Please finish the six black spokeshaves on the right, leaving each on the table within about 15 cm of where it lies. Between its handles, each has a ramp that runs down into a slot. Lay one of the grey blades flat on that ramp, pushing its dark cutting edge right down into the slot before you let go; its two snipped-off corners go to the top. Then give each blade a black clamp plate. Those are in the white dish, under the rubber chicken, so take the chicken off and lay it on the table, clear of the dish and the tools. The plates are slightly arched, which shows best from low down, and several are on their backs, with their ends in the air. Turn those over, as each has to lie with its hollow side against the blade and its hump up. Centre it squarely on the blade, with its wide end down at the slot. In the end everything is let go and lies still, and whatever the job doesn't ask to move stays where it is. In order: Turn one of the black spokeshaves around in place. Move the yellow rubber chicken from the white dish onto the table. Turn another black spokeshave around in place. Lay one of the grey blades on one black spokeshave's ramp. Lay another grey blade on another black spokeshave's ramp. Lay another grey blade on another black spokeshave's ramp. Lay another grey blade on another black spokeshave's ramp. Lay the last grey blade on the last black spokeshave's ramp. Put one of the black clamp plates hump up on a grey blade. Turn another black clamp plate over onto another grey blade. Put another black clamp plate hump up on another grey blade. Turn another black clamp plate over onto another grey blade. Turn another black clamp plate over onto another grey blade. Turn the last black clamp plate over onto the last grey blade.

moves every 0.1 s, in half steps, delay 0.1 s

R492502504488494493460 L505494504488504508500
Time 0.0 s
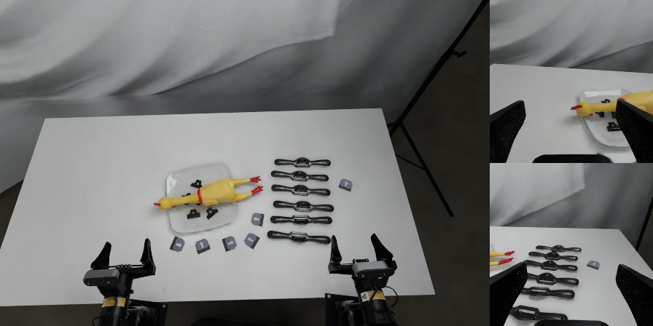C563 R568698294496523597600501504100 L418697291496519598600496505100

R485504506477488484460 L508488509479508516500
R480504509469482477460 L511480515471514523500
R475506511468478476476 L516474518470516524500
R474508512468478476488 L518476522470518524500
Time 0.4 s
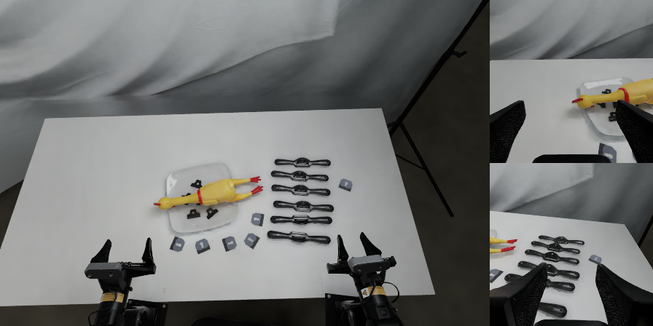C563 R566698295492534594599493511050 L419697293498531595600504501100

R474510515466478475500 L517478527471520525500
R476512516469476472500 L519480531471522525500
R476512516469476472500 L519482534472524524500
R476514516469476472500 L519486537472526524500
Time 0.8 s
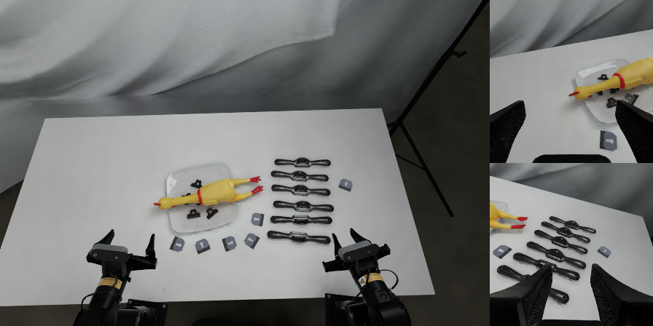C563 R561700297485552584595485526043 L422695297503547588598516488100

R475516518469476472500 L522488539472528521500
R475518518470474473500 L525490542473528517500
R475520518472472471500 L527492543474528515500
R472522518472472471500 L527498546474530515500
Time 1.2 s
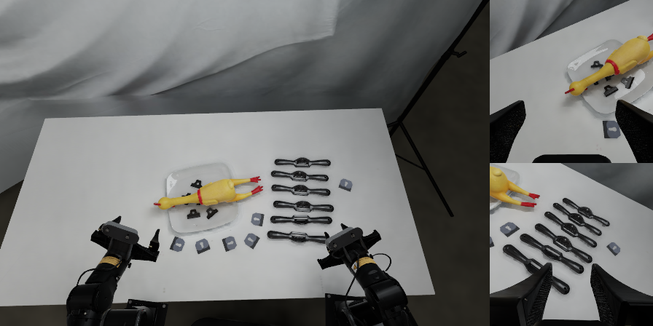C563 R557702300483567572587476542043 L425694302509562578592525470100

R469524516472472474500 L529500547476532514500
R469526516471472476500 L533504548474534512500
R470530517472470474500 L535506549475534511500
R469532516472470474500 L535512549477534509500
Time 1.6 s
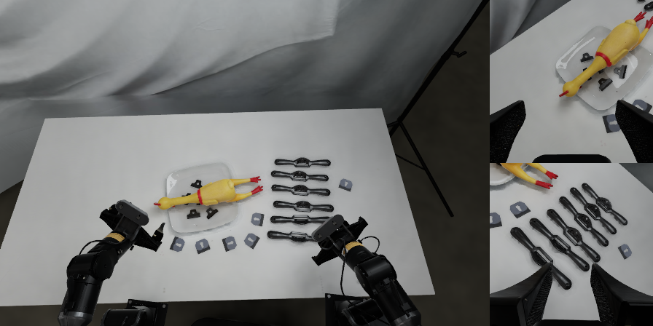C563 R552705302483580558576473559043 L429695310515574565583527451100

R466534513471470476500 L536516551478536508500
R464536512471470476500 L539520550479538506500
R465538510472470477500 L540524552478538505500
R467542509472468477500 L542526550479538503500
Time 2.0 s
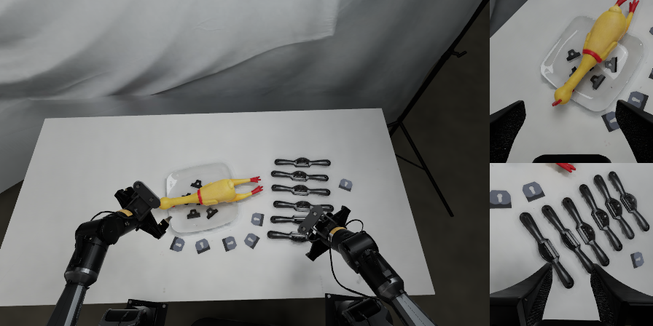C563 R546711305486590542561474575043 L434700318522584550570522432100

R468544507472468477500 L542530550480540502500
R466546506472468477500 L543536546482540500500
R466548503472468477500 L544538547482542500500
R466552500472468477500 L545544543481542498500
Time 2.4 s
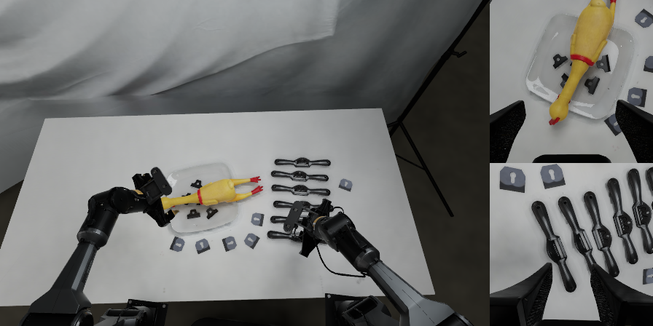C563 R540718307492596526544480588043 L439706326529589534553514417100

R467554499472468477500 L545546543483542496500
R468556497472470477500 L542544534487538494500
R473554496475472480500 L537536528489530494500
R481542495480478483500 L529524519492522494500
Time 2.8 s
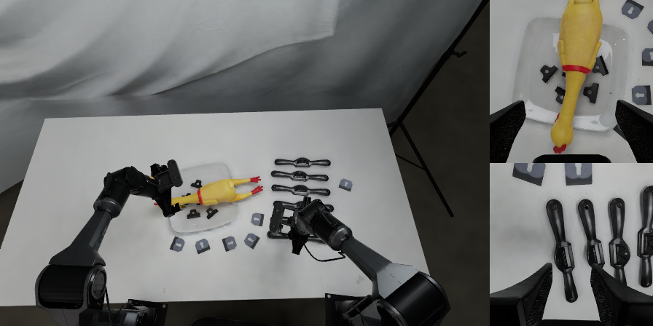C563 R534726307499599511526489596043 L445715332536591519535506406100

R488536495483482486500 L524516512494516495500
R490532497486484489500 L521510509494512495500
R493528496489488491500 L519508508497510495500
R494524495491490492500 L518506507497510495500
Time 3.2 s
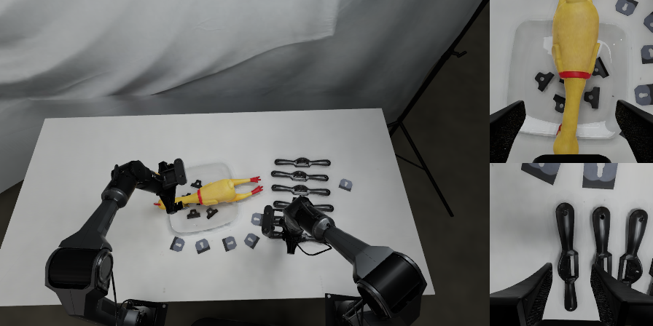C563 R531732307505600504516496599043 L447719334538592513527503404100

R494522498494492492500 L516502506497508495500
R494520498495494493500 L513500506497508495500
R496520499495496493500 L513500506498506496500
R497520500495496496500 L513500506498506496500
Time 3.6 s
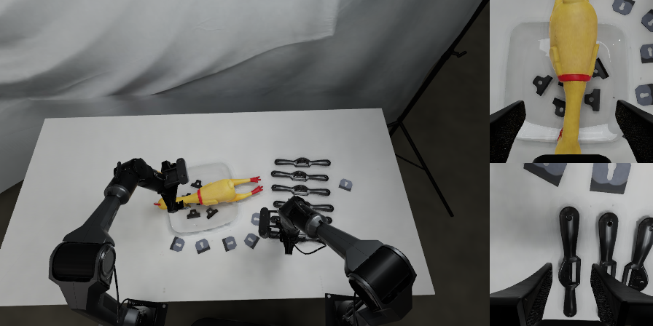C563 R529735306507600501512498599043 L448720335539591510523501403100

R497516503 L512500505
R499510502 L512498502
R499506502 L510496500
R499504502 L510494500
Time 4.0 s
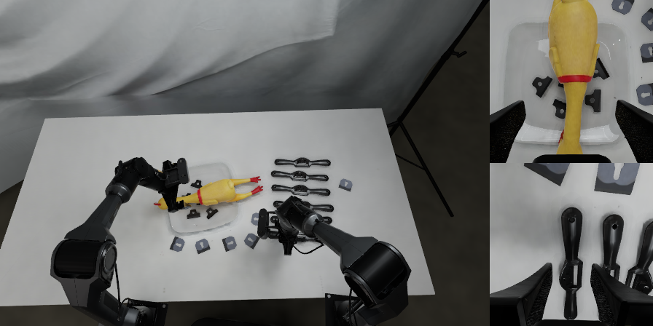C563 R529737306509600499511500599043 L448721336540591510522501402100

R499504502 L510494500
R500504503 L510494500
R500504503 L510494500
L510494500
L509496502
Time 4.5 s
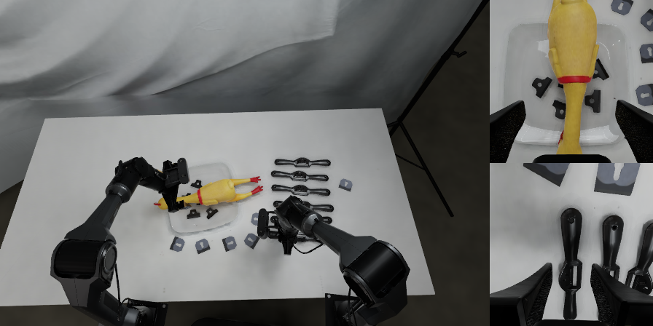C563 R529737306509600499511500599043 L449721336540591509522500402100

L504498501
hold
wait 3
R501514498501500498500 L517526501500502500500
R501528498 L532548503500504500500
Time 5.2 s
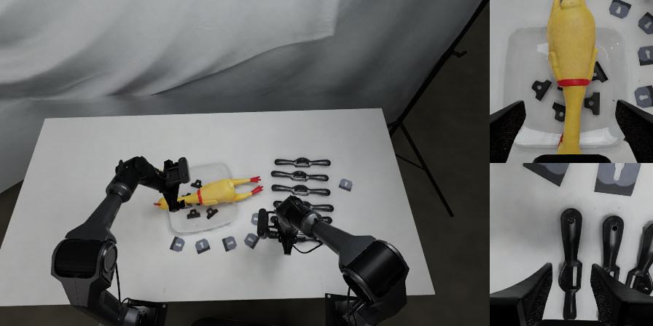C563 R529737306509600499511500599043 L450721336541591509521500402100

R503536497503500497500 L539562503500506500500
R504528495 L526550503
R504524495 L519544502
R504522495 L515538504
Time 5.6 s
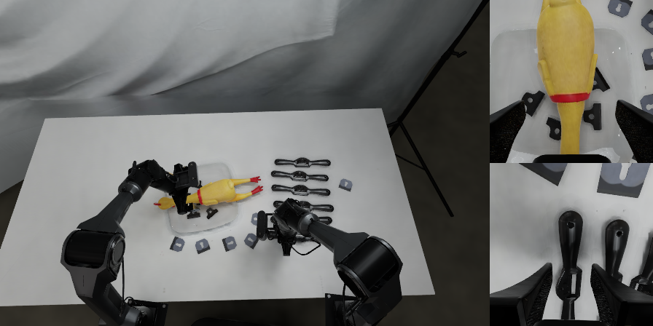C563 R529741307510600500509499600043 L455728336542591506518499402100

R504522495 L515538504
R504520495 L513534500
R504516495 L510530500
R507514495 L507526501
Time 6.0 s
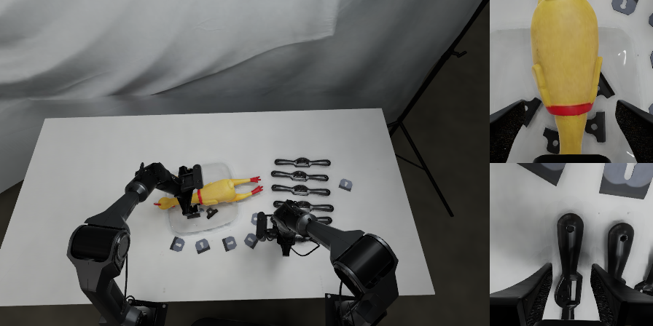C563 R528744307510600500509499600043 L458733336542591506517499402100

R507514495 L507524501
R505512494 L506522499
R504512495 L506522499
R504512495 L504520498
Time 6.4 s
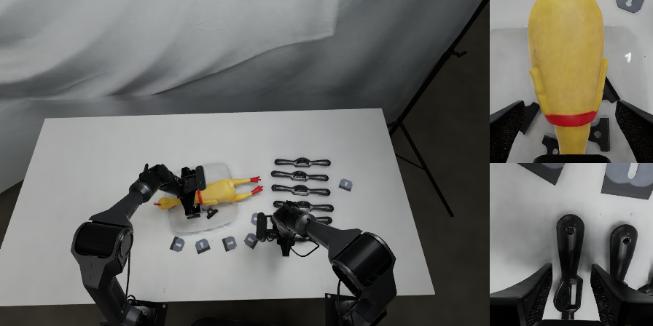C563 R528746307510600501509499600043 L459736337542591507518500402100

R505508494 L501514498
R505506494 L500510497
R505504494 L498506499
R507504495 L497506497
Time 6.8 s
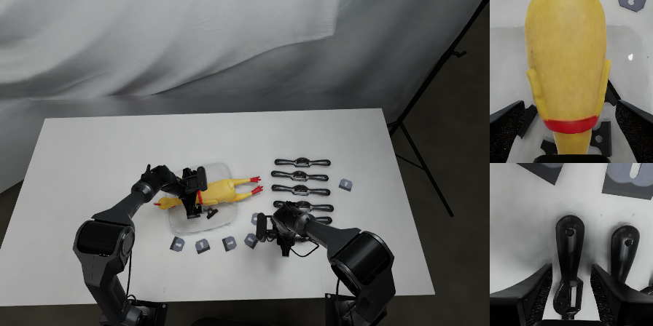C563 R528747307510600501509499600043 L460738337542591507518500402100

R507504495 L497506497
R505504494 L497506497
R505504494 L497506497
R505504494 L497506497
R504504495 L498504499
R505504494
R505504494
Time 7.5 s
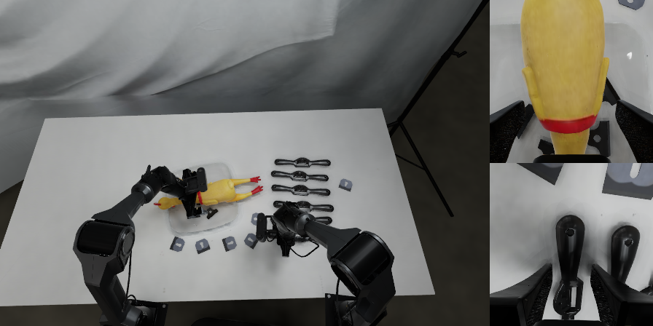C563 R528747307510600501509499600043 L460739336542591507518499402100

R505504494
R504502495
R504502495
R504502495
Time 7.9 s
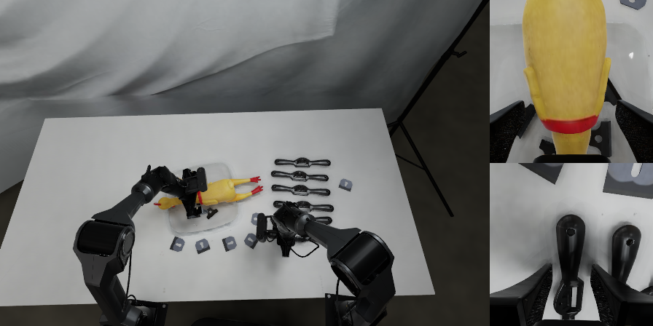C563 R529747307510600500509499600043 L460739336541591507518500402100

R504502495
R505502497498502499465 L500500500500500500460
R504502498498502499465 L500500500500500500460
R503502497498502499480 L500500500500500500460
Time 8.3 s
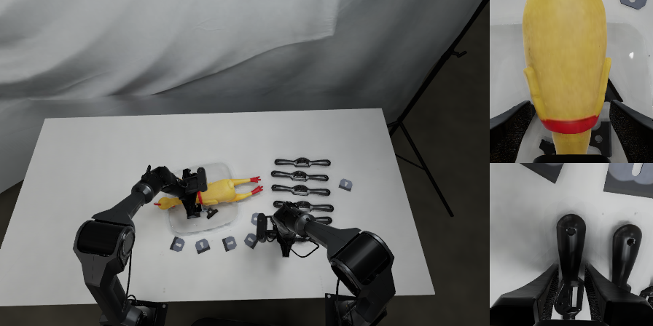C563 R529747306510599500509499600024 L460739337541591508518500402076

R503502497498502499489 L500500497500502500469
R503502497500502500489 L500500497498502499476
R501502498500502500489 L500500497498502499476
L500500497500502500476
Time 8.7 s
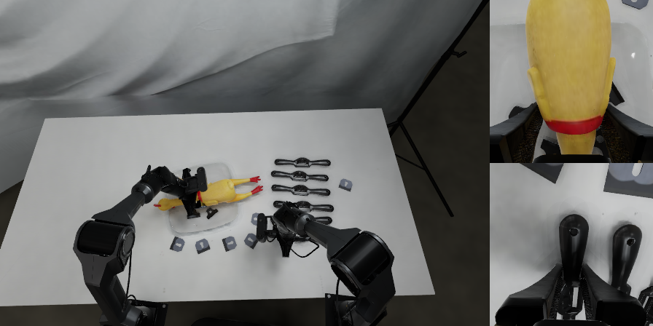C563 R529747306510599500509499600020 L460739337541591508518500402060

R503502497
R503502497
R503502497
R503502497
R503502497
R503502497
R503502497 L500474497
L501450498
L491426505498496499490
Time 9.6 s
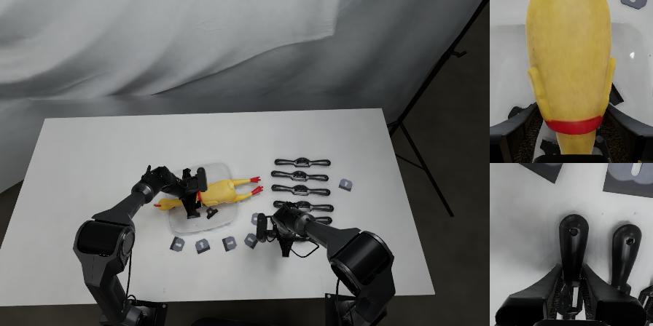C563 R529747306510599500510499600020 L460738336541591507518500402060

L480408518500492500490
L479416522503490500490
L456432531504482501490
L437448539503476503490
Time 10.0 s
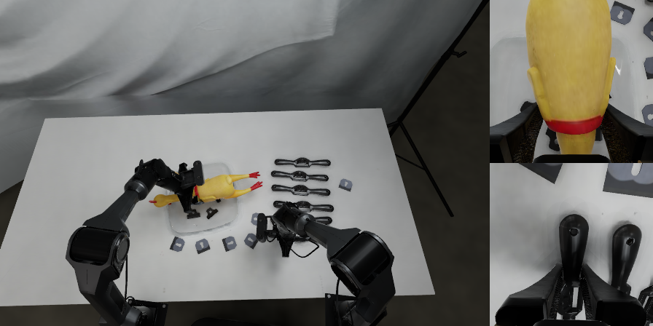C563 R529747306510599501510498600020 L458728337542591506519498402060

L430456541503474503490
L422464542503470503490
L417470541504468501490
L421474539504470501490
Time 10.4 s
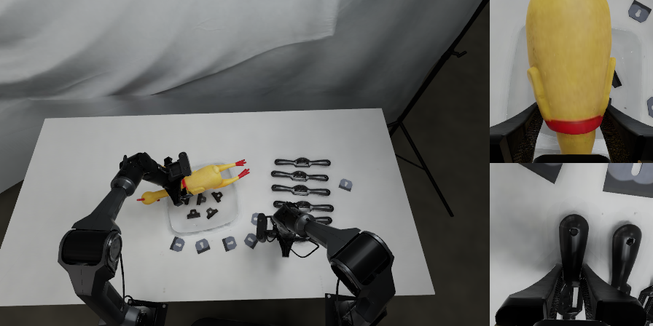C563 R529747306510599501510498600020 L448724342540591511532497405059

L417478538504470501490
L413482537504470501490
L416486532503470503490
L413490530503470503490
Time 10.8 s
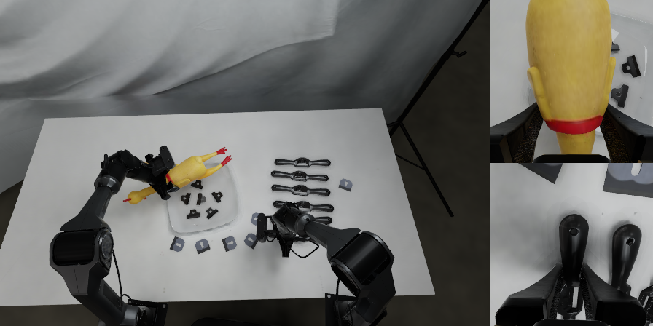C563 R529747306510600501510498599020 L435722346538591517547497412059

L410492527503470503490
L414494525503470503490
L408492523503470503490
L407492522503468503490
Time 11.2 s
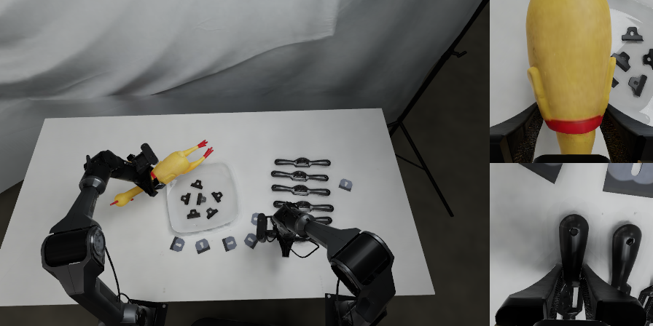C563 R529747306510600501510498599020 L423723348535591522559497419059

L411492520503470503490
L408494515503470503490
L403494514503470503490
L407494512503470503490
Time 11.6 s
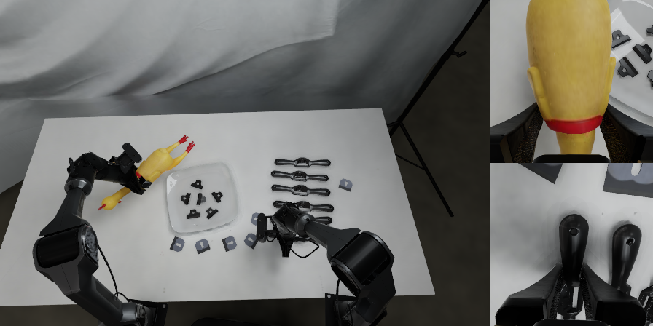C563 R529747306510600501510498599020 L410723349532591526570496429059

L406500510503470503490
L406506508505470504490
L410508506505472504490
L418524505505474504490
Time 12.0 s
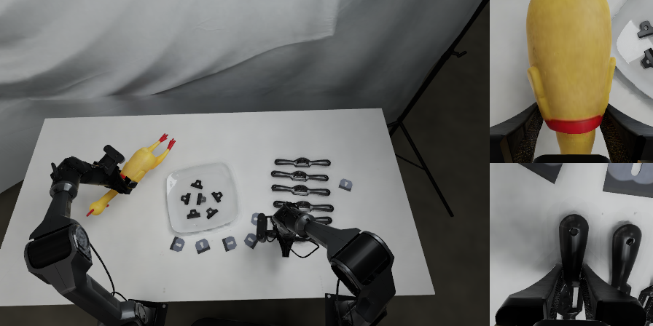C563 R529747306510600501510498599020 L397725349528591529580495440059

L429536504503476503490
L441542503503480503490
L459532502503484503490
L475528505503490503490
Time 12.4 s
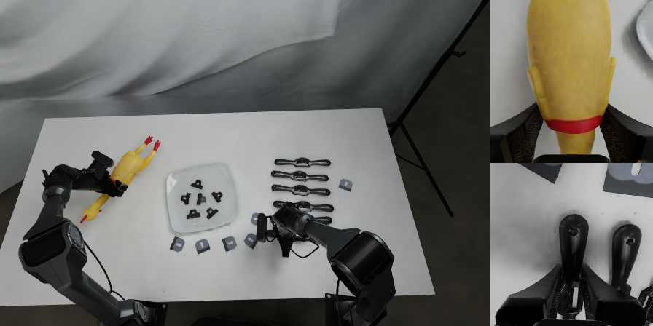C563 R529747306510600501510498599020 L387731347524592532586495449059

L482524509506494502490
L487524510504494501490
L488522508504494501490
L488516508503494503490
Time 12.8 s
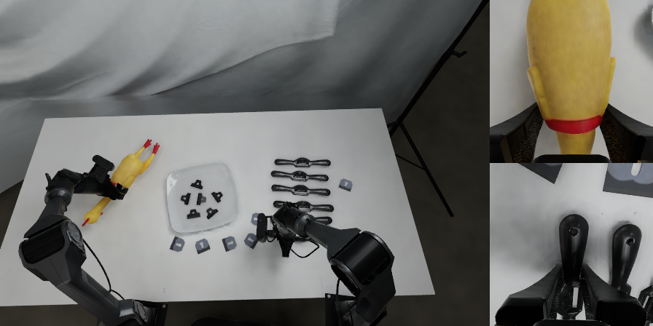C563 R529747306510600501510498599020 L386737347523592532587496450059

L488514508503496503490
L488512508503496503490
L491512508504496501490
L491512508504496501490
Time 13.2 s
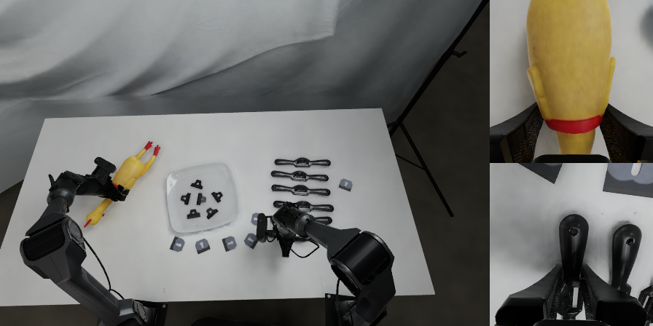C563 R529747306510600501510498599020 L386740347523592532587496450059

L491506508504496501490
L488500508504494501490
L489498507503494503490
L489498507503494503490
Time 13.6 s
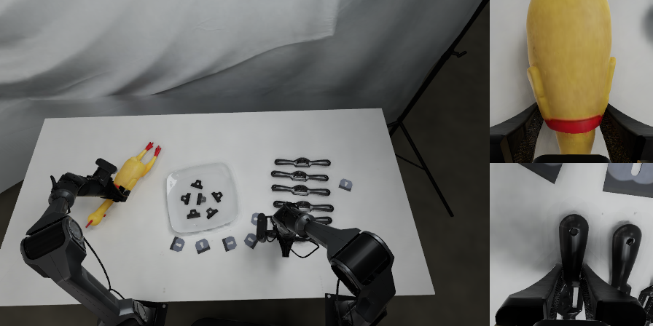C563 R529747306510600501510498599020 L386741347523592533586496450059

L489496507
L489496507
L489496507
L489496507
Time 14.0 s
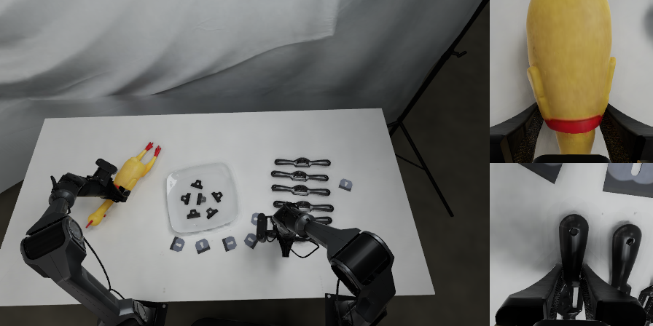C563 R529747306510600501510498599020 L386742347523592533587497450059

L489496507
L489494507
L489494507
L491496508
L491496508
L492494506
R500470500 L492494506502496501538
R500442500 L492496506502496501538
R502428504500516500490 L492496506503496500529
R497420516503530503490 L492496506502498501509
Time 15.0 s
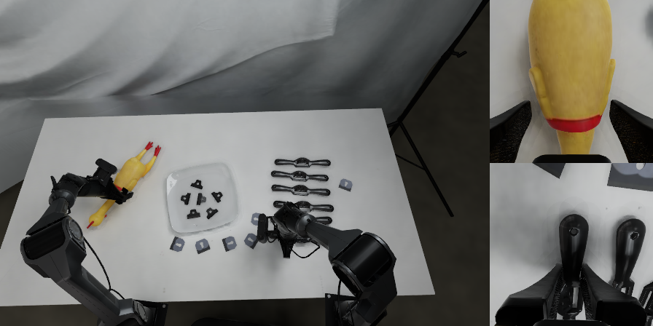C563 R530745305512599498511500599020 L385742347522592533587497451091

R493432528506542505490 L492496506
R493448531507546504490 L491496505
R494460529507548504490 L487474500
R497468529507548504490 L484452494
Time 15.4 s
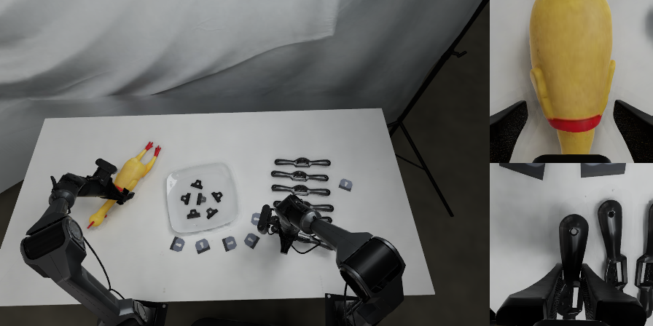C563 R531738306512599496532500595020 L385742347522592533587497451095

R497472529506546505490 L483426489
R497474529506544505490 L486406483
R495478525506534505490 L487420484
R495480522505532504490 L517438483497506503500
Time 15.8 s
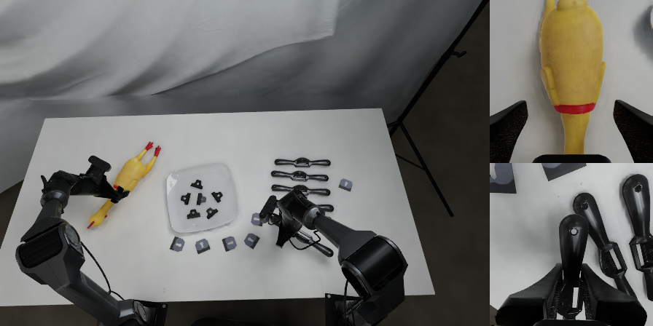C563 R532737309510599495554499584020 L384732346522591534587497451095

R498480522505534504490 L547454481493512505500
R495480522505530504490 L551466482492512506500
R498480522506532502490 L566482479492514506500
R498480522506534502490 L574496476491516508500
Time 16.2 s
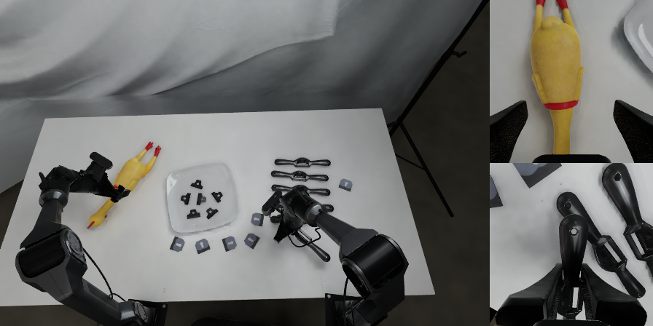C563 R533737310509599493568499573020 L390725344522592531585497447095

R499480520505532504490 L568500478492514506500
R501480521505532504490 L569502479492516509500
R501480521505534504490 L569504476492516509500
R499480520505530504490 L562504478495514509500
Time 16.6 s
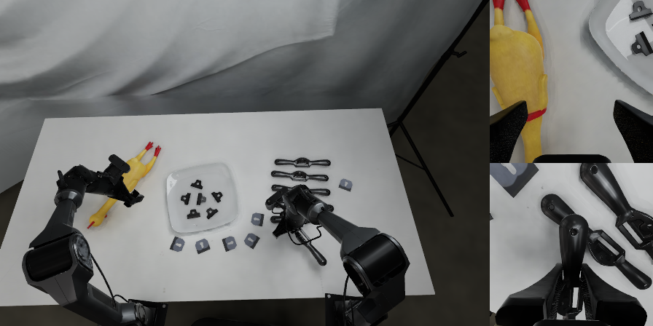C563 R535737311508599492580498560020 L403726339523594523579495439095

R499480520505532504490 L562504476497516510500
R502482520505534504490 L564504473497518510500
R502482520504532501490 L559502473498516512500
R502480520504536501490 L555504471498516512500
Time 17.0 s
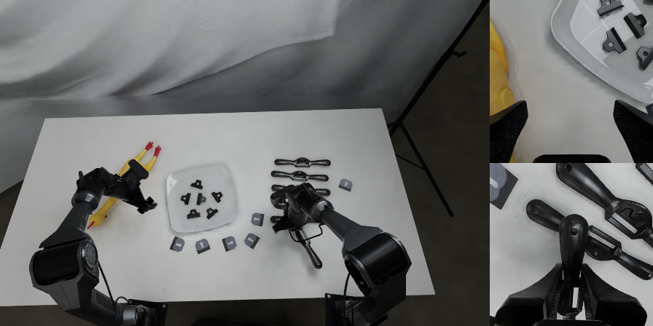C563 R536737312506599491589498545020 L415728334522596517572495431095

R503480518506540502490 L554504469498516512500
R506480518505546504490 L547504471500516510500
R508480519505548504490 L539502475500514510500
R509480518505548504490 L525500482501510508500
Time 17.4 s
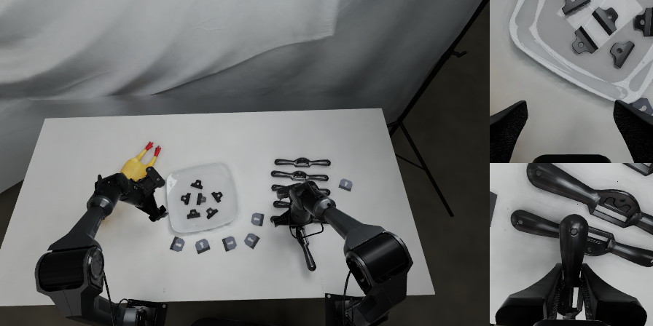C563 R538737313505599490597498524020 L424730328519597512565496424095

R509480515506548502490 L519498487502506507500
R508480512507548504490 L507496495503504505500
R510480510507548504490 L502494501
R507478514509548505490 L496492505
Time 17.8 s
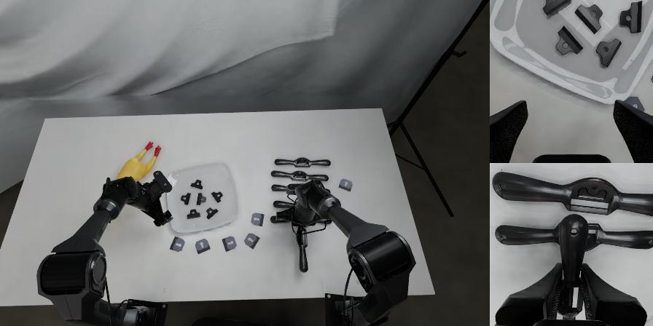C563 R541737312503599488600497497020 L428731325518598510562497422095

R507476516510548503490 L496492505
R507476516512548505490 L496494505
R506476515512548505490 L496494505
R506476515512548505490 L496494505
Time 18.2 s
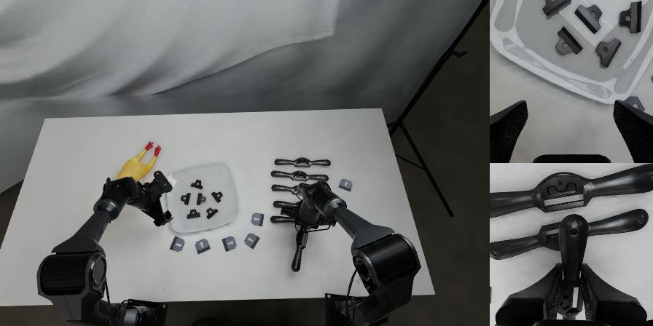C563 R544737311501599488596496471020 L428730325518598510562497422095

R507476514510548503490 L496494505
R505476512510548503490 L496494505
R504476511510550503490 L496494505
R504476511512550505490 L497496503
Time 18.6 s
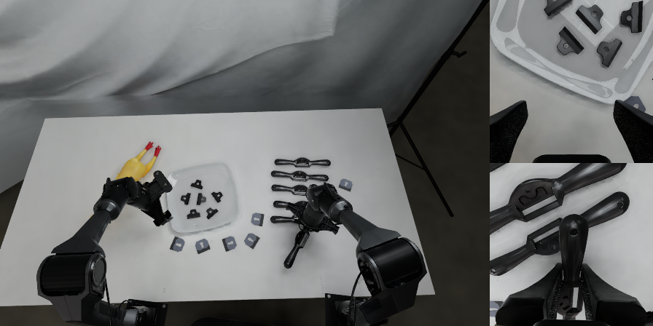C563 R546737310499599489585495447020 L428730326517598511562498421095

R502478510512548505490
R504478508512548505490
R504478508512548505490
R502478510510548503490
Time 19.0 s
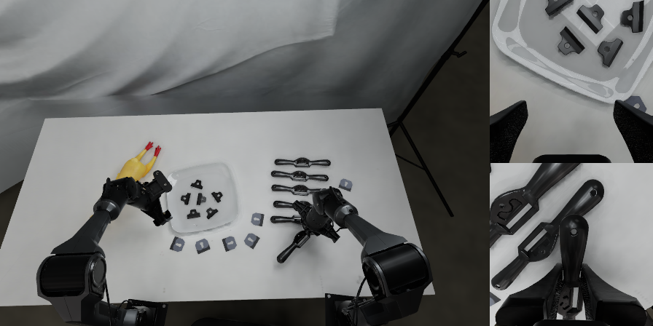C563 R548737308497600491567496426020 L427730326517598511562499421095

R502478510510550503490
R501478508512550505490
R499478507512548505490
R496478507512548505490
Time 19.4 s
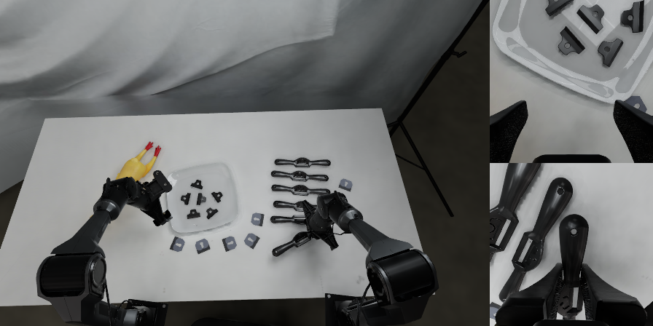C563 R550737305495600492545495411020 L427730326516598512562499421095

R496478507510548503490
R496482507510550503490
R496484507512550505490
R495492506512550505490
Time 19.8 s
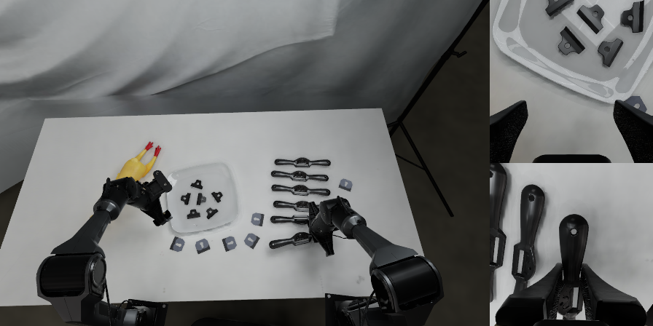C563 R551737303494600494520495402020 L427730326516598512562499421095

R494498508512548505490
R493510512512536505490
R490514518513524503490
R491516521512514502490
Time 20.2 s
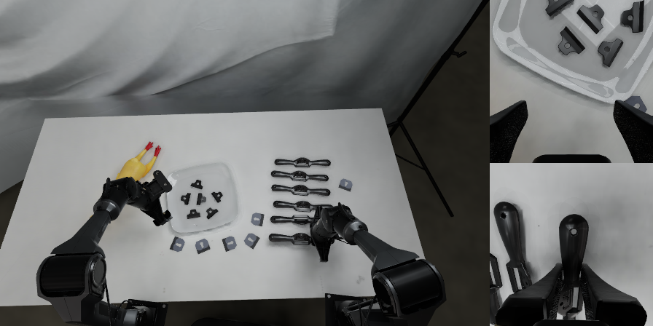C563 R551740300494600497495497400020 L427730326516598512562499421095

R491514521509508502490
R491510521507504504490
R491506521507502504490
R491506521509500502490
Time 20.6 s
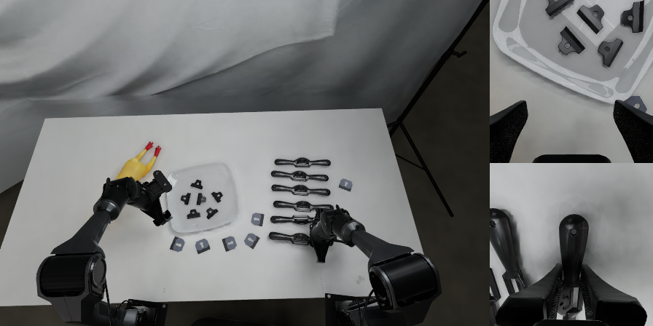C563 R551744301493600499490498401020 L427730326516598512562499421095

R491506521509500502490
R491506521509498502490
R491504521506498502490
R492500519506498502490
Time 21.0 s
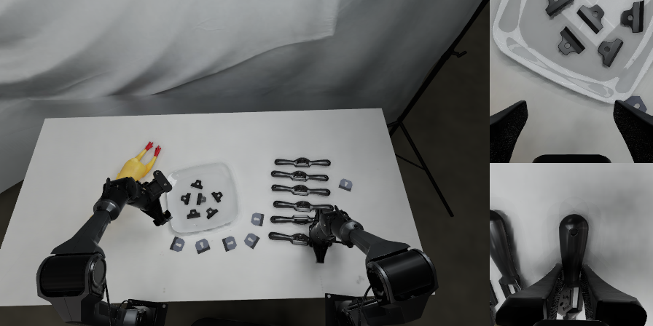C563 R551746301493600500489499401020 L427730326516598512562499421095

R490498518506498502490
R490496518506498502490
R492496516506498502490
R493496518506498502490
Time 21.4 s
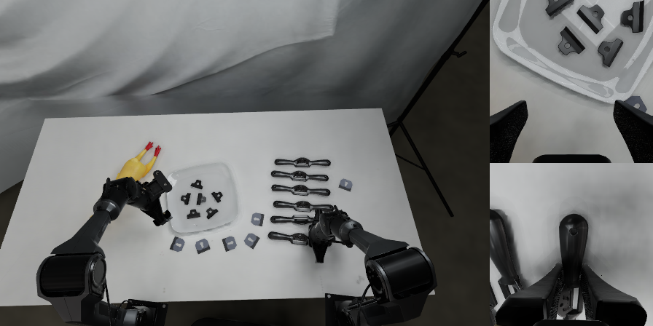C563 R551747301493600500490499401020 L427730326516598512562499421095

R493494518507498501490
R493494518507498501490
R493494518506500502490
R492494516506500502490
R492496516506498502490
R493496518506498502490
R493494518507498501490
R493494518507500501490
R493496518506500502523
R492494516506500502523
R492494516506498502516
R493494515
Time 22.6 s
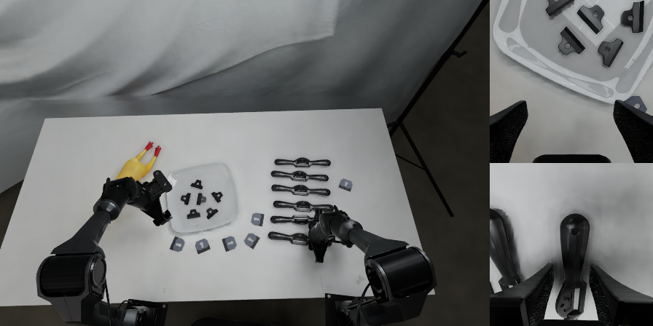C563 R551747301493600500489499401041 L427730326516598512562499421095

R493494515
R493492515
R493492515
R493464515
R492434516
R487420523506486499500
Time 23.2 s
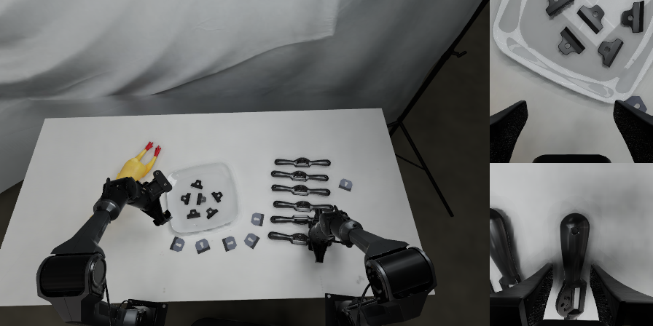C563 R550746301492600500489499401041 L427730326516598512562499421095

R483416527507476498500
R484438526508462499500
R485456524508454499500
R487470523508448499500
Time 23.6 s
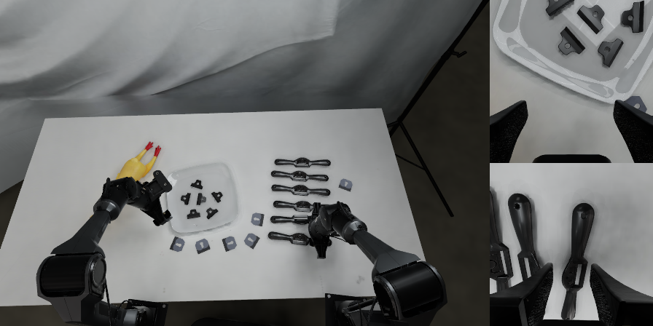C563 R549737303493600500500500400041 L427730326516598512562499421095

R487476523510446498500
R488478524510446498500
R488480524508446499500
R489482522507446498500
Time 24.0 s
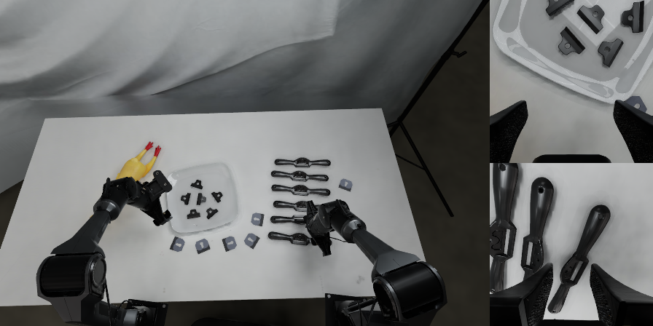C563 R548736305493600500526502403041 L427730326516598512562499421095

R488486521507444498500
R486486520507446498500
R488486521507446498500
R488486521507446498500
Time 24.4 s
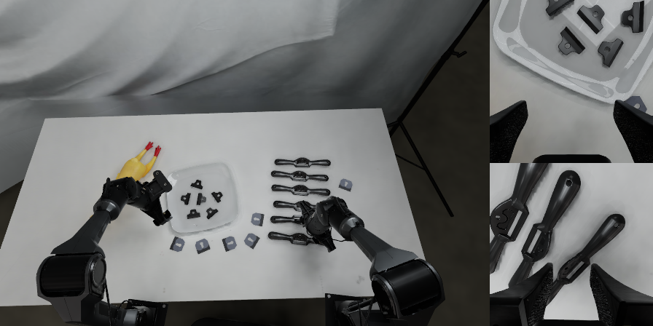C563 R547735306493600500551503414041 L427730326516598512562499421095

R487486523507446498500
R487486523507446498500
R487486523507446498500
R487484523507444498500
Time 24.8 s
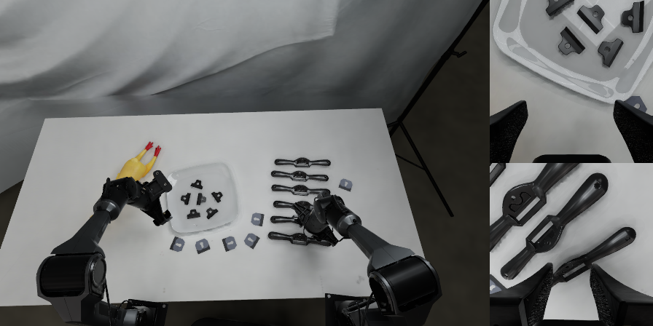C563 R546735307494600499572504431041 L427730326516598512562499421095

R488484521507444498500
R486484520507446498500
R485486521507446498500
R485486521507446498500
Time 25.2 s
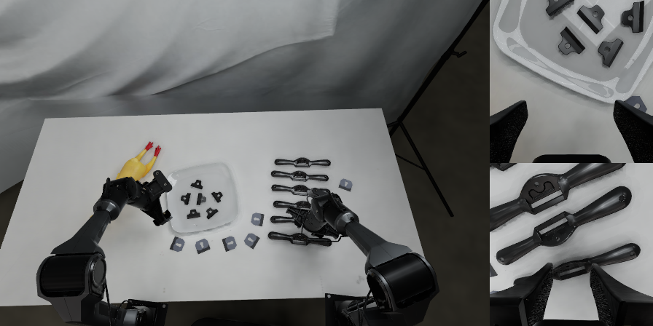C563 R545735309495600499588504453041 L427730326516598512562499421095

R487486523507446498500
R487486523507446498500
R487484523507446498500
R487484523507446498500
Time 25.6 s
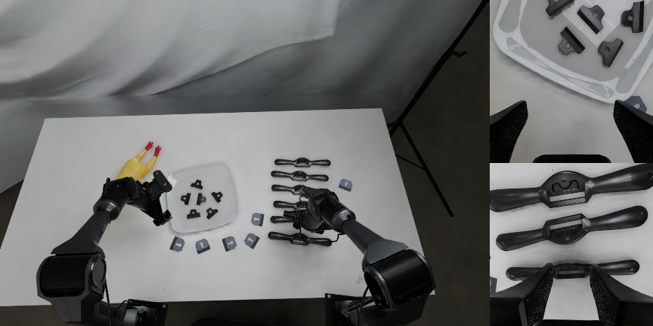C563 R543735310496600498598504479041 L427730326516598512562499421095

R485484521508444499500
R485486521507444501500
R485486521506446499500
R484484523507446498500
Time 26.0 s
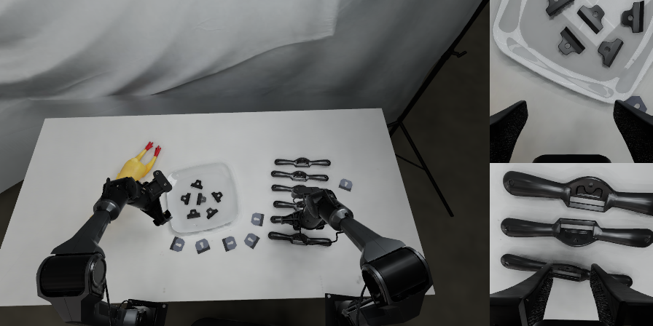C563 R542735311496600498600504507041 L427730326516598512562499421095

R484484523507446498500
R484484523507446498500
R485486521506446499500
R485486521506446499500
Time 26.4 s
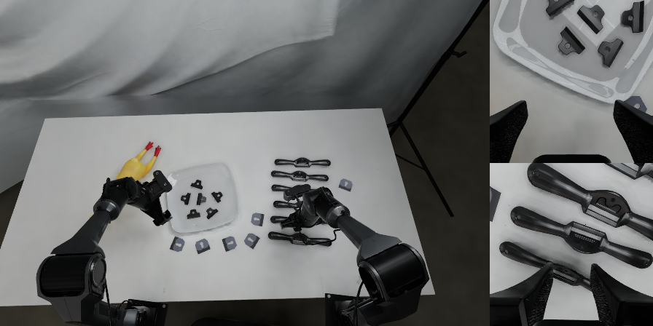C563 R541735313498600498594503533041 L427730326516598512562499421095

R485484521506446499500
R482484522506446499500
R482484522507446501500
R485484521508446499500
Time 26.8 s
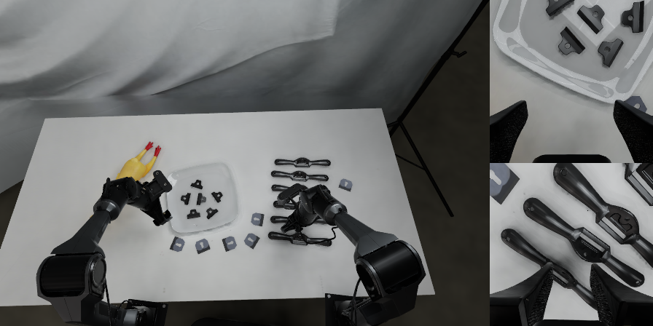C563 R539735314498600498582503557041 L427730326516598512562499421095

R485484521507446498500
R484484523507446498500
R482484522506446499500
R482486522506446499500
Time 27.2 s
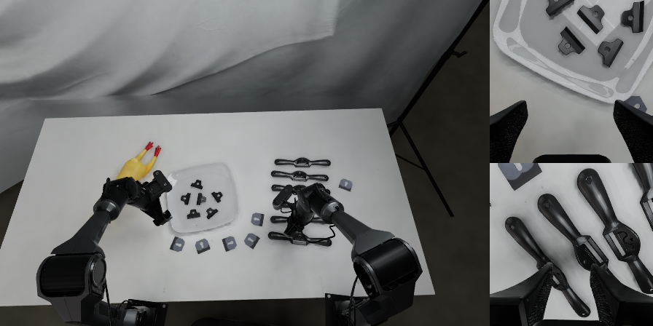C563 R538735315499600498563502577041 L427730326516598512562499421095

R483486520506446499500
R483484520506446499500
R483484520506446499500
R482486522506446499500
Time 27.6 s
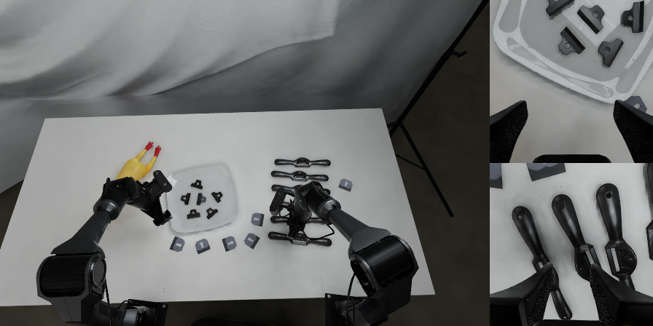C563 R537736316500600498540502592041 L427730326516598512562499421095

R482488522506446499500
R481492520506452499500
R481494520506458499500
R482496522506472499500
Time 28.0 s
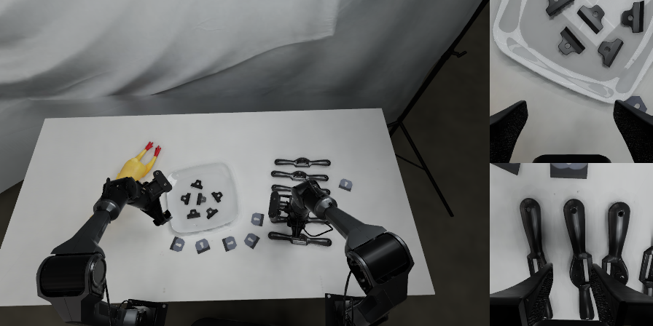C563 R535737317501600498515502599041 L427730326516598512562499421095

R482498524507480501500
R481498526507486501500
R482496524509490502500
R482490524509492502500
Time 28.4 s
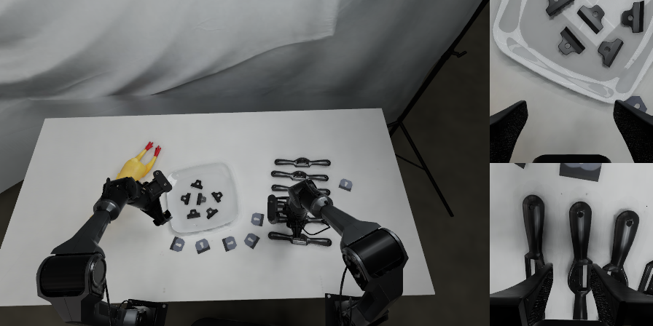C563 R534739317502600496506504600041 L427730326516598512562499421095

R485486524507494504500
R487484523507494504500
R488484521507494504500
R486484520509496502500
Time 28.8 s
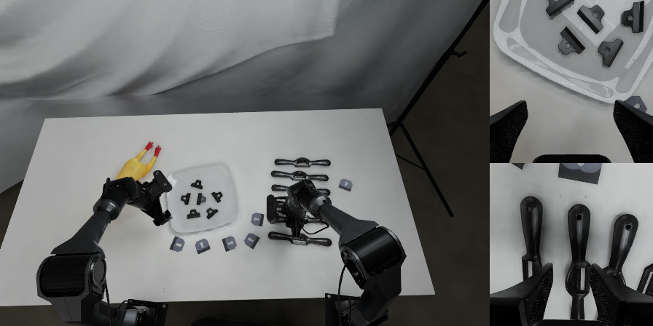C563 R534739318502600496505504600041 L427730326516598512562499421095

R486484520509496502500
R486484520507496504500
R488484518507496504500
R488484518507496504500
R488484518507496504500
R488484518507496504500
R488484518507496504500
R488484518507496504500
R488500518509496502500
R487514515510498500500
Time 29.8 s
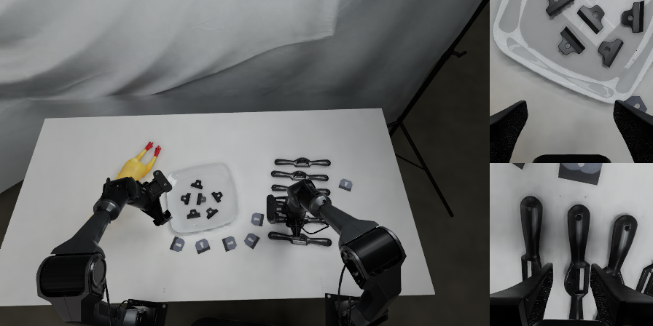C563 R534739318502600497504503600041 L427730326516598512562499421095

R490522512508498499500
R494516508506498499500
R495512509
R495510509
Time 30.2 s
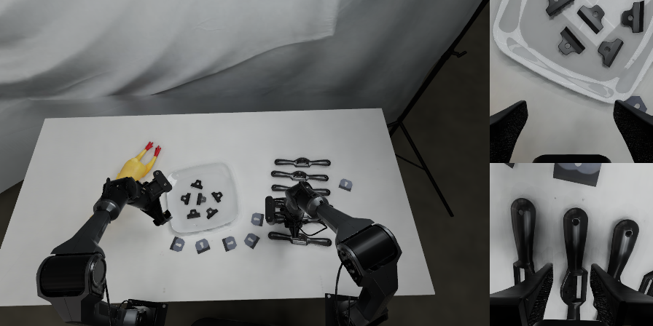C563 R533743319502600499503501600041 L427730326516598512562499421095

R495512509
R494514508
R494514508
R494514508
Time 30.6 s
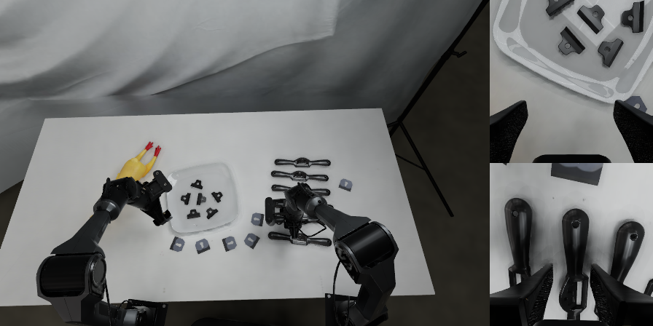C563 R533745319502600499503501600041 L427730326516598512562499421095

R495508509
R495500509
R495496509
R495494506
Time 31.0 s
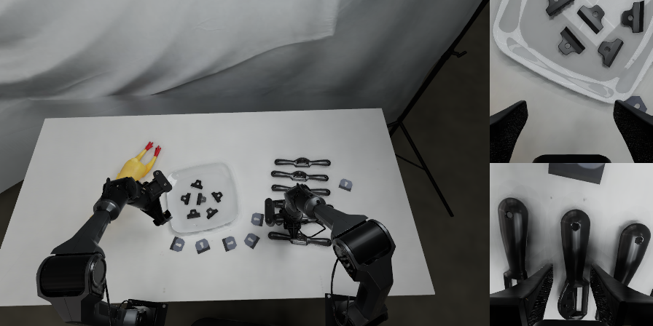C563 R533747319502600499503501600041 L427730326516598512562499421095

R495494506
R495496509
R495494509
R494494508
R494494508
R495494509
R496494507
R496494507
R494494508
R494494508
R496494507504498501467
R496494507504498501467
R495494506504498501480
R495496506503498500489
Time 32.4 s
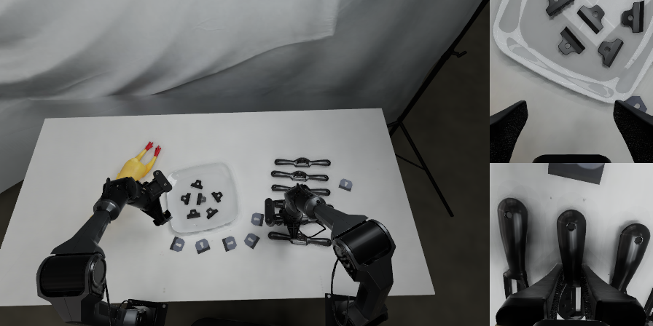C563 R533747319502600499503501600019 L427730326516598512562499421095

R495496506503498500489
R496494507503498500489
R496494507
R496494507
R495494506
R495494506
R496494507
R496496507
R496496507
R496496507
R496496507
R496496507
R496496507
R495496506
R495496506
R495466506
R498438506503502500490
R498424512504516501490
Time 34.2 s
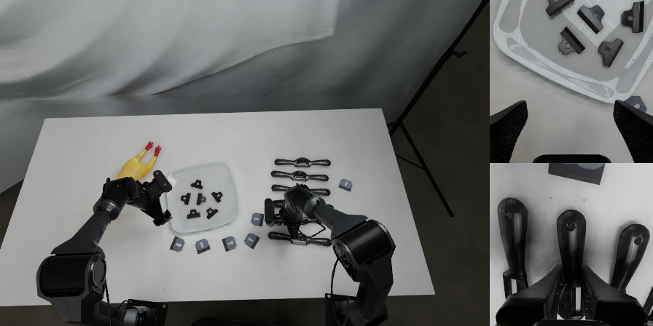C563 R533747319502600499502501600019 L427730326516598512562499421095

R497418516506530502490
R499438520506542502490
R501454521503546503490
R505468522503548503490
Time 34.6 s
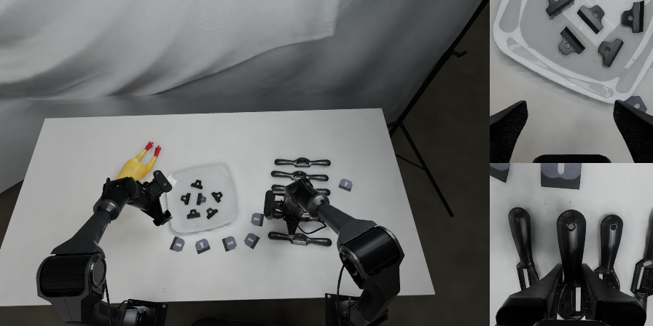C563 R532738321502600500518500598019 L427730326516598512562499421095

R507474524503550503490
R507478524503550503490
R508482522503550503490
R509486520503550503490
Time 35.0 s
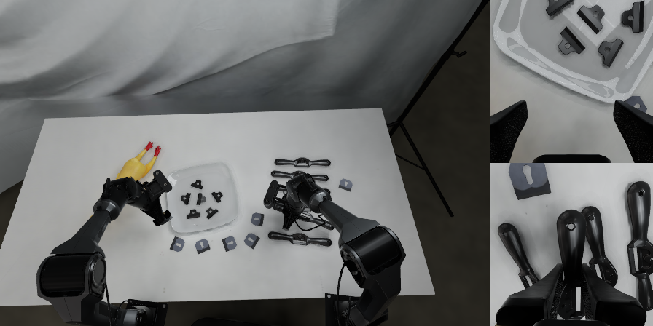C563 R533736323502600500543499590019 L427730326516598512562499421095

R510488519502550501490
R510488519502550501490
R512486517502550501490
R513488516502550501490
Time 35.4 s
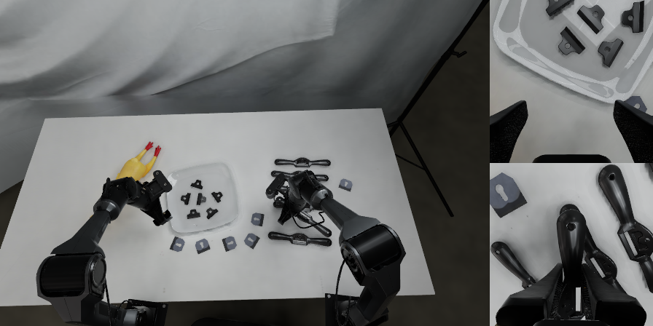C563 R535736326502600500565499576019 L427730326516598512562499421095

R514488517502550501490
R514488517503550503490
R514488517503548503490
R516486516503548503490
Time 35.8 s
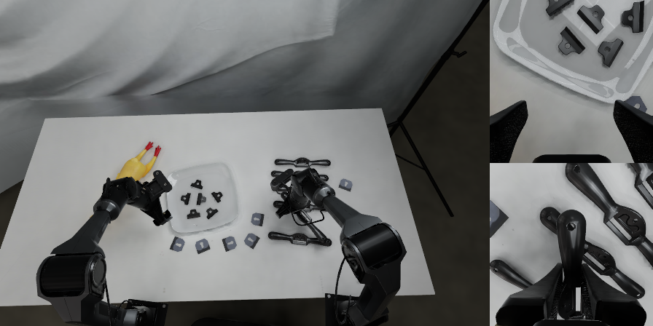C563 R537736327502600500583499556019 L427730326516598512562499421095

R516486516503550503490
R517486514503550503490
R515486513502550501490
R517486511502550501490
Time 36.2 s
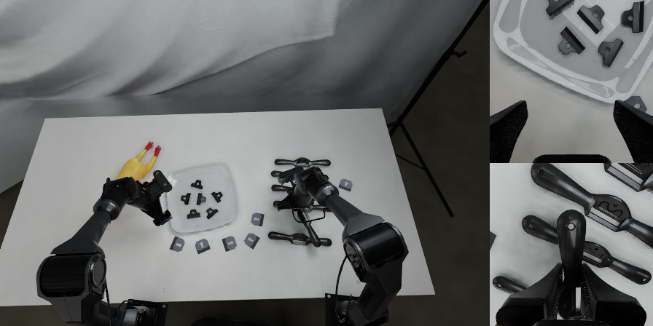C563 R540736328501600500595499532019 L427730326516598512562499421095

R517488511503550503490
R518488510503550503490
R518488507502550501490
R517488504503550503490
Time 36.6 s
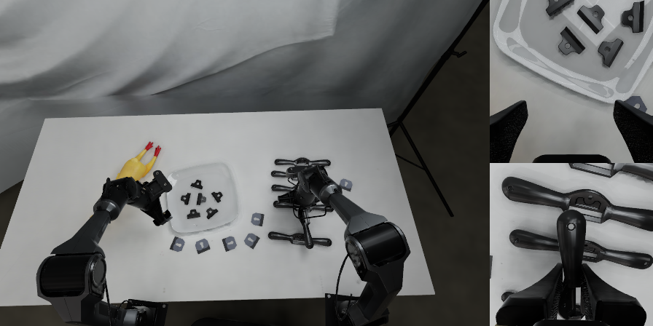C563 R542736329501600500600499505019 L427730326516598512562499421095

R519488502503550503490
R520488501504550501490
R519484502504550501490
R517482501506548502490
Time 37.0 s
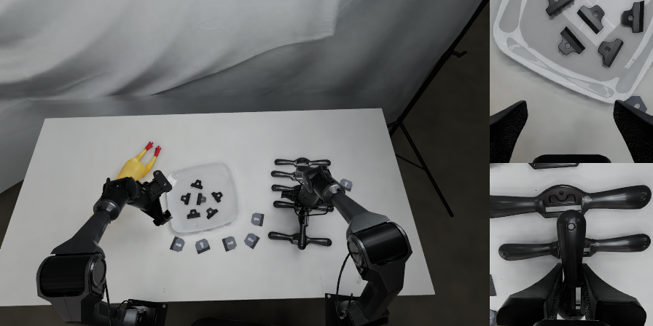C563 R545737328502600498598498479019 L427730326516598512562499421095

R519480502506548502490
R517482501506550502490
R514482501506550502490
R514482501506550502490
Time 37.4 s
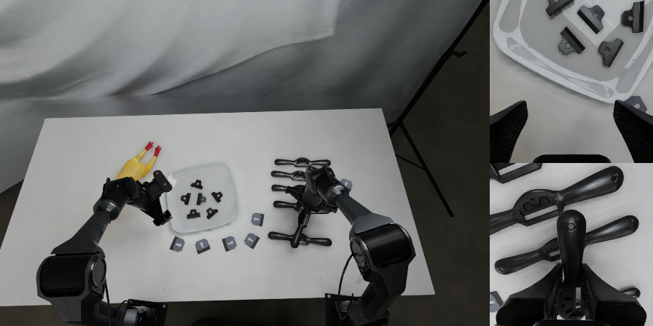C563 R548737327502600497589497454019 L427730326516598512562499421095

R514482499509550502490
R514482499509550502490
R514482499509550502490
R514482499507548504490
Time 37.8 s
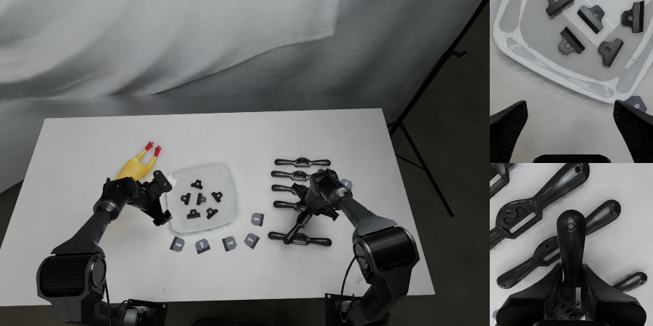C563 R550737325502600498573497432019 L427730326516598512562499421095

R513482497506548502490
R511484496506550502490
R508484496507550501490
R508484494509550502490
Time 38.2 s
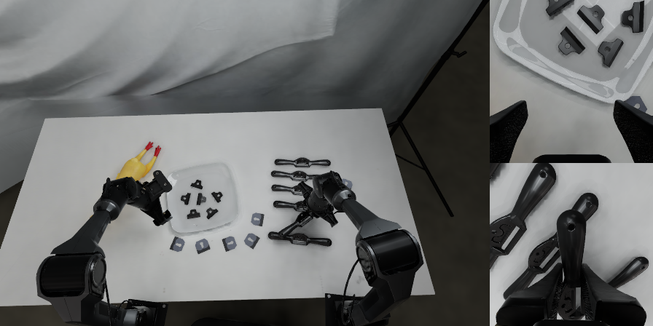C563 R552736323502600497553497415019 L427730326516598512562499421095

R507484495509550502490
R507486495507550504490
R507488495506550502490
R507496495506550502490
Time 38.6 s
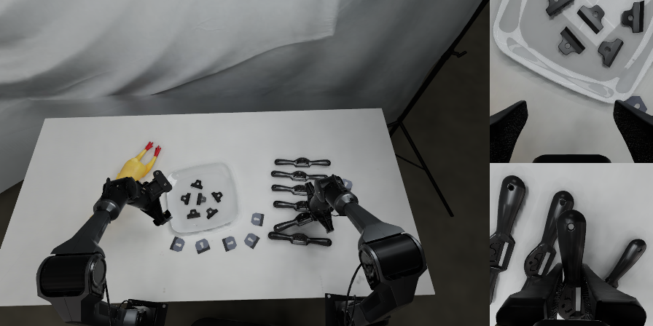C563 R553737320502600498528498404019 L427730326516598512562499421095

R505504494506550502490
R501516498509538502490
R500520503509526502490
R499522507507516501490
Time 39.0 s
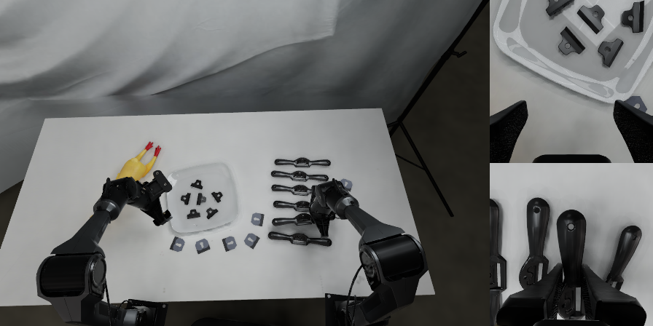C563 R553739318501600499504499400019 L427730326516598512562499421095

R501520508504508501490
R501516506504506501490
R501514506
R499512507
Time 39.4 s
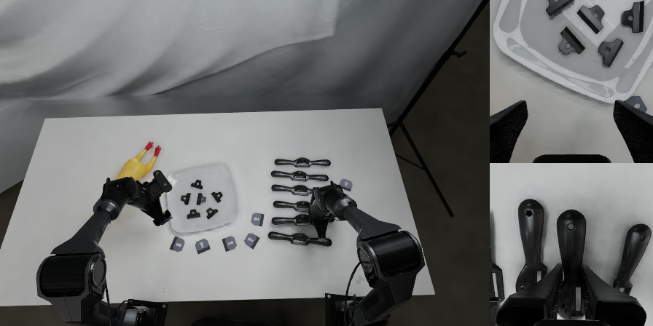C563 R553743318501600500499500400019 L427730326516598512562499421095

R499512507
R499514507
R501510506
R501504506
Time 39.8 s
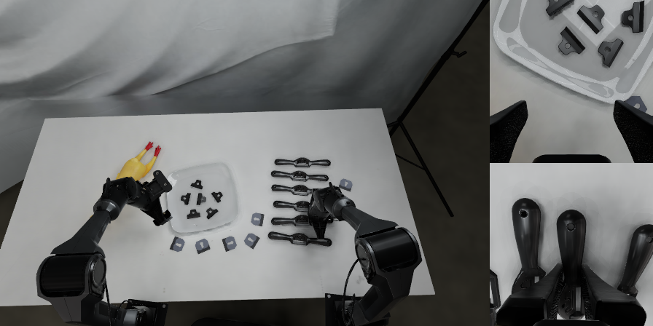C563 R553746318501600500499500400019 L427730326516598512562499421095

R501498506
R501496506
R501496506
R501496506
R501496506
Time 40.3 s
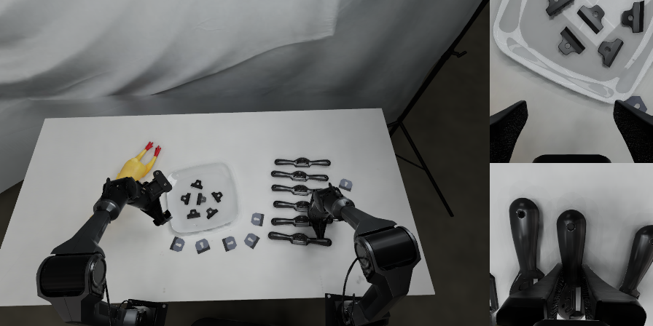C563 R553747318501600501499501400019 L427730326516598512562499421095

R502496504
R500496503
hold
hold
R500496503
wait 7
R500498503500500500516 L516504493496486499460
R500498503500500500516 L531506484491474498460
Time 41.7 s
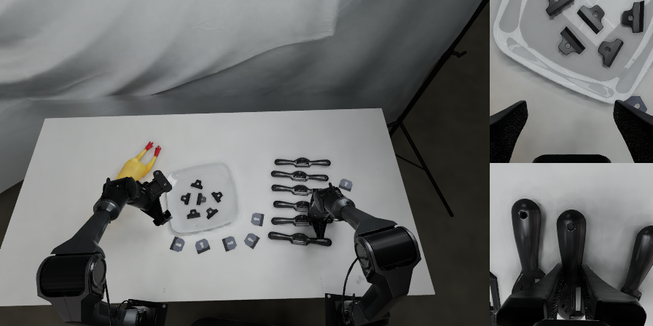C563 R553747318501600501498501400021 L428730326516598512562499422089

R500500500500500500511 L541508479487464497472
R501504496 L541512472486460499492
R501506493 L540514468486460499500
R501506493 L539514465484460500500
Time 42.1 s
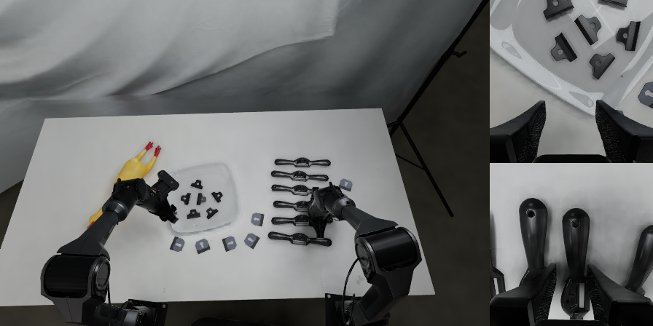C563 R553746320501600503498503400034 L434730324515598509575494435054

R502480494 L538514467486458501500
R502452494 L536512465486458501500
R514438509496490499500 L535512464487458503500
R525438520493482499500 L532512464487458503500
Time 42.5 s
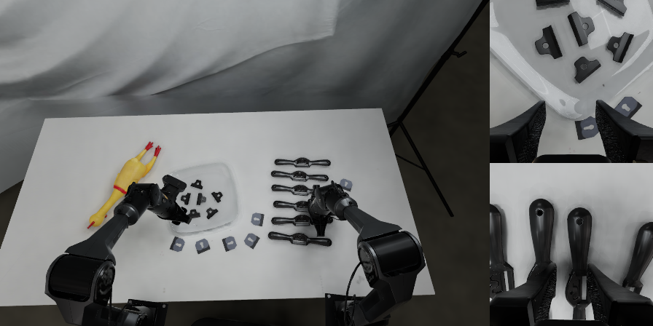C563 R553741321500600505498505400034 L441732319513599506588491454055

R531460528491468498500 L531514463489458504500
R533478530491460498500 L531514463489458504500
R530494530490456500500 L529512462489458504500
R530508527487454500500 L528512463492458504500
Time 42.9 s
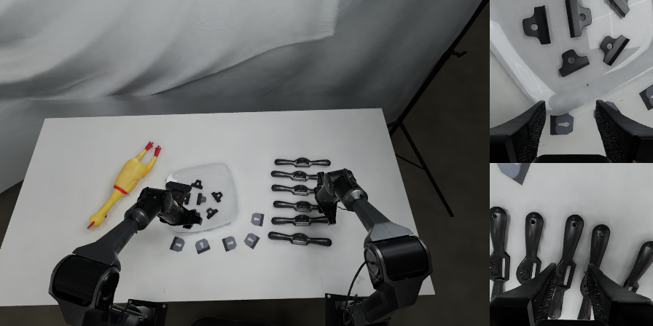C563 R558732328500600506514505401034 L447733314510599502597491476055

R531514525487454500500 L526512462493458505500
R531516525487454500500 L526512462492458506500
R532516524487454500500 L523512462492458506500
R532516524489452501500 L523510462493458505500
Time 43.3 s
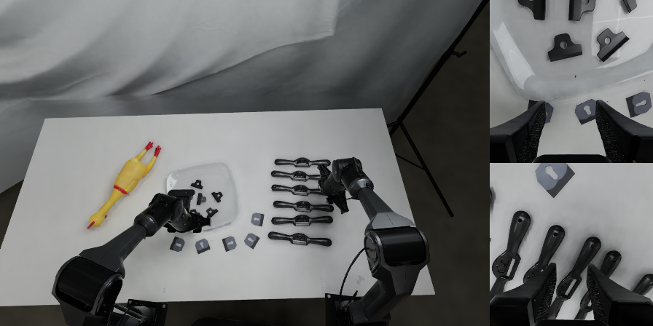C563 R564731335500600504537503407034 L452734309507600501600493499055

R533516522489452501500 L520512460495458506500
R533516522489452501500 L520514460494458508500
R535518521489454501500 L518516463496462507500
R536518519489454504500 L515516466498466506500
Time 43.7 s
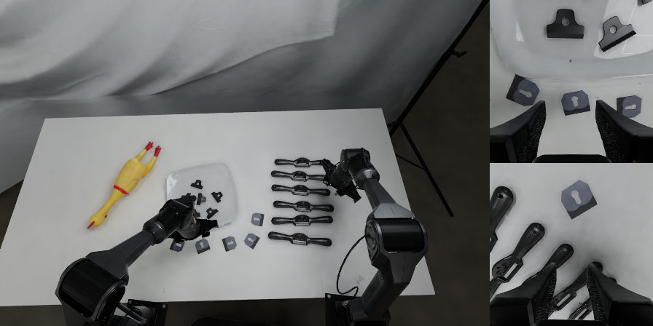C563 R571731342500600502559502420034 L456735303504600500598496522054

R537520518489454504500 L510518469498474506500
R538520516489452504500 L509518474499478504500
R537522515489454504500 L507520479499486504500
R534524512491458505500 L504522483497492503500
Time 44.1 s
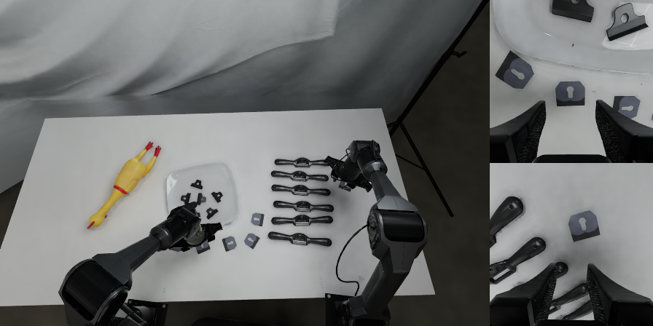C563 R578732347500600500577501437034 L459737299501600500593499536055

R525524508492468504500 L500520487
R520524504492474504500 L496518489
R514524501492478504500 L493516489
R513524500492480504500 L492514491
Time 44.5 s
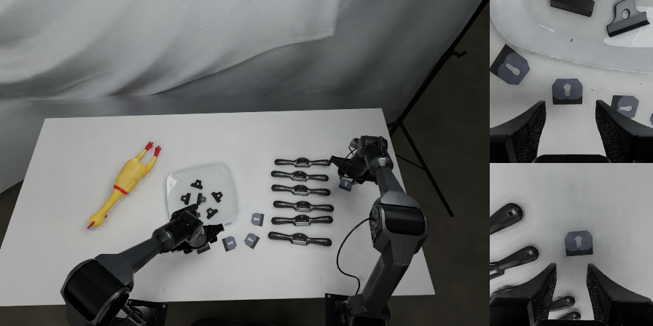C563 R583733350499600500587500451034 L460738298502600501592498538055

R507524498492486504500 L492514491
R504526495492490504500 L492514491
R501528496492492504500 L492514491
R503530497493494505500 L492512491
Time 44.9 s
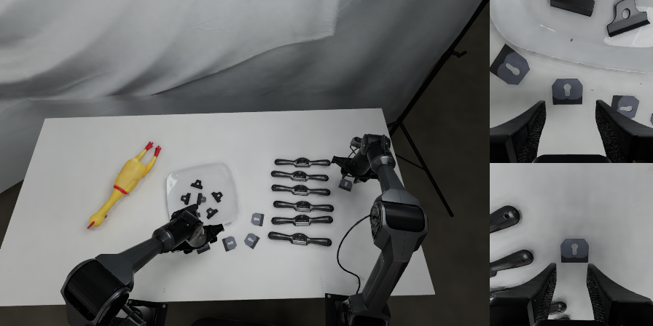C563 R586734352499600499590500457034 L460738298502600501592498538055

R503530497493494505500 L494510492
R499526494493496505500 L497506495
R497520495495498503500 L497504497
R494518495495498503500 L498504499
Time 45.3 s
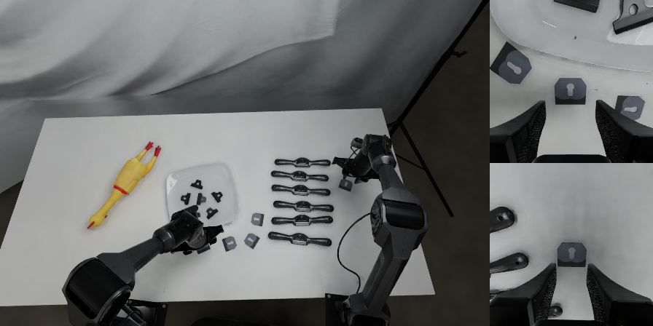C563 R587736352498600498591501459034 L460739297501600499592500538055

R494516495495498503500 L498504499
R492516494495498503500 L498504499
R494518492495498503500
R494518492495498503500
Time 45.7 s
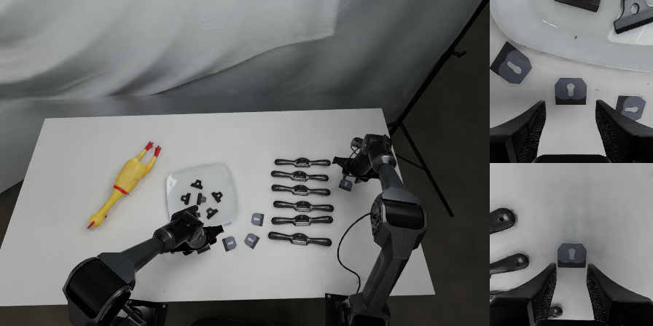C563 R587736352498600498591501459034 L460740297500600499592500538054

R494518492495498503500
R494518492495498503500
R492518491495500503500
R494516492495500503500
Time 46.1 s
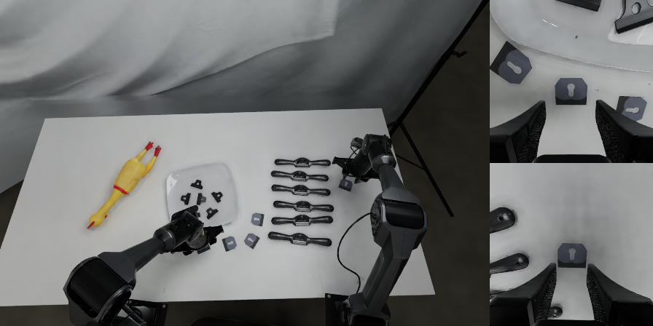C563 R587737352498600498592501460034 L460740297500600499592500538054

R495512493
R497510495
R497508495
R497506495
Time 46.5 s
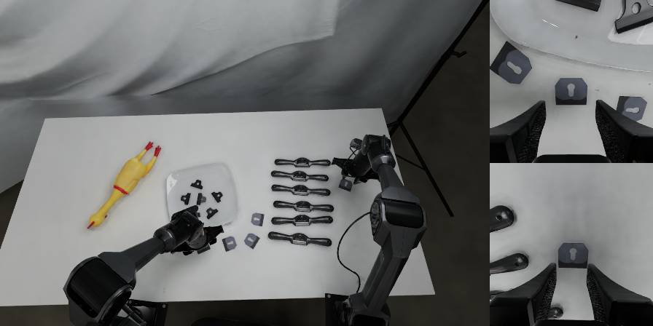C563 R587738352497600497591501460034 L460740297500600499592500538054

R497506495
R497506495
R497506495
R497506495
R497506495
R498506496
R498506496
R498504496
R500502497
hold
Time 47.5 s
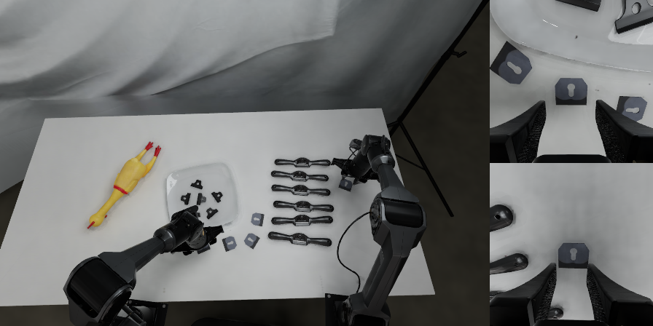C563 R586738352497600496591501460034 L460740297500600499592500538054

R500502497
R500502497
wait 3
R499514494496500499521 L500514500
R499526494494500501521 L501526498
R499534494494500501511 L501532498
R500524497 L503522500
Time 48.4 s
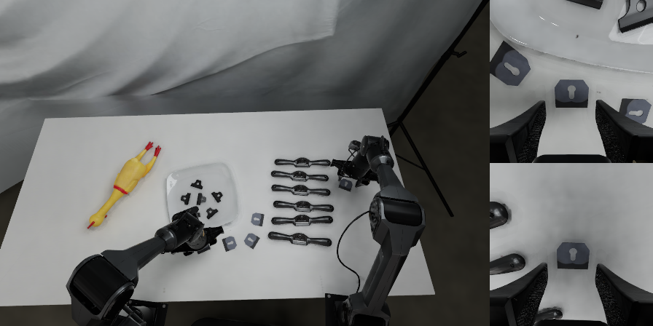C563 R586741351497600494592501460054 L460742297500600499592501538054

R500520500 L502518501
R500518503 L502514501
R499518504 L502516501
R499520507 L502518501
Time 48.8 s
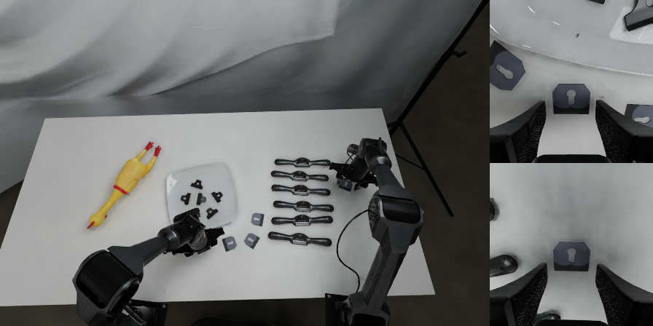C563 R586744350496600491592500460054 L460746297500600499592500538054

R499520507 L503518500
R499520507501500498500 L503518500
R499514507 L503512500
R499508507 L501508498
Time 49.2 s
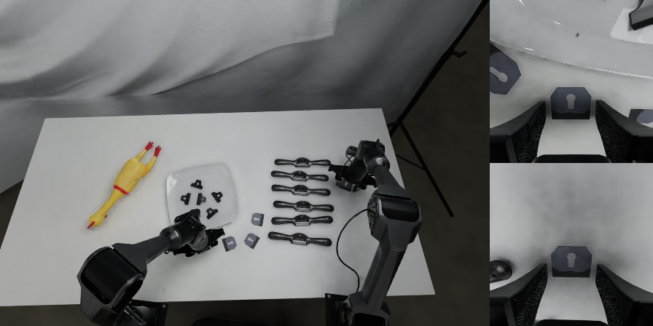C563 R586747349496599491592500460054 L460748297500600499592500538054

R500504510 L501508498
R498504509 L501508498
R498504509 L501508498
R498504509 L501508498
R498502509 L501508498
R498504509 L501508498
R499504507 L501508498
R499504507 L501508498
R499504507 L501508498
R499502507 L501508498
R498502509 L501508498
R499504507 L501508498
R501496506 L501508498
R502490501 L501508498
R502490501 L501508498
R502490507503502500500 L501508498
R502488510 L500508497
R502494510 L500506497
R505502509 L500506497
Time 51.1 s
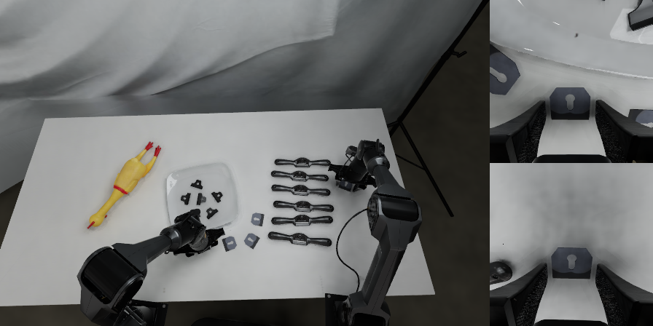C563 R586747350496600491592500460054 L460748297500600499592500538054

R506506505 L500506497
R505504504 L500506497
R505502504 L500506497
R505502504 L500506497
R505502504 L500506497
R505502504 L500506497
R505502504 L500506497
R505502504 L500506497
R503502503 L500506497
R503502503 L500506497
R503502503 L500506497
R503502503 L500506497
R503502503 L500506497
R503502503 L500506497
R503502503501502498484 L500508497
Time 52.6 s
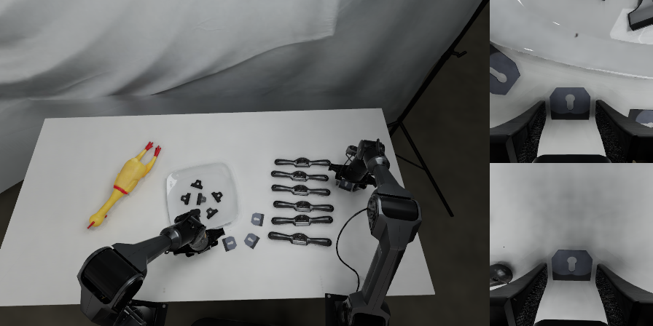C563 R586747350496600491591500459054 L460748297500600499592500538054

R503502503501502498484 L500510497
R503500500500502500491 L500510497
L500510497
L500510497
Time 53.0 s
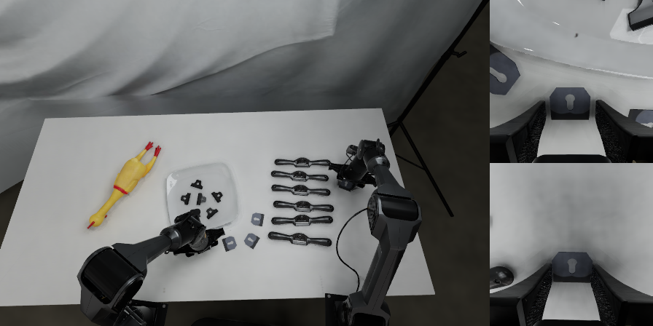C563 R586747351496600492591501459043 L460748297500600499592500538054

L500510497
R501500498498500499506 L500510497
L500510497
L500510497
L500510497
L500510497
L500510497
L500510497
L500510497
L500510497
R496478499503500500500 L500510497500500500484
R493454502506500499500 L500510497500500500484
R485430511511498496500 L498508496500500500491
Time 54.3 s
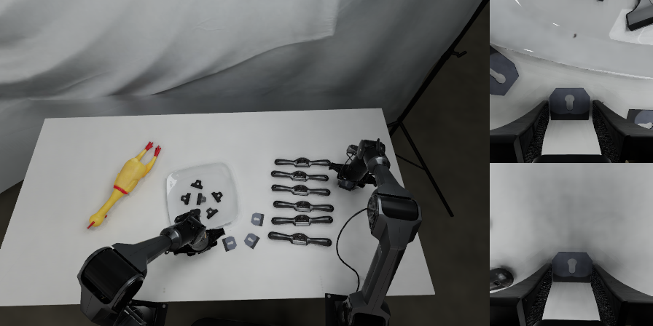C563 R587747351496600493591500458043 L460748297500600500593500538045

R478406518518496494500 L497508495499500502495
R478416518517496496500 L497508495499500502495
R467436530522490492500 L498508496499500502495
R458456538526486488500 L498508496499500502506
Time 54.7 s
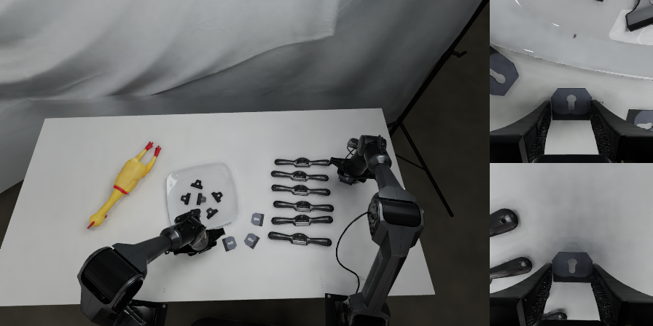C563 R585738354499600499591500460043 L460748297500600500593500538043

R448466550533482486500 L497508495
R439472558538478485500 L497508495
R433474559540476486500 L497508495
R432474558540476489500 L497508495
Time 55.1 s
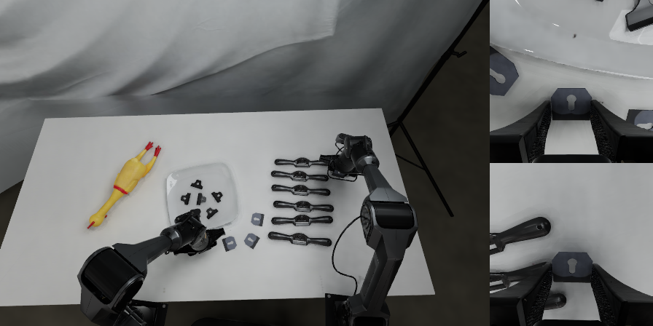C563 R577736360507599513595498469043 L460748298500600500593500538043

R426472555540476492500 L497508495
R420468553541474495500 L498508496
R418468546538474498500 L497508495
R423468540534476500500 L497508495
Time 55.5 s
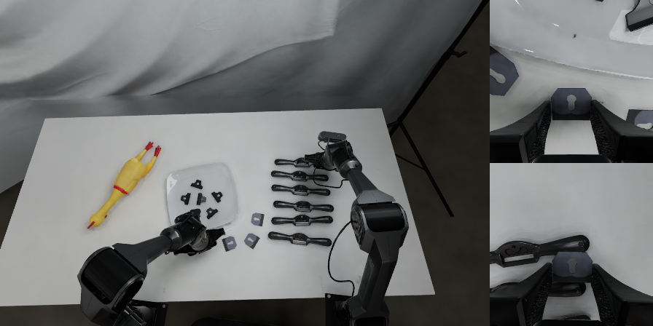C563 R566737367509595531598497482043 L460748298500600500593500538043

R434470533530480501500 L497508495
R444476527524486502500 L498508496
R455480520522490502500 L497508495
R463484516516492503500 L497508495
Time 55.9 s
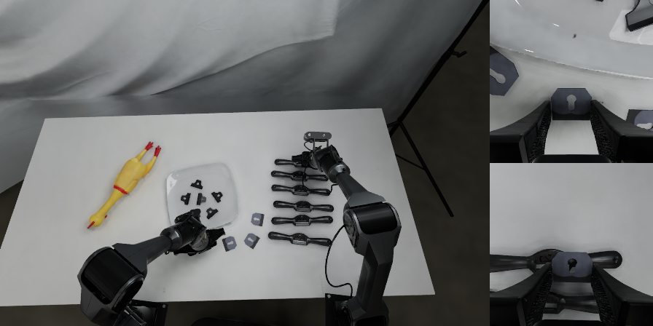C563 R556736371505590543600498493043 L460748298500600500593500538043

R469486513513492503500 L497508495
R473486511512494502500 L497508495
R480494509509496502500 L498508496
R482500506506496502500 L497508495
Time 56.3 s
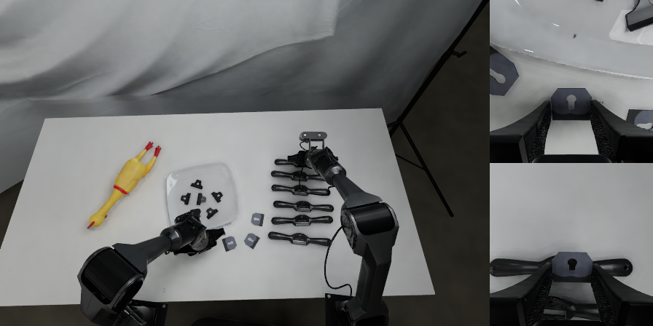C563 R553736373504588548600498495043 L460748298500600500593500538043

R482504506506496502500 L497508495
R483504504 L497508495
R486498504 L498508496
R489494504 L498508493
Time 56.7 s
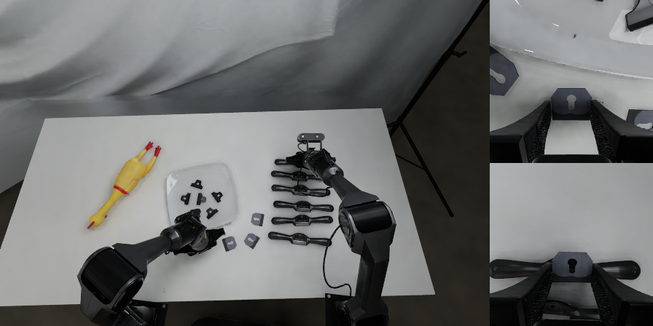C563 R551739374503587549600498496043 L460748298500600500593500538043

R491488505 L497508495
R492488504 L498508496
R492488504 L497508495
R490486502 L497508495
R490486502 L497508495
R490488502 L497508495
R492488504 L497508495
R490486502 L497508495
R490486502 L497508495
R492486504 L498508496
R492486504 L498508496
R490486502 L499484494
R490486502 L502460491
R492486504 L508434491
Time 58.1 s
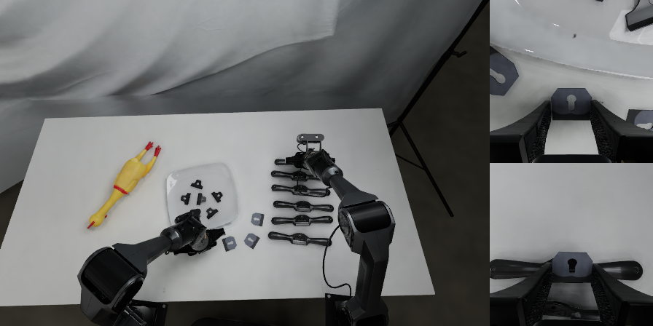C563 R551739374503587549600498496043 L460747297500600500593500538043

R492488504 L515412494500502497500
R490486502 L517418498
R490486502 L539438488501510498500
R492486504 L560454477501516498500
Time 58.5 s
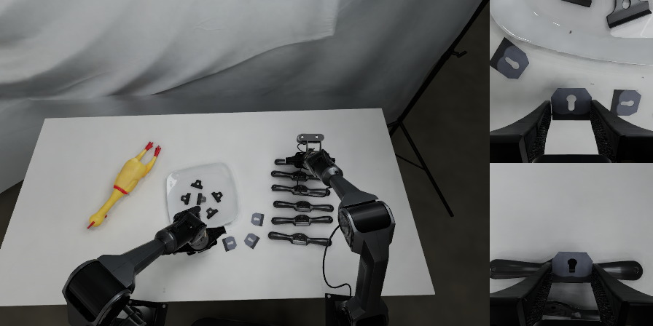C563 R551739374503587549600498496043 L462737296500600500593500536043

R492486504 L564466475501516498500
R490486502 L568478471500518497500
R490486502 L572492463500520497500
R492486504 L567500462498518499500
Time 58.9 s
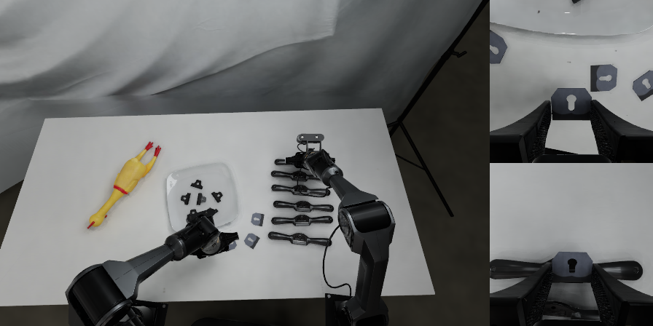C563 R551739374503587549600498496043 L472733292500600500597500526043

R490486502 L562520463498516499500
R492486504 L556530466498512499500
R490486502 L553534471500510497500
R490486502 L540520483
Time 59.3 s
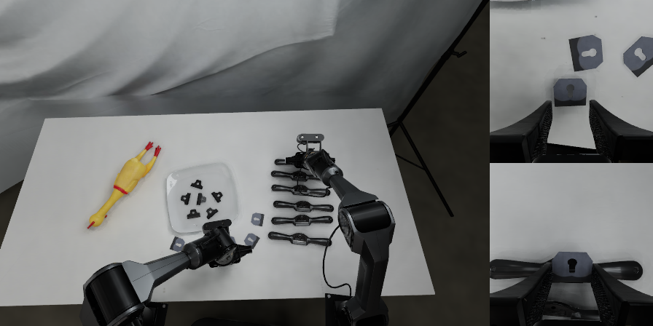C563 R551739374503587549600498496043 L480737285498600499599502516040

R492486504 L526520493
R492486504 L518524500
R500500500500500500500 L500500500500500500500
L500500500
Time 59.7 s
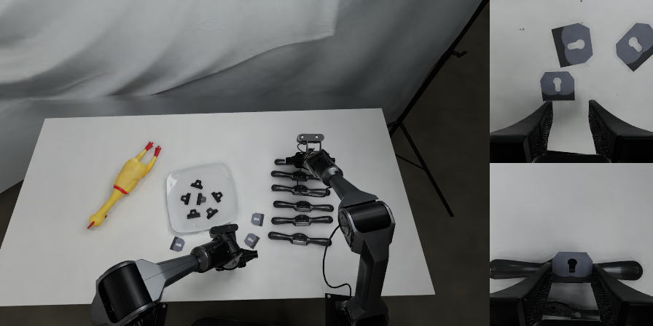C563 R551739374503587549600498496043 L484741284499600500599501514039

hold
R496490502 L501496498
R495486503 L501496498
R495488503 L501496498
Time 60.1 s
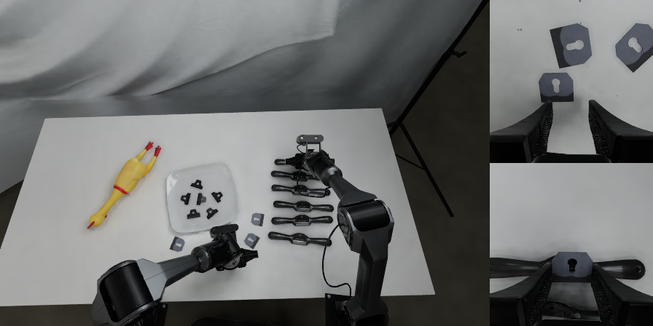C563 R551741373504588548600498496043 L484742284499600500599501514039

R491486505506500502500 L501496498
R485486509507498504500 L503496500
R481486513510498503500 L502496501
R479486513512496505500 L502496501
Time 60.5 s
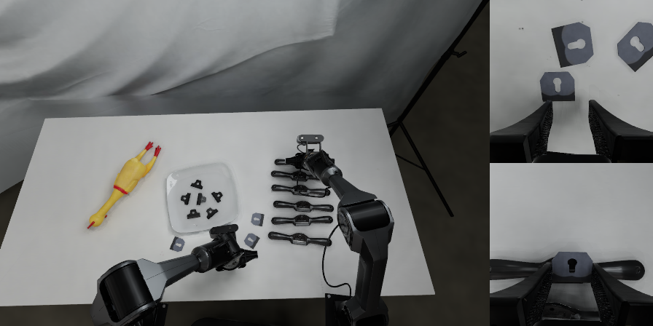C563 R551741374504587549600498496043 L484742284498600500599502514039

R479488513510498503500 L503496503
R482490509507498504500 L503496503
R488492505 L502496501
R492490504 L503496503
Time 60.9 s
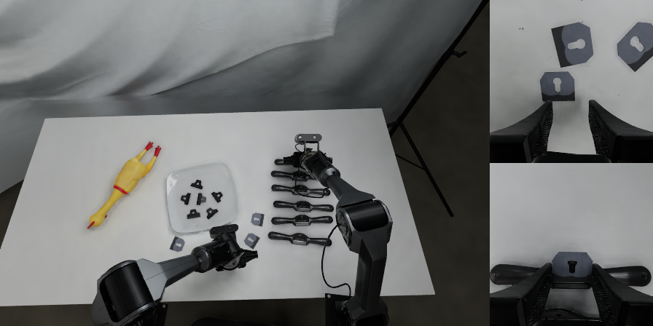C563 R549740375503586552600499496043 L484741284498600500599502514039

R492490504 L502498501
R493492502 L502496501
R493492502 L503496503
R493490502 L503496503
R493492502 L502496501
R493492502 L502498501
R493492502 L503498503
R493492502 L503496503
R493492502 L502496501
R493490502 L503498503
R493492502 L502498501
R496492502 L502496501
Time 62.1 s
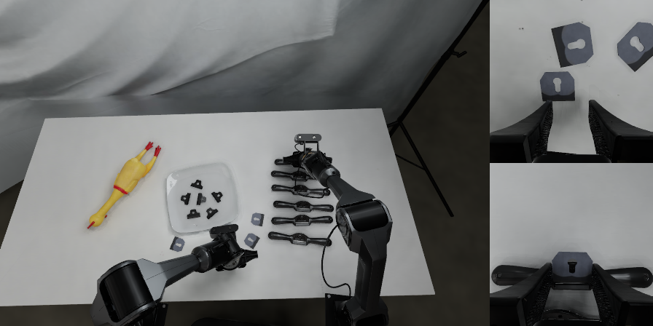C563 R549740376502585552600500497043 L484741284498600500599502514039

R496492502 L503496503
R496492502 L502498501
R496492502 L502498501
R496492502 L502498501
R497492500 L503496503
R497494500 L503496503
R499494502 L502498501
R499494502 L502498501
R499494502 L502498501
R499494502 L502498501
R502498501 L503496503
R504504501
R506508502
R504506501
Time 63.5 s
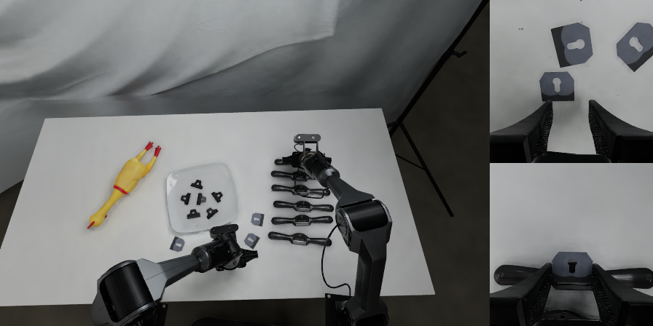C563 R548740376501585553600500497043 L484741284498600500599502514039

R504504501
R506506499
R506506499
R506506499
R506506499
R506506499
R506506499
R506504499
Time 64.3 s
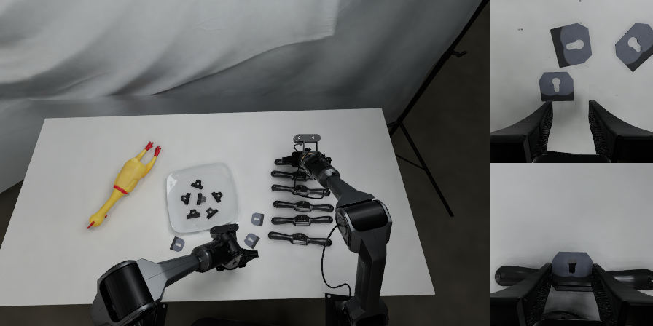C563 R548740376501584554600500498043 L484741284499600500599502514039

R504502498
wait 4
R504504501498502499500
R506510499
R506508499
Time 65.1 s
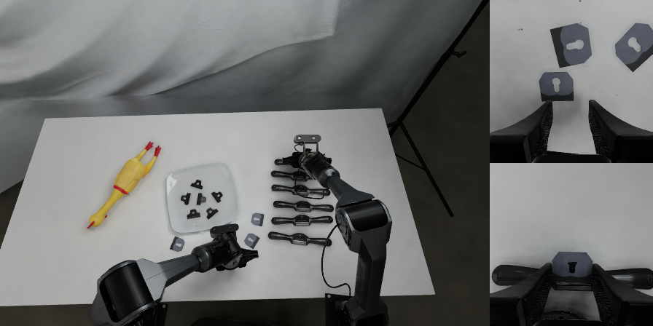C563 R549741376501585553600500497043 L484741284499600500599502514039

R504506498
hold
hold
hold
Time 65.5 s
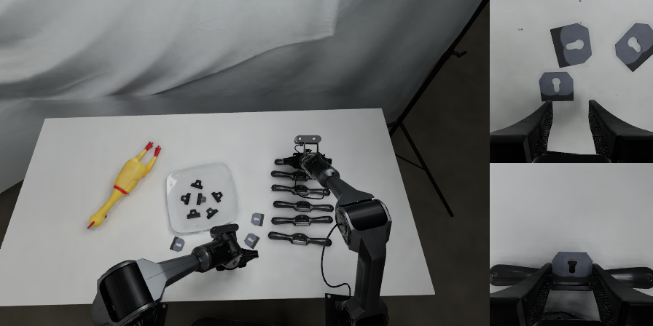C563 R549742375502585553600500497043 L484741284499600500599502514039

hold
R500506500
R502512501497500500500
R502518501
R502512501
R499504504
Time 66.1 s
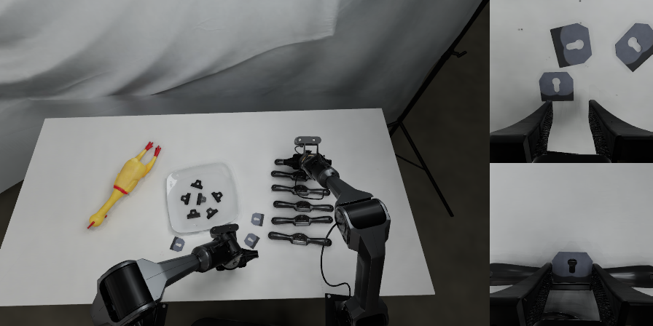C563 R550744375502586551600500497043 L484741284499600500599502514039

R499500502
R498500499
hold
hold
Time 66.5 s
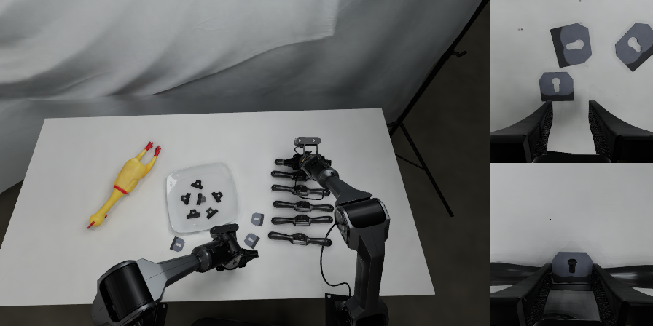C563 R549744375502586552600500497043 L484741284499600500599502514039

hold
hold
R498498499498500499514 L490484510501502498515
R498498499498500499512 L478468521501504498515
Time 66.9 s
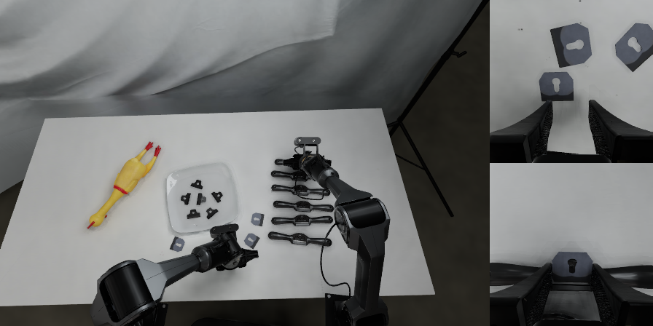C563 R549744375502585552600500497045 L484741284499600500599501514042

R498496499498500499507 L463464542500514497508
R498496499 L451468556498524496500
R498496499 L462480546498522496500
R498494499 L462486549499526494500
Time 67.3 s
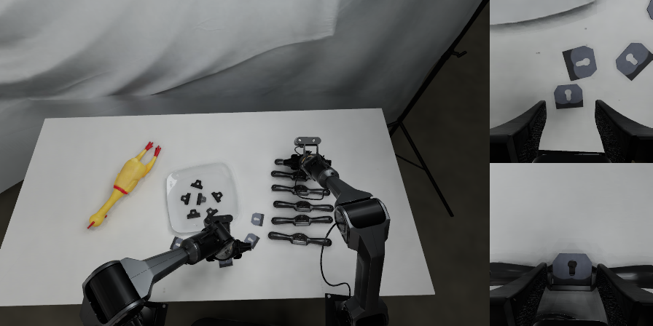C563 R549744375502585552600500497054 L479735291501600500600499506053

R498492499 L457490555499530494500
R496472486 L451490563501538493500
R493450476 L445492566504540493500
R472446461495490493500 L441492562505542491500
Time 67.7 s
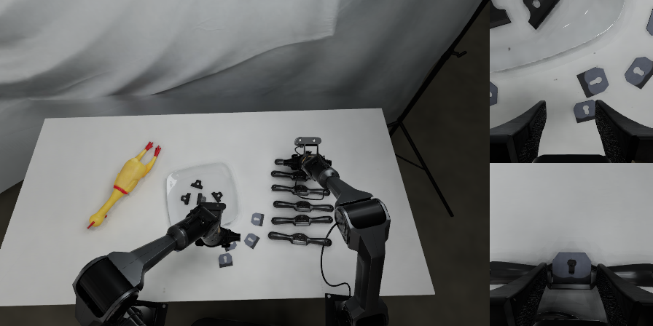C563 R550743374502586551600500496054 L471734300504600499599496489053

R453452453490480487500 L439494561506540492500
R441472449484470482500 L438494560508540491500
R442488447481466479500 L434494557509540492500
R447496448479464478500 L431492555511540493500
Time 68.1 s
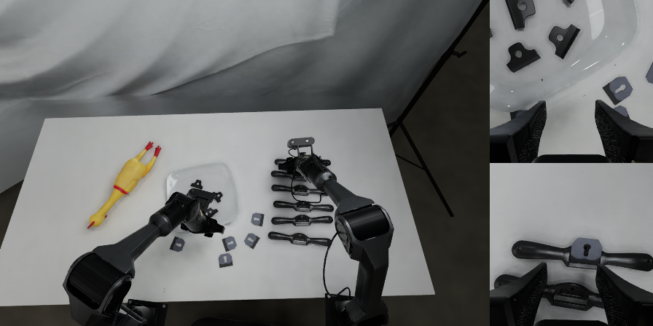C563 R543737368503588547599493508054 L461733309508600499594492467053

R449494452481464479500 L430492554514540493500
R465490471489476485500 L453494539509528495500
R465488471489474488500 L451494537511528496500
R460488467487472487500 L443492538514528496500
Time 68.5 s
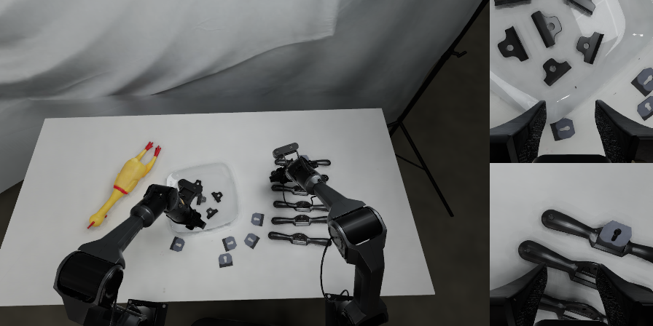C563 R536739360504592539595484527054 L450732316512599501585490449053

R468486473489476488500 L455494530511522496500
R463486469489474488500 L446494531513524497500
R460488464486470489500 L438494534514526499500
R469488472489476491500 L450494529513522497500
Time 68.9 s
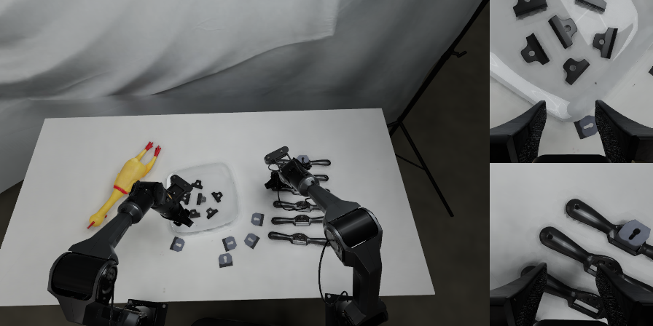C563 R531739356506594533589480541054 L442731320514599504577491437053

R466488466488474490500 L453494526514522499500
R461488460485470487500 L451494525513520500500
R455488450482464488500 L452494523513520500500
R452488445480458486500 L455496520511518499500
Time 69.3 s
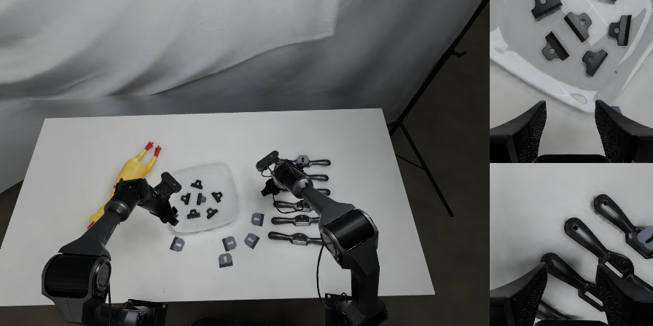C563 R526739350507596528580478556054 L433730323516598507568495427053

R455490442477458487500 L468496517510514500500
R456488440479458488500 L476496514508510499500
R459488440478460489500 L485498511506504499500
R460488438478460489500 L492498509
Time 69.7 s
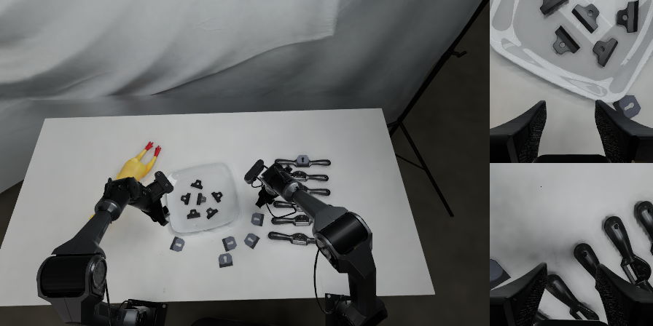C563 R520738342508598519563480575054 L428730325517598509562497422053

R461486437478458489500 L496498507
R461486437478458489500 L498500506
R464488437478460489500 L498500506
R467490442478464492500 L498500506
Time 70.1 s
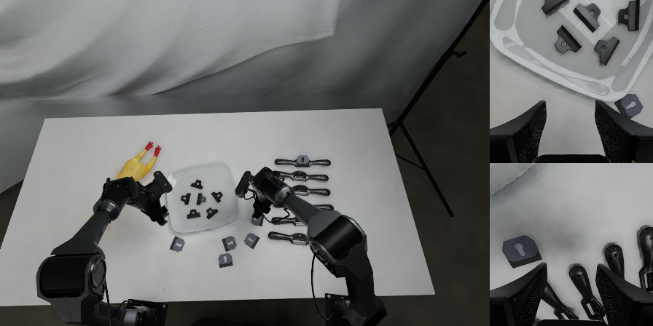C563 R514737333511599510544486589054 L428729325517598510562497421053

R474492450482472493500 L499500507
R479498457485476496500 L499500507
R484500463487482497500 L499500504
R484502469487484497500 L499500504
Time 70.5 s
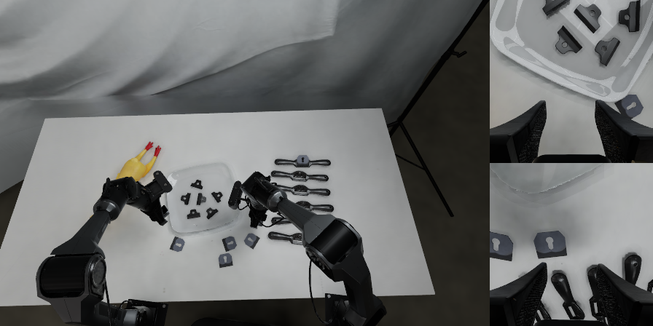C563 R510736326513599505528492596054 L428729325517598510562498421053

R487502471490488497500 L499500504
R489504475491490498500 L499500504
R489508478493494496500 L499500504
R491512477493494496500 L499500504
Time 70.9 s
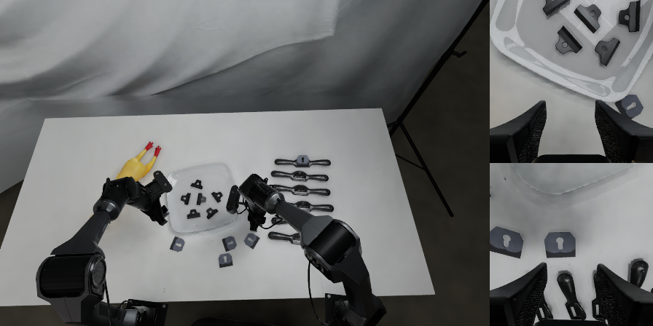C563 R508736324514599503523494597054 L428729325517598510562498421053

R491514477493494496500
R494508479494496498500
R497506485493498499500
R497504487
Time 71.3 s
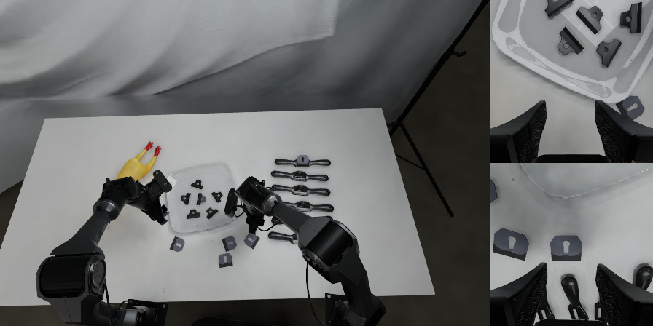C563 R507738322515599502520495598054 L428729326517598511562498422053

R498502490
R499502492
R499502492
R499502492
R501502493
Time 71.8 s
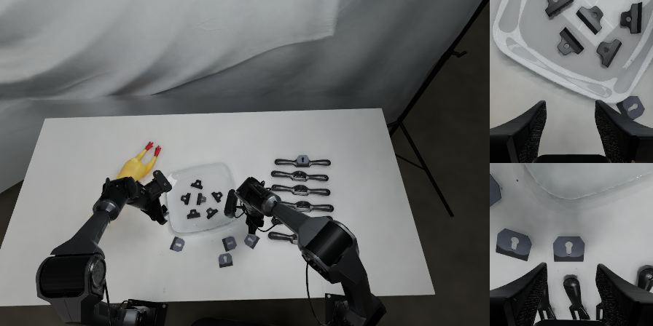C563 R507738321514599501520496598054 L428729326517598511562498422053

R499500494
hold
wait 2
R497514500
R497526500500500497500
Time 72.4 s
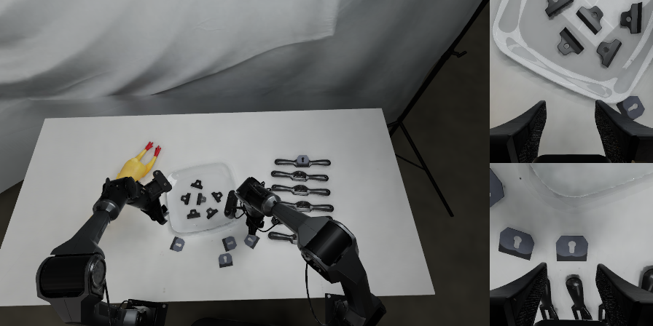C563 R507738320515599499520498598054 L428729326517598511562498422053

R496532502
R495524503
R493520505502500501500
R493518505
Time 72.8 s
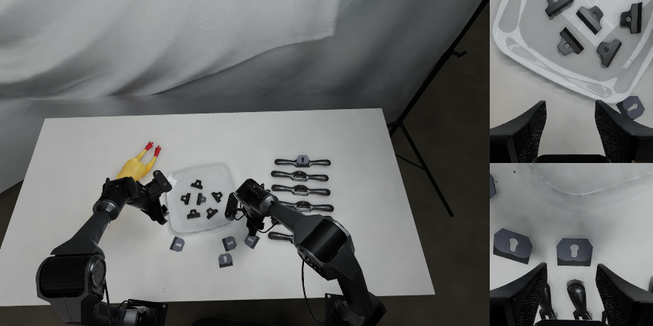C563 R508742320517598497520500598054 L428729326517598511562498422053

R493520505502500501500
R493520505
R493520505500500500500
R492518506
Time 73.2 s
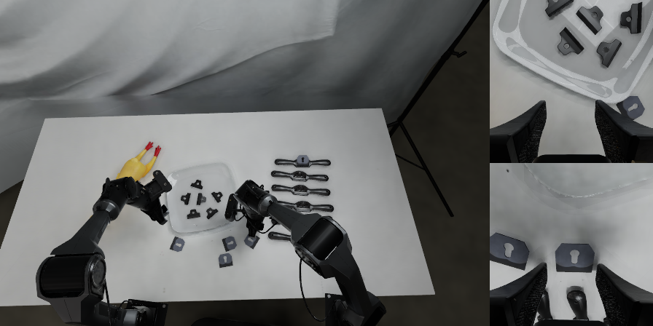C563 R508746320518598496520500598054 L428729326517598511562498422053

R492512506
R491506505
R491504505
R492502504
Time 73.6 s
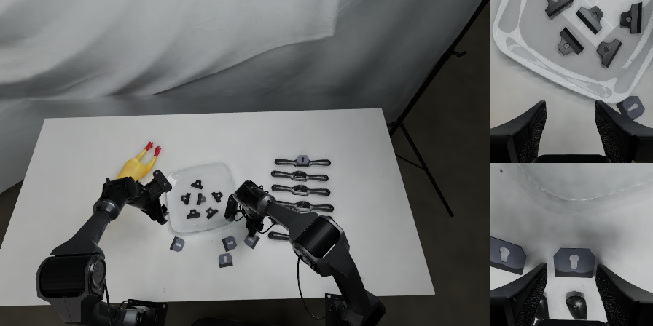C563 R507747320518598495520501598054 L428729326517598511562498422053

R493504505
R495502503
R493502505
R493502505
R492502504
R493504502
R493504502
R493502505
R495502503
R495502503
R496496502
R499488502
R495488503
R492488506
R492494506
R493500505
R495506503
R495504503
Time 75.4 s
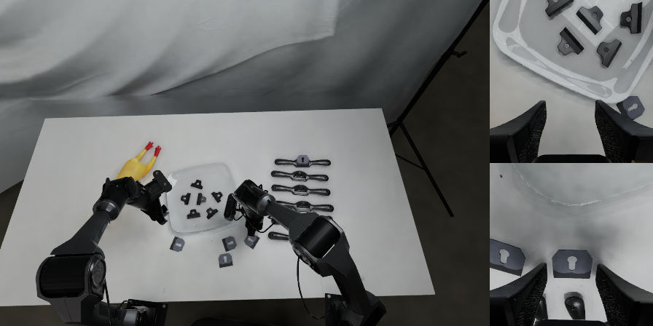C563 R507747320518598496520500598054 L428729326517598511562498422053

R495504503
R495502503
R495502503
R495502503
R495502503
R495500503
R496500502
R496502502
R496500502
R496500502
R496500502
R496502502
R496500502502500501484
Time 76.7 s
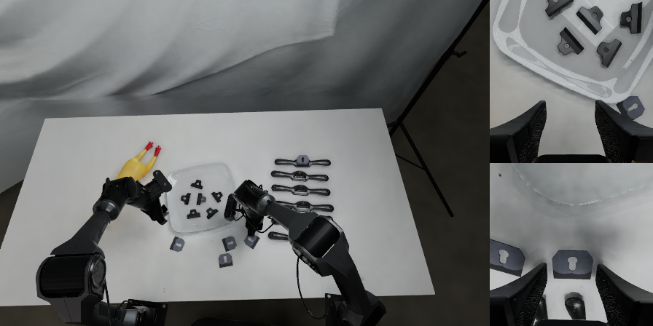C563 R507747320518598496520501598054 L428729326517598511562498422053

R496500502502500501484
R497500503502500501491
R497500503
R496500502
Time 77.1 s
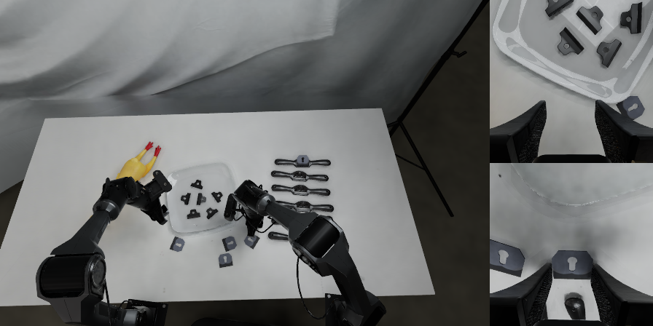C563 R507747320518598496520501598043 L428729326517598511562498422053

hold
R496500502502500501506
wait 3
R501474506503500503500
R505448509506500505500
R512422520512506507500
R520402529515512510500
R535420536515526507500
R542444540516534506500
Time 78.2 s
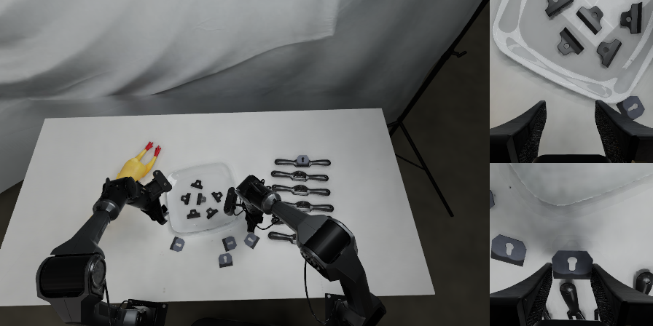C563 R506737324512599502523495597043 L428729326517598511562498422053

R544468544517540504500
R541480544517542504500
R541488544518542507500
R541492544518544507500
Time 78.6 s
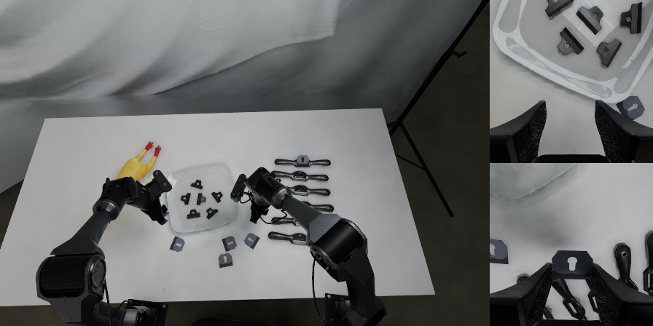C563 R512733330510599508543489589043 L428729326517598511562498422053

R541492544518544510500
R541492544518542510500
R541490544518542510500
R541488544518542510500
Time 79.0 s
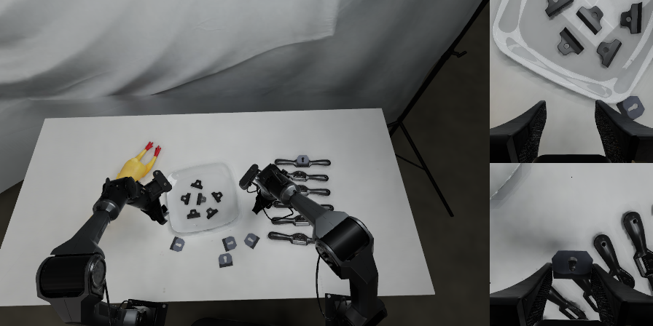C563 R517734337508599514564484575043 L428729326517598511562498422053

R542488543518542510500
R544488541518542510500
R545488540517542511500
R545488540518542512500
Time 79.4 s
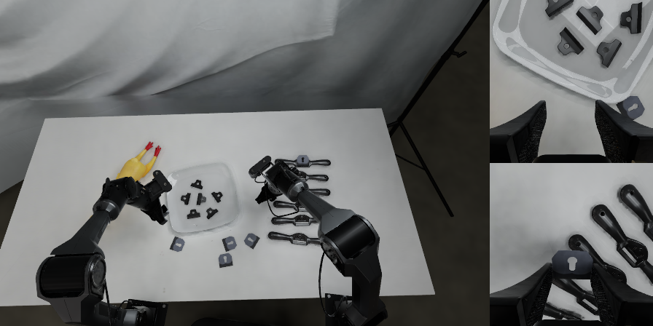C563 R523734343507598520580482557043 L428729326517598511562498422053

R546488538518542512500
R546486538518542512500
R546484538518540512500
R548484537519540515500
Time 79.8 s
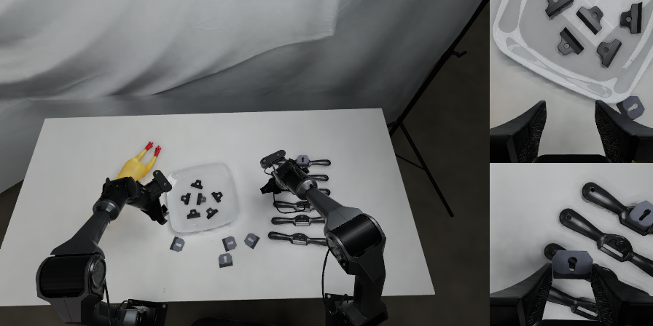C563 R529734349506596527592484535043 L428729326517598511562498422053

R546484535519540515500
R547484534519540515500
R547488534519540515500
R549490532517538514500
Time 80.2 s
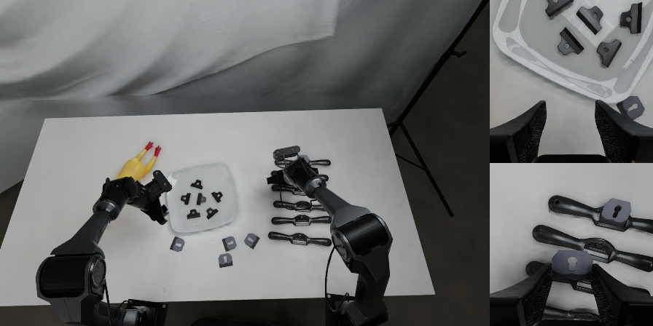C563 R535734354505594534599490512043 L428729326517598511562498422053

R536490525512528510500
R530496520511520509500
R526502516508514506500
R525506513508512506500
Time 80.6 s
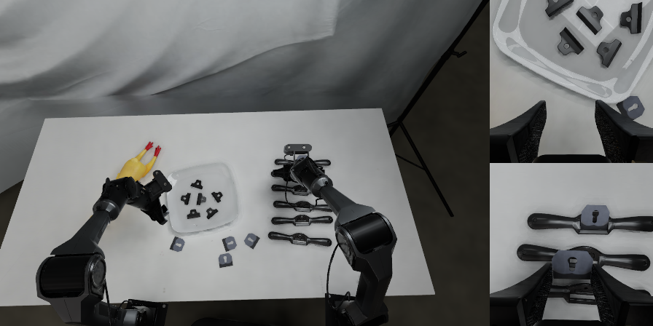C563 R540734357505592539600497496043 L428729326517598511562498422053

R524504512505510504500
R519510508504506501500
R516514506
R515518504
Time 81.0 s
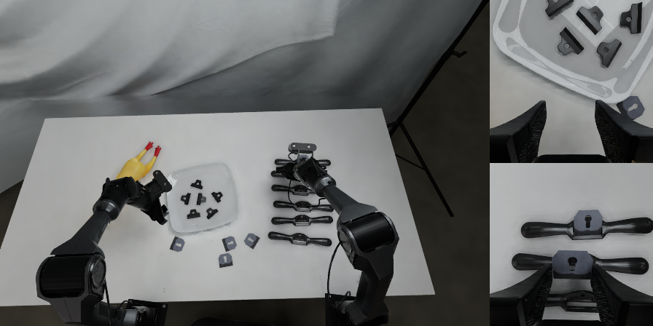C563 R542735359504591541600500491043 L428729326517598511562498422053

R515520504500502500500
R514514501
R513508500
R511504499
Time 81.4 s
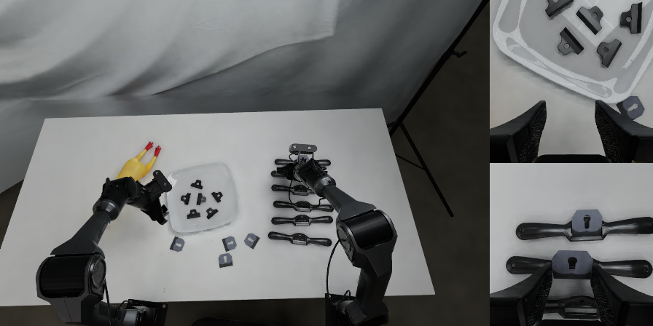C563 R543737360504591542600500490043 L428729326517598511562498422053

R508504499
R508504499
R510504498
R508502499
R508502499
R510502498
R508502499
R508502499
R510502498
R508502499
R508502499
R510508500
R512514502
R513518503
R515520504
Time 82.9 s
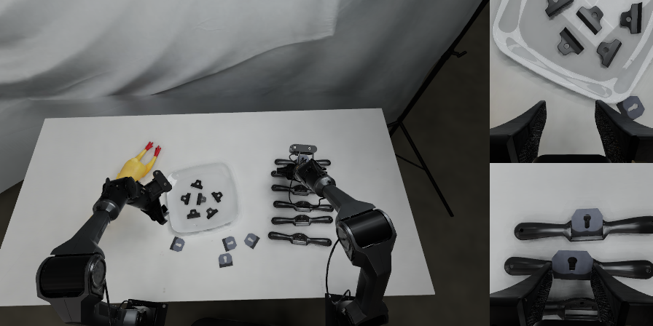C563 R543738360503591542599501490043 L428729326517598511562498422053

R515520504
R513520503
R512512502
R510506500
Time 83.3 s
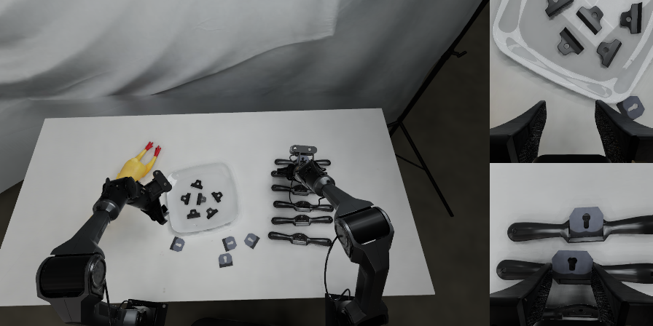C563 R544741361503591542599501490043 L428729326517598511562498422053

R511504499
R511502499
R511502499
R511502499
R510502498
R510502498
R510502498
R508502499
R508502499
R508502499
R508502499
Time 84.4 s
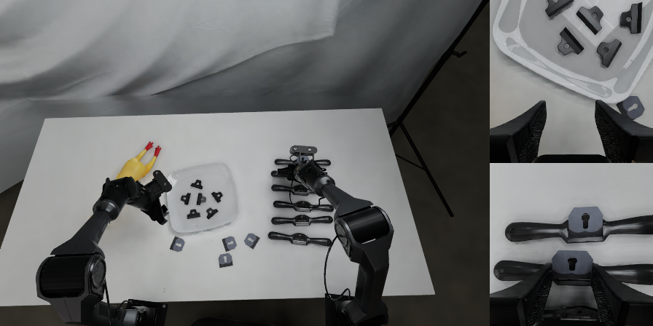C563 R544742361504591542599501490043 L428729326517598511562498422053

R508502499
R507502498
R506502499
R506502499
R506500499
R506500499
R506500499
R506500499
R506500499
R506500499
R504500498
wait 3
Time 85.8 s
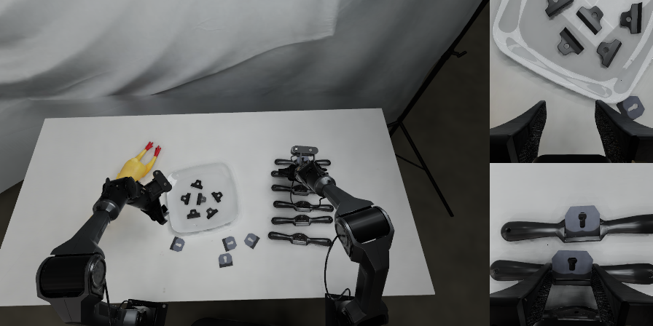C563 R545742361504591541599500490043 L428729326517598511562498422053

hold
R500506500
R500512500498500499500
R501516498
R500514497496500499500
R498510499
R499506502
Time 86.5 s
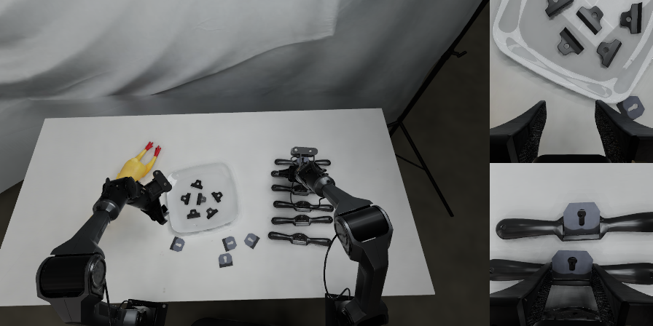C563 R545744361505591541599499490043 L428729326517598511562498422053

R497504500
R498502499
hold
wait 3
R498500499500502500514
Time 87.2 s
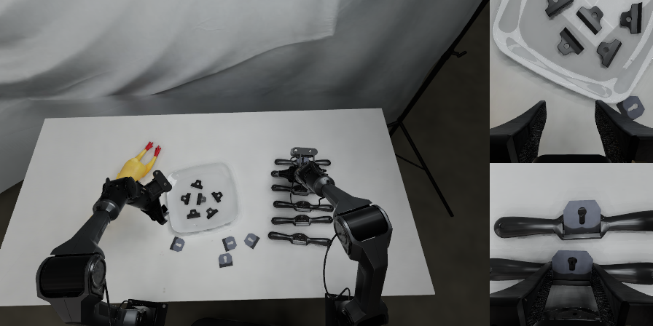C563 R545744360505591540600499490043 L428729326517598511562498422053

R498498499500502500512
R498498499500502500507
R498496499
R498496499
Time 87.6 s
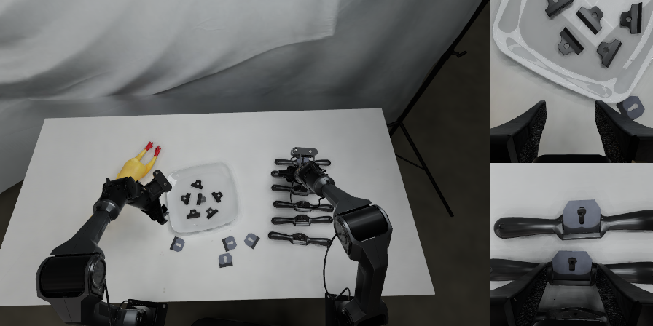C563 R545744360505591540599499489054 L428729326517598511562498422053

R498494499
R495474491
R491456482
R468450466497498500500
R446456453495496503500
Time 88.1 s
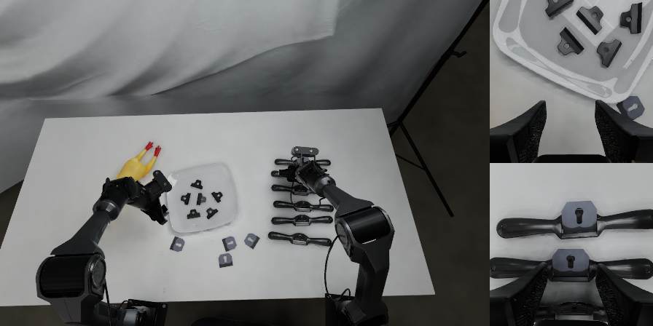C563 R545741359505591540599499488054 L428729326517598511562498422053

R443470453493496502500
R437484451489496501500
R433492450486498501500
R433496452486498504500
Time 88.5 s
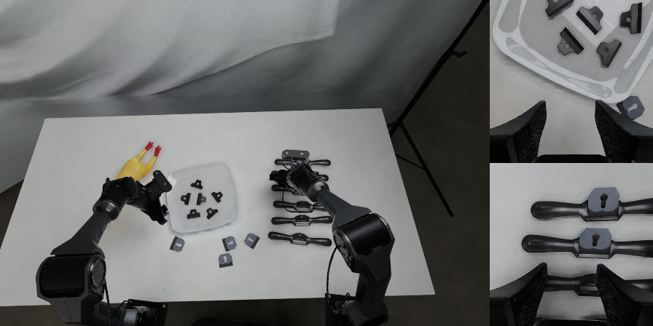C563 R536737352504593536600499492054 L428729326517598511562498422053

R427494453485498506500
R424496450485496506500
R429498451483496504500
R431502446482494503500
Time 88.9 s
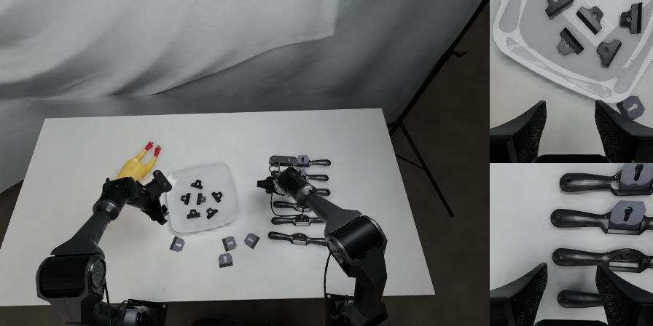C563 R525737345501596529600501493054 L428729326517598511562498422053

R432506441482494503500
R438506441483494502500
R437506438482492500500
R435504434482492500500
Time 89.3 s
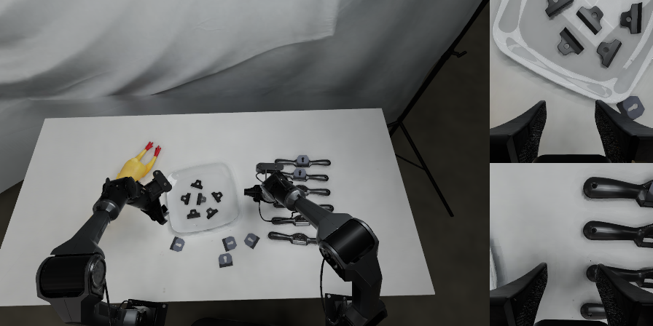C563 R514737336498598521600503496054 L428729326517598511562498422053

R440504438482492500500
R442504432479492501500
R442502429479492501500
R446502430480492499500
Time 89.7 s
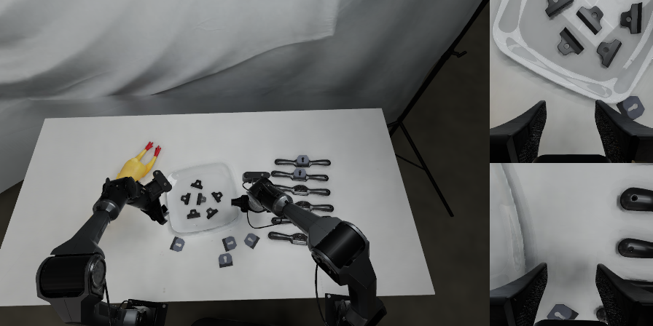C563 R504737327496599511600504500054 L428729326517598511562498422053

R449500427480490499500
R449500424480490499500
R452500426480490499500
R453498422480490499500
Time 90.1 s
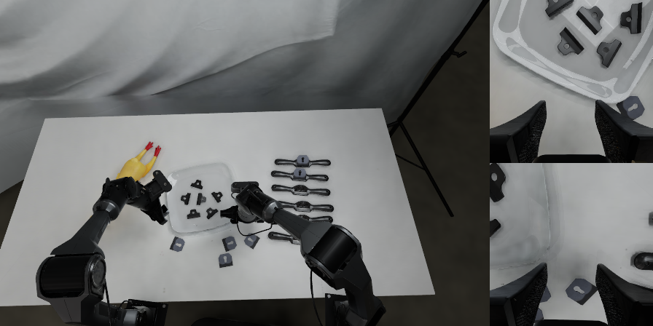C563 R496737316495600502600505504054 L428729326517598511562498422053

R454496418480488499500
R458496422480488499500
R461496418480488499500
R463496420481488498500
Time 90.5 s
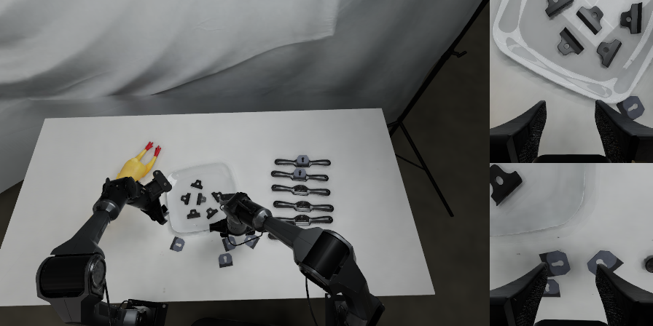C563 R488737304495600492599506509054 L428729326517598511562498422053

R467496424481488498500
R477496442487490497500
R483500452487492497500
R485502459490494497500
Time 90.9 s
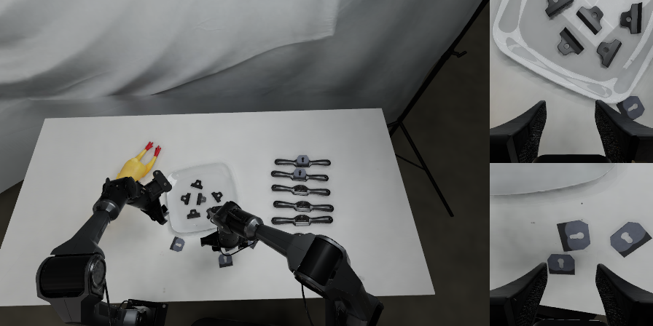C563 R483736294496599484599506514054 L428729326517598511562498422053

R486504460490494497500
R488502464491494498500
R491502470493496499500
R495500478494496498500
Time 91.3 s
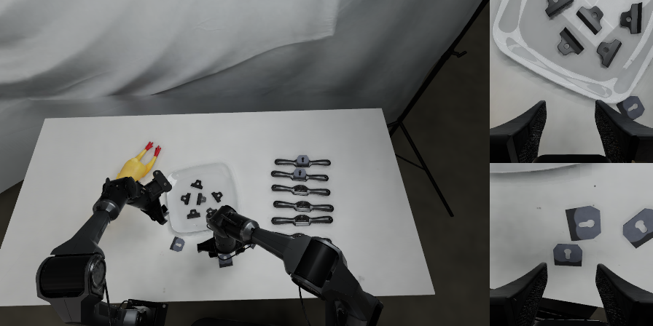C563 R481736290497598480598507516054 L428729326517598511562498422053

R495506481
R495510481
R494512479
R492512481
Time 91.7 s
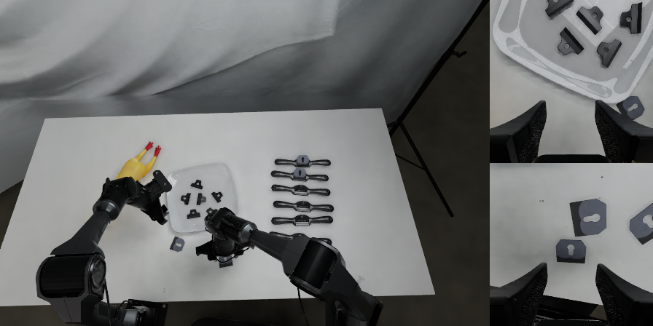C563 R480737288497598479598506517054 L428729326517598511562498422053

R494510485
R496506489
R498504490
R499504494
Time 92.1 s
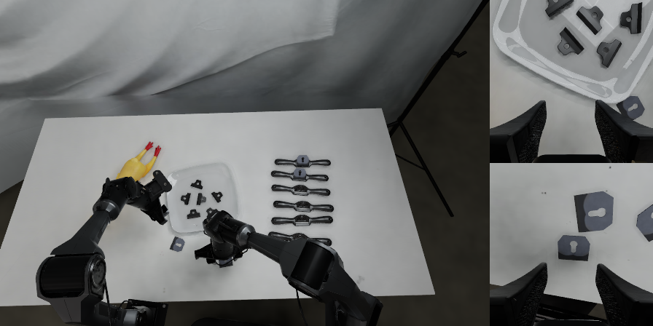C563 R479738286498598478598506518054 L428729326517598511562498422053

R498504493
R498504493
R498504493
R498504493
R498504493
R499502494
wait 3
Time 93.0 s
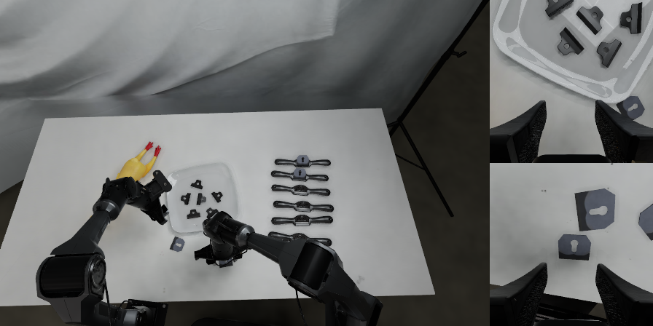C563 R479738285499597478598506518054 L428729326517598511562498422053

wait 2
R502516501497500495500
R502528501495502491500
R500532503493502489500
R500520503496502492500
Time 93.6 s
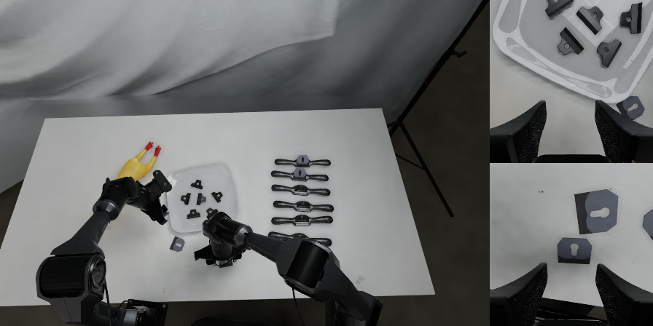C563 R479741285501597476598504518054 L428729326517598511562498422053

R503514503
R503512503
R503514503
R502516504
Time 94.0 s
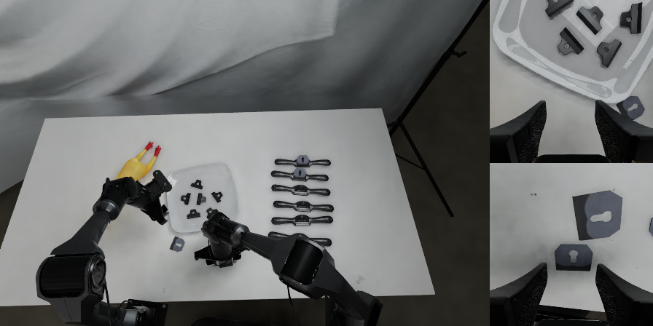C563 R479744285503597475599501517054 L428729326517598511562498422053

R501518506
R501520506498500499500
R502514504
R502508504
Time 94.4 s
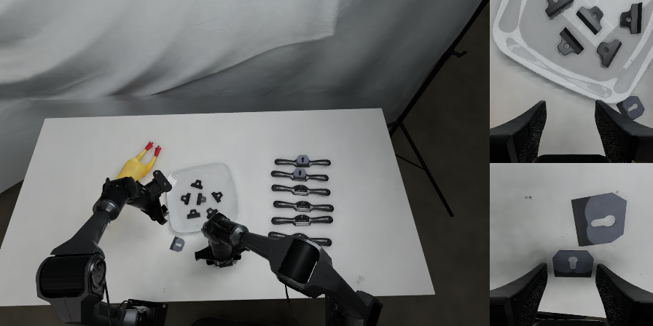C563 R479747285503597475599501516054 L428729326517598511562498422053

R502506504
R502506504
R502506504
R502506504
R502506504
R502506504
R502504504
R502504504
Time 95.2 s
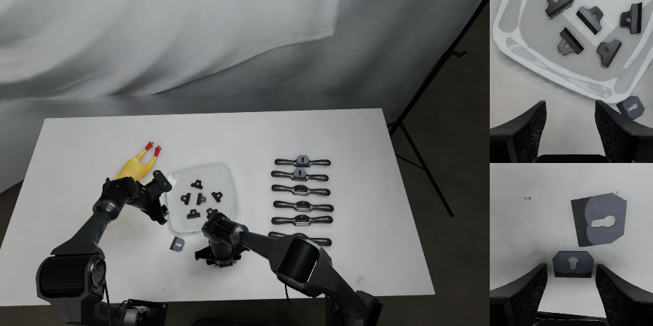C563 R479747285503597474599501516054 L428729326517598511562498422053

R503504503
R503504503
R503504503
R503504503
R503504503501500498484
R503504503501500498484
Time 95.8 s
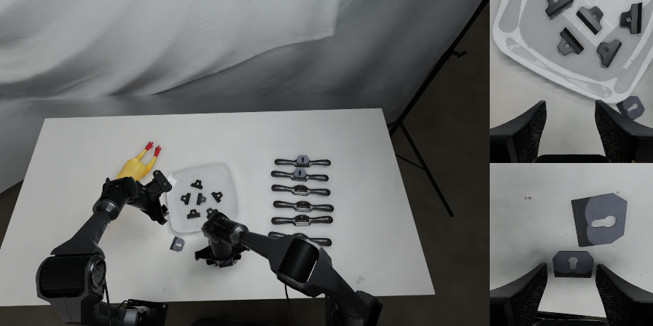C563 R479747286503596474599501516051 L428729326517598511562498422053

R500504500501500498491
hold
hold
hold
R498504499500500500506
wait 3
R506476505503500503500 L507504488500512503500
R511450512506500508500 L516506477499526507500
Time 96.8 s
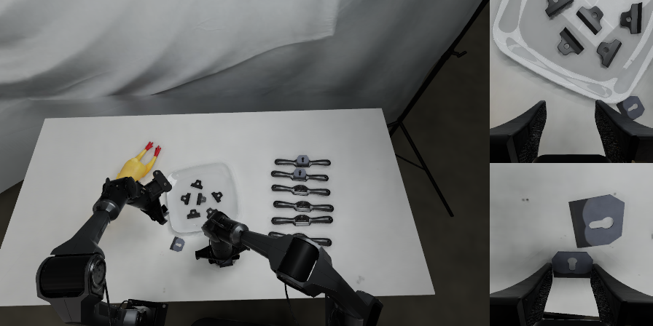C563 R479747286504596474599501516043 L428729326517598511562498422053

R519430524508500512500 L518508468500532510500
R526410537511502515500 L521508465500534510500
R524408540513502516500 L514508470500530510500
R534428554515504513500 L513508472501528508500
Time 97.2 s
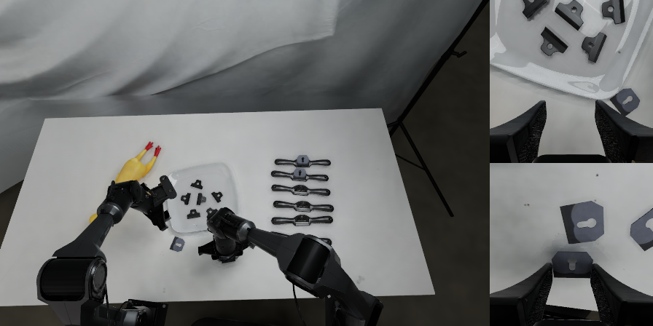C563 R482740289499597477599505515043 L430730322515598508550499414053

R542448563518506507500 L512506473501528508500
R548462571519510505500 L510506472501528508500
R550470575522510505500 L510506472498530509500
R551474576522510505500 L510506472498530509500
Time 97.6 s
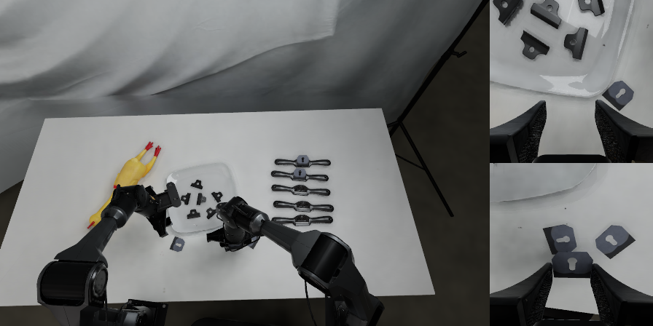C563 R489736299496599484599506511043 L433731318513599506538501407053

R550476575522510505500 L509506471498528509500
R553476575522510505500 L508508468498528509500
R557474573523510503500 L508508468498530509500
R558474571522508502500 L508508468499530507500
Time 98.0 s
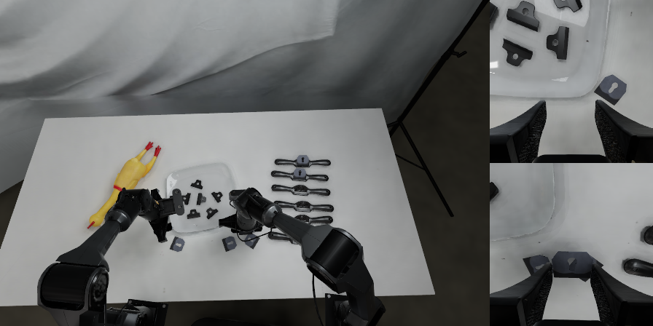C563 R497736310495600494600505506043 L434732314511599504524501403053

R561474571523508501500 L507506469499530507500
R563472568523508501500 L507506469501530508500
R563472565523508501500 L506506471501530508500
R567472563523508501500 L506506471501530508500
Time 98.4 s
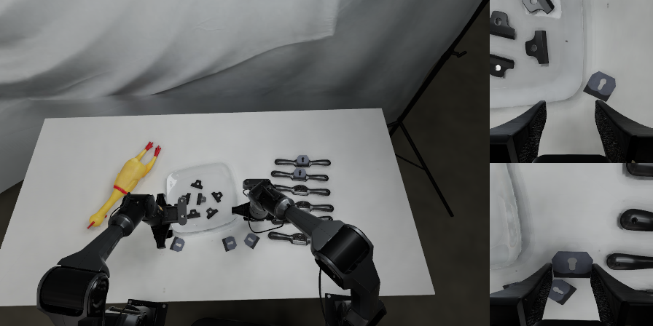C563 R507737321496600504600504501043 L436733310509600502510501400053

R570472563523508501500 L504506470498530509500
R570470560523508501500 L503506471498528509500
R572468557523508501500 L503508471499530507500
R575468554524506499500 L503508468499530507500
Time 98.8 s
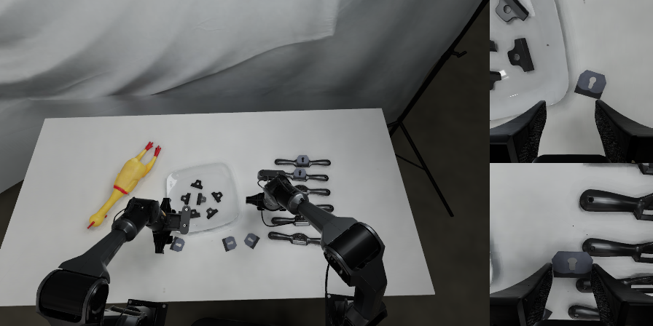C563 R518737330498599513600502496043 L437734306506600501495501400053

R574468551523506498500 L503510468499530507500
R576468550523506498500 L502510473499526507500
R576470547523506498500 L502510476499524507500
R571470540521504497500 L499508479499522507500
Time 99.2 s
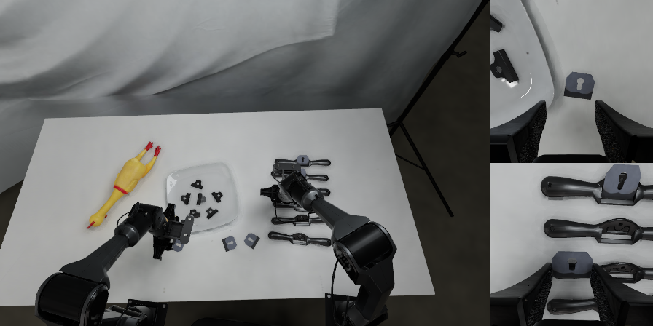C563 R530736337501598522600501492043 L438735302503600499481500402053

R554470532517502498500 L498506483499516504500
R542476527514502499500 L498508483499514504500
R535482524514502499500 L500508484500512503500
R532484521513500500500 L500508484500512503500
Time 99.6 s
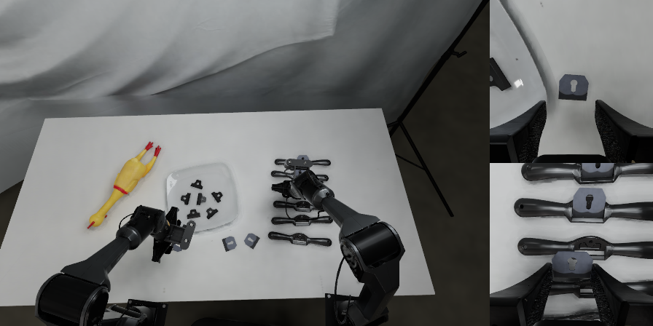C563 R539736342503596527600499490043 L438736300502600498474499403053

R528486516511502499500 L499508486500510503500
R523484513510502500500 L499506489500510503500
R517488511507502501500 L499508489500508503500
R512492510507502501500 L499508489500508503500
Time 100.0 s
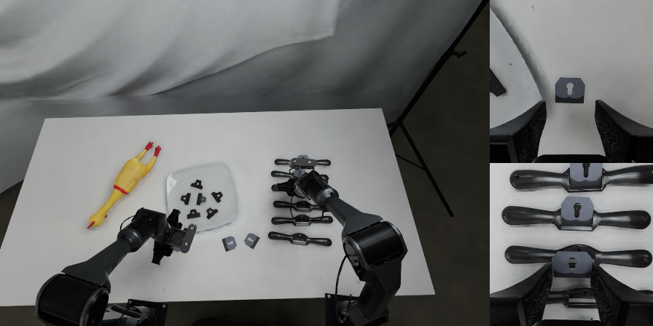C563 R543737344504595531600499491043 L439737299502600498471499404053

R511496509507500501500 L499510489500506503500
R511500506 L499510489500506503500
R509498505 L498508490
R507492504 L498506490
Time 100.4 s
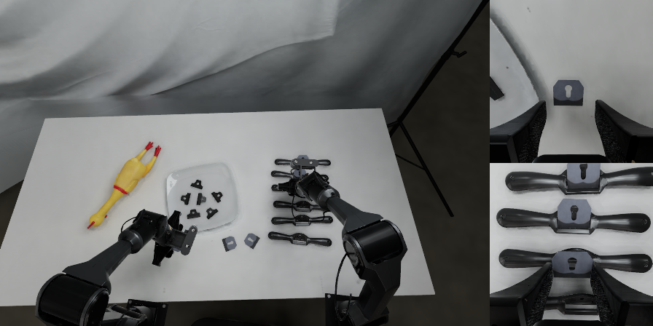C563 R544739345504595532600499491043 L439738298501600499470499405053

R505486504 L496504492
R505484504 L496504492
R505484504 L495504493
R505484504 L495504493
R505484504 L496504492
R503486503 L496504492
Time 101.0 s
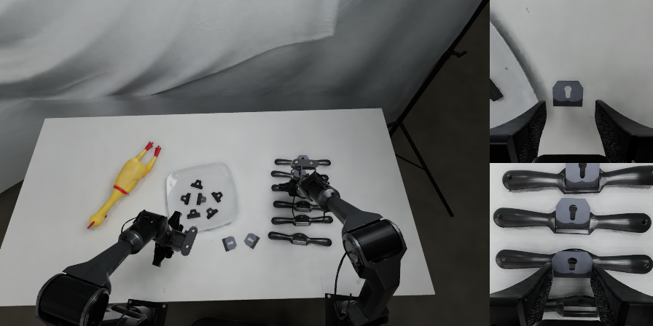C563 R544740345504595532600499491043 L439738298501600499469500405053

R503486503 L495504493
R500488503 L495504493
R500488503 L495504493
R500488503 L495504493
R500488503 L496504492
R499488502 L495504493
R499488502 L497502495
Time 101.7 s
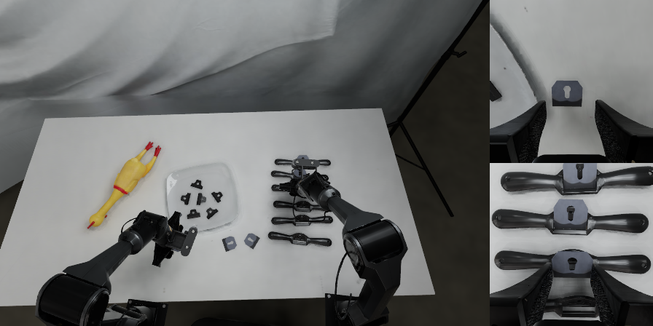C563 R545739345504595532600499491043 L439738297501600499469499405053

R499488502 L498502496
R499488502 L498502496
R499490502 L498502496
R499492502 L498502496
R500496500 L498502496
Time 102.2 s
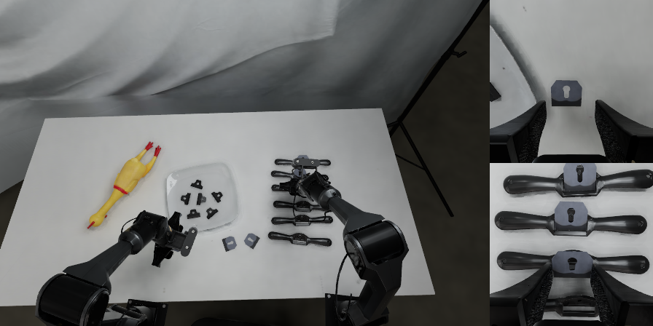C563 R545738345504594533600499491043 L439738297501600499469499405053

L498502496
hold
hold
hold
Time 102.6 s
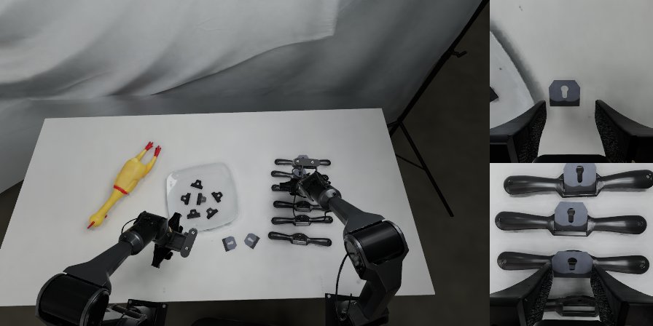C563 R545738345504594533600499491043 L439739297500600499468499405053

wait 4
L500510500
L500520500
L499528502
L499534502
L499536504
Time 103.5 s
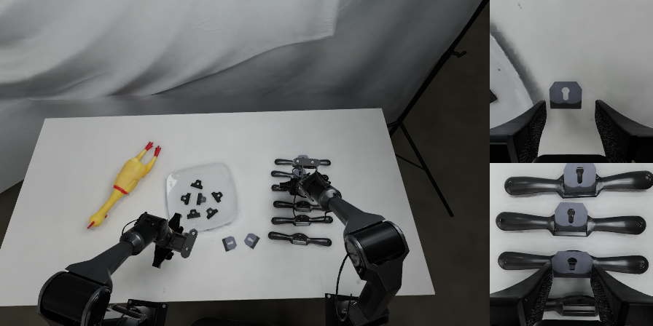C563 R545738345504594534600500491043 L439741297501600500468500405053

L501532506
L501524506
R500506503 L500518503
R501510506 L499516502
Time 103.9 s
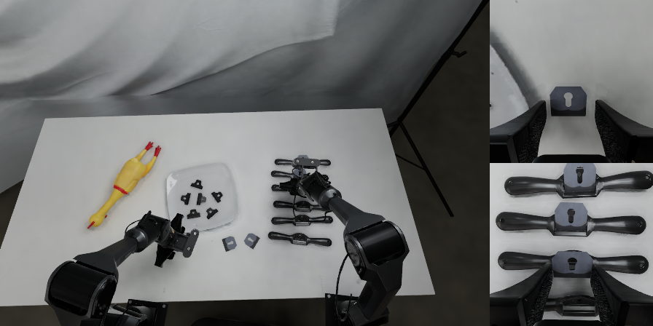C563 R545738345504594534600499491043 L439745298501600500468500405053

R501514508 L499516502
R501520511499502502500 L500516503
R501524514 L500516503
R501520514 L499514502
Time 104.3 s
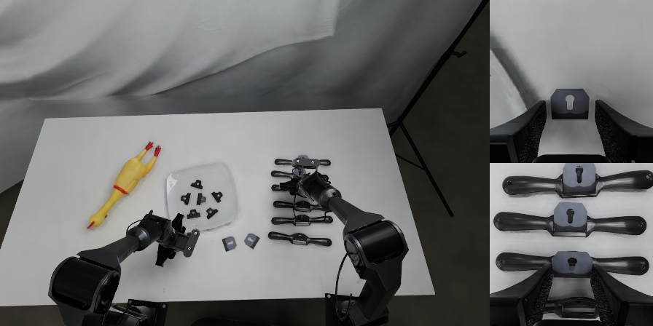C563 R545739345504594533600499491043 L439747298500600500468500405053

R498512512 L500510503
R497508510 L500508503
R498508509 L500506503
R498508509 L500506503
R496506507 L500506503
R496508507 L500506503
R496508507 L500506503
R496508507 L500506503
R496506507 L499504504
R496506507 L500504503
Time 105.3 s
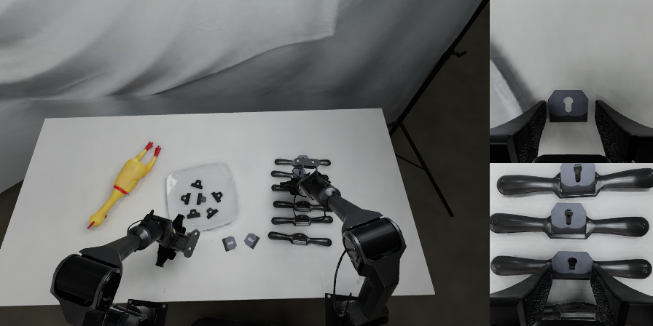C563 R545741346504594533599499490043 L439748298500600499468499405053

R498504506 L500504503
R499504504 L502504504
R499504504 L502504504
R499504504 L500504503
R497504503 L500504503
R497504503 L499504504
R497504503 L500504503
R499506504 L500504503
R499504504 L502504504
R497504503 L502504504
R497502503 L500504503
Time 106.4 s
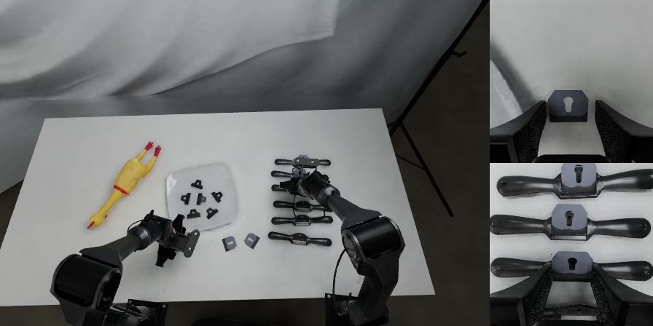C563 R545741347504594533600500490043 L439748298500600499468499405053

R499502502 L500504503
R499502502 L500504503
R499504502 L500504503
R499504502 L500504503
R499504502 L500504503
L500504503
L500504503
L500504503
L500504503
L500504503
L502504504
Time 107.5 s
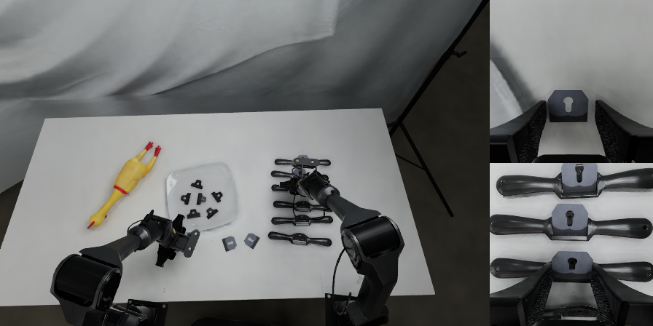C563 R545741347504594533600500490043 L439748298500600499468499405053

L502504504
R500504500 L500504503500500500485
R500512500498500499500 L500504503500500500485
R500516500 L500504500499500502491
R501518498494500498500 L500502500499500502495
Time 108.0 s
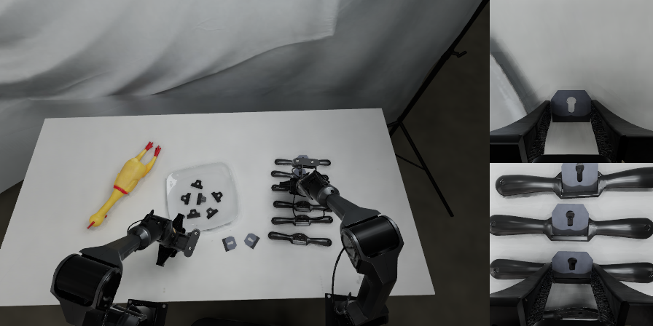C563 R545742347504594533599500490043 L439748299500600500468500405043

R500512500 L498502499499500502495
R500506500 L500502497497500500495
R501504496 L498502499497500500505
R501504493
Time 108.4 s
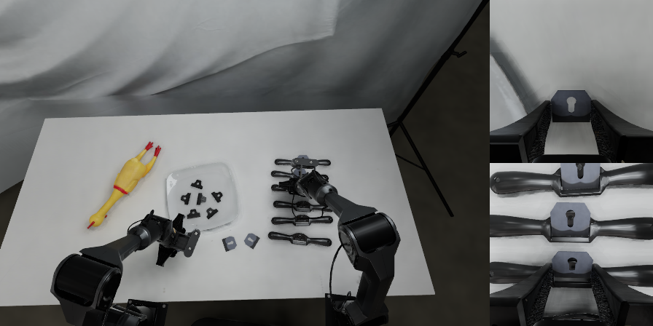C563 R545744348504595532599500489043 L439748299500600500467500405043

R502504491
R502504491
R502504491
R502504491
R502504491
R502504491
R502504491
R501504493
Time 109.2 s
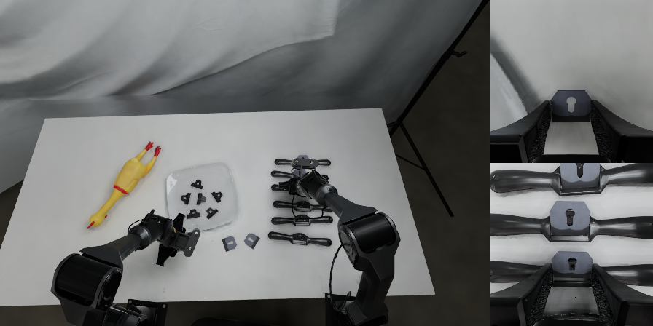C563 R545745347504595531599500489043 L439748299500600500467500406043

hold
hold
hold
R500500497501498498514
R500498497501498498512
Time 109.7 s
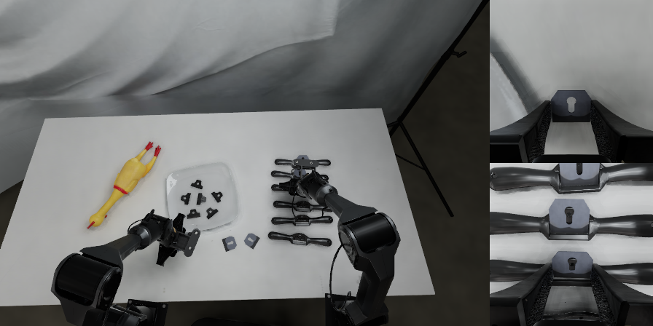C563 R545745347504595531599499489045 L439748299500600500467500406043

R501498498500500500507
R498498499
R498496499
R498496499
R494474492
R490452487
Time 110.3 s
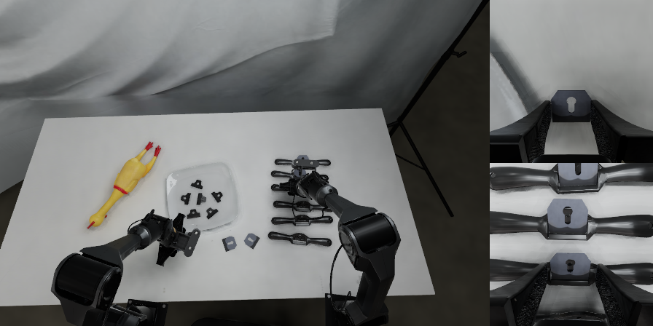C563 R545745347505595531599499490054 L439748299500600500467500406043

R468444476498508506500
R446444468497514510500
R451460475500512510500
R444470480497522516500
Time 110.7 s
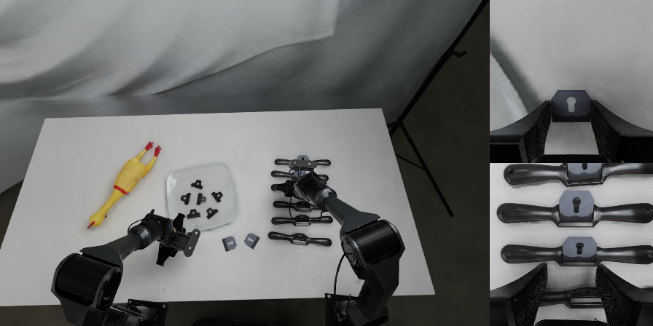C563 R541739342504596529599500487054 L439748299500600500467500406043

R437480479496528520500
R428484474492536522500
R422488469491538524500
R423490468490540525500
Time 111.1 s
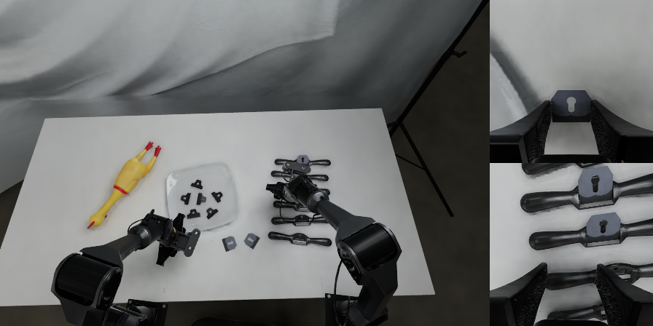C563 R531737338500597525596508473054 L439748299500600500467500406043

R423494465488540524500
R425496462487540523500
R425496459483538520500
R425498456481538520500
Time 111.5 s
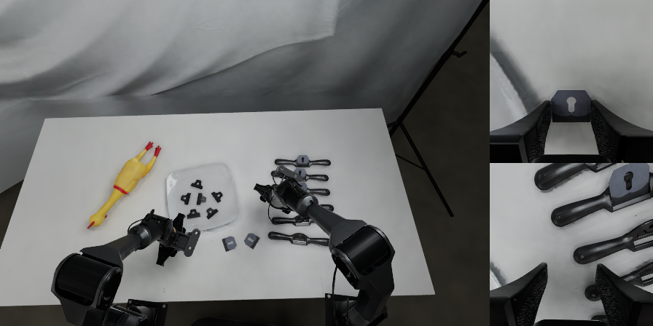C563 R519736332493598521587517453054 L439748299500600500467500406043

R424498453481538520500
R427498450479538519500
R427498447479538516500
R429498444477538515500
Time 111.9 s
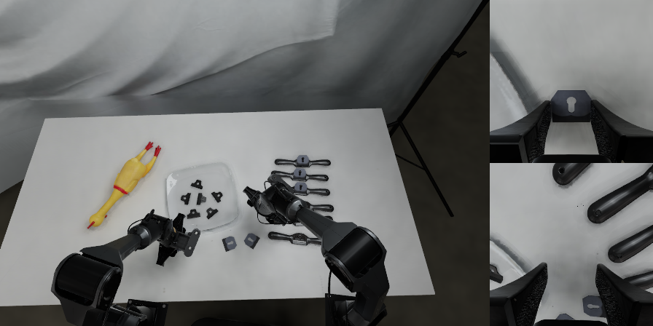C563 R507736324486598513573519435054 L439748299500600500467500406043

R429496441476538514500
R430494437476538514500
R430494437474538512500
R434494438474536512500
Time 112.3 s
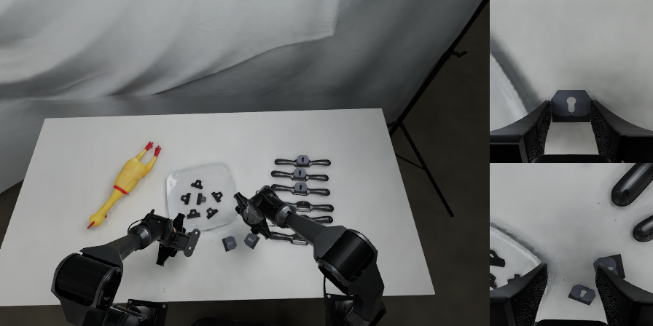C563 R497736314481598505558515420054 L439748299500600500467500406043

R443496443477530509500
R451496449479526506500
R461498460483520504500
R467500468486516504500
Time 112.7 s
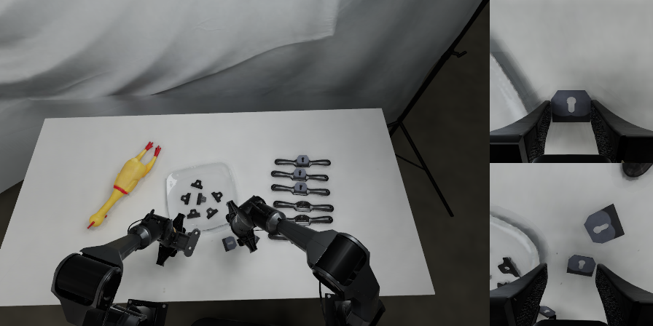C563 R488736305477597497544508410054 L439748299500600500467500406043

R473500473487514503500
R478500477490510502500
R483500483492508504500
R485502487493506502500
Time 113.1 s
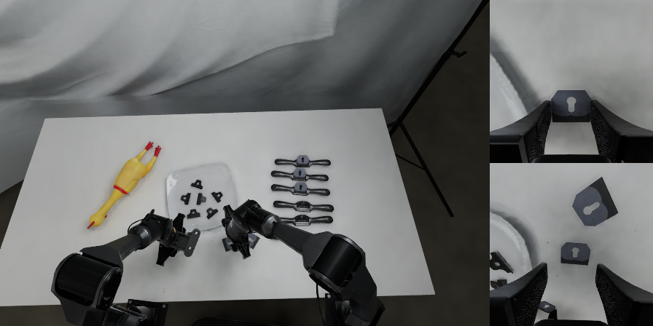C563 R484736301476597494538504408054 L439748299500600500467500406043

R486506489494506501500
R483510489496504502500
R483510489
R485504493
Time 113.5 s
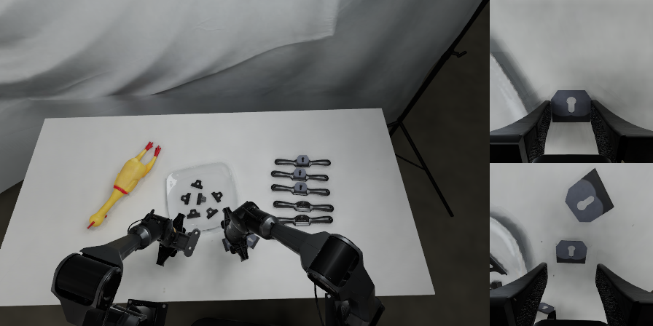C563 R484738299476597492536501407054 L439748299500600500467500406043

R488502498
R492500501
R492500501
R492498501
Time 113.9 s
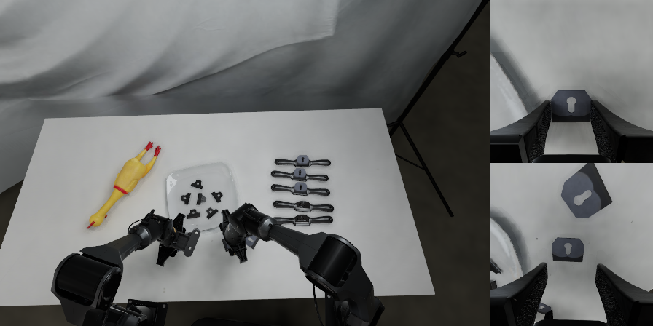C563 R483738298476597491537501407054 L439748299500600500467500406043

R493498502
R493498502
R492498501
R492498501
R493498502
R493498502
R492498501
R492498501
R492514504499504502500
R489526507499506502500
R489532507499506502500
R489520507
R492516506
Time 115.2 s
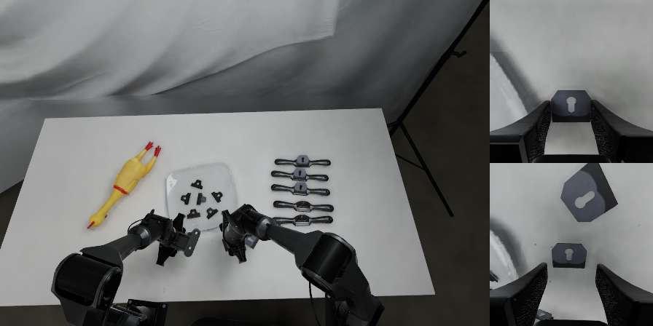C563 R482742299477597491535500406054 L439748299500600500467500406043

R493514505
R493518505
R496518505
R497520503
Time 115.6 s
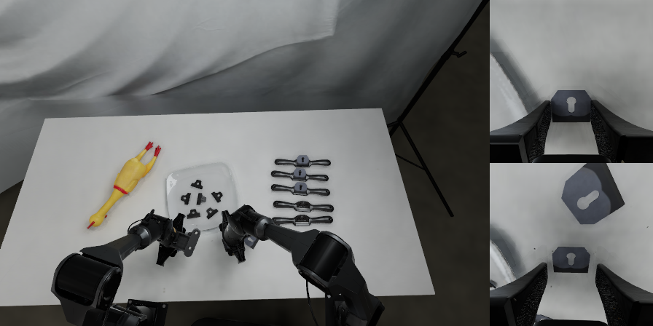C563 R482745299476597492534500406054 L439748299500600500467500406043

R497520503
R499514504
R499508504
R497504503
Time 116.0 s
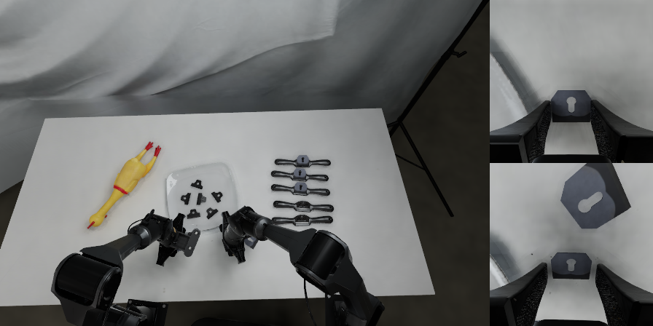C563 R482747299476597492534500406054 L439748299500600500467500406043

R499504504
R500504503
R500504503
R499504504
R499504504
R500504503
R500504503
R499504504
R499504504
R500504503
R500504503
R499504504499504502484
R500504503499504502484
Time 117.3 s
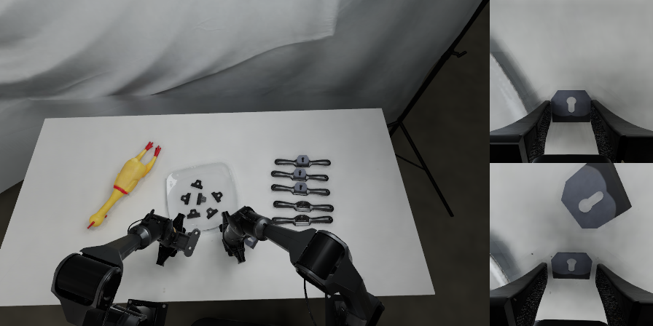C563 R481747299476597492534501406050 L439748299500600500467500406043

R500504503499502502492
R500504503
R500504503
R500504503
R500504503499502502506
R500504503
R500504503
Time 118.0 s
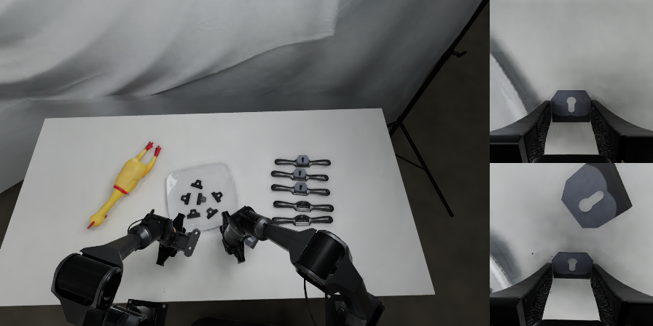C563 R481747299476597492534500406043 L439748299500600500467500406043

R500504503
R500504503
R500504503
R500504503
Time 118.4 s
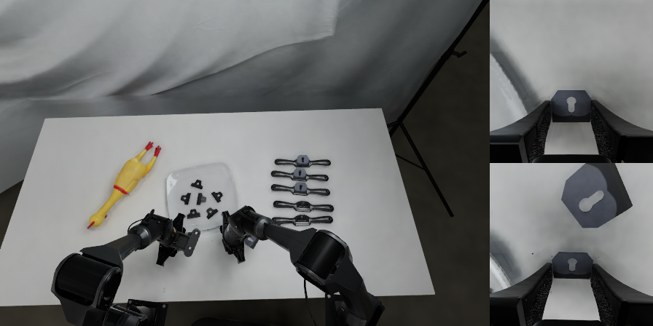C563 R481747299475596491534500406043 L439748299500600500467500406043

R502504501
R502504501
R502504501
R502504501
R502504501
R502504501
R507478504 L504474498
R513454506 L508446496
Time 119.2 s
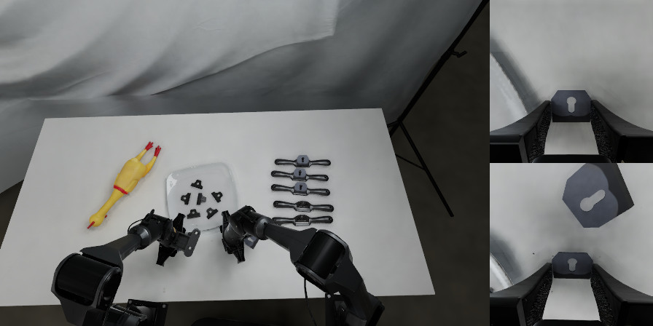C563 R481747300474596491534500406043 L439748299500600500467500406043

R527424514504498498500 L517416498500492500500
R536396525508492499500 L524392502503484500500
R552408538515484497500 L528412500503472500500
R561432548522476495500 L530436499503464500500
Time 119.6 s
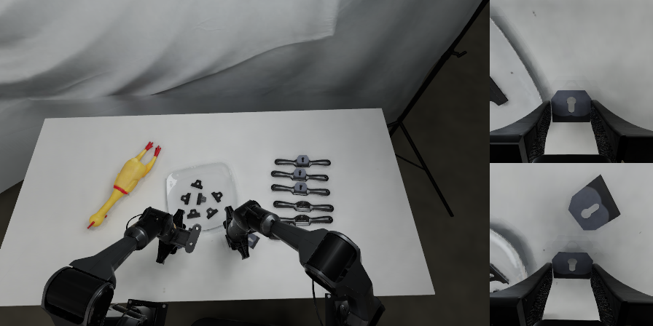C563 R486739302475597493535502406043 L442737299500600498472498404043

R548458539519478495500 L520464498503470500500
R555474537520474491500 L521474499503468500500
R561482540523470491500 L524478502504462498500
R571484543526464488500 L530480504504456498500
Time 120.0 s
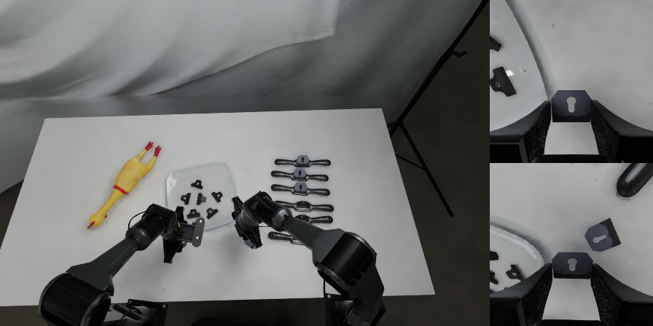C563 R494734309479598499546509411043 L445733299500600498489498401043

R573484547529462487500 L530484504504452498500
R570482550530462489500 L532488503503452500500
R569480549529462487500 L530492501501452498500
R568480546527462486500 L531492500501452498500
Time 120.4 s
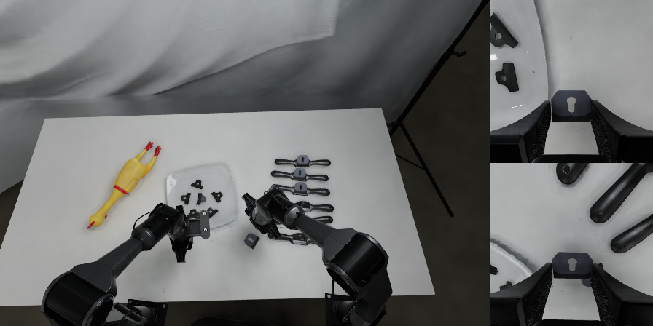C563 R507735316486599507563514424043 L450732300500600499515499401043

R567478545527462486500 L531492500501452498500
R567478542526460485500 L533492498501450498500
R566478539526460485500 L533492498501450498500
R564478535524460484500 L534492497501450498500
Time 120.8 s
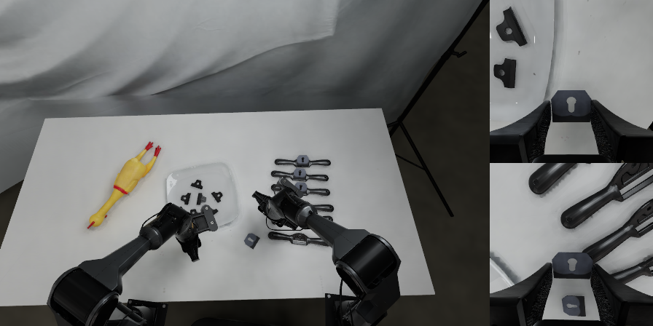C563 R518735321492598516578516440043 L455732300500600499540499409043

R564478532522460482500 L534492497501452498500
R563476531521460481500 L534492494501452498500
R563476531521460481500 L534492494501452498500
R562478528518460481500 L534492494501450498500
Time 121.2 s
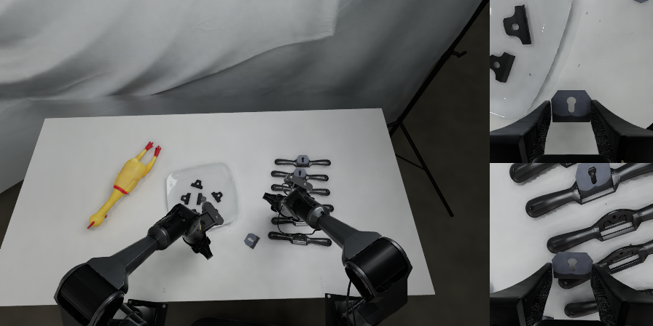C563 R530735325498597523590512459043 L460733299499600499563499422043

R562480525518460481500 L535492495501450498500
R556486523518462481500 L536492494503450497500
R549490522517466483500 L535490492503452497500
R537498521513474487500 L535490492503452497500
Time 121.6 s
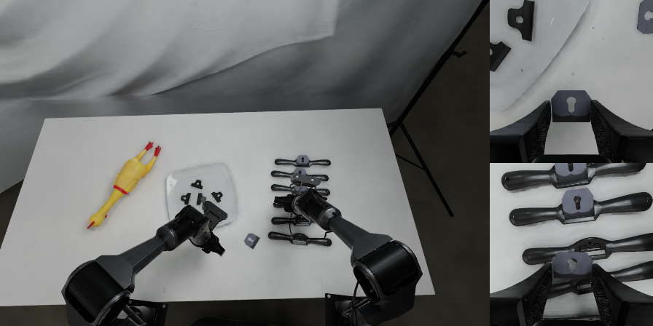C563 R540735328503596528598504478043 L464733298499600498581500442043

R530502520510480490500 L536492494503450497500
R520506517509486495500 L536492491503450497500
R513508513507490498500 L536492491503450497500
R504506508506494499500 L536492491503452497500
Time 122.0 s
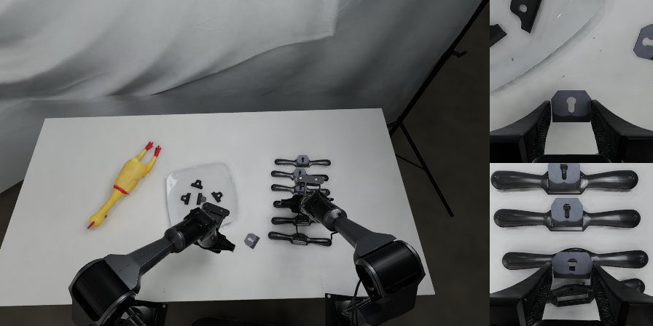C563 R545737330504595532599500488043 L469734296499600499594500466043

R499498507 L536492491503452497500
R498492509 L537492489503452497500
R498490509 L539494488501450496500
R498492509 L540508486501452496500
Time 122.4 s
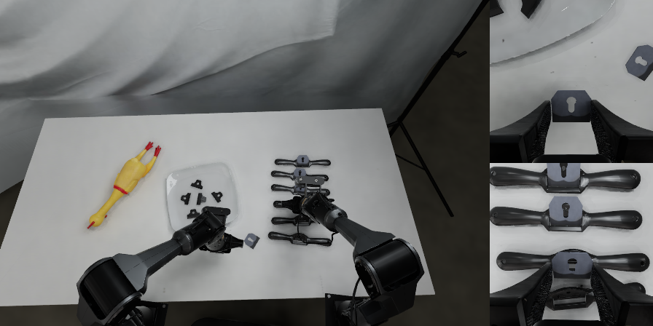C563 R546739330504594533599500490043 L474735295499600499600501491043

R498490509 L543522486503456497500
R498490509 L533516491503470497500
R498490509 L527520499504482495500
R498490509 L519520502502492494500
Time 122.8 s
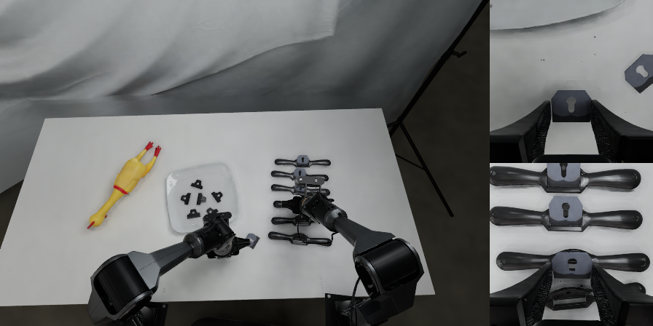C563 R546739330504595532599500490043 L478739292497600498599503513043

R498490509 L516522503502496494500
R498490509 L512520502504498495500
R498490509 L510516498
R498490506 L507514495
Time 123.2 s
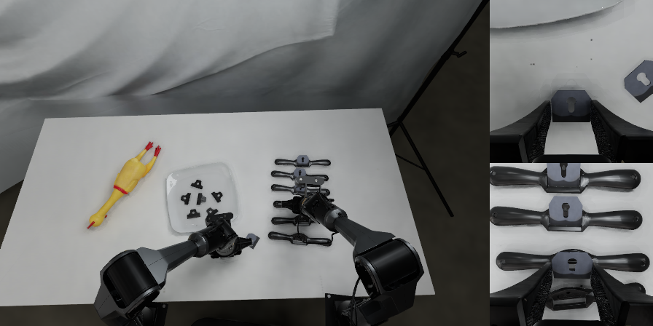C563 R546739330504594533600499490043 L480744293498600499599502514043

R498492506 L505512497
R498492506 L504510498
R496492505 L504510498
R496492505 L503506497
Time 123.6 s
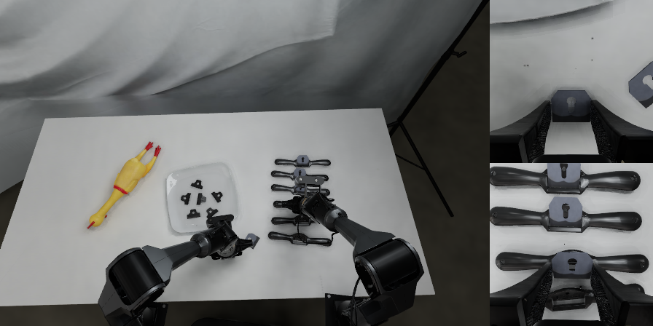C563 R546739330504594533600499491043 L480747292498600499599502514043

R496492505
R496492505 L503498497
R496492505
R496492505 L503498497
R496492505
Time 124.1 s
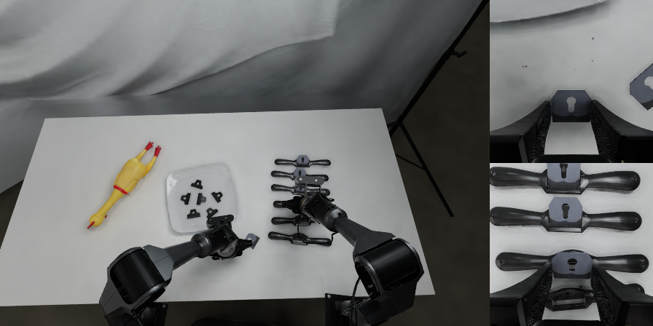C563 R546739330504594533600499490043 L480748293499600499599501515043

R497494503
R497494503
R499496502
R499496502
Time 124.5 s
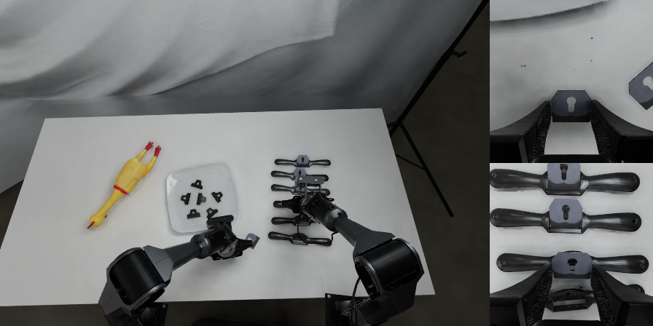C563 R546738330504594533600499490043 L481748292500600500599500515043

R499496502
R499496502
R499496502
R499496502
R499496502
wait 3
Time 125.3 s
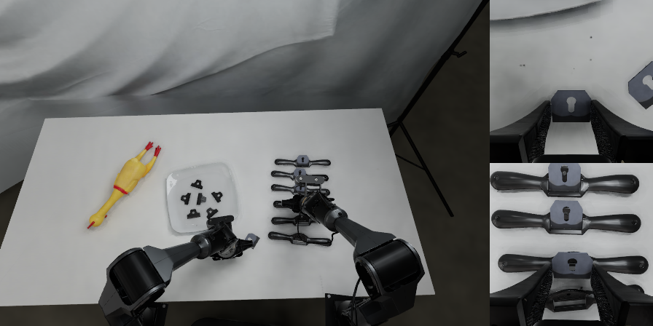C563 R546738331504594534600500490043 L481748292500600500599500515043

hold
R500506503
R501512506
R501516506
R502522507
R505528507500500500500
R506526505
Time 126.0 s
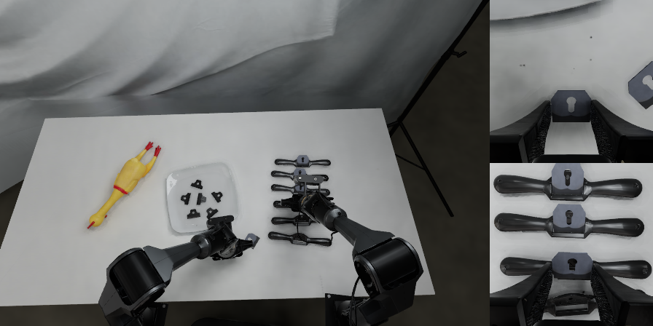C563 R545739332503593535600500491043 L481748292500600500599500515043

R506520502
R507518495
R506518492
R508516491
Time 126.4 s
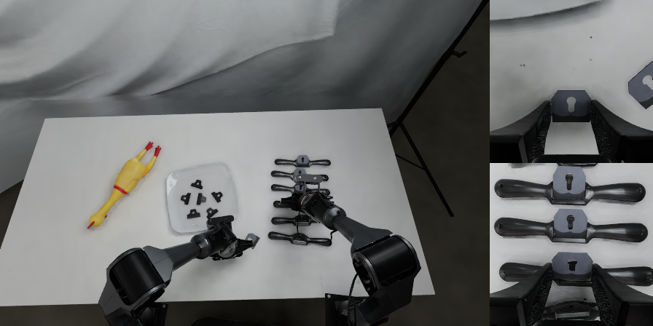C563 R545739334502593537600501492043 L481748292500600500599500515043

R508516491
R508516491
R508516491
R508516491
R506514492
R505510494
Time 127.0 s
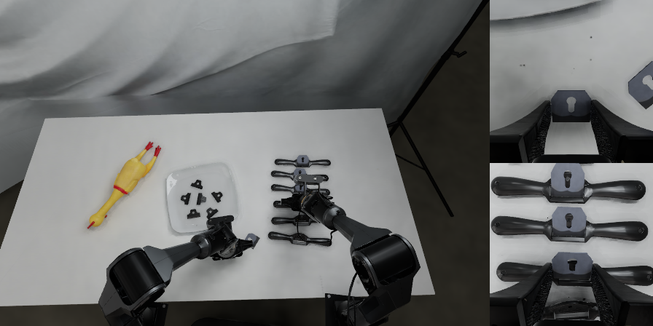C563 R545740333503593536600501491043 L481748292500600500599500515043

R503506497
hold
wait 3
R501508496498500499500
R501512496496500499500
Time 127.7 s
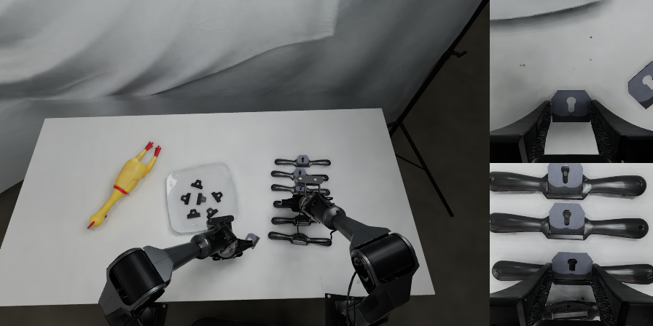C563 R546741333503593535600500491043 L481748292500600500599500515043

R501516496
R501516496496500499500
R500510497
R498504499
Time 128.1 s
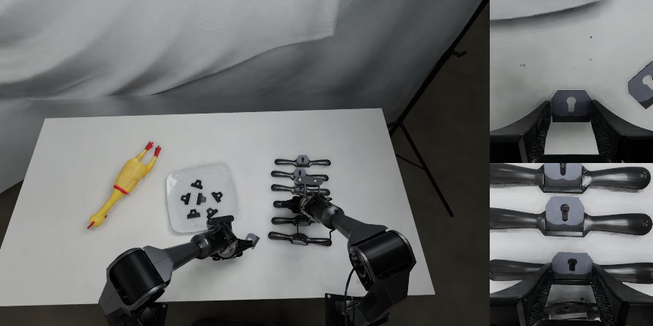C563 R546744332504594533600499491043 L481748292500600500599500515043

R498502499
hold
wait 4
R498500499498500499514 L500500500500500500514
R498498499498500499512 L500500500500500500511
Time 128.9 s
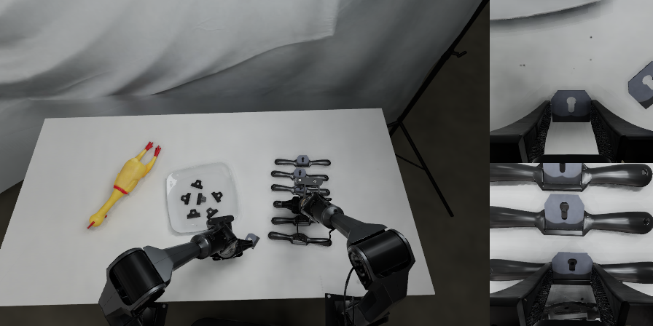C563 R546744332504594533600499491045 L481748292500600500599500515045

R498498499500498500507 L500500500500500500506
R498496499
R498496499 L499474502
R498496499 L497446503
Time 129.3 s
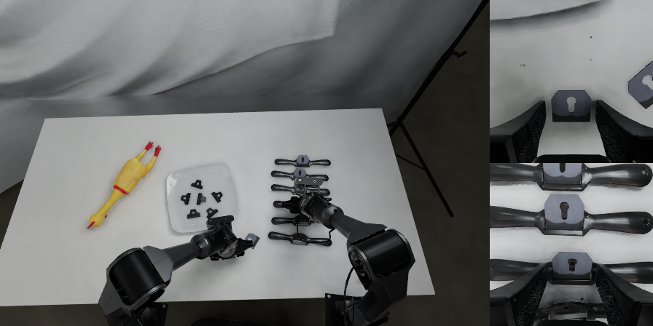C563 R546744332504594533600499491054 L481747292500600500599500515054

R495474493 L478430521498508499500
R493452486 L461426538500516497500
R467444480496500499500 L448446553500526497500
R444446477493500499500 L447466558501532496500
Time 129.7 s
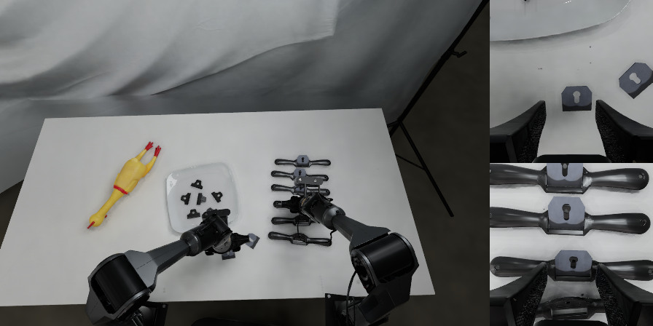C563 R545741331503594533600500491054 L477738296501600500599499510054

R443458481493500499500 L459482547501530496500
R434472482492498501500 L463488542501530496500
R427482481487498503500 L463490542502530494500
R426488483487498503500 L461490541502528494500
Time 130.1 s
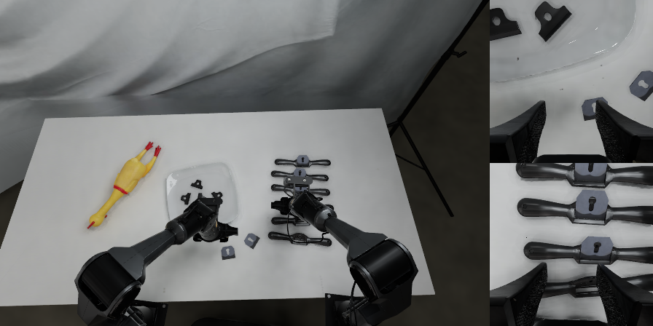C563 R536736328503596529600499493054 L470735303504600499600496494054

R422496475483496502500 L459490544505530494500
R420502468480494502500 L456490544505532494500
R426502467482494500500 L458490541505530494500
R427502460480494499500 L455490538507532495500
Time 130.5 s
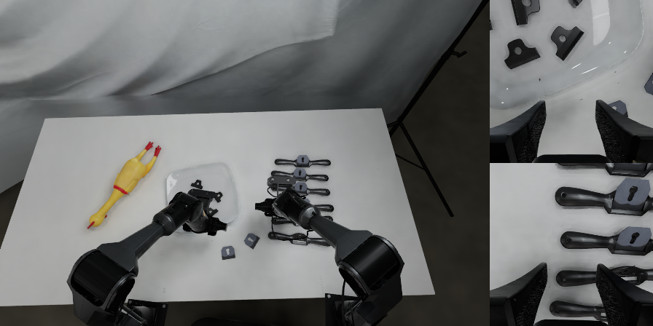C563 R522735325500598522600501495054 L462734309507600499597493478054

R425502456480492499500 L454490540509532495500
R432500457482494500500 L455490538509530495500
R430500453480492502500 L451490537508530496500
R430498447479490501500 L448490538511530496500
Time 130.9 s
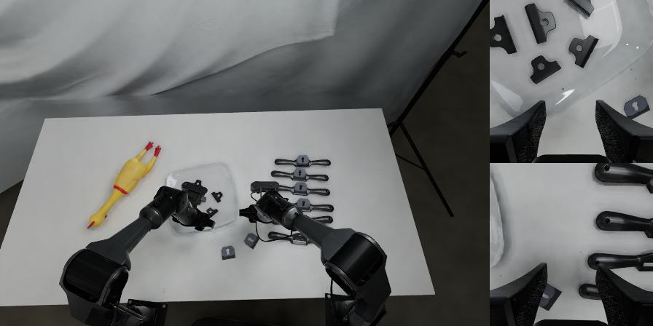C563 R510736319499599513600501499054 L455733314510600500592491462054

R434498448480490499500 L452490536511530496500
R435498444480490499500 L449488536511530496500
R434498438480490499500 L446490534513530497500
R440496440482490500500 L449488533513528497500
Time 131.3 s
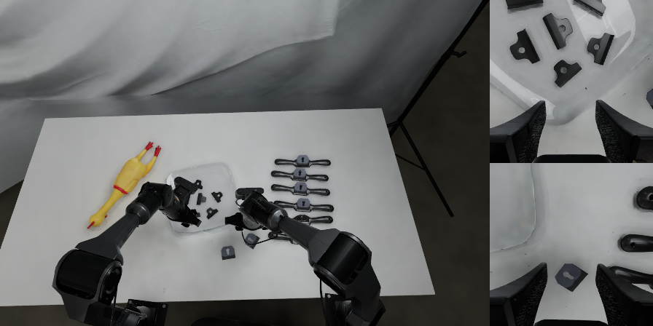C563 R500736311498600503600502504054 L446732318513599502584491447054

R441496436480488499500 L445488532514528499500
R444496436480488499500 L447488529514528499500
R450496441482490500500 L450488529514526499500
R464496455486492499500 L464490522511520499500
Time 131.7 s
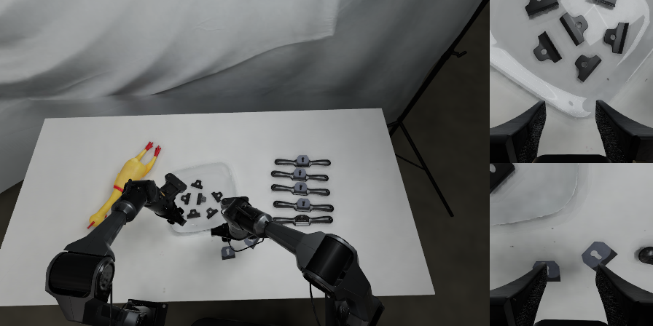C563 R490736302498600494599502510054 L437731322515599505575493434054

R472500461488494498500 L471492520510516500500
R476500467490494500500 L473492520510512500500
R477502468490494500500 L475492518510512500500
R480500471491494498500 L476492516508510499500
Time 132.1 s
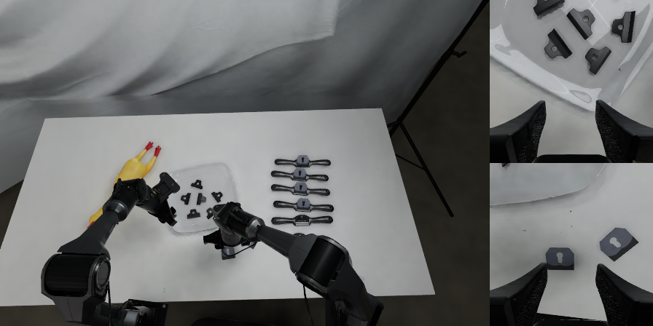C563 R485736297498599489599503513054 L433731323516598508568495427054

R483500473493494499500 L481492513507508501500
R487502479493496499500 L484492513506506499500
R487506481 L484494513506506499500
R488508483 L484494513506506499500
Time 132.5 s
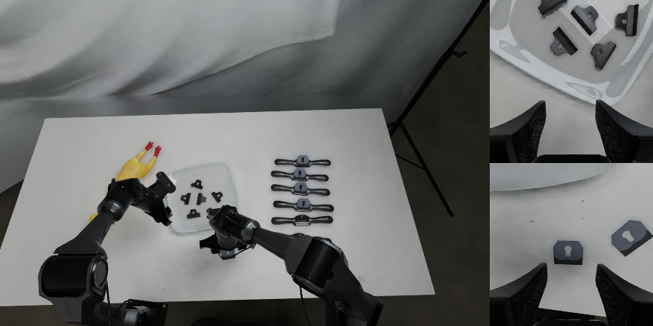C563 R483737294499599486599503515054 L430730324516598509564496424054

R488508483 L484494513507506501500
R489504488 L490494512504504501500
R491500492 L494494511
R492496494 L497494510
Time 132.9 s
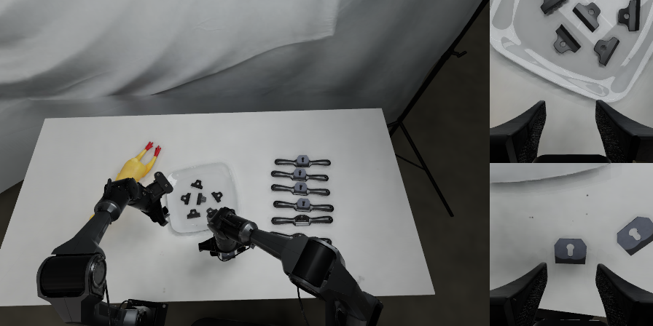C563 R482739292500599485599503516054 L428730325516598510562498422054

R493496496 L496496507
R494496498 L496496507
R494496498 L496496507
R493496496 L496496507
R493496496 L496496507
R494496498 L496496507
R494496498 L496498505
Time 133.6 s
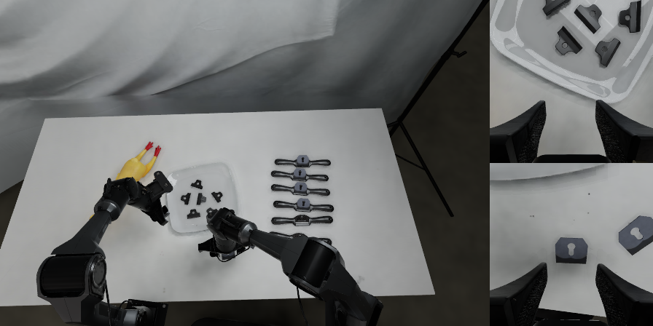C563 R482739292500599485599503516054 L428730325516598511562498422054

R493496496
R494496498
R494496498
R493496496
R494510498
R494522498498500499500
R494528498
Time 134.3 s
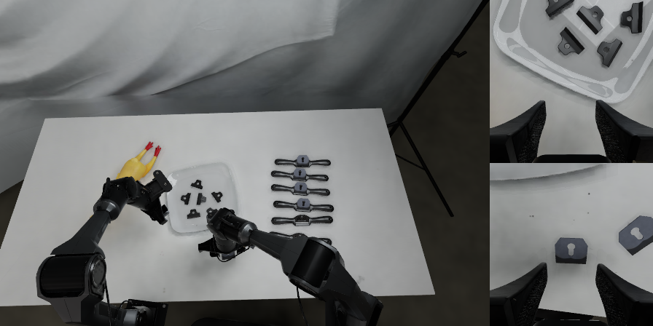C563 R482740292500599485599502516054 L428729326516598512562499422054

R494522498
R494518498498500499500
R494516498
R496516499497500497500
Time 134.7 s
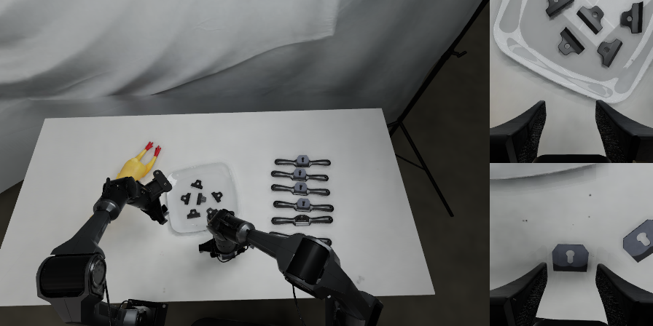C563 R482744292502599484599501515054 L428729326516598512562499422054

R494516498
R493514499
R493514499
R493508499
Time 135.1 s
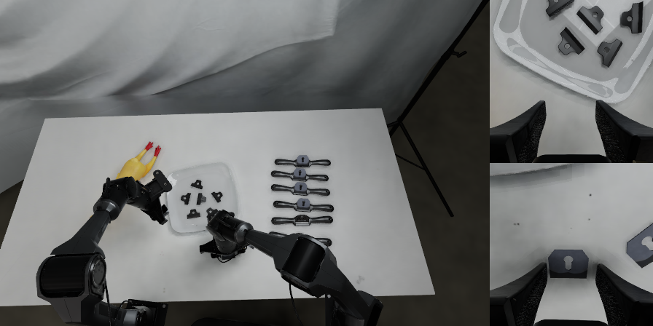C563 R482747292503598483599499515054 L428729326516598512562499422054

R493504499
R493504499
R493504499
R493504499
R493504499
R496504499
R498502499
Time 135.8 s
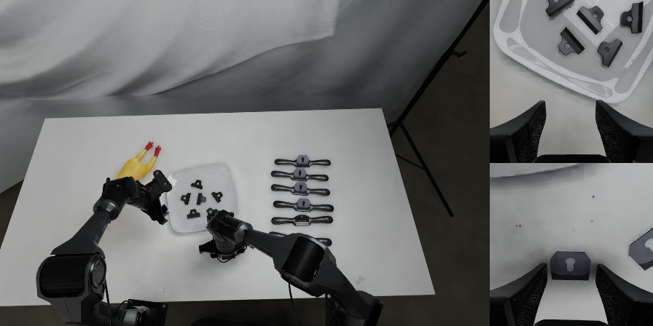C563 R482747292502599483599500515054 L428729326516598512562499422054

R498502499
hold
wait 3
R501502498498500499484
R501502498498500499484
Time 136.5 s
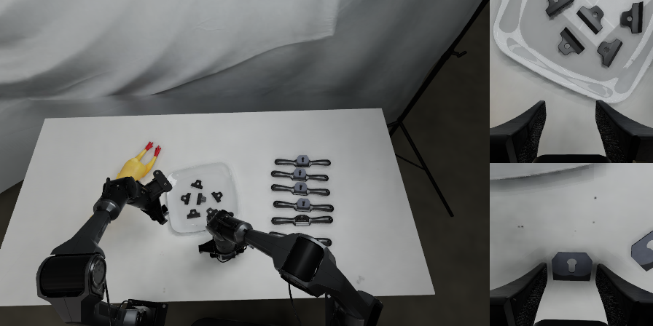C563 R481747292502599483599501515051 L428729326516598512562499422054

R501502498498500499491
hold
R503502497
R503502497
R503502497498500499506
R503502497
R503502497
R503502497
R503502497
R503502497
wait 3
R507478501
R512454505502500501500
R524424512505502504500
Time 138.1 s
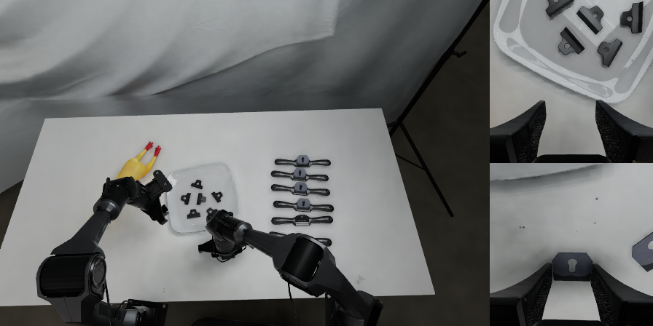C563 R481747292502599483599500515043 L428729326516598512562499422054

R535396524509504505500
R550406544516506506500
R564430558522510502500
R567454558523510498500
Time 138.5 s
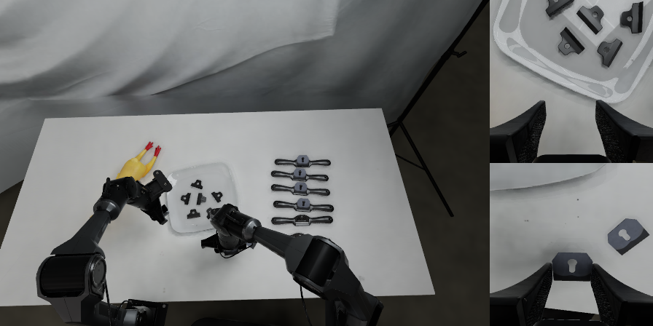C563 R486736295500599486599502513043 L428729326516598512562499422054

R570470563527512499500
R569474567530512501500
R563478565529512503500
R567478563529510503500
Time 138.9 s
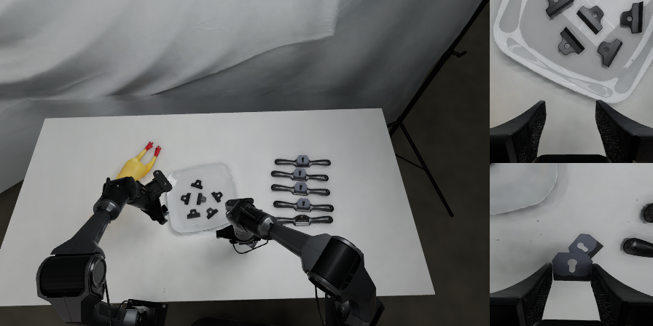C563 R497734302502600496600498509043 L428729326516598512562499422054

R571476561530510501500
R569476557530508501500
R572476554530508501500
R576476552532506503500
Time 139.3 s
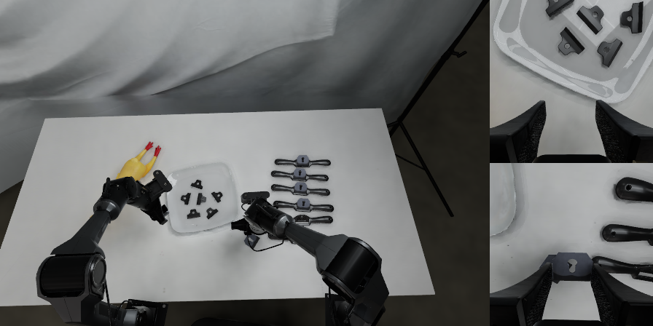C563 R508734310503600508600496504043 L428729326516598512562499422054

R571476549530506504500
R575476544530504504500
R579476539532504503500
R577476535530502504500
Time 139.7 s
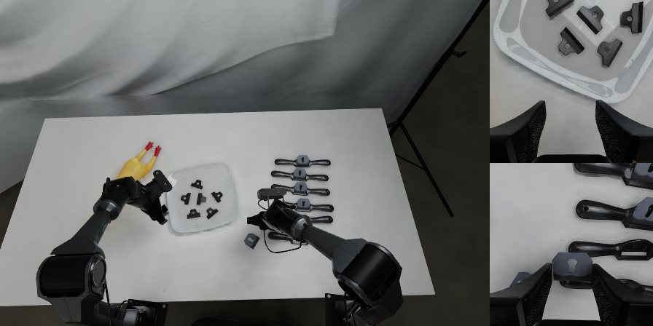C563 R520734315504598520600496501043 L428729326516598512562499422054

R578478528530500504500
R575482523529498506500
R568484518527498504500
R548482517522498505500
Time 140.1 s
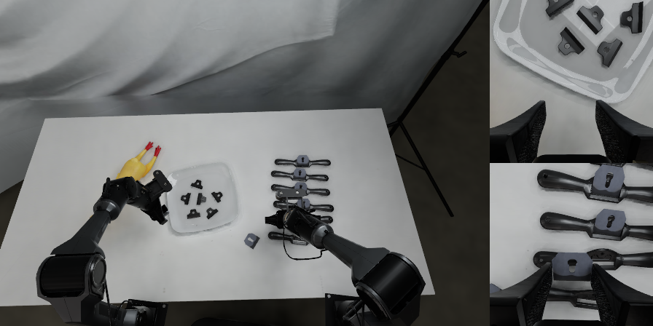C563 R533734317504595532600496500043 L428729326516598512562499422054

R535488514519498505500
R528492510516498506500
R525496508515498504500
R522494508512498505500
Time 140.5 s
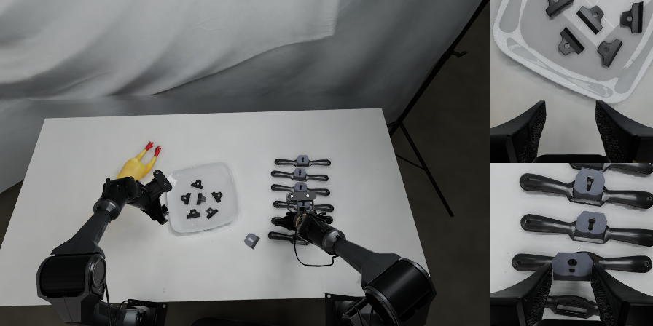C563 R540736318503593537600497501043 L428729326516598512562499422054

R517492511512498505500
R512492510512500505500
R508494509509500505500
R505498509507500504500
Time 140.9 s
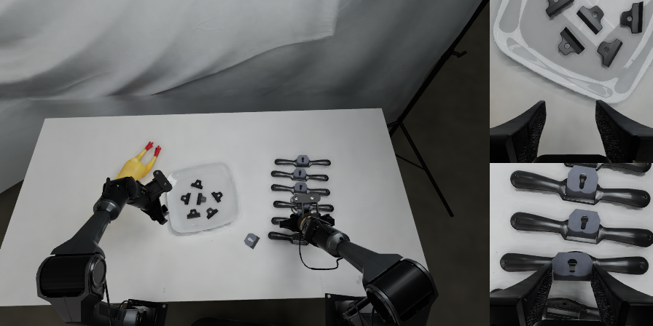C563 R543738318502592540600498502043 L428729326516598512562499422054

R504500508506500505500
R504498508
R503494505
R503492505
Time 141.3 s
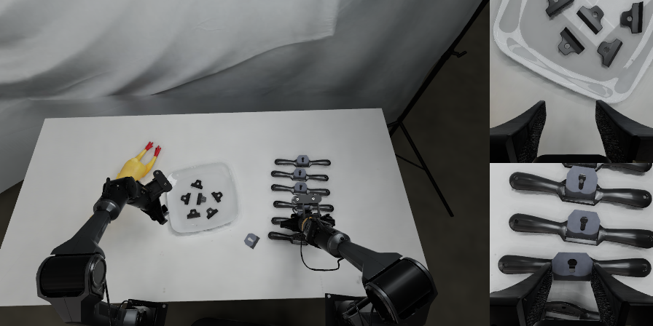C563 R543739318500591541600499502043 L428729326516598512562499422054

R503492505
R503492505
R503492505
R502492504
R502492504
R502492504
R502490504
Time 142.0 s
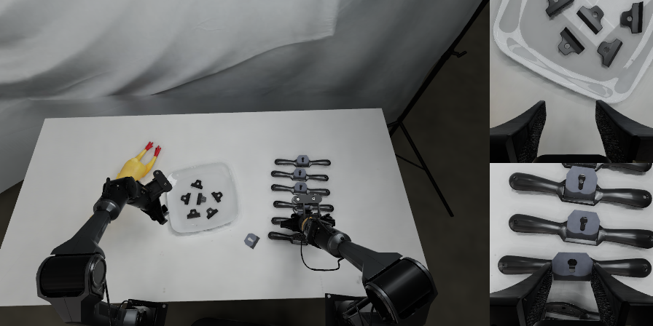C563 R543739318500591541600500502043 L428729326516598512562499422054

R502492504
R502492504
R502492504
R502496507
R502502510
R504508511
R504510511504500501500
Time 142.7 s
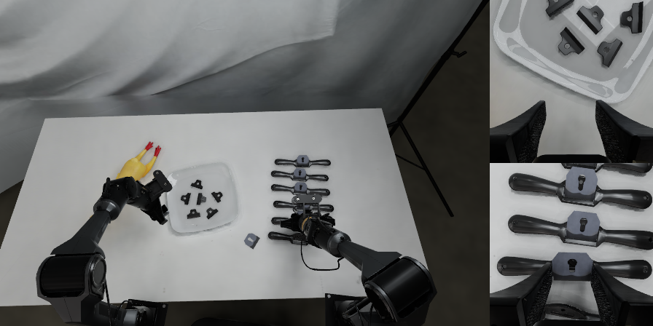C563 R543739319500591542600499502043 L428729326516598512562499422054

R502506510
R502500507
R501496506
R502496504
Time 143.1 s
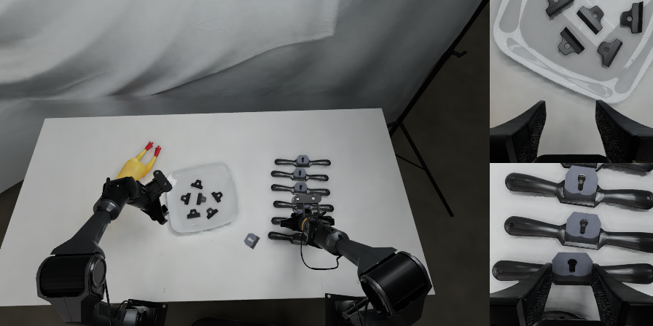C563 R543741320499590543600500502043 L428729326516598512562499422054

R503496503
R503494503
R503494503
R502494504
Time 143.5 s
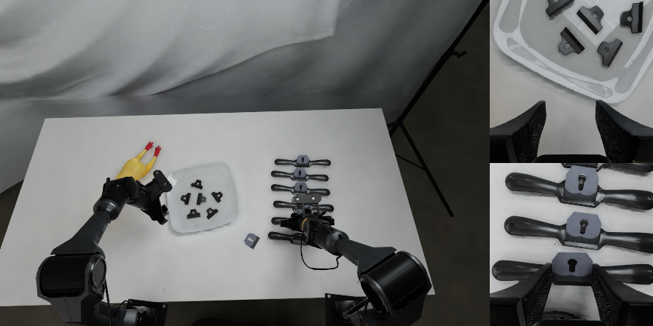C563 R543741320500590543600500502043 L428729326516598512562499422054

R502494504
R503494503
R503494503
R503494503
R502494504
R502494504
R503498505
R503502505
R503502505
R503500505
R503496503
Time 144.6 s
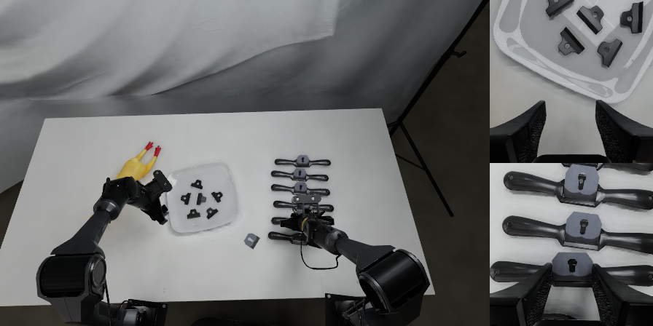C563 R543742320499590543600500502043 L428729326516598512562499422054

R503496503
R503494503
R503494503
R503494503
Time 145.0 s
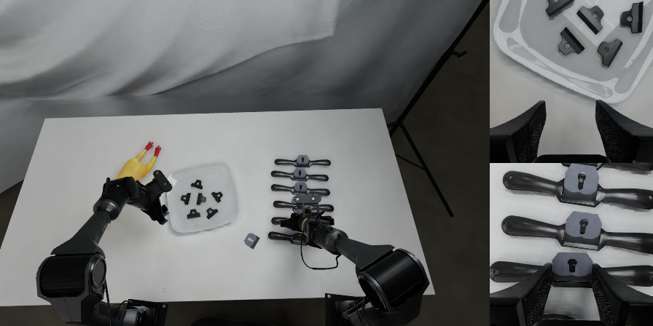C563 R543742320499590543600500502043 L428729326516598512562499422054

R503494503
R503494503
R503494503
R502494504
R503494503
R502494504
R503494503
R503494503
R503494503
R503494503
R503494503
R503494503
R503494503
R503494503
R503494503
R502494504
R502494504
R502494504
R502494504
R502494504
R502494504
R503494503
R503494503
R502494504
R502494504
R502494504
R500494503
R500494503
R500494503
R500494503
R500494503
R500494503
R500494503
R500494503
R500494503
R500494503
R500500503
R502506501498500499500
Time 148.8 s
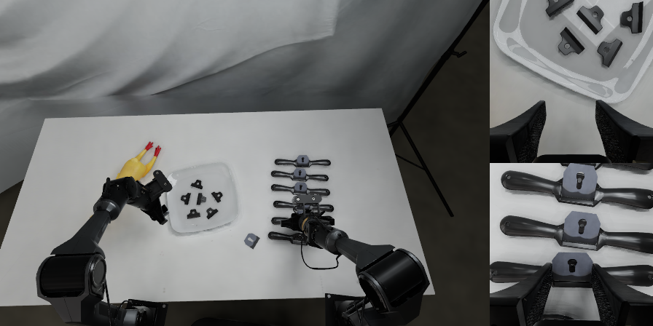C563 R544742320500590543600500502043 L428729326516598512562499422054

R502512501494500498500
R501512498
R500506503
R500500503
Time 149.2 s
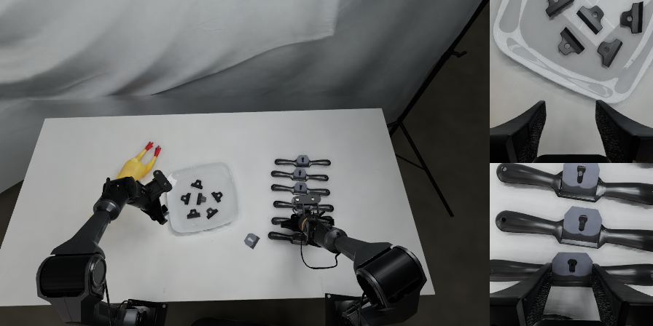C563 R544744319500591540600499503043 L428729326516598512562499422054

R500502500
hold
hold
hold
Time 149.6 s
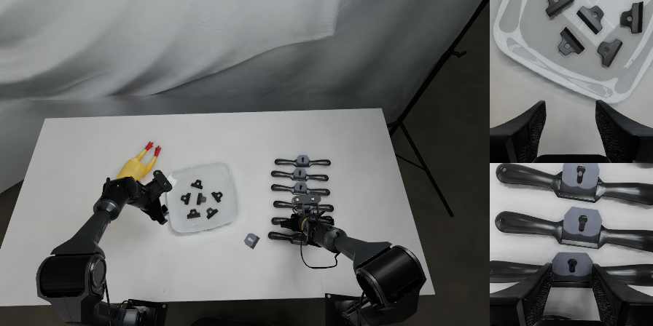C563 R544744320500591541600499502043 L428729326516598512562499422054

hold
R500500500501500498514 L511502499496486499500
R500498500501500498511 L521504499491474498500
R501498498500500500506 L527506499488462498500
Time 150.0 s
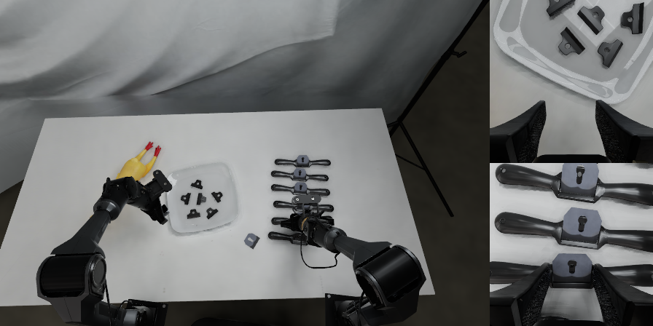C563 R544744320500591541600499502051 L428729326516598511565498424054

R501496498 L530506499487460500500
R501496498 L529506496486460501500
R501494498 L529506496486460504500
R499476494 L531508494486460504500
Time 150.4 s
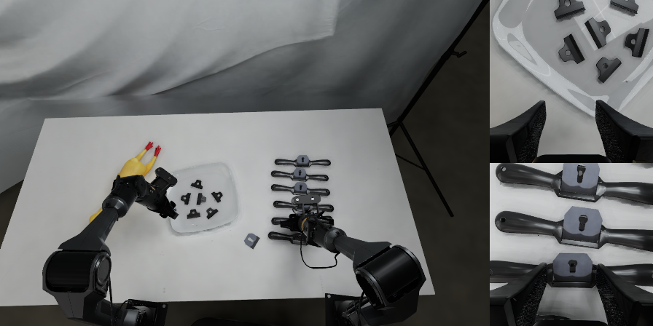C563 R544744319500592540600499502054 L433730326515599509580493440054

R499456492 L529508493488460505500
R484442492499496494500 L528506494489460504500
R470438496496490489500 L528506494491460505500
R457452501491480482500 L528506494491460505500
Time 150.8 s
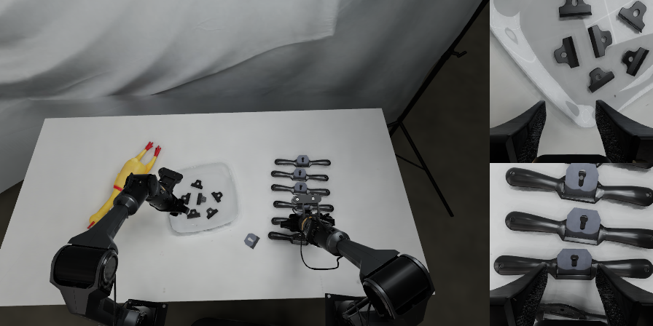C563 R542739318501592540600498503054 L438732326512599505591491460054

R456468503487474479500 L528506494491458505500
R454482499484470479500 L526506493492458506500
R455494494479468478500 L526506493492458506500
R455500489478468479500 L526506493494460508500
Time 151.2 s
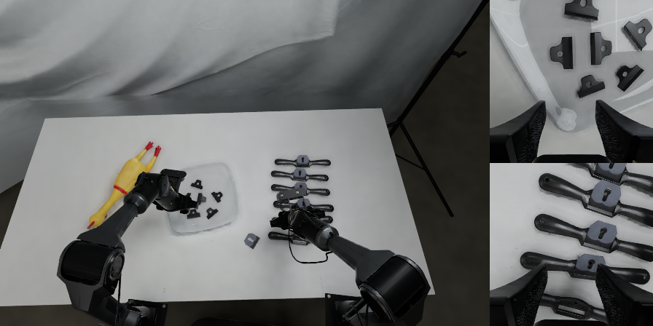C563 R535734319505594535598488518054 L442733325508600502598492483054

R452500486477466481500 L528508494494460508500
R451500481476466485500 L526510493495464509500
R450500479476466485500 L524510493495466509500
R449500474475466487500 L521512494498474509500
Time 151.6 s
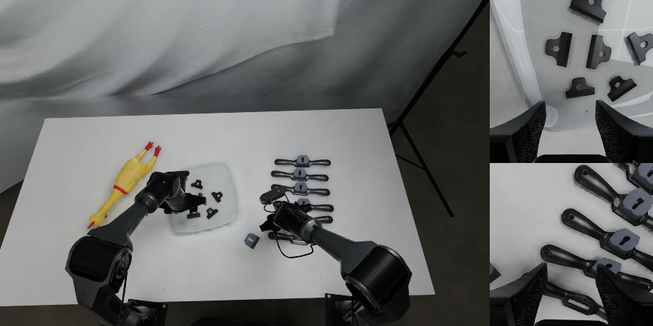C563 R527734318509596525591482538054 L447734324504600500600496505054

R447500470473466488500 L518512497499478507500
R447500467474464491500 L515516497499488504500
R447500464474464491500 L514518499500492503500
R448500462474464494500 L510512500
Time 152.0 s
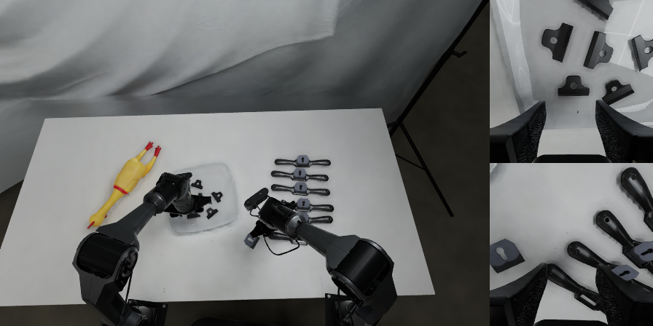C563 R518735314511598514580483557054 L450736323501600498599499517054

R448498460473464496500 L506506502
R449498458474466497500
R453498459476470498500
R464500465480476499500
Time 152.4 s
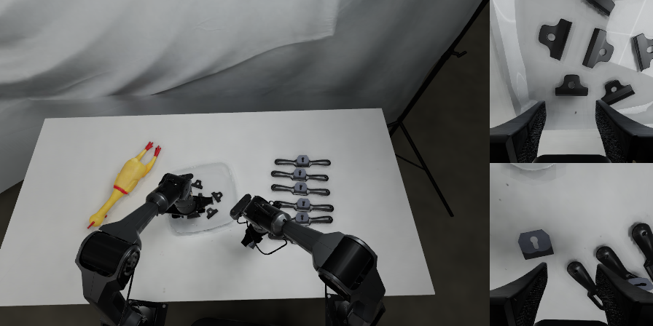C563 R510735308513599503567489574054 L451737322501600498598499519054

R470500470483480499500
R475502477486484499500
R478502479488486498500
R481500482492490501500
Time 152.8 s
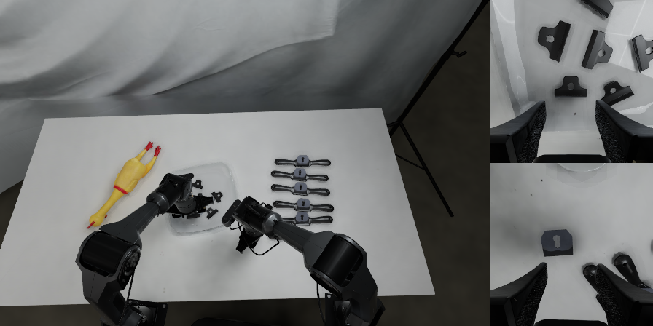C563 R505736305514599497558495581054 L451737323501600499598500518054

R484502484493492502500
R485504487493494502500
R485506487494496501500
R486506489494496501500
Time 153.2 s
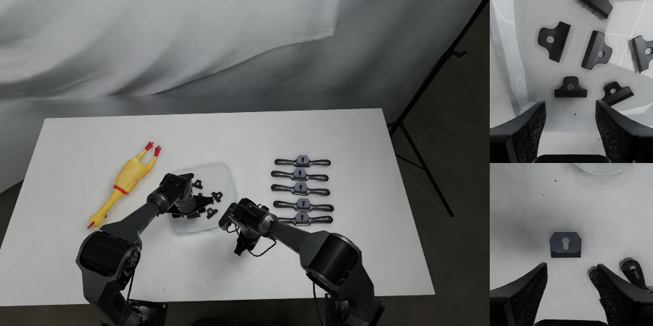C563 R503738303514599495555497584054 L451737323500600499598500518054

R489502491
R492498494
R494496495
R494496495
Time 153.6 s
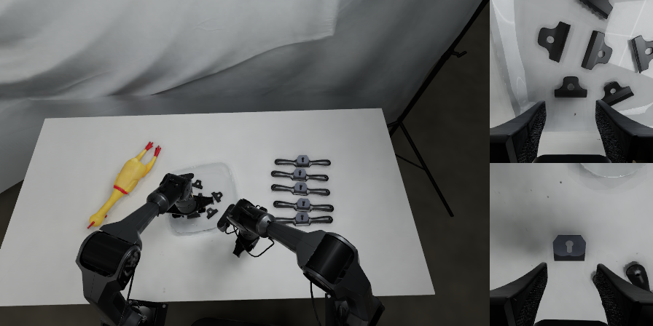C563 R502739302514599494554497584054 L451737323500600499598500518054

R494496495
R495496496
R498496496
R498496496
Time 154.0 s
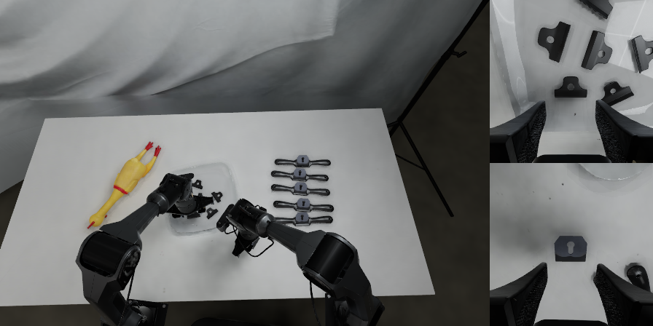C563 R502739302514599493554498584054 L451737323500600499598500518054

R498496496
R498496496
R498498496
R498496496
R498498496
R497498497
R497498497
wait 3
R498512499495500496500 L500514500
R499524502494500492500 L500526500
R499530502492500491500 L500532500
R500522500494500492500 L500522500
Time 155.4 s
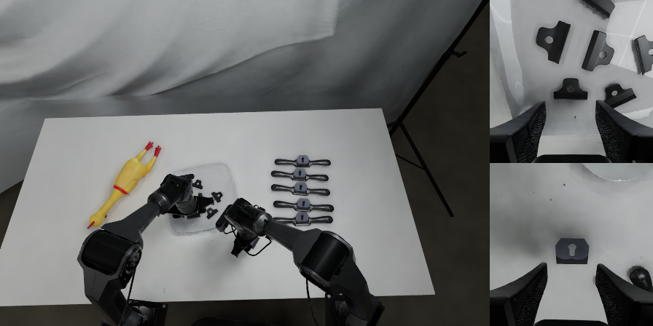C563 R501741302516598491554499584054 L451740323500600499598500518054

R500518500497500495500 L500518500
R500516500498500496500 L500516500
R500516500498500496500 L500518500
R500518500 L501518498
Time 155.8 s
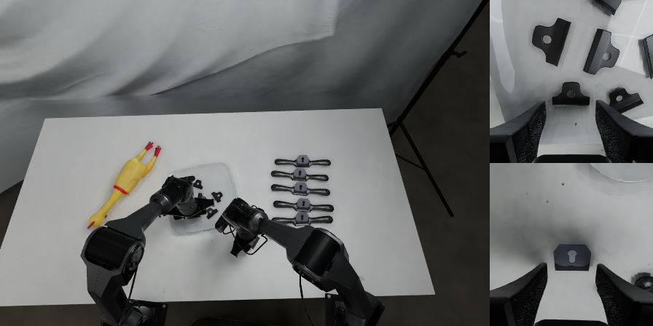C563 R501744302520597488554499584054 L451743323500600499598500518054

R500518500497500497500 L501518498
R502518501497500497500 L500516500
R499512502 L500512500
R499504502 L500506500
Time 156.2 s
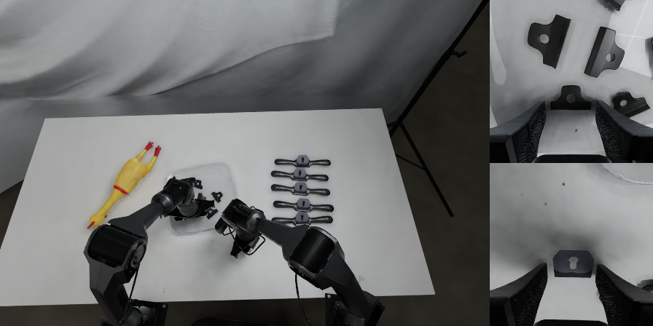C563 R501747302521597487553500585054 L451746323500600499598500518054

R499504502
hold
hold
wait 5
R500502500500500500484 L498502499500500500484
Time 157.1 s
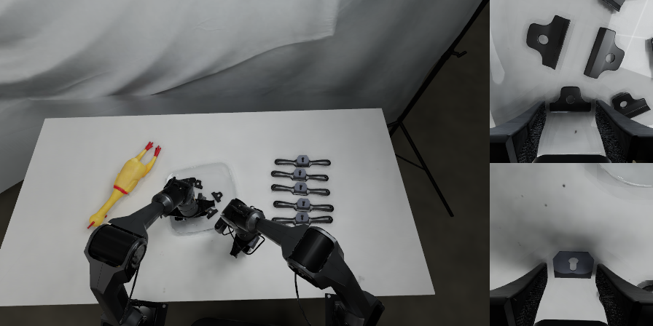C563 R501747302522597487553500585054 L451746323500600499598500518054

R502502501500500500484 L498502499500500500484
R502502501500500500492 L498500499500500500491
L501500498500500500495
L501500498500500500495
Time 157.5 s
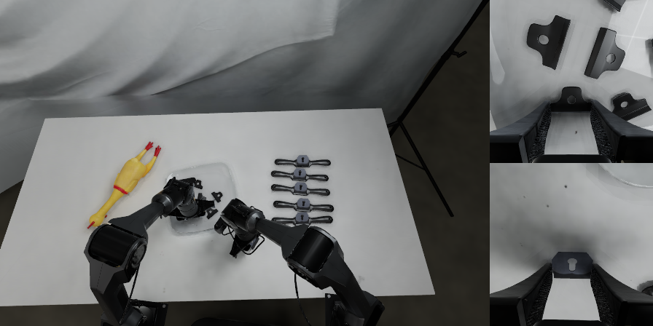C563 R501747302521597486553500585043 L451746323500600499598500518043

L501500498500500500495
R502502501501500498506 L501500498500500500506
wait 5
R504476501505500504500
R509452502508500509500
R515426504514504511500
R518404510520508517500
R514418511517510514500
R524438515520520511500
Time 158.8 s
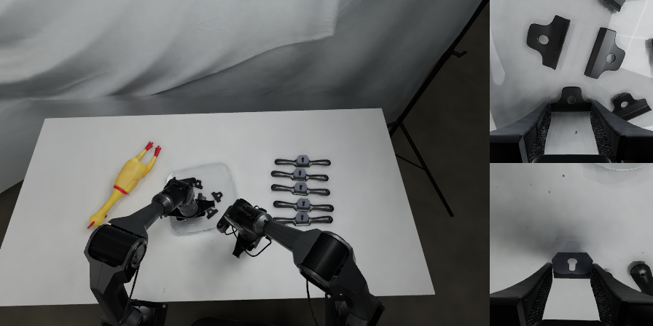C563 R503738302517598492554498584043 L451746323500600500598500518043

R534452515521528509500
R543462517523536506500
R543468520525538508500
R543476520525540508500
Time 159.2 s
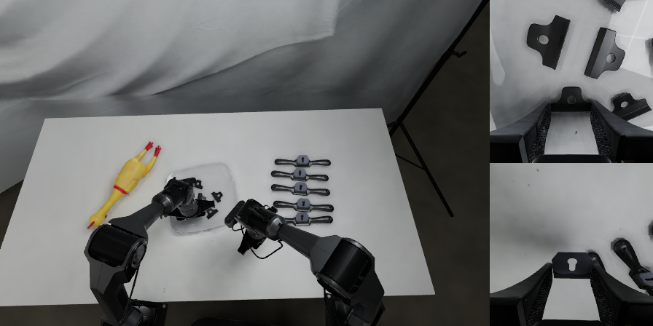C563 R509733303515599499566491575043 L451746323500600500598500518043

R543480517525540508500
R544480516524542509500 L503478497
R543482514525542510500 L505454494
R541482513524540512500 L516432484
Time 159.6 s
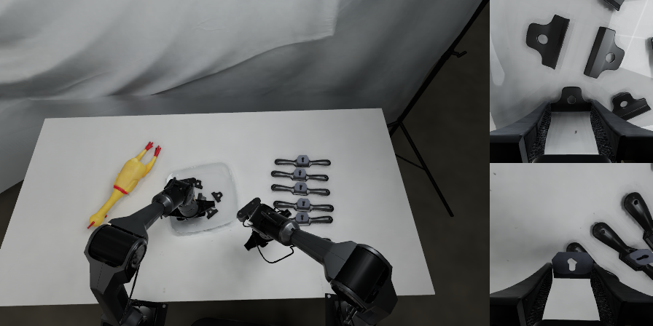C563 R516732305514599508580484558043 L451746323500600499598500517043

R539484512524538512500 L525414482
R528484510518528510500 L526424490
R526484509517526511500 L541442482
R528484507517526511500 L554456469504500498500
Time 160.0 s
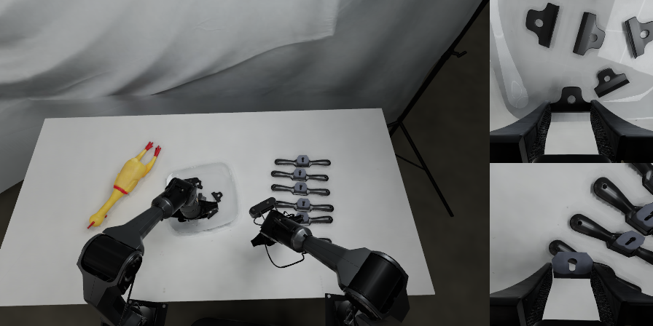C563 R522732305513598515590482540043 L455737319499600498599501517043

R526484506517526511500 L556464466
R529486506517528511500 L556474458
R530486504517528514500 L554482451
R527488504515526513500 L549486453501498498500
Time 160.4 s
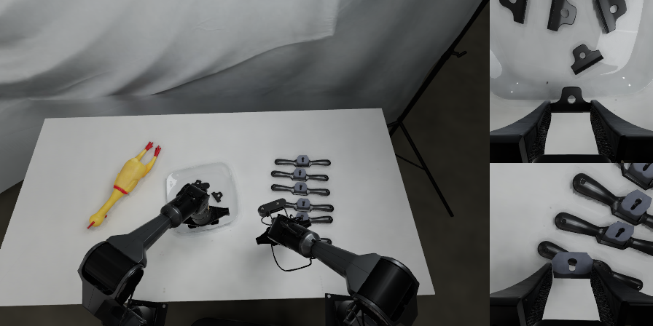C563 R527732305512597520595483526043 L464734312499600499599501515043

R527488502517528514500 L550488448
R527488502517528514500 L552488447503500497500
R526490500516526516500 L549488450
R528494500516526516500 L548494449
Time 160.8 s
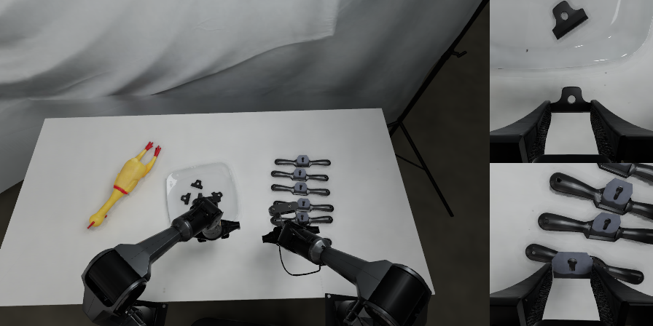C563 R531732305510596526598486511043 L472734302498600498599503514043

R530498499514528517500 L549500444
R527498499514526517500 L545502449502498494500
R524502499513522516500 L535514467502498494500
R521506499513518513500 L524522484502496494500
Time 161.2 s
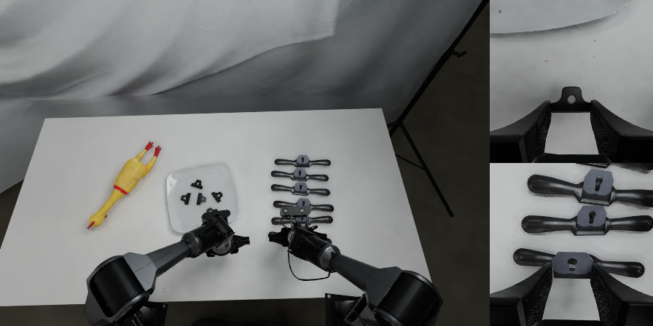C563 R536734304508595530600492497043 L478737292497600498599503513043

R518506500510514510500 L518528494501496496500
R512502502508510509500 L511524499
R509500502506506508500 L510520500
R506502502505504507500 L507516504
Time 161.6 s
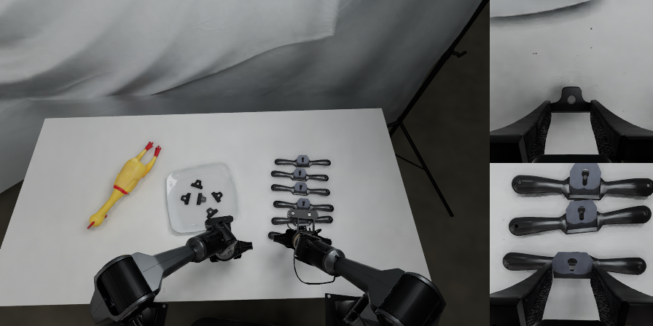C563 R539736303507594532599496489043 L480741290498600499599502513043

R506504502505504507500 L507516504
R506504502503502505500 L507514504
R506502502 L507510504
R504500501 L506508505
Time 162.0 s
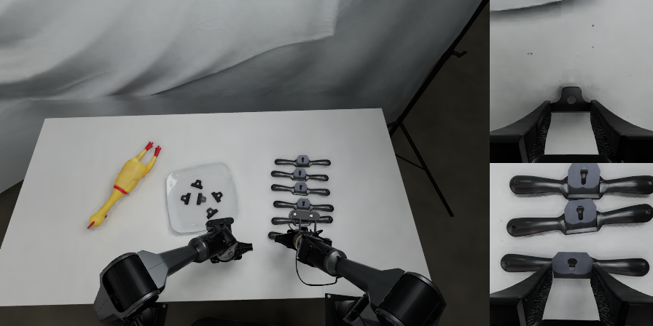C563 R539738303505594534599499489043 L480745290498600499599502513043

R504498501 L506510505
R504498501 L506510505
R504498501 L506504505
R504498501 L506500505
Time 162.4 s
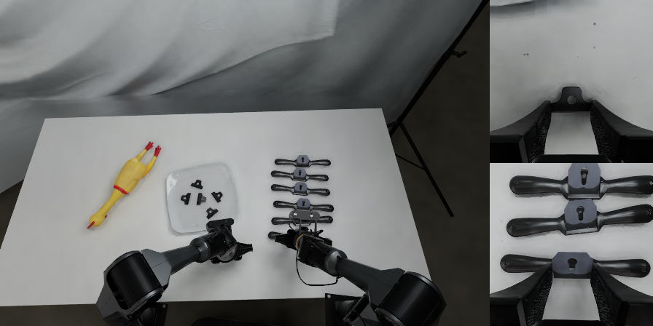C563 R539738303505594534599499489043 L480747290498600499599502513043

R506498499 L506496505
R506498499 L506496505
R503496500 L505496504
R502496501 L505496504
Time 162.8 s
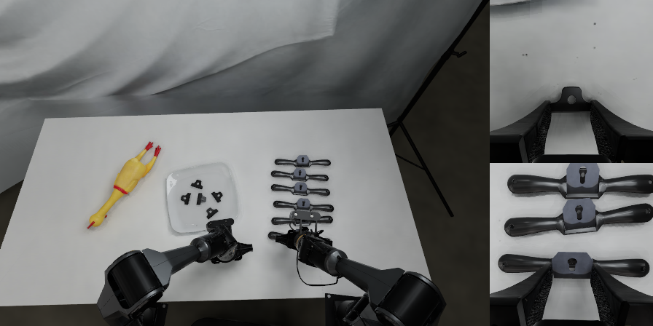C563 R540738303505594534599499489043 L480747290498600499599502513043

R502496501 L506494505
R502496501 L506494505
R502496501 L506494505
R502496501 L506494505
R500496500 L506494505
R500496500 L506494505
R499496502 L506494505
R499496502 L506494505
R499496502 L506496505
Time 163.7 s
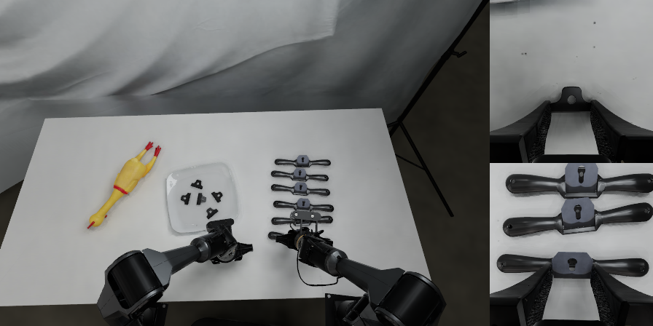C563 R540738303505594534599499488043 L481747289499600499599501514043

R499496502 L505498504
R499496502 L500498503
R499496502
R499496502
R500502503
R500510503502502501500
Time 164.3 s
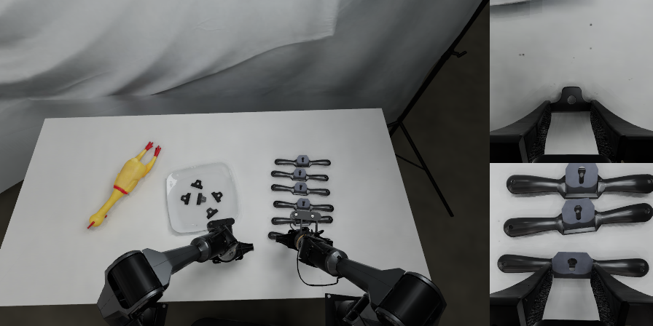C563 R540738303505594534599499488043 L481747290500600499599500514043

R502514504
R502520504
R503522503501500498500
R503522503
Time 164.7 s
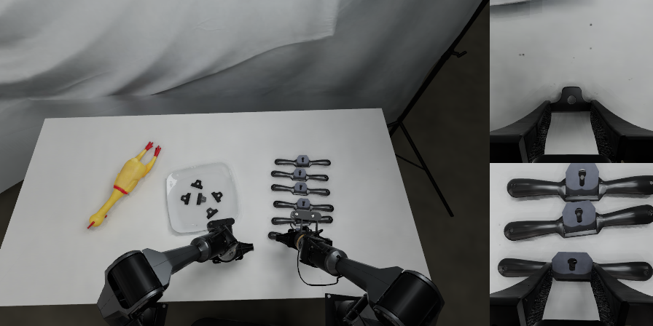C563 R540739304504593536599501487043 L481747290500600499599500514043

R503516500
R501510498
R503508497
R503508497
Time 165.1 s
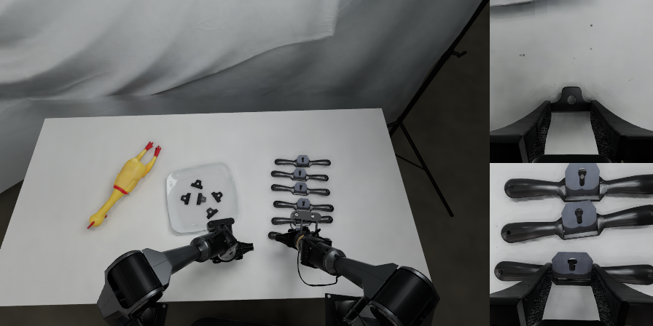C563 R540741305503593537599502487043 L481747290500600499599500514043

R503508497
R503508497
R503508497
R504506495
R503506497
R504506495
R504506495
R503506497
R503506497
R504508495
R504508495
R502508494
R504508495
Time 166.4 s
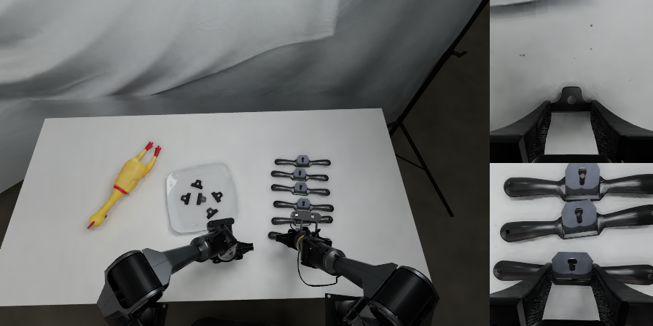C563 R540741304503593537599501488043 L481747290500600499599500514043

R503508497
R501508496
R501506496
R503506497
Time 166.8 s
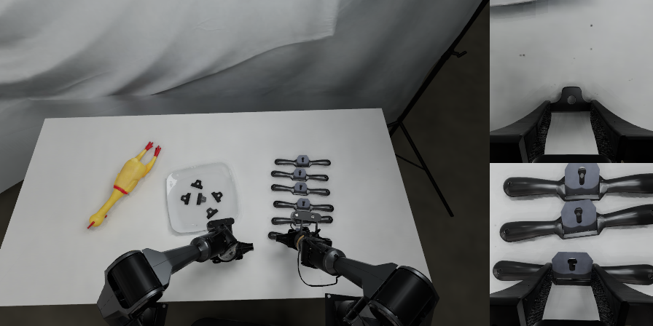C563 R540741304503593537599501487043 L481747290500600499599500514043

R503506497
R503506497
R501506496
R501506496
R503506497
R503506497
R501506496
R504512495495500496500
R504518495494500495500
R505524494492500494500
R503518497494500495500
R501510498
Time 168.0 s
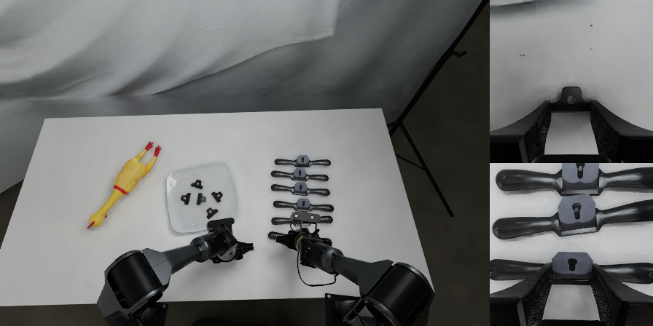C563 R541743304505594535599499487043 L481747290500600499599500514043

R500506500
R498506499
R500508497
R500508497
R500506497
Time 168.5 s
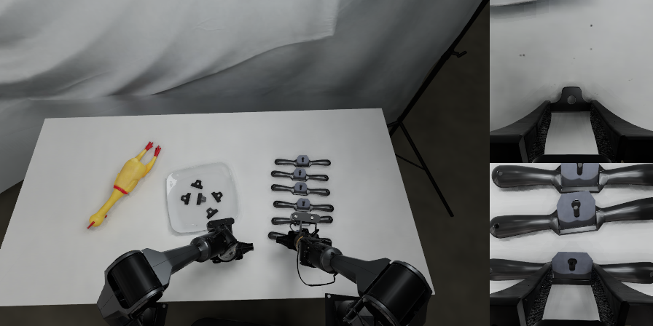C563 R541744303506594534599499487043 L481747290500600499599500514043

R498506496
R499506494
R501506496
R501506496
R501506496
R501506496
R501506496
R499506494
R499506494
R499506494
R501506496
R501506496498500499514 L500500500500500500514
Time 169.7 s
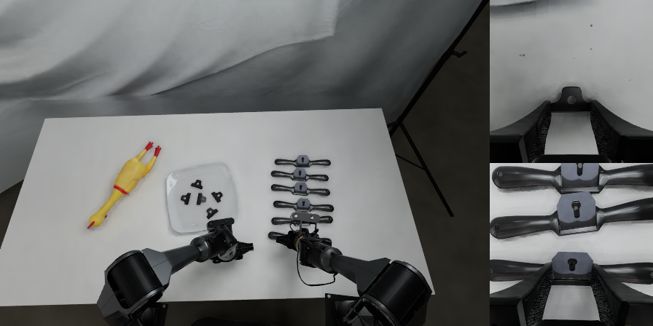C563 R541744304505594534599499487043 L481747290500600499599500514043

R500502497498500499511 L501500498500500500512
R501502496498500499506 L502500501500500500506
R501500496
R500498497 L502478501
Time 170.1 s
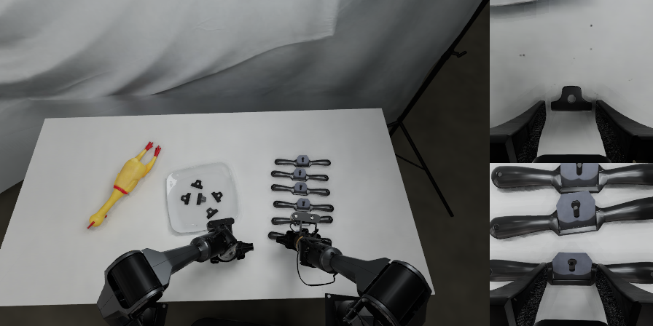C563 R541744304506594534599499487054 L481747290500600499599500514054

L502454501
L495438522500502500500
L487434538500504500500
L484454536
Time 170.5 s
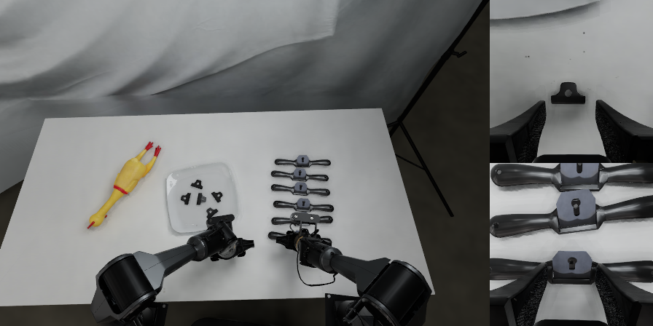C563 R541744303505594534599499487054 L482740292501600500599499515054

L483470548500510503500
L485484563500516503500
L486490567500518503500
R498482499 L481498570499520504500
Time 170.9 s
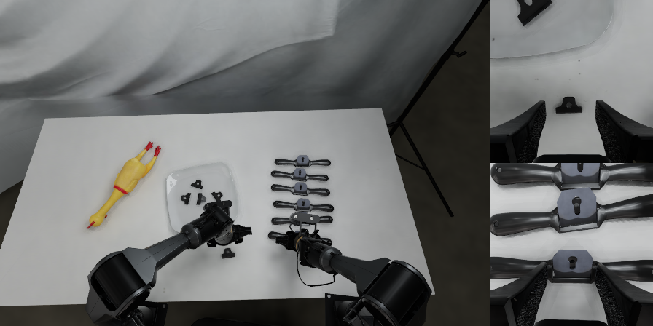C563 R540744303505594533599499487054 L480734301503600501599497510054

R497468495 L477504572499522504500
R497464495 L476506566499520504500
R478460498500500497500 L472506568499520504500
R462456502497498497500 L469506573499520504500
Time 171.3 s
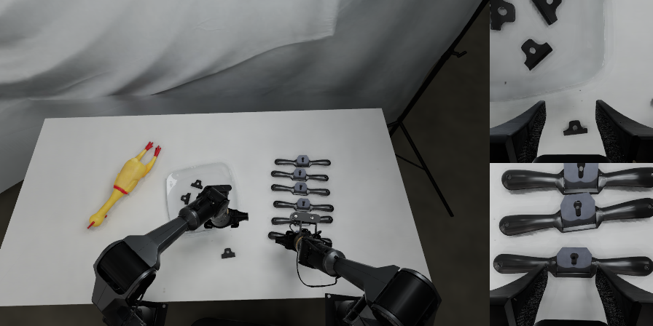C563 R540740302505594534599499487054 L478733314503600502600497500054

R458460504 L469506565498520506500
R444470505491496498500 L464508566498520506500
R431480508490494497500 L458508567498522506500
R433490509488494495500 L459510559499520504500
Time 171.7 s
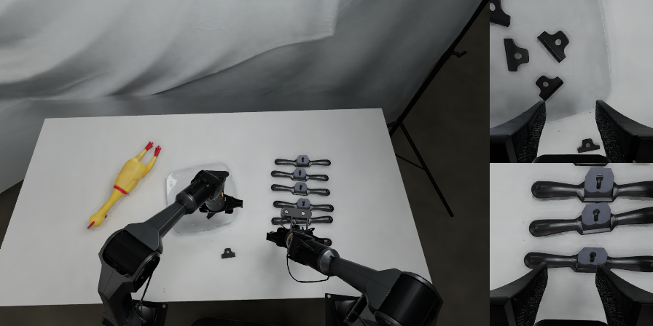C563 R531733304505594532599499489054 L473732325503600502600497491054

R429500504485492496500 L453510560501520506500
R428506500484492497500 L449510562501520506500
R433508499484492497500 L453510557499520504500
R430510494484490497500 L446510556498520506500
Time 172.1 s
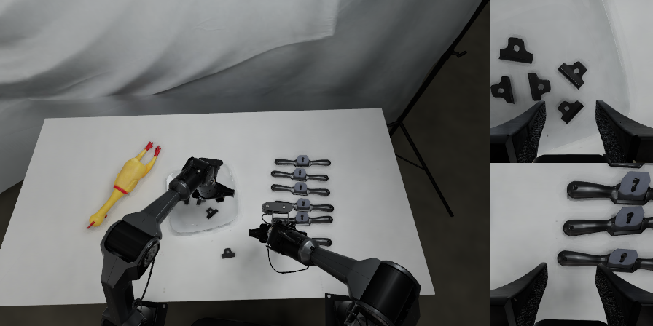C563 R518731305504596526600498493054 L467733336504600503598497481054

R425510490484490497500 L442512558498520506500
R432512488484490497500 L445512551498518506500
R430512484483488499500 L452516543499516504500
R426514480483488499500 L458520535499514504500
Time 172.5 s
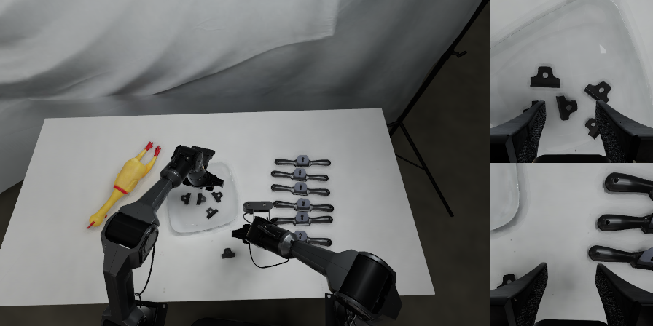C563 R506732304502598519600498500054 L459733346503600504596498472054

R433514481483488499500 L464522528499512504500
R432516475483488499500 L472524521498508506500
R436516473483488499500 L480524515496506505500
R441516474484488500500 L485524511497504503500
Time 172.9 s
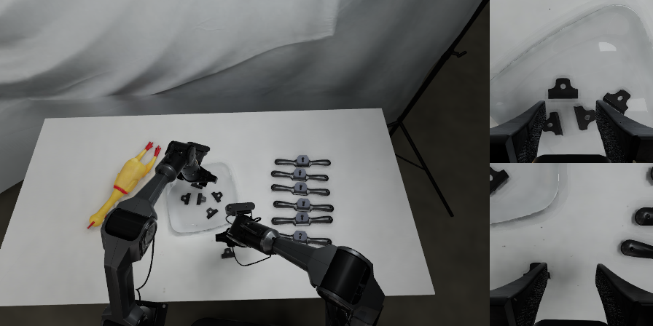C563 R494733301501599510600499507054 L454735351503600504595498467054

R460516480487492500500 L488520505
R467518483490492500500 L492516501
R473518486493494499500 L494512501
R475518487493494499500 L496510499
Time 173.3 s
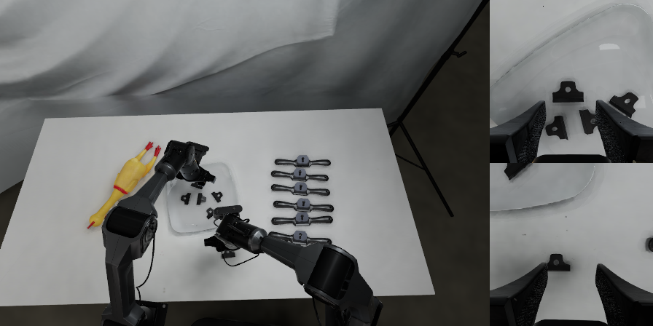C563 R486734297499600504599500512054 L453737351503600504594499466054

R478516489494496498500 L496510499
R482516490494496498500 L496510499
R487518494 L496510499
R488520495 L496510499
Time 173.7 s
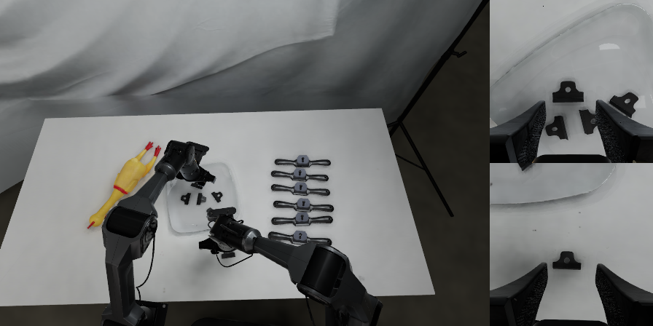C563 R482735296499600501599501515054 L453737351503600504594499466054

R490522497 L496510499
R490522497 L496510499
R494518498 L496510499
R497512500 L497506500
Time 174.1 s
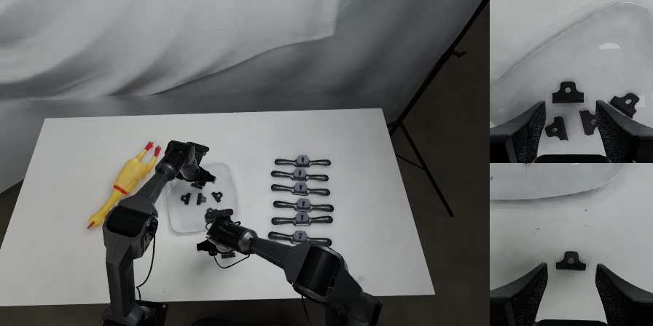C563 R481737295500600500599500516054 L453737351503600503594499466054

R496510502
R497508503
R497508503
R497510503
R497510503
R497510503
R499510502
R499508502
R499508502
R499506502
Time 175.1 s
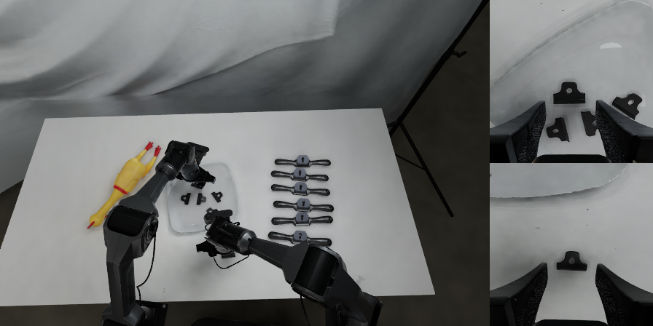C563 R481738295500600500599500516054 L452738351502600503594499466054

R499506502
R499506502
R499506502
R499506502
R499504502
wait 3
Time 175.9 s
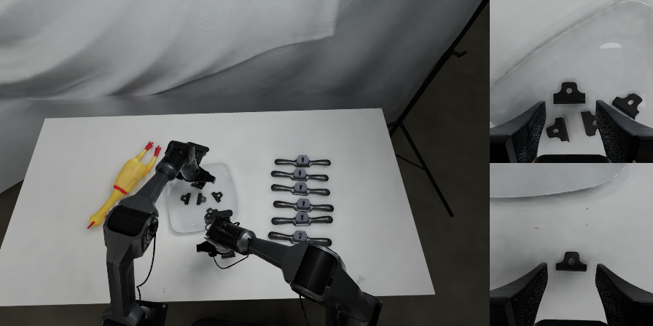C563 R481738294500600500599500516054 L452738351502600503594499466054

R500516503499502502480 L497514497496498502500
R499528504499502502480 L495524496
R501534506499502502489 L494532495495498503500
R503528505 L495524496
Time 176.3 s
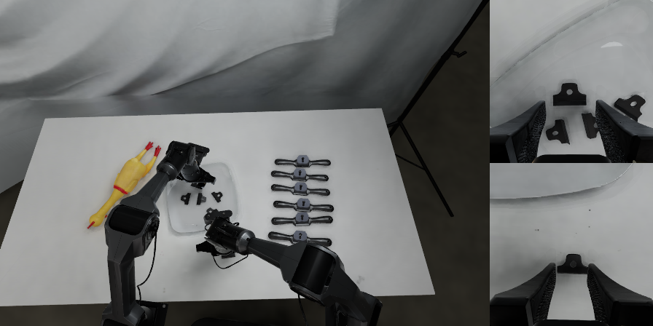C563 R480740295500600500599500516035 L452740351501600502594499466054

R506524505 L497522495
R506522505 L498518496
R506522505500504500500 L500520497
R506524505 L498522496
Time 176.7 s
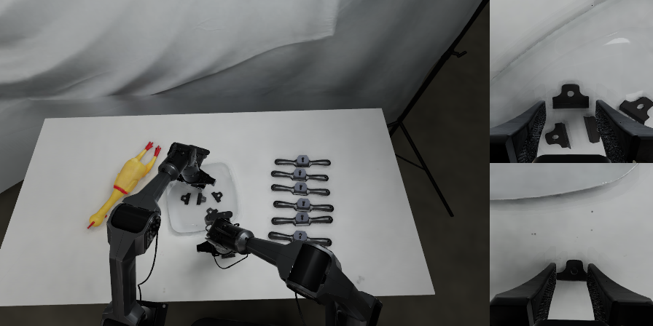C563 R480744295499600500599501515034 L452743351500600500594500466054

R506524505 L498524496
R506522505 L498524496
R507516504 L498518496
R506510502 L498512496
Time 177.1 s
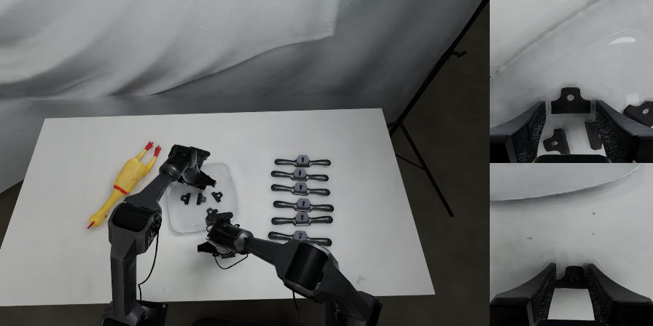C563 R480747295499600500599501514034 L452745351500600500594500466054

R506506502 L498508496
R506506502 L498506496
R506506502 L500504497
R506506502 L500504497
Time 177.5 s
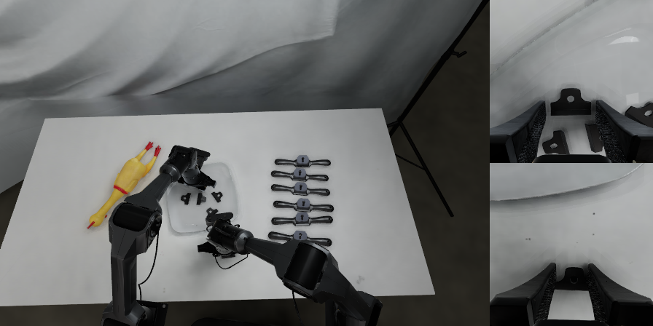C563 R480747295499600500599501514034 L452746351500600500594500466054

R506504502 L500504497
R506504502 L500504497
R506504502 L500504497
R506504502 L500504497
R506504502 L500504497
R506504502 L500504497
R506504502 L500504497
R504504501 L500504497
R504502501 L500504497
R504502501 L500504497
R504504501 L500504497
R504504501 L500504497
R504502501501500498482 L500504497497500500484
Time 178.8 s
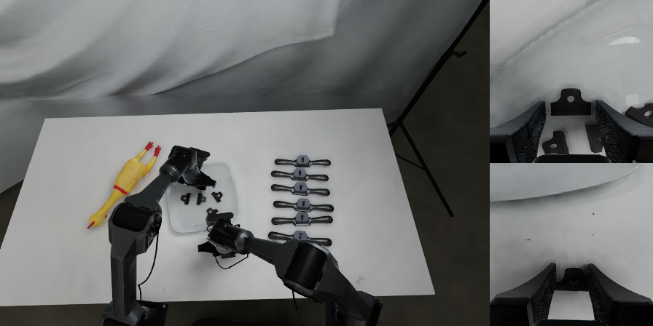C563 R480748295499600499599501514034 L452746351500600501594500466054

R504502501501500498482 L500502497497500500484
R503502500501500498491 L500502497497500500491
L503502497497500497495
L503502497
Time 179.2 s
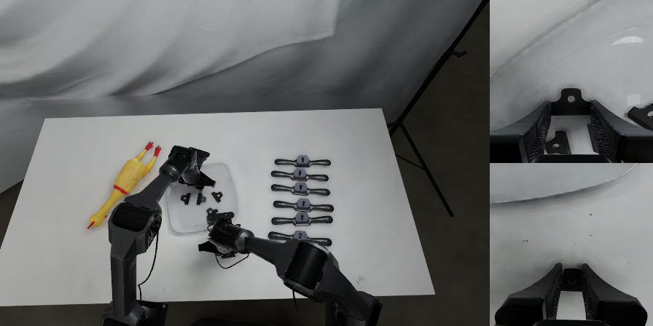C563 R481748296499600500599501513020 L451746351500600501594501466043

L503502497
R501502498501498498506 L503502497496498499506
L503502497
hold
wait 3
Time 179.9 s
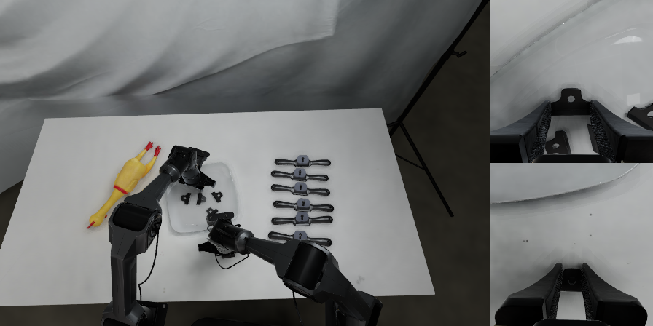C563 R481748296499600500599501513020 L451746351499600500594501466043

hold
hold
hold
hold
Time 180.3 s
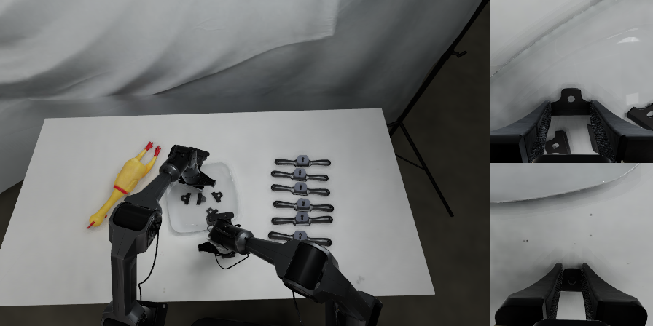C563 R481747296500600500599500513020 L451746351500600500594500467043

R508478506
R513452513
R521422531
R526394547502502504500
R526404569508504506500
R525426583511504509500
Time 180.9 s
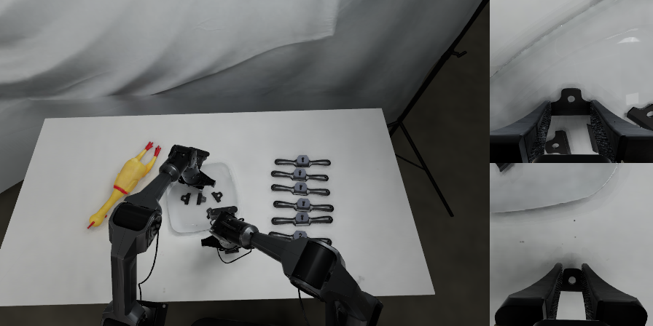C563 R484740300501600500599499513020 L451746351500600500594500467043

R525448583514504509500
R527462584514504509500
R527466587515506510500
R524470587517506511500
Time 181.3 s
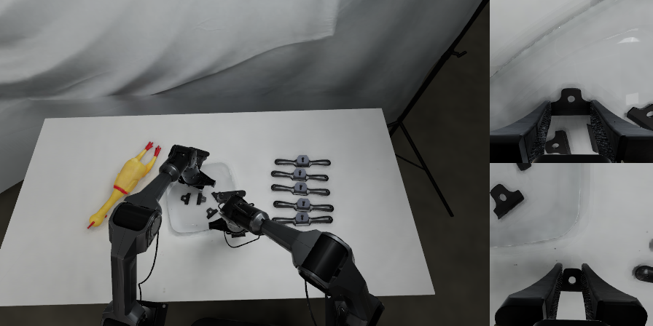C563 R490736311500600504600500510020 L451746351500600500594500467043

R526470591520504511500
R529472594522504511500
R530472589521504509500
R535474589519504508500
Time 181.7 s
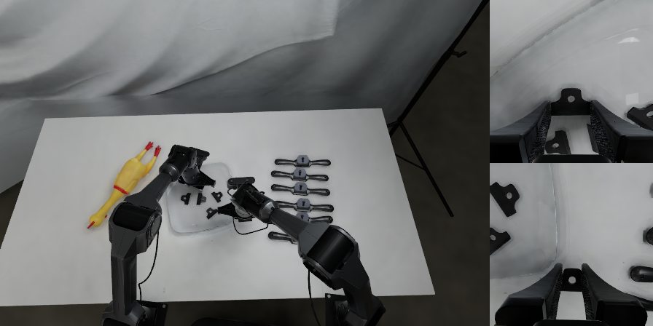C563 R496735324497599512600502507020 L451746351500600500594500467043

R541474586519504508500
R541476583518504507500
R545476581519504505500
R549476582520502504500
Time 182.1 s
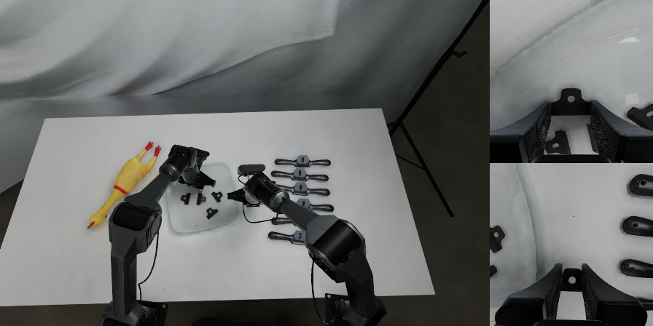C563 R503734336495598520600504505020 L451746351500600500594500467043

R549478579520502504500
R553478577519502502500
R557480576519504502500
R556480570519504502500
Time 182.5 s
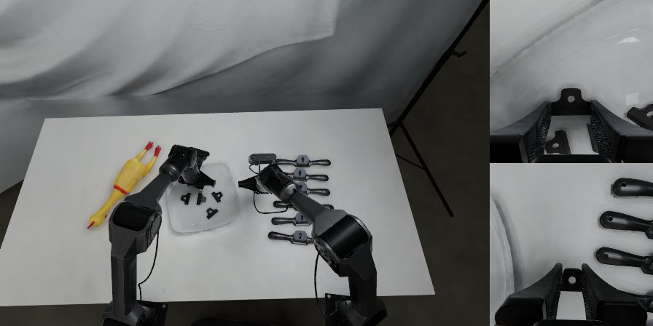C563 R511733347495596528600504504020 L451746351500600500594500467043

R561480571517504501500
R565480569518502500500
R562480567518502500500
R566478565518502500500
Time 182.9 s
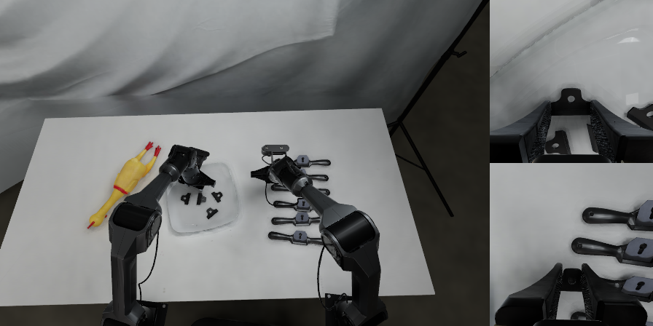C563 R522733356496593536600503502020 L451746351500600500594500467043

R569476564520502498500
R568478562518502497500
R572478560518502497500
R571480556518502497500
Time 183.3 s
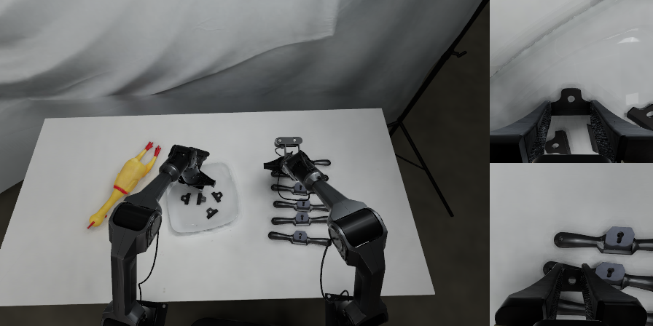C563 R532732365498590543600501501020 L451746351500600500594500467043

R567480550515502497500
R549480541514502499500
R539488535511502499500
R531492531511502499500
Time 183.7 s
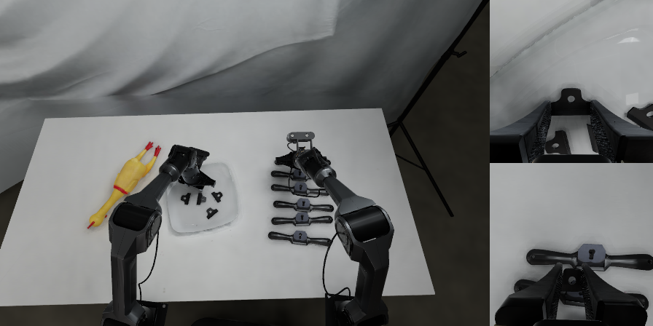C563 R542732371501588548600499500020 L451746351500600500594500467043

R528496529508500499500
R528494526508502499500
R524492525508502499500
R516492521507502501500
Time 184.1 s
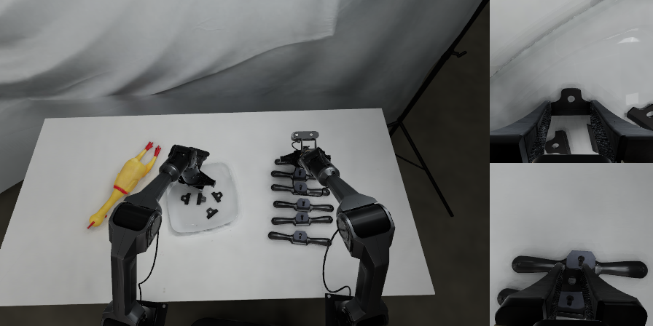C563 R546734373502587550600498500020 L451746351500600500594500467043

R513494519507500501500
R509498518506502502500
R509498518506502502500
R509494518506502502500
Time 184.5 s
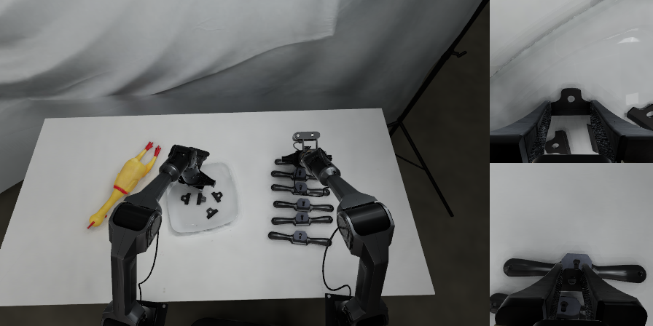C563 R548736374502586550600497500020 L451746351500600500594500467043

R509488515506502502500
R507484514506502502500
R504482514506502502500
R504482514506502502500
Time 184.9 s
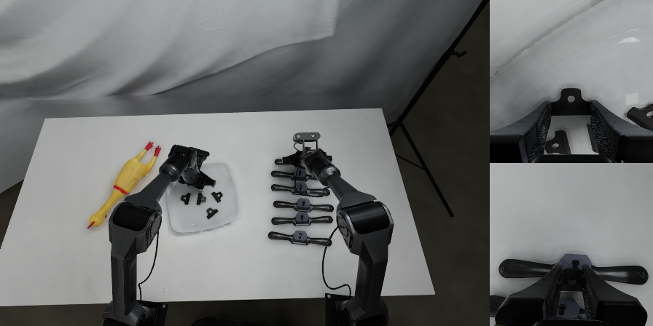C563 R548737374502586550600497500020 L451746351500600500594500467043

R504480514506502502500
R504480514506502502500
R504482514506502502500
R504482514506502502500
R504482514
R505482512
R505482512
R504482511
R502482510
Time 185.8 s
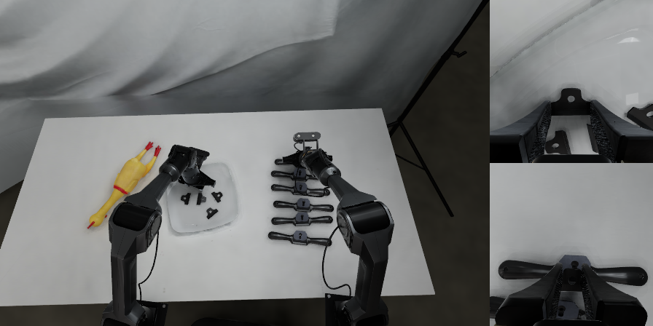C563 R549737375502586551600498500020 L451746351500600500594500467043

R502484510
R502484510
R502482510
R502484510
R502484510
R502484510
R502484510
R502484510
R503490513
R501496514
R500502516
R500508516500500500500
R501514514
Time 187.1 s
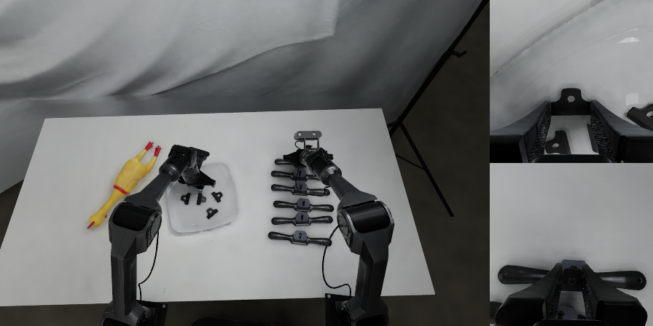C563 R549737377502585552600498499020 L451746351500600500594500467043

R502510510
R502508504
R499504502
hold
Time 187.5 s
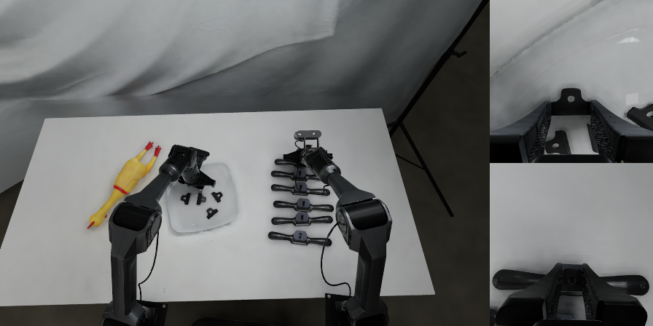C563 R549738378502585552600498499020 L451746351500600500594500467043

hold
hold
hold
hold
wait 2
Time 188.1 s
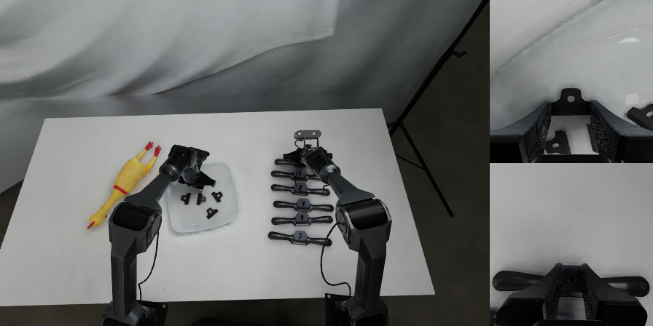C563 R549738378502585552600498499020 L451746351500600500594500467043

hold
R499506502
R499512502
R499512502
R499508502
hold
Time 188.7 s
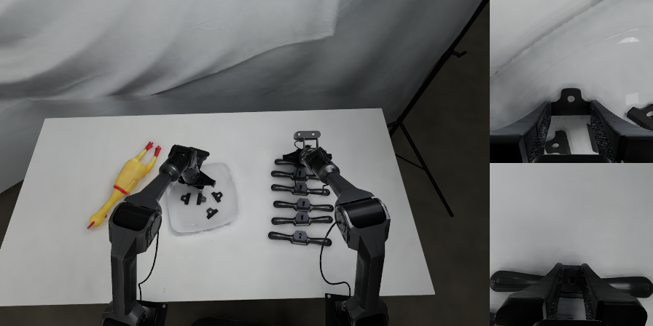C563 R549740378502586551600498499020 L451746351500600500594500467043

hold
R497496503
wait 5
R499504502
R500510500497500500500
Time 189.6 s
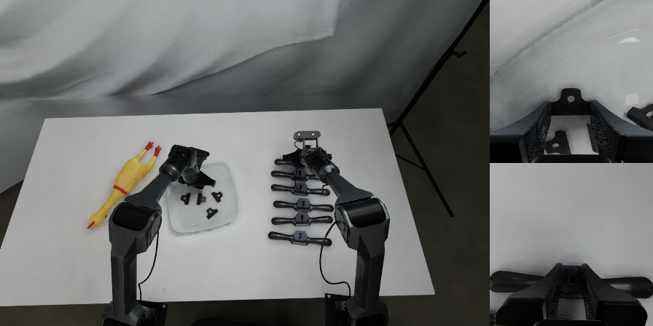C563 R549740378502586552600498499020 L451746351500600500594500467043

R500512500
R501510498
R501508496
R501506496
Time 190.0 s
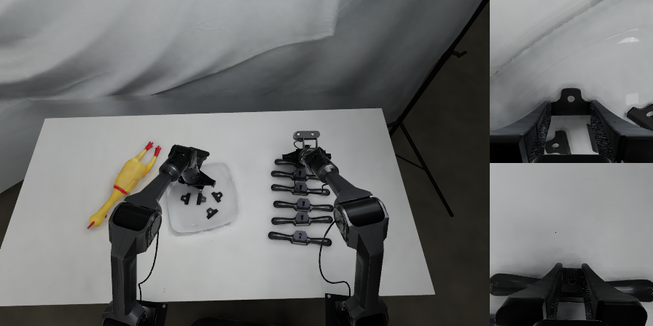C563 R549741379502586552600498499020 L451746351500600500594500467043

R502504494
R502504494
R502504494
R502504494
R502504494
R501504496
R503504497
R503504497
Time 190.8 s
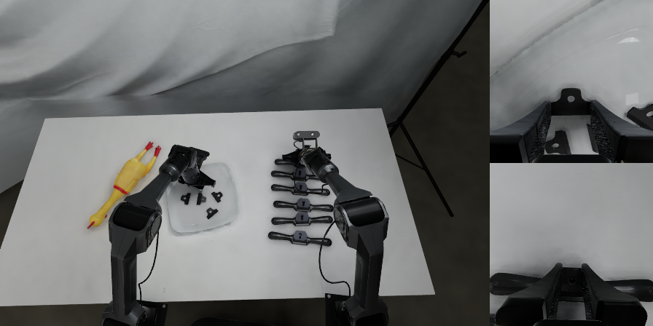C563 R549741379502586551600499499020 L451746351500600500594500467043

R503504497
R503502497
hold
R501502498
R501502498
R503502497
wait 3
R501502498500500500522
R501500498500500500522
R501498498500500500513
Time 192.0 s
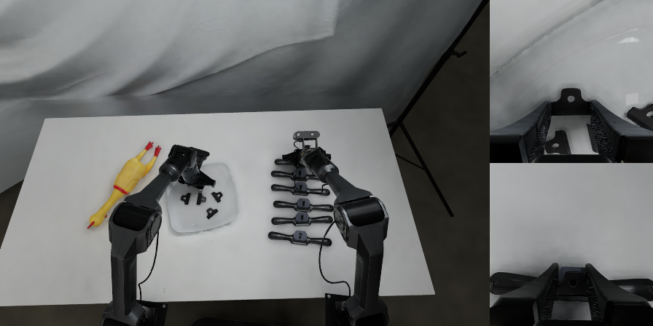C563 R549741379502586551600499499034 L451746351500600500594500467043

hold
R501496498 L500472500503500500500
R501494498 L500444500506500499500
R501472493 L497416513517502501500
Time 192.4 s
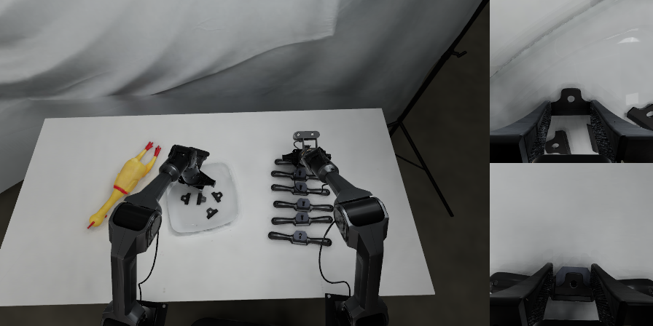C563 R549741379502586551600498500041 L451746351500600499594500467043

R501448486 L494388526529502503500
R493408496514494499500 L491376545543504504500
R485382509528488497500 L488378555552504506500
R476370516539482496500 L488386558556506507500
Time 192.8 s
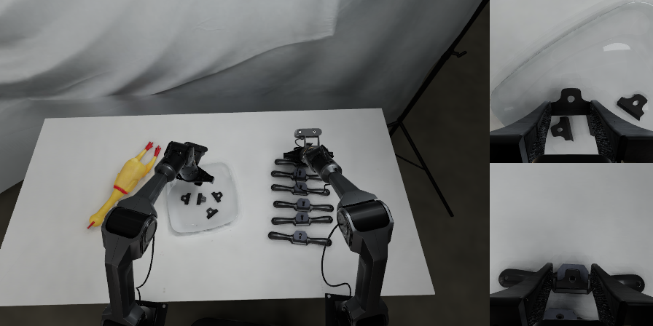C563 R549733378501585553600498500041 L451736353499600508594503467043

R466368519544478497500 L490390559559508507500
R459370515545476499500 L497386557559510507500
R457370511545474499500 L501382555559512504500
R455372501545472499500 L506376549558514502500
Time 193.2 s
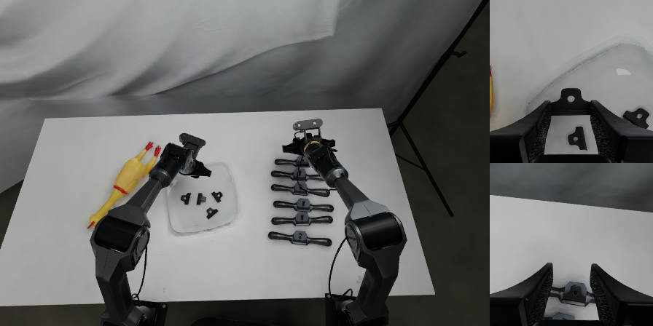C563 R545714381496571570599495511041 L449725360497595532593515466043

R451374493544472500500 L510374545560516500500
R446374484543470502500 L515370538560516500500
R441376477543468502500 L522368533558518499500
R439380468543466502500 L526364524557520497500
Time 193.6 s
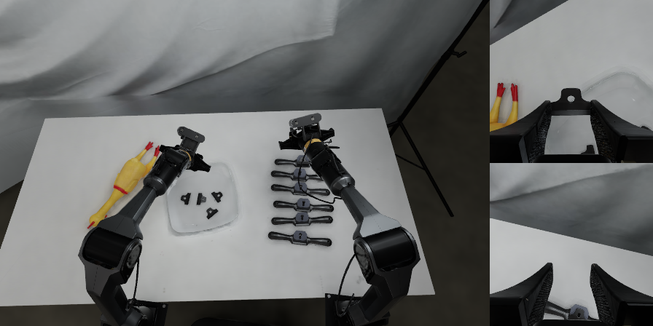C563 R538695380485554583597491523041 L451713365500584555590524464043

R437382461543466502500 L532362518558522496500
R437386451540464502500 L536360509556524495500
R436388442540464502500 L541360500556526495500
R435394431537462502500 L545360490555530493500
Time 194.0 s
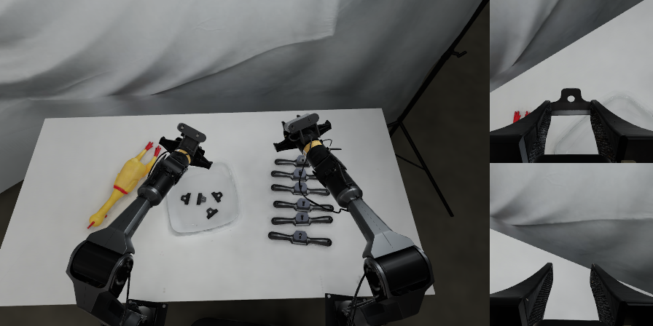C563 R529678374470536588591485538041 L455700368508569572587531461043

R433398424536460501500 L548360483553530492500
R434406414534460502500 L551362472550532492500
R433410406533458501500 L556364463549534491500
R441424408529462503500 L553376458546534491500
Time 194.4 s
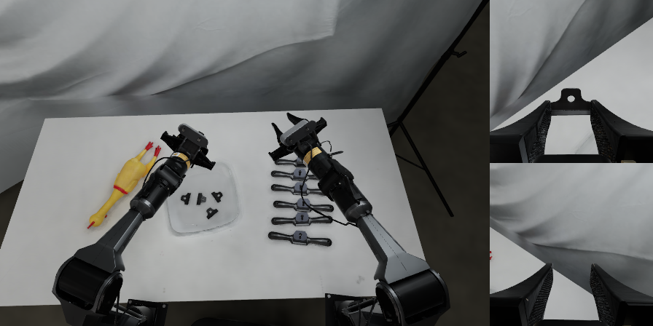C563 R520662363452519586582476551041 L462686366522551583582537456043

R448436413526464500500 L548386454540532492500
R455448419521468499500 L543394455536528494500
R459456417518468500500 L541400451534528494500
R460460413518468500500 L540402445534530494500
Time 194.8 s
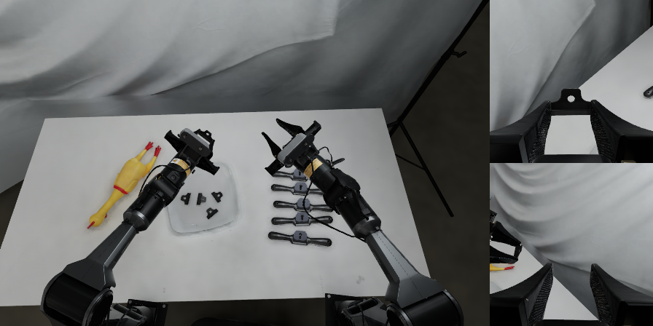C563 R512653351437508577572468562041 L470676360536537586576541450043

R460462413516468500500 L540404442532530493500
R463466410516468500500 L542408436532530493500
R466470407514468499500 L543412432530530491500
R468474404515468497500 L541414428529530493500
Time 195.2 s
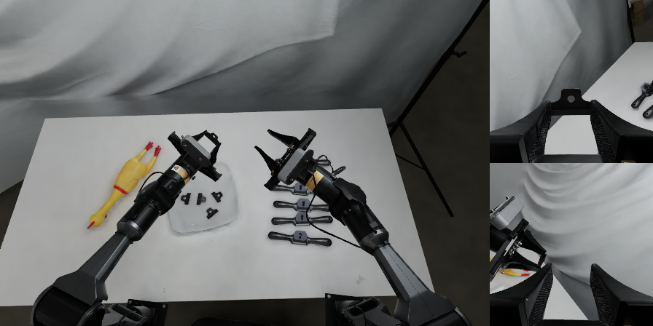C563 R507647338426502567561461569041 L475669353548527583570545445043

R469480402515468497500 L538418425528532492500
R473484400514468496500 L538420420528532492500
R475486399513468497500 L538424417526532493500
R478492398512466495500 L536430413526532493500
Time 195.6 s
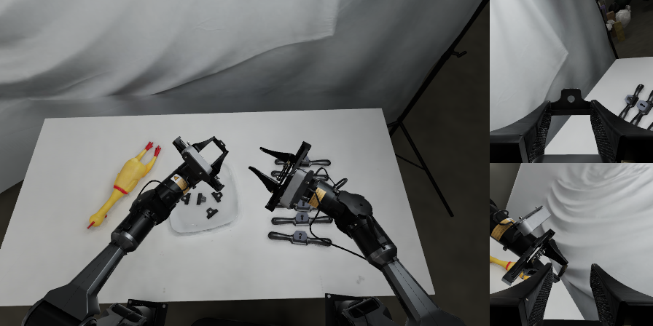C563 R503643324416499554548453574041 L482663344561518577563548439043

R479496397511466493500 L534432409524534493500
R482500397511466493500 L532436407524534493500
R489500426505478497500 L522444430519524495500
R491504426505478497500 L521448427519524495500
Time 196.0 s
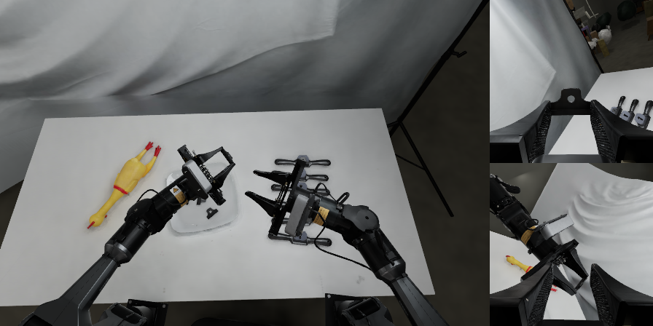C563 R500642309408499539534446577041 L487658333573511568554551433043

R494508420505476494500 L521452418519526495500
R494512404506470492500 L524452405519532495500
R495510428505476494500 L517454423517526496500
R496514427504476493500 L517458420517526496500
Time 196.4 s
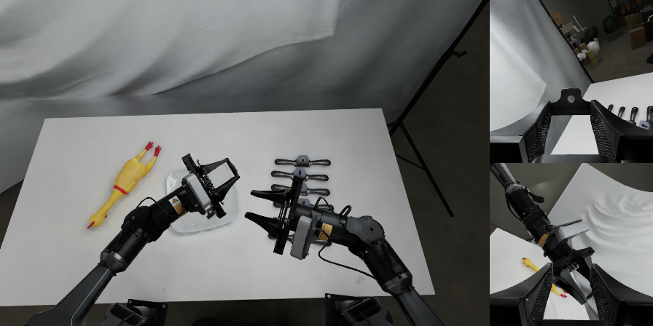C563 R499643298404500528523442578041 L490656324581507559547554430043

R499518419504476493500 L514462413517528496500
R501522405505472491500 L516462399518532497500
R502516429502478494500 L512464419515524497500
R503516440502482494500 L510468415515526497500
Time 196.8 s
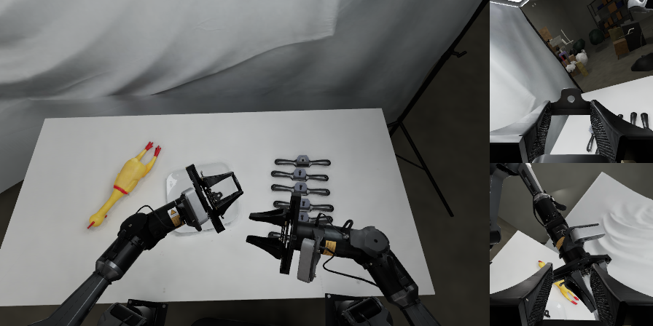C563 R499645286401503516511438578041 L493655314588504548538556426043

R505516444501482493500 L508472405514530499500
R504518441501482493500 L507474397514532499500
R505518447501484493500 L506478389514534499500
R504516457499488494500 L502482390514534499500
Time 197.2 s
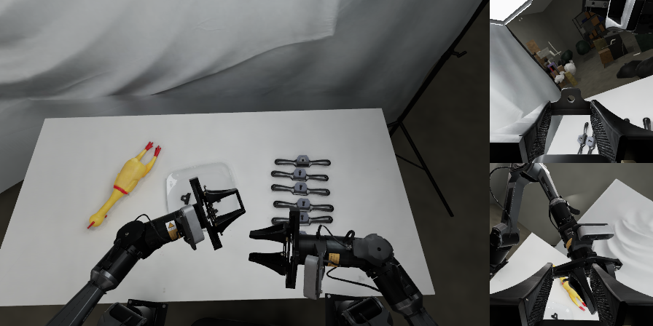C563 R500647278401507508502436577041 L495655303594503535527558423043

R502514466498490496500 L502484398514532499500
R503510474497492497500 L501482418511526499500
R502508481497494497500 L497482428511522499500
R501506486 L494484435508518499500
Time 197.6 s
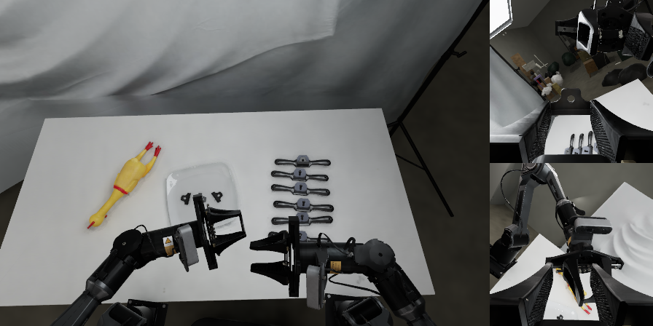C563 R500649274400509504497435576041 L496655291598502521516560421043

R500504490 L494486438508518499500
R501502493 L495486444508516499500
R501502493 L494484451508514499500
R499502492 L494484454510512498500
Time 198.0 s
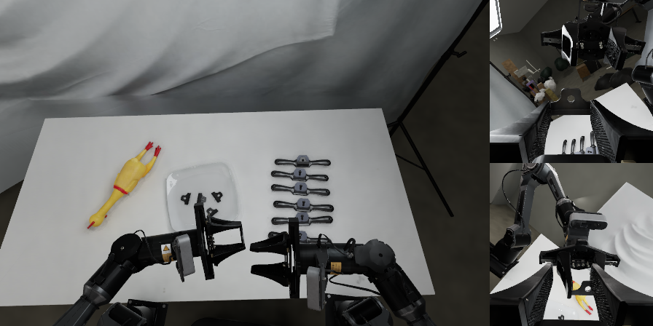C563 R500649273400509503496435576041 L496656285599502514510560420043

R501502493 L493484458510510498500
R501502493 L493486458508510499500
R501502493 L495484459510510500500
R501502493 L495484462510510500500
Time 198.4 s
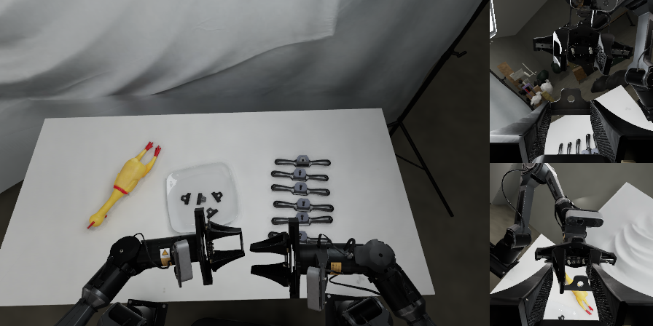C563 R500649273400509503496435576041 L495656281599502511507560420043

R501502493 L494484469510508498500
R501502493 L493482474510506498500
R501502493 L493482476510504498500
R501502493 L494482479510504498500
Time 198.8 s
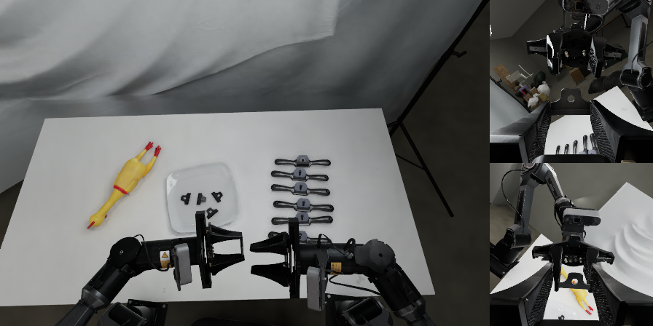C563 R500649273400509503496435576041 L496657279600503508505560420043

R501502493 L494482479510504498500
R501502496 L494482479510504498500
L494482479510504498500
L494482479510502498500
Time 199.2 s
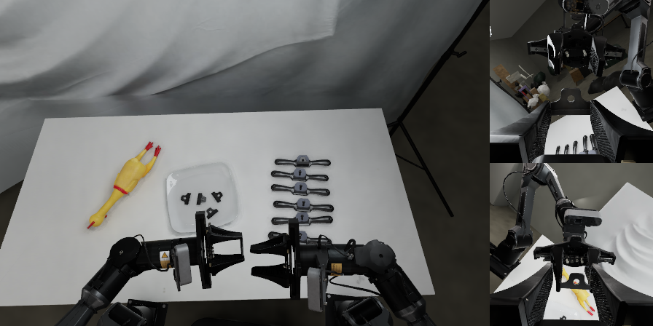C563 R500649273400509502496436577041 L495656279600503508505560420043

L496484483507502498500
L495488488506502499500
L496490489
L496490489
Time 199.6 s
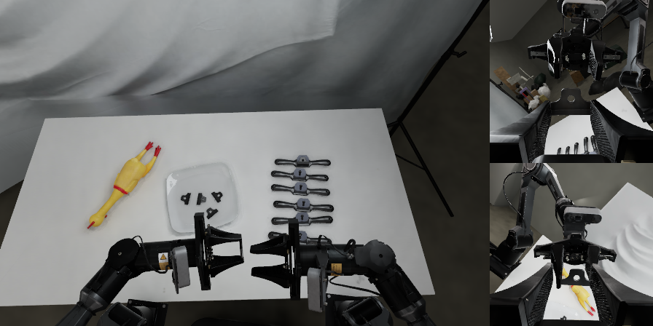C563 R500649272400509502495436577041 L495656278600502507505561421043

L497488487
L496488489
L496488489
L496488489
L496488489
L496488489
L496488489
L496488489
L496488489
L496490492
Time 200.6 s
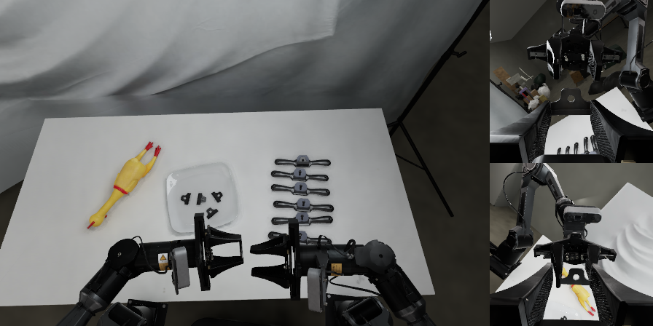C563 R500649272400509502495436577041 L495655278600502507504562421043

L498492493
L500494497
L500494497
L500496500
L500494500
L500494500
L500496500
L500494500
L501496498
L501496498
L500494500
L500496500
L500496500
L500494500
L500494500
L500494500
L500496500
L500496500
L500496500
L500496500
L500496500
L500496500
R491504508 L500496500
R486506514
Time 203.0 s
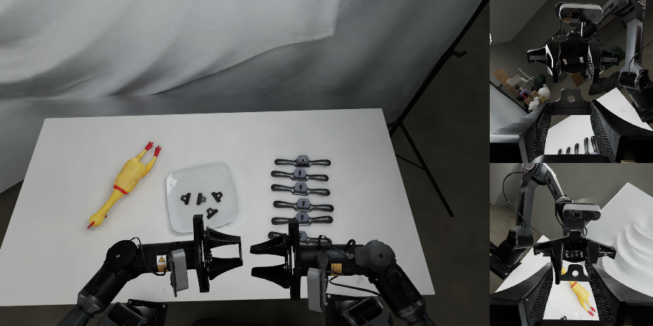C563 R500649272400509502495436577041 L495655277600502507504563422043

R482508519
R486504520
R483502520
R480500518
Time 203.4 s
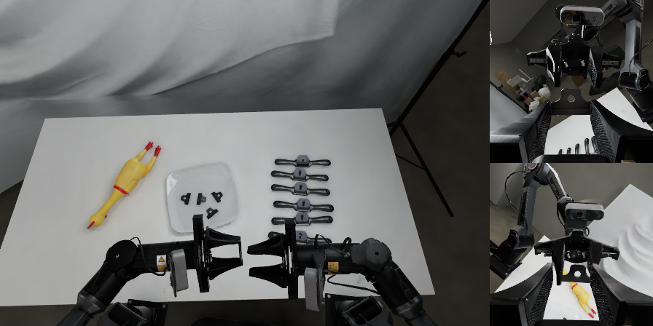C563 R499650273400510500494435576041 L495654277600502507504563422043

R478500518
R478500518
R478498518
R483498517
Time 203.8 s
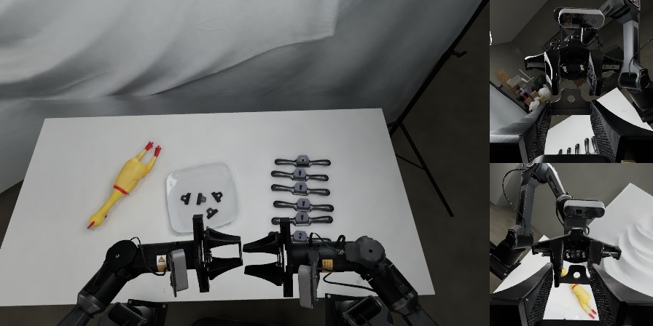C563 R496651273400510500494436576041 L495654277600502507504563422043

R489496514
R493496512
R493496512
R494496511
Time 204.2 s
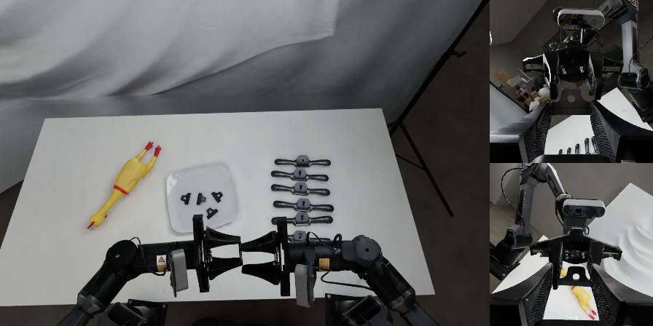C563 R495651274400510500494436576041 L495654277600502507504563422043

R494496511
R494496511
R494496511
R494496511
R494496511
R494496511
R497496510
R496498507
R497498503
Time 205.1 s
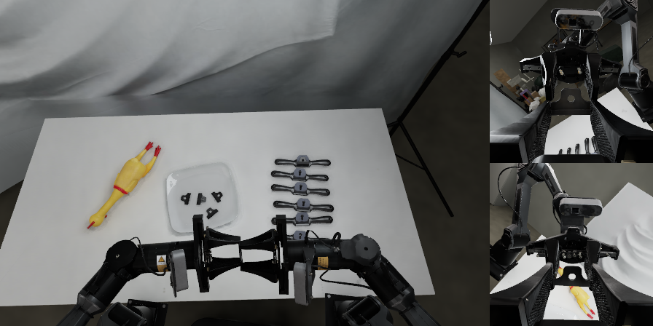C563 R495651275400509501495436576041 L495654277600502507504563422043

hold
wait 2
R498500499
R497498495
R497498495
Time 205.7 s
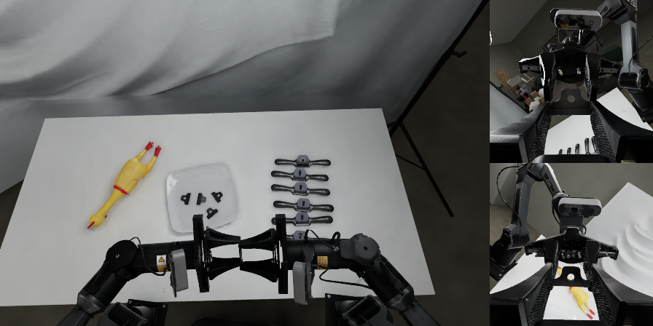C563 R494650275400509501495436576041 L495654277600502507504563422043

hold
hold
hold
hold
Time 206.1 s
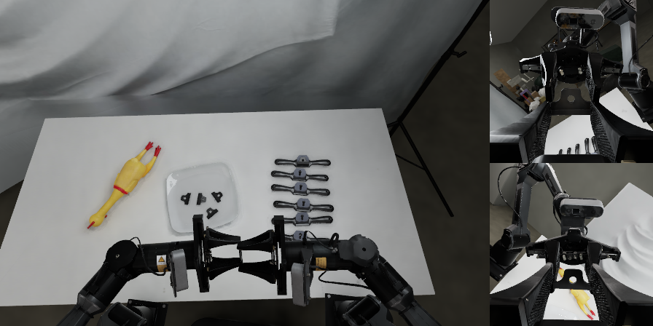C563 R494651275400509501495435576041 L495654277600502507504563422043

R499500502
R497502503
hold
hold
hold
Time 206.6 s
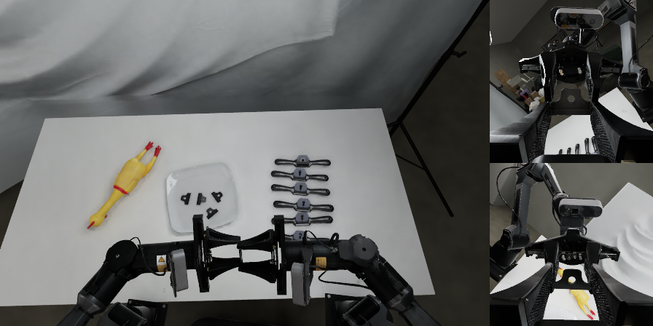C563 R494650275400509501495436577041 L495654277600502507504563422043

hold
R500500500503498500475
R500500500503498500475
R500500497502498501486
R500500497500498500495
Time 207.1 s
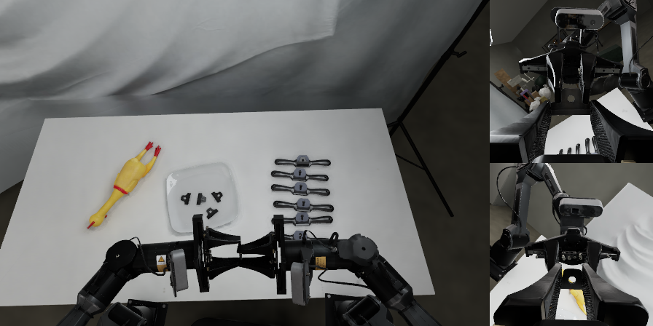C563 R494650275400509501495435576022 L495654277600502507504563422043

R501500498500500500495
R501500498500500500495
R501500498500498500505
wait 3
L500500500500500500514
L500500500500500500512
L500500500500500500506
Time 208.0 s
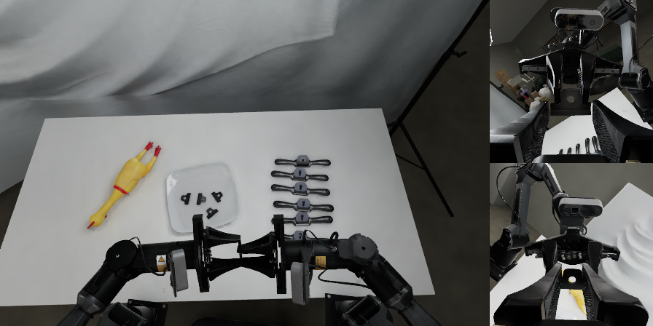C563 R494651275400509501495435576022 L495654277600502507504563422051

hold
hold
hold
hold
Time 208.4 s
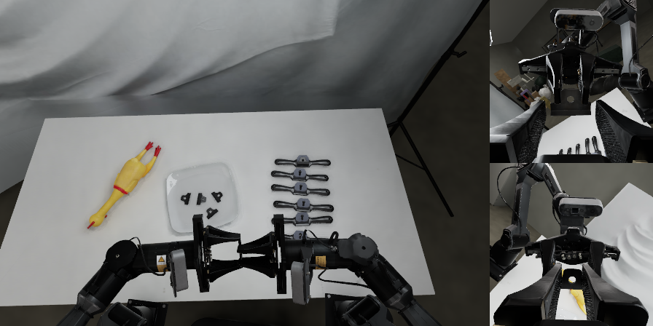C563 R494651275400509501495436576021 L495654277600502507504563422054

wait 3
L488496518503494500500
L474492535507486498500
R506496515499506502500 L476486561510478498500
R514492530497510503500 L485484578513472497500
R516492534496512505500 L492484582513470497500
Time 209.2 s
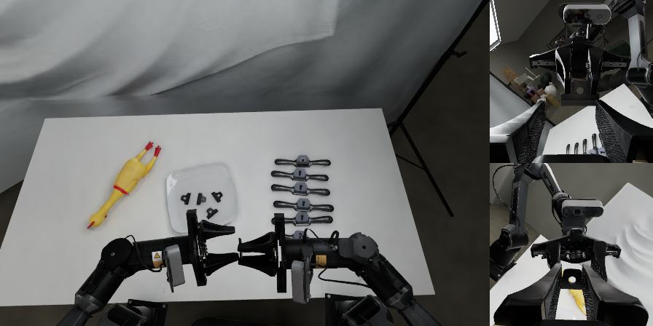C563 R494650276400509502496435576021 L492653281599501513509566426054

R509486552492518506500 L495488591510468498500
R500482570490524510500 L493492600506464499500
R497482576490526510500 L491494596504466501500
R500486588487532510500 L487498598504466501500
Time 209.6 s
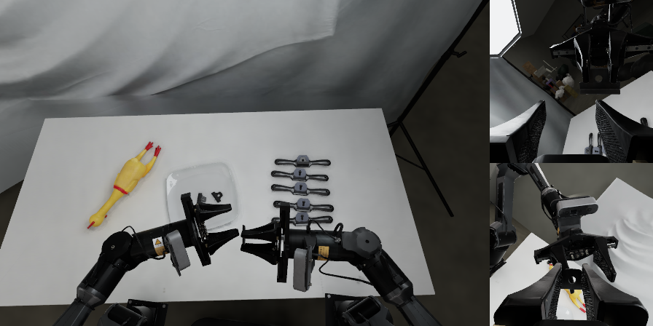C563 R495648284401506510504438578021 L491650294596498528521571433054

R504490596487534510500 L484500598505466504500
R504490589488532508500 L483502593505466504500
R509492590488532508500 L479506594503466505500
R512496593486534507500 L475508596502464507500
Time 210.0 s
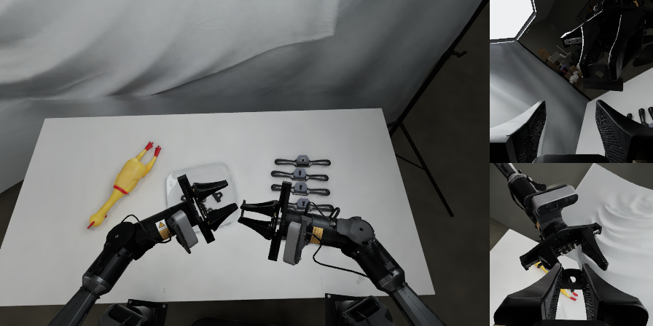C563 R495647297403503525519444581021 L490650307590499544530575441054

R512498585488532505500 L477510587502468507500
R516502588486532504500 L473516589500466510500
R520504592485534506500 L469520591498464512500
R519506581486530504500 L470520584497468510500
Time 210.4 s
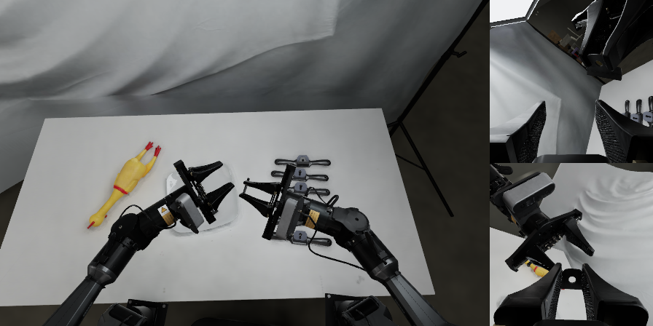C563 R496647311409502541534450580021 L486651320581502558536578448054

R522510583485532506500 L467526584495468512500
R527514584485532506500 L464530584494466513500
R526514576486530504500 L466528576495470512500
R530518577485530503500 L462534575493470515500
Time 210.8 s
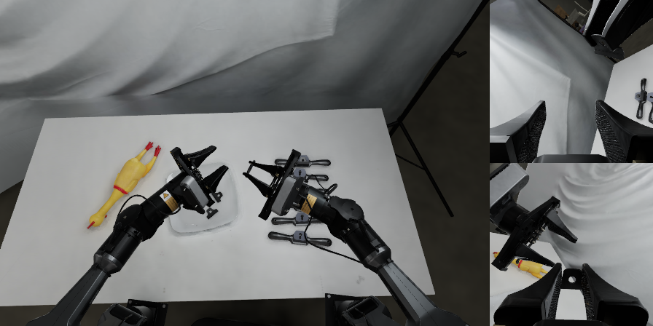C563 R499649324416504554548459577021 L482654332570507571538580454054

R533522579483532502500 L459540575492470516500
R529520568486528501500 L461538566492472516500
R534526569483530502500 L459544565489472517500
R537530572482532503500 L457548565486470520500
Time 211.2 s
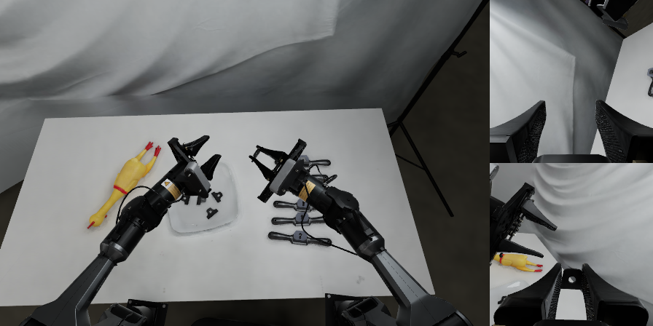C563 R503653335425508566560465572021 L477659342558515580537582457054

R534528562483528502500 L461544556488474518500
R537532562482530500500 L458552551485476519500
R539538563480530499500 L456558550482476522500
R535532552483526502500 L463552542483480517500
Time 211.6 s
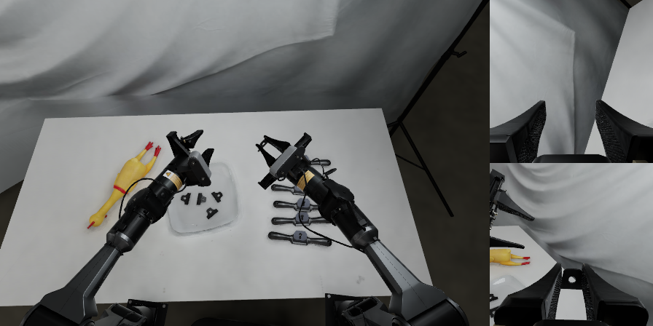C563 R508658346436515576571472565021 L471665350545526586535583457054

R539540553480528502500 L460558539482480522500
R544544554479530501500 L458564538478480523500
R538538545482524500500 L463554532481484520500
R541544542480526499500 L466562526477486522500
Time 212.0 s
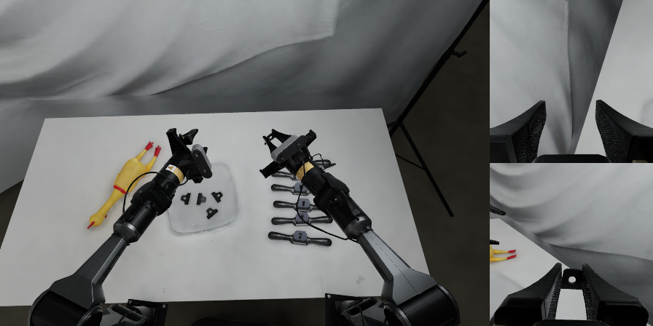C563 R513665354448523582580480557021 L465674356532538587530583453054

R542550543477528499500 L465568523472486521500
R536542535482524500500 L469560519476488516500
R540550533480526499500 L469566513473488520500
R543556533477526499500 L468570510471488520500
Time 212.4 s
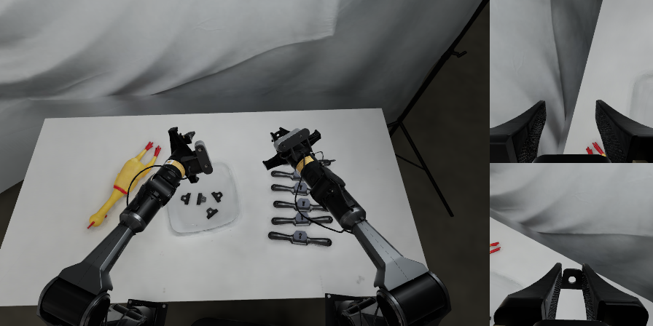C563 R519673361459533585587486547021 L461683359521551583524580445054

R538544526481522498500 L472558508476490516500
R541552523478524498500 L473564501472492518500
R543558523474526500500 L474570497469494519500
R536546516479522501500 L478558498474494515500
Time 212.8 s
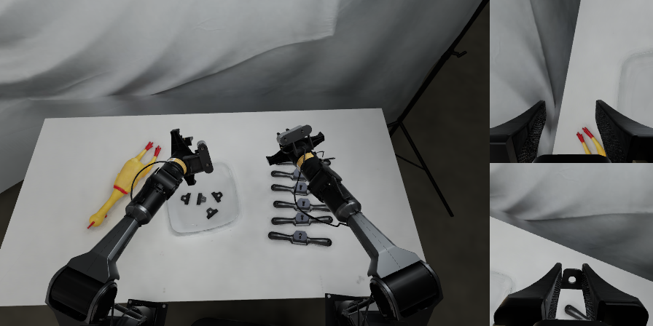C563 R525681365470543585592489538021 L457692359512564576518574435054

R538554513476524501500 L479564491469496516500
R539562512473524498500 L479568488466498516500
R532548508478520498500 L483556489471498513500
R536556504476520498500 L486560483469500513500
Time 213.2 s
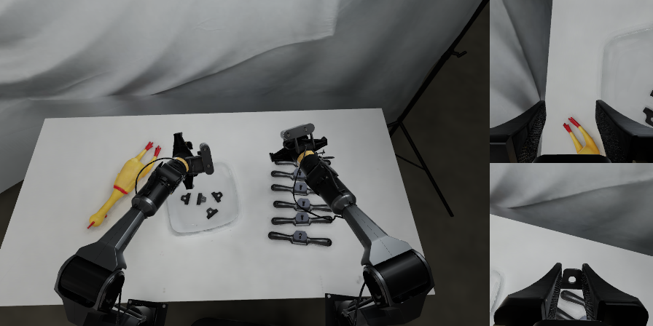C563 R530691368480555581596495527021 L455701358505576565513564424054

R537564502473522498500 L486564476464502515500
R530548501478518498500 L490552481471502510500
R531556494476520498500 L490556474468504510500
R533562491471522497500 L491560470463504511500
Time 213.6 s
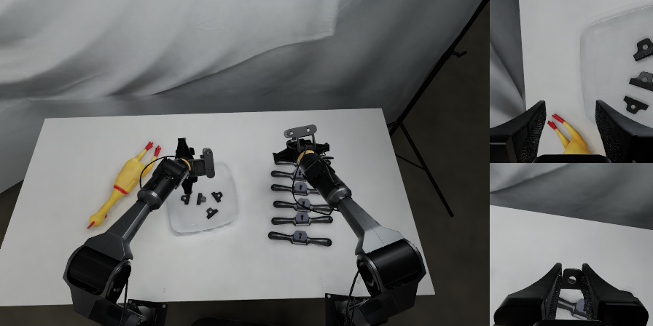C563 R535701368489566575599497517021 L454709354501585552508552415054

R526546493477516499500 L492546475470504509500
R529554487474518500500 L495548468468506507500
R528562482469520500500 L498552462464508506500
R530574476464522499500 L501556454456512506500
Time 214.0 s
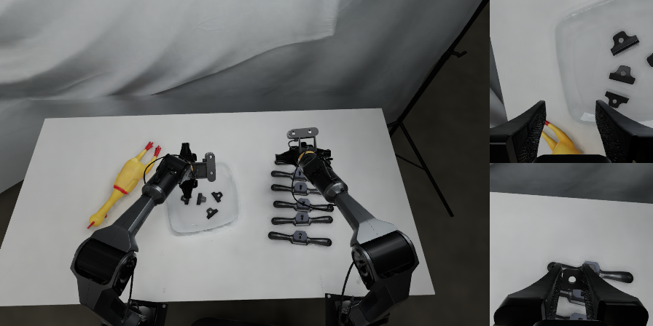C563 R539710367496576565600499507021 L453715350499593538503538408054

R530582470462522499500 L502558450454514506500
R522558477473516498500 L502542463466510503500
R518554481477512499500 L504544464467510502500
R514550486480510499500 L504546464469510500500
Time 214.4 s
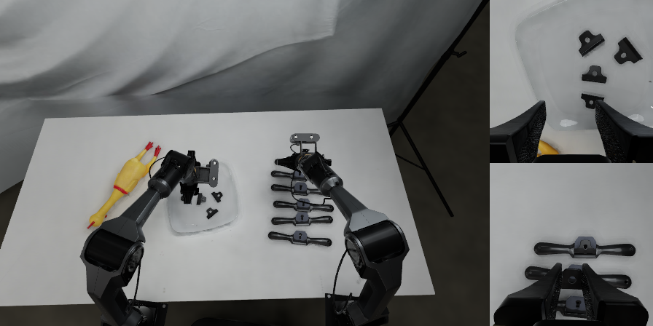C563 R543722364502586551600499496021 L455722344498598519495519402054

R513546487483510499500 L504542467469510500500
R510540490488506498500 L500544472474508500500
R509530495494504498500 L498542480482506500500
R507522498 L496542486487504500500
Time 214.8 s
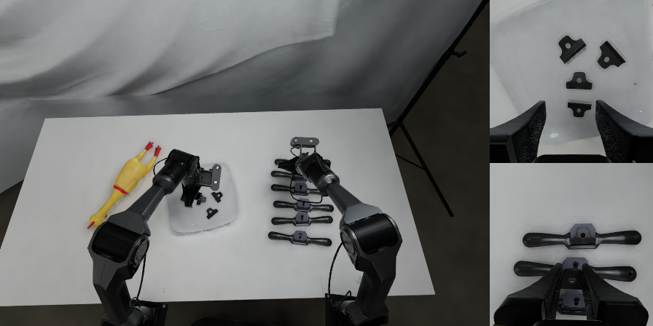C563 R544730362505590543600499492021 L456728340500600506490506401054

R506518499 L496538489487504500500
R506514499 L495532491489502501500
R506512499 L492530491492500501500
R506512499 L494528495
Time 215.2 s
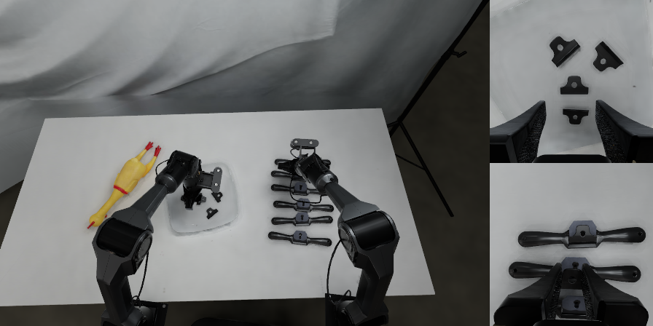C563 R544733362505590542600499491021 L456732339500600502488502401054

R506512499 L493528496
R506512499 L493532496
R507510498 L491528495
R507506498 L492522494
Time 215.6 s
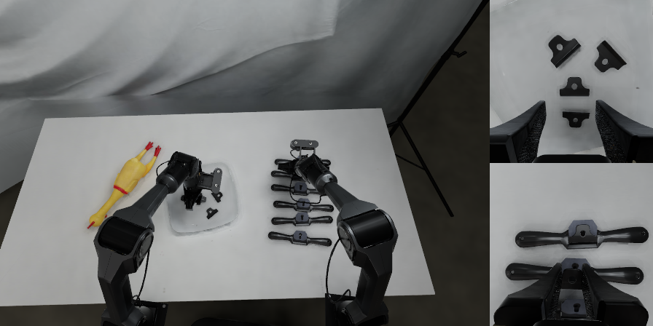C563 R544734363505590542600499491021 L456734339500600502488502401054

R505504497 L494518492
R505502497 L494516492
R505502497 L494516492
R503502497 L494514492494500501500
R503500497 L494514492494500501500
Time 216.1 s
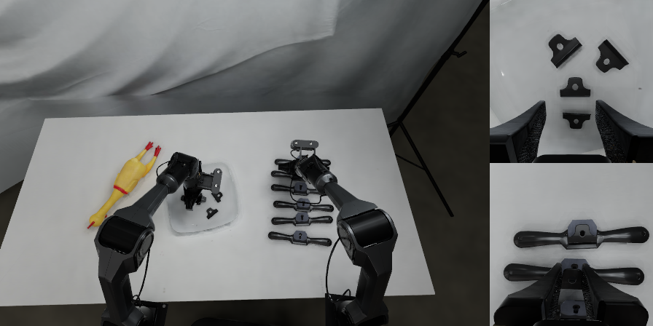C563 R545735363505590542600499491021 L456735339500600502488502401054

R504500495 L495512493
R503500497 L495510493
R503500497 L495510493
R503500497 L497508495
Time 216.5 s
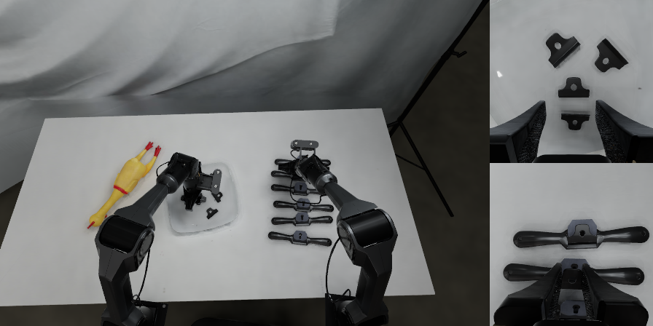C563 R545735363505590542600499491021 L455736339500600501488501401054

R504500498 L498506496
R503500497 L497504497
R503500497 L497504497
R503500497 L498502499
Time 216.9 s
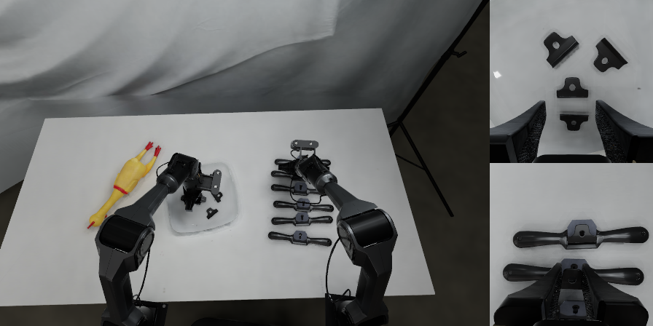C563 R545735363505590542600498491021 L455737338500600500488500401054

R503500497
hold
hold
hold
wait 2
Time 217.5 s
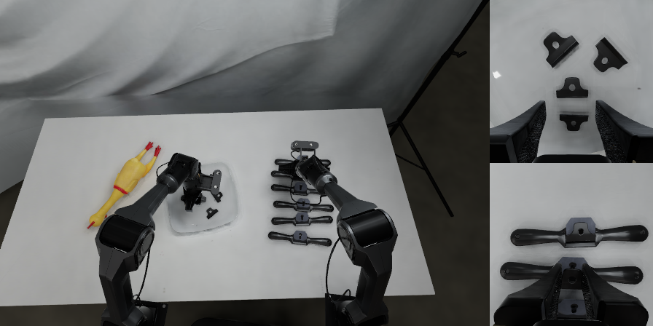C563 R545736362506591542600498491021 L455737338500600500488500401054

hold
L498516499
L498528499
L498534499
R500504503 L498532499500498500500
R501510506 L498526499
R501516508 L498520499
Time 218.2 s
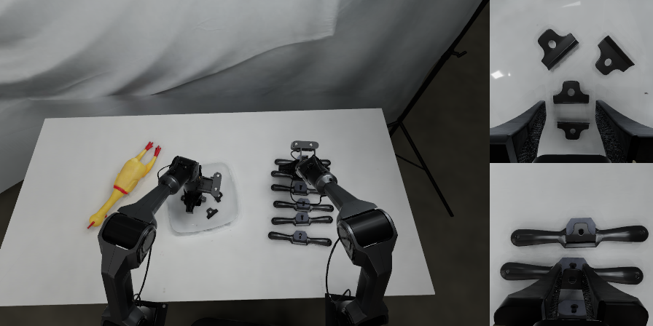C563 R545736362506590543600498491021 L455742338500600499488499401054

R501522508 L498518499
R504526508497500500500 L497518497
R504526508 L497518497
R502520510 L498514499
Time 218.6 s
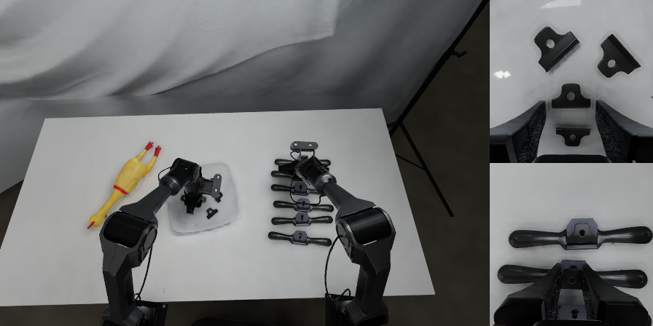C563 R545738363505590543600498491021 L455744338500600500489500401054

R501512508 L498510499
R499508507 L500506497
R501506506 L500504497
R501506506
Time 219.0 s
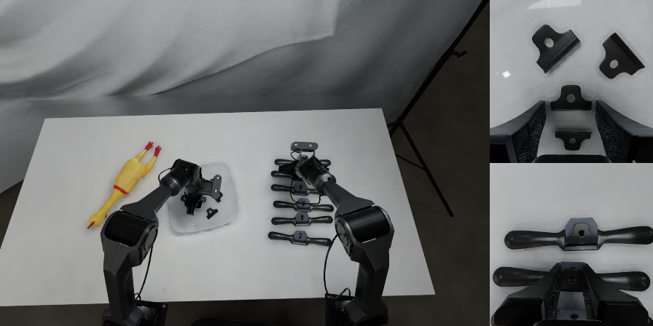C563 R545739364505590542600498491021 L455746338500600500489500401054

R499506504
R499506504
R499506504
R499506504
R499506504
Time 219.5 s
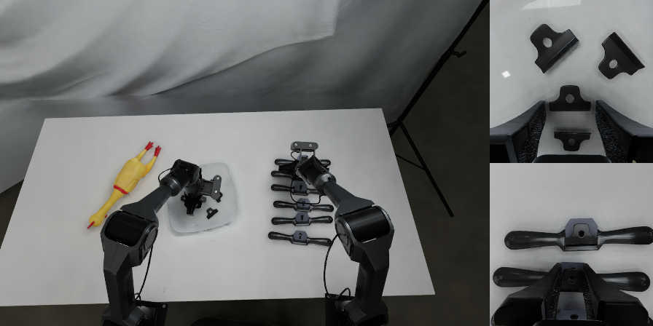C563 R545739364505590542600498491021 L454746338500600500489499401054

R500506503
hold
hold
hold
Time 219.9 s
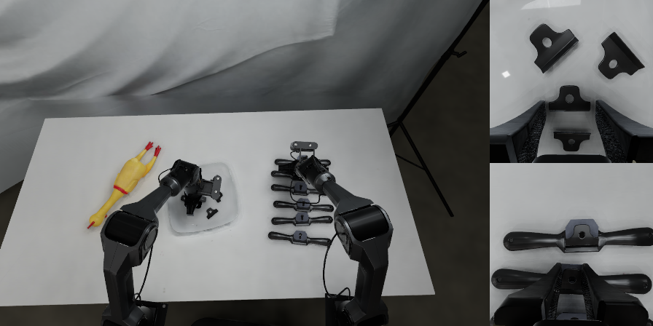C563 R545740364505591542600498491021 L454746338500600500489499401054

hold
R500506500 L500498500500498500484
R500512500 L500498500500498500484
R500512500498500499500 L500500500500498500491
R501510498 L500500500500500500495
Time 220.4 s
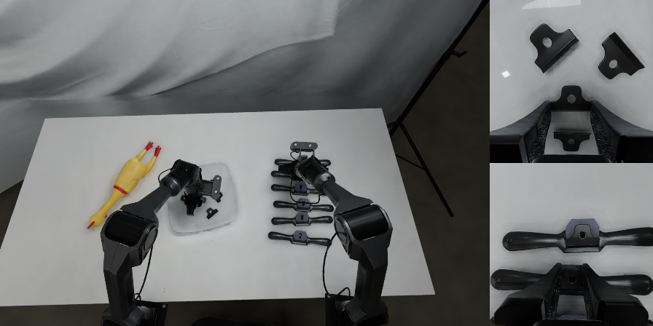C563 R545741364505591542600498491021 L454746338500600500489499401043

R503504500
hold
L500498500500500500506
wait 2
L504472495
L506444489
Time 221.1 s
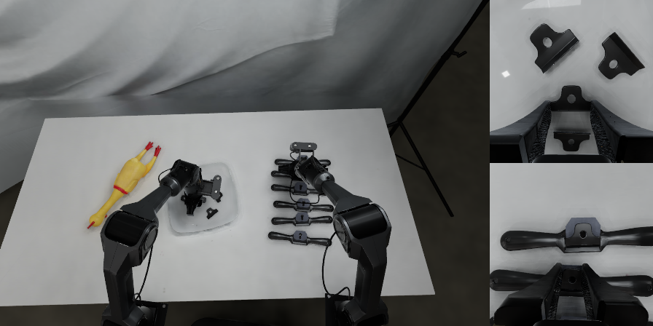C563 R545742364505591542600498492021 L454746338500600500489499401043

L518422478500488500500
L529408472501478498500
L538426467501466498500
L541448463501458498500
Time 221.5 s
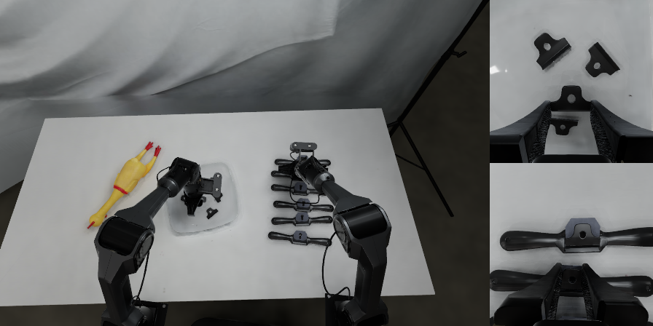C563 R545742364505591542600498492021 L457737334499600499497499400043

L539468465501454498500
L535482461500452497500
L533488460498452499500
L533490460498452499500
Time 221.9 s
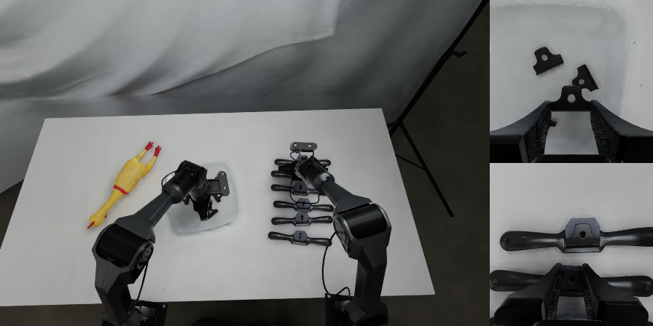C563 R545742364505591542600498492021 L462733329500600499522499402043

L533490463501452498500
L533490463503452497500
L531490463503452497500
L532490464503452497500
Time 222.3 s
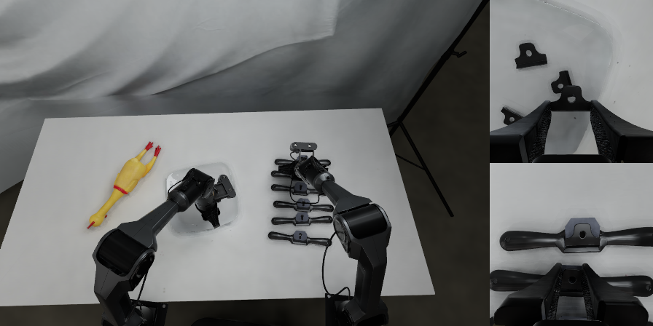C563 R545742364506591542600498492021 L467733322499600497547498412043

L529490465503452497500
L529490465503452497500
L528490463504452498500
L528492463504450498500
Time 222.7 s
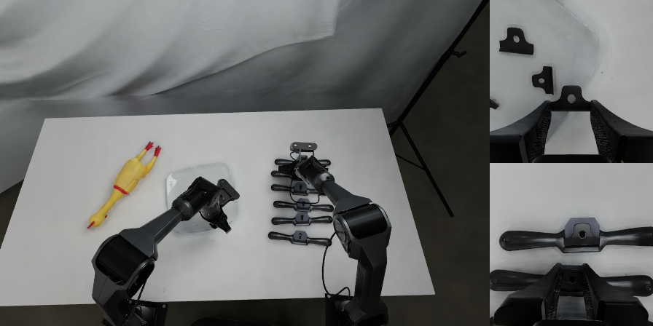C563 R546742364506591542600498492021 L471733316499600497568499427043

L526492462503452497500
L524492465503452497500
L522492464503452497500
L522492464503452497500
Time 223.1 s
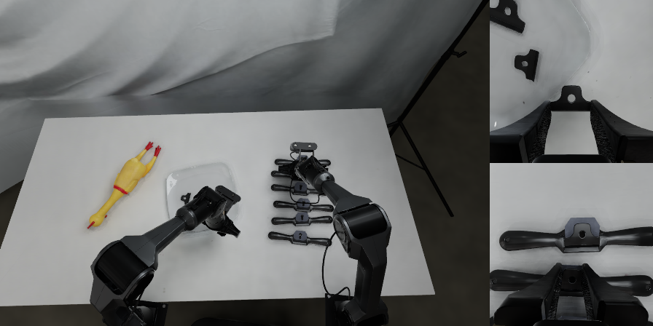C563 R546742364506591542600498492021 L474733309499600497585500448043

L522492461503452497500
L521492463503452497500
L519492461504452498500
L519494461504452498500
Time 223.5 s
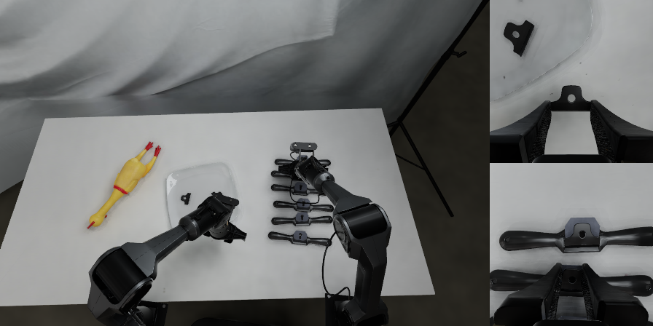C563 R546742364506591542600498492021 L477733302498600497596501472043

L516496462503452497500
L515498463503452497500
L516512462503454497500
L519522458503458497500
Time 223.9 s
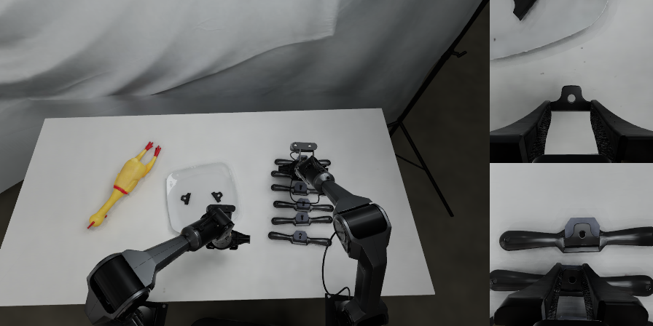C563 R546742364506591542600498492021 L479734295498600498600502499043

L516518472503472497500
L511522486503484497500
L507528495503494497500
L505532497
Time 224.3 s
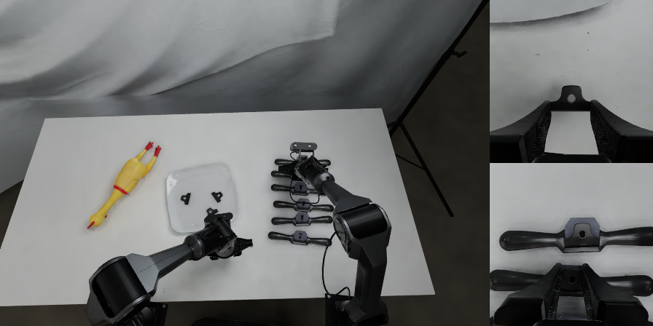C563 R546742364506591542600498492021 L480738291499600498599501514043

L505532497
L505526497
L504522498
L504520498
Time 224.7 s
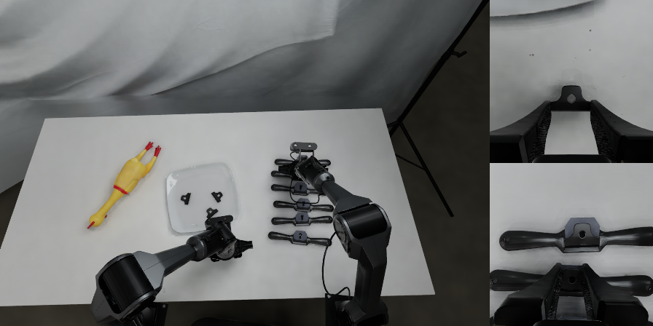C563 R546742364506591542600498492021 L480743290500600499599500515043

L503518500
L503518500
L501516498
L501510498
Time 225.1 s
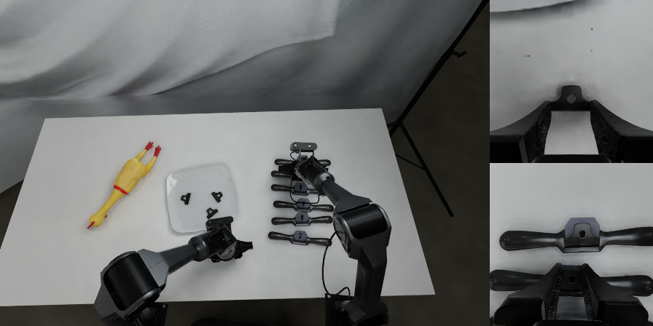C563 R546742364506591542600498492021 L481745290500600499599500515043

L501506498
hold
hold
hold
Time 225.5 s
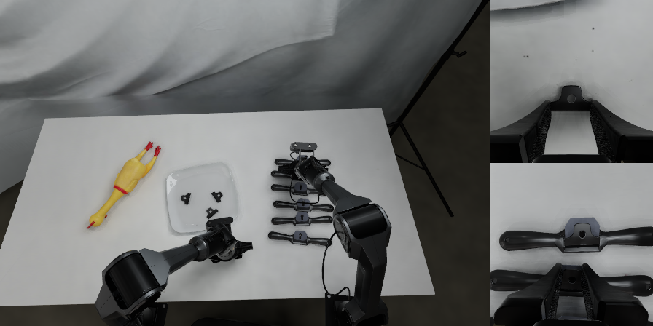C563 R546742364506591542600498492021 L481746290500600499599500515043

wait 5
R500500500500500500514 L500500500502500501514
R500498500500500500512 L500500500502500501512
R500498500500500500507 L500500500500500500506
hold
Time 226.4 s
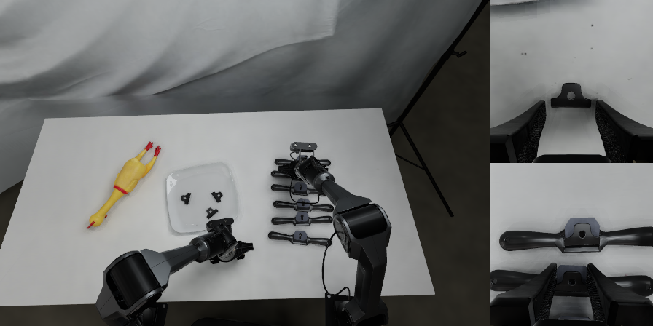C563 R546742364506591542600498492033 L481746290500600499599500515054

R500498500 L497474503
R500496500 L498448506
L490432525502494501500
L482422544503488500500
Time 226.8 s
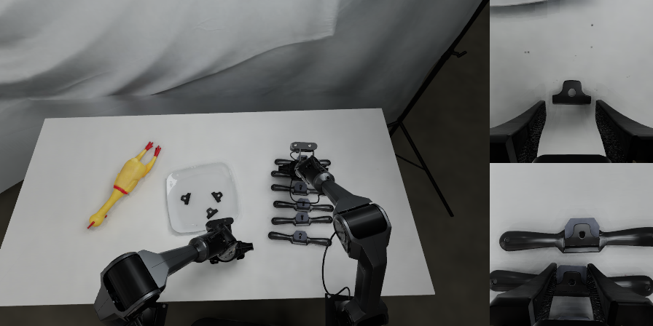C563 R546741364506591542600498492033 L481744290500600499599500516054

L475440562503474500500
L472458568503466500500
L471474570503460500500
L470482568503458500500
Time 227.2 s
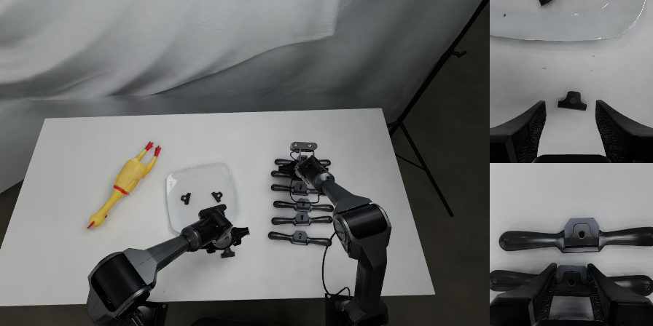C563 R546741364506591541600497491033 L478736298501600499595499530054

R489482491499500502500 L466488566502458501500
R480464481 L465492564500458503500
R455466470495496503500 L464492559500462503500
R431474464493494505500 L465492554500464503500
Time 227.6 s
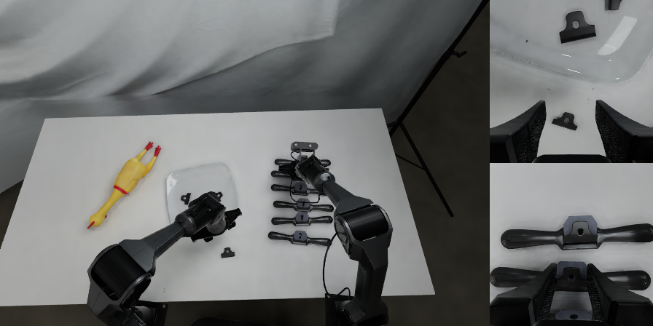C563 R545739363506591540599498490033 L474735308502600500586499552054

R427488463492494504500 L469492544500470503500
R424494460491494505500 L467494543500472503500
R423494458491494505500 L466494544502472501500
R426494457491496505500 L467494543502474501500
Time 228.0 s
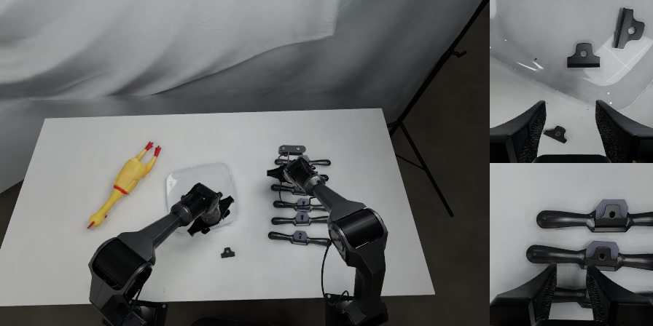C563 R534738357503593535600499495033 L470735314501600499575499566054

R426494455491496505500 L464492543502472501500
R424494450491496505500 L463492542500470503500
R427494450492496504500 L464492540500472503500
R428494446490494502500 L461494541500472503500
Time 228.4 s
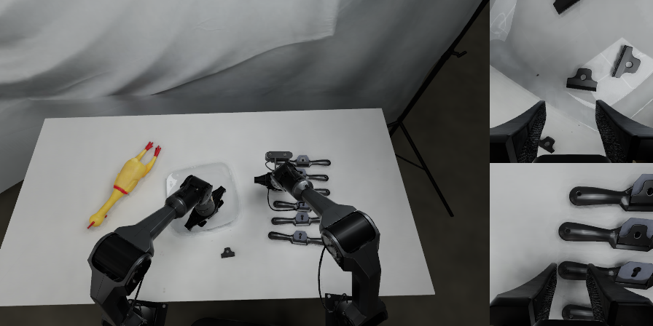C563 R522738350500595530600501497033 L465735320502600500563499578054

R431494443490494502500 L458494541500472503500
R435494444490494502500 L458494538500472503500
R436496439489496504500 L457492537500472503500
R436494437489496504500 L455492538500470503500
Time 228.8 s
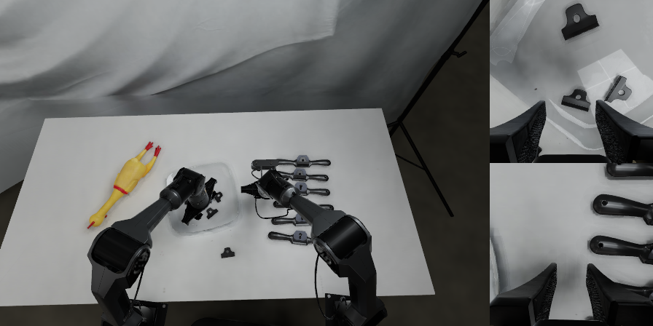C563 R512738341499597524600501501033 L460735326502600500550499587054

R440494438490496502500 L457494537500472503500
R441494436489494501500 L454496537500472503500
R442492432489494501500 L451496537500472503500
R447492433489494501500 L451496535500472503500
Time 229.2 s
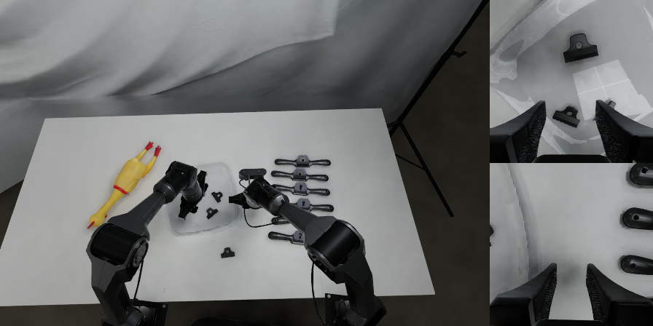C563 R502738331497598519600502504033 L454735331502600500535499594054

R448494428487494500500 L455498530500476503500
R449494424488494498500 L459500528500478503500
R452494426488494498500 L464500525500482503500
R457494423488494498500 L468504523500488503500
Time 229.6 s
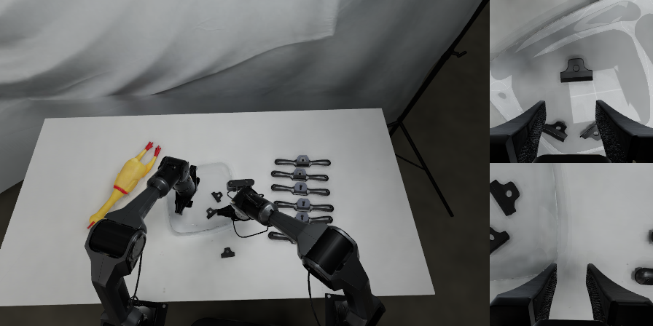C563 R494737320497599512600502508033 L449736336502600500522499598054

R457494420488494498500 L472508518500492503500
R461496424488494498500 L476508516
R466496428488496498500 L481504513
R471498437491496498500 L487496513
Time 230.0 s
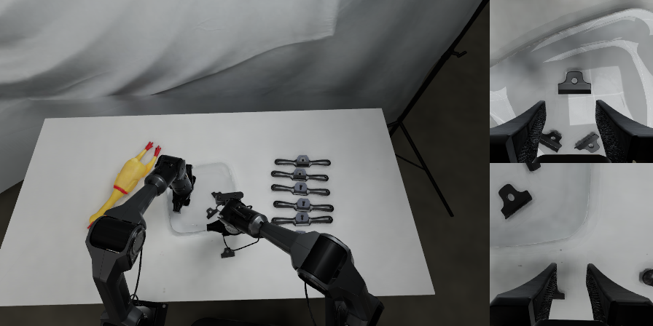C563 R487736308498600506599502513033 L446738337501600499517501599054

R478498445493496496500 L490494512
R483500460494498498500 L490492512
R488504467 L490492512
R490506471496498499500 L490492512
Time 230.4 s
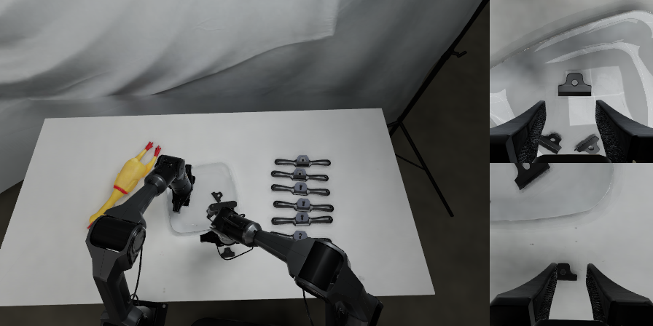C563 R483736301498600502599501515033 L446738337501600498517501599054

R492508472 L490492512
R492510475 L491494511
R497510479 L491494511
R497514482 L491494511
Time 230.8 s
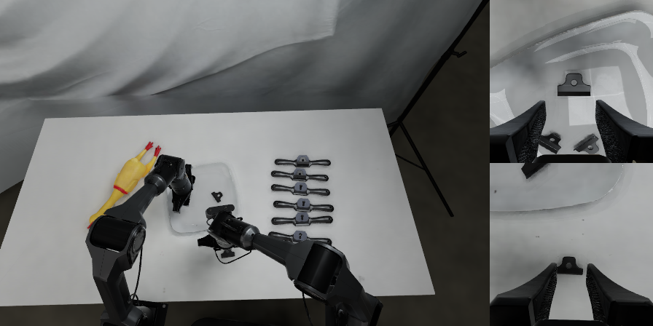C563 R481736298498600501599502516033 L446738337501600499517501599054

R497520482497500497500 L490494510
R498522483 L490494510
R501520486 L490494510
R500516490 L490494510
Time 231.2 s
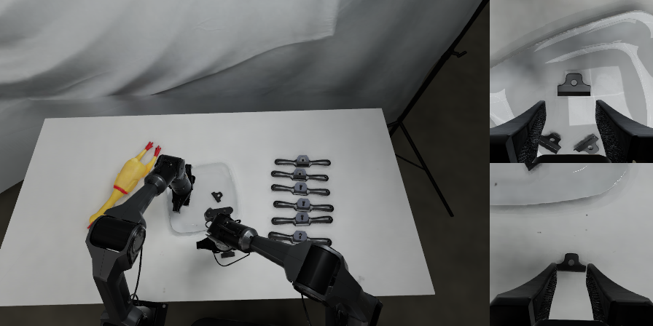C563 R481737296498600501599501516033 L446738337501600499517501599054

R502514491 L491494511
R501514493 L492494509
R501512493 L495496506
R501512493 L497496503
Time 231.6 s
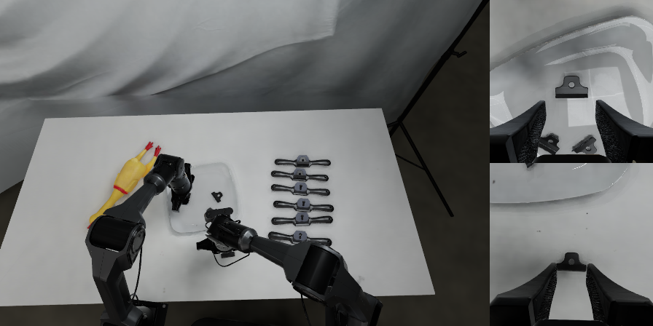C563 R481737296499600500599501516033 L445738338501600500517500599054

R501512493 L497496503
R501512493 L497496503
R501512493 L497498503
R501510493 L497498503
R501508496 L497496503
R500504497 L497498503
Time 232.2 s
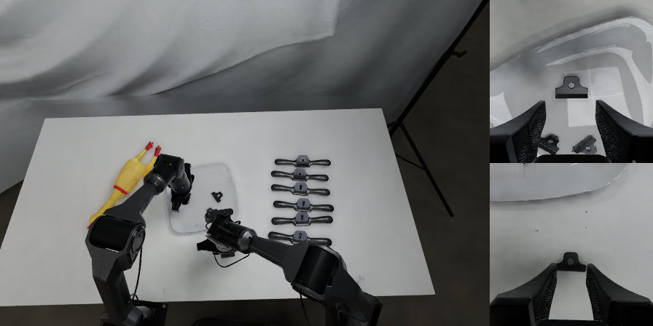C563 R481738295499600500599501516033 L445738338500600500517500599054

L497498503
L499496504
L499496504
L497498503
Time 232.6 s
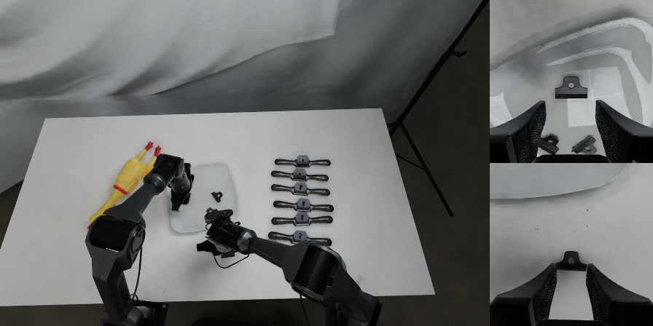C563 R481738295499600500599501516033 L445738338501600500517500599054

hold
hold
R500516503 L497514500
R499526504500502500500 L497524500
R499532504 L497532500
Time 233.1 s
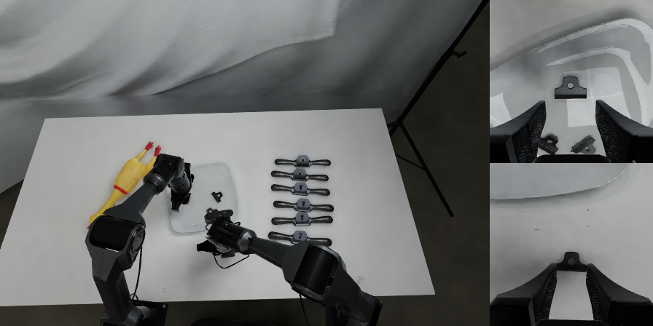C563 R481740295499600500599501516033 L445738339501600500516500599054

R501524506 L497526497
R501518506500502500500 L497524495
R499516507 L497520495
R501518506 L497522495
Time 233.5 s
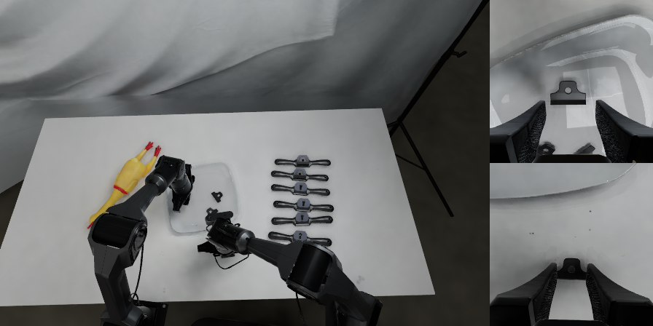C563 R481744295500600500599500515033 L444742339501600501516499599054

R502518507500504500500 L497522495
R502518507 L497524495
R501518508 L497524495
R502512507 L497518495
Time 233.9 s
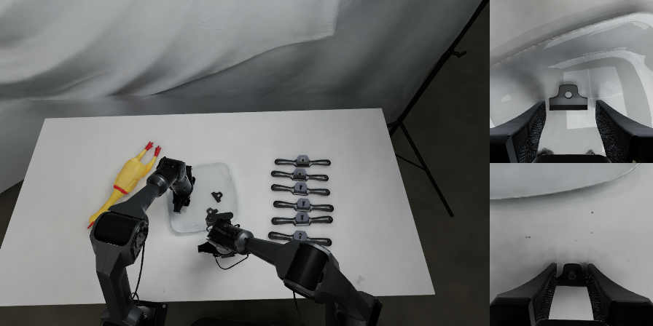C563 R480747295500600500599500515033 L444745339501600500516499599054

R502506507 L496510492
R502502507 L496506492
R502502507 L498504493
R502502507 L497504495
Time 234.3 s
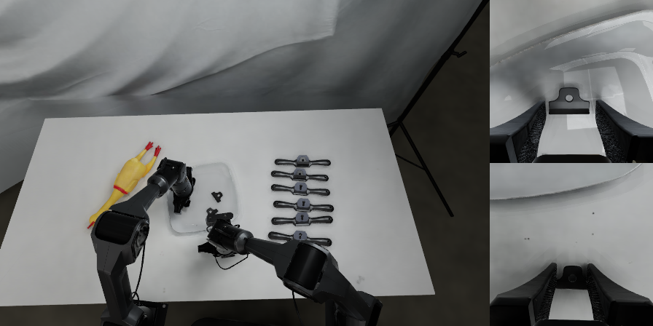C563 R480748295500600500599500514033 L444746339500600500516500599054

R502504507 L497504495
R502504507 L497504495
R503502505 L497504495
R503502505 L497504495
R502504507 L498502496
R502504507 L498502496
R503502505 L498502496
R503502505 L498502496
R503502505 L498502496
R503504505 L498502496
R503504505 L498502496
R503502505 L500502497
R503502505
R503502505
R503502505500502500483 L500502497500498500484
R503502505500502500483 L500502497500498500484
R502504504500502500491 L500502497500498500491
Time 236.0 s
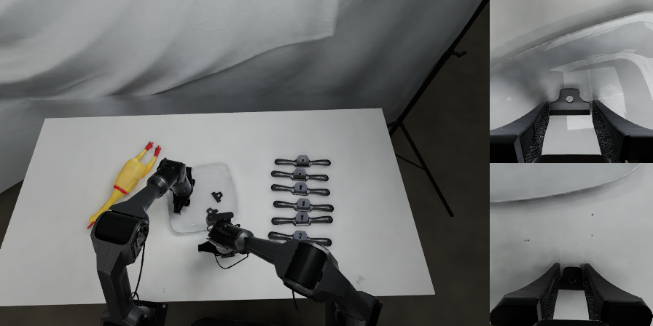C563 R480748296499600500599501514023 L444746339500600500516500599045

R502504501501500498495
R502502501501500498495
R502502501500500500495
R502502501500498500505 L501502498498500499506
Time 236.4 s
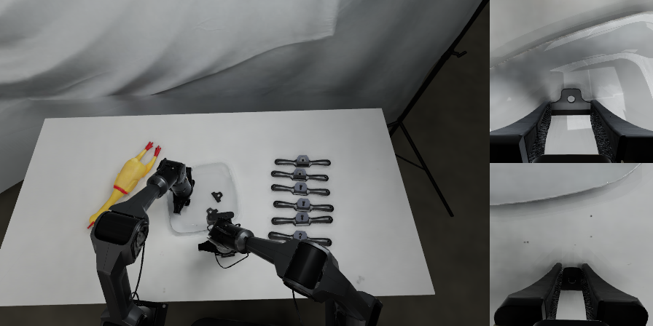C563 R480748296499600500599501513021 L444746339500600501516499599043

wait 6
R506478505
R514454509
R523424522501502498500
R530396530504504498500
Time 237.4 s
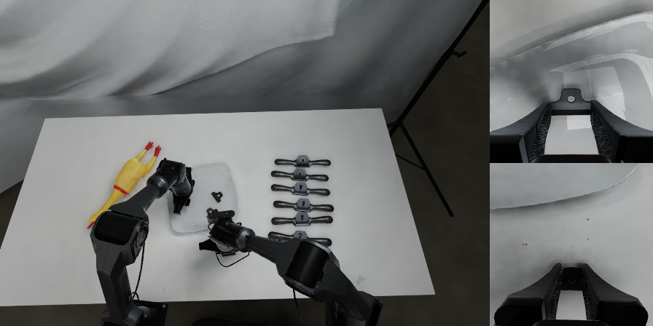C563 R482746297499600500599501513021 L444746339501600501516499599043

R539406547508506499500
R543428561516508500500
R543450564518508500500
R550466565520510498500
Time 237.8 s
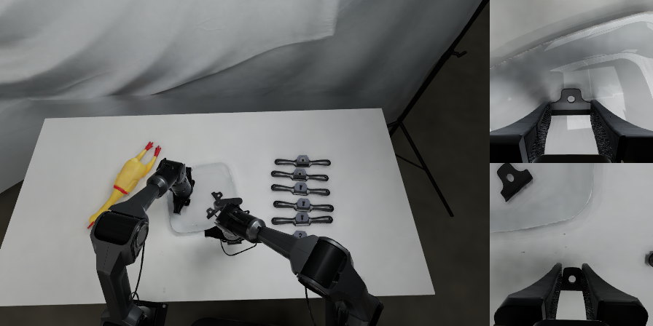C563 R488735305500600504600500509021 L444746339501600500516499599043

R552476566521510499500
R549478566520512501500
R549478569522512502500
R552476569523512503500
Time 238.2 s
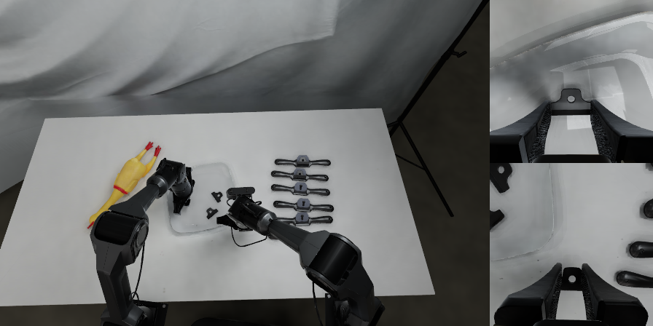C563 R497734315502599512600497503021 L444746339501600500516499599043

R550476565523510503500
R552476563524510502500
R554476563524510502500
R554476560522508502500
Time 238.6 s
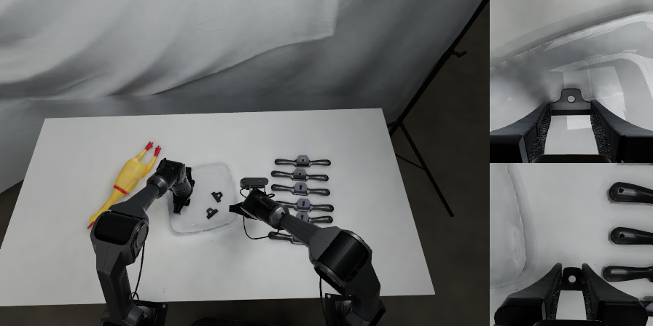C563 R506734325503597522600497497021 L444746339501600500516499599043

R558474558522508502500
R562472559523508501500
R561472555523508501500
R563472552524506502500
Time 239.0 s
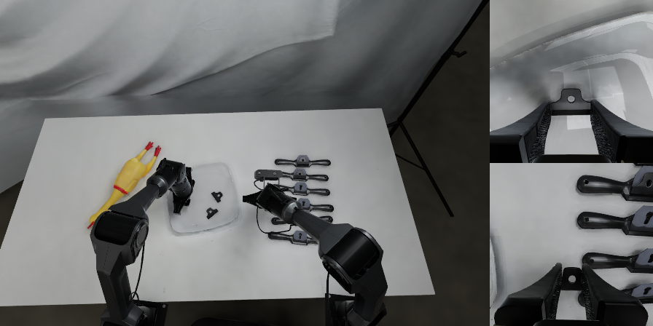C563 R517734334505595531600497493021 L444746339501600500516499599043

R567472550524506502500
R564470548522504502500
R567472545522504502500
R566474539522504502500
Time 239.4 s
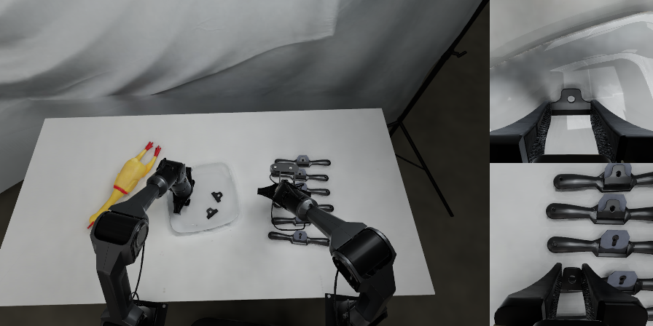C563 R529733341507591540599497489021 L444746339501600500516499599043

R562476535520502501500
R542476527517502501500
R532482524514500501500
R525488520513500503500
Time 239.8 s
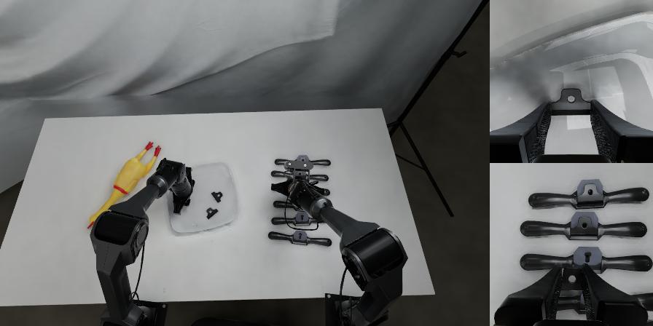C563 R539733345507588546599498488021 L444746339501600500516499599043

R523490519512500502500
R520490517512502502500
R514490514510502500500
R510492510507502501500
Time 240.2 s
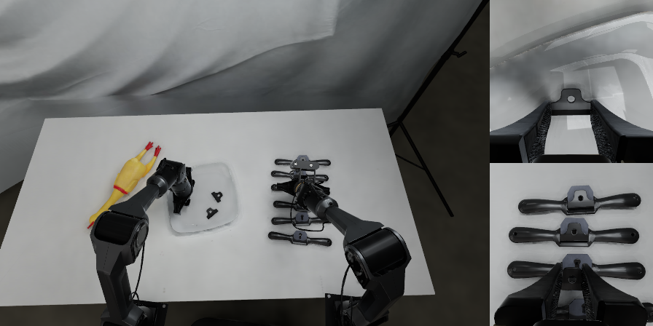C563 R543734347507587550599499488021 L444746339501600500516499599043

R505496509
R504502508
R504506508
R502504507
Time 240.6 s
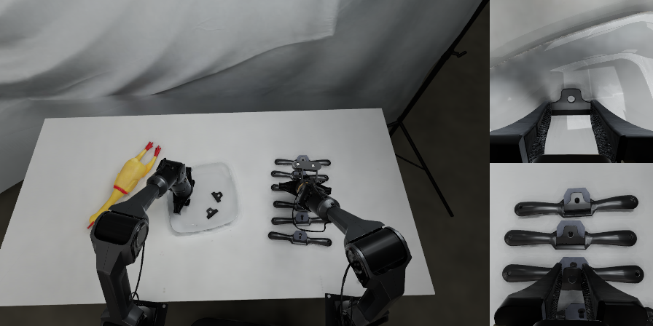C563 R545735348507586551599500488021 L444746339501600500516499599043

R501496508
R499492507
R498490506
R498490506
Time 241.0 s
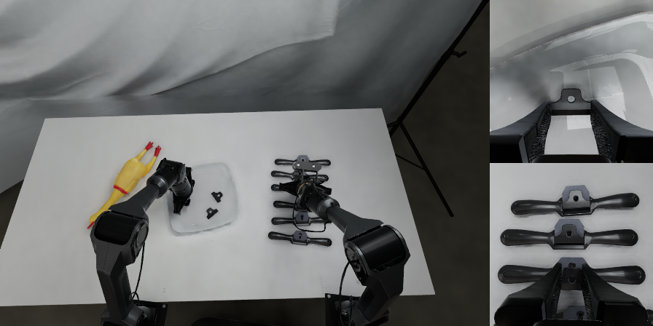C563 R545737348507586551599500488021 L444746339501600500516499599043

R498490506
R498490506
R498490506
R498490506
R498492506
R498492506
R498492506
R499492504
R499492504
R499492504
R499492504
R499492504
R499492504
R499494504
R499492504
R497494503
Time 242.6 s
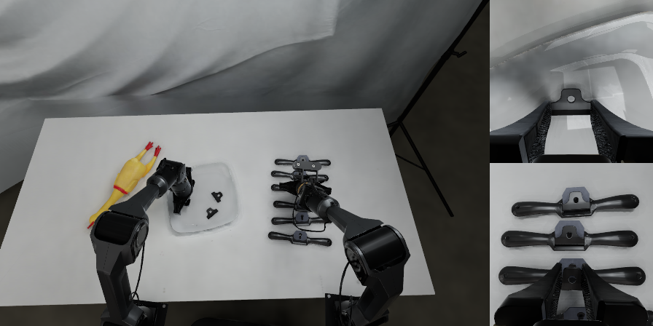C563 R545736348507585551599500487021 L444746339501600500516499599043

R499496502
R499496502
R499496502
R499496502
R499496502
R499496502
R499496502
R499496502
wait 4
R500506503
R502512504
R502516504
R502522504
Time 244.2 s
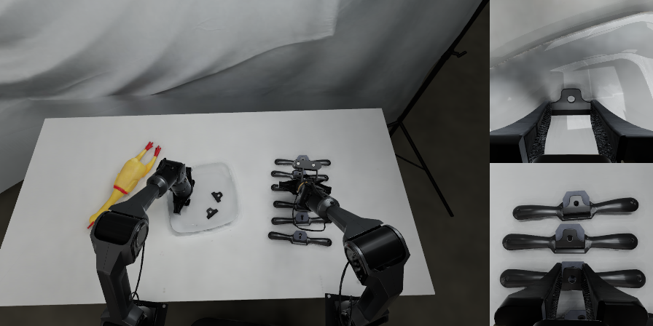C563 R545736349507585552599500487021 L444746339501600500516499599043

R499524504
R499526504
R499520504
R497514503
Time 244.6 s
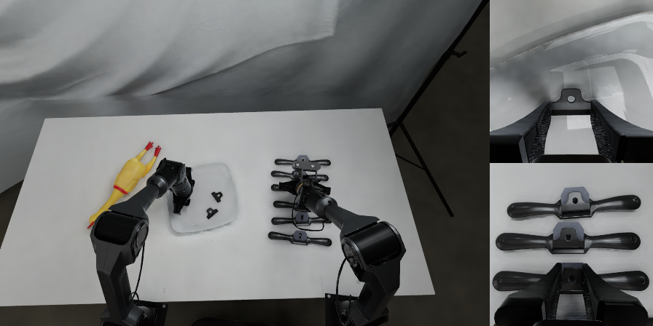C563 R545739350508585552599499487021 L444746339501600500516499599043

R499510502
R500508500
R499508502
R500508500
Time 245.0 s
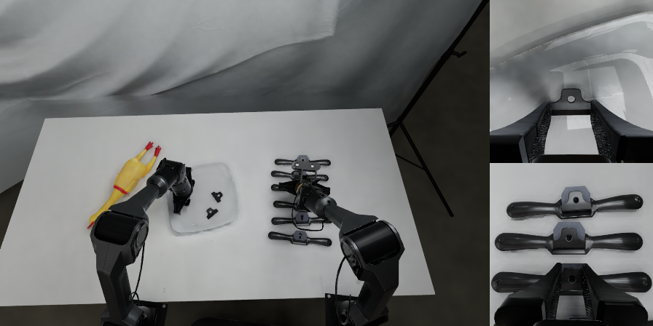C563 R545739350508585552599499487021 L444746339501600500516499599043

R500508500
R500508500
R500508500
R500508500
R500508500
R500508500
R500508500
R500508500
R500506500
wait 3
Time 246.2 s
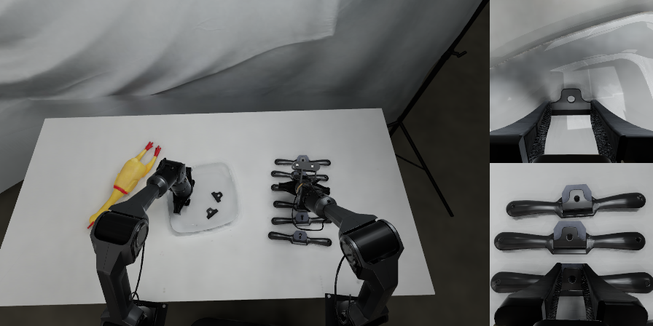C563 R545740350507585552599500487021 L444746339501600500516499599043

R500508500
R501514498497500500500
R501514498
R501508498
hold
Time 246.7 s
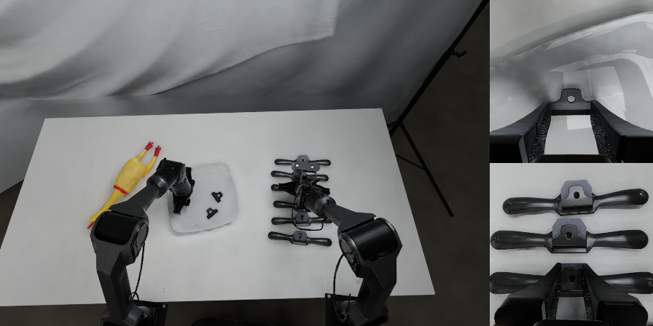C563 R545742350507586551599500487021 L444746339501600500516499599043

hold
hold
R500500500498500499522 L498470499
R500498500498500499522 L500440500
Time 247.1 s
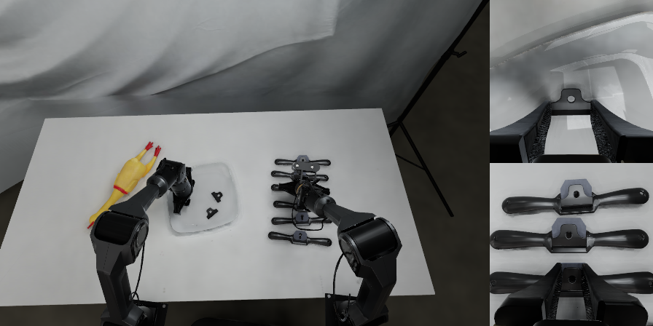C563 R545742350507586551599500487025 L444746339501600500516500599043

R500498500498500499513 L497416513510508503500
L497396529522516505500
L499410530525516505500
R501498498 L495420535531522507500
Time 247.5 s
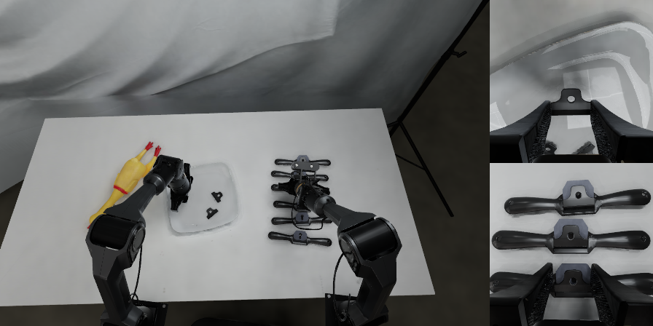C563 R545742350506586551599500488042 L443738340500600503519497598043

L495424537534526510500
R501474493 L498422543539532512500
R501450486 L501420545542534512500
R491424495509494502500 L504424542541534510500
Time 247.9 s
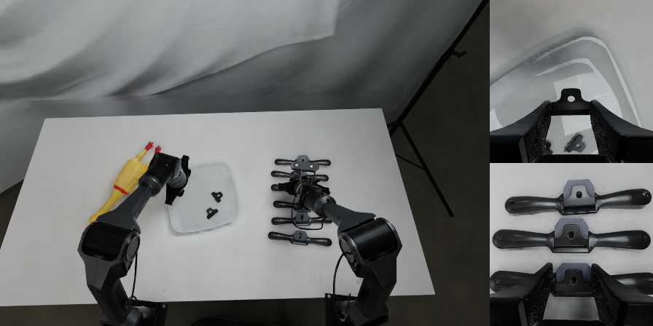C563 R545741350506586550599500488042 L442730345496598517532485594043

R479410506516486503500 L507428539538532511500
R475420511517484504500 L509436530534526510500
R464418515522478505500 L510432529535528511500
R453412519528472507500 L513426531538532511500
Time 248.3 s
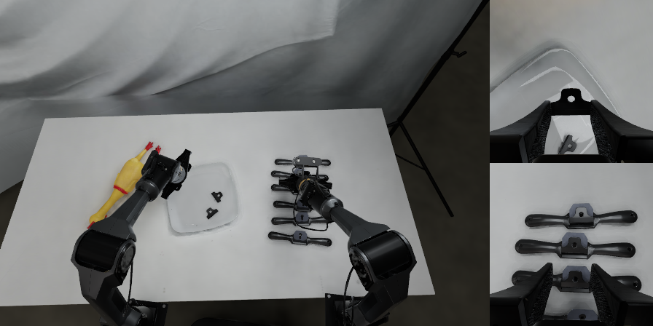C563 R543729350503583556600502493042 L442723351495594534546472584043

R443402518532468511500 L516416534541536513500
R440398516535464511500 L520412532544538513500
R442400507536462509500 L524410528543538514500
R442404498535462508500 L526410524543538514500
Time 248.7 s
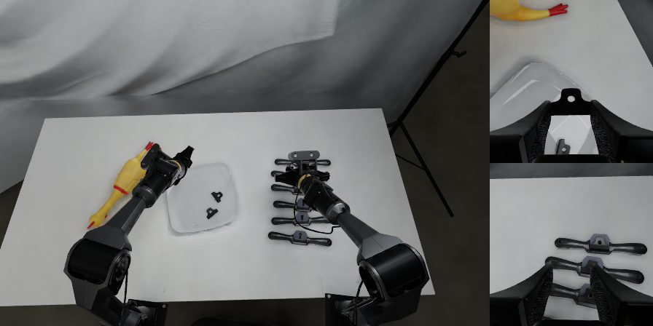C563 R536715354489572568599507509042 L443716356497586550561462569043

R442408491533462507500 L529408521543538514500
R442408486533462507500 L533406517543540514500
R441408477535462505500 L537404512543540514500
R440408472535462505500 L539404509543540514500
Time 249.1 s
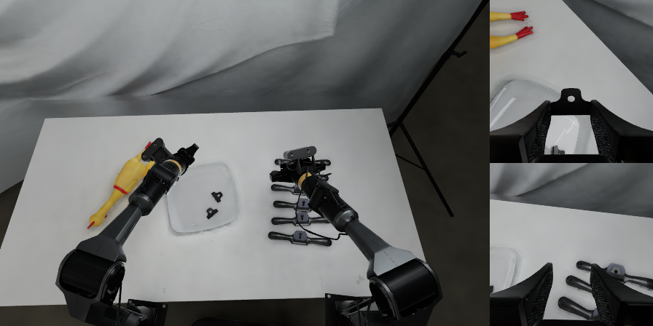C563 R528701354472559576595508529042 L447706359503576565576456548043

R441408464533462504500 L541402503543538514500
R442410460533460504500 L543402499543540514500
R444412451532462505500 L545402493543540514500
R445414444532460505500 L549402488543540514500
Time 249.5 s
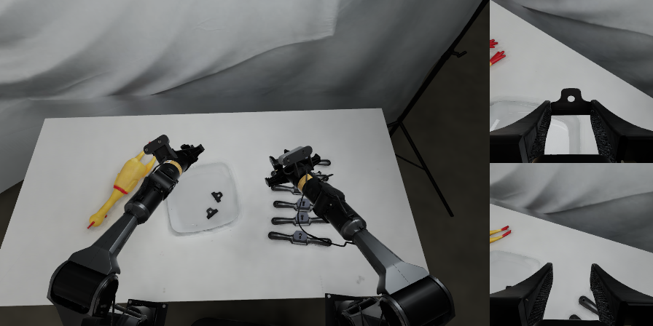C563 R519687350455544578587503548042 L452697360512563576587456524043

R447416435532460505500 L551404482544540513500
R448418431532460503500 L552404478544540513500
R452422424533460501500 L553404471543540514500
R454426421531460500500 L554406466543538514500
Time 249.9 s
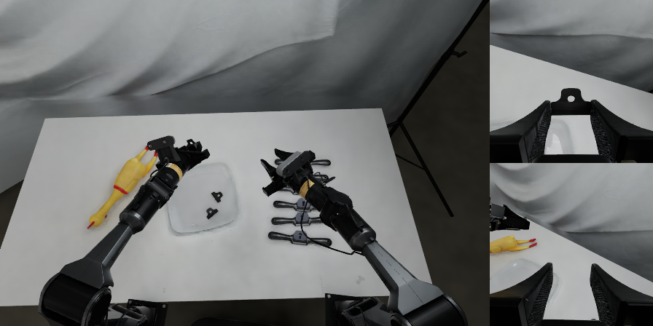C563 R512674342439530574576495565042 L458687359524550583592460498043

R458434416531460500500 L553408461541538513500
R461440416528462500500 L551412457539536512500
R471456432521470499500 L541426463532530508500
R475460430521472499500 L540430461531530507500
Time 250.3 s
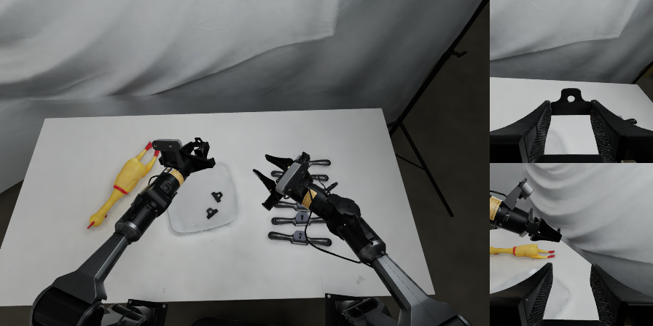C563 R506664331425519564562484577042 L465678355536538585592470474043

R476460423523470498500 L543430455531530507500
R479466431520474498500 L536436457529526506500
R480466424520472498500 L538434451531526507500
R481468417523470498500 L542432446532530508500
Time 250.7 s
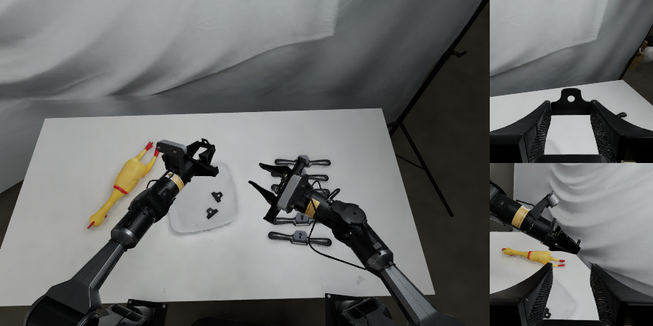C563 R503658322417513555551475582042 L471673350546530584588479458043

R483474426520472498500 L535438451527526504500
R484474419520472498500 L537438445530528504500
R486476413521470497500 L539438437532530505500
R490480421518474497500 L534444443529526506500
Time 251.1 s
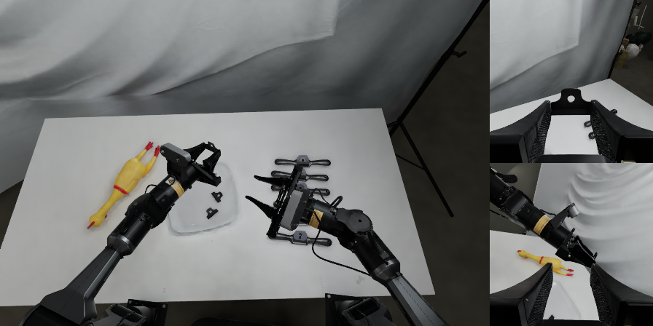C563 R500653311410509544538465586042 L476668345556522580583488445043

R491484417518472497500 L537442437531528507500
R491486410519470495500 L536444431532530508500
R494490420517474496500 L532448436529526506500
R498492415519472495500 L533450431531528507500
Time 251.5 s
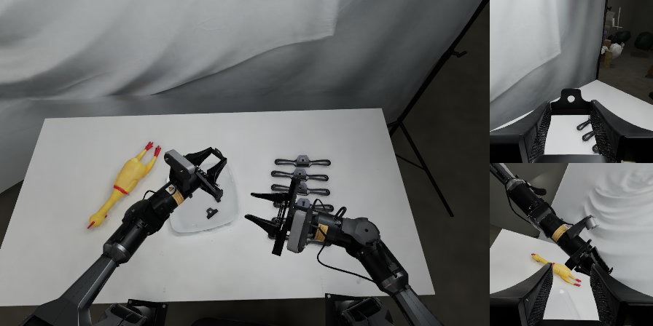C563 R499650300405507531525455586042 L481663337566516573574499433043

R500494409519470495500 L534452424532530505500
R501496418517472496500 L529454430529526506500
R504500420515474494500 L529454420532530505500
R504504420515474494500 L533454410533532507500
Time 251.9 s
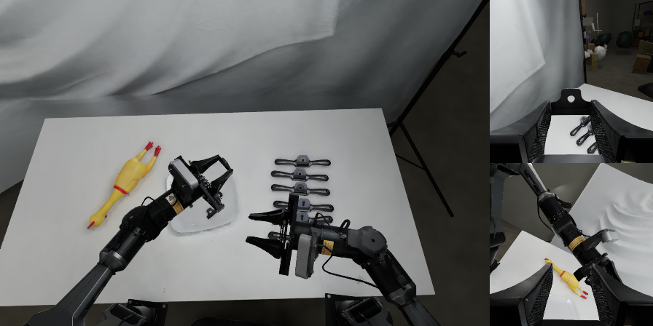C563 R499648287402507517511446583042 L485660329575510565565511424043

R504504441511482496500 L526462425527526504500
R504504449511484496500 L525464419529528506500
R505506453508486496500 L523466413532532505500
R503504461505488497500 L518468424527526504500
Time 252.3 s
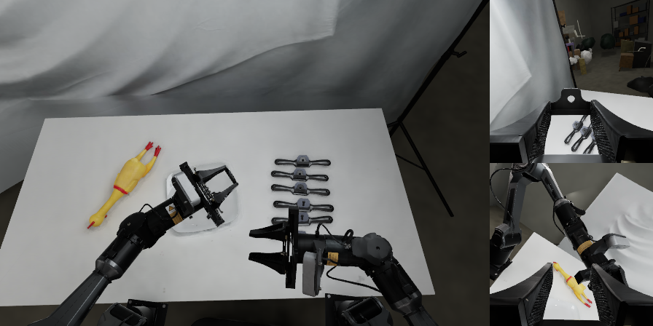C563 R500649279401508509502440580042 L489657319583506555553523418043

R504504467504490498500 L519470414529528503500
R504504470504490498500 L518472406530530504500
R503504474503492500500 L513474418526526503500
R501504480 L512476414527528504500
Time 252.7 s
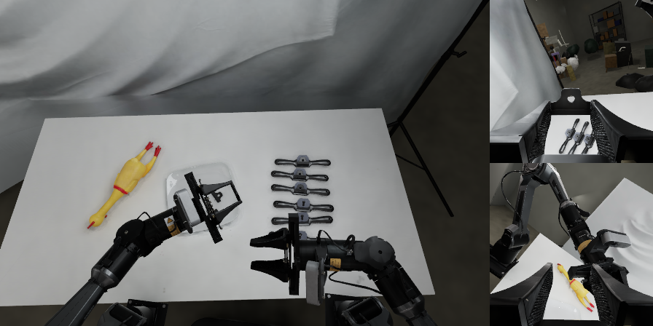C563 R500649275401510504497438578042 L492656308590503543539535415043

R500504487 L511478405529532503500
R502502488 L509480417524528502500
R500502490 L507484413526528503500
R500502490 L505486416524526502500
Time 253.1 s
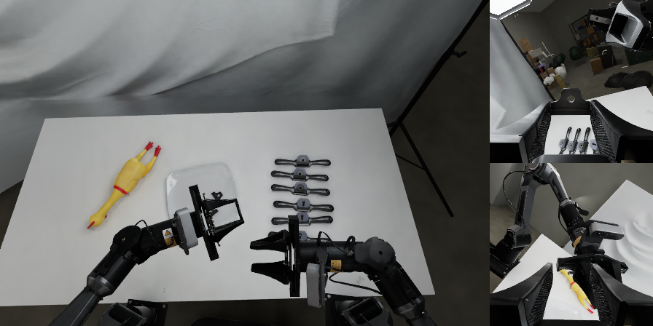C563 R500649274401510503496437578042 L494655298595502530526546415043

R500502490 L503488417524526502500
R500502490 L502486434520520501500
R500502490 L499486442516518500500
R500502490 L498488449514516499500
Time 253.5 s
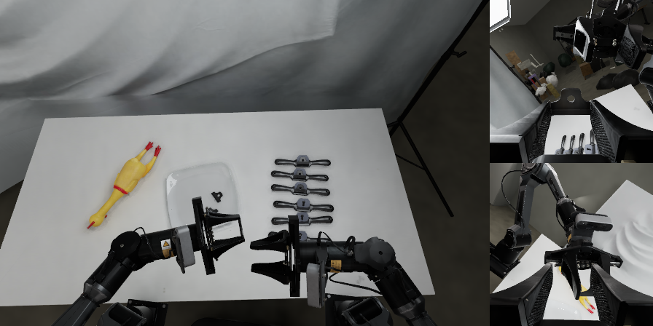C563 R500649274401510503496437578042 L495655288598502519515554417043

R500502490 L498488449514514499500
R500502490 L497488453514512499500
R500500490 L496486461511510499500
R501500493 L497486463511510499500
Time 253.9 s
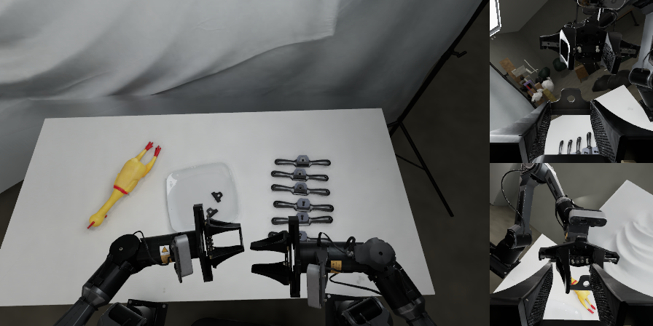C563 R500649274401510503496437578042 L495656284599502513509558419043

L497488463511510499500
L496488461511510499500
L497488463510510498500
L496488471507508498500
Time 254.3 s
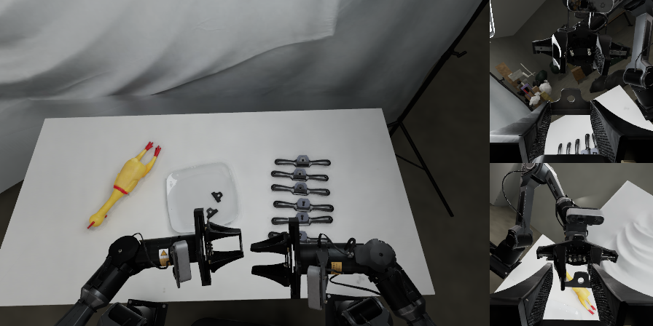C563 R500649273401510502496437577042 L495656281599503510506560420043

L496486476505504497500
L497486479505502497500
L497486482505502497500
L497486485505502497500
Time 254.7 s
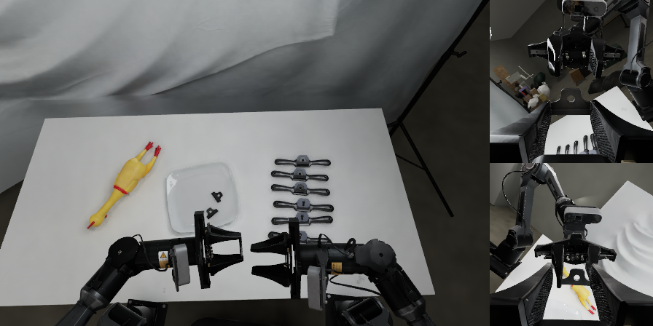C563 R500649273401510502495437577042 L495656279600503508504561421043

L496486486505502497500
L496486486
L496486486
L497486485
L497486485
L497488487
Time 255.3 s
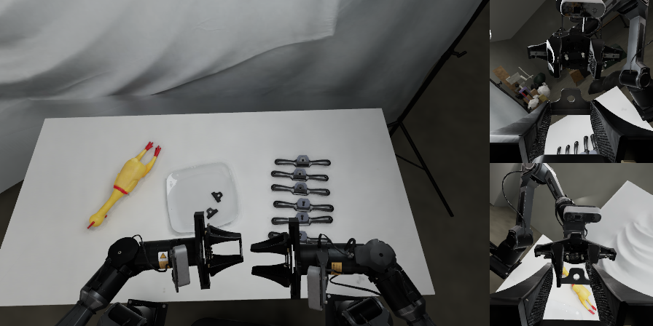C563 R500649273401510502495437578042 L495656279600503507504561421043

L497488487
L497488487
L499490492
L498492493
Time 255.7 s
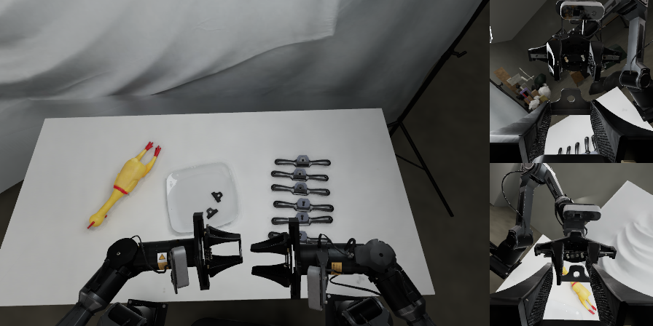C563 R500649273401510502495437578042 L495655278600502507504562422043

L498494493
L498494493
L501494493
L499494494
L499494494
L499494494
L499494494
L499494494
L499494494
L499494494
L500496497
hold
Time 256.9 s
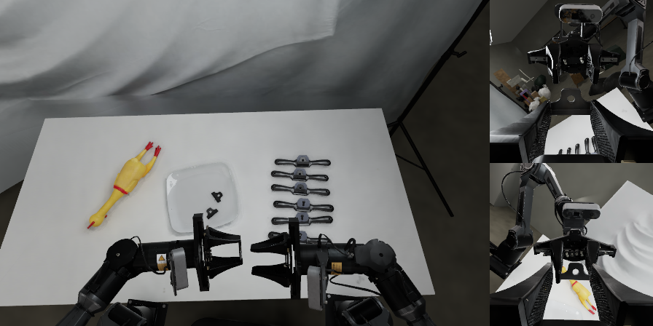C563 R500649273401510502495437578042 L495655277600502506504563422043

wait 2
R491502508
R484504516
R481504520
R484504523
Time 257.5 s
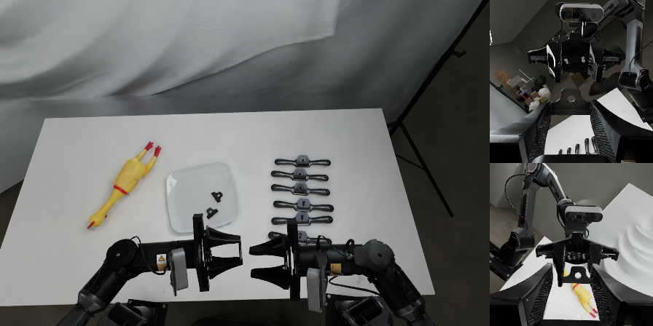C563 R499649272400509500494437577042 L495654277600502506504563422043

R484502523
R482502522
R481502523
R479502522
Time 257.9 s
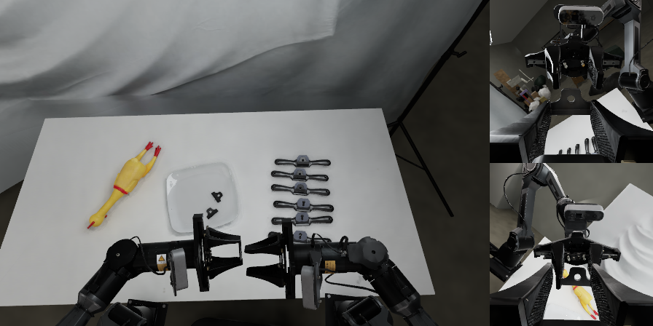C563 R497650273400509499494437577042 L495654277600502506504563422043

R479500522
R483500520
R490500518
R494500516
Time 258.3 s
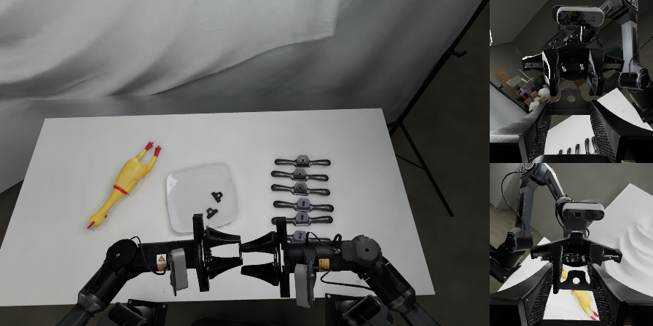C563 R495650273400509499494437577042 L495654277600502506504563422043

R494500516
R494500516
R496500517
R496500517
R496500515
R496500515
R496500515
R496500515
R496500515
R496500515
R495500522
R493500528500502500500
R493500528
R495500525
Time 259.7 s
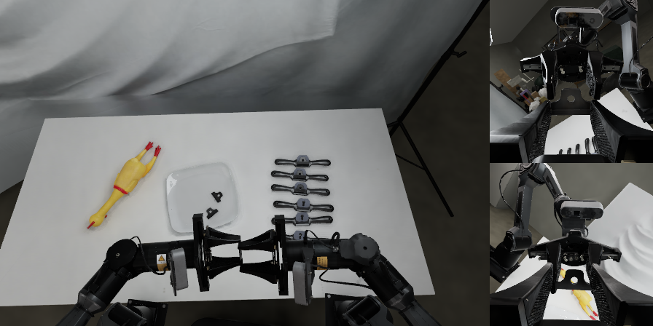C563 R494650275400509500494437578042 L495654277600502507504563422043

R497498516
R497498513
R497500513
R497500513
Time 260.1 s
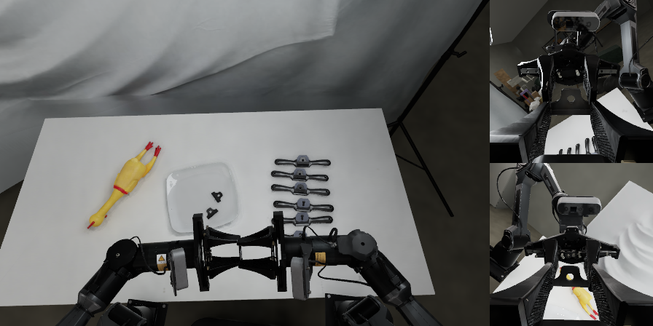C563 R494651276400509500494438578042 L495654277600502507504563422043

R498498512
R498498512
R498498512
R497500513
R497500513
R498500509
R499500507
R499500507
R499500507
R498500506
R496500507
R498500509
R498500506
R498500506
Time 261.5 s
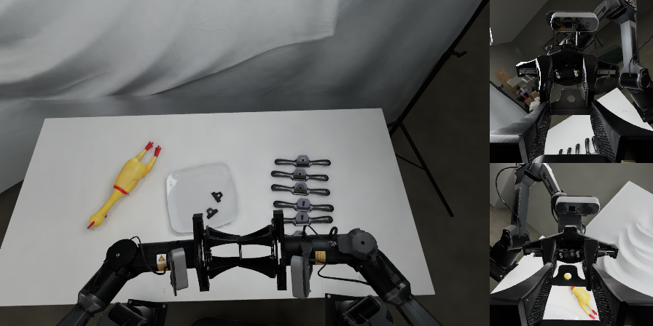C563 R494651277400509500494438578042 L495654277600502507504563422043

R498500506
R499500502
R498500496500498500500
R498500490
R498500490
R499500494
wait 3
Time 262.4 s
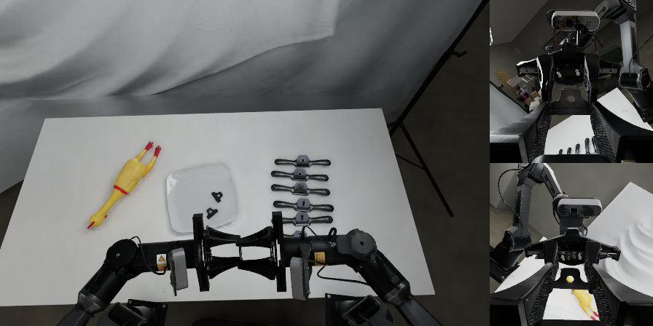C563 R493651276400509499493438578042 L495654277600502507504563422043

R501500498500500500474
R501500498500500500474
R501500498500500500486
R502498501500502500494
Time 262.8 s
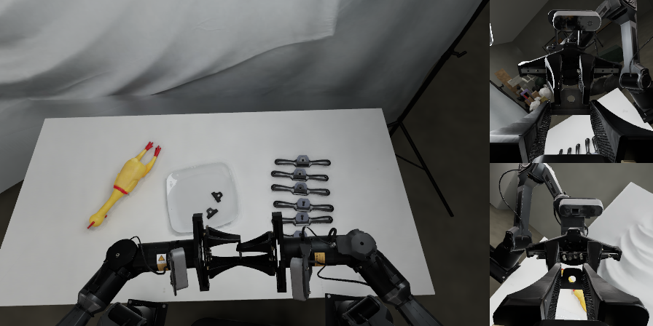C563 R493651276400510499493438578022 L495654277600501507505563422043

R500498500500502500494
R500498500500502500494
R500498500500502500504
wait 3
L500500500500500500514
L500500500500500500511
L500500500500500500506
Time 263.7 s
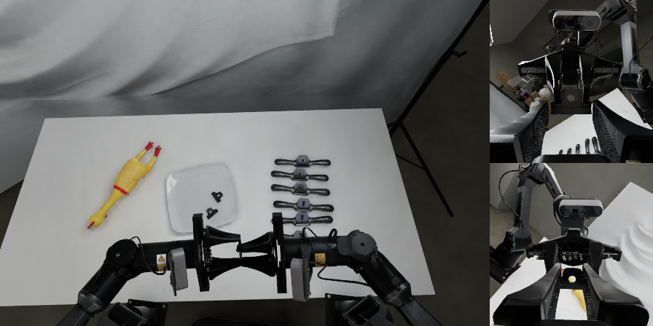C563 R493650275400509499493438578022 L495654277600501507504563422051

hold
hold
hold
hold
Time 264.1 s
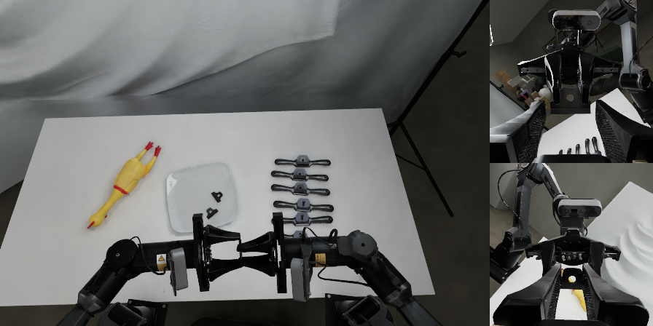C563 R494650275400509499494438578022 L495654277600501507504563422054

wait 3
L486494520500492500500
L475490539501486498500
R507500516499504502500 L478484565503476497500
R513498529495510503500 L488480581503472497500
R516496537492512504500 L496478593504468495500
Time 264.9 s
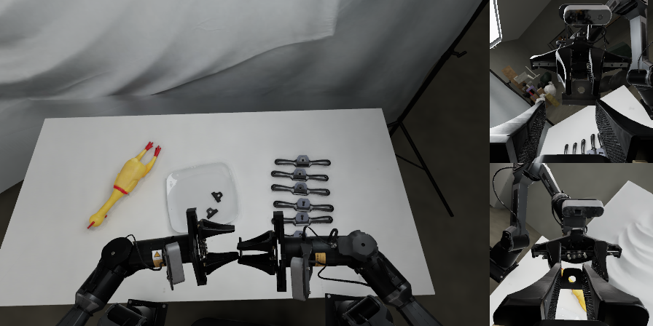C563 R494650277400509502495438578022 L492653282599500513510563423054

R512498549486516507500 L497482604503464497500
R506500559482520509500 L495488610500462497500
R499502567480524509500 L493490609498464499500
R500508575479528506500 L490494606497464500500
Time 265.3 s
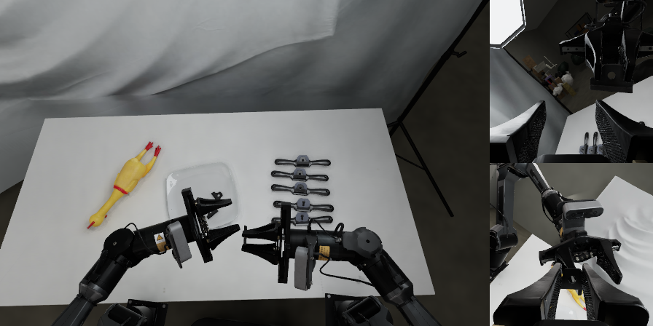C563 R496648283401505510505441581022 L492650297595498531525564428054

R502514582478530505500 L489496605497464500500
R505516579478530505500 L486500602496464502500
R508516579476530507500 L483504603495464503500
R509518580475530505500 L481508601493464505500
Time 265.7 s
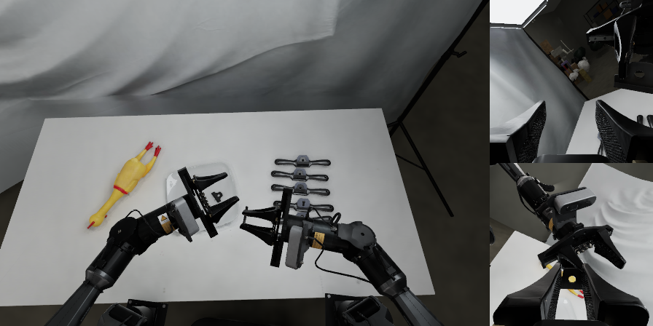C563 R496650295403504524519449584022 L490649312588499548537564433054

R510522576476528504500 L482510594493466505500
R513526575476528504500 L478518593491466505500
R516526575478530505500 L475522593489464507500
R517524571478528505500 L476524586489468507500
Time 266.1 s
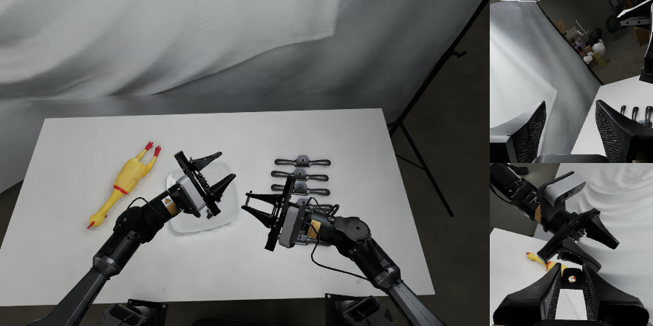C563 R497653306408506539533459585022 L487651327578503563547563439054

R520528571478528505500 L474530585488468508500
R522534570476530504500 L472534584485466509500
R523532563479526503500 L473532574487470510500
R525538564477528502500 L471540572484470510500
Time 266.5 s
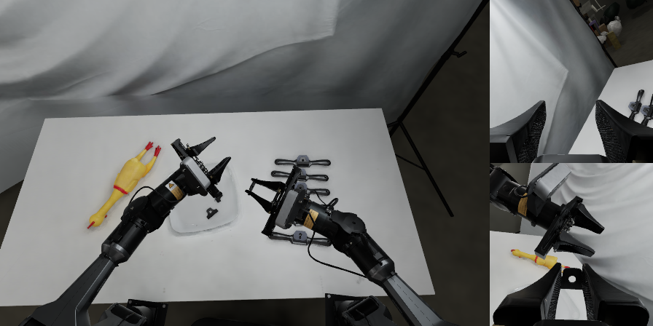C563 R500657316415510552547469583022 L482655339565511575555562444054

R527542564476528501500 L470546571481470513500
R525538557479526501500 L473544561483474512500
R529542555476528501500 L471552557480474512500
R533546558475530502500 L471558557477472512500
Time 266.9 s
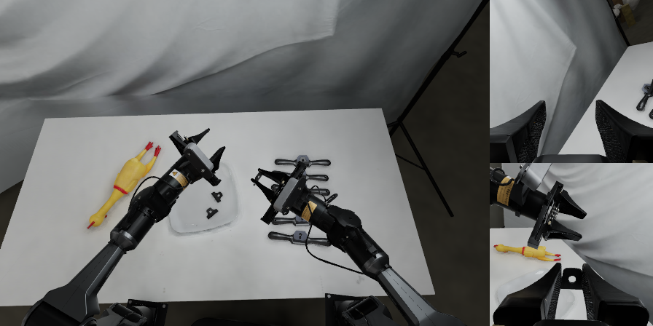C563 R504664325424517562559478578022 L478662349552521583559560447054

R527538549480524502500 L476550548481476510500
R530544548479526501500 L474558544476476514500
R536550551476528501500 L471566541473476517500
R531542541480524499500 L478556533476482514500
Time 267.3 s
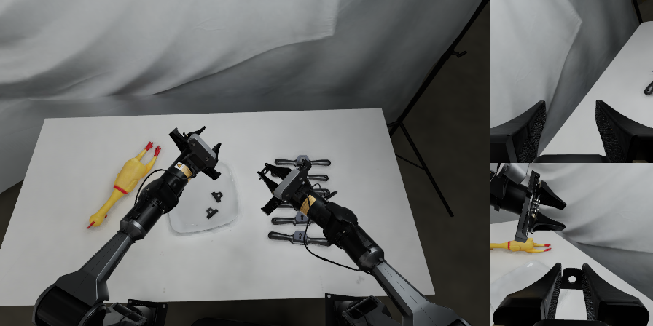C563 R509671332433525570570487571022 L473670356538534586563558449054

R535548539477526499500 L478566526473484514500
R539554540474528500500 L478574523469482513500
R530542533480524502500 L482558519475486511500
R534550531479526501500 L481566513473486514500
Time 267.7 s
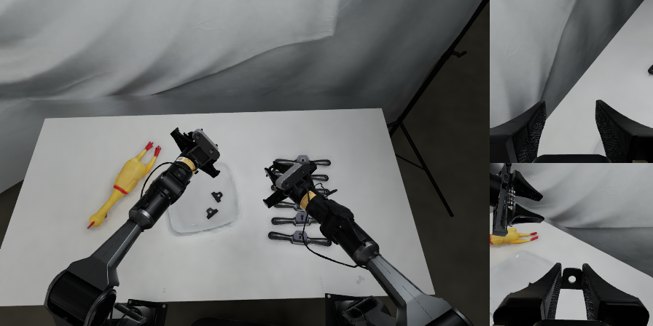C563 R514679337444535575579495561022 L470681360527549583564555447054

R540556530476528498500 L484574510467486514500
R531546523481520498500 L489558507474490512500
R534552518477522497500 L490566500469490513500
R539558519474526497500 L491574492466490513500
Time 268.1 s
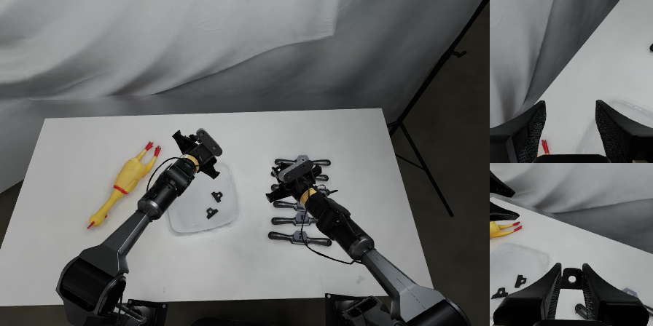C563 R520687341455545577587500550022 L467691361518563576564551443054

R531546515480522499500 L494558495473494511500
R537554512478524498500 L496564486469494513500
R541560510474526497500 L497570482464496512500
R532548508480522499500 L500554484471496510500
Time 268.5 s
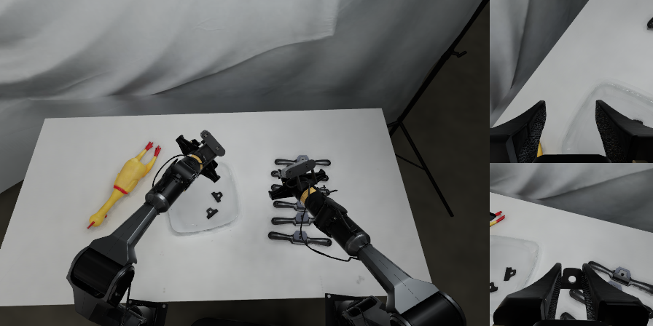C563 R525696342466555576592503539022 L466700360510575565564545438054

R536554504477524497500 L501560477467498509500
R540558499474526497500 L504566470463498511500
R548570493468530495500 L507574460455500510500
R550576487465532495500 L510578451451502512500
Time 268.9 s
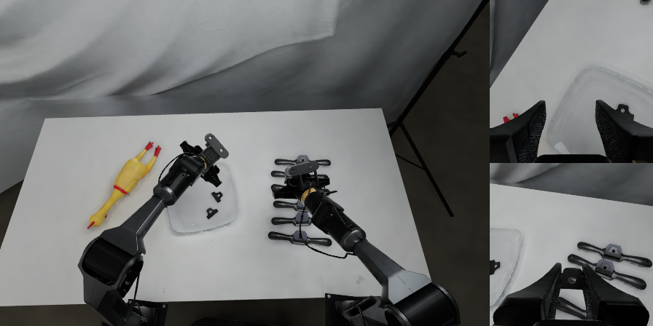C563 R531705341478567571597506525022 L466710356505587550564535432054

R549576478464532494500 L513572446450506510500
R547574474465530492500 L516568443450508508500
R546576473465530492500 L516564443451508506500
R542570475469526493500 L515560447455508504500
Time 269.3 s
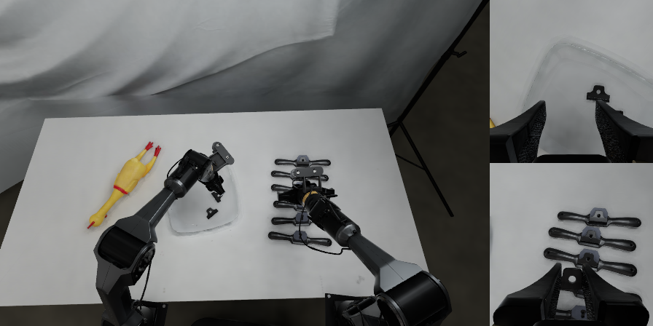C563 R539717337492580559600504507022 L468721348502597525561519423054

R533558478475522495500 L513548456463508503500
R526550488483516496500 L510544469475506502500
R519546495488512498500 L505540481482506503500
R517544498491508498500 L505538488485504503500
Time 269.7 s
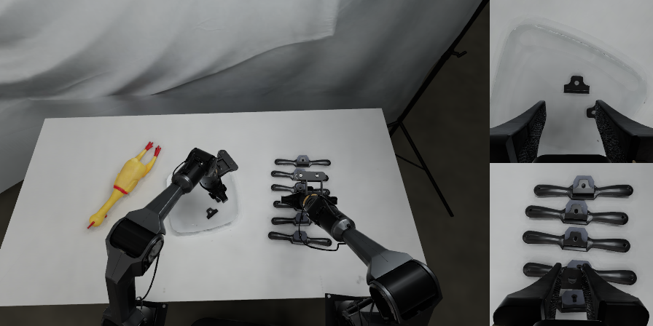C563 R543726333501588548600501496022 L470729341501600507559505419054

R514538499494506498500 L502532491487504503500
R510532500 L501526493490502502500
R506526502 L499522494493502502500
R503524503 L498522499493502502500
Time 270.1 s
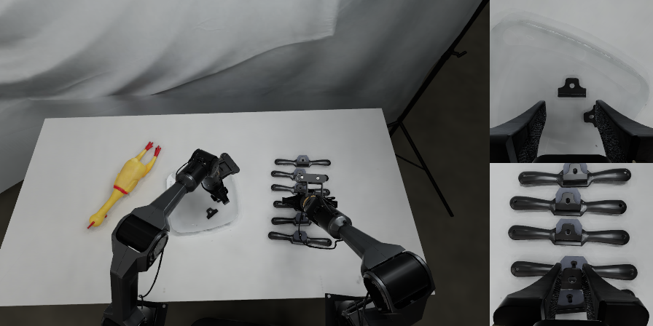C563 R545731333504589545600500492022 L470733341501600503558502418054

R502524504 L498522499
R502524504 L499524502
R502522504499498502500 L497520500
R502516504 L497514500
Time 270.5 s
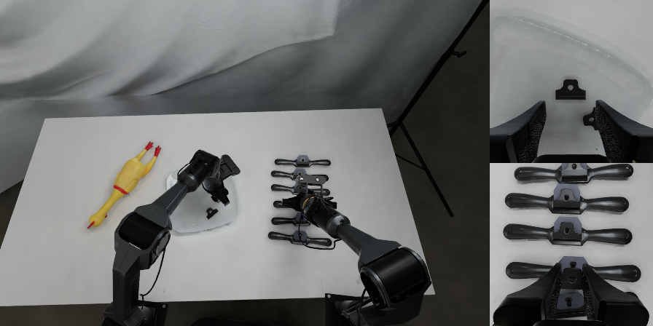C563 R546734333504589545600500491022 L470736340500600501557500418054

R500512503 L498510499
R500508503 L498508499
R499508502 L498508499
R499506502 L498508499
R499506502 L498508499
R500508503 L500508500
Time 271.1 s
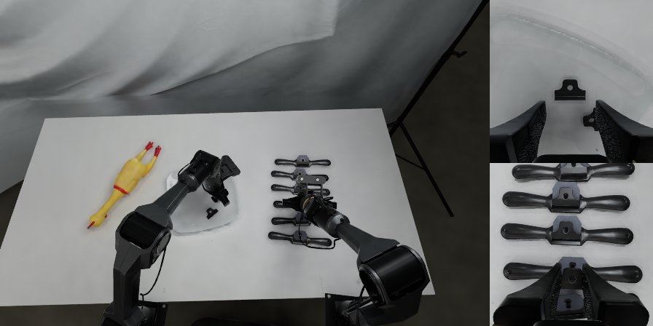C563 R546735333504589545600500491022 L470737340500600500557500418054

R500506503 L499504502
R499506502
R499506502
R499506502
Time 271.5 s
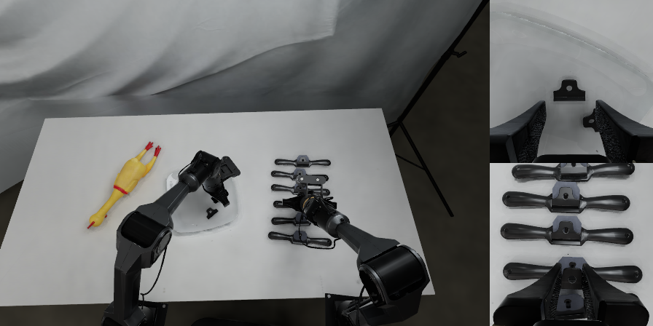C563 R546735333504589545600500492022 L470738340500600499557499418054

R499506502
R499506502
R500506503
R502506501
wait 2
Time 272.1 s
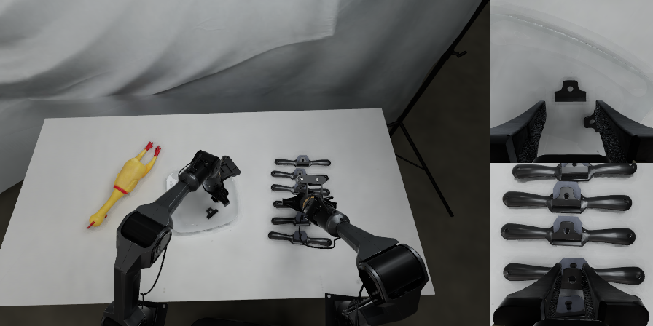C563 R546735333503589545600501492022 L470737340500600500557500418054

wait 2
L498518499
L498530499
L497534497
R500508503 L495532496
R501514506502500501500 L495528496
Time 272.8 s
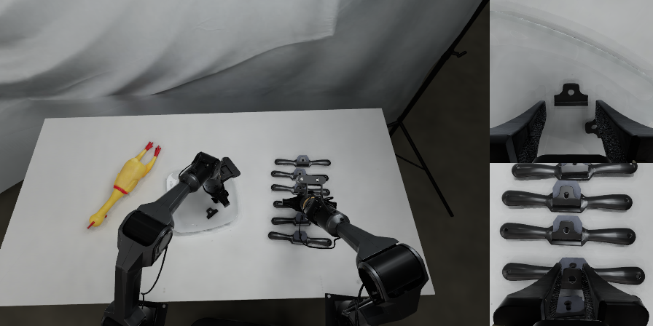C563 R546736333503589545600500492022 L470741340500600500557500418054

R499518507 L497522497
R501518508 L498520496
R499516507 L497520495499498502500
R501516508502500501500 L497520495
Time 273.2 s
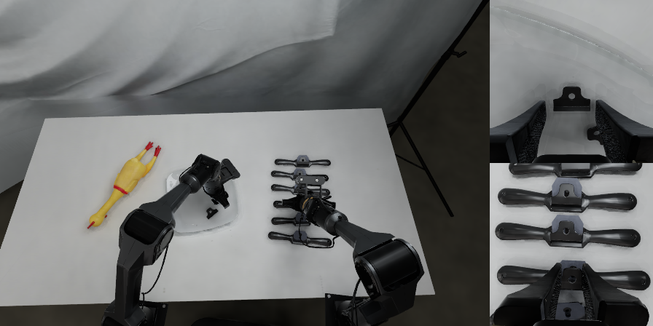C563 R546739334503589545600501493022 L470743340500600500557500418054

R499514507 L497520495
R501510506 L497516495
R500504503 L498510496
L498506496
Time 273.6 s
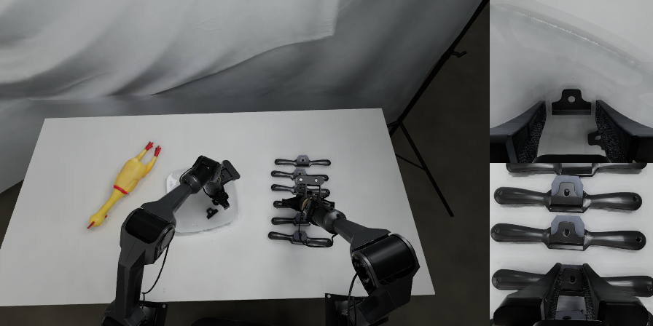C563 R546741335502589546600501493022 L470745340500600499557500418054

L498506496
L498506496
L498504496
L498506496
L498506496
L498504496
L498504496
L498504496
L498504496
L498504496
R501504498 L498504496500500500484
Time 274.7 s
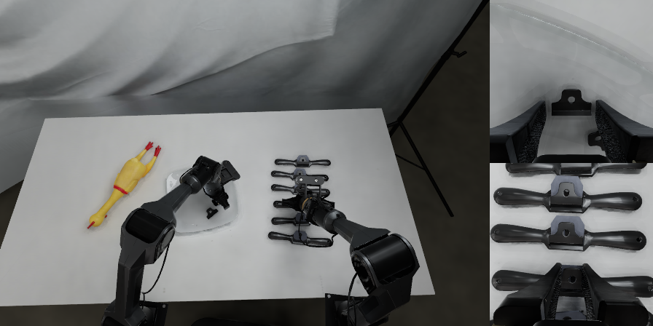C563 R546741335502589546600501493022 L470746340500600499557499418054

R502510494497500500500 L497504497500500500484
R501508496 L498502499500500500491
R500506497 L498502499500500500495
hold
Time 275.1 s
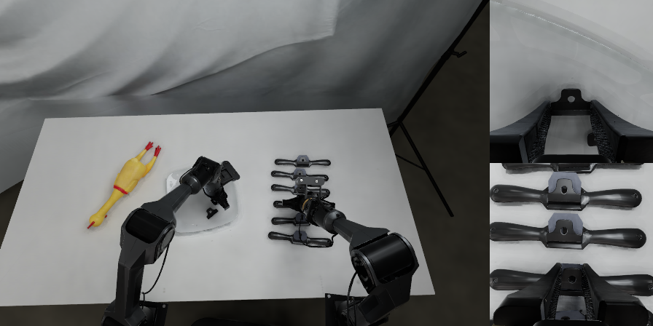C563 R546742335502589545600501492022 L470746340500600499557499418043

hold
L498502499500500500506
R498500499500500500521
R500498500500500500521
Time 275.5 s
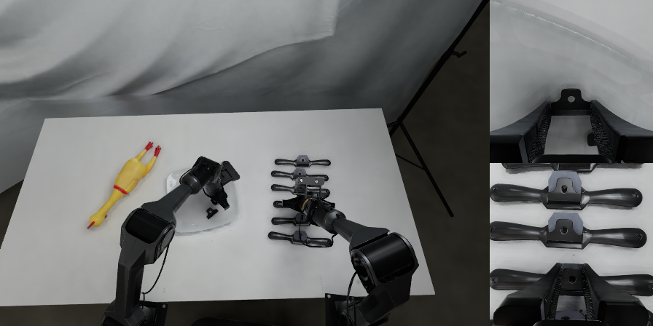C563 R546742335502589545600501492026 L470746340500600499557499418043

R500498500500500500513
hold
R500496500
R500496500
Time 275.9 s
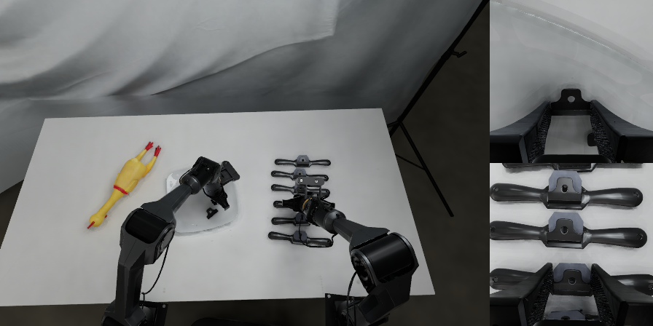C563 R546742335502589545600501493042 L470746340500600499557500418043

R501470496 L500472500
R499442492 L500446500503500500500
R488414505512492502500 L496416515515498497500
R475396524523484503500 L495390535528496497500
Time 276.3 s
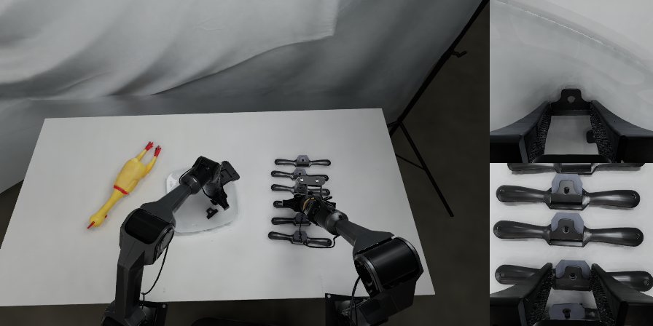C563 R546738334501590544600502493042 L470744340500600500557500418043

R461394538533476507500 L490390549541496498500
R452394543539472509500 L485400555545494499500
R446396541541468510500 L488408558549496497500
R444394537544466510500 L491410558551496495500
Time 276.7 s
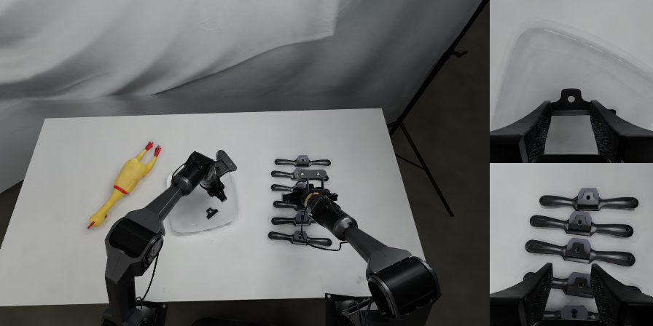C563 R542724338494582557600505504042 L468729346502598518560513421043

R442392530542464509500 L495408556552498494500
R440392526542464509500 L498404553553500492500
R439394514542464509500 L505400548553504489500
R437392510542466509500 L508396543551506488500
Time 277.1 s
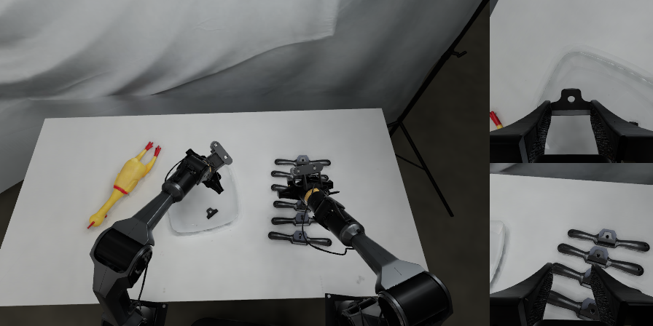C563 R535710343479569570597507523042 L467718354504591542561531427043

R438390500542464509500 L513392537551508485500
R438392493542464509500 L516390531551508485500
R437390485542462509500 L521386522550512484500
R439394476540462507500 L524384515550514484500
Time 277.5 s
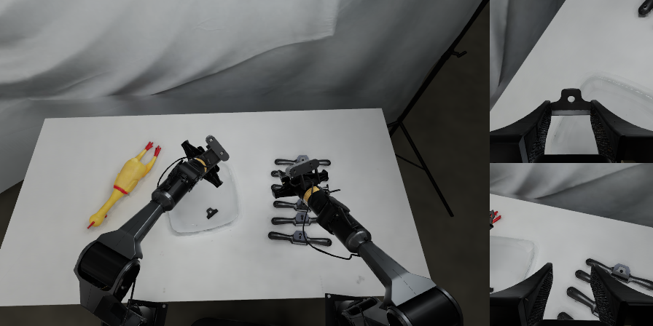C563 R526696343463552577591505541042 L468705359512577563562544435043

R440398466540460505500 L530382504548516483500
R442402457537462505500 L534382497548518480500
R444406449537460505500 L538384485545522480500
R446408443535460505500 L543384476543526479500
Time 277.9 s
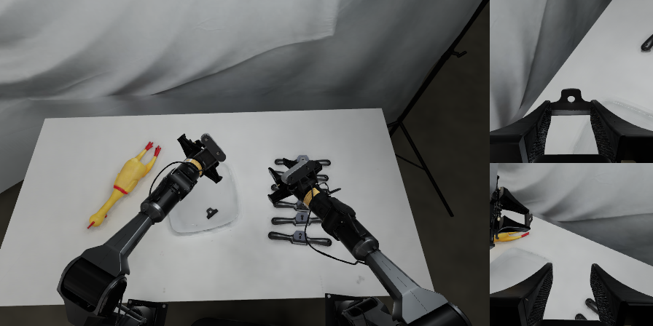C563 R518681339446535576581497559042 L471691360524559577561553441043

R447412435536460504500 L545384464542528478500
R448414428536460504500 L547386456541530479500
R453418422534460502500 L549390444538534479500
R455422416534460502500 L549394434535536480500
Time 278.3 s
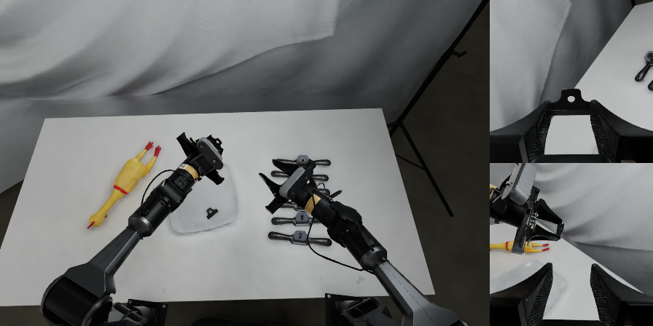C563 R510669331430521569567486573042 L476677355540539583560557444043

R460432413531460500500 L549404429531538481500
R465440414531462500500 L548414423527538483500
R473454429524470499500 L537432437521528487500
R477460427523472498500 L532438433519528487500
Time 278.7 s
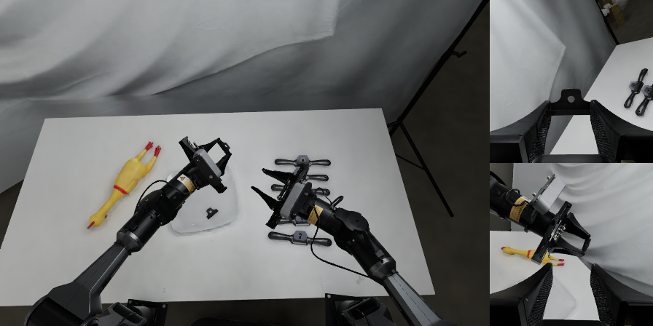C563 R504659319418511556551473582042 L484665344558523578554560442043

R480462424523472498500 L530440426519530487500
R482464428521472499500 L529444430517528488500
R484468425523472498500 L528448425517530488500
R485470420523470498500 L526452418515530489500
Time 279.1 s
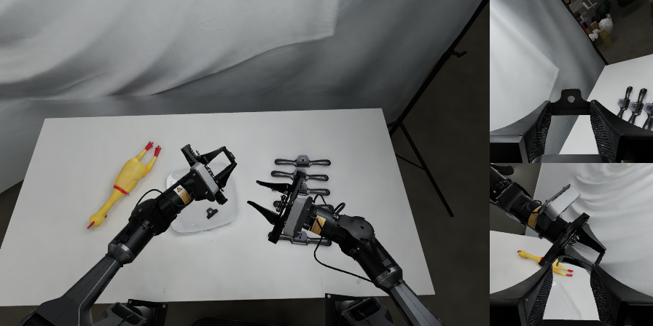C563 R501654309411507544539464585042 L488659334570513570549562439043

R487472425521472497500 L525456419513530490500
R488476420521472497500 L523460415512532492500
R492480416522472495500 L523464410512532492500
R494482420522472495500 L520468413511532493500
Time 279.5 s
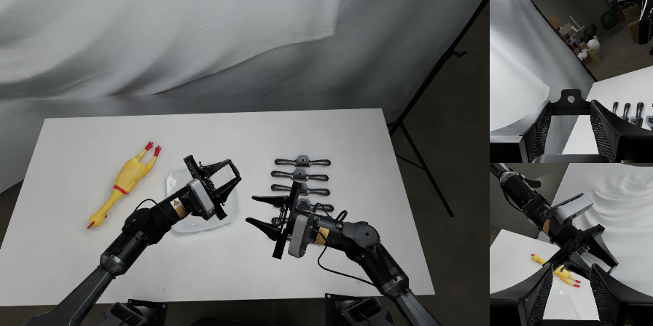C563 R500651298405505531526454585042 L491655322581506558542562434043

R498486418521472494500 L517472410511532493500
R499490416521470494500 L516476405508534494500
R501492418519472492500 L512478406507532495500
R501494426518476494500 L509484404505532497500
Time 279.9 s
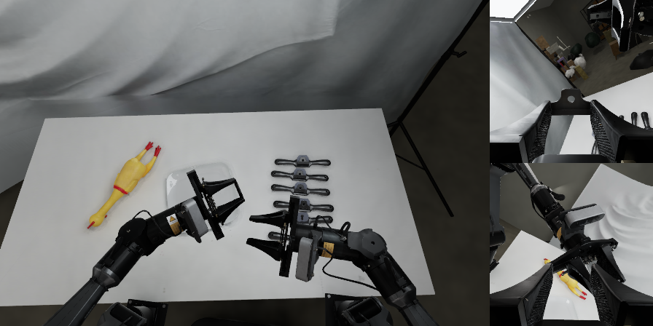C563 R499649286402506517511444582042 L494653308590502543532563430043

R503496437515480494500 L508488403505532497500
R505498444512482495500 L506490404505532497500
R504498454511484496500 L504492410504530498500
R503498461508486496500 L501494420503528500500
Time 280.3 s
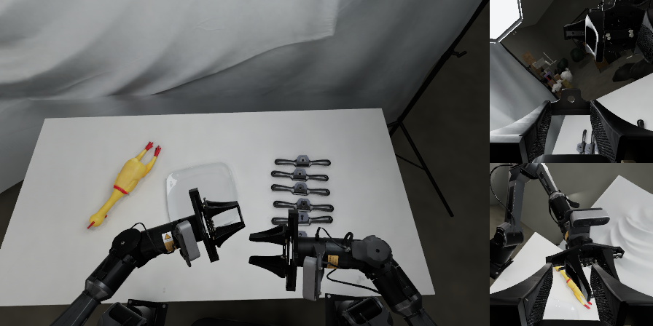C563 R499649277401509507500438578042 L495653294596500528521564426043

R503498468507490498500 L501496433503524500500
R502496476506494499500 L500494450503518500500
R501494483 L499494460503514500500
R500494487 L498492465503510500500
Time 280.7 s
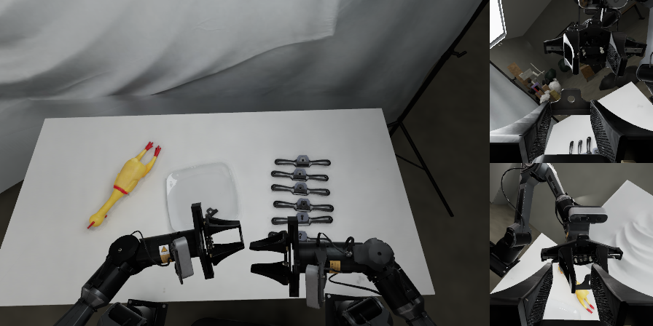C563 R500650274401510503496436577042 L495654284599500516512564424043

R500496490 L497492469503508500500
R502496491 L497492472503508500500
R501496493 L499492476503508500500
R501494493 L499492476503508500500
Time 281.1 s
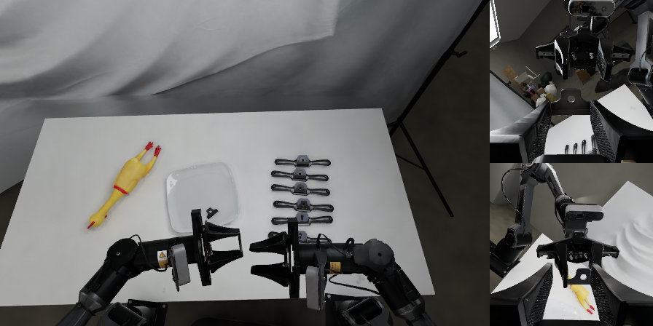C563 R500650273401510502495436576042 L495654281599501512508564423043

R500494490 L498494477503508500500
R501494493 L498494477503506500500
R501494493 L500492482
R501494493 L499490489
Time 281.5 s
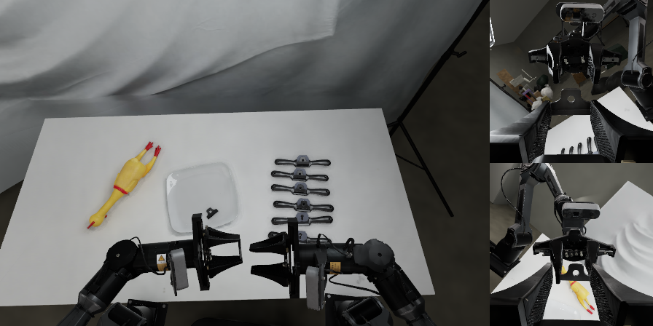C563 R500650273401510502495436576042 L494655278600501508506564423043

R500494490 L499490494
R502494491 L499490494
R501496493 L499490494
R499496494 L499490494
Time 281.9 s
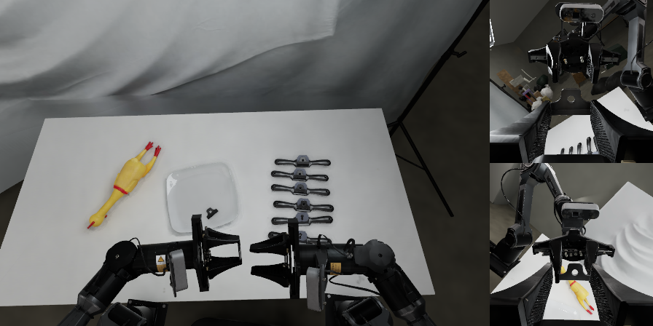C563 R500650273401510502495435576042 L494655277600501508505564423043

R499496494 L499490494
R501496496 L499490494
R500496497 L501490496
R500496497 L501492498
R501496496 L501492498
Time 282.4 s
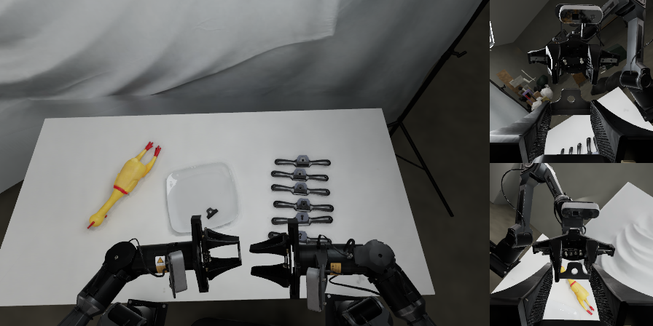C563 R500650273401510502495435576042 L494655277600501508505564423043

R501498496 L500492500
R500498497 L500492500
R501496496 L502492501
R501496496 L502492501
R501496496 L502492501
R501496496 L502492501
R501496496 L502492501
R499496494 L502494501
R499496494
R501496496
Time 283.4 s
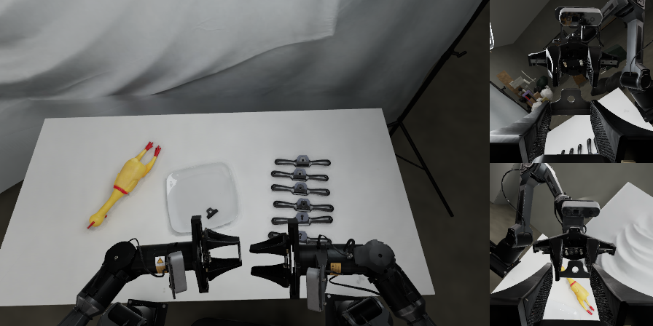C563 R500650273401510502495435576042 L494654276600501507505564424043

R500496497
R492498504
R484500510
R480500515
R483498517
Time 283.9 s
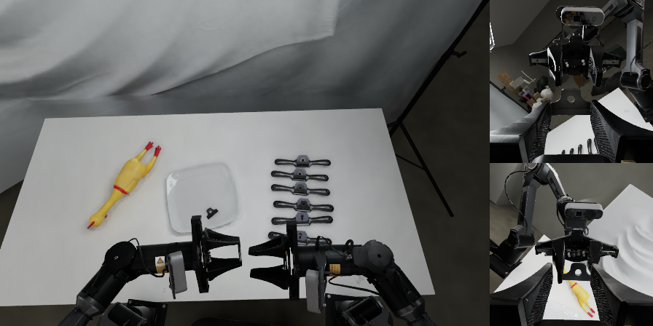C563 R499650272401510500493434575042 L494654276600501507505565424043

R485496519
R483494514
R480494515
R480494515
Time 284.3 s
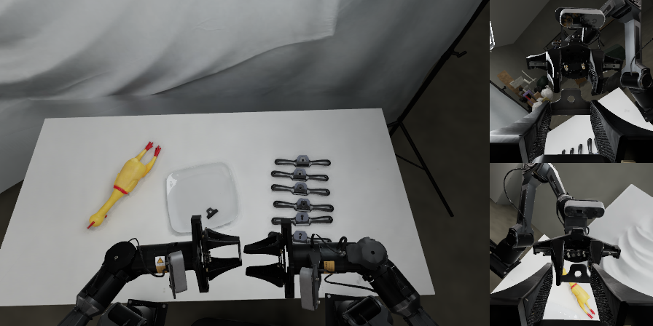C563 R497650273401510500493434575042 L494654277600501507505565424043

R479494516
R486494514
R490494512
R494492511
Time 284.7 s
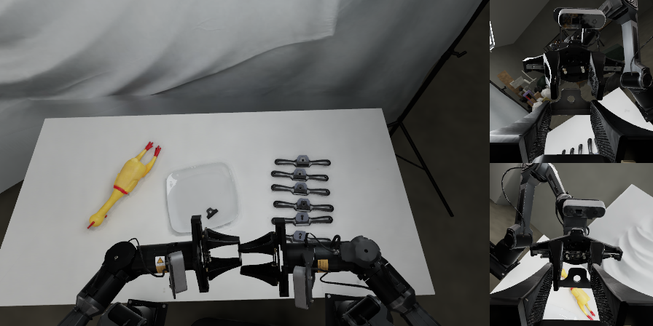C563 R494651273401510500493434575042 L494654277600501507505565424043

R495492512
R497492510
R495494509
R495494509
R495494509
R497494510
R497494510
R497494510
R496494507
R496494507
R496494507
R497494510
R497492510500502500500
R497492510
R497494510
R498496509
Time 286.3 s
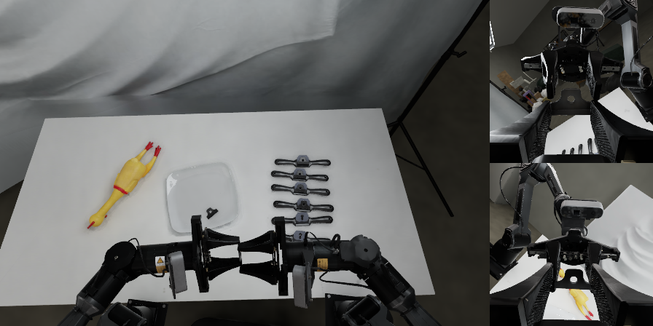C563 R494650274400510500494434574042 L494654277600501507505565424043

R498498509
R498498509
R498498509
R498498509
R498498509
R498498509
R499498507
R499496504
R499498504
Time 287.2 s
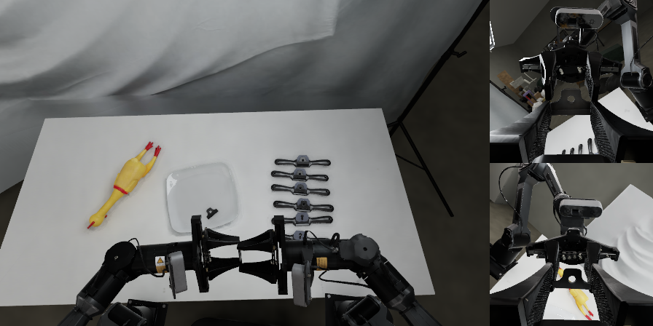C563 R494650274400510500494434575042 L494654277600501507505565424043

hold
hold
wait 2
R500498503500500500474
R502498501500500500474
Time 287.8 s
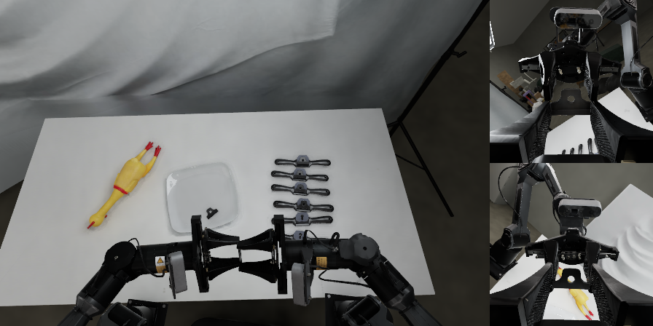C563 R494650275400510500494434575036 L494654277600501507505565424043

R500500500500500500486
hold
hold
hold
R500498500500500500506
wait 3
L498502499499502502514
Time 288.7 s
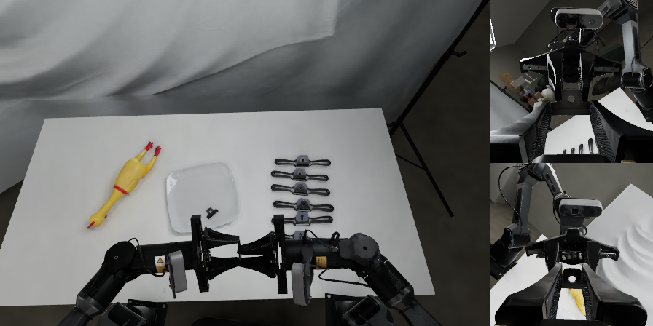C563 R494650275401510500493434575020 L494654277600501508506565424043

L498502499499502502512
L498500499499502502506
hold
hold
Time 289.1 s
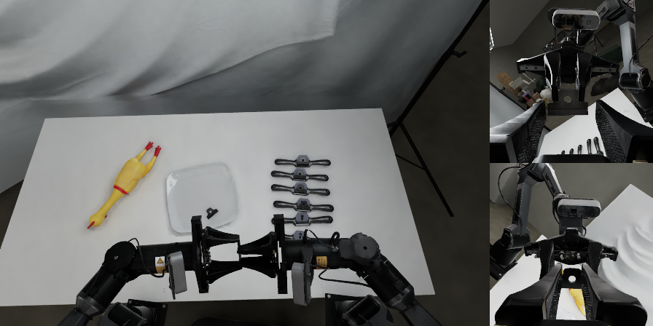C563 R494649275400510500494434575020 L494654276600501507504565424054

hold
hold
hold
hold
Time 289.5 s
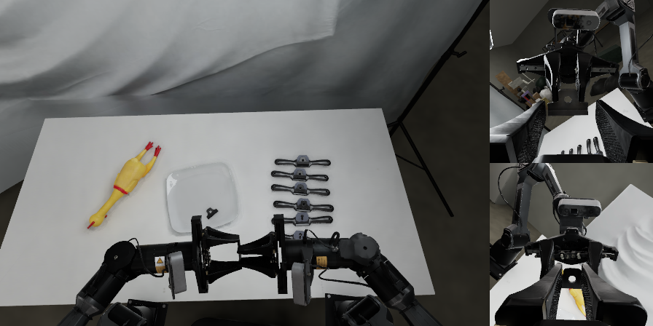C563 R494649275401510500494434575020 L494654276600501506504564424054

hold
L489496520495492496500
L477492538491486495500
R509500518497506503500 L479488563485476493500
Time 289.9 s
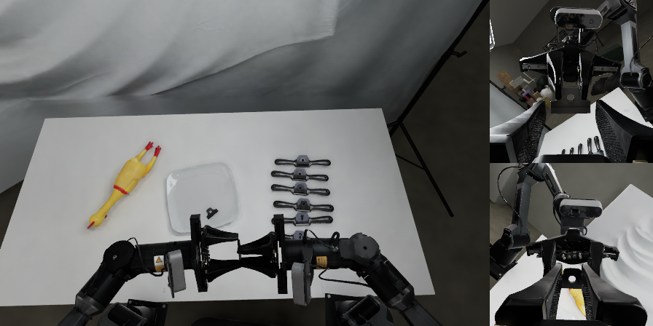C563 R494649275401510500494434575020 L493653278600501509506564423054

R517496532492514506500 L489484579479472491500
R517496532492514506500 L497486570481474492500
R509500546486518507500 L496488580479470491500
R502502561480524509500 L494492589475468490500
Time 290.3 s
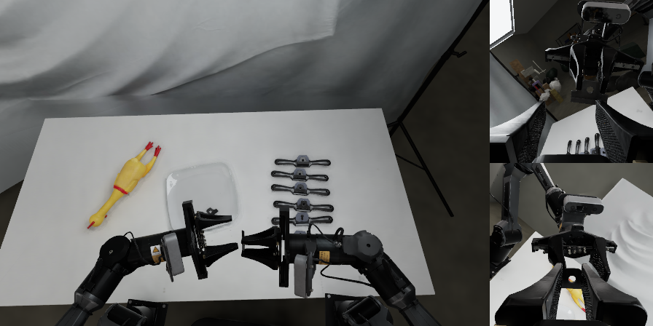C563 R496649280401508507500436577020 L491651287598498521518557420054

R499502554482522509500 L496494574479474491500
R502508567480526509500 L493496577476472491500
R504512573478530508500 L491498583475468492500
R504510558482524506500 L492500569479474493500
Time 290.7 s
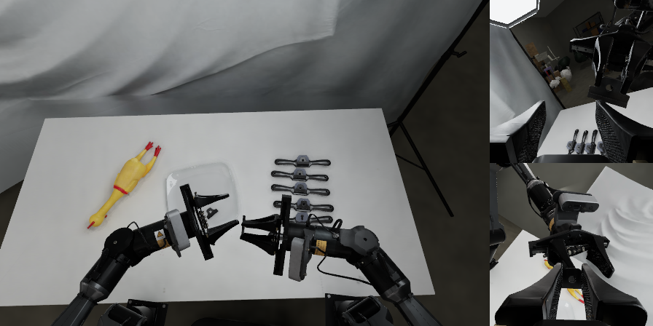C563 R496650289402506518512443582020 L490651300593499536532547418054

R507514563481528508500 L490504572476472491500
R511518569478530508500 L488508578474470491500
R508516553482524506500 L489506561478476492500
R513522557481526505500 L486512564476474491500
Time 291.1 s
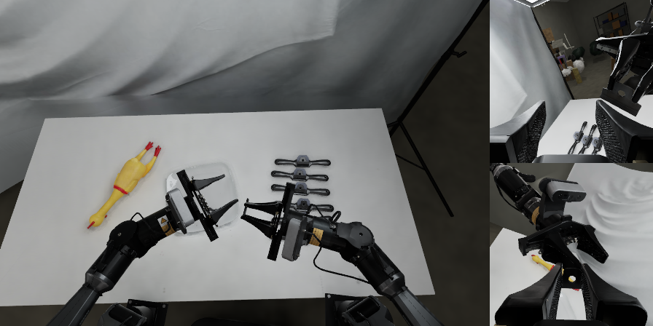C563 R497651300406505534527453584020 L489651312587501550546535419054

R516530562478528505500 L484516570474472491500
R520540571473532504500 L479524582469466490500
R524546574472536503500 L474528585465464489500
R528550573470536501500 L473534579465464489500
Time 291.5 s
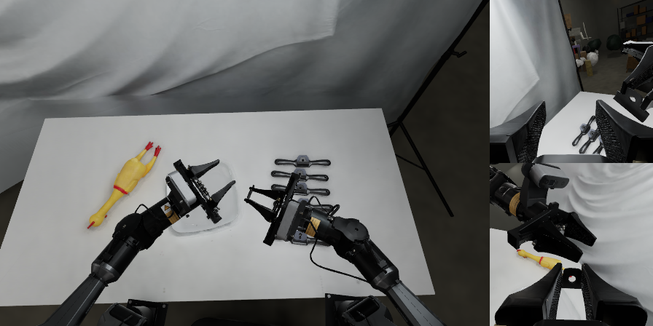C563 R499656311413508548542464583020 L486654323578505563560522423054

R531554567470536501500 L472538575464464491500
R531558560469536500500 L472542568464464491500
R534564556469536500500 L472546565462466489500
R537568549467534499500 L473550558462466489500
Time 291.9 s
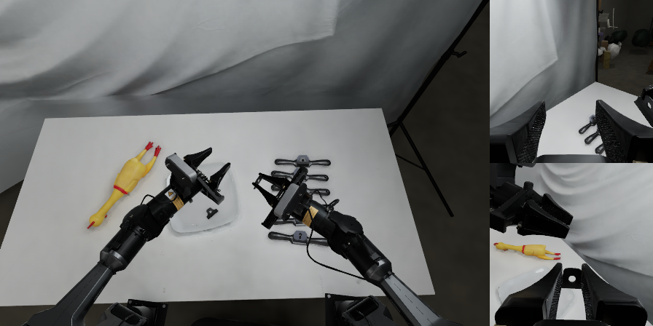C563 R505664323425517564560477577020 L481660336564515575575505434054

R538570545468532497500 L472554552464466491500
R539572537468532497500 L472558547462466492500
R539574532468532497500 L473560542462468492500
R542578524467532496500 L474564535462468492500
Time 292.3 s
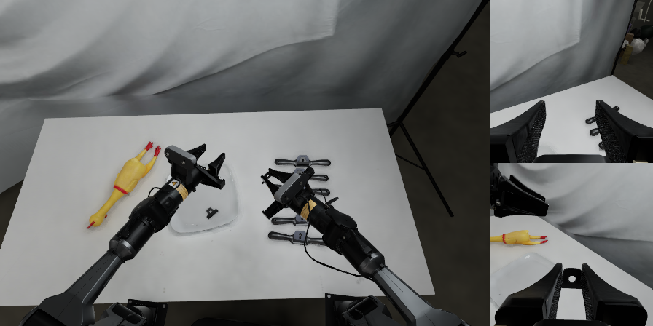C563 R511675330439530573574489567020 L476669344550528582586489451054

R543580520468530495500 L476566529462470492500
R542580512467530493500 L477568522460470493500
R542580506467528493500 L478568518460470493500
R543582499466528490500 L480570509460472495500
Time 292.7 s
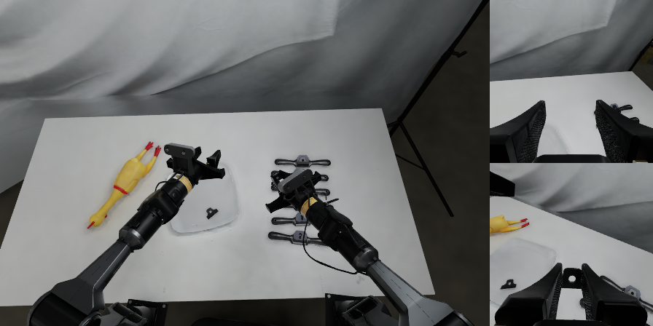C563 R519688335454546576585498553020 L471679350537543583593477471054

R544582494466528490500 L482572503460472495500
R543582489465528492500 L484574497461472497500
R542580483465528492500 L485574493460472495500
R542580475465526492500 L487572487460472495500
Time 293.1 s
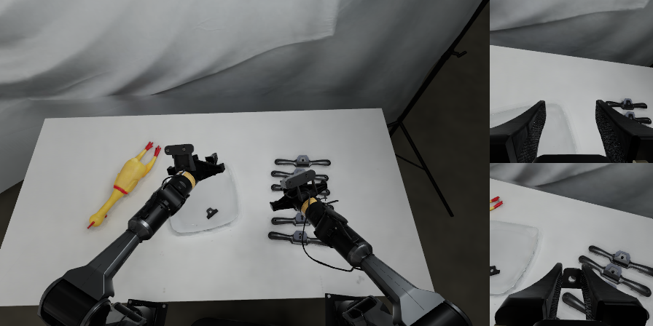C563 R527700334469562572593502537020 L468691351525559577595470492054

R541578469464526491500 L488572483459474497500
R542576462464526491500 L492570475459474497500
R540574458464524491500 L494570469457474496500
R539574452464524491500 L497568463457474496500
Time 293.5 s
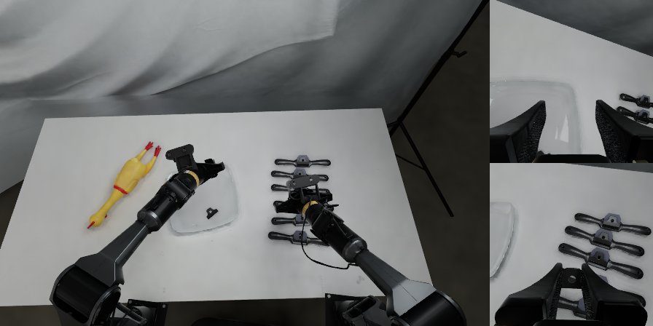C563 R534712330484576562598504521020 L465702349515574565594469514054

R539576449463522488500 L499566460457474498500
R526554462474514491500 L501546467470484499500
R524554468478512492500 L504544464469484500500
R521560471479512493500 L503546459464482499500
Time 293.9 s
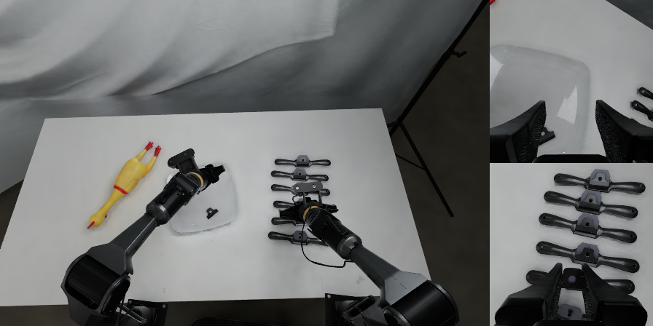C563 R540723324495587549600501509020 L464711344508586551590472533054

R518564478485510496500 L506552448459480500500
R517562486490506497500 L507556441456478500500
R509546495 L511554436455478501500
R502534501 L512550432453478500500
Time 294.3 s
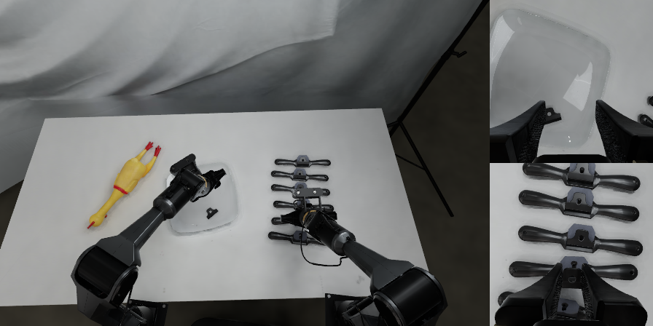C563 R543732321500591541600498502020 L464719338503594533585480549054

R497518500 L513552431453480500500
R497508500 L514550433456482500500
R497504500 L512538448467488502500
L509534464476494501500
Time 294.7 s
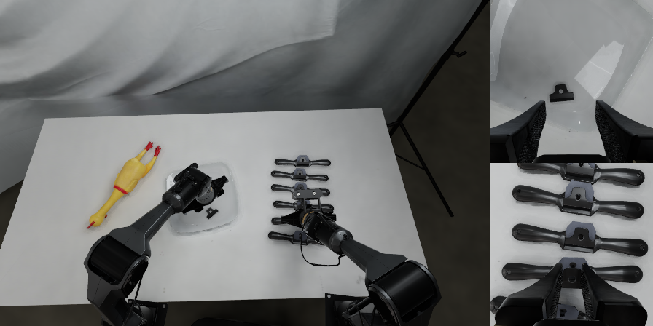C563 R543735321500591541600499502020 L466727329501599512578492562054

L506534474483496502500
L505534478486498501500
L504530480489498501500
L503522484490498500500
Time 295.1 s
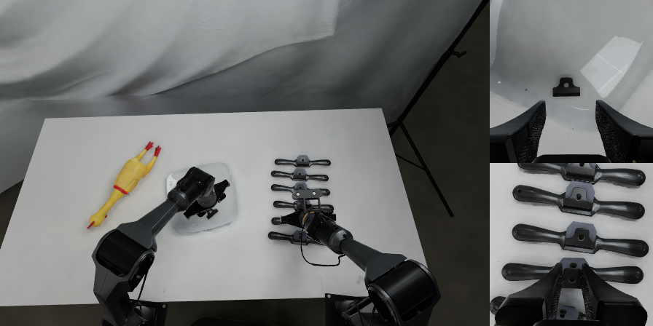C563 R543735321500591541600499503020 L467732326500600504576497565054

L501520486492500501500
L500522487494502501500
L500522490
L499522492
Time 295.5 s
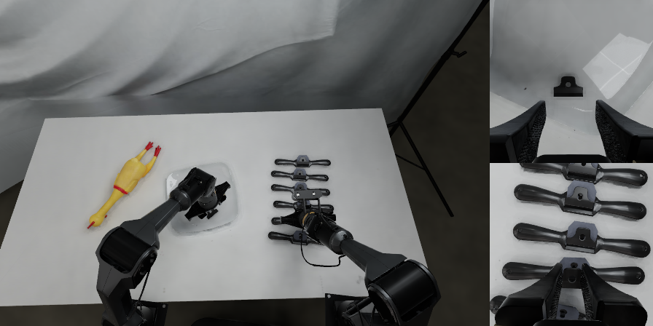C563 R543736321499591542600499504020 L467734326500600501575499566054

L499522492
L499516489
L497512487
L497508487
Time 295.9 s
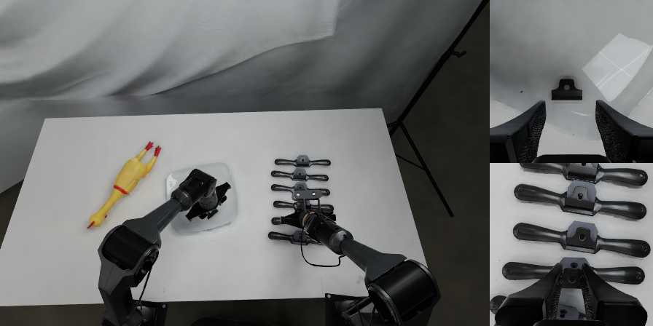C563 R543736321499591542600499504020 L467736326500600501575499566054

L497508487
L497508487
L497508487
L497506487
L497506487
L497506487
L499506489
L497506487
L498506490
L498504490
L499504492
L499504492
L499504492
L499504492
L499504492
L498504493
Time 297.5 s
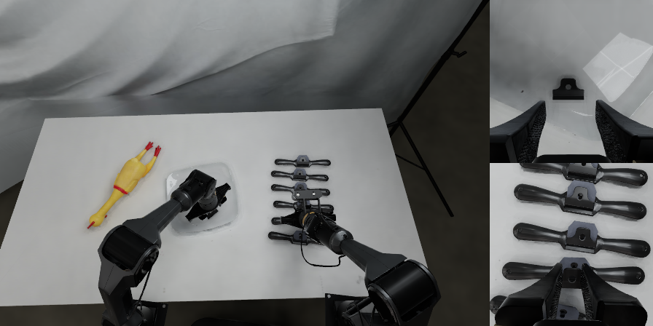C563 R543736321499591542600499504020 L467737325500600501575499566054

L499502494
hold
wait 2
L501516498
L500528500
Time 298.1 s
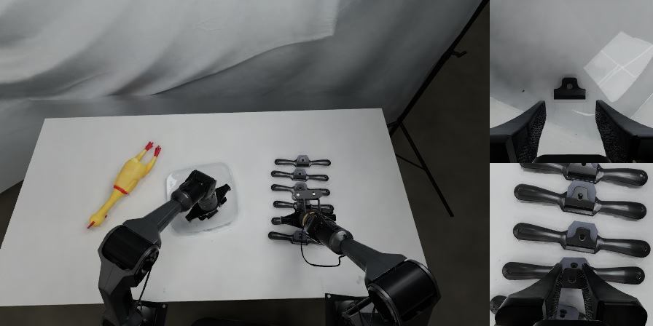C563 R543736321499591542600499504020 L467737325500600500576500565054

L498534499
R500506503 L502530501
R501512506 L502524501
R501518506502500501500 L502518501
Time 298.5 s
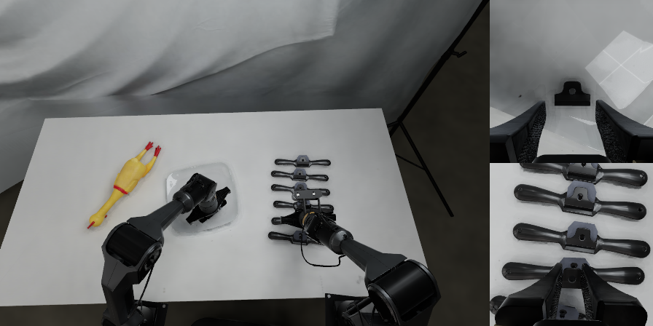C563 R543736321499591542600499504020 L467742324500600499576501565054

R501520506 L502516501
R501520506 L502516501
R499518507 L502518501
R501516506 L502514501
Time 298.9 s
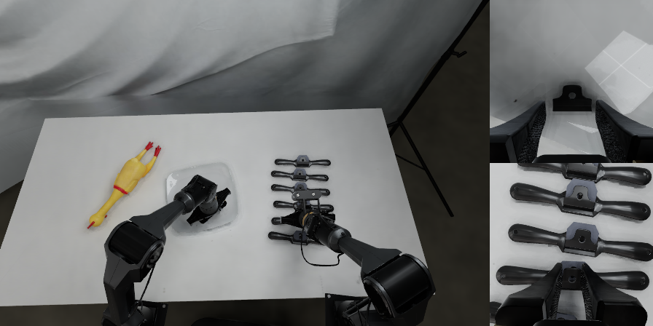C563 R543739322499590543600499504020 L467745324500600499576500565054

R500510503 L502508501
R499506502
hold
hold
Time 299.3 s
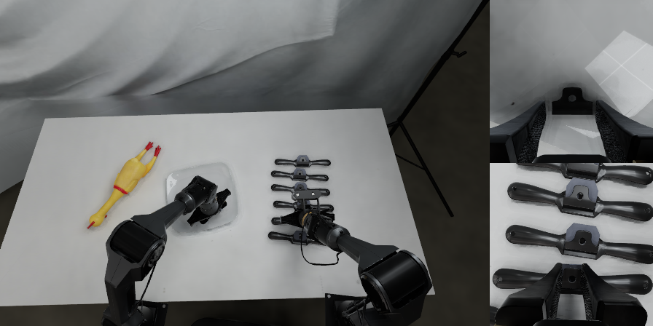C563 R543740323499590543600499504020 L466746324500600499576501565054

hold
hold
hold
hold
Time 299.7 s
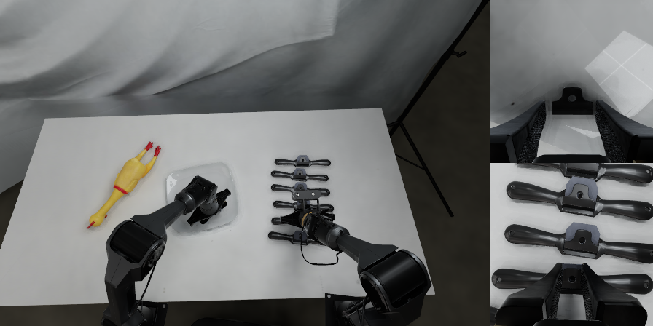C563 R543740323499591542600499504020 L466746324500600499576501565054

hold
hold
R500506500 L499502502500500500484
R501510498498500499500 L499502502500500500484
R501514498496500499500 L500502500500500500491
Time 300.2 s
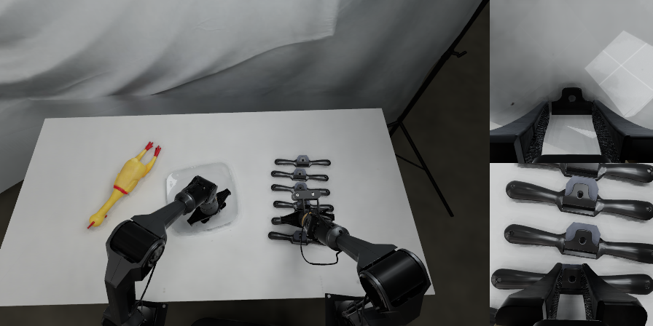C563 R543741323499591542600499504020 L467746324500600500576500565045

R503510497 L500502500500500500495
R501506498
hold
L500502500499500502506
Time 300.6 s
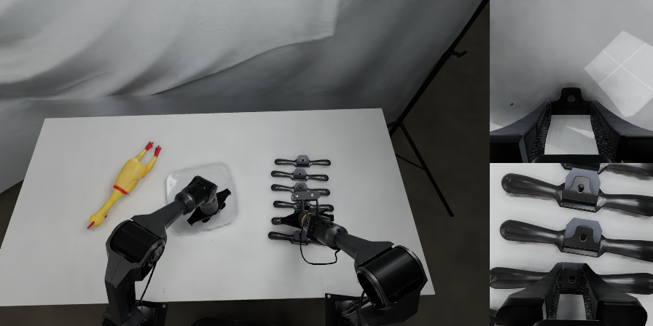C563 R543742322499591541600499504020 L467746324500600500576500565043

hold
hold
hold
hold
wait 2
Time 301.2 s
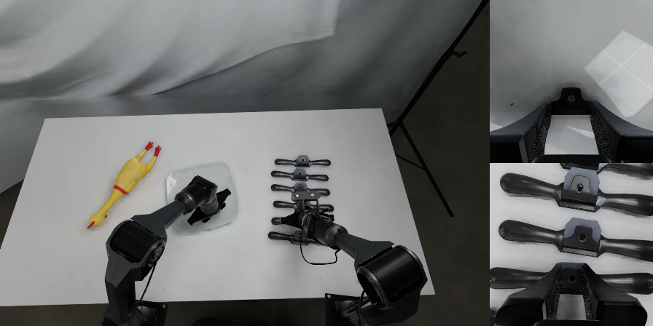C563 R544743322500591540600499504020 L467746324500600500576500565043

hold
hold
hold
R499498502
R500496503
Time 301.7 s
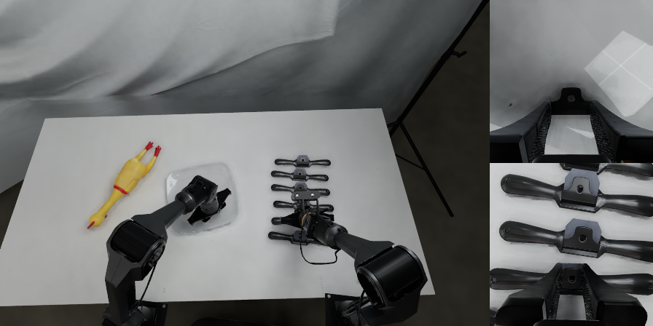C563 R544742322499591541600499504020 L467746325500600500576500565043

R500496503
hold
hold
hold
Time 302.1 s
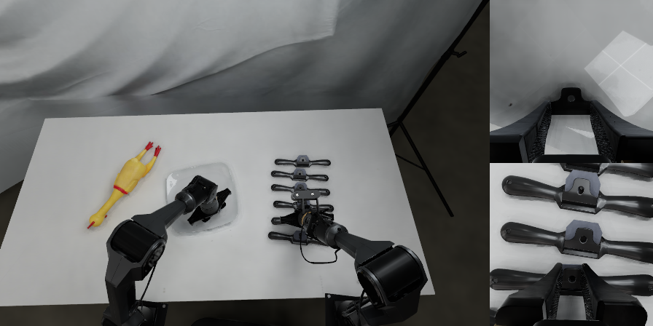C563 R543742323499591540600499504020 L467746325500600500576500565043

hold
R502498501500500500522 L498470499
R503498500500500500522 L498442499
R503496500500500500513 L499418514510504498500
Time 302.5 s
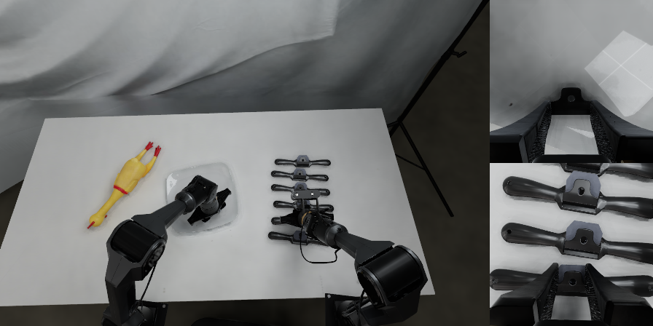C563 R543742323499591540600499504034 L467746324500600499576501565043

R501496498 L500398531523510498500
R501496498 L500410534525512495500
R503496500 L496418543533516498500
R503494500 L493422549538520498500
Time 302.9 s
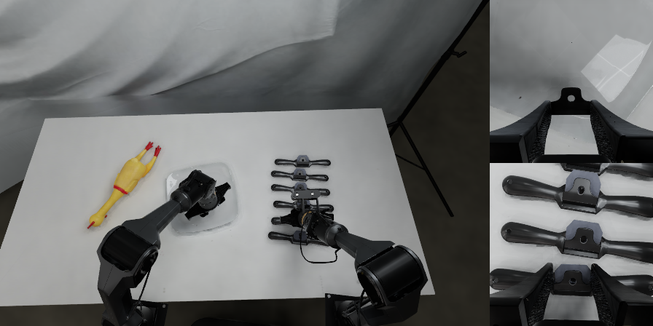C563 R543742323499592540600500504041 L467736327500600505578496562043

R504470495 L494420557545524499500
R505444491501502498500 L497418560548526498500
R492420506512494502500 L498418556548528498500
R481408523522486505500 L501418552548528498500
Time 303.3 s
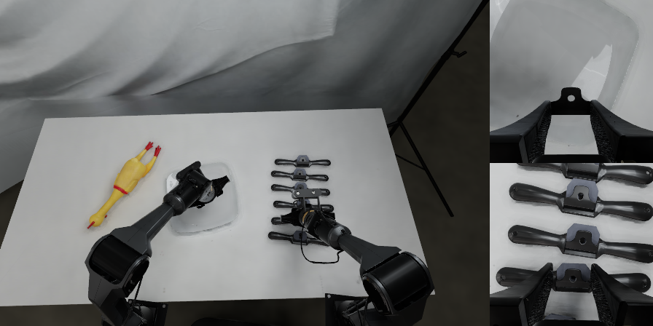C563 R543737323499591541600500503041 L466727335502597525585485550043

R467408537531478510500 L505416548548530498500
R462410543535476511500 L506414546548530498500
R456414541539474512500 L508412540548530498500
R451412540541472513500 L508408538548530501500
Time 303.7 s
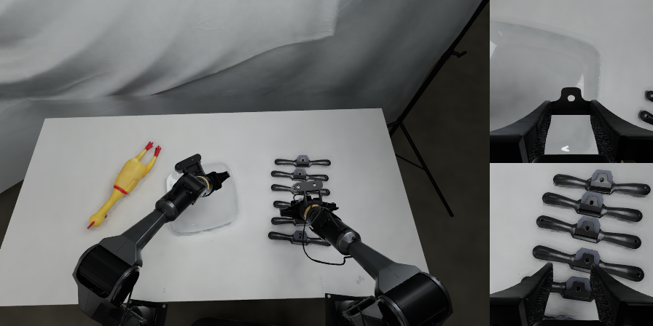C563 R540724328491584553599503513041 L467718342508589545592476531043

R449410536541470513500 L512406533548530501500
R449408530539470512500 L513404529548530501500
R448406525539468512500 L518402522547532500500
R449406520541468510500 L520402517547532500500
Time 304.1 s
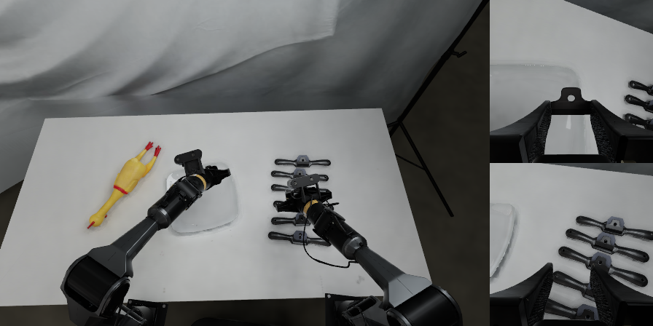C563 R532711334477571566596505528041 L469708347516578561596472510043

R449404512541468510500 L521400509547532500500
R451402506541468510500 L522400502547532500500
R451402496541466510500 L524398496546532501500
R451402490539466509500 L525398492546534501500
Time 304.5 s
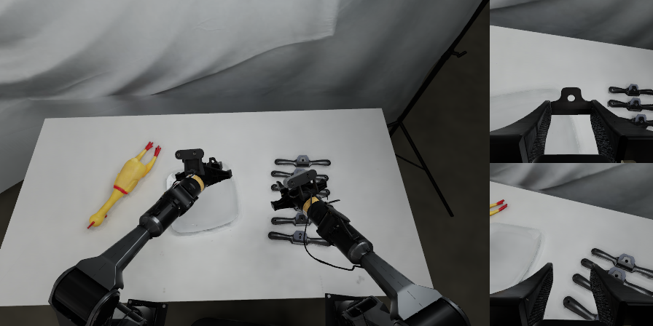C563 R525698336462555574590504544041 L473698349527564572596473488043

R450404482539466509500 L527398486546534501500
R451406475538466508500 L527400480547534503500
R451406468538464508500 L529402472545532499500
R454408462538464508500 L528402466545534499500
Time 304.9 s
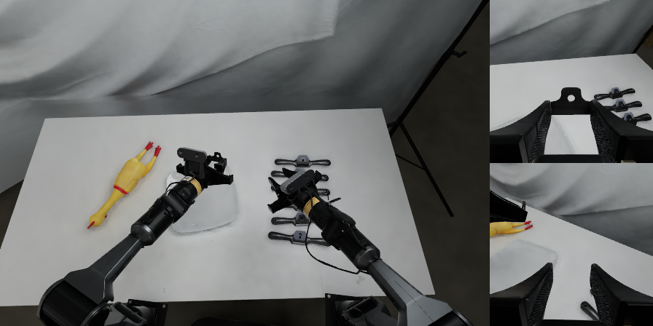C563 R518685334446539575581497559041 L477687347540549578592481465043

R456410453536462506500 L532404459544534500500
R456414446536462506500 L532404451543536502500
R457418439535462505500 L532408446541536500500
R459422433535462505500 L532414439541538500500
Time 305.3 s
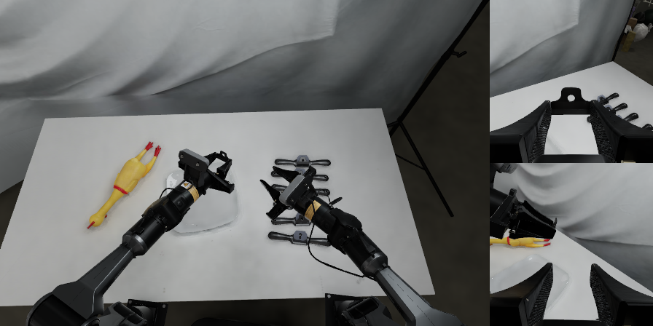C563 R511672328431523569568486572041 L482676342553534577584492446043

R463426428533462504500 L529418433541536500500
R467430424533462501500 L526422428543536502500
R477452442524472499500 L516438446531524500500
R481458438524472499500 L516442443531526500500
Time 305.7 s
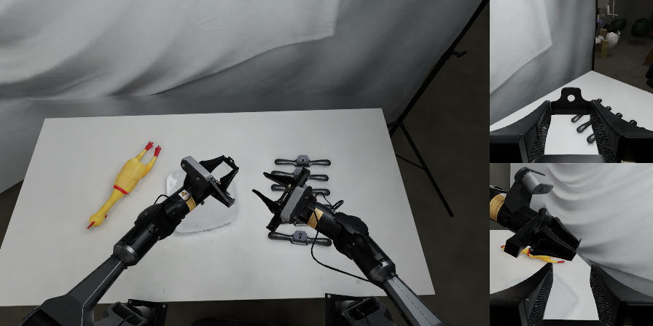C563 R505662318419512557553474581041 L488668334568521570571505430043

R480458429524470499500 L515442435533528501500
R485464443518476500500 L512448445528522500500
R485468433520472498500 L512448435530524501500
R486468423523470498500 L514448426531528500500
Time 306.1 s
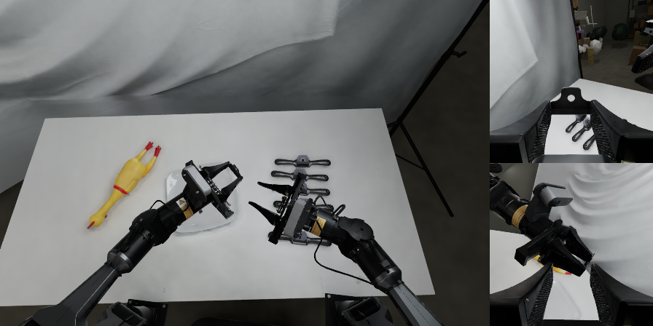C563 R502656310412507546541464584041 L491663326576514563561515423043

R488474436517476498500 L511454436526524500500
R490476430518472497500 L510456428528526500500
R491478420521468497500 L509458420530528501500
R492482431517474496500 L506462433526524500500
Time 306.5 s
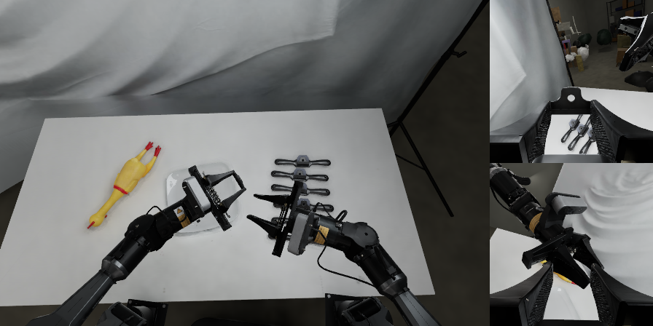C563 R500653300406505534529455585041 L494660317584509553550526417043

R496484424518472494500 L506464424528526500500
R498488418519470492500 L505466416530530501500
R498490431515474494500 L502470429524524499500
R502494434514476496500 L500470422527526499500
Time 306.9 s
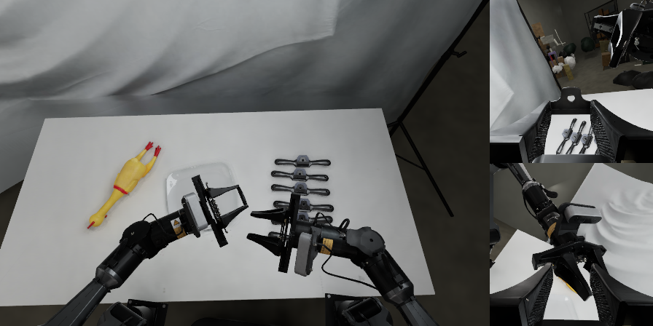C563 R499651289402505520514446583041 L496657306591505541536537415043

R503496437512478495500 L499474413528528500500
R504498449509482495500 L497476425524524499500
R504500457509484495500 L497480422524524499500
R505500463507486495500 L494484425523524501500
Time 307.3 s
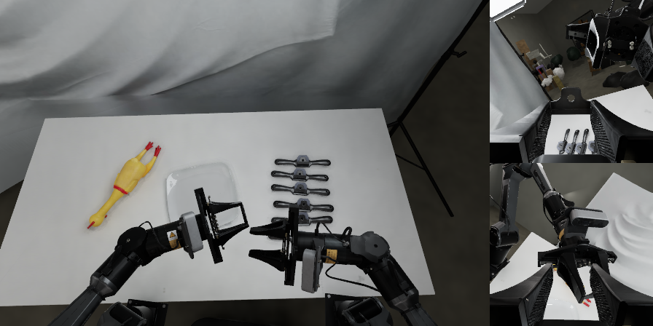C563 R500650281401507510504440580041 L497656296596502528524548415043

R504500467505488497500 L494486425523522501500
R503500474504492498500 L493484442518518500500
R504500480503494500500 L492486450514514499500
R502500481503494500500 L491486454513514497500
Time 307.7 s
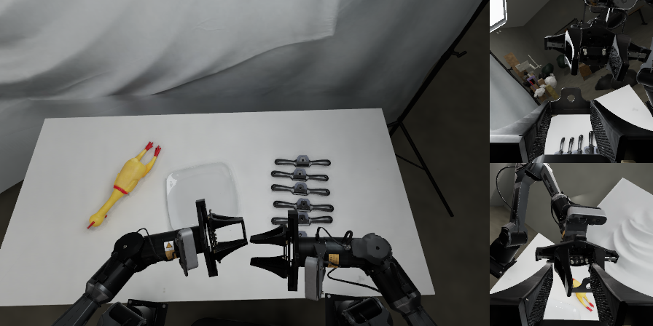C563 R500650277400508505498438578041 L497656287598502517513555418043

R502500481503494497500 L492486457513512497500
R504502483 L491486461513510497500
R503500484 L491486467510508498500
R503498487 L493488468510508498500
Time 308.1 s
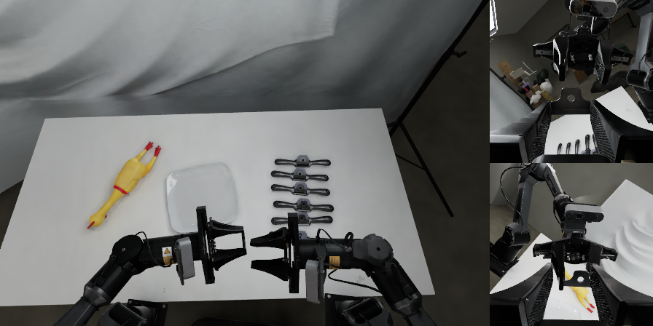C563 R500650276401510503496437577041 L496656282599502511508558419043

R502498488 L491488470510508498500
R502500491 L491488470510508498500
R502500491 L492486472510506498500
R500500490 L492486478507504498500
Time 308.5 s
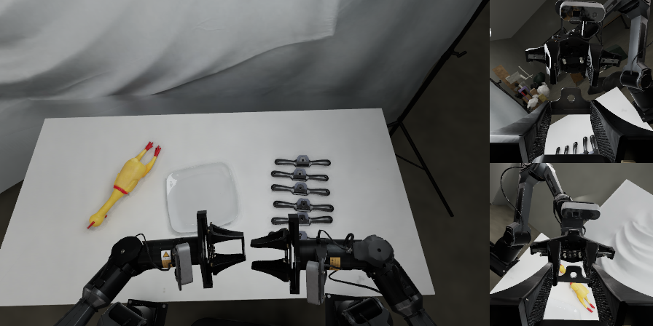C563 R500650275401510503496437577041 L496656279600503507504560420043

R502500491 L493486484505502497500
R502500491 L493486486
R502500491 L493486486
R502500491 L493486486504500495500
R502500491 L493486486504500495500
R501500493 L495484488504500495500
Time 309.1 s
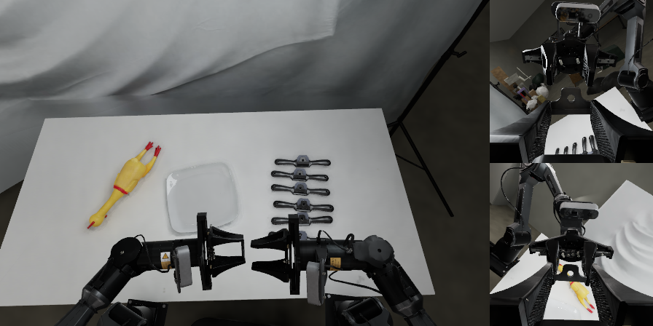C563 R500650275400510503496436577041 L496657278600503506503561421043

R501502496 L493484489504500495500
L493484489504500495500
L493482489504500495500
L493482489504500495500
L493484489504500495500
L493482489504500495500
L493482489504500495500
L493482489504500495500
L493482489504500495500
L493484489504500495500
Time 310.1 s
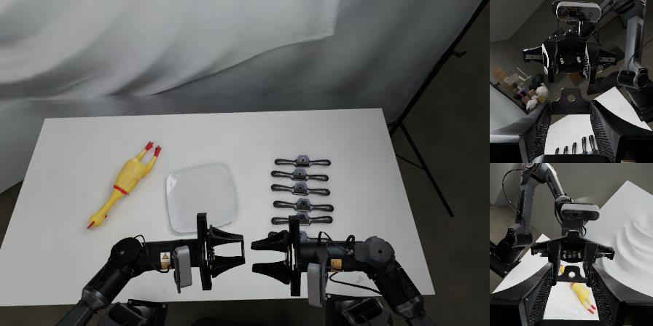C563 R501650274400510502496437577041 L496656278600503506503561421043

L495486491
L497492495
L498494496
L498494496
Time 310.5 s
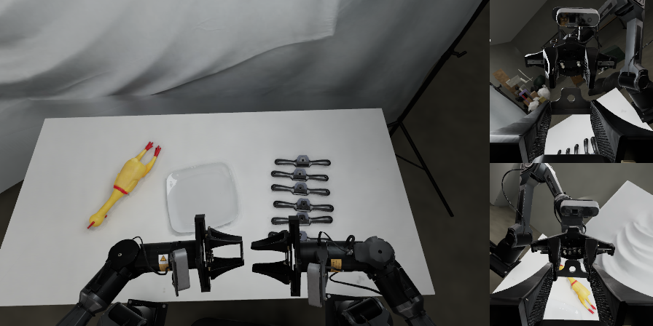C563 R501650274400510502495437577041 L495655277600502506504563422043

L497494497
L497494497
L500496497
L500496497
L500496497
L498496499
L498496499
L498496499
L500496497
L498496496
L498496496
L500496497
L500496497
L498496499
L498494499
L500496497
L498496496
R491502505 L500494497
R482504509 L498496499
R477506512 L500496497
R483502514 L500496497
R482502519 L498496496
R482500516 L498496499
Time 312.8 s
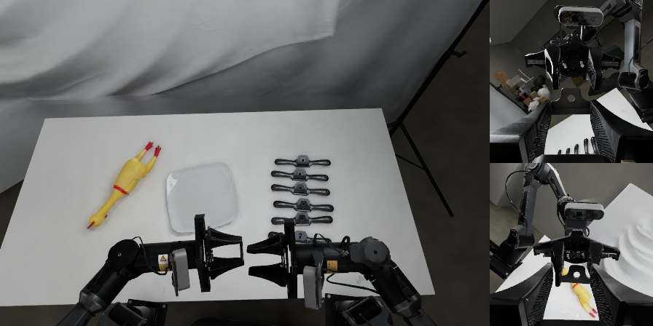C563 R498651273400510500494436577041 L495655277600502506504563422043

R479500516 L498496499
R477500515 L500496497
R480498515 L500496497
R484496516 L498496496
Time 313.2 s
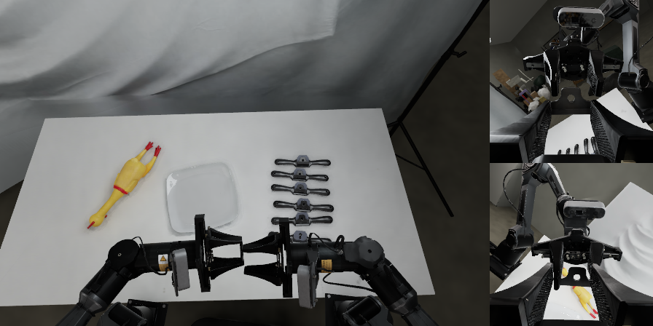C563 R496651273400510500494436577041 L495655277600502506504563422043

R490496515 L498496499
R493496515 L500496497
R494496513 L500496497
R494496513 L498496496
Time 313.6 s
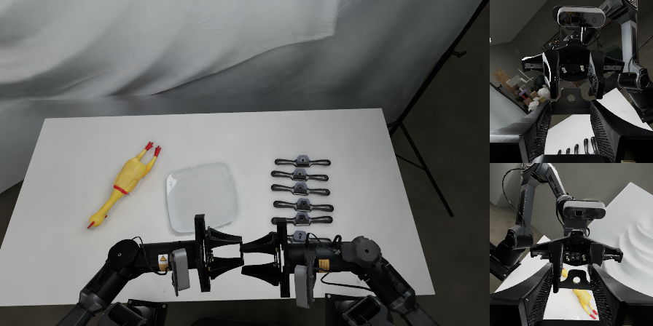C563 R495651273400510500494436577041 L495655277600502506504563422043

R494496513 L498496499
R494496513 L498496499
R495498512 L498494496
R498500506 L498496496
L500496497
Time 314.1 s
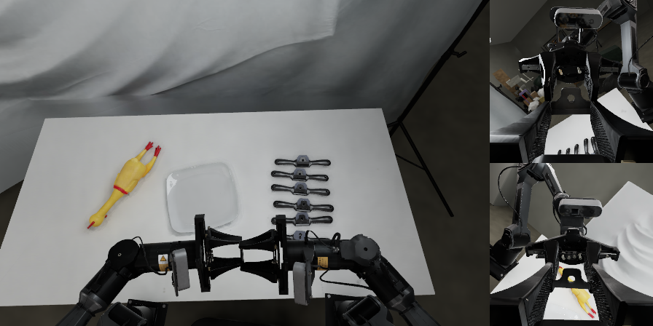C563 R495651275400509502495436577041 L495655277600502506504563422043

L500496497
L500494497
L498496499
R500500500500500500475 L498496499
R500500500500500500475 L498496499
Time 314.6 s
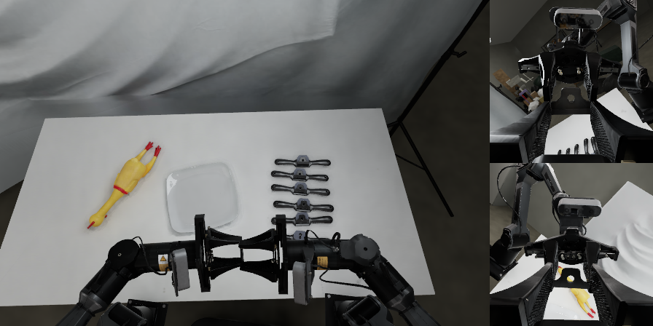C563 R495651275400509502495436577036 L495655277600502506504563422043

R500500500500500500486 L500496497
R500500500500498500495 L498496496
R500500500500500500495 L498496496
R500500500500498500495 L500496497
R500500500500500500505 L500496497
L498496496
L500496497
L500496497
L498496496
L500496497
L500496497
L500496497
L500496497
L500496497
L500496497
L498496499
L498496499
L498496499501500498514
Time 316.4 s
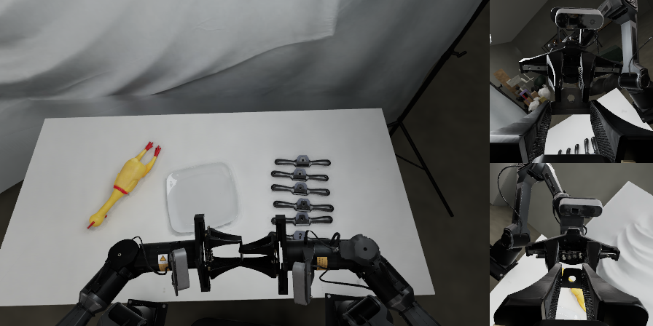C563 R494651275400509502495436577021 L495655277600502506504562422043

L500496497501500498512
L498496496501500498506
L500496497
L498496499
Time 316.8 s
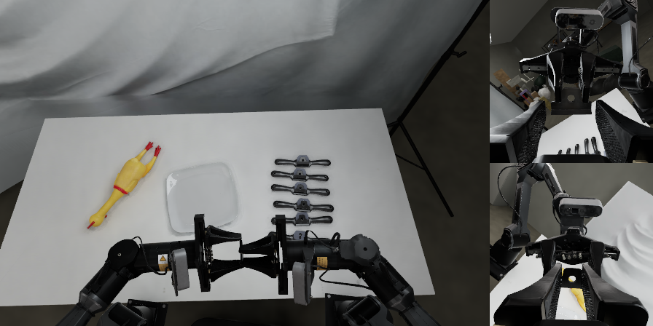C563 R494651275400509502495436577021 L495655277600502506504563422054

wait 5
L484494516501492498500
L469490537503484497500
R507500514495506503500 L469488563504474495500
R515500526489510504500 L475488581507468495500
R517500530487512503500 L484490575505470497500
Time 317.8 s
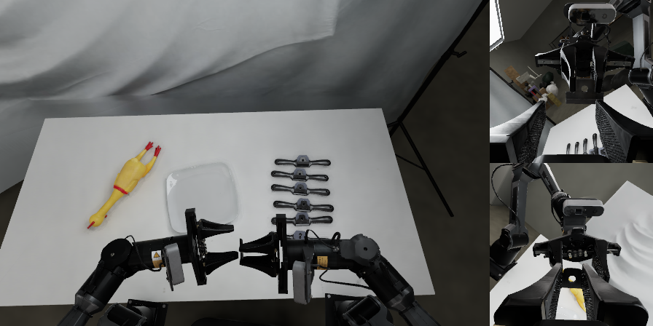C563 R495651276400509503497437577021 L492653282599499515512564424054

R511504537482516503500 L484490585505466497500
R503508544478520505500 L480492593504464498500
R499510546478522505500 L480492590503466500500
R499516554475526505500 L475496591500464500500
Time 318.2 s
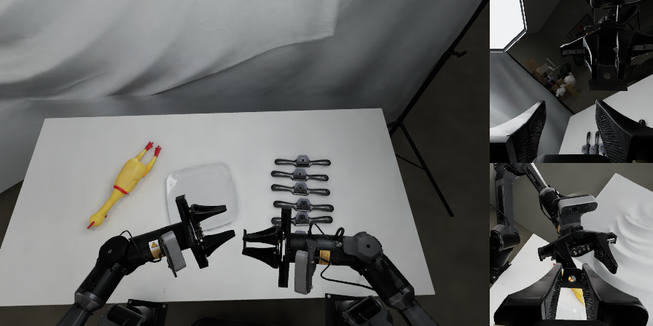C563 R496650282401507511505443582021 L489651294595496531525567431054

R500518557473526504500 L471498595500462500500
R500518550476522504500 L471500585502466501500
R502520551476524504500 L466502589500464503500
R504526552475524502500 L460506589499464504500
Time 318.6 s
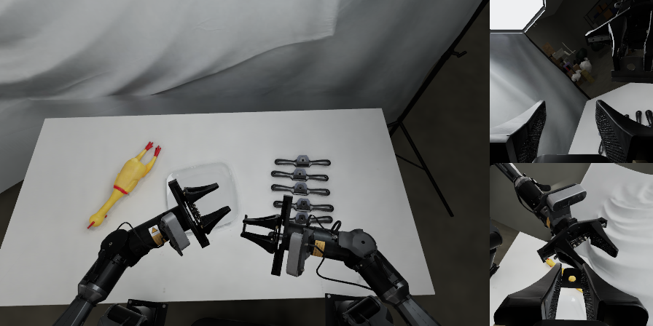C563 R496653291403506523518454587021 L485651306588497548537568437054

R504524545476522504500 L462506580499466504500
R506528546475524502500 L458510582496466505500
R509530546475524502500 L452514583495464506500
R508528540476522501500 L456514575495466506500
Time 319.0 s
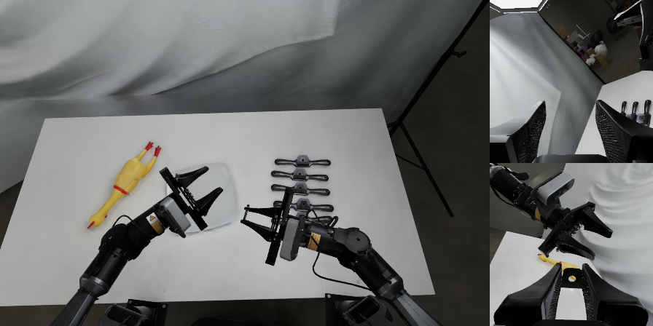C563 R496656298407508535530465589021 L479652318578499563546569444054

R510532542476522501500 L452518574494466508500
R511536543474524500500 L446522575492464509500
R511534537476522501500 L450522567494468508500
R515538536476524501500 L445526566491468508500
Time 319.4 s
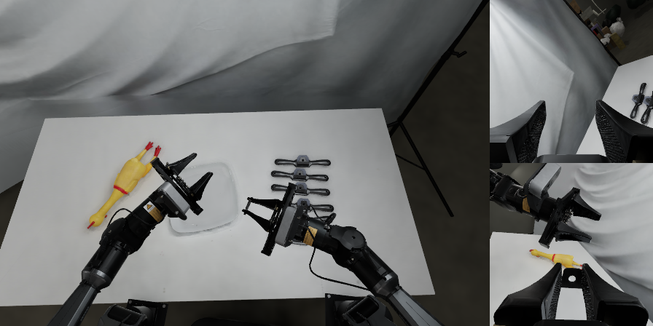C563 R498661305412513545541476588021 L471655329565504576553569451054

R516542537474524500500 L441530565488466511500
R514540533477522499500 L446528559488470508500
R517544532476522498500 L441534555487470510500
R520548532476524498500 L437540554484468510500
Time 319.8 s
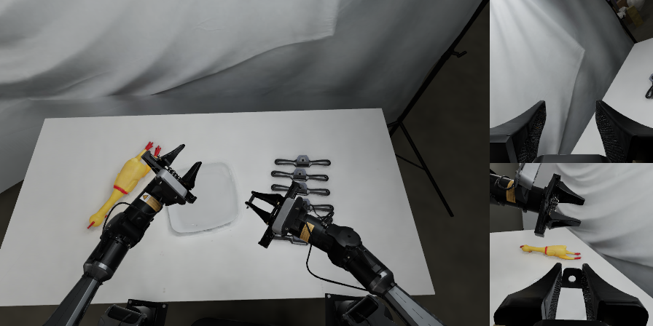C563 R500666311418519554552487584021 L463660337551511585557570456054

R518542525477522499500 L445536548485472511500
R521546525476522498500 L440542544483472512500
R522550523474524497500 L437546542480472512500
R520546519478520498500 L445542535483476512500
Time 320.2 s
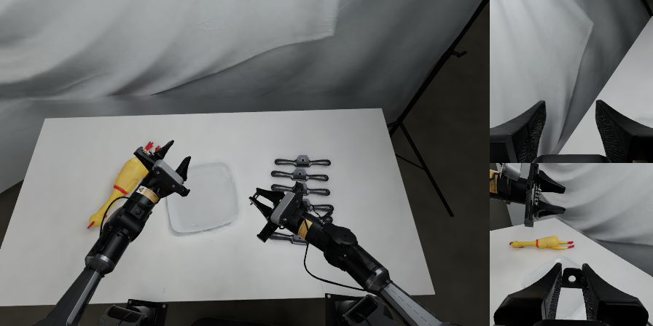C563 R503673316425527561562497578021 L454666344537521590559570459054

R524550518477522497500 L443546531480476512500
R527554517475524495500 L439552530476474514500
R523546513478520495500 L447546524478478511500
R527552512478522495500 L445552519474478510500
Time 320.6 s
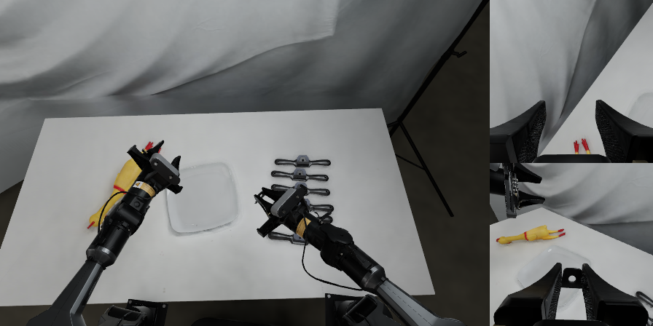C563 R506680319434536566572505569021 L445674348523534591560569459054

R530558511475524495500 L443558515471478510500
R525550508479520493500 L453550513475482508500
R530554504478522492500 L452556505470484509500
R533558501476524491500 L450562500467484509500
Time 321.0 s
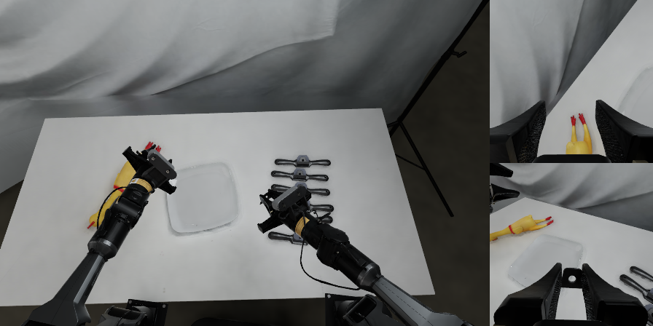C563 R510688321443546568580512559021 L437682349511547588561566457054

R528548500481520495500 L460550501474488507500
R531554497478522492500 L461558494469488506500
R536560494475526492500 L461564488464488506500
R543570489470530489500 L461574478456488506500
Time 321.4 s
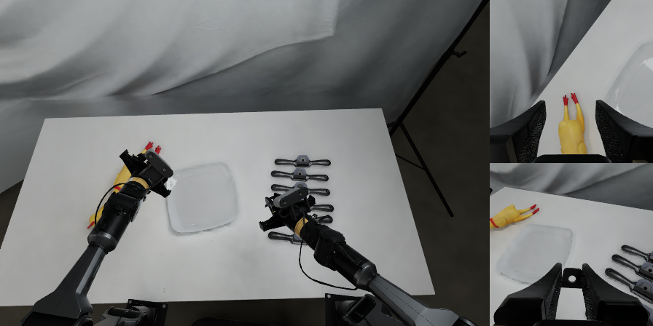C563 R515696321453556569587515547021 L430691348503561579562561450054

R550574484469532487500 L463578472453488503500
R552572478467532486500 L472576464452492502500
R553570474469532485500 L478572461452496499500
R554568469469530485500 L490568455450500495500
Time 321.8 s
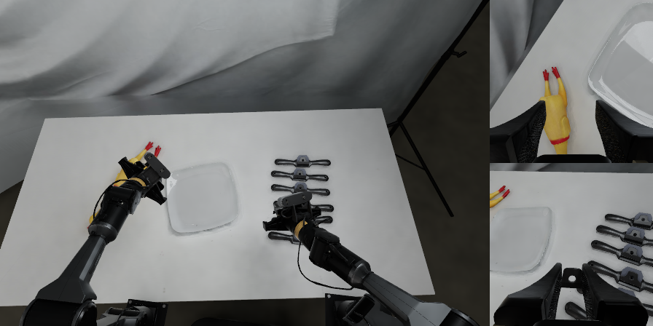C563 R522707318469570565595517528021 L425703343498579561564548440054

R555566465470530483500 L495564452451502493500
R556564461470530483500 L505558450452504489500
R557562456468530482500 L509552448452506486500
R558562455471530481500 L515550450456508484500
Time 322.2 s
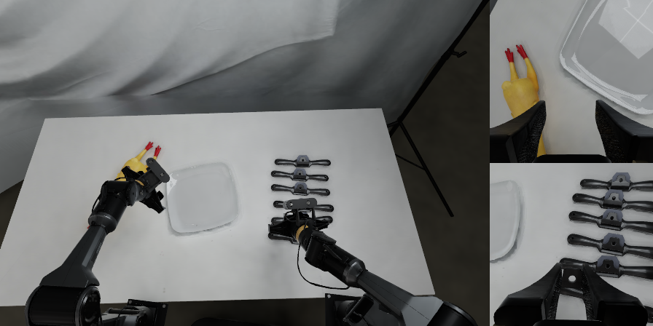C563 R530717313485582555599512509021 L425713335502592538565528430054

R554560456474526481500 L517544457462510484500
R545550464480522483500 L515536466470510486500
R535544477487516487500 L511536478478508489500
R527540486494510492500 L506534487484506492500
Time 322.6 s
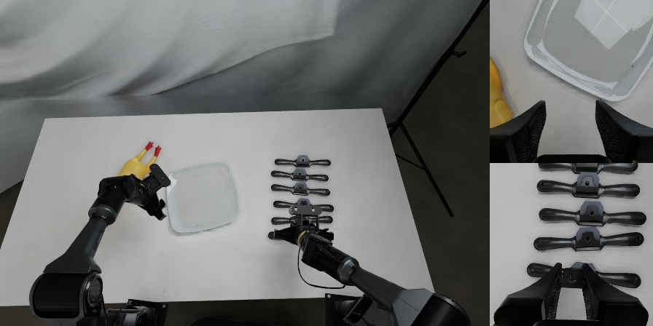C563 R537726307500590544600503494021 L428719328512597520564508423054

R522538492495506493500 L502534491488504493500
R517530496 L501532493489502494500
R510522500 L501526493491502495500
R509518502 L498526493493502499500
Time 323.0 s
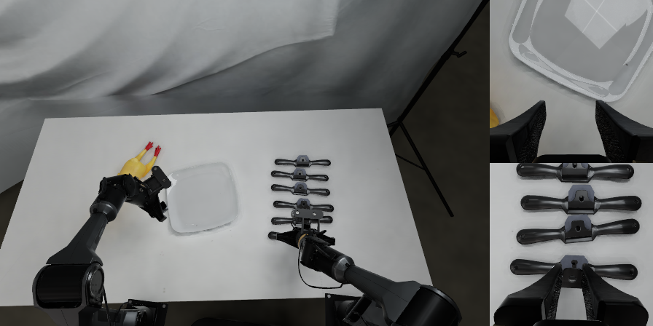C563 R540731305505591541599500490021 L428723327516598514563501422054

R507518501 L497526495
R506518502500500500500 L494528498
R506518502 L493528499
R504516501 L493526499
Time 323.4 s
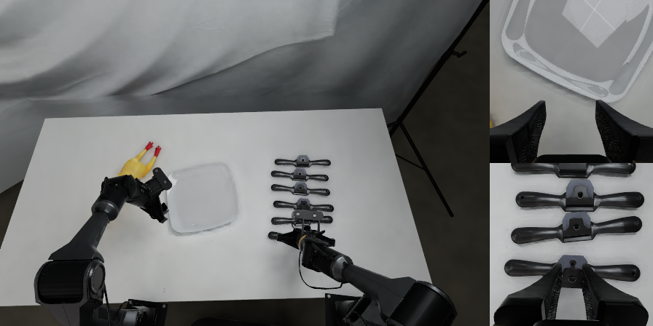C563 R541734305505591541599500489021 L428726326516598513562500422054

R506510499 L496518499
R504506501 L497514497
R504504501 L497510497
R504502501 L497510497
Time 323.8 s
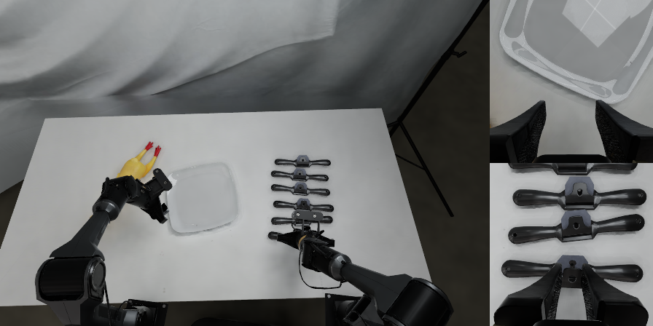C563 R541735305505591541599500489021 L428727327516598513562500422054

R504502501 L498510496
R504502501 L498510496
R504502501 L497510497
R504502501 L497510497
R504502501 L497510497
R504502501 L497510497
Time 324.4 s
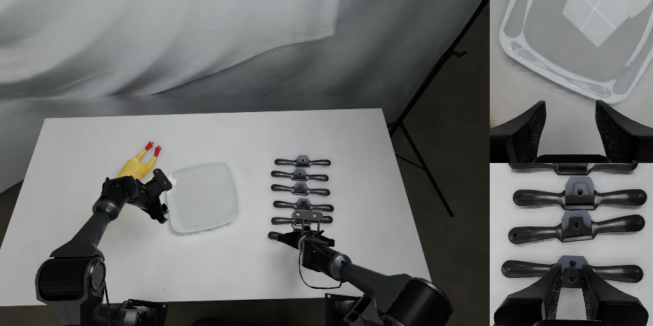C563 R541736305504591541599500489021 L428727326516598513562500421054

L497510497
L497510497
L497508497
L500504497
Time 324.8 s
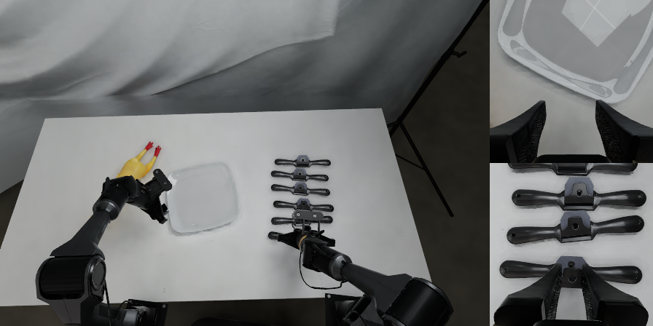C563 R541736305505591541599500490021 L428728326516598512562500421054

hold
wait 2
R499508502
R498514506
R496516507
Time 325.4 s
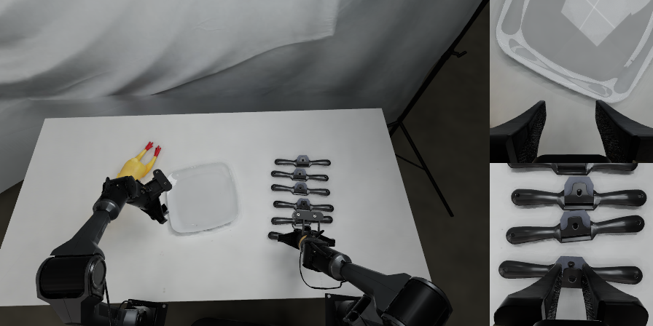C563 R541736305505591541599500490021 L428728326516598512562499421054

R496516507
R496516507
R496516507
R498514506
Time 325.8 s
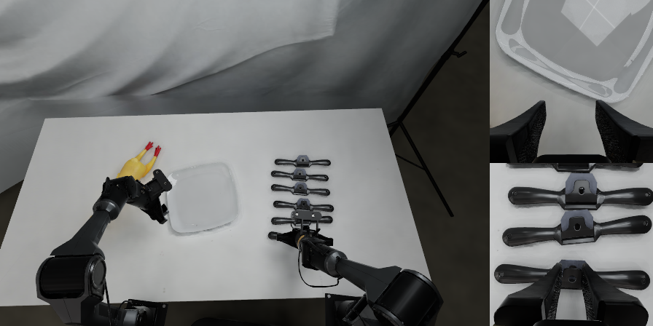C563 R541739306505591541599500490021 L428728326516598512562499421054

R499508504
hold
hold
hold
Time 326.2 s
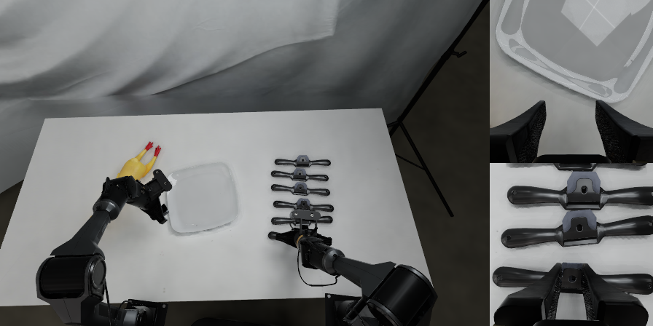C563 R540741307504591541599500490021 L428728326516598512562499421054

hold
hold
R503498500
R504500498
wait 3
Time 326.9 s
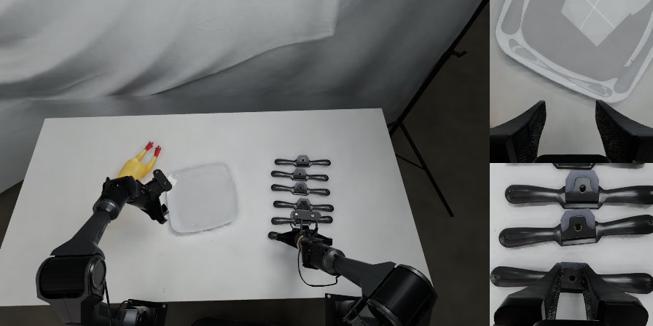C563 R541741306504591541599500490021 L428728326516598512562499421054

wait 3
R499504502
R499508502498500499500
R500508500
R500508500
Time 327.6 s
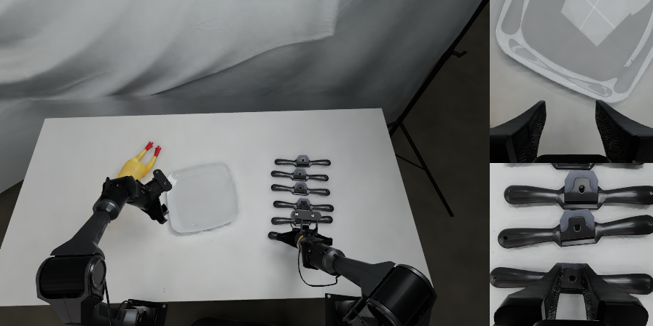C563 R541741307505591541599500489021 L428728326516598512562499421054

R499504502
hold
hold
hold
R499500502498500499533
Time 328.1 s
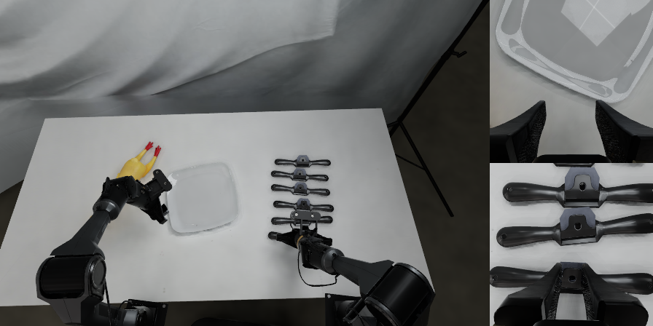C563 R541742306505591540599500490021 L428728326516598512562499421054

R499500502498500499533
R499498502500500500522
R499496502
R500496503
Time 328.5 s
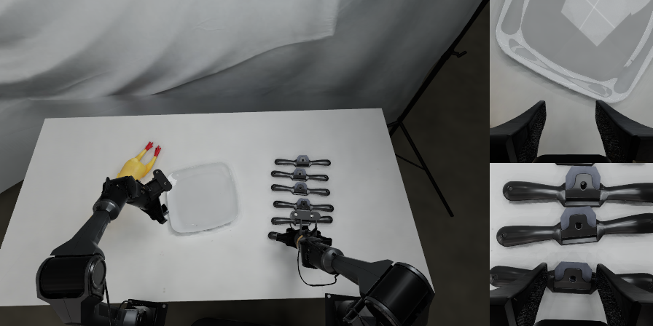C563 R541742306505592540599499490054 L428728326516598512562499421054

R500496503
R498484499
R498472496
R499456489500502500500
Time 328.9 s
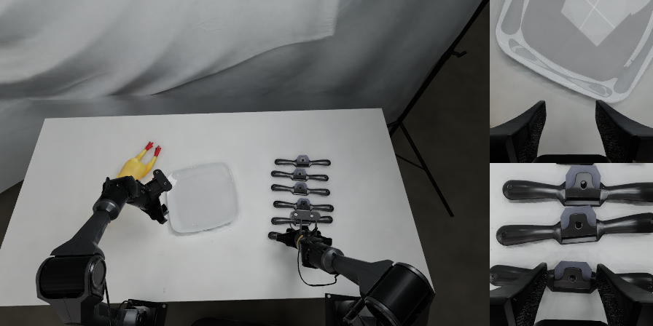C563 R541742306505592539600499490054 L428728326516598512562499421054

R500446482498502499500
R500454469493502499500
R499468460487504500500
R499480460486504501500
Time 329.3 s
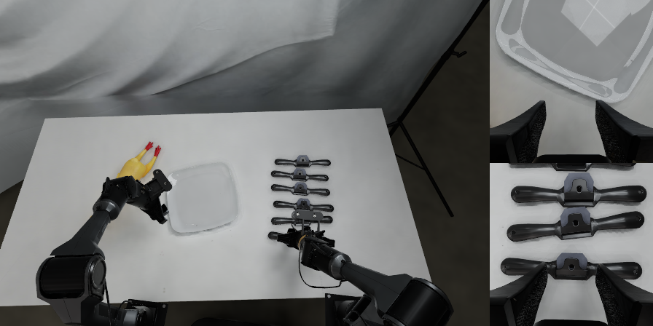C563 R541735303505593537599499488054 L428728326516598512562499421054

R497486469489502501500
R495488475490500502500
R494490479493500502500
R494490479493500502500
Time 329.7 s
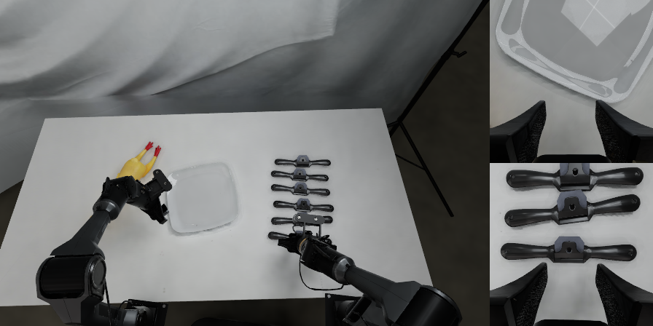C563 R541734298505595531599499486054 L428728326516598512562499421054

R494490479493500502500
R494490485
R494490485495498503500
R493490484495498503500
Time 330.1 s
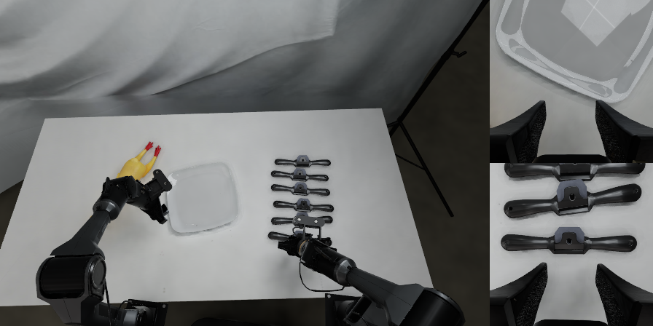C563 R541733295505596527599499486054 L428728326516598512562499421054

R493490486
R495492491
R495492496
R496492499
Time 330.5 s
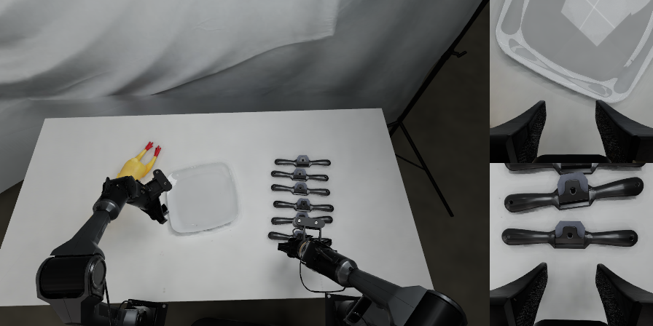C563 R540733294504597525599499486054 L428728326516598512562499421054

R496492499
R496492499
R497492497
R497492497
R497494497
R497496500
R497496500
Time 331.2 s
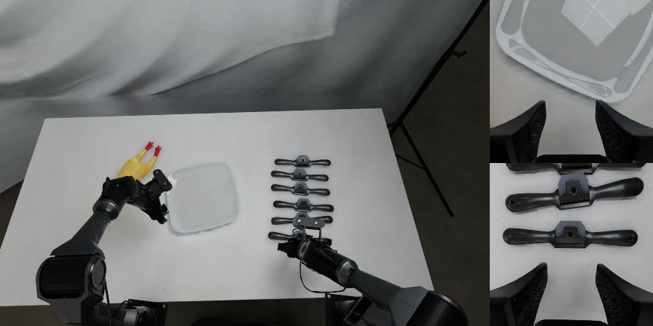C563 R540733294504597525599500487054 L428728326516598512562499421054

R497496500
R497496497
R497496497
R498496499
R498496499
R498496499
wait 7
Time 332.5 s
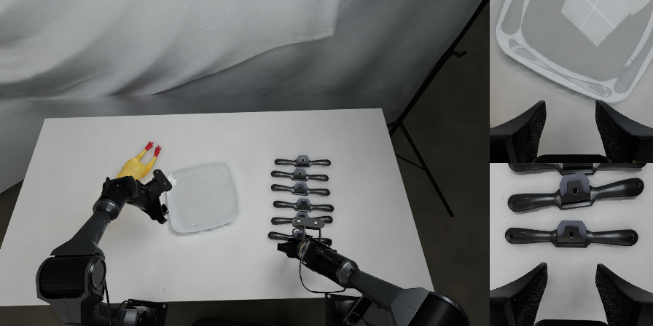C563 R540732294503597525599500487054 L428728326516598512562499421054

hold
hold
hold
hold
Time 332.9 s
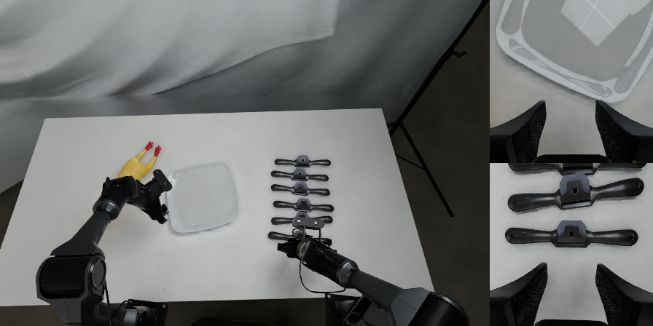C563 R540732294503597525599500487054 L428728326516598512562499421054

hold
hold
hold
hold
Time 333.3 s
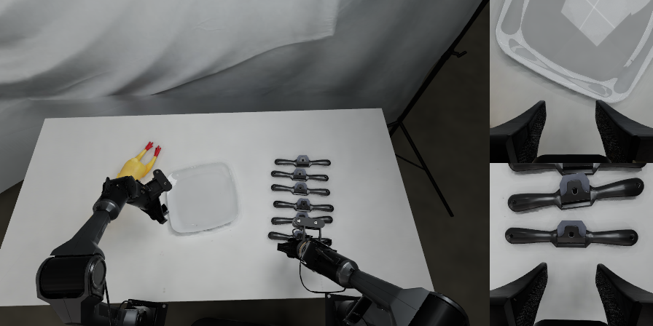C563 R540732294503597525599500487054 L428728326516598512562499421054

hold
hold
hold
hold
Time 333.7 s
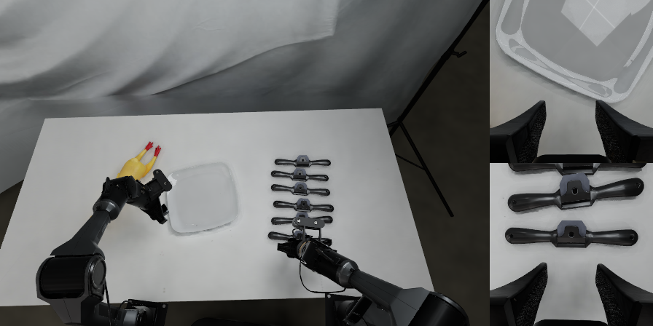C563 R540732294503597525599500487054 L428728326516598512562499421054

done
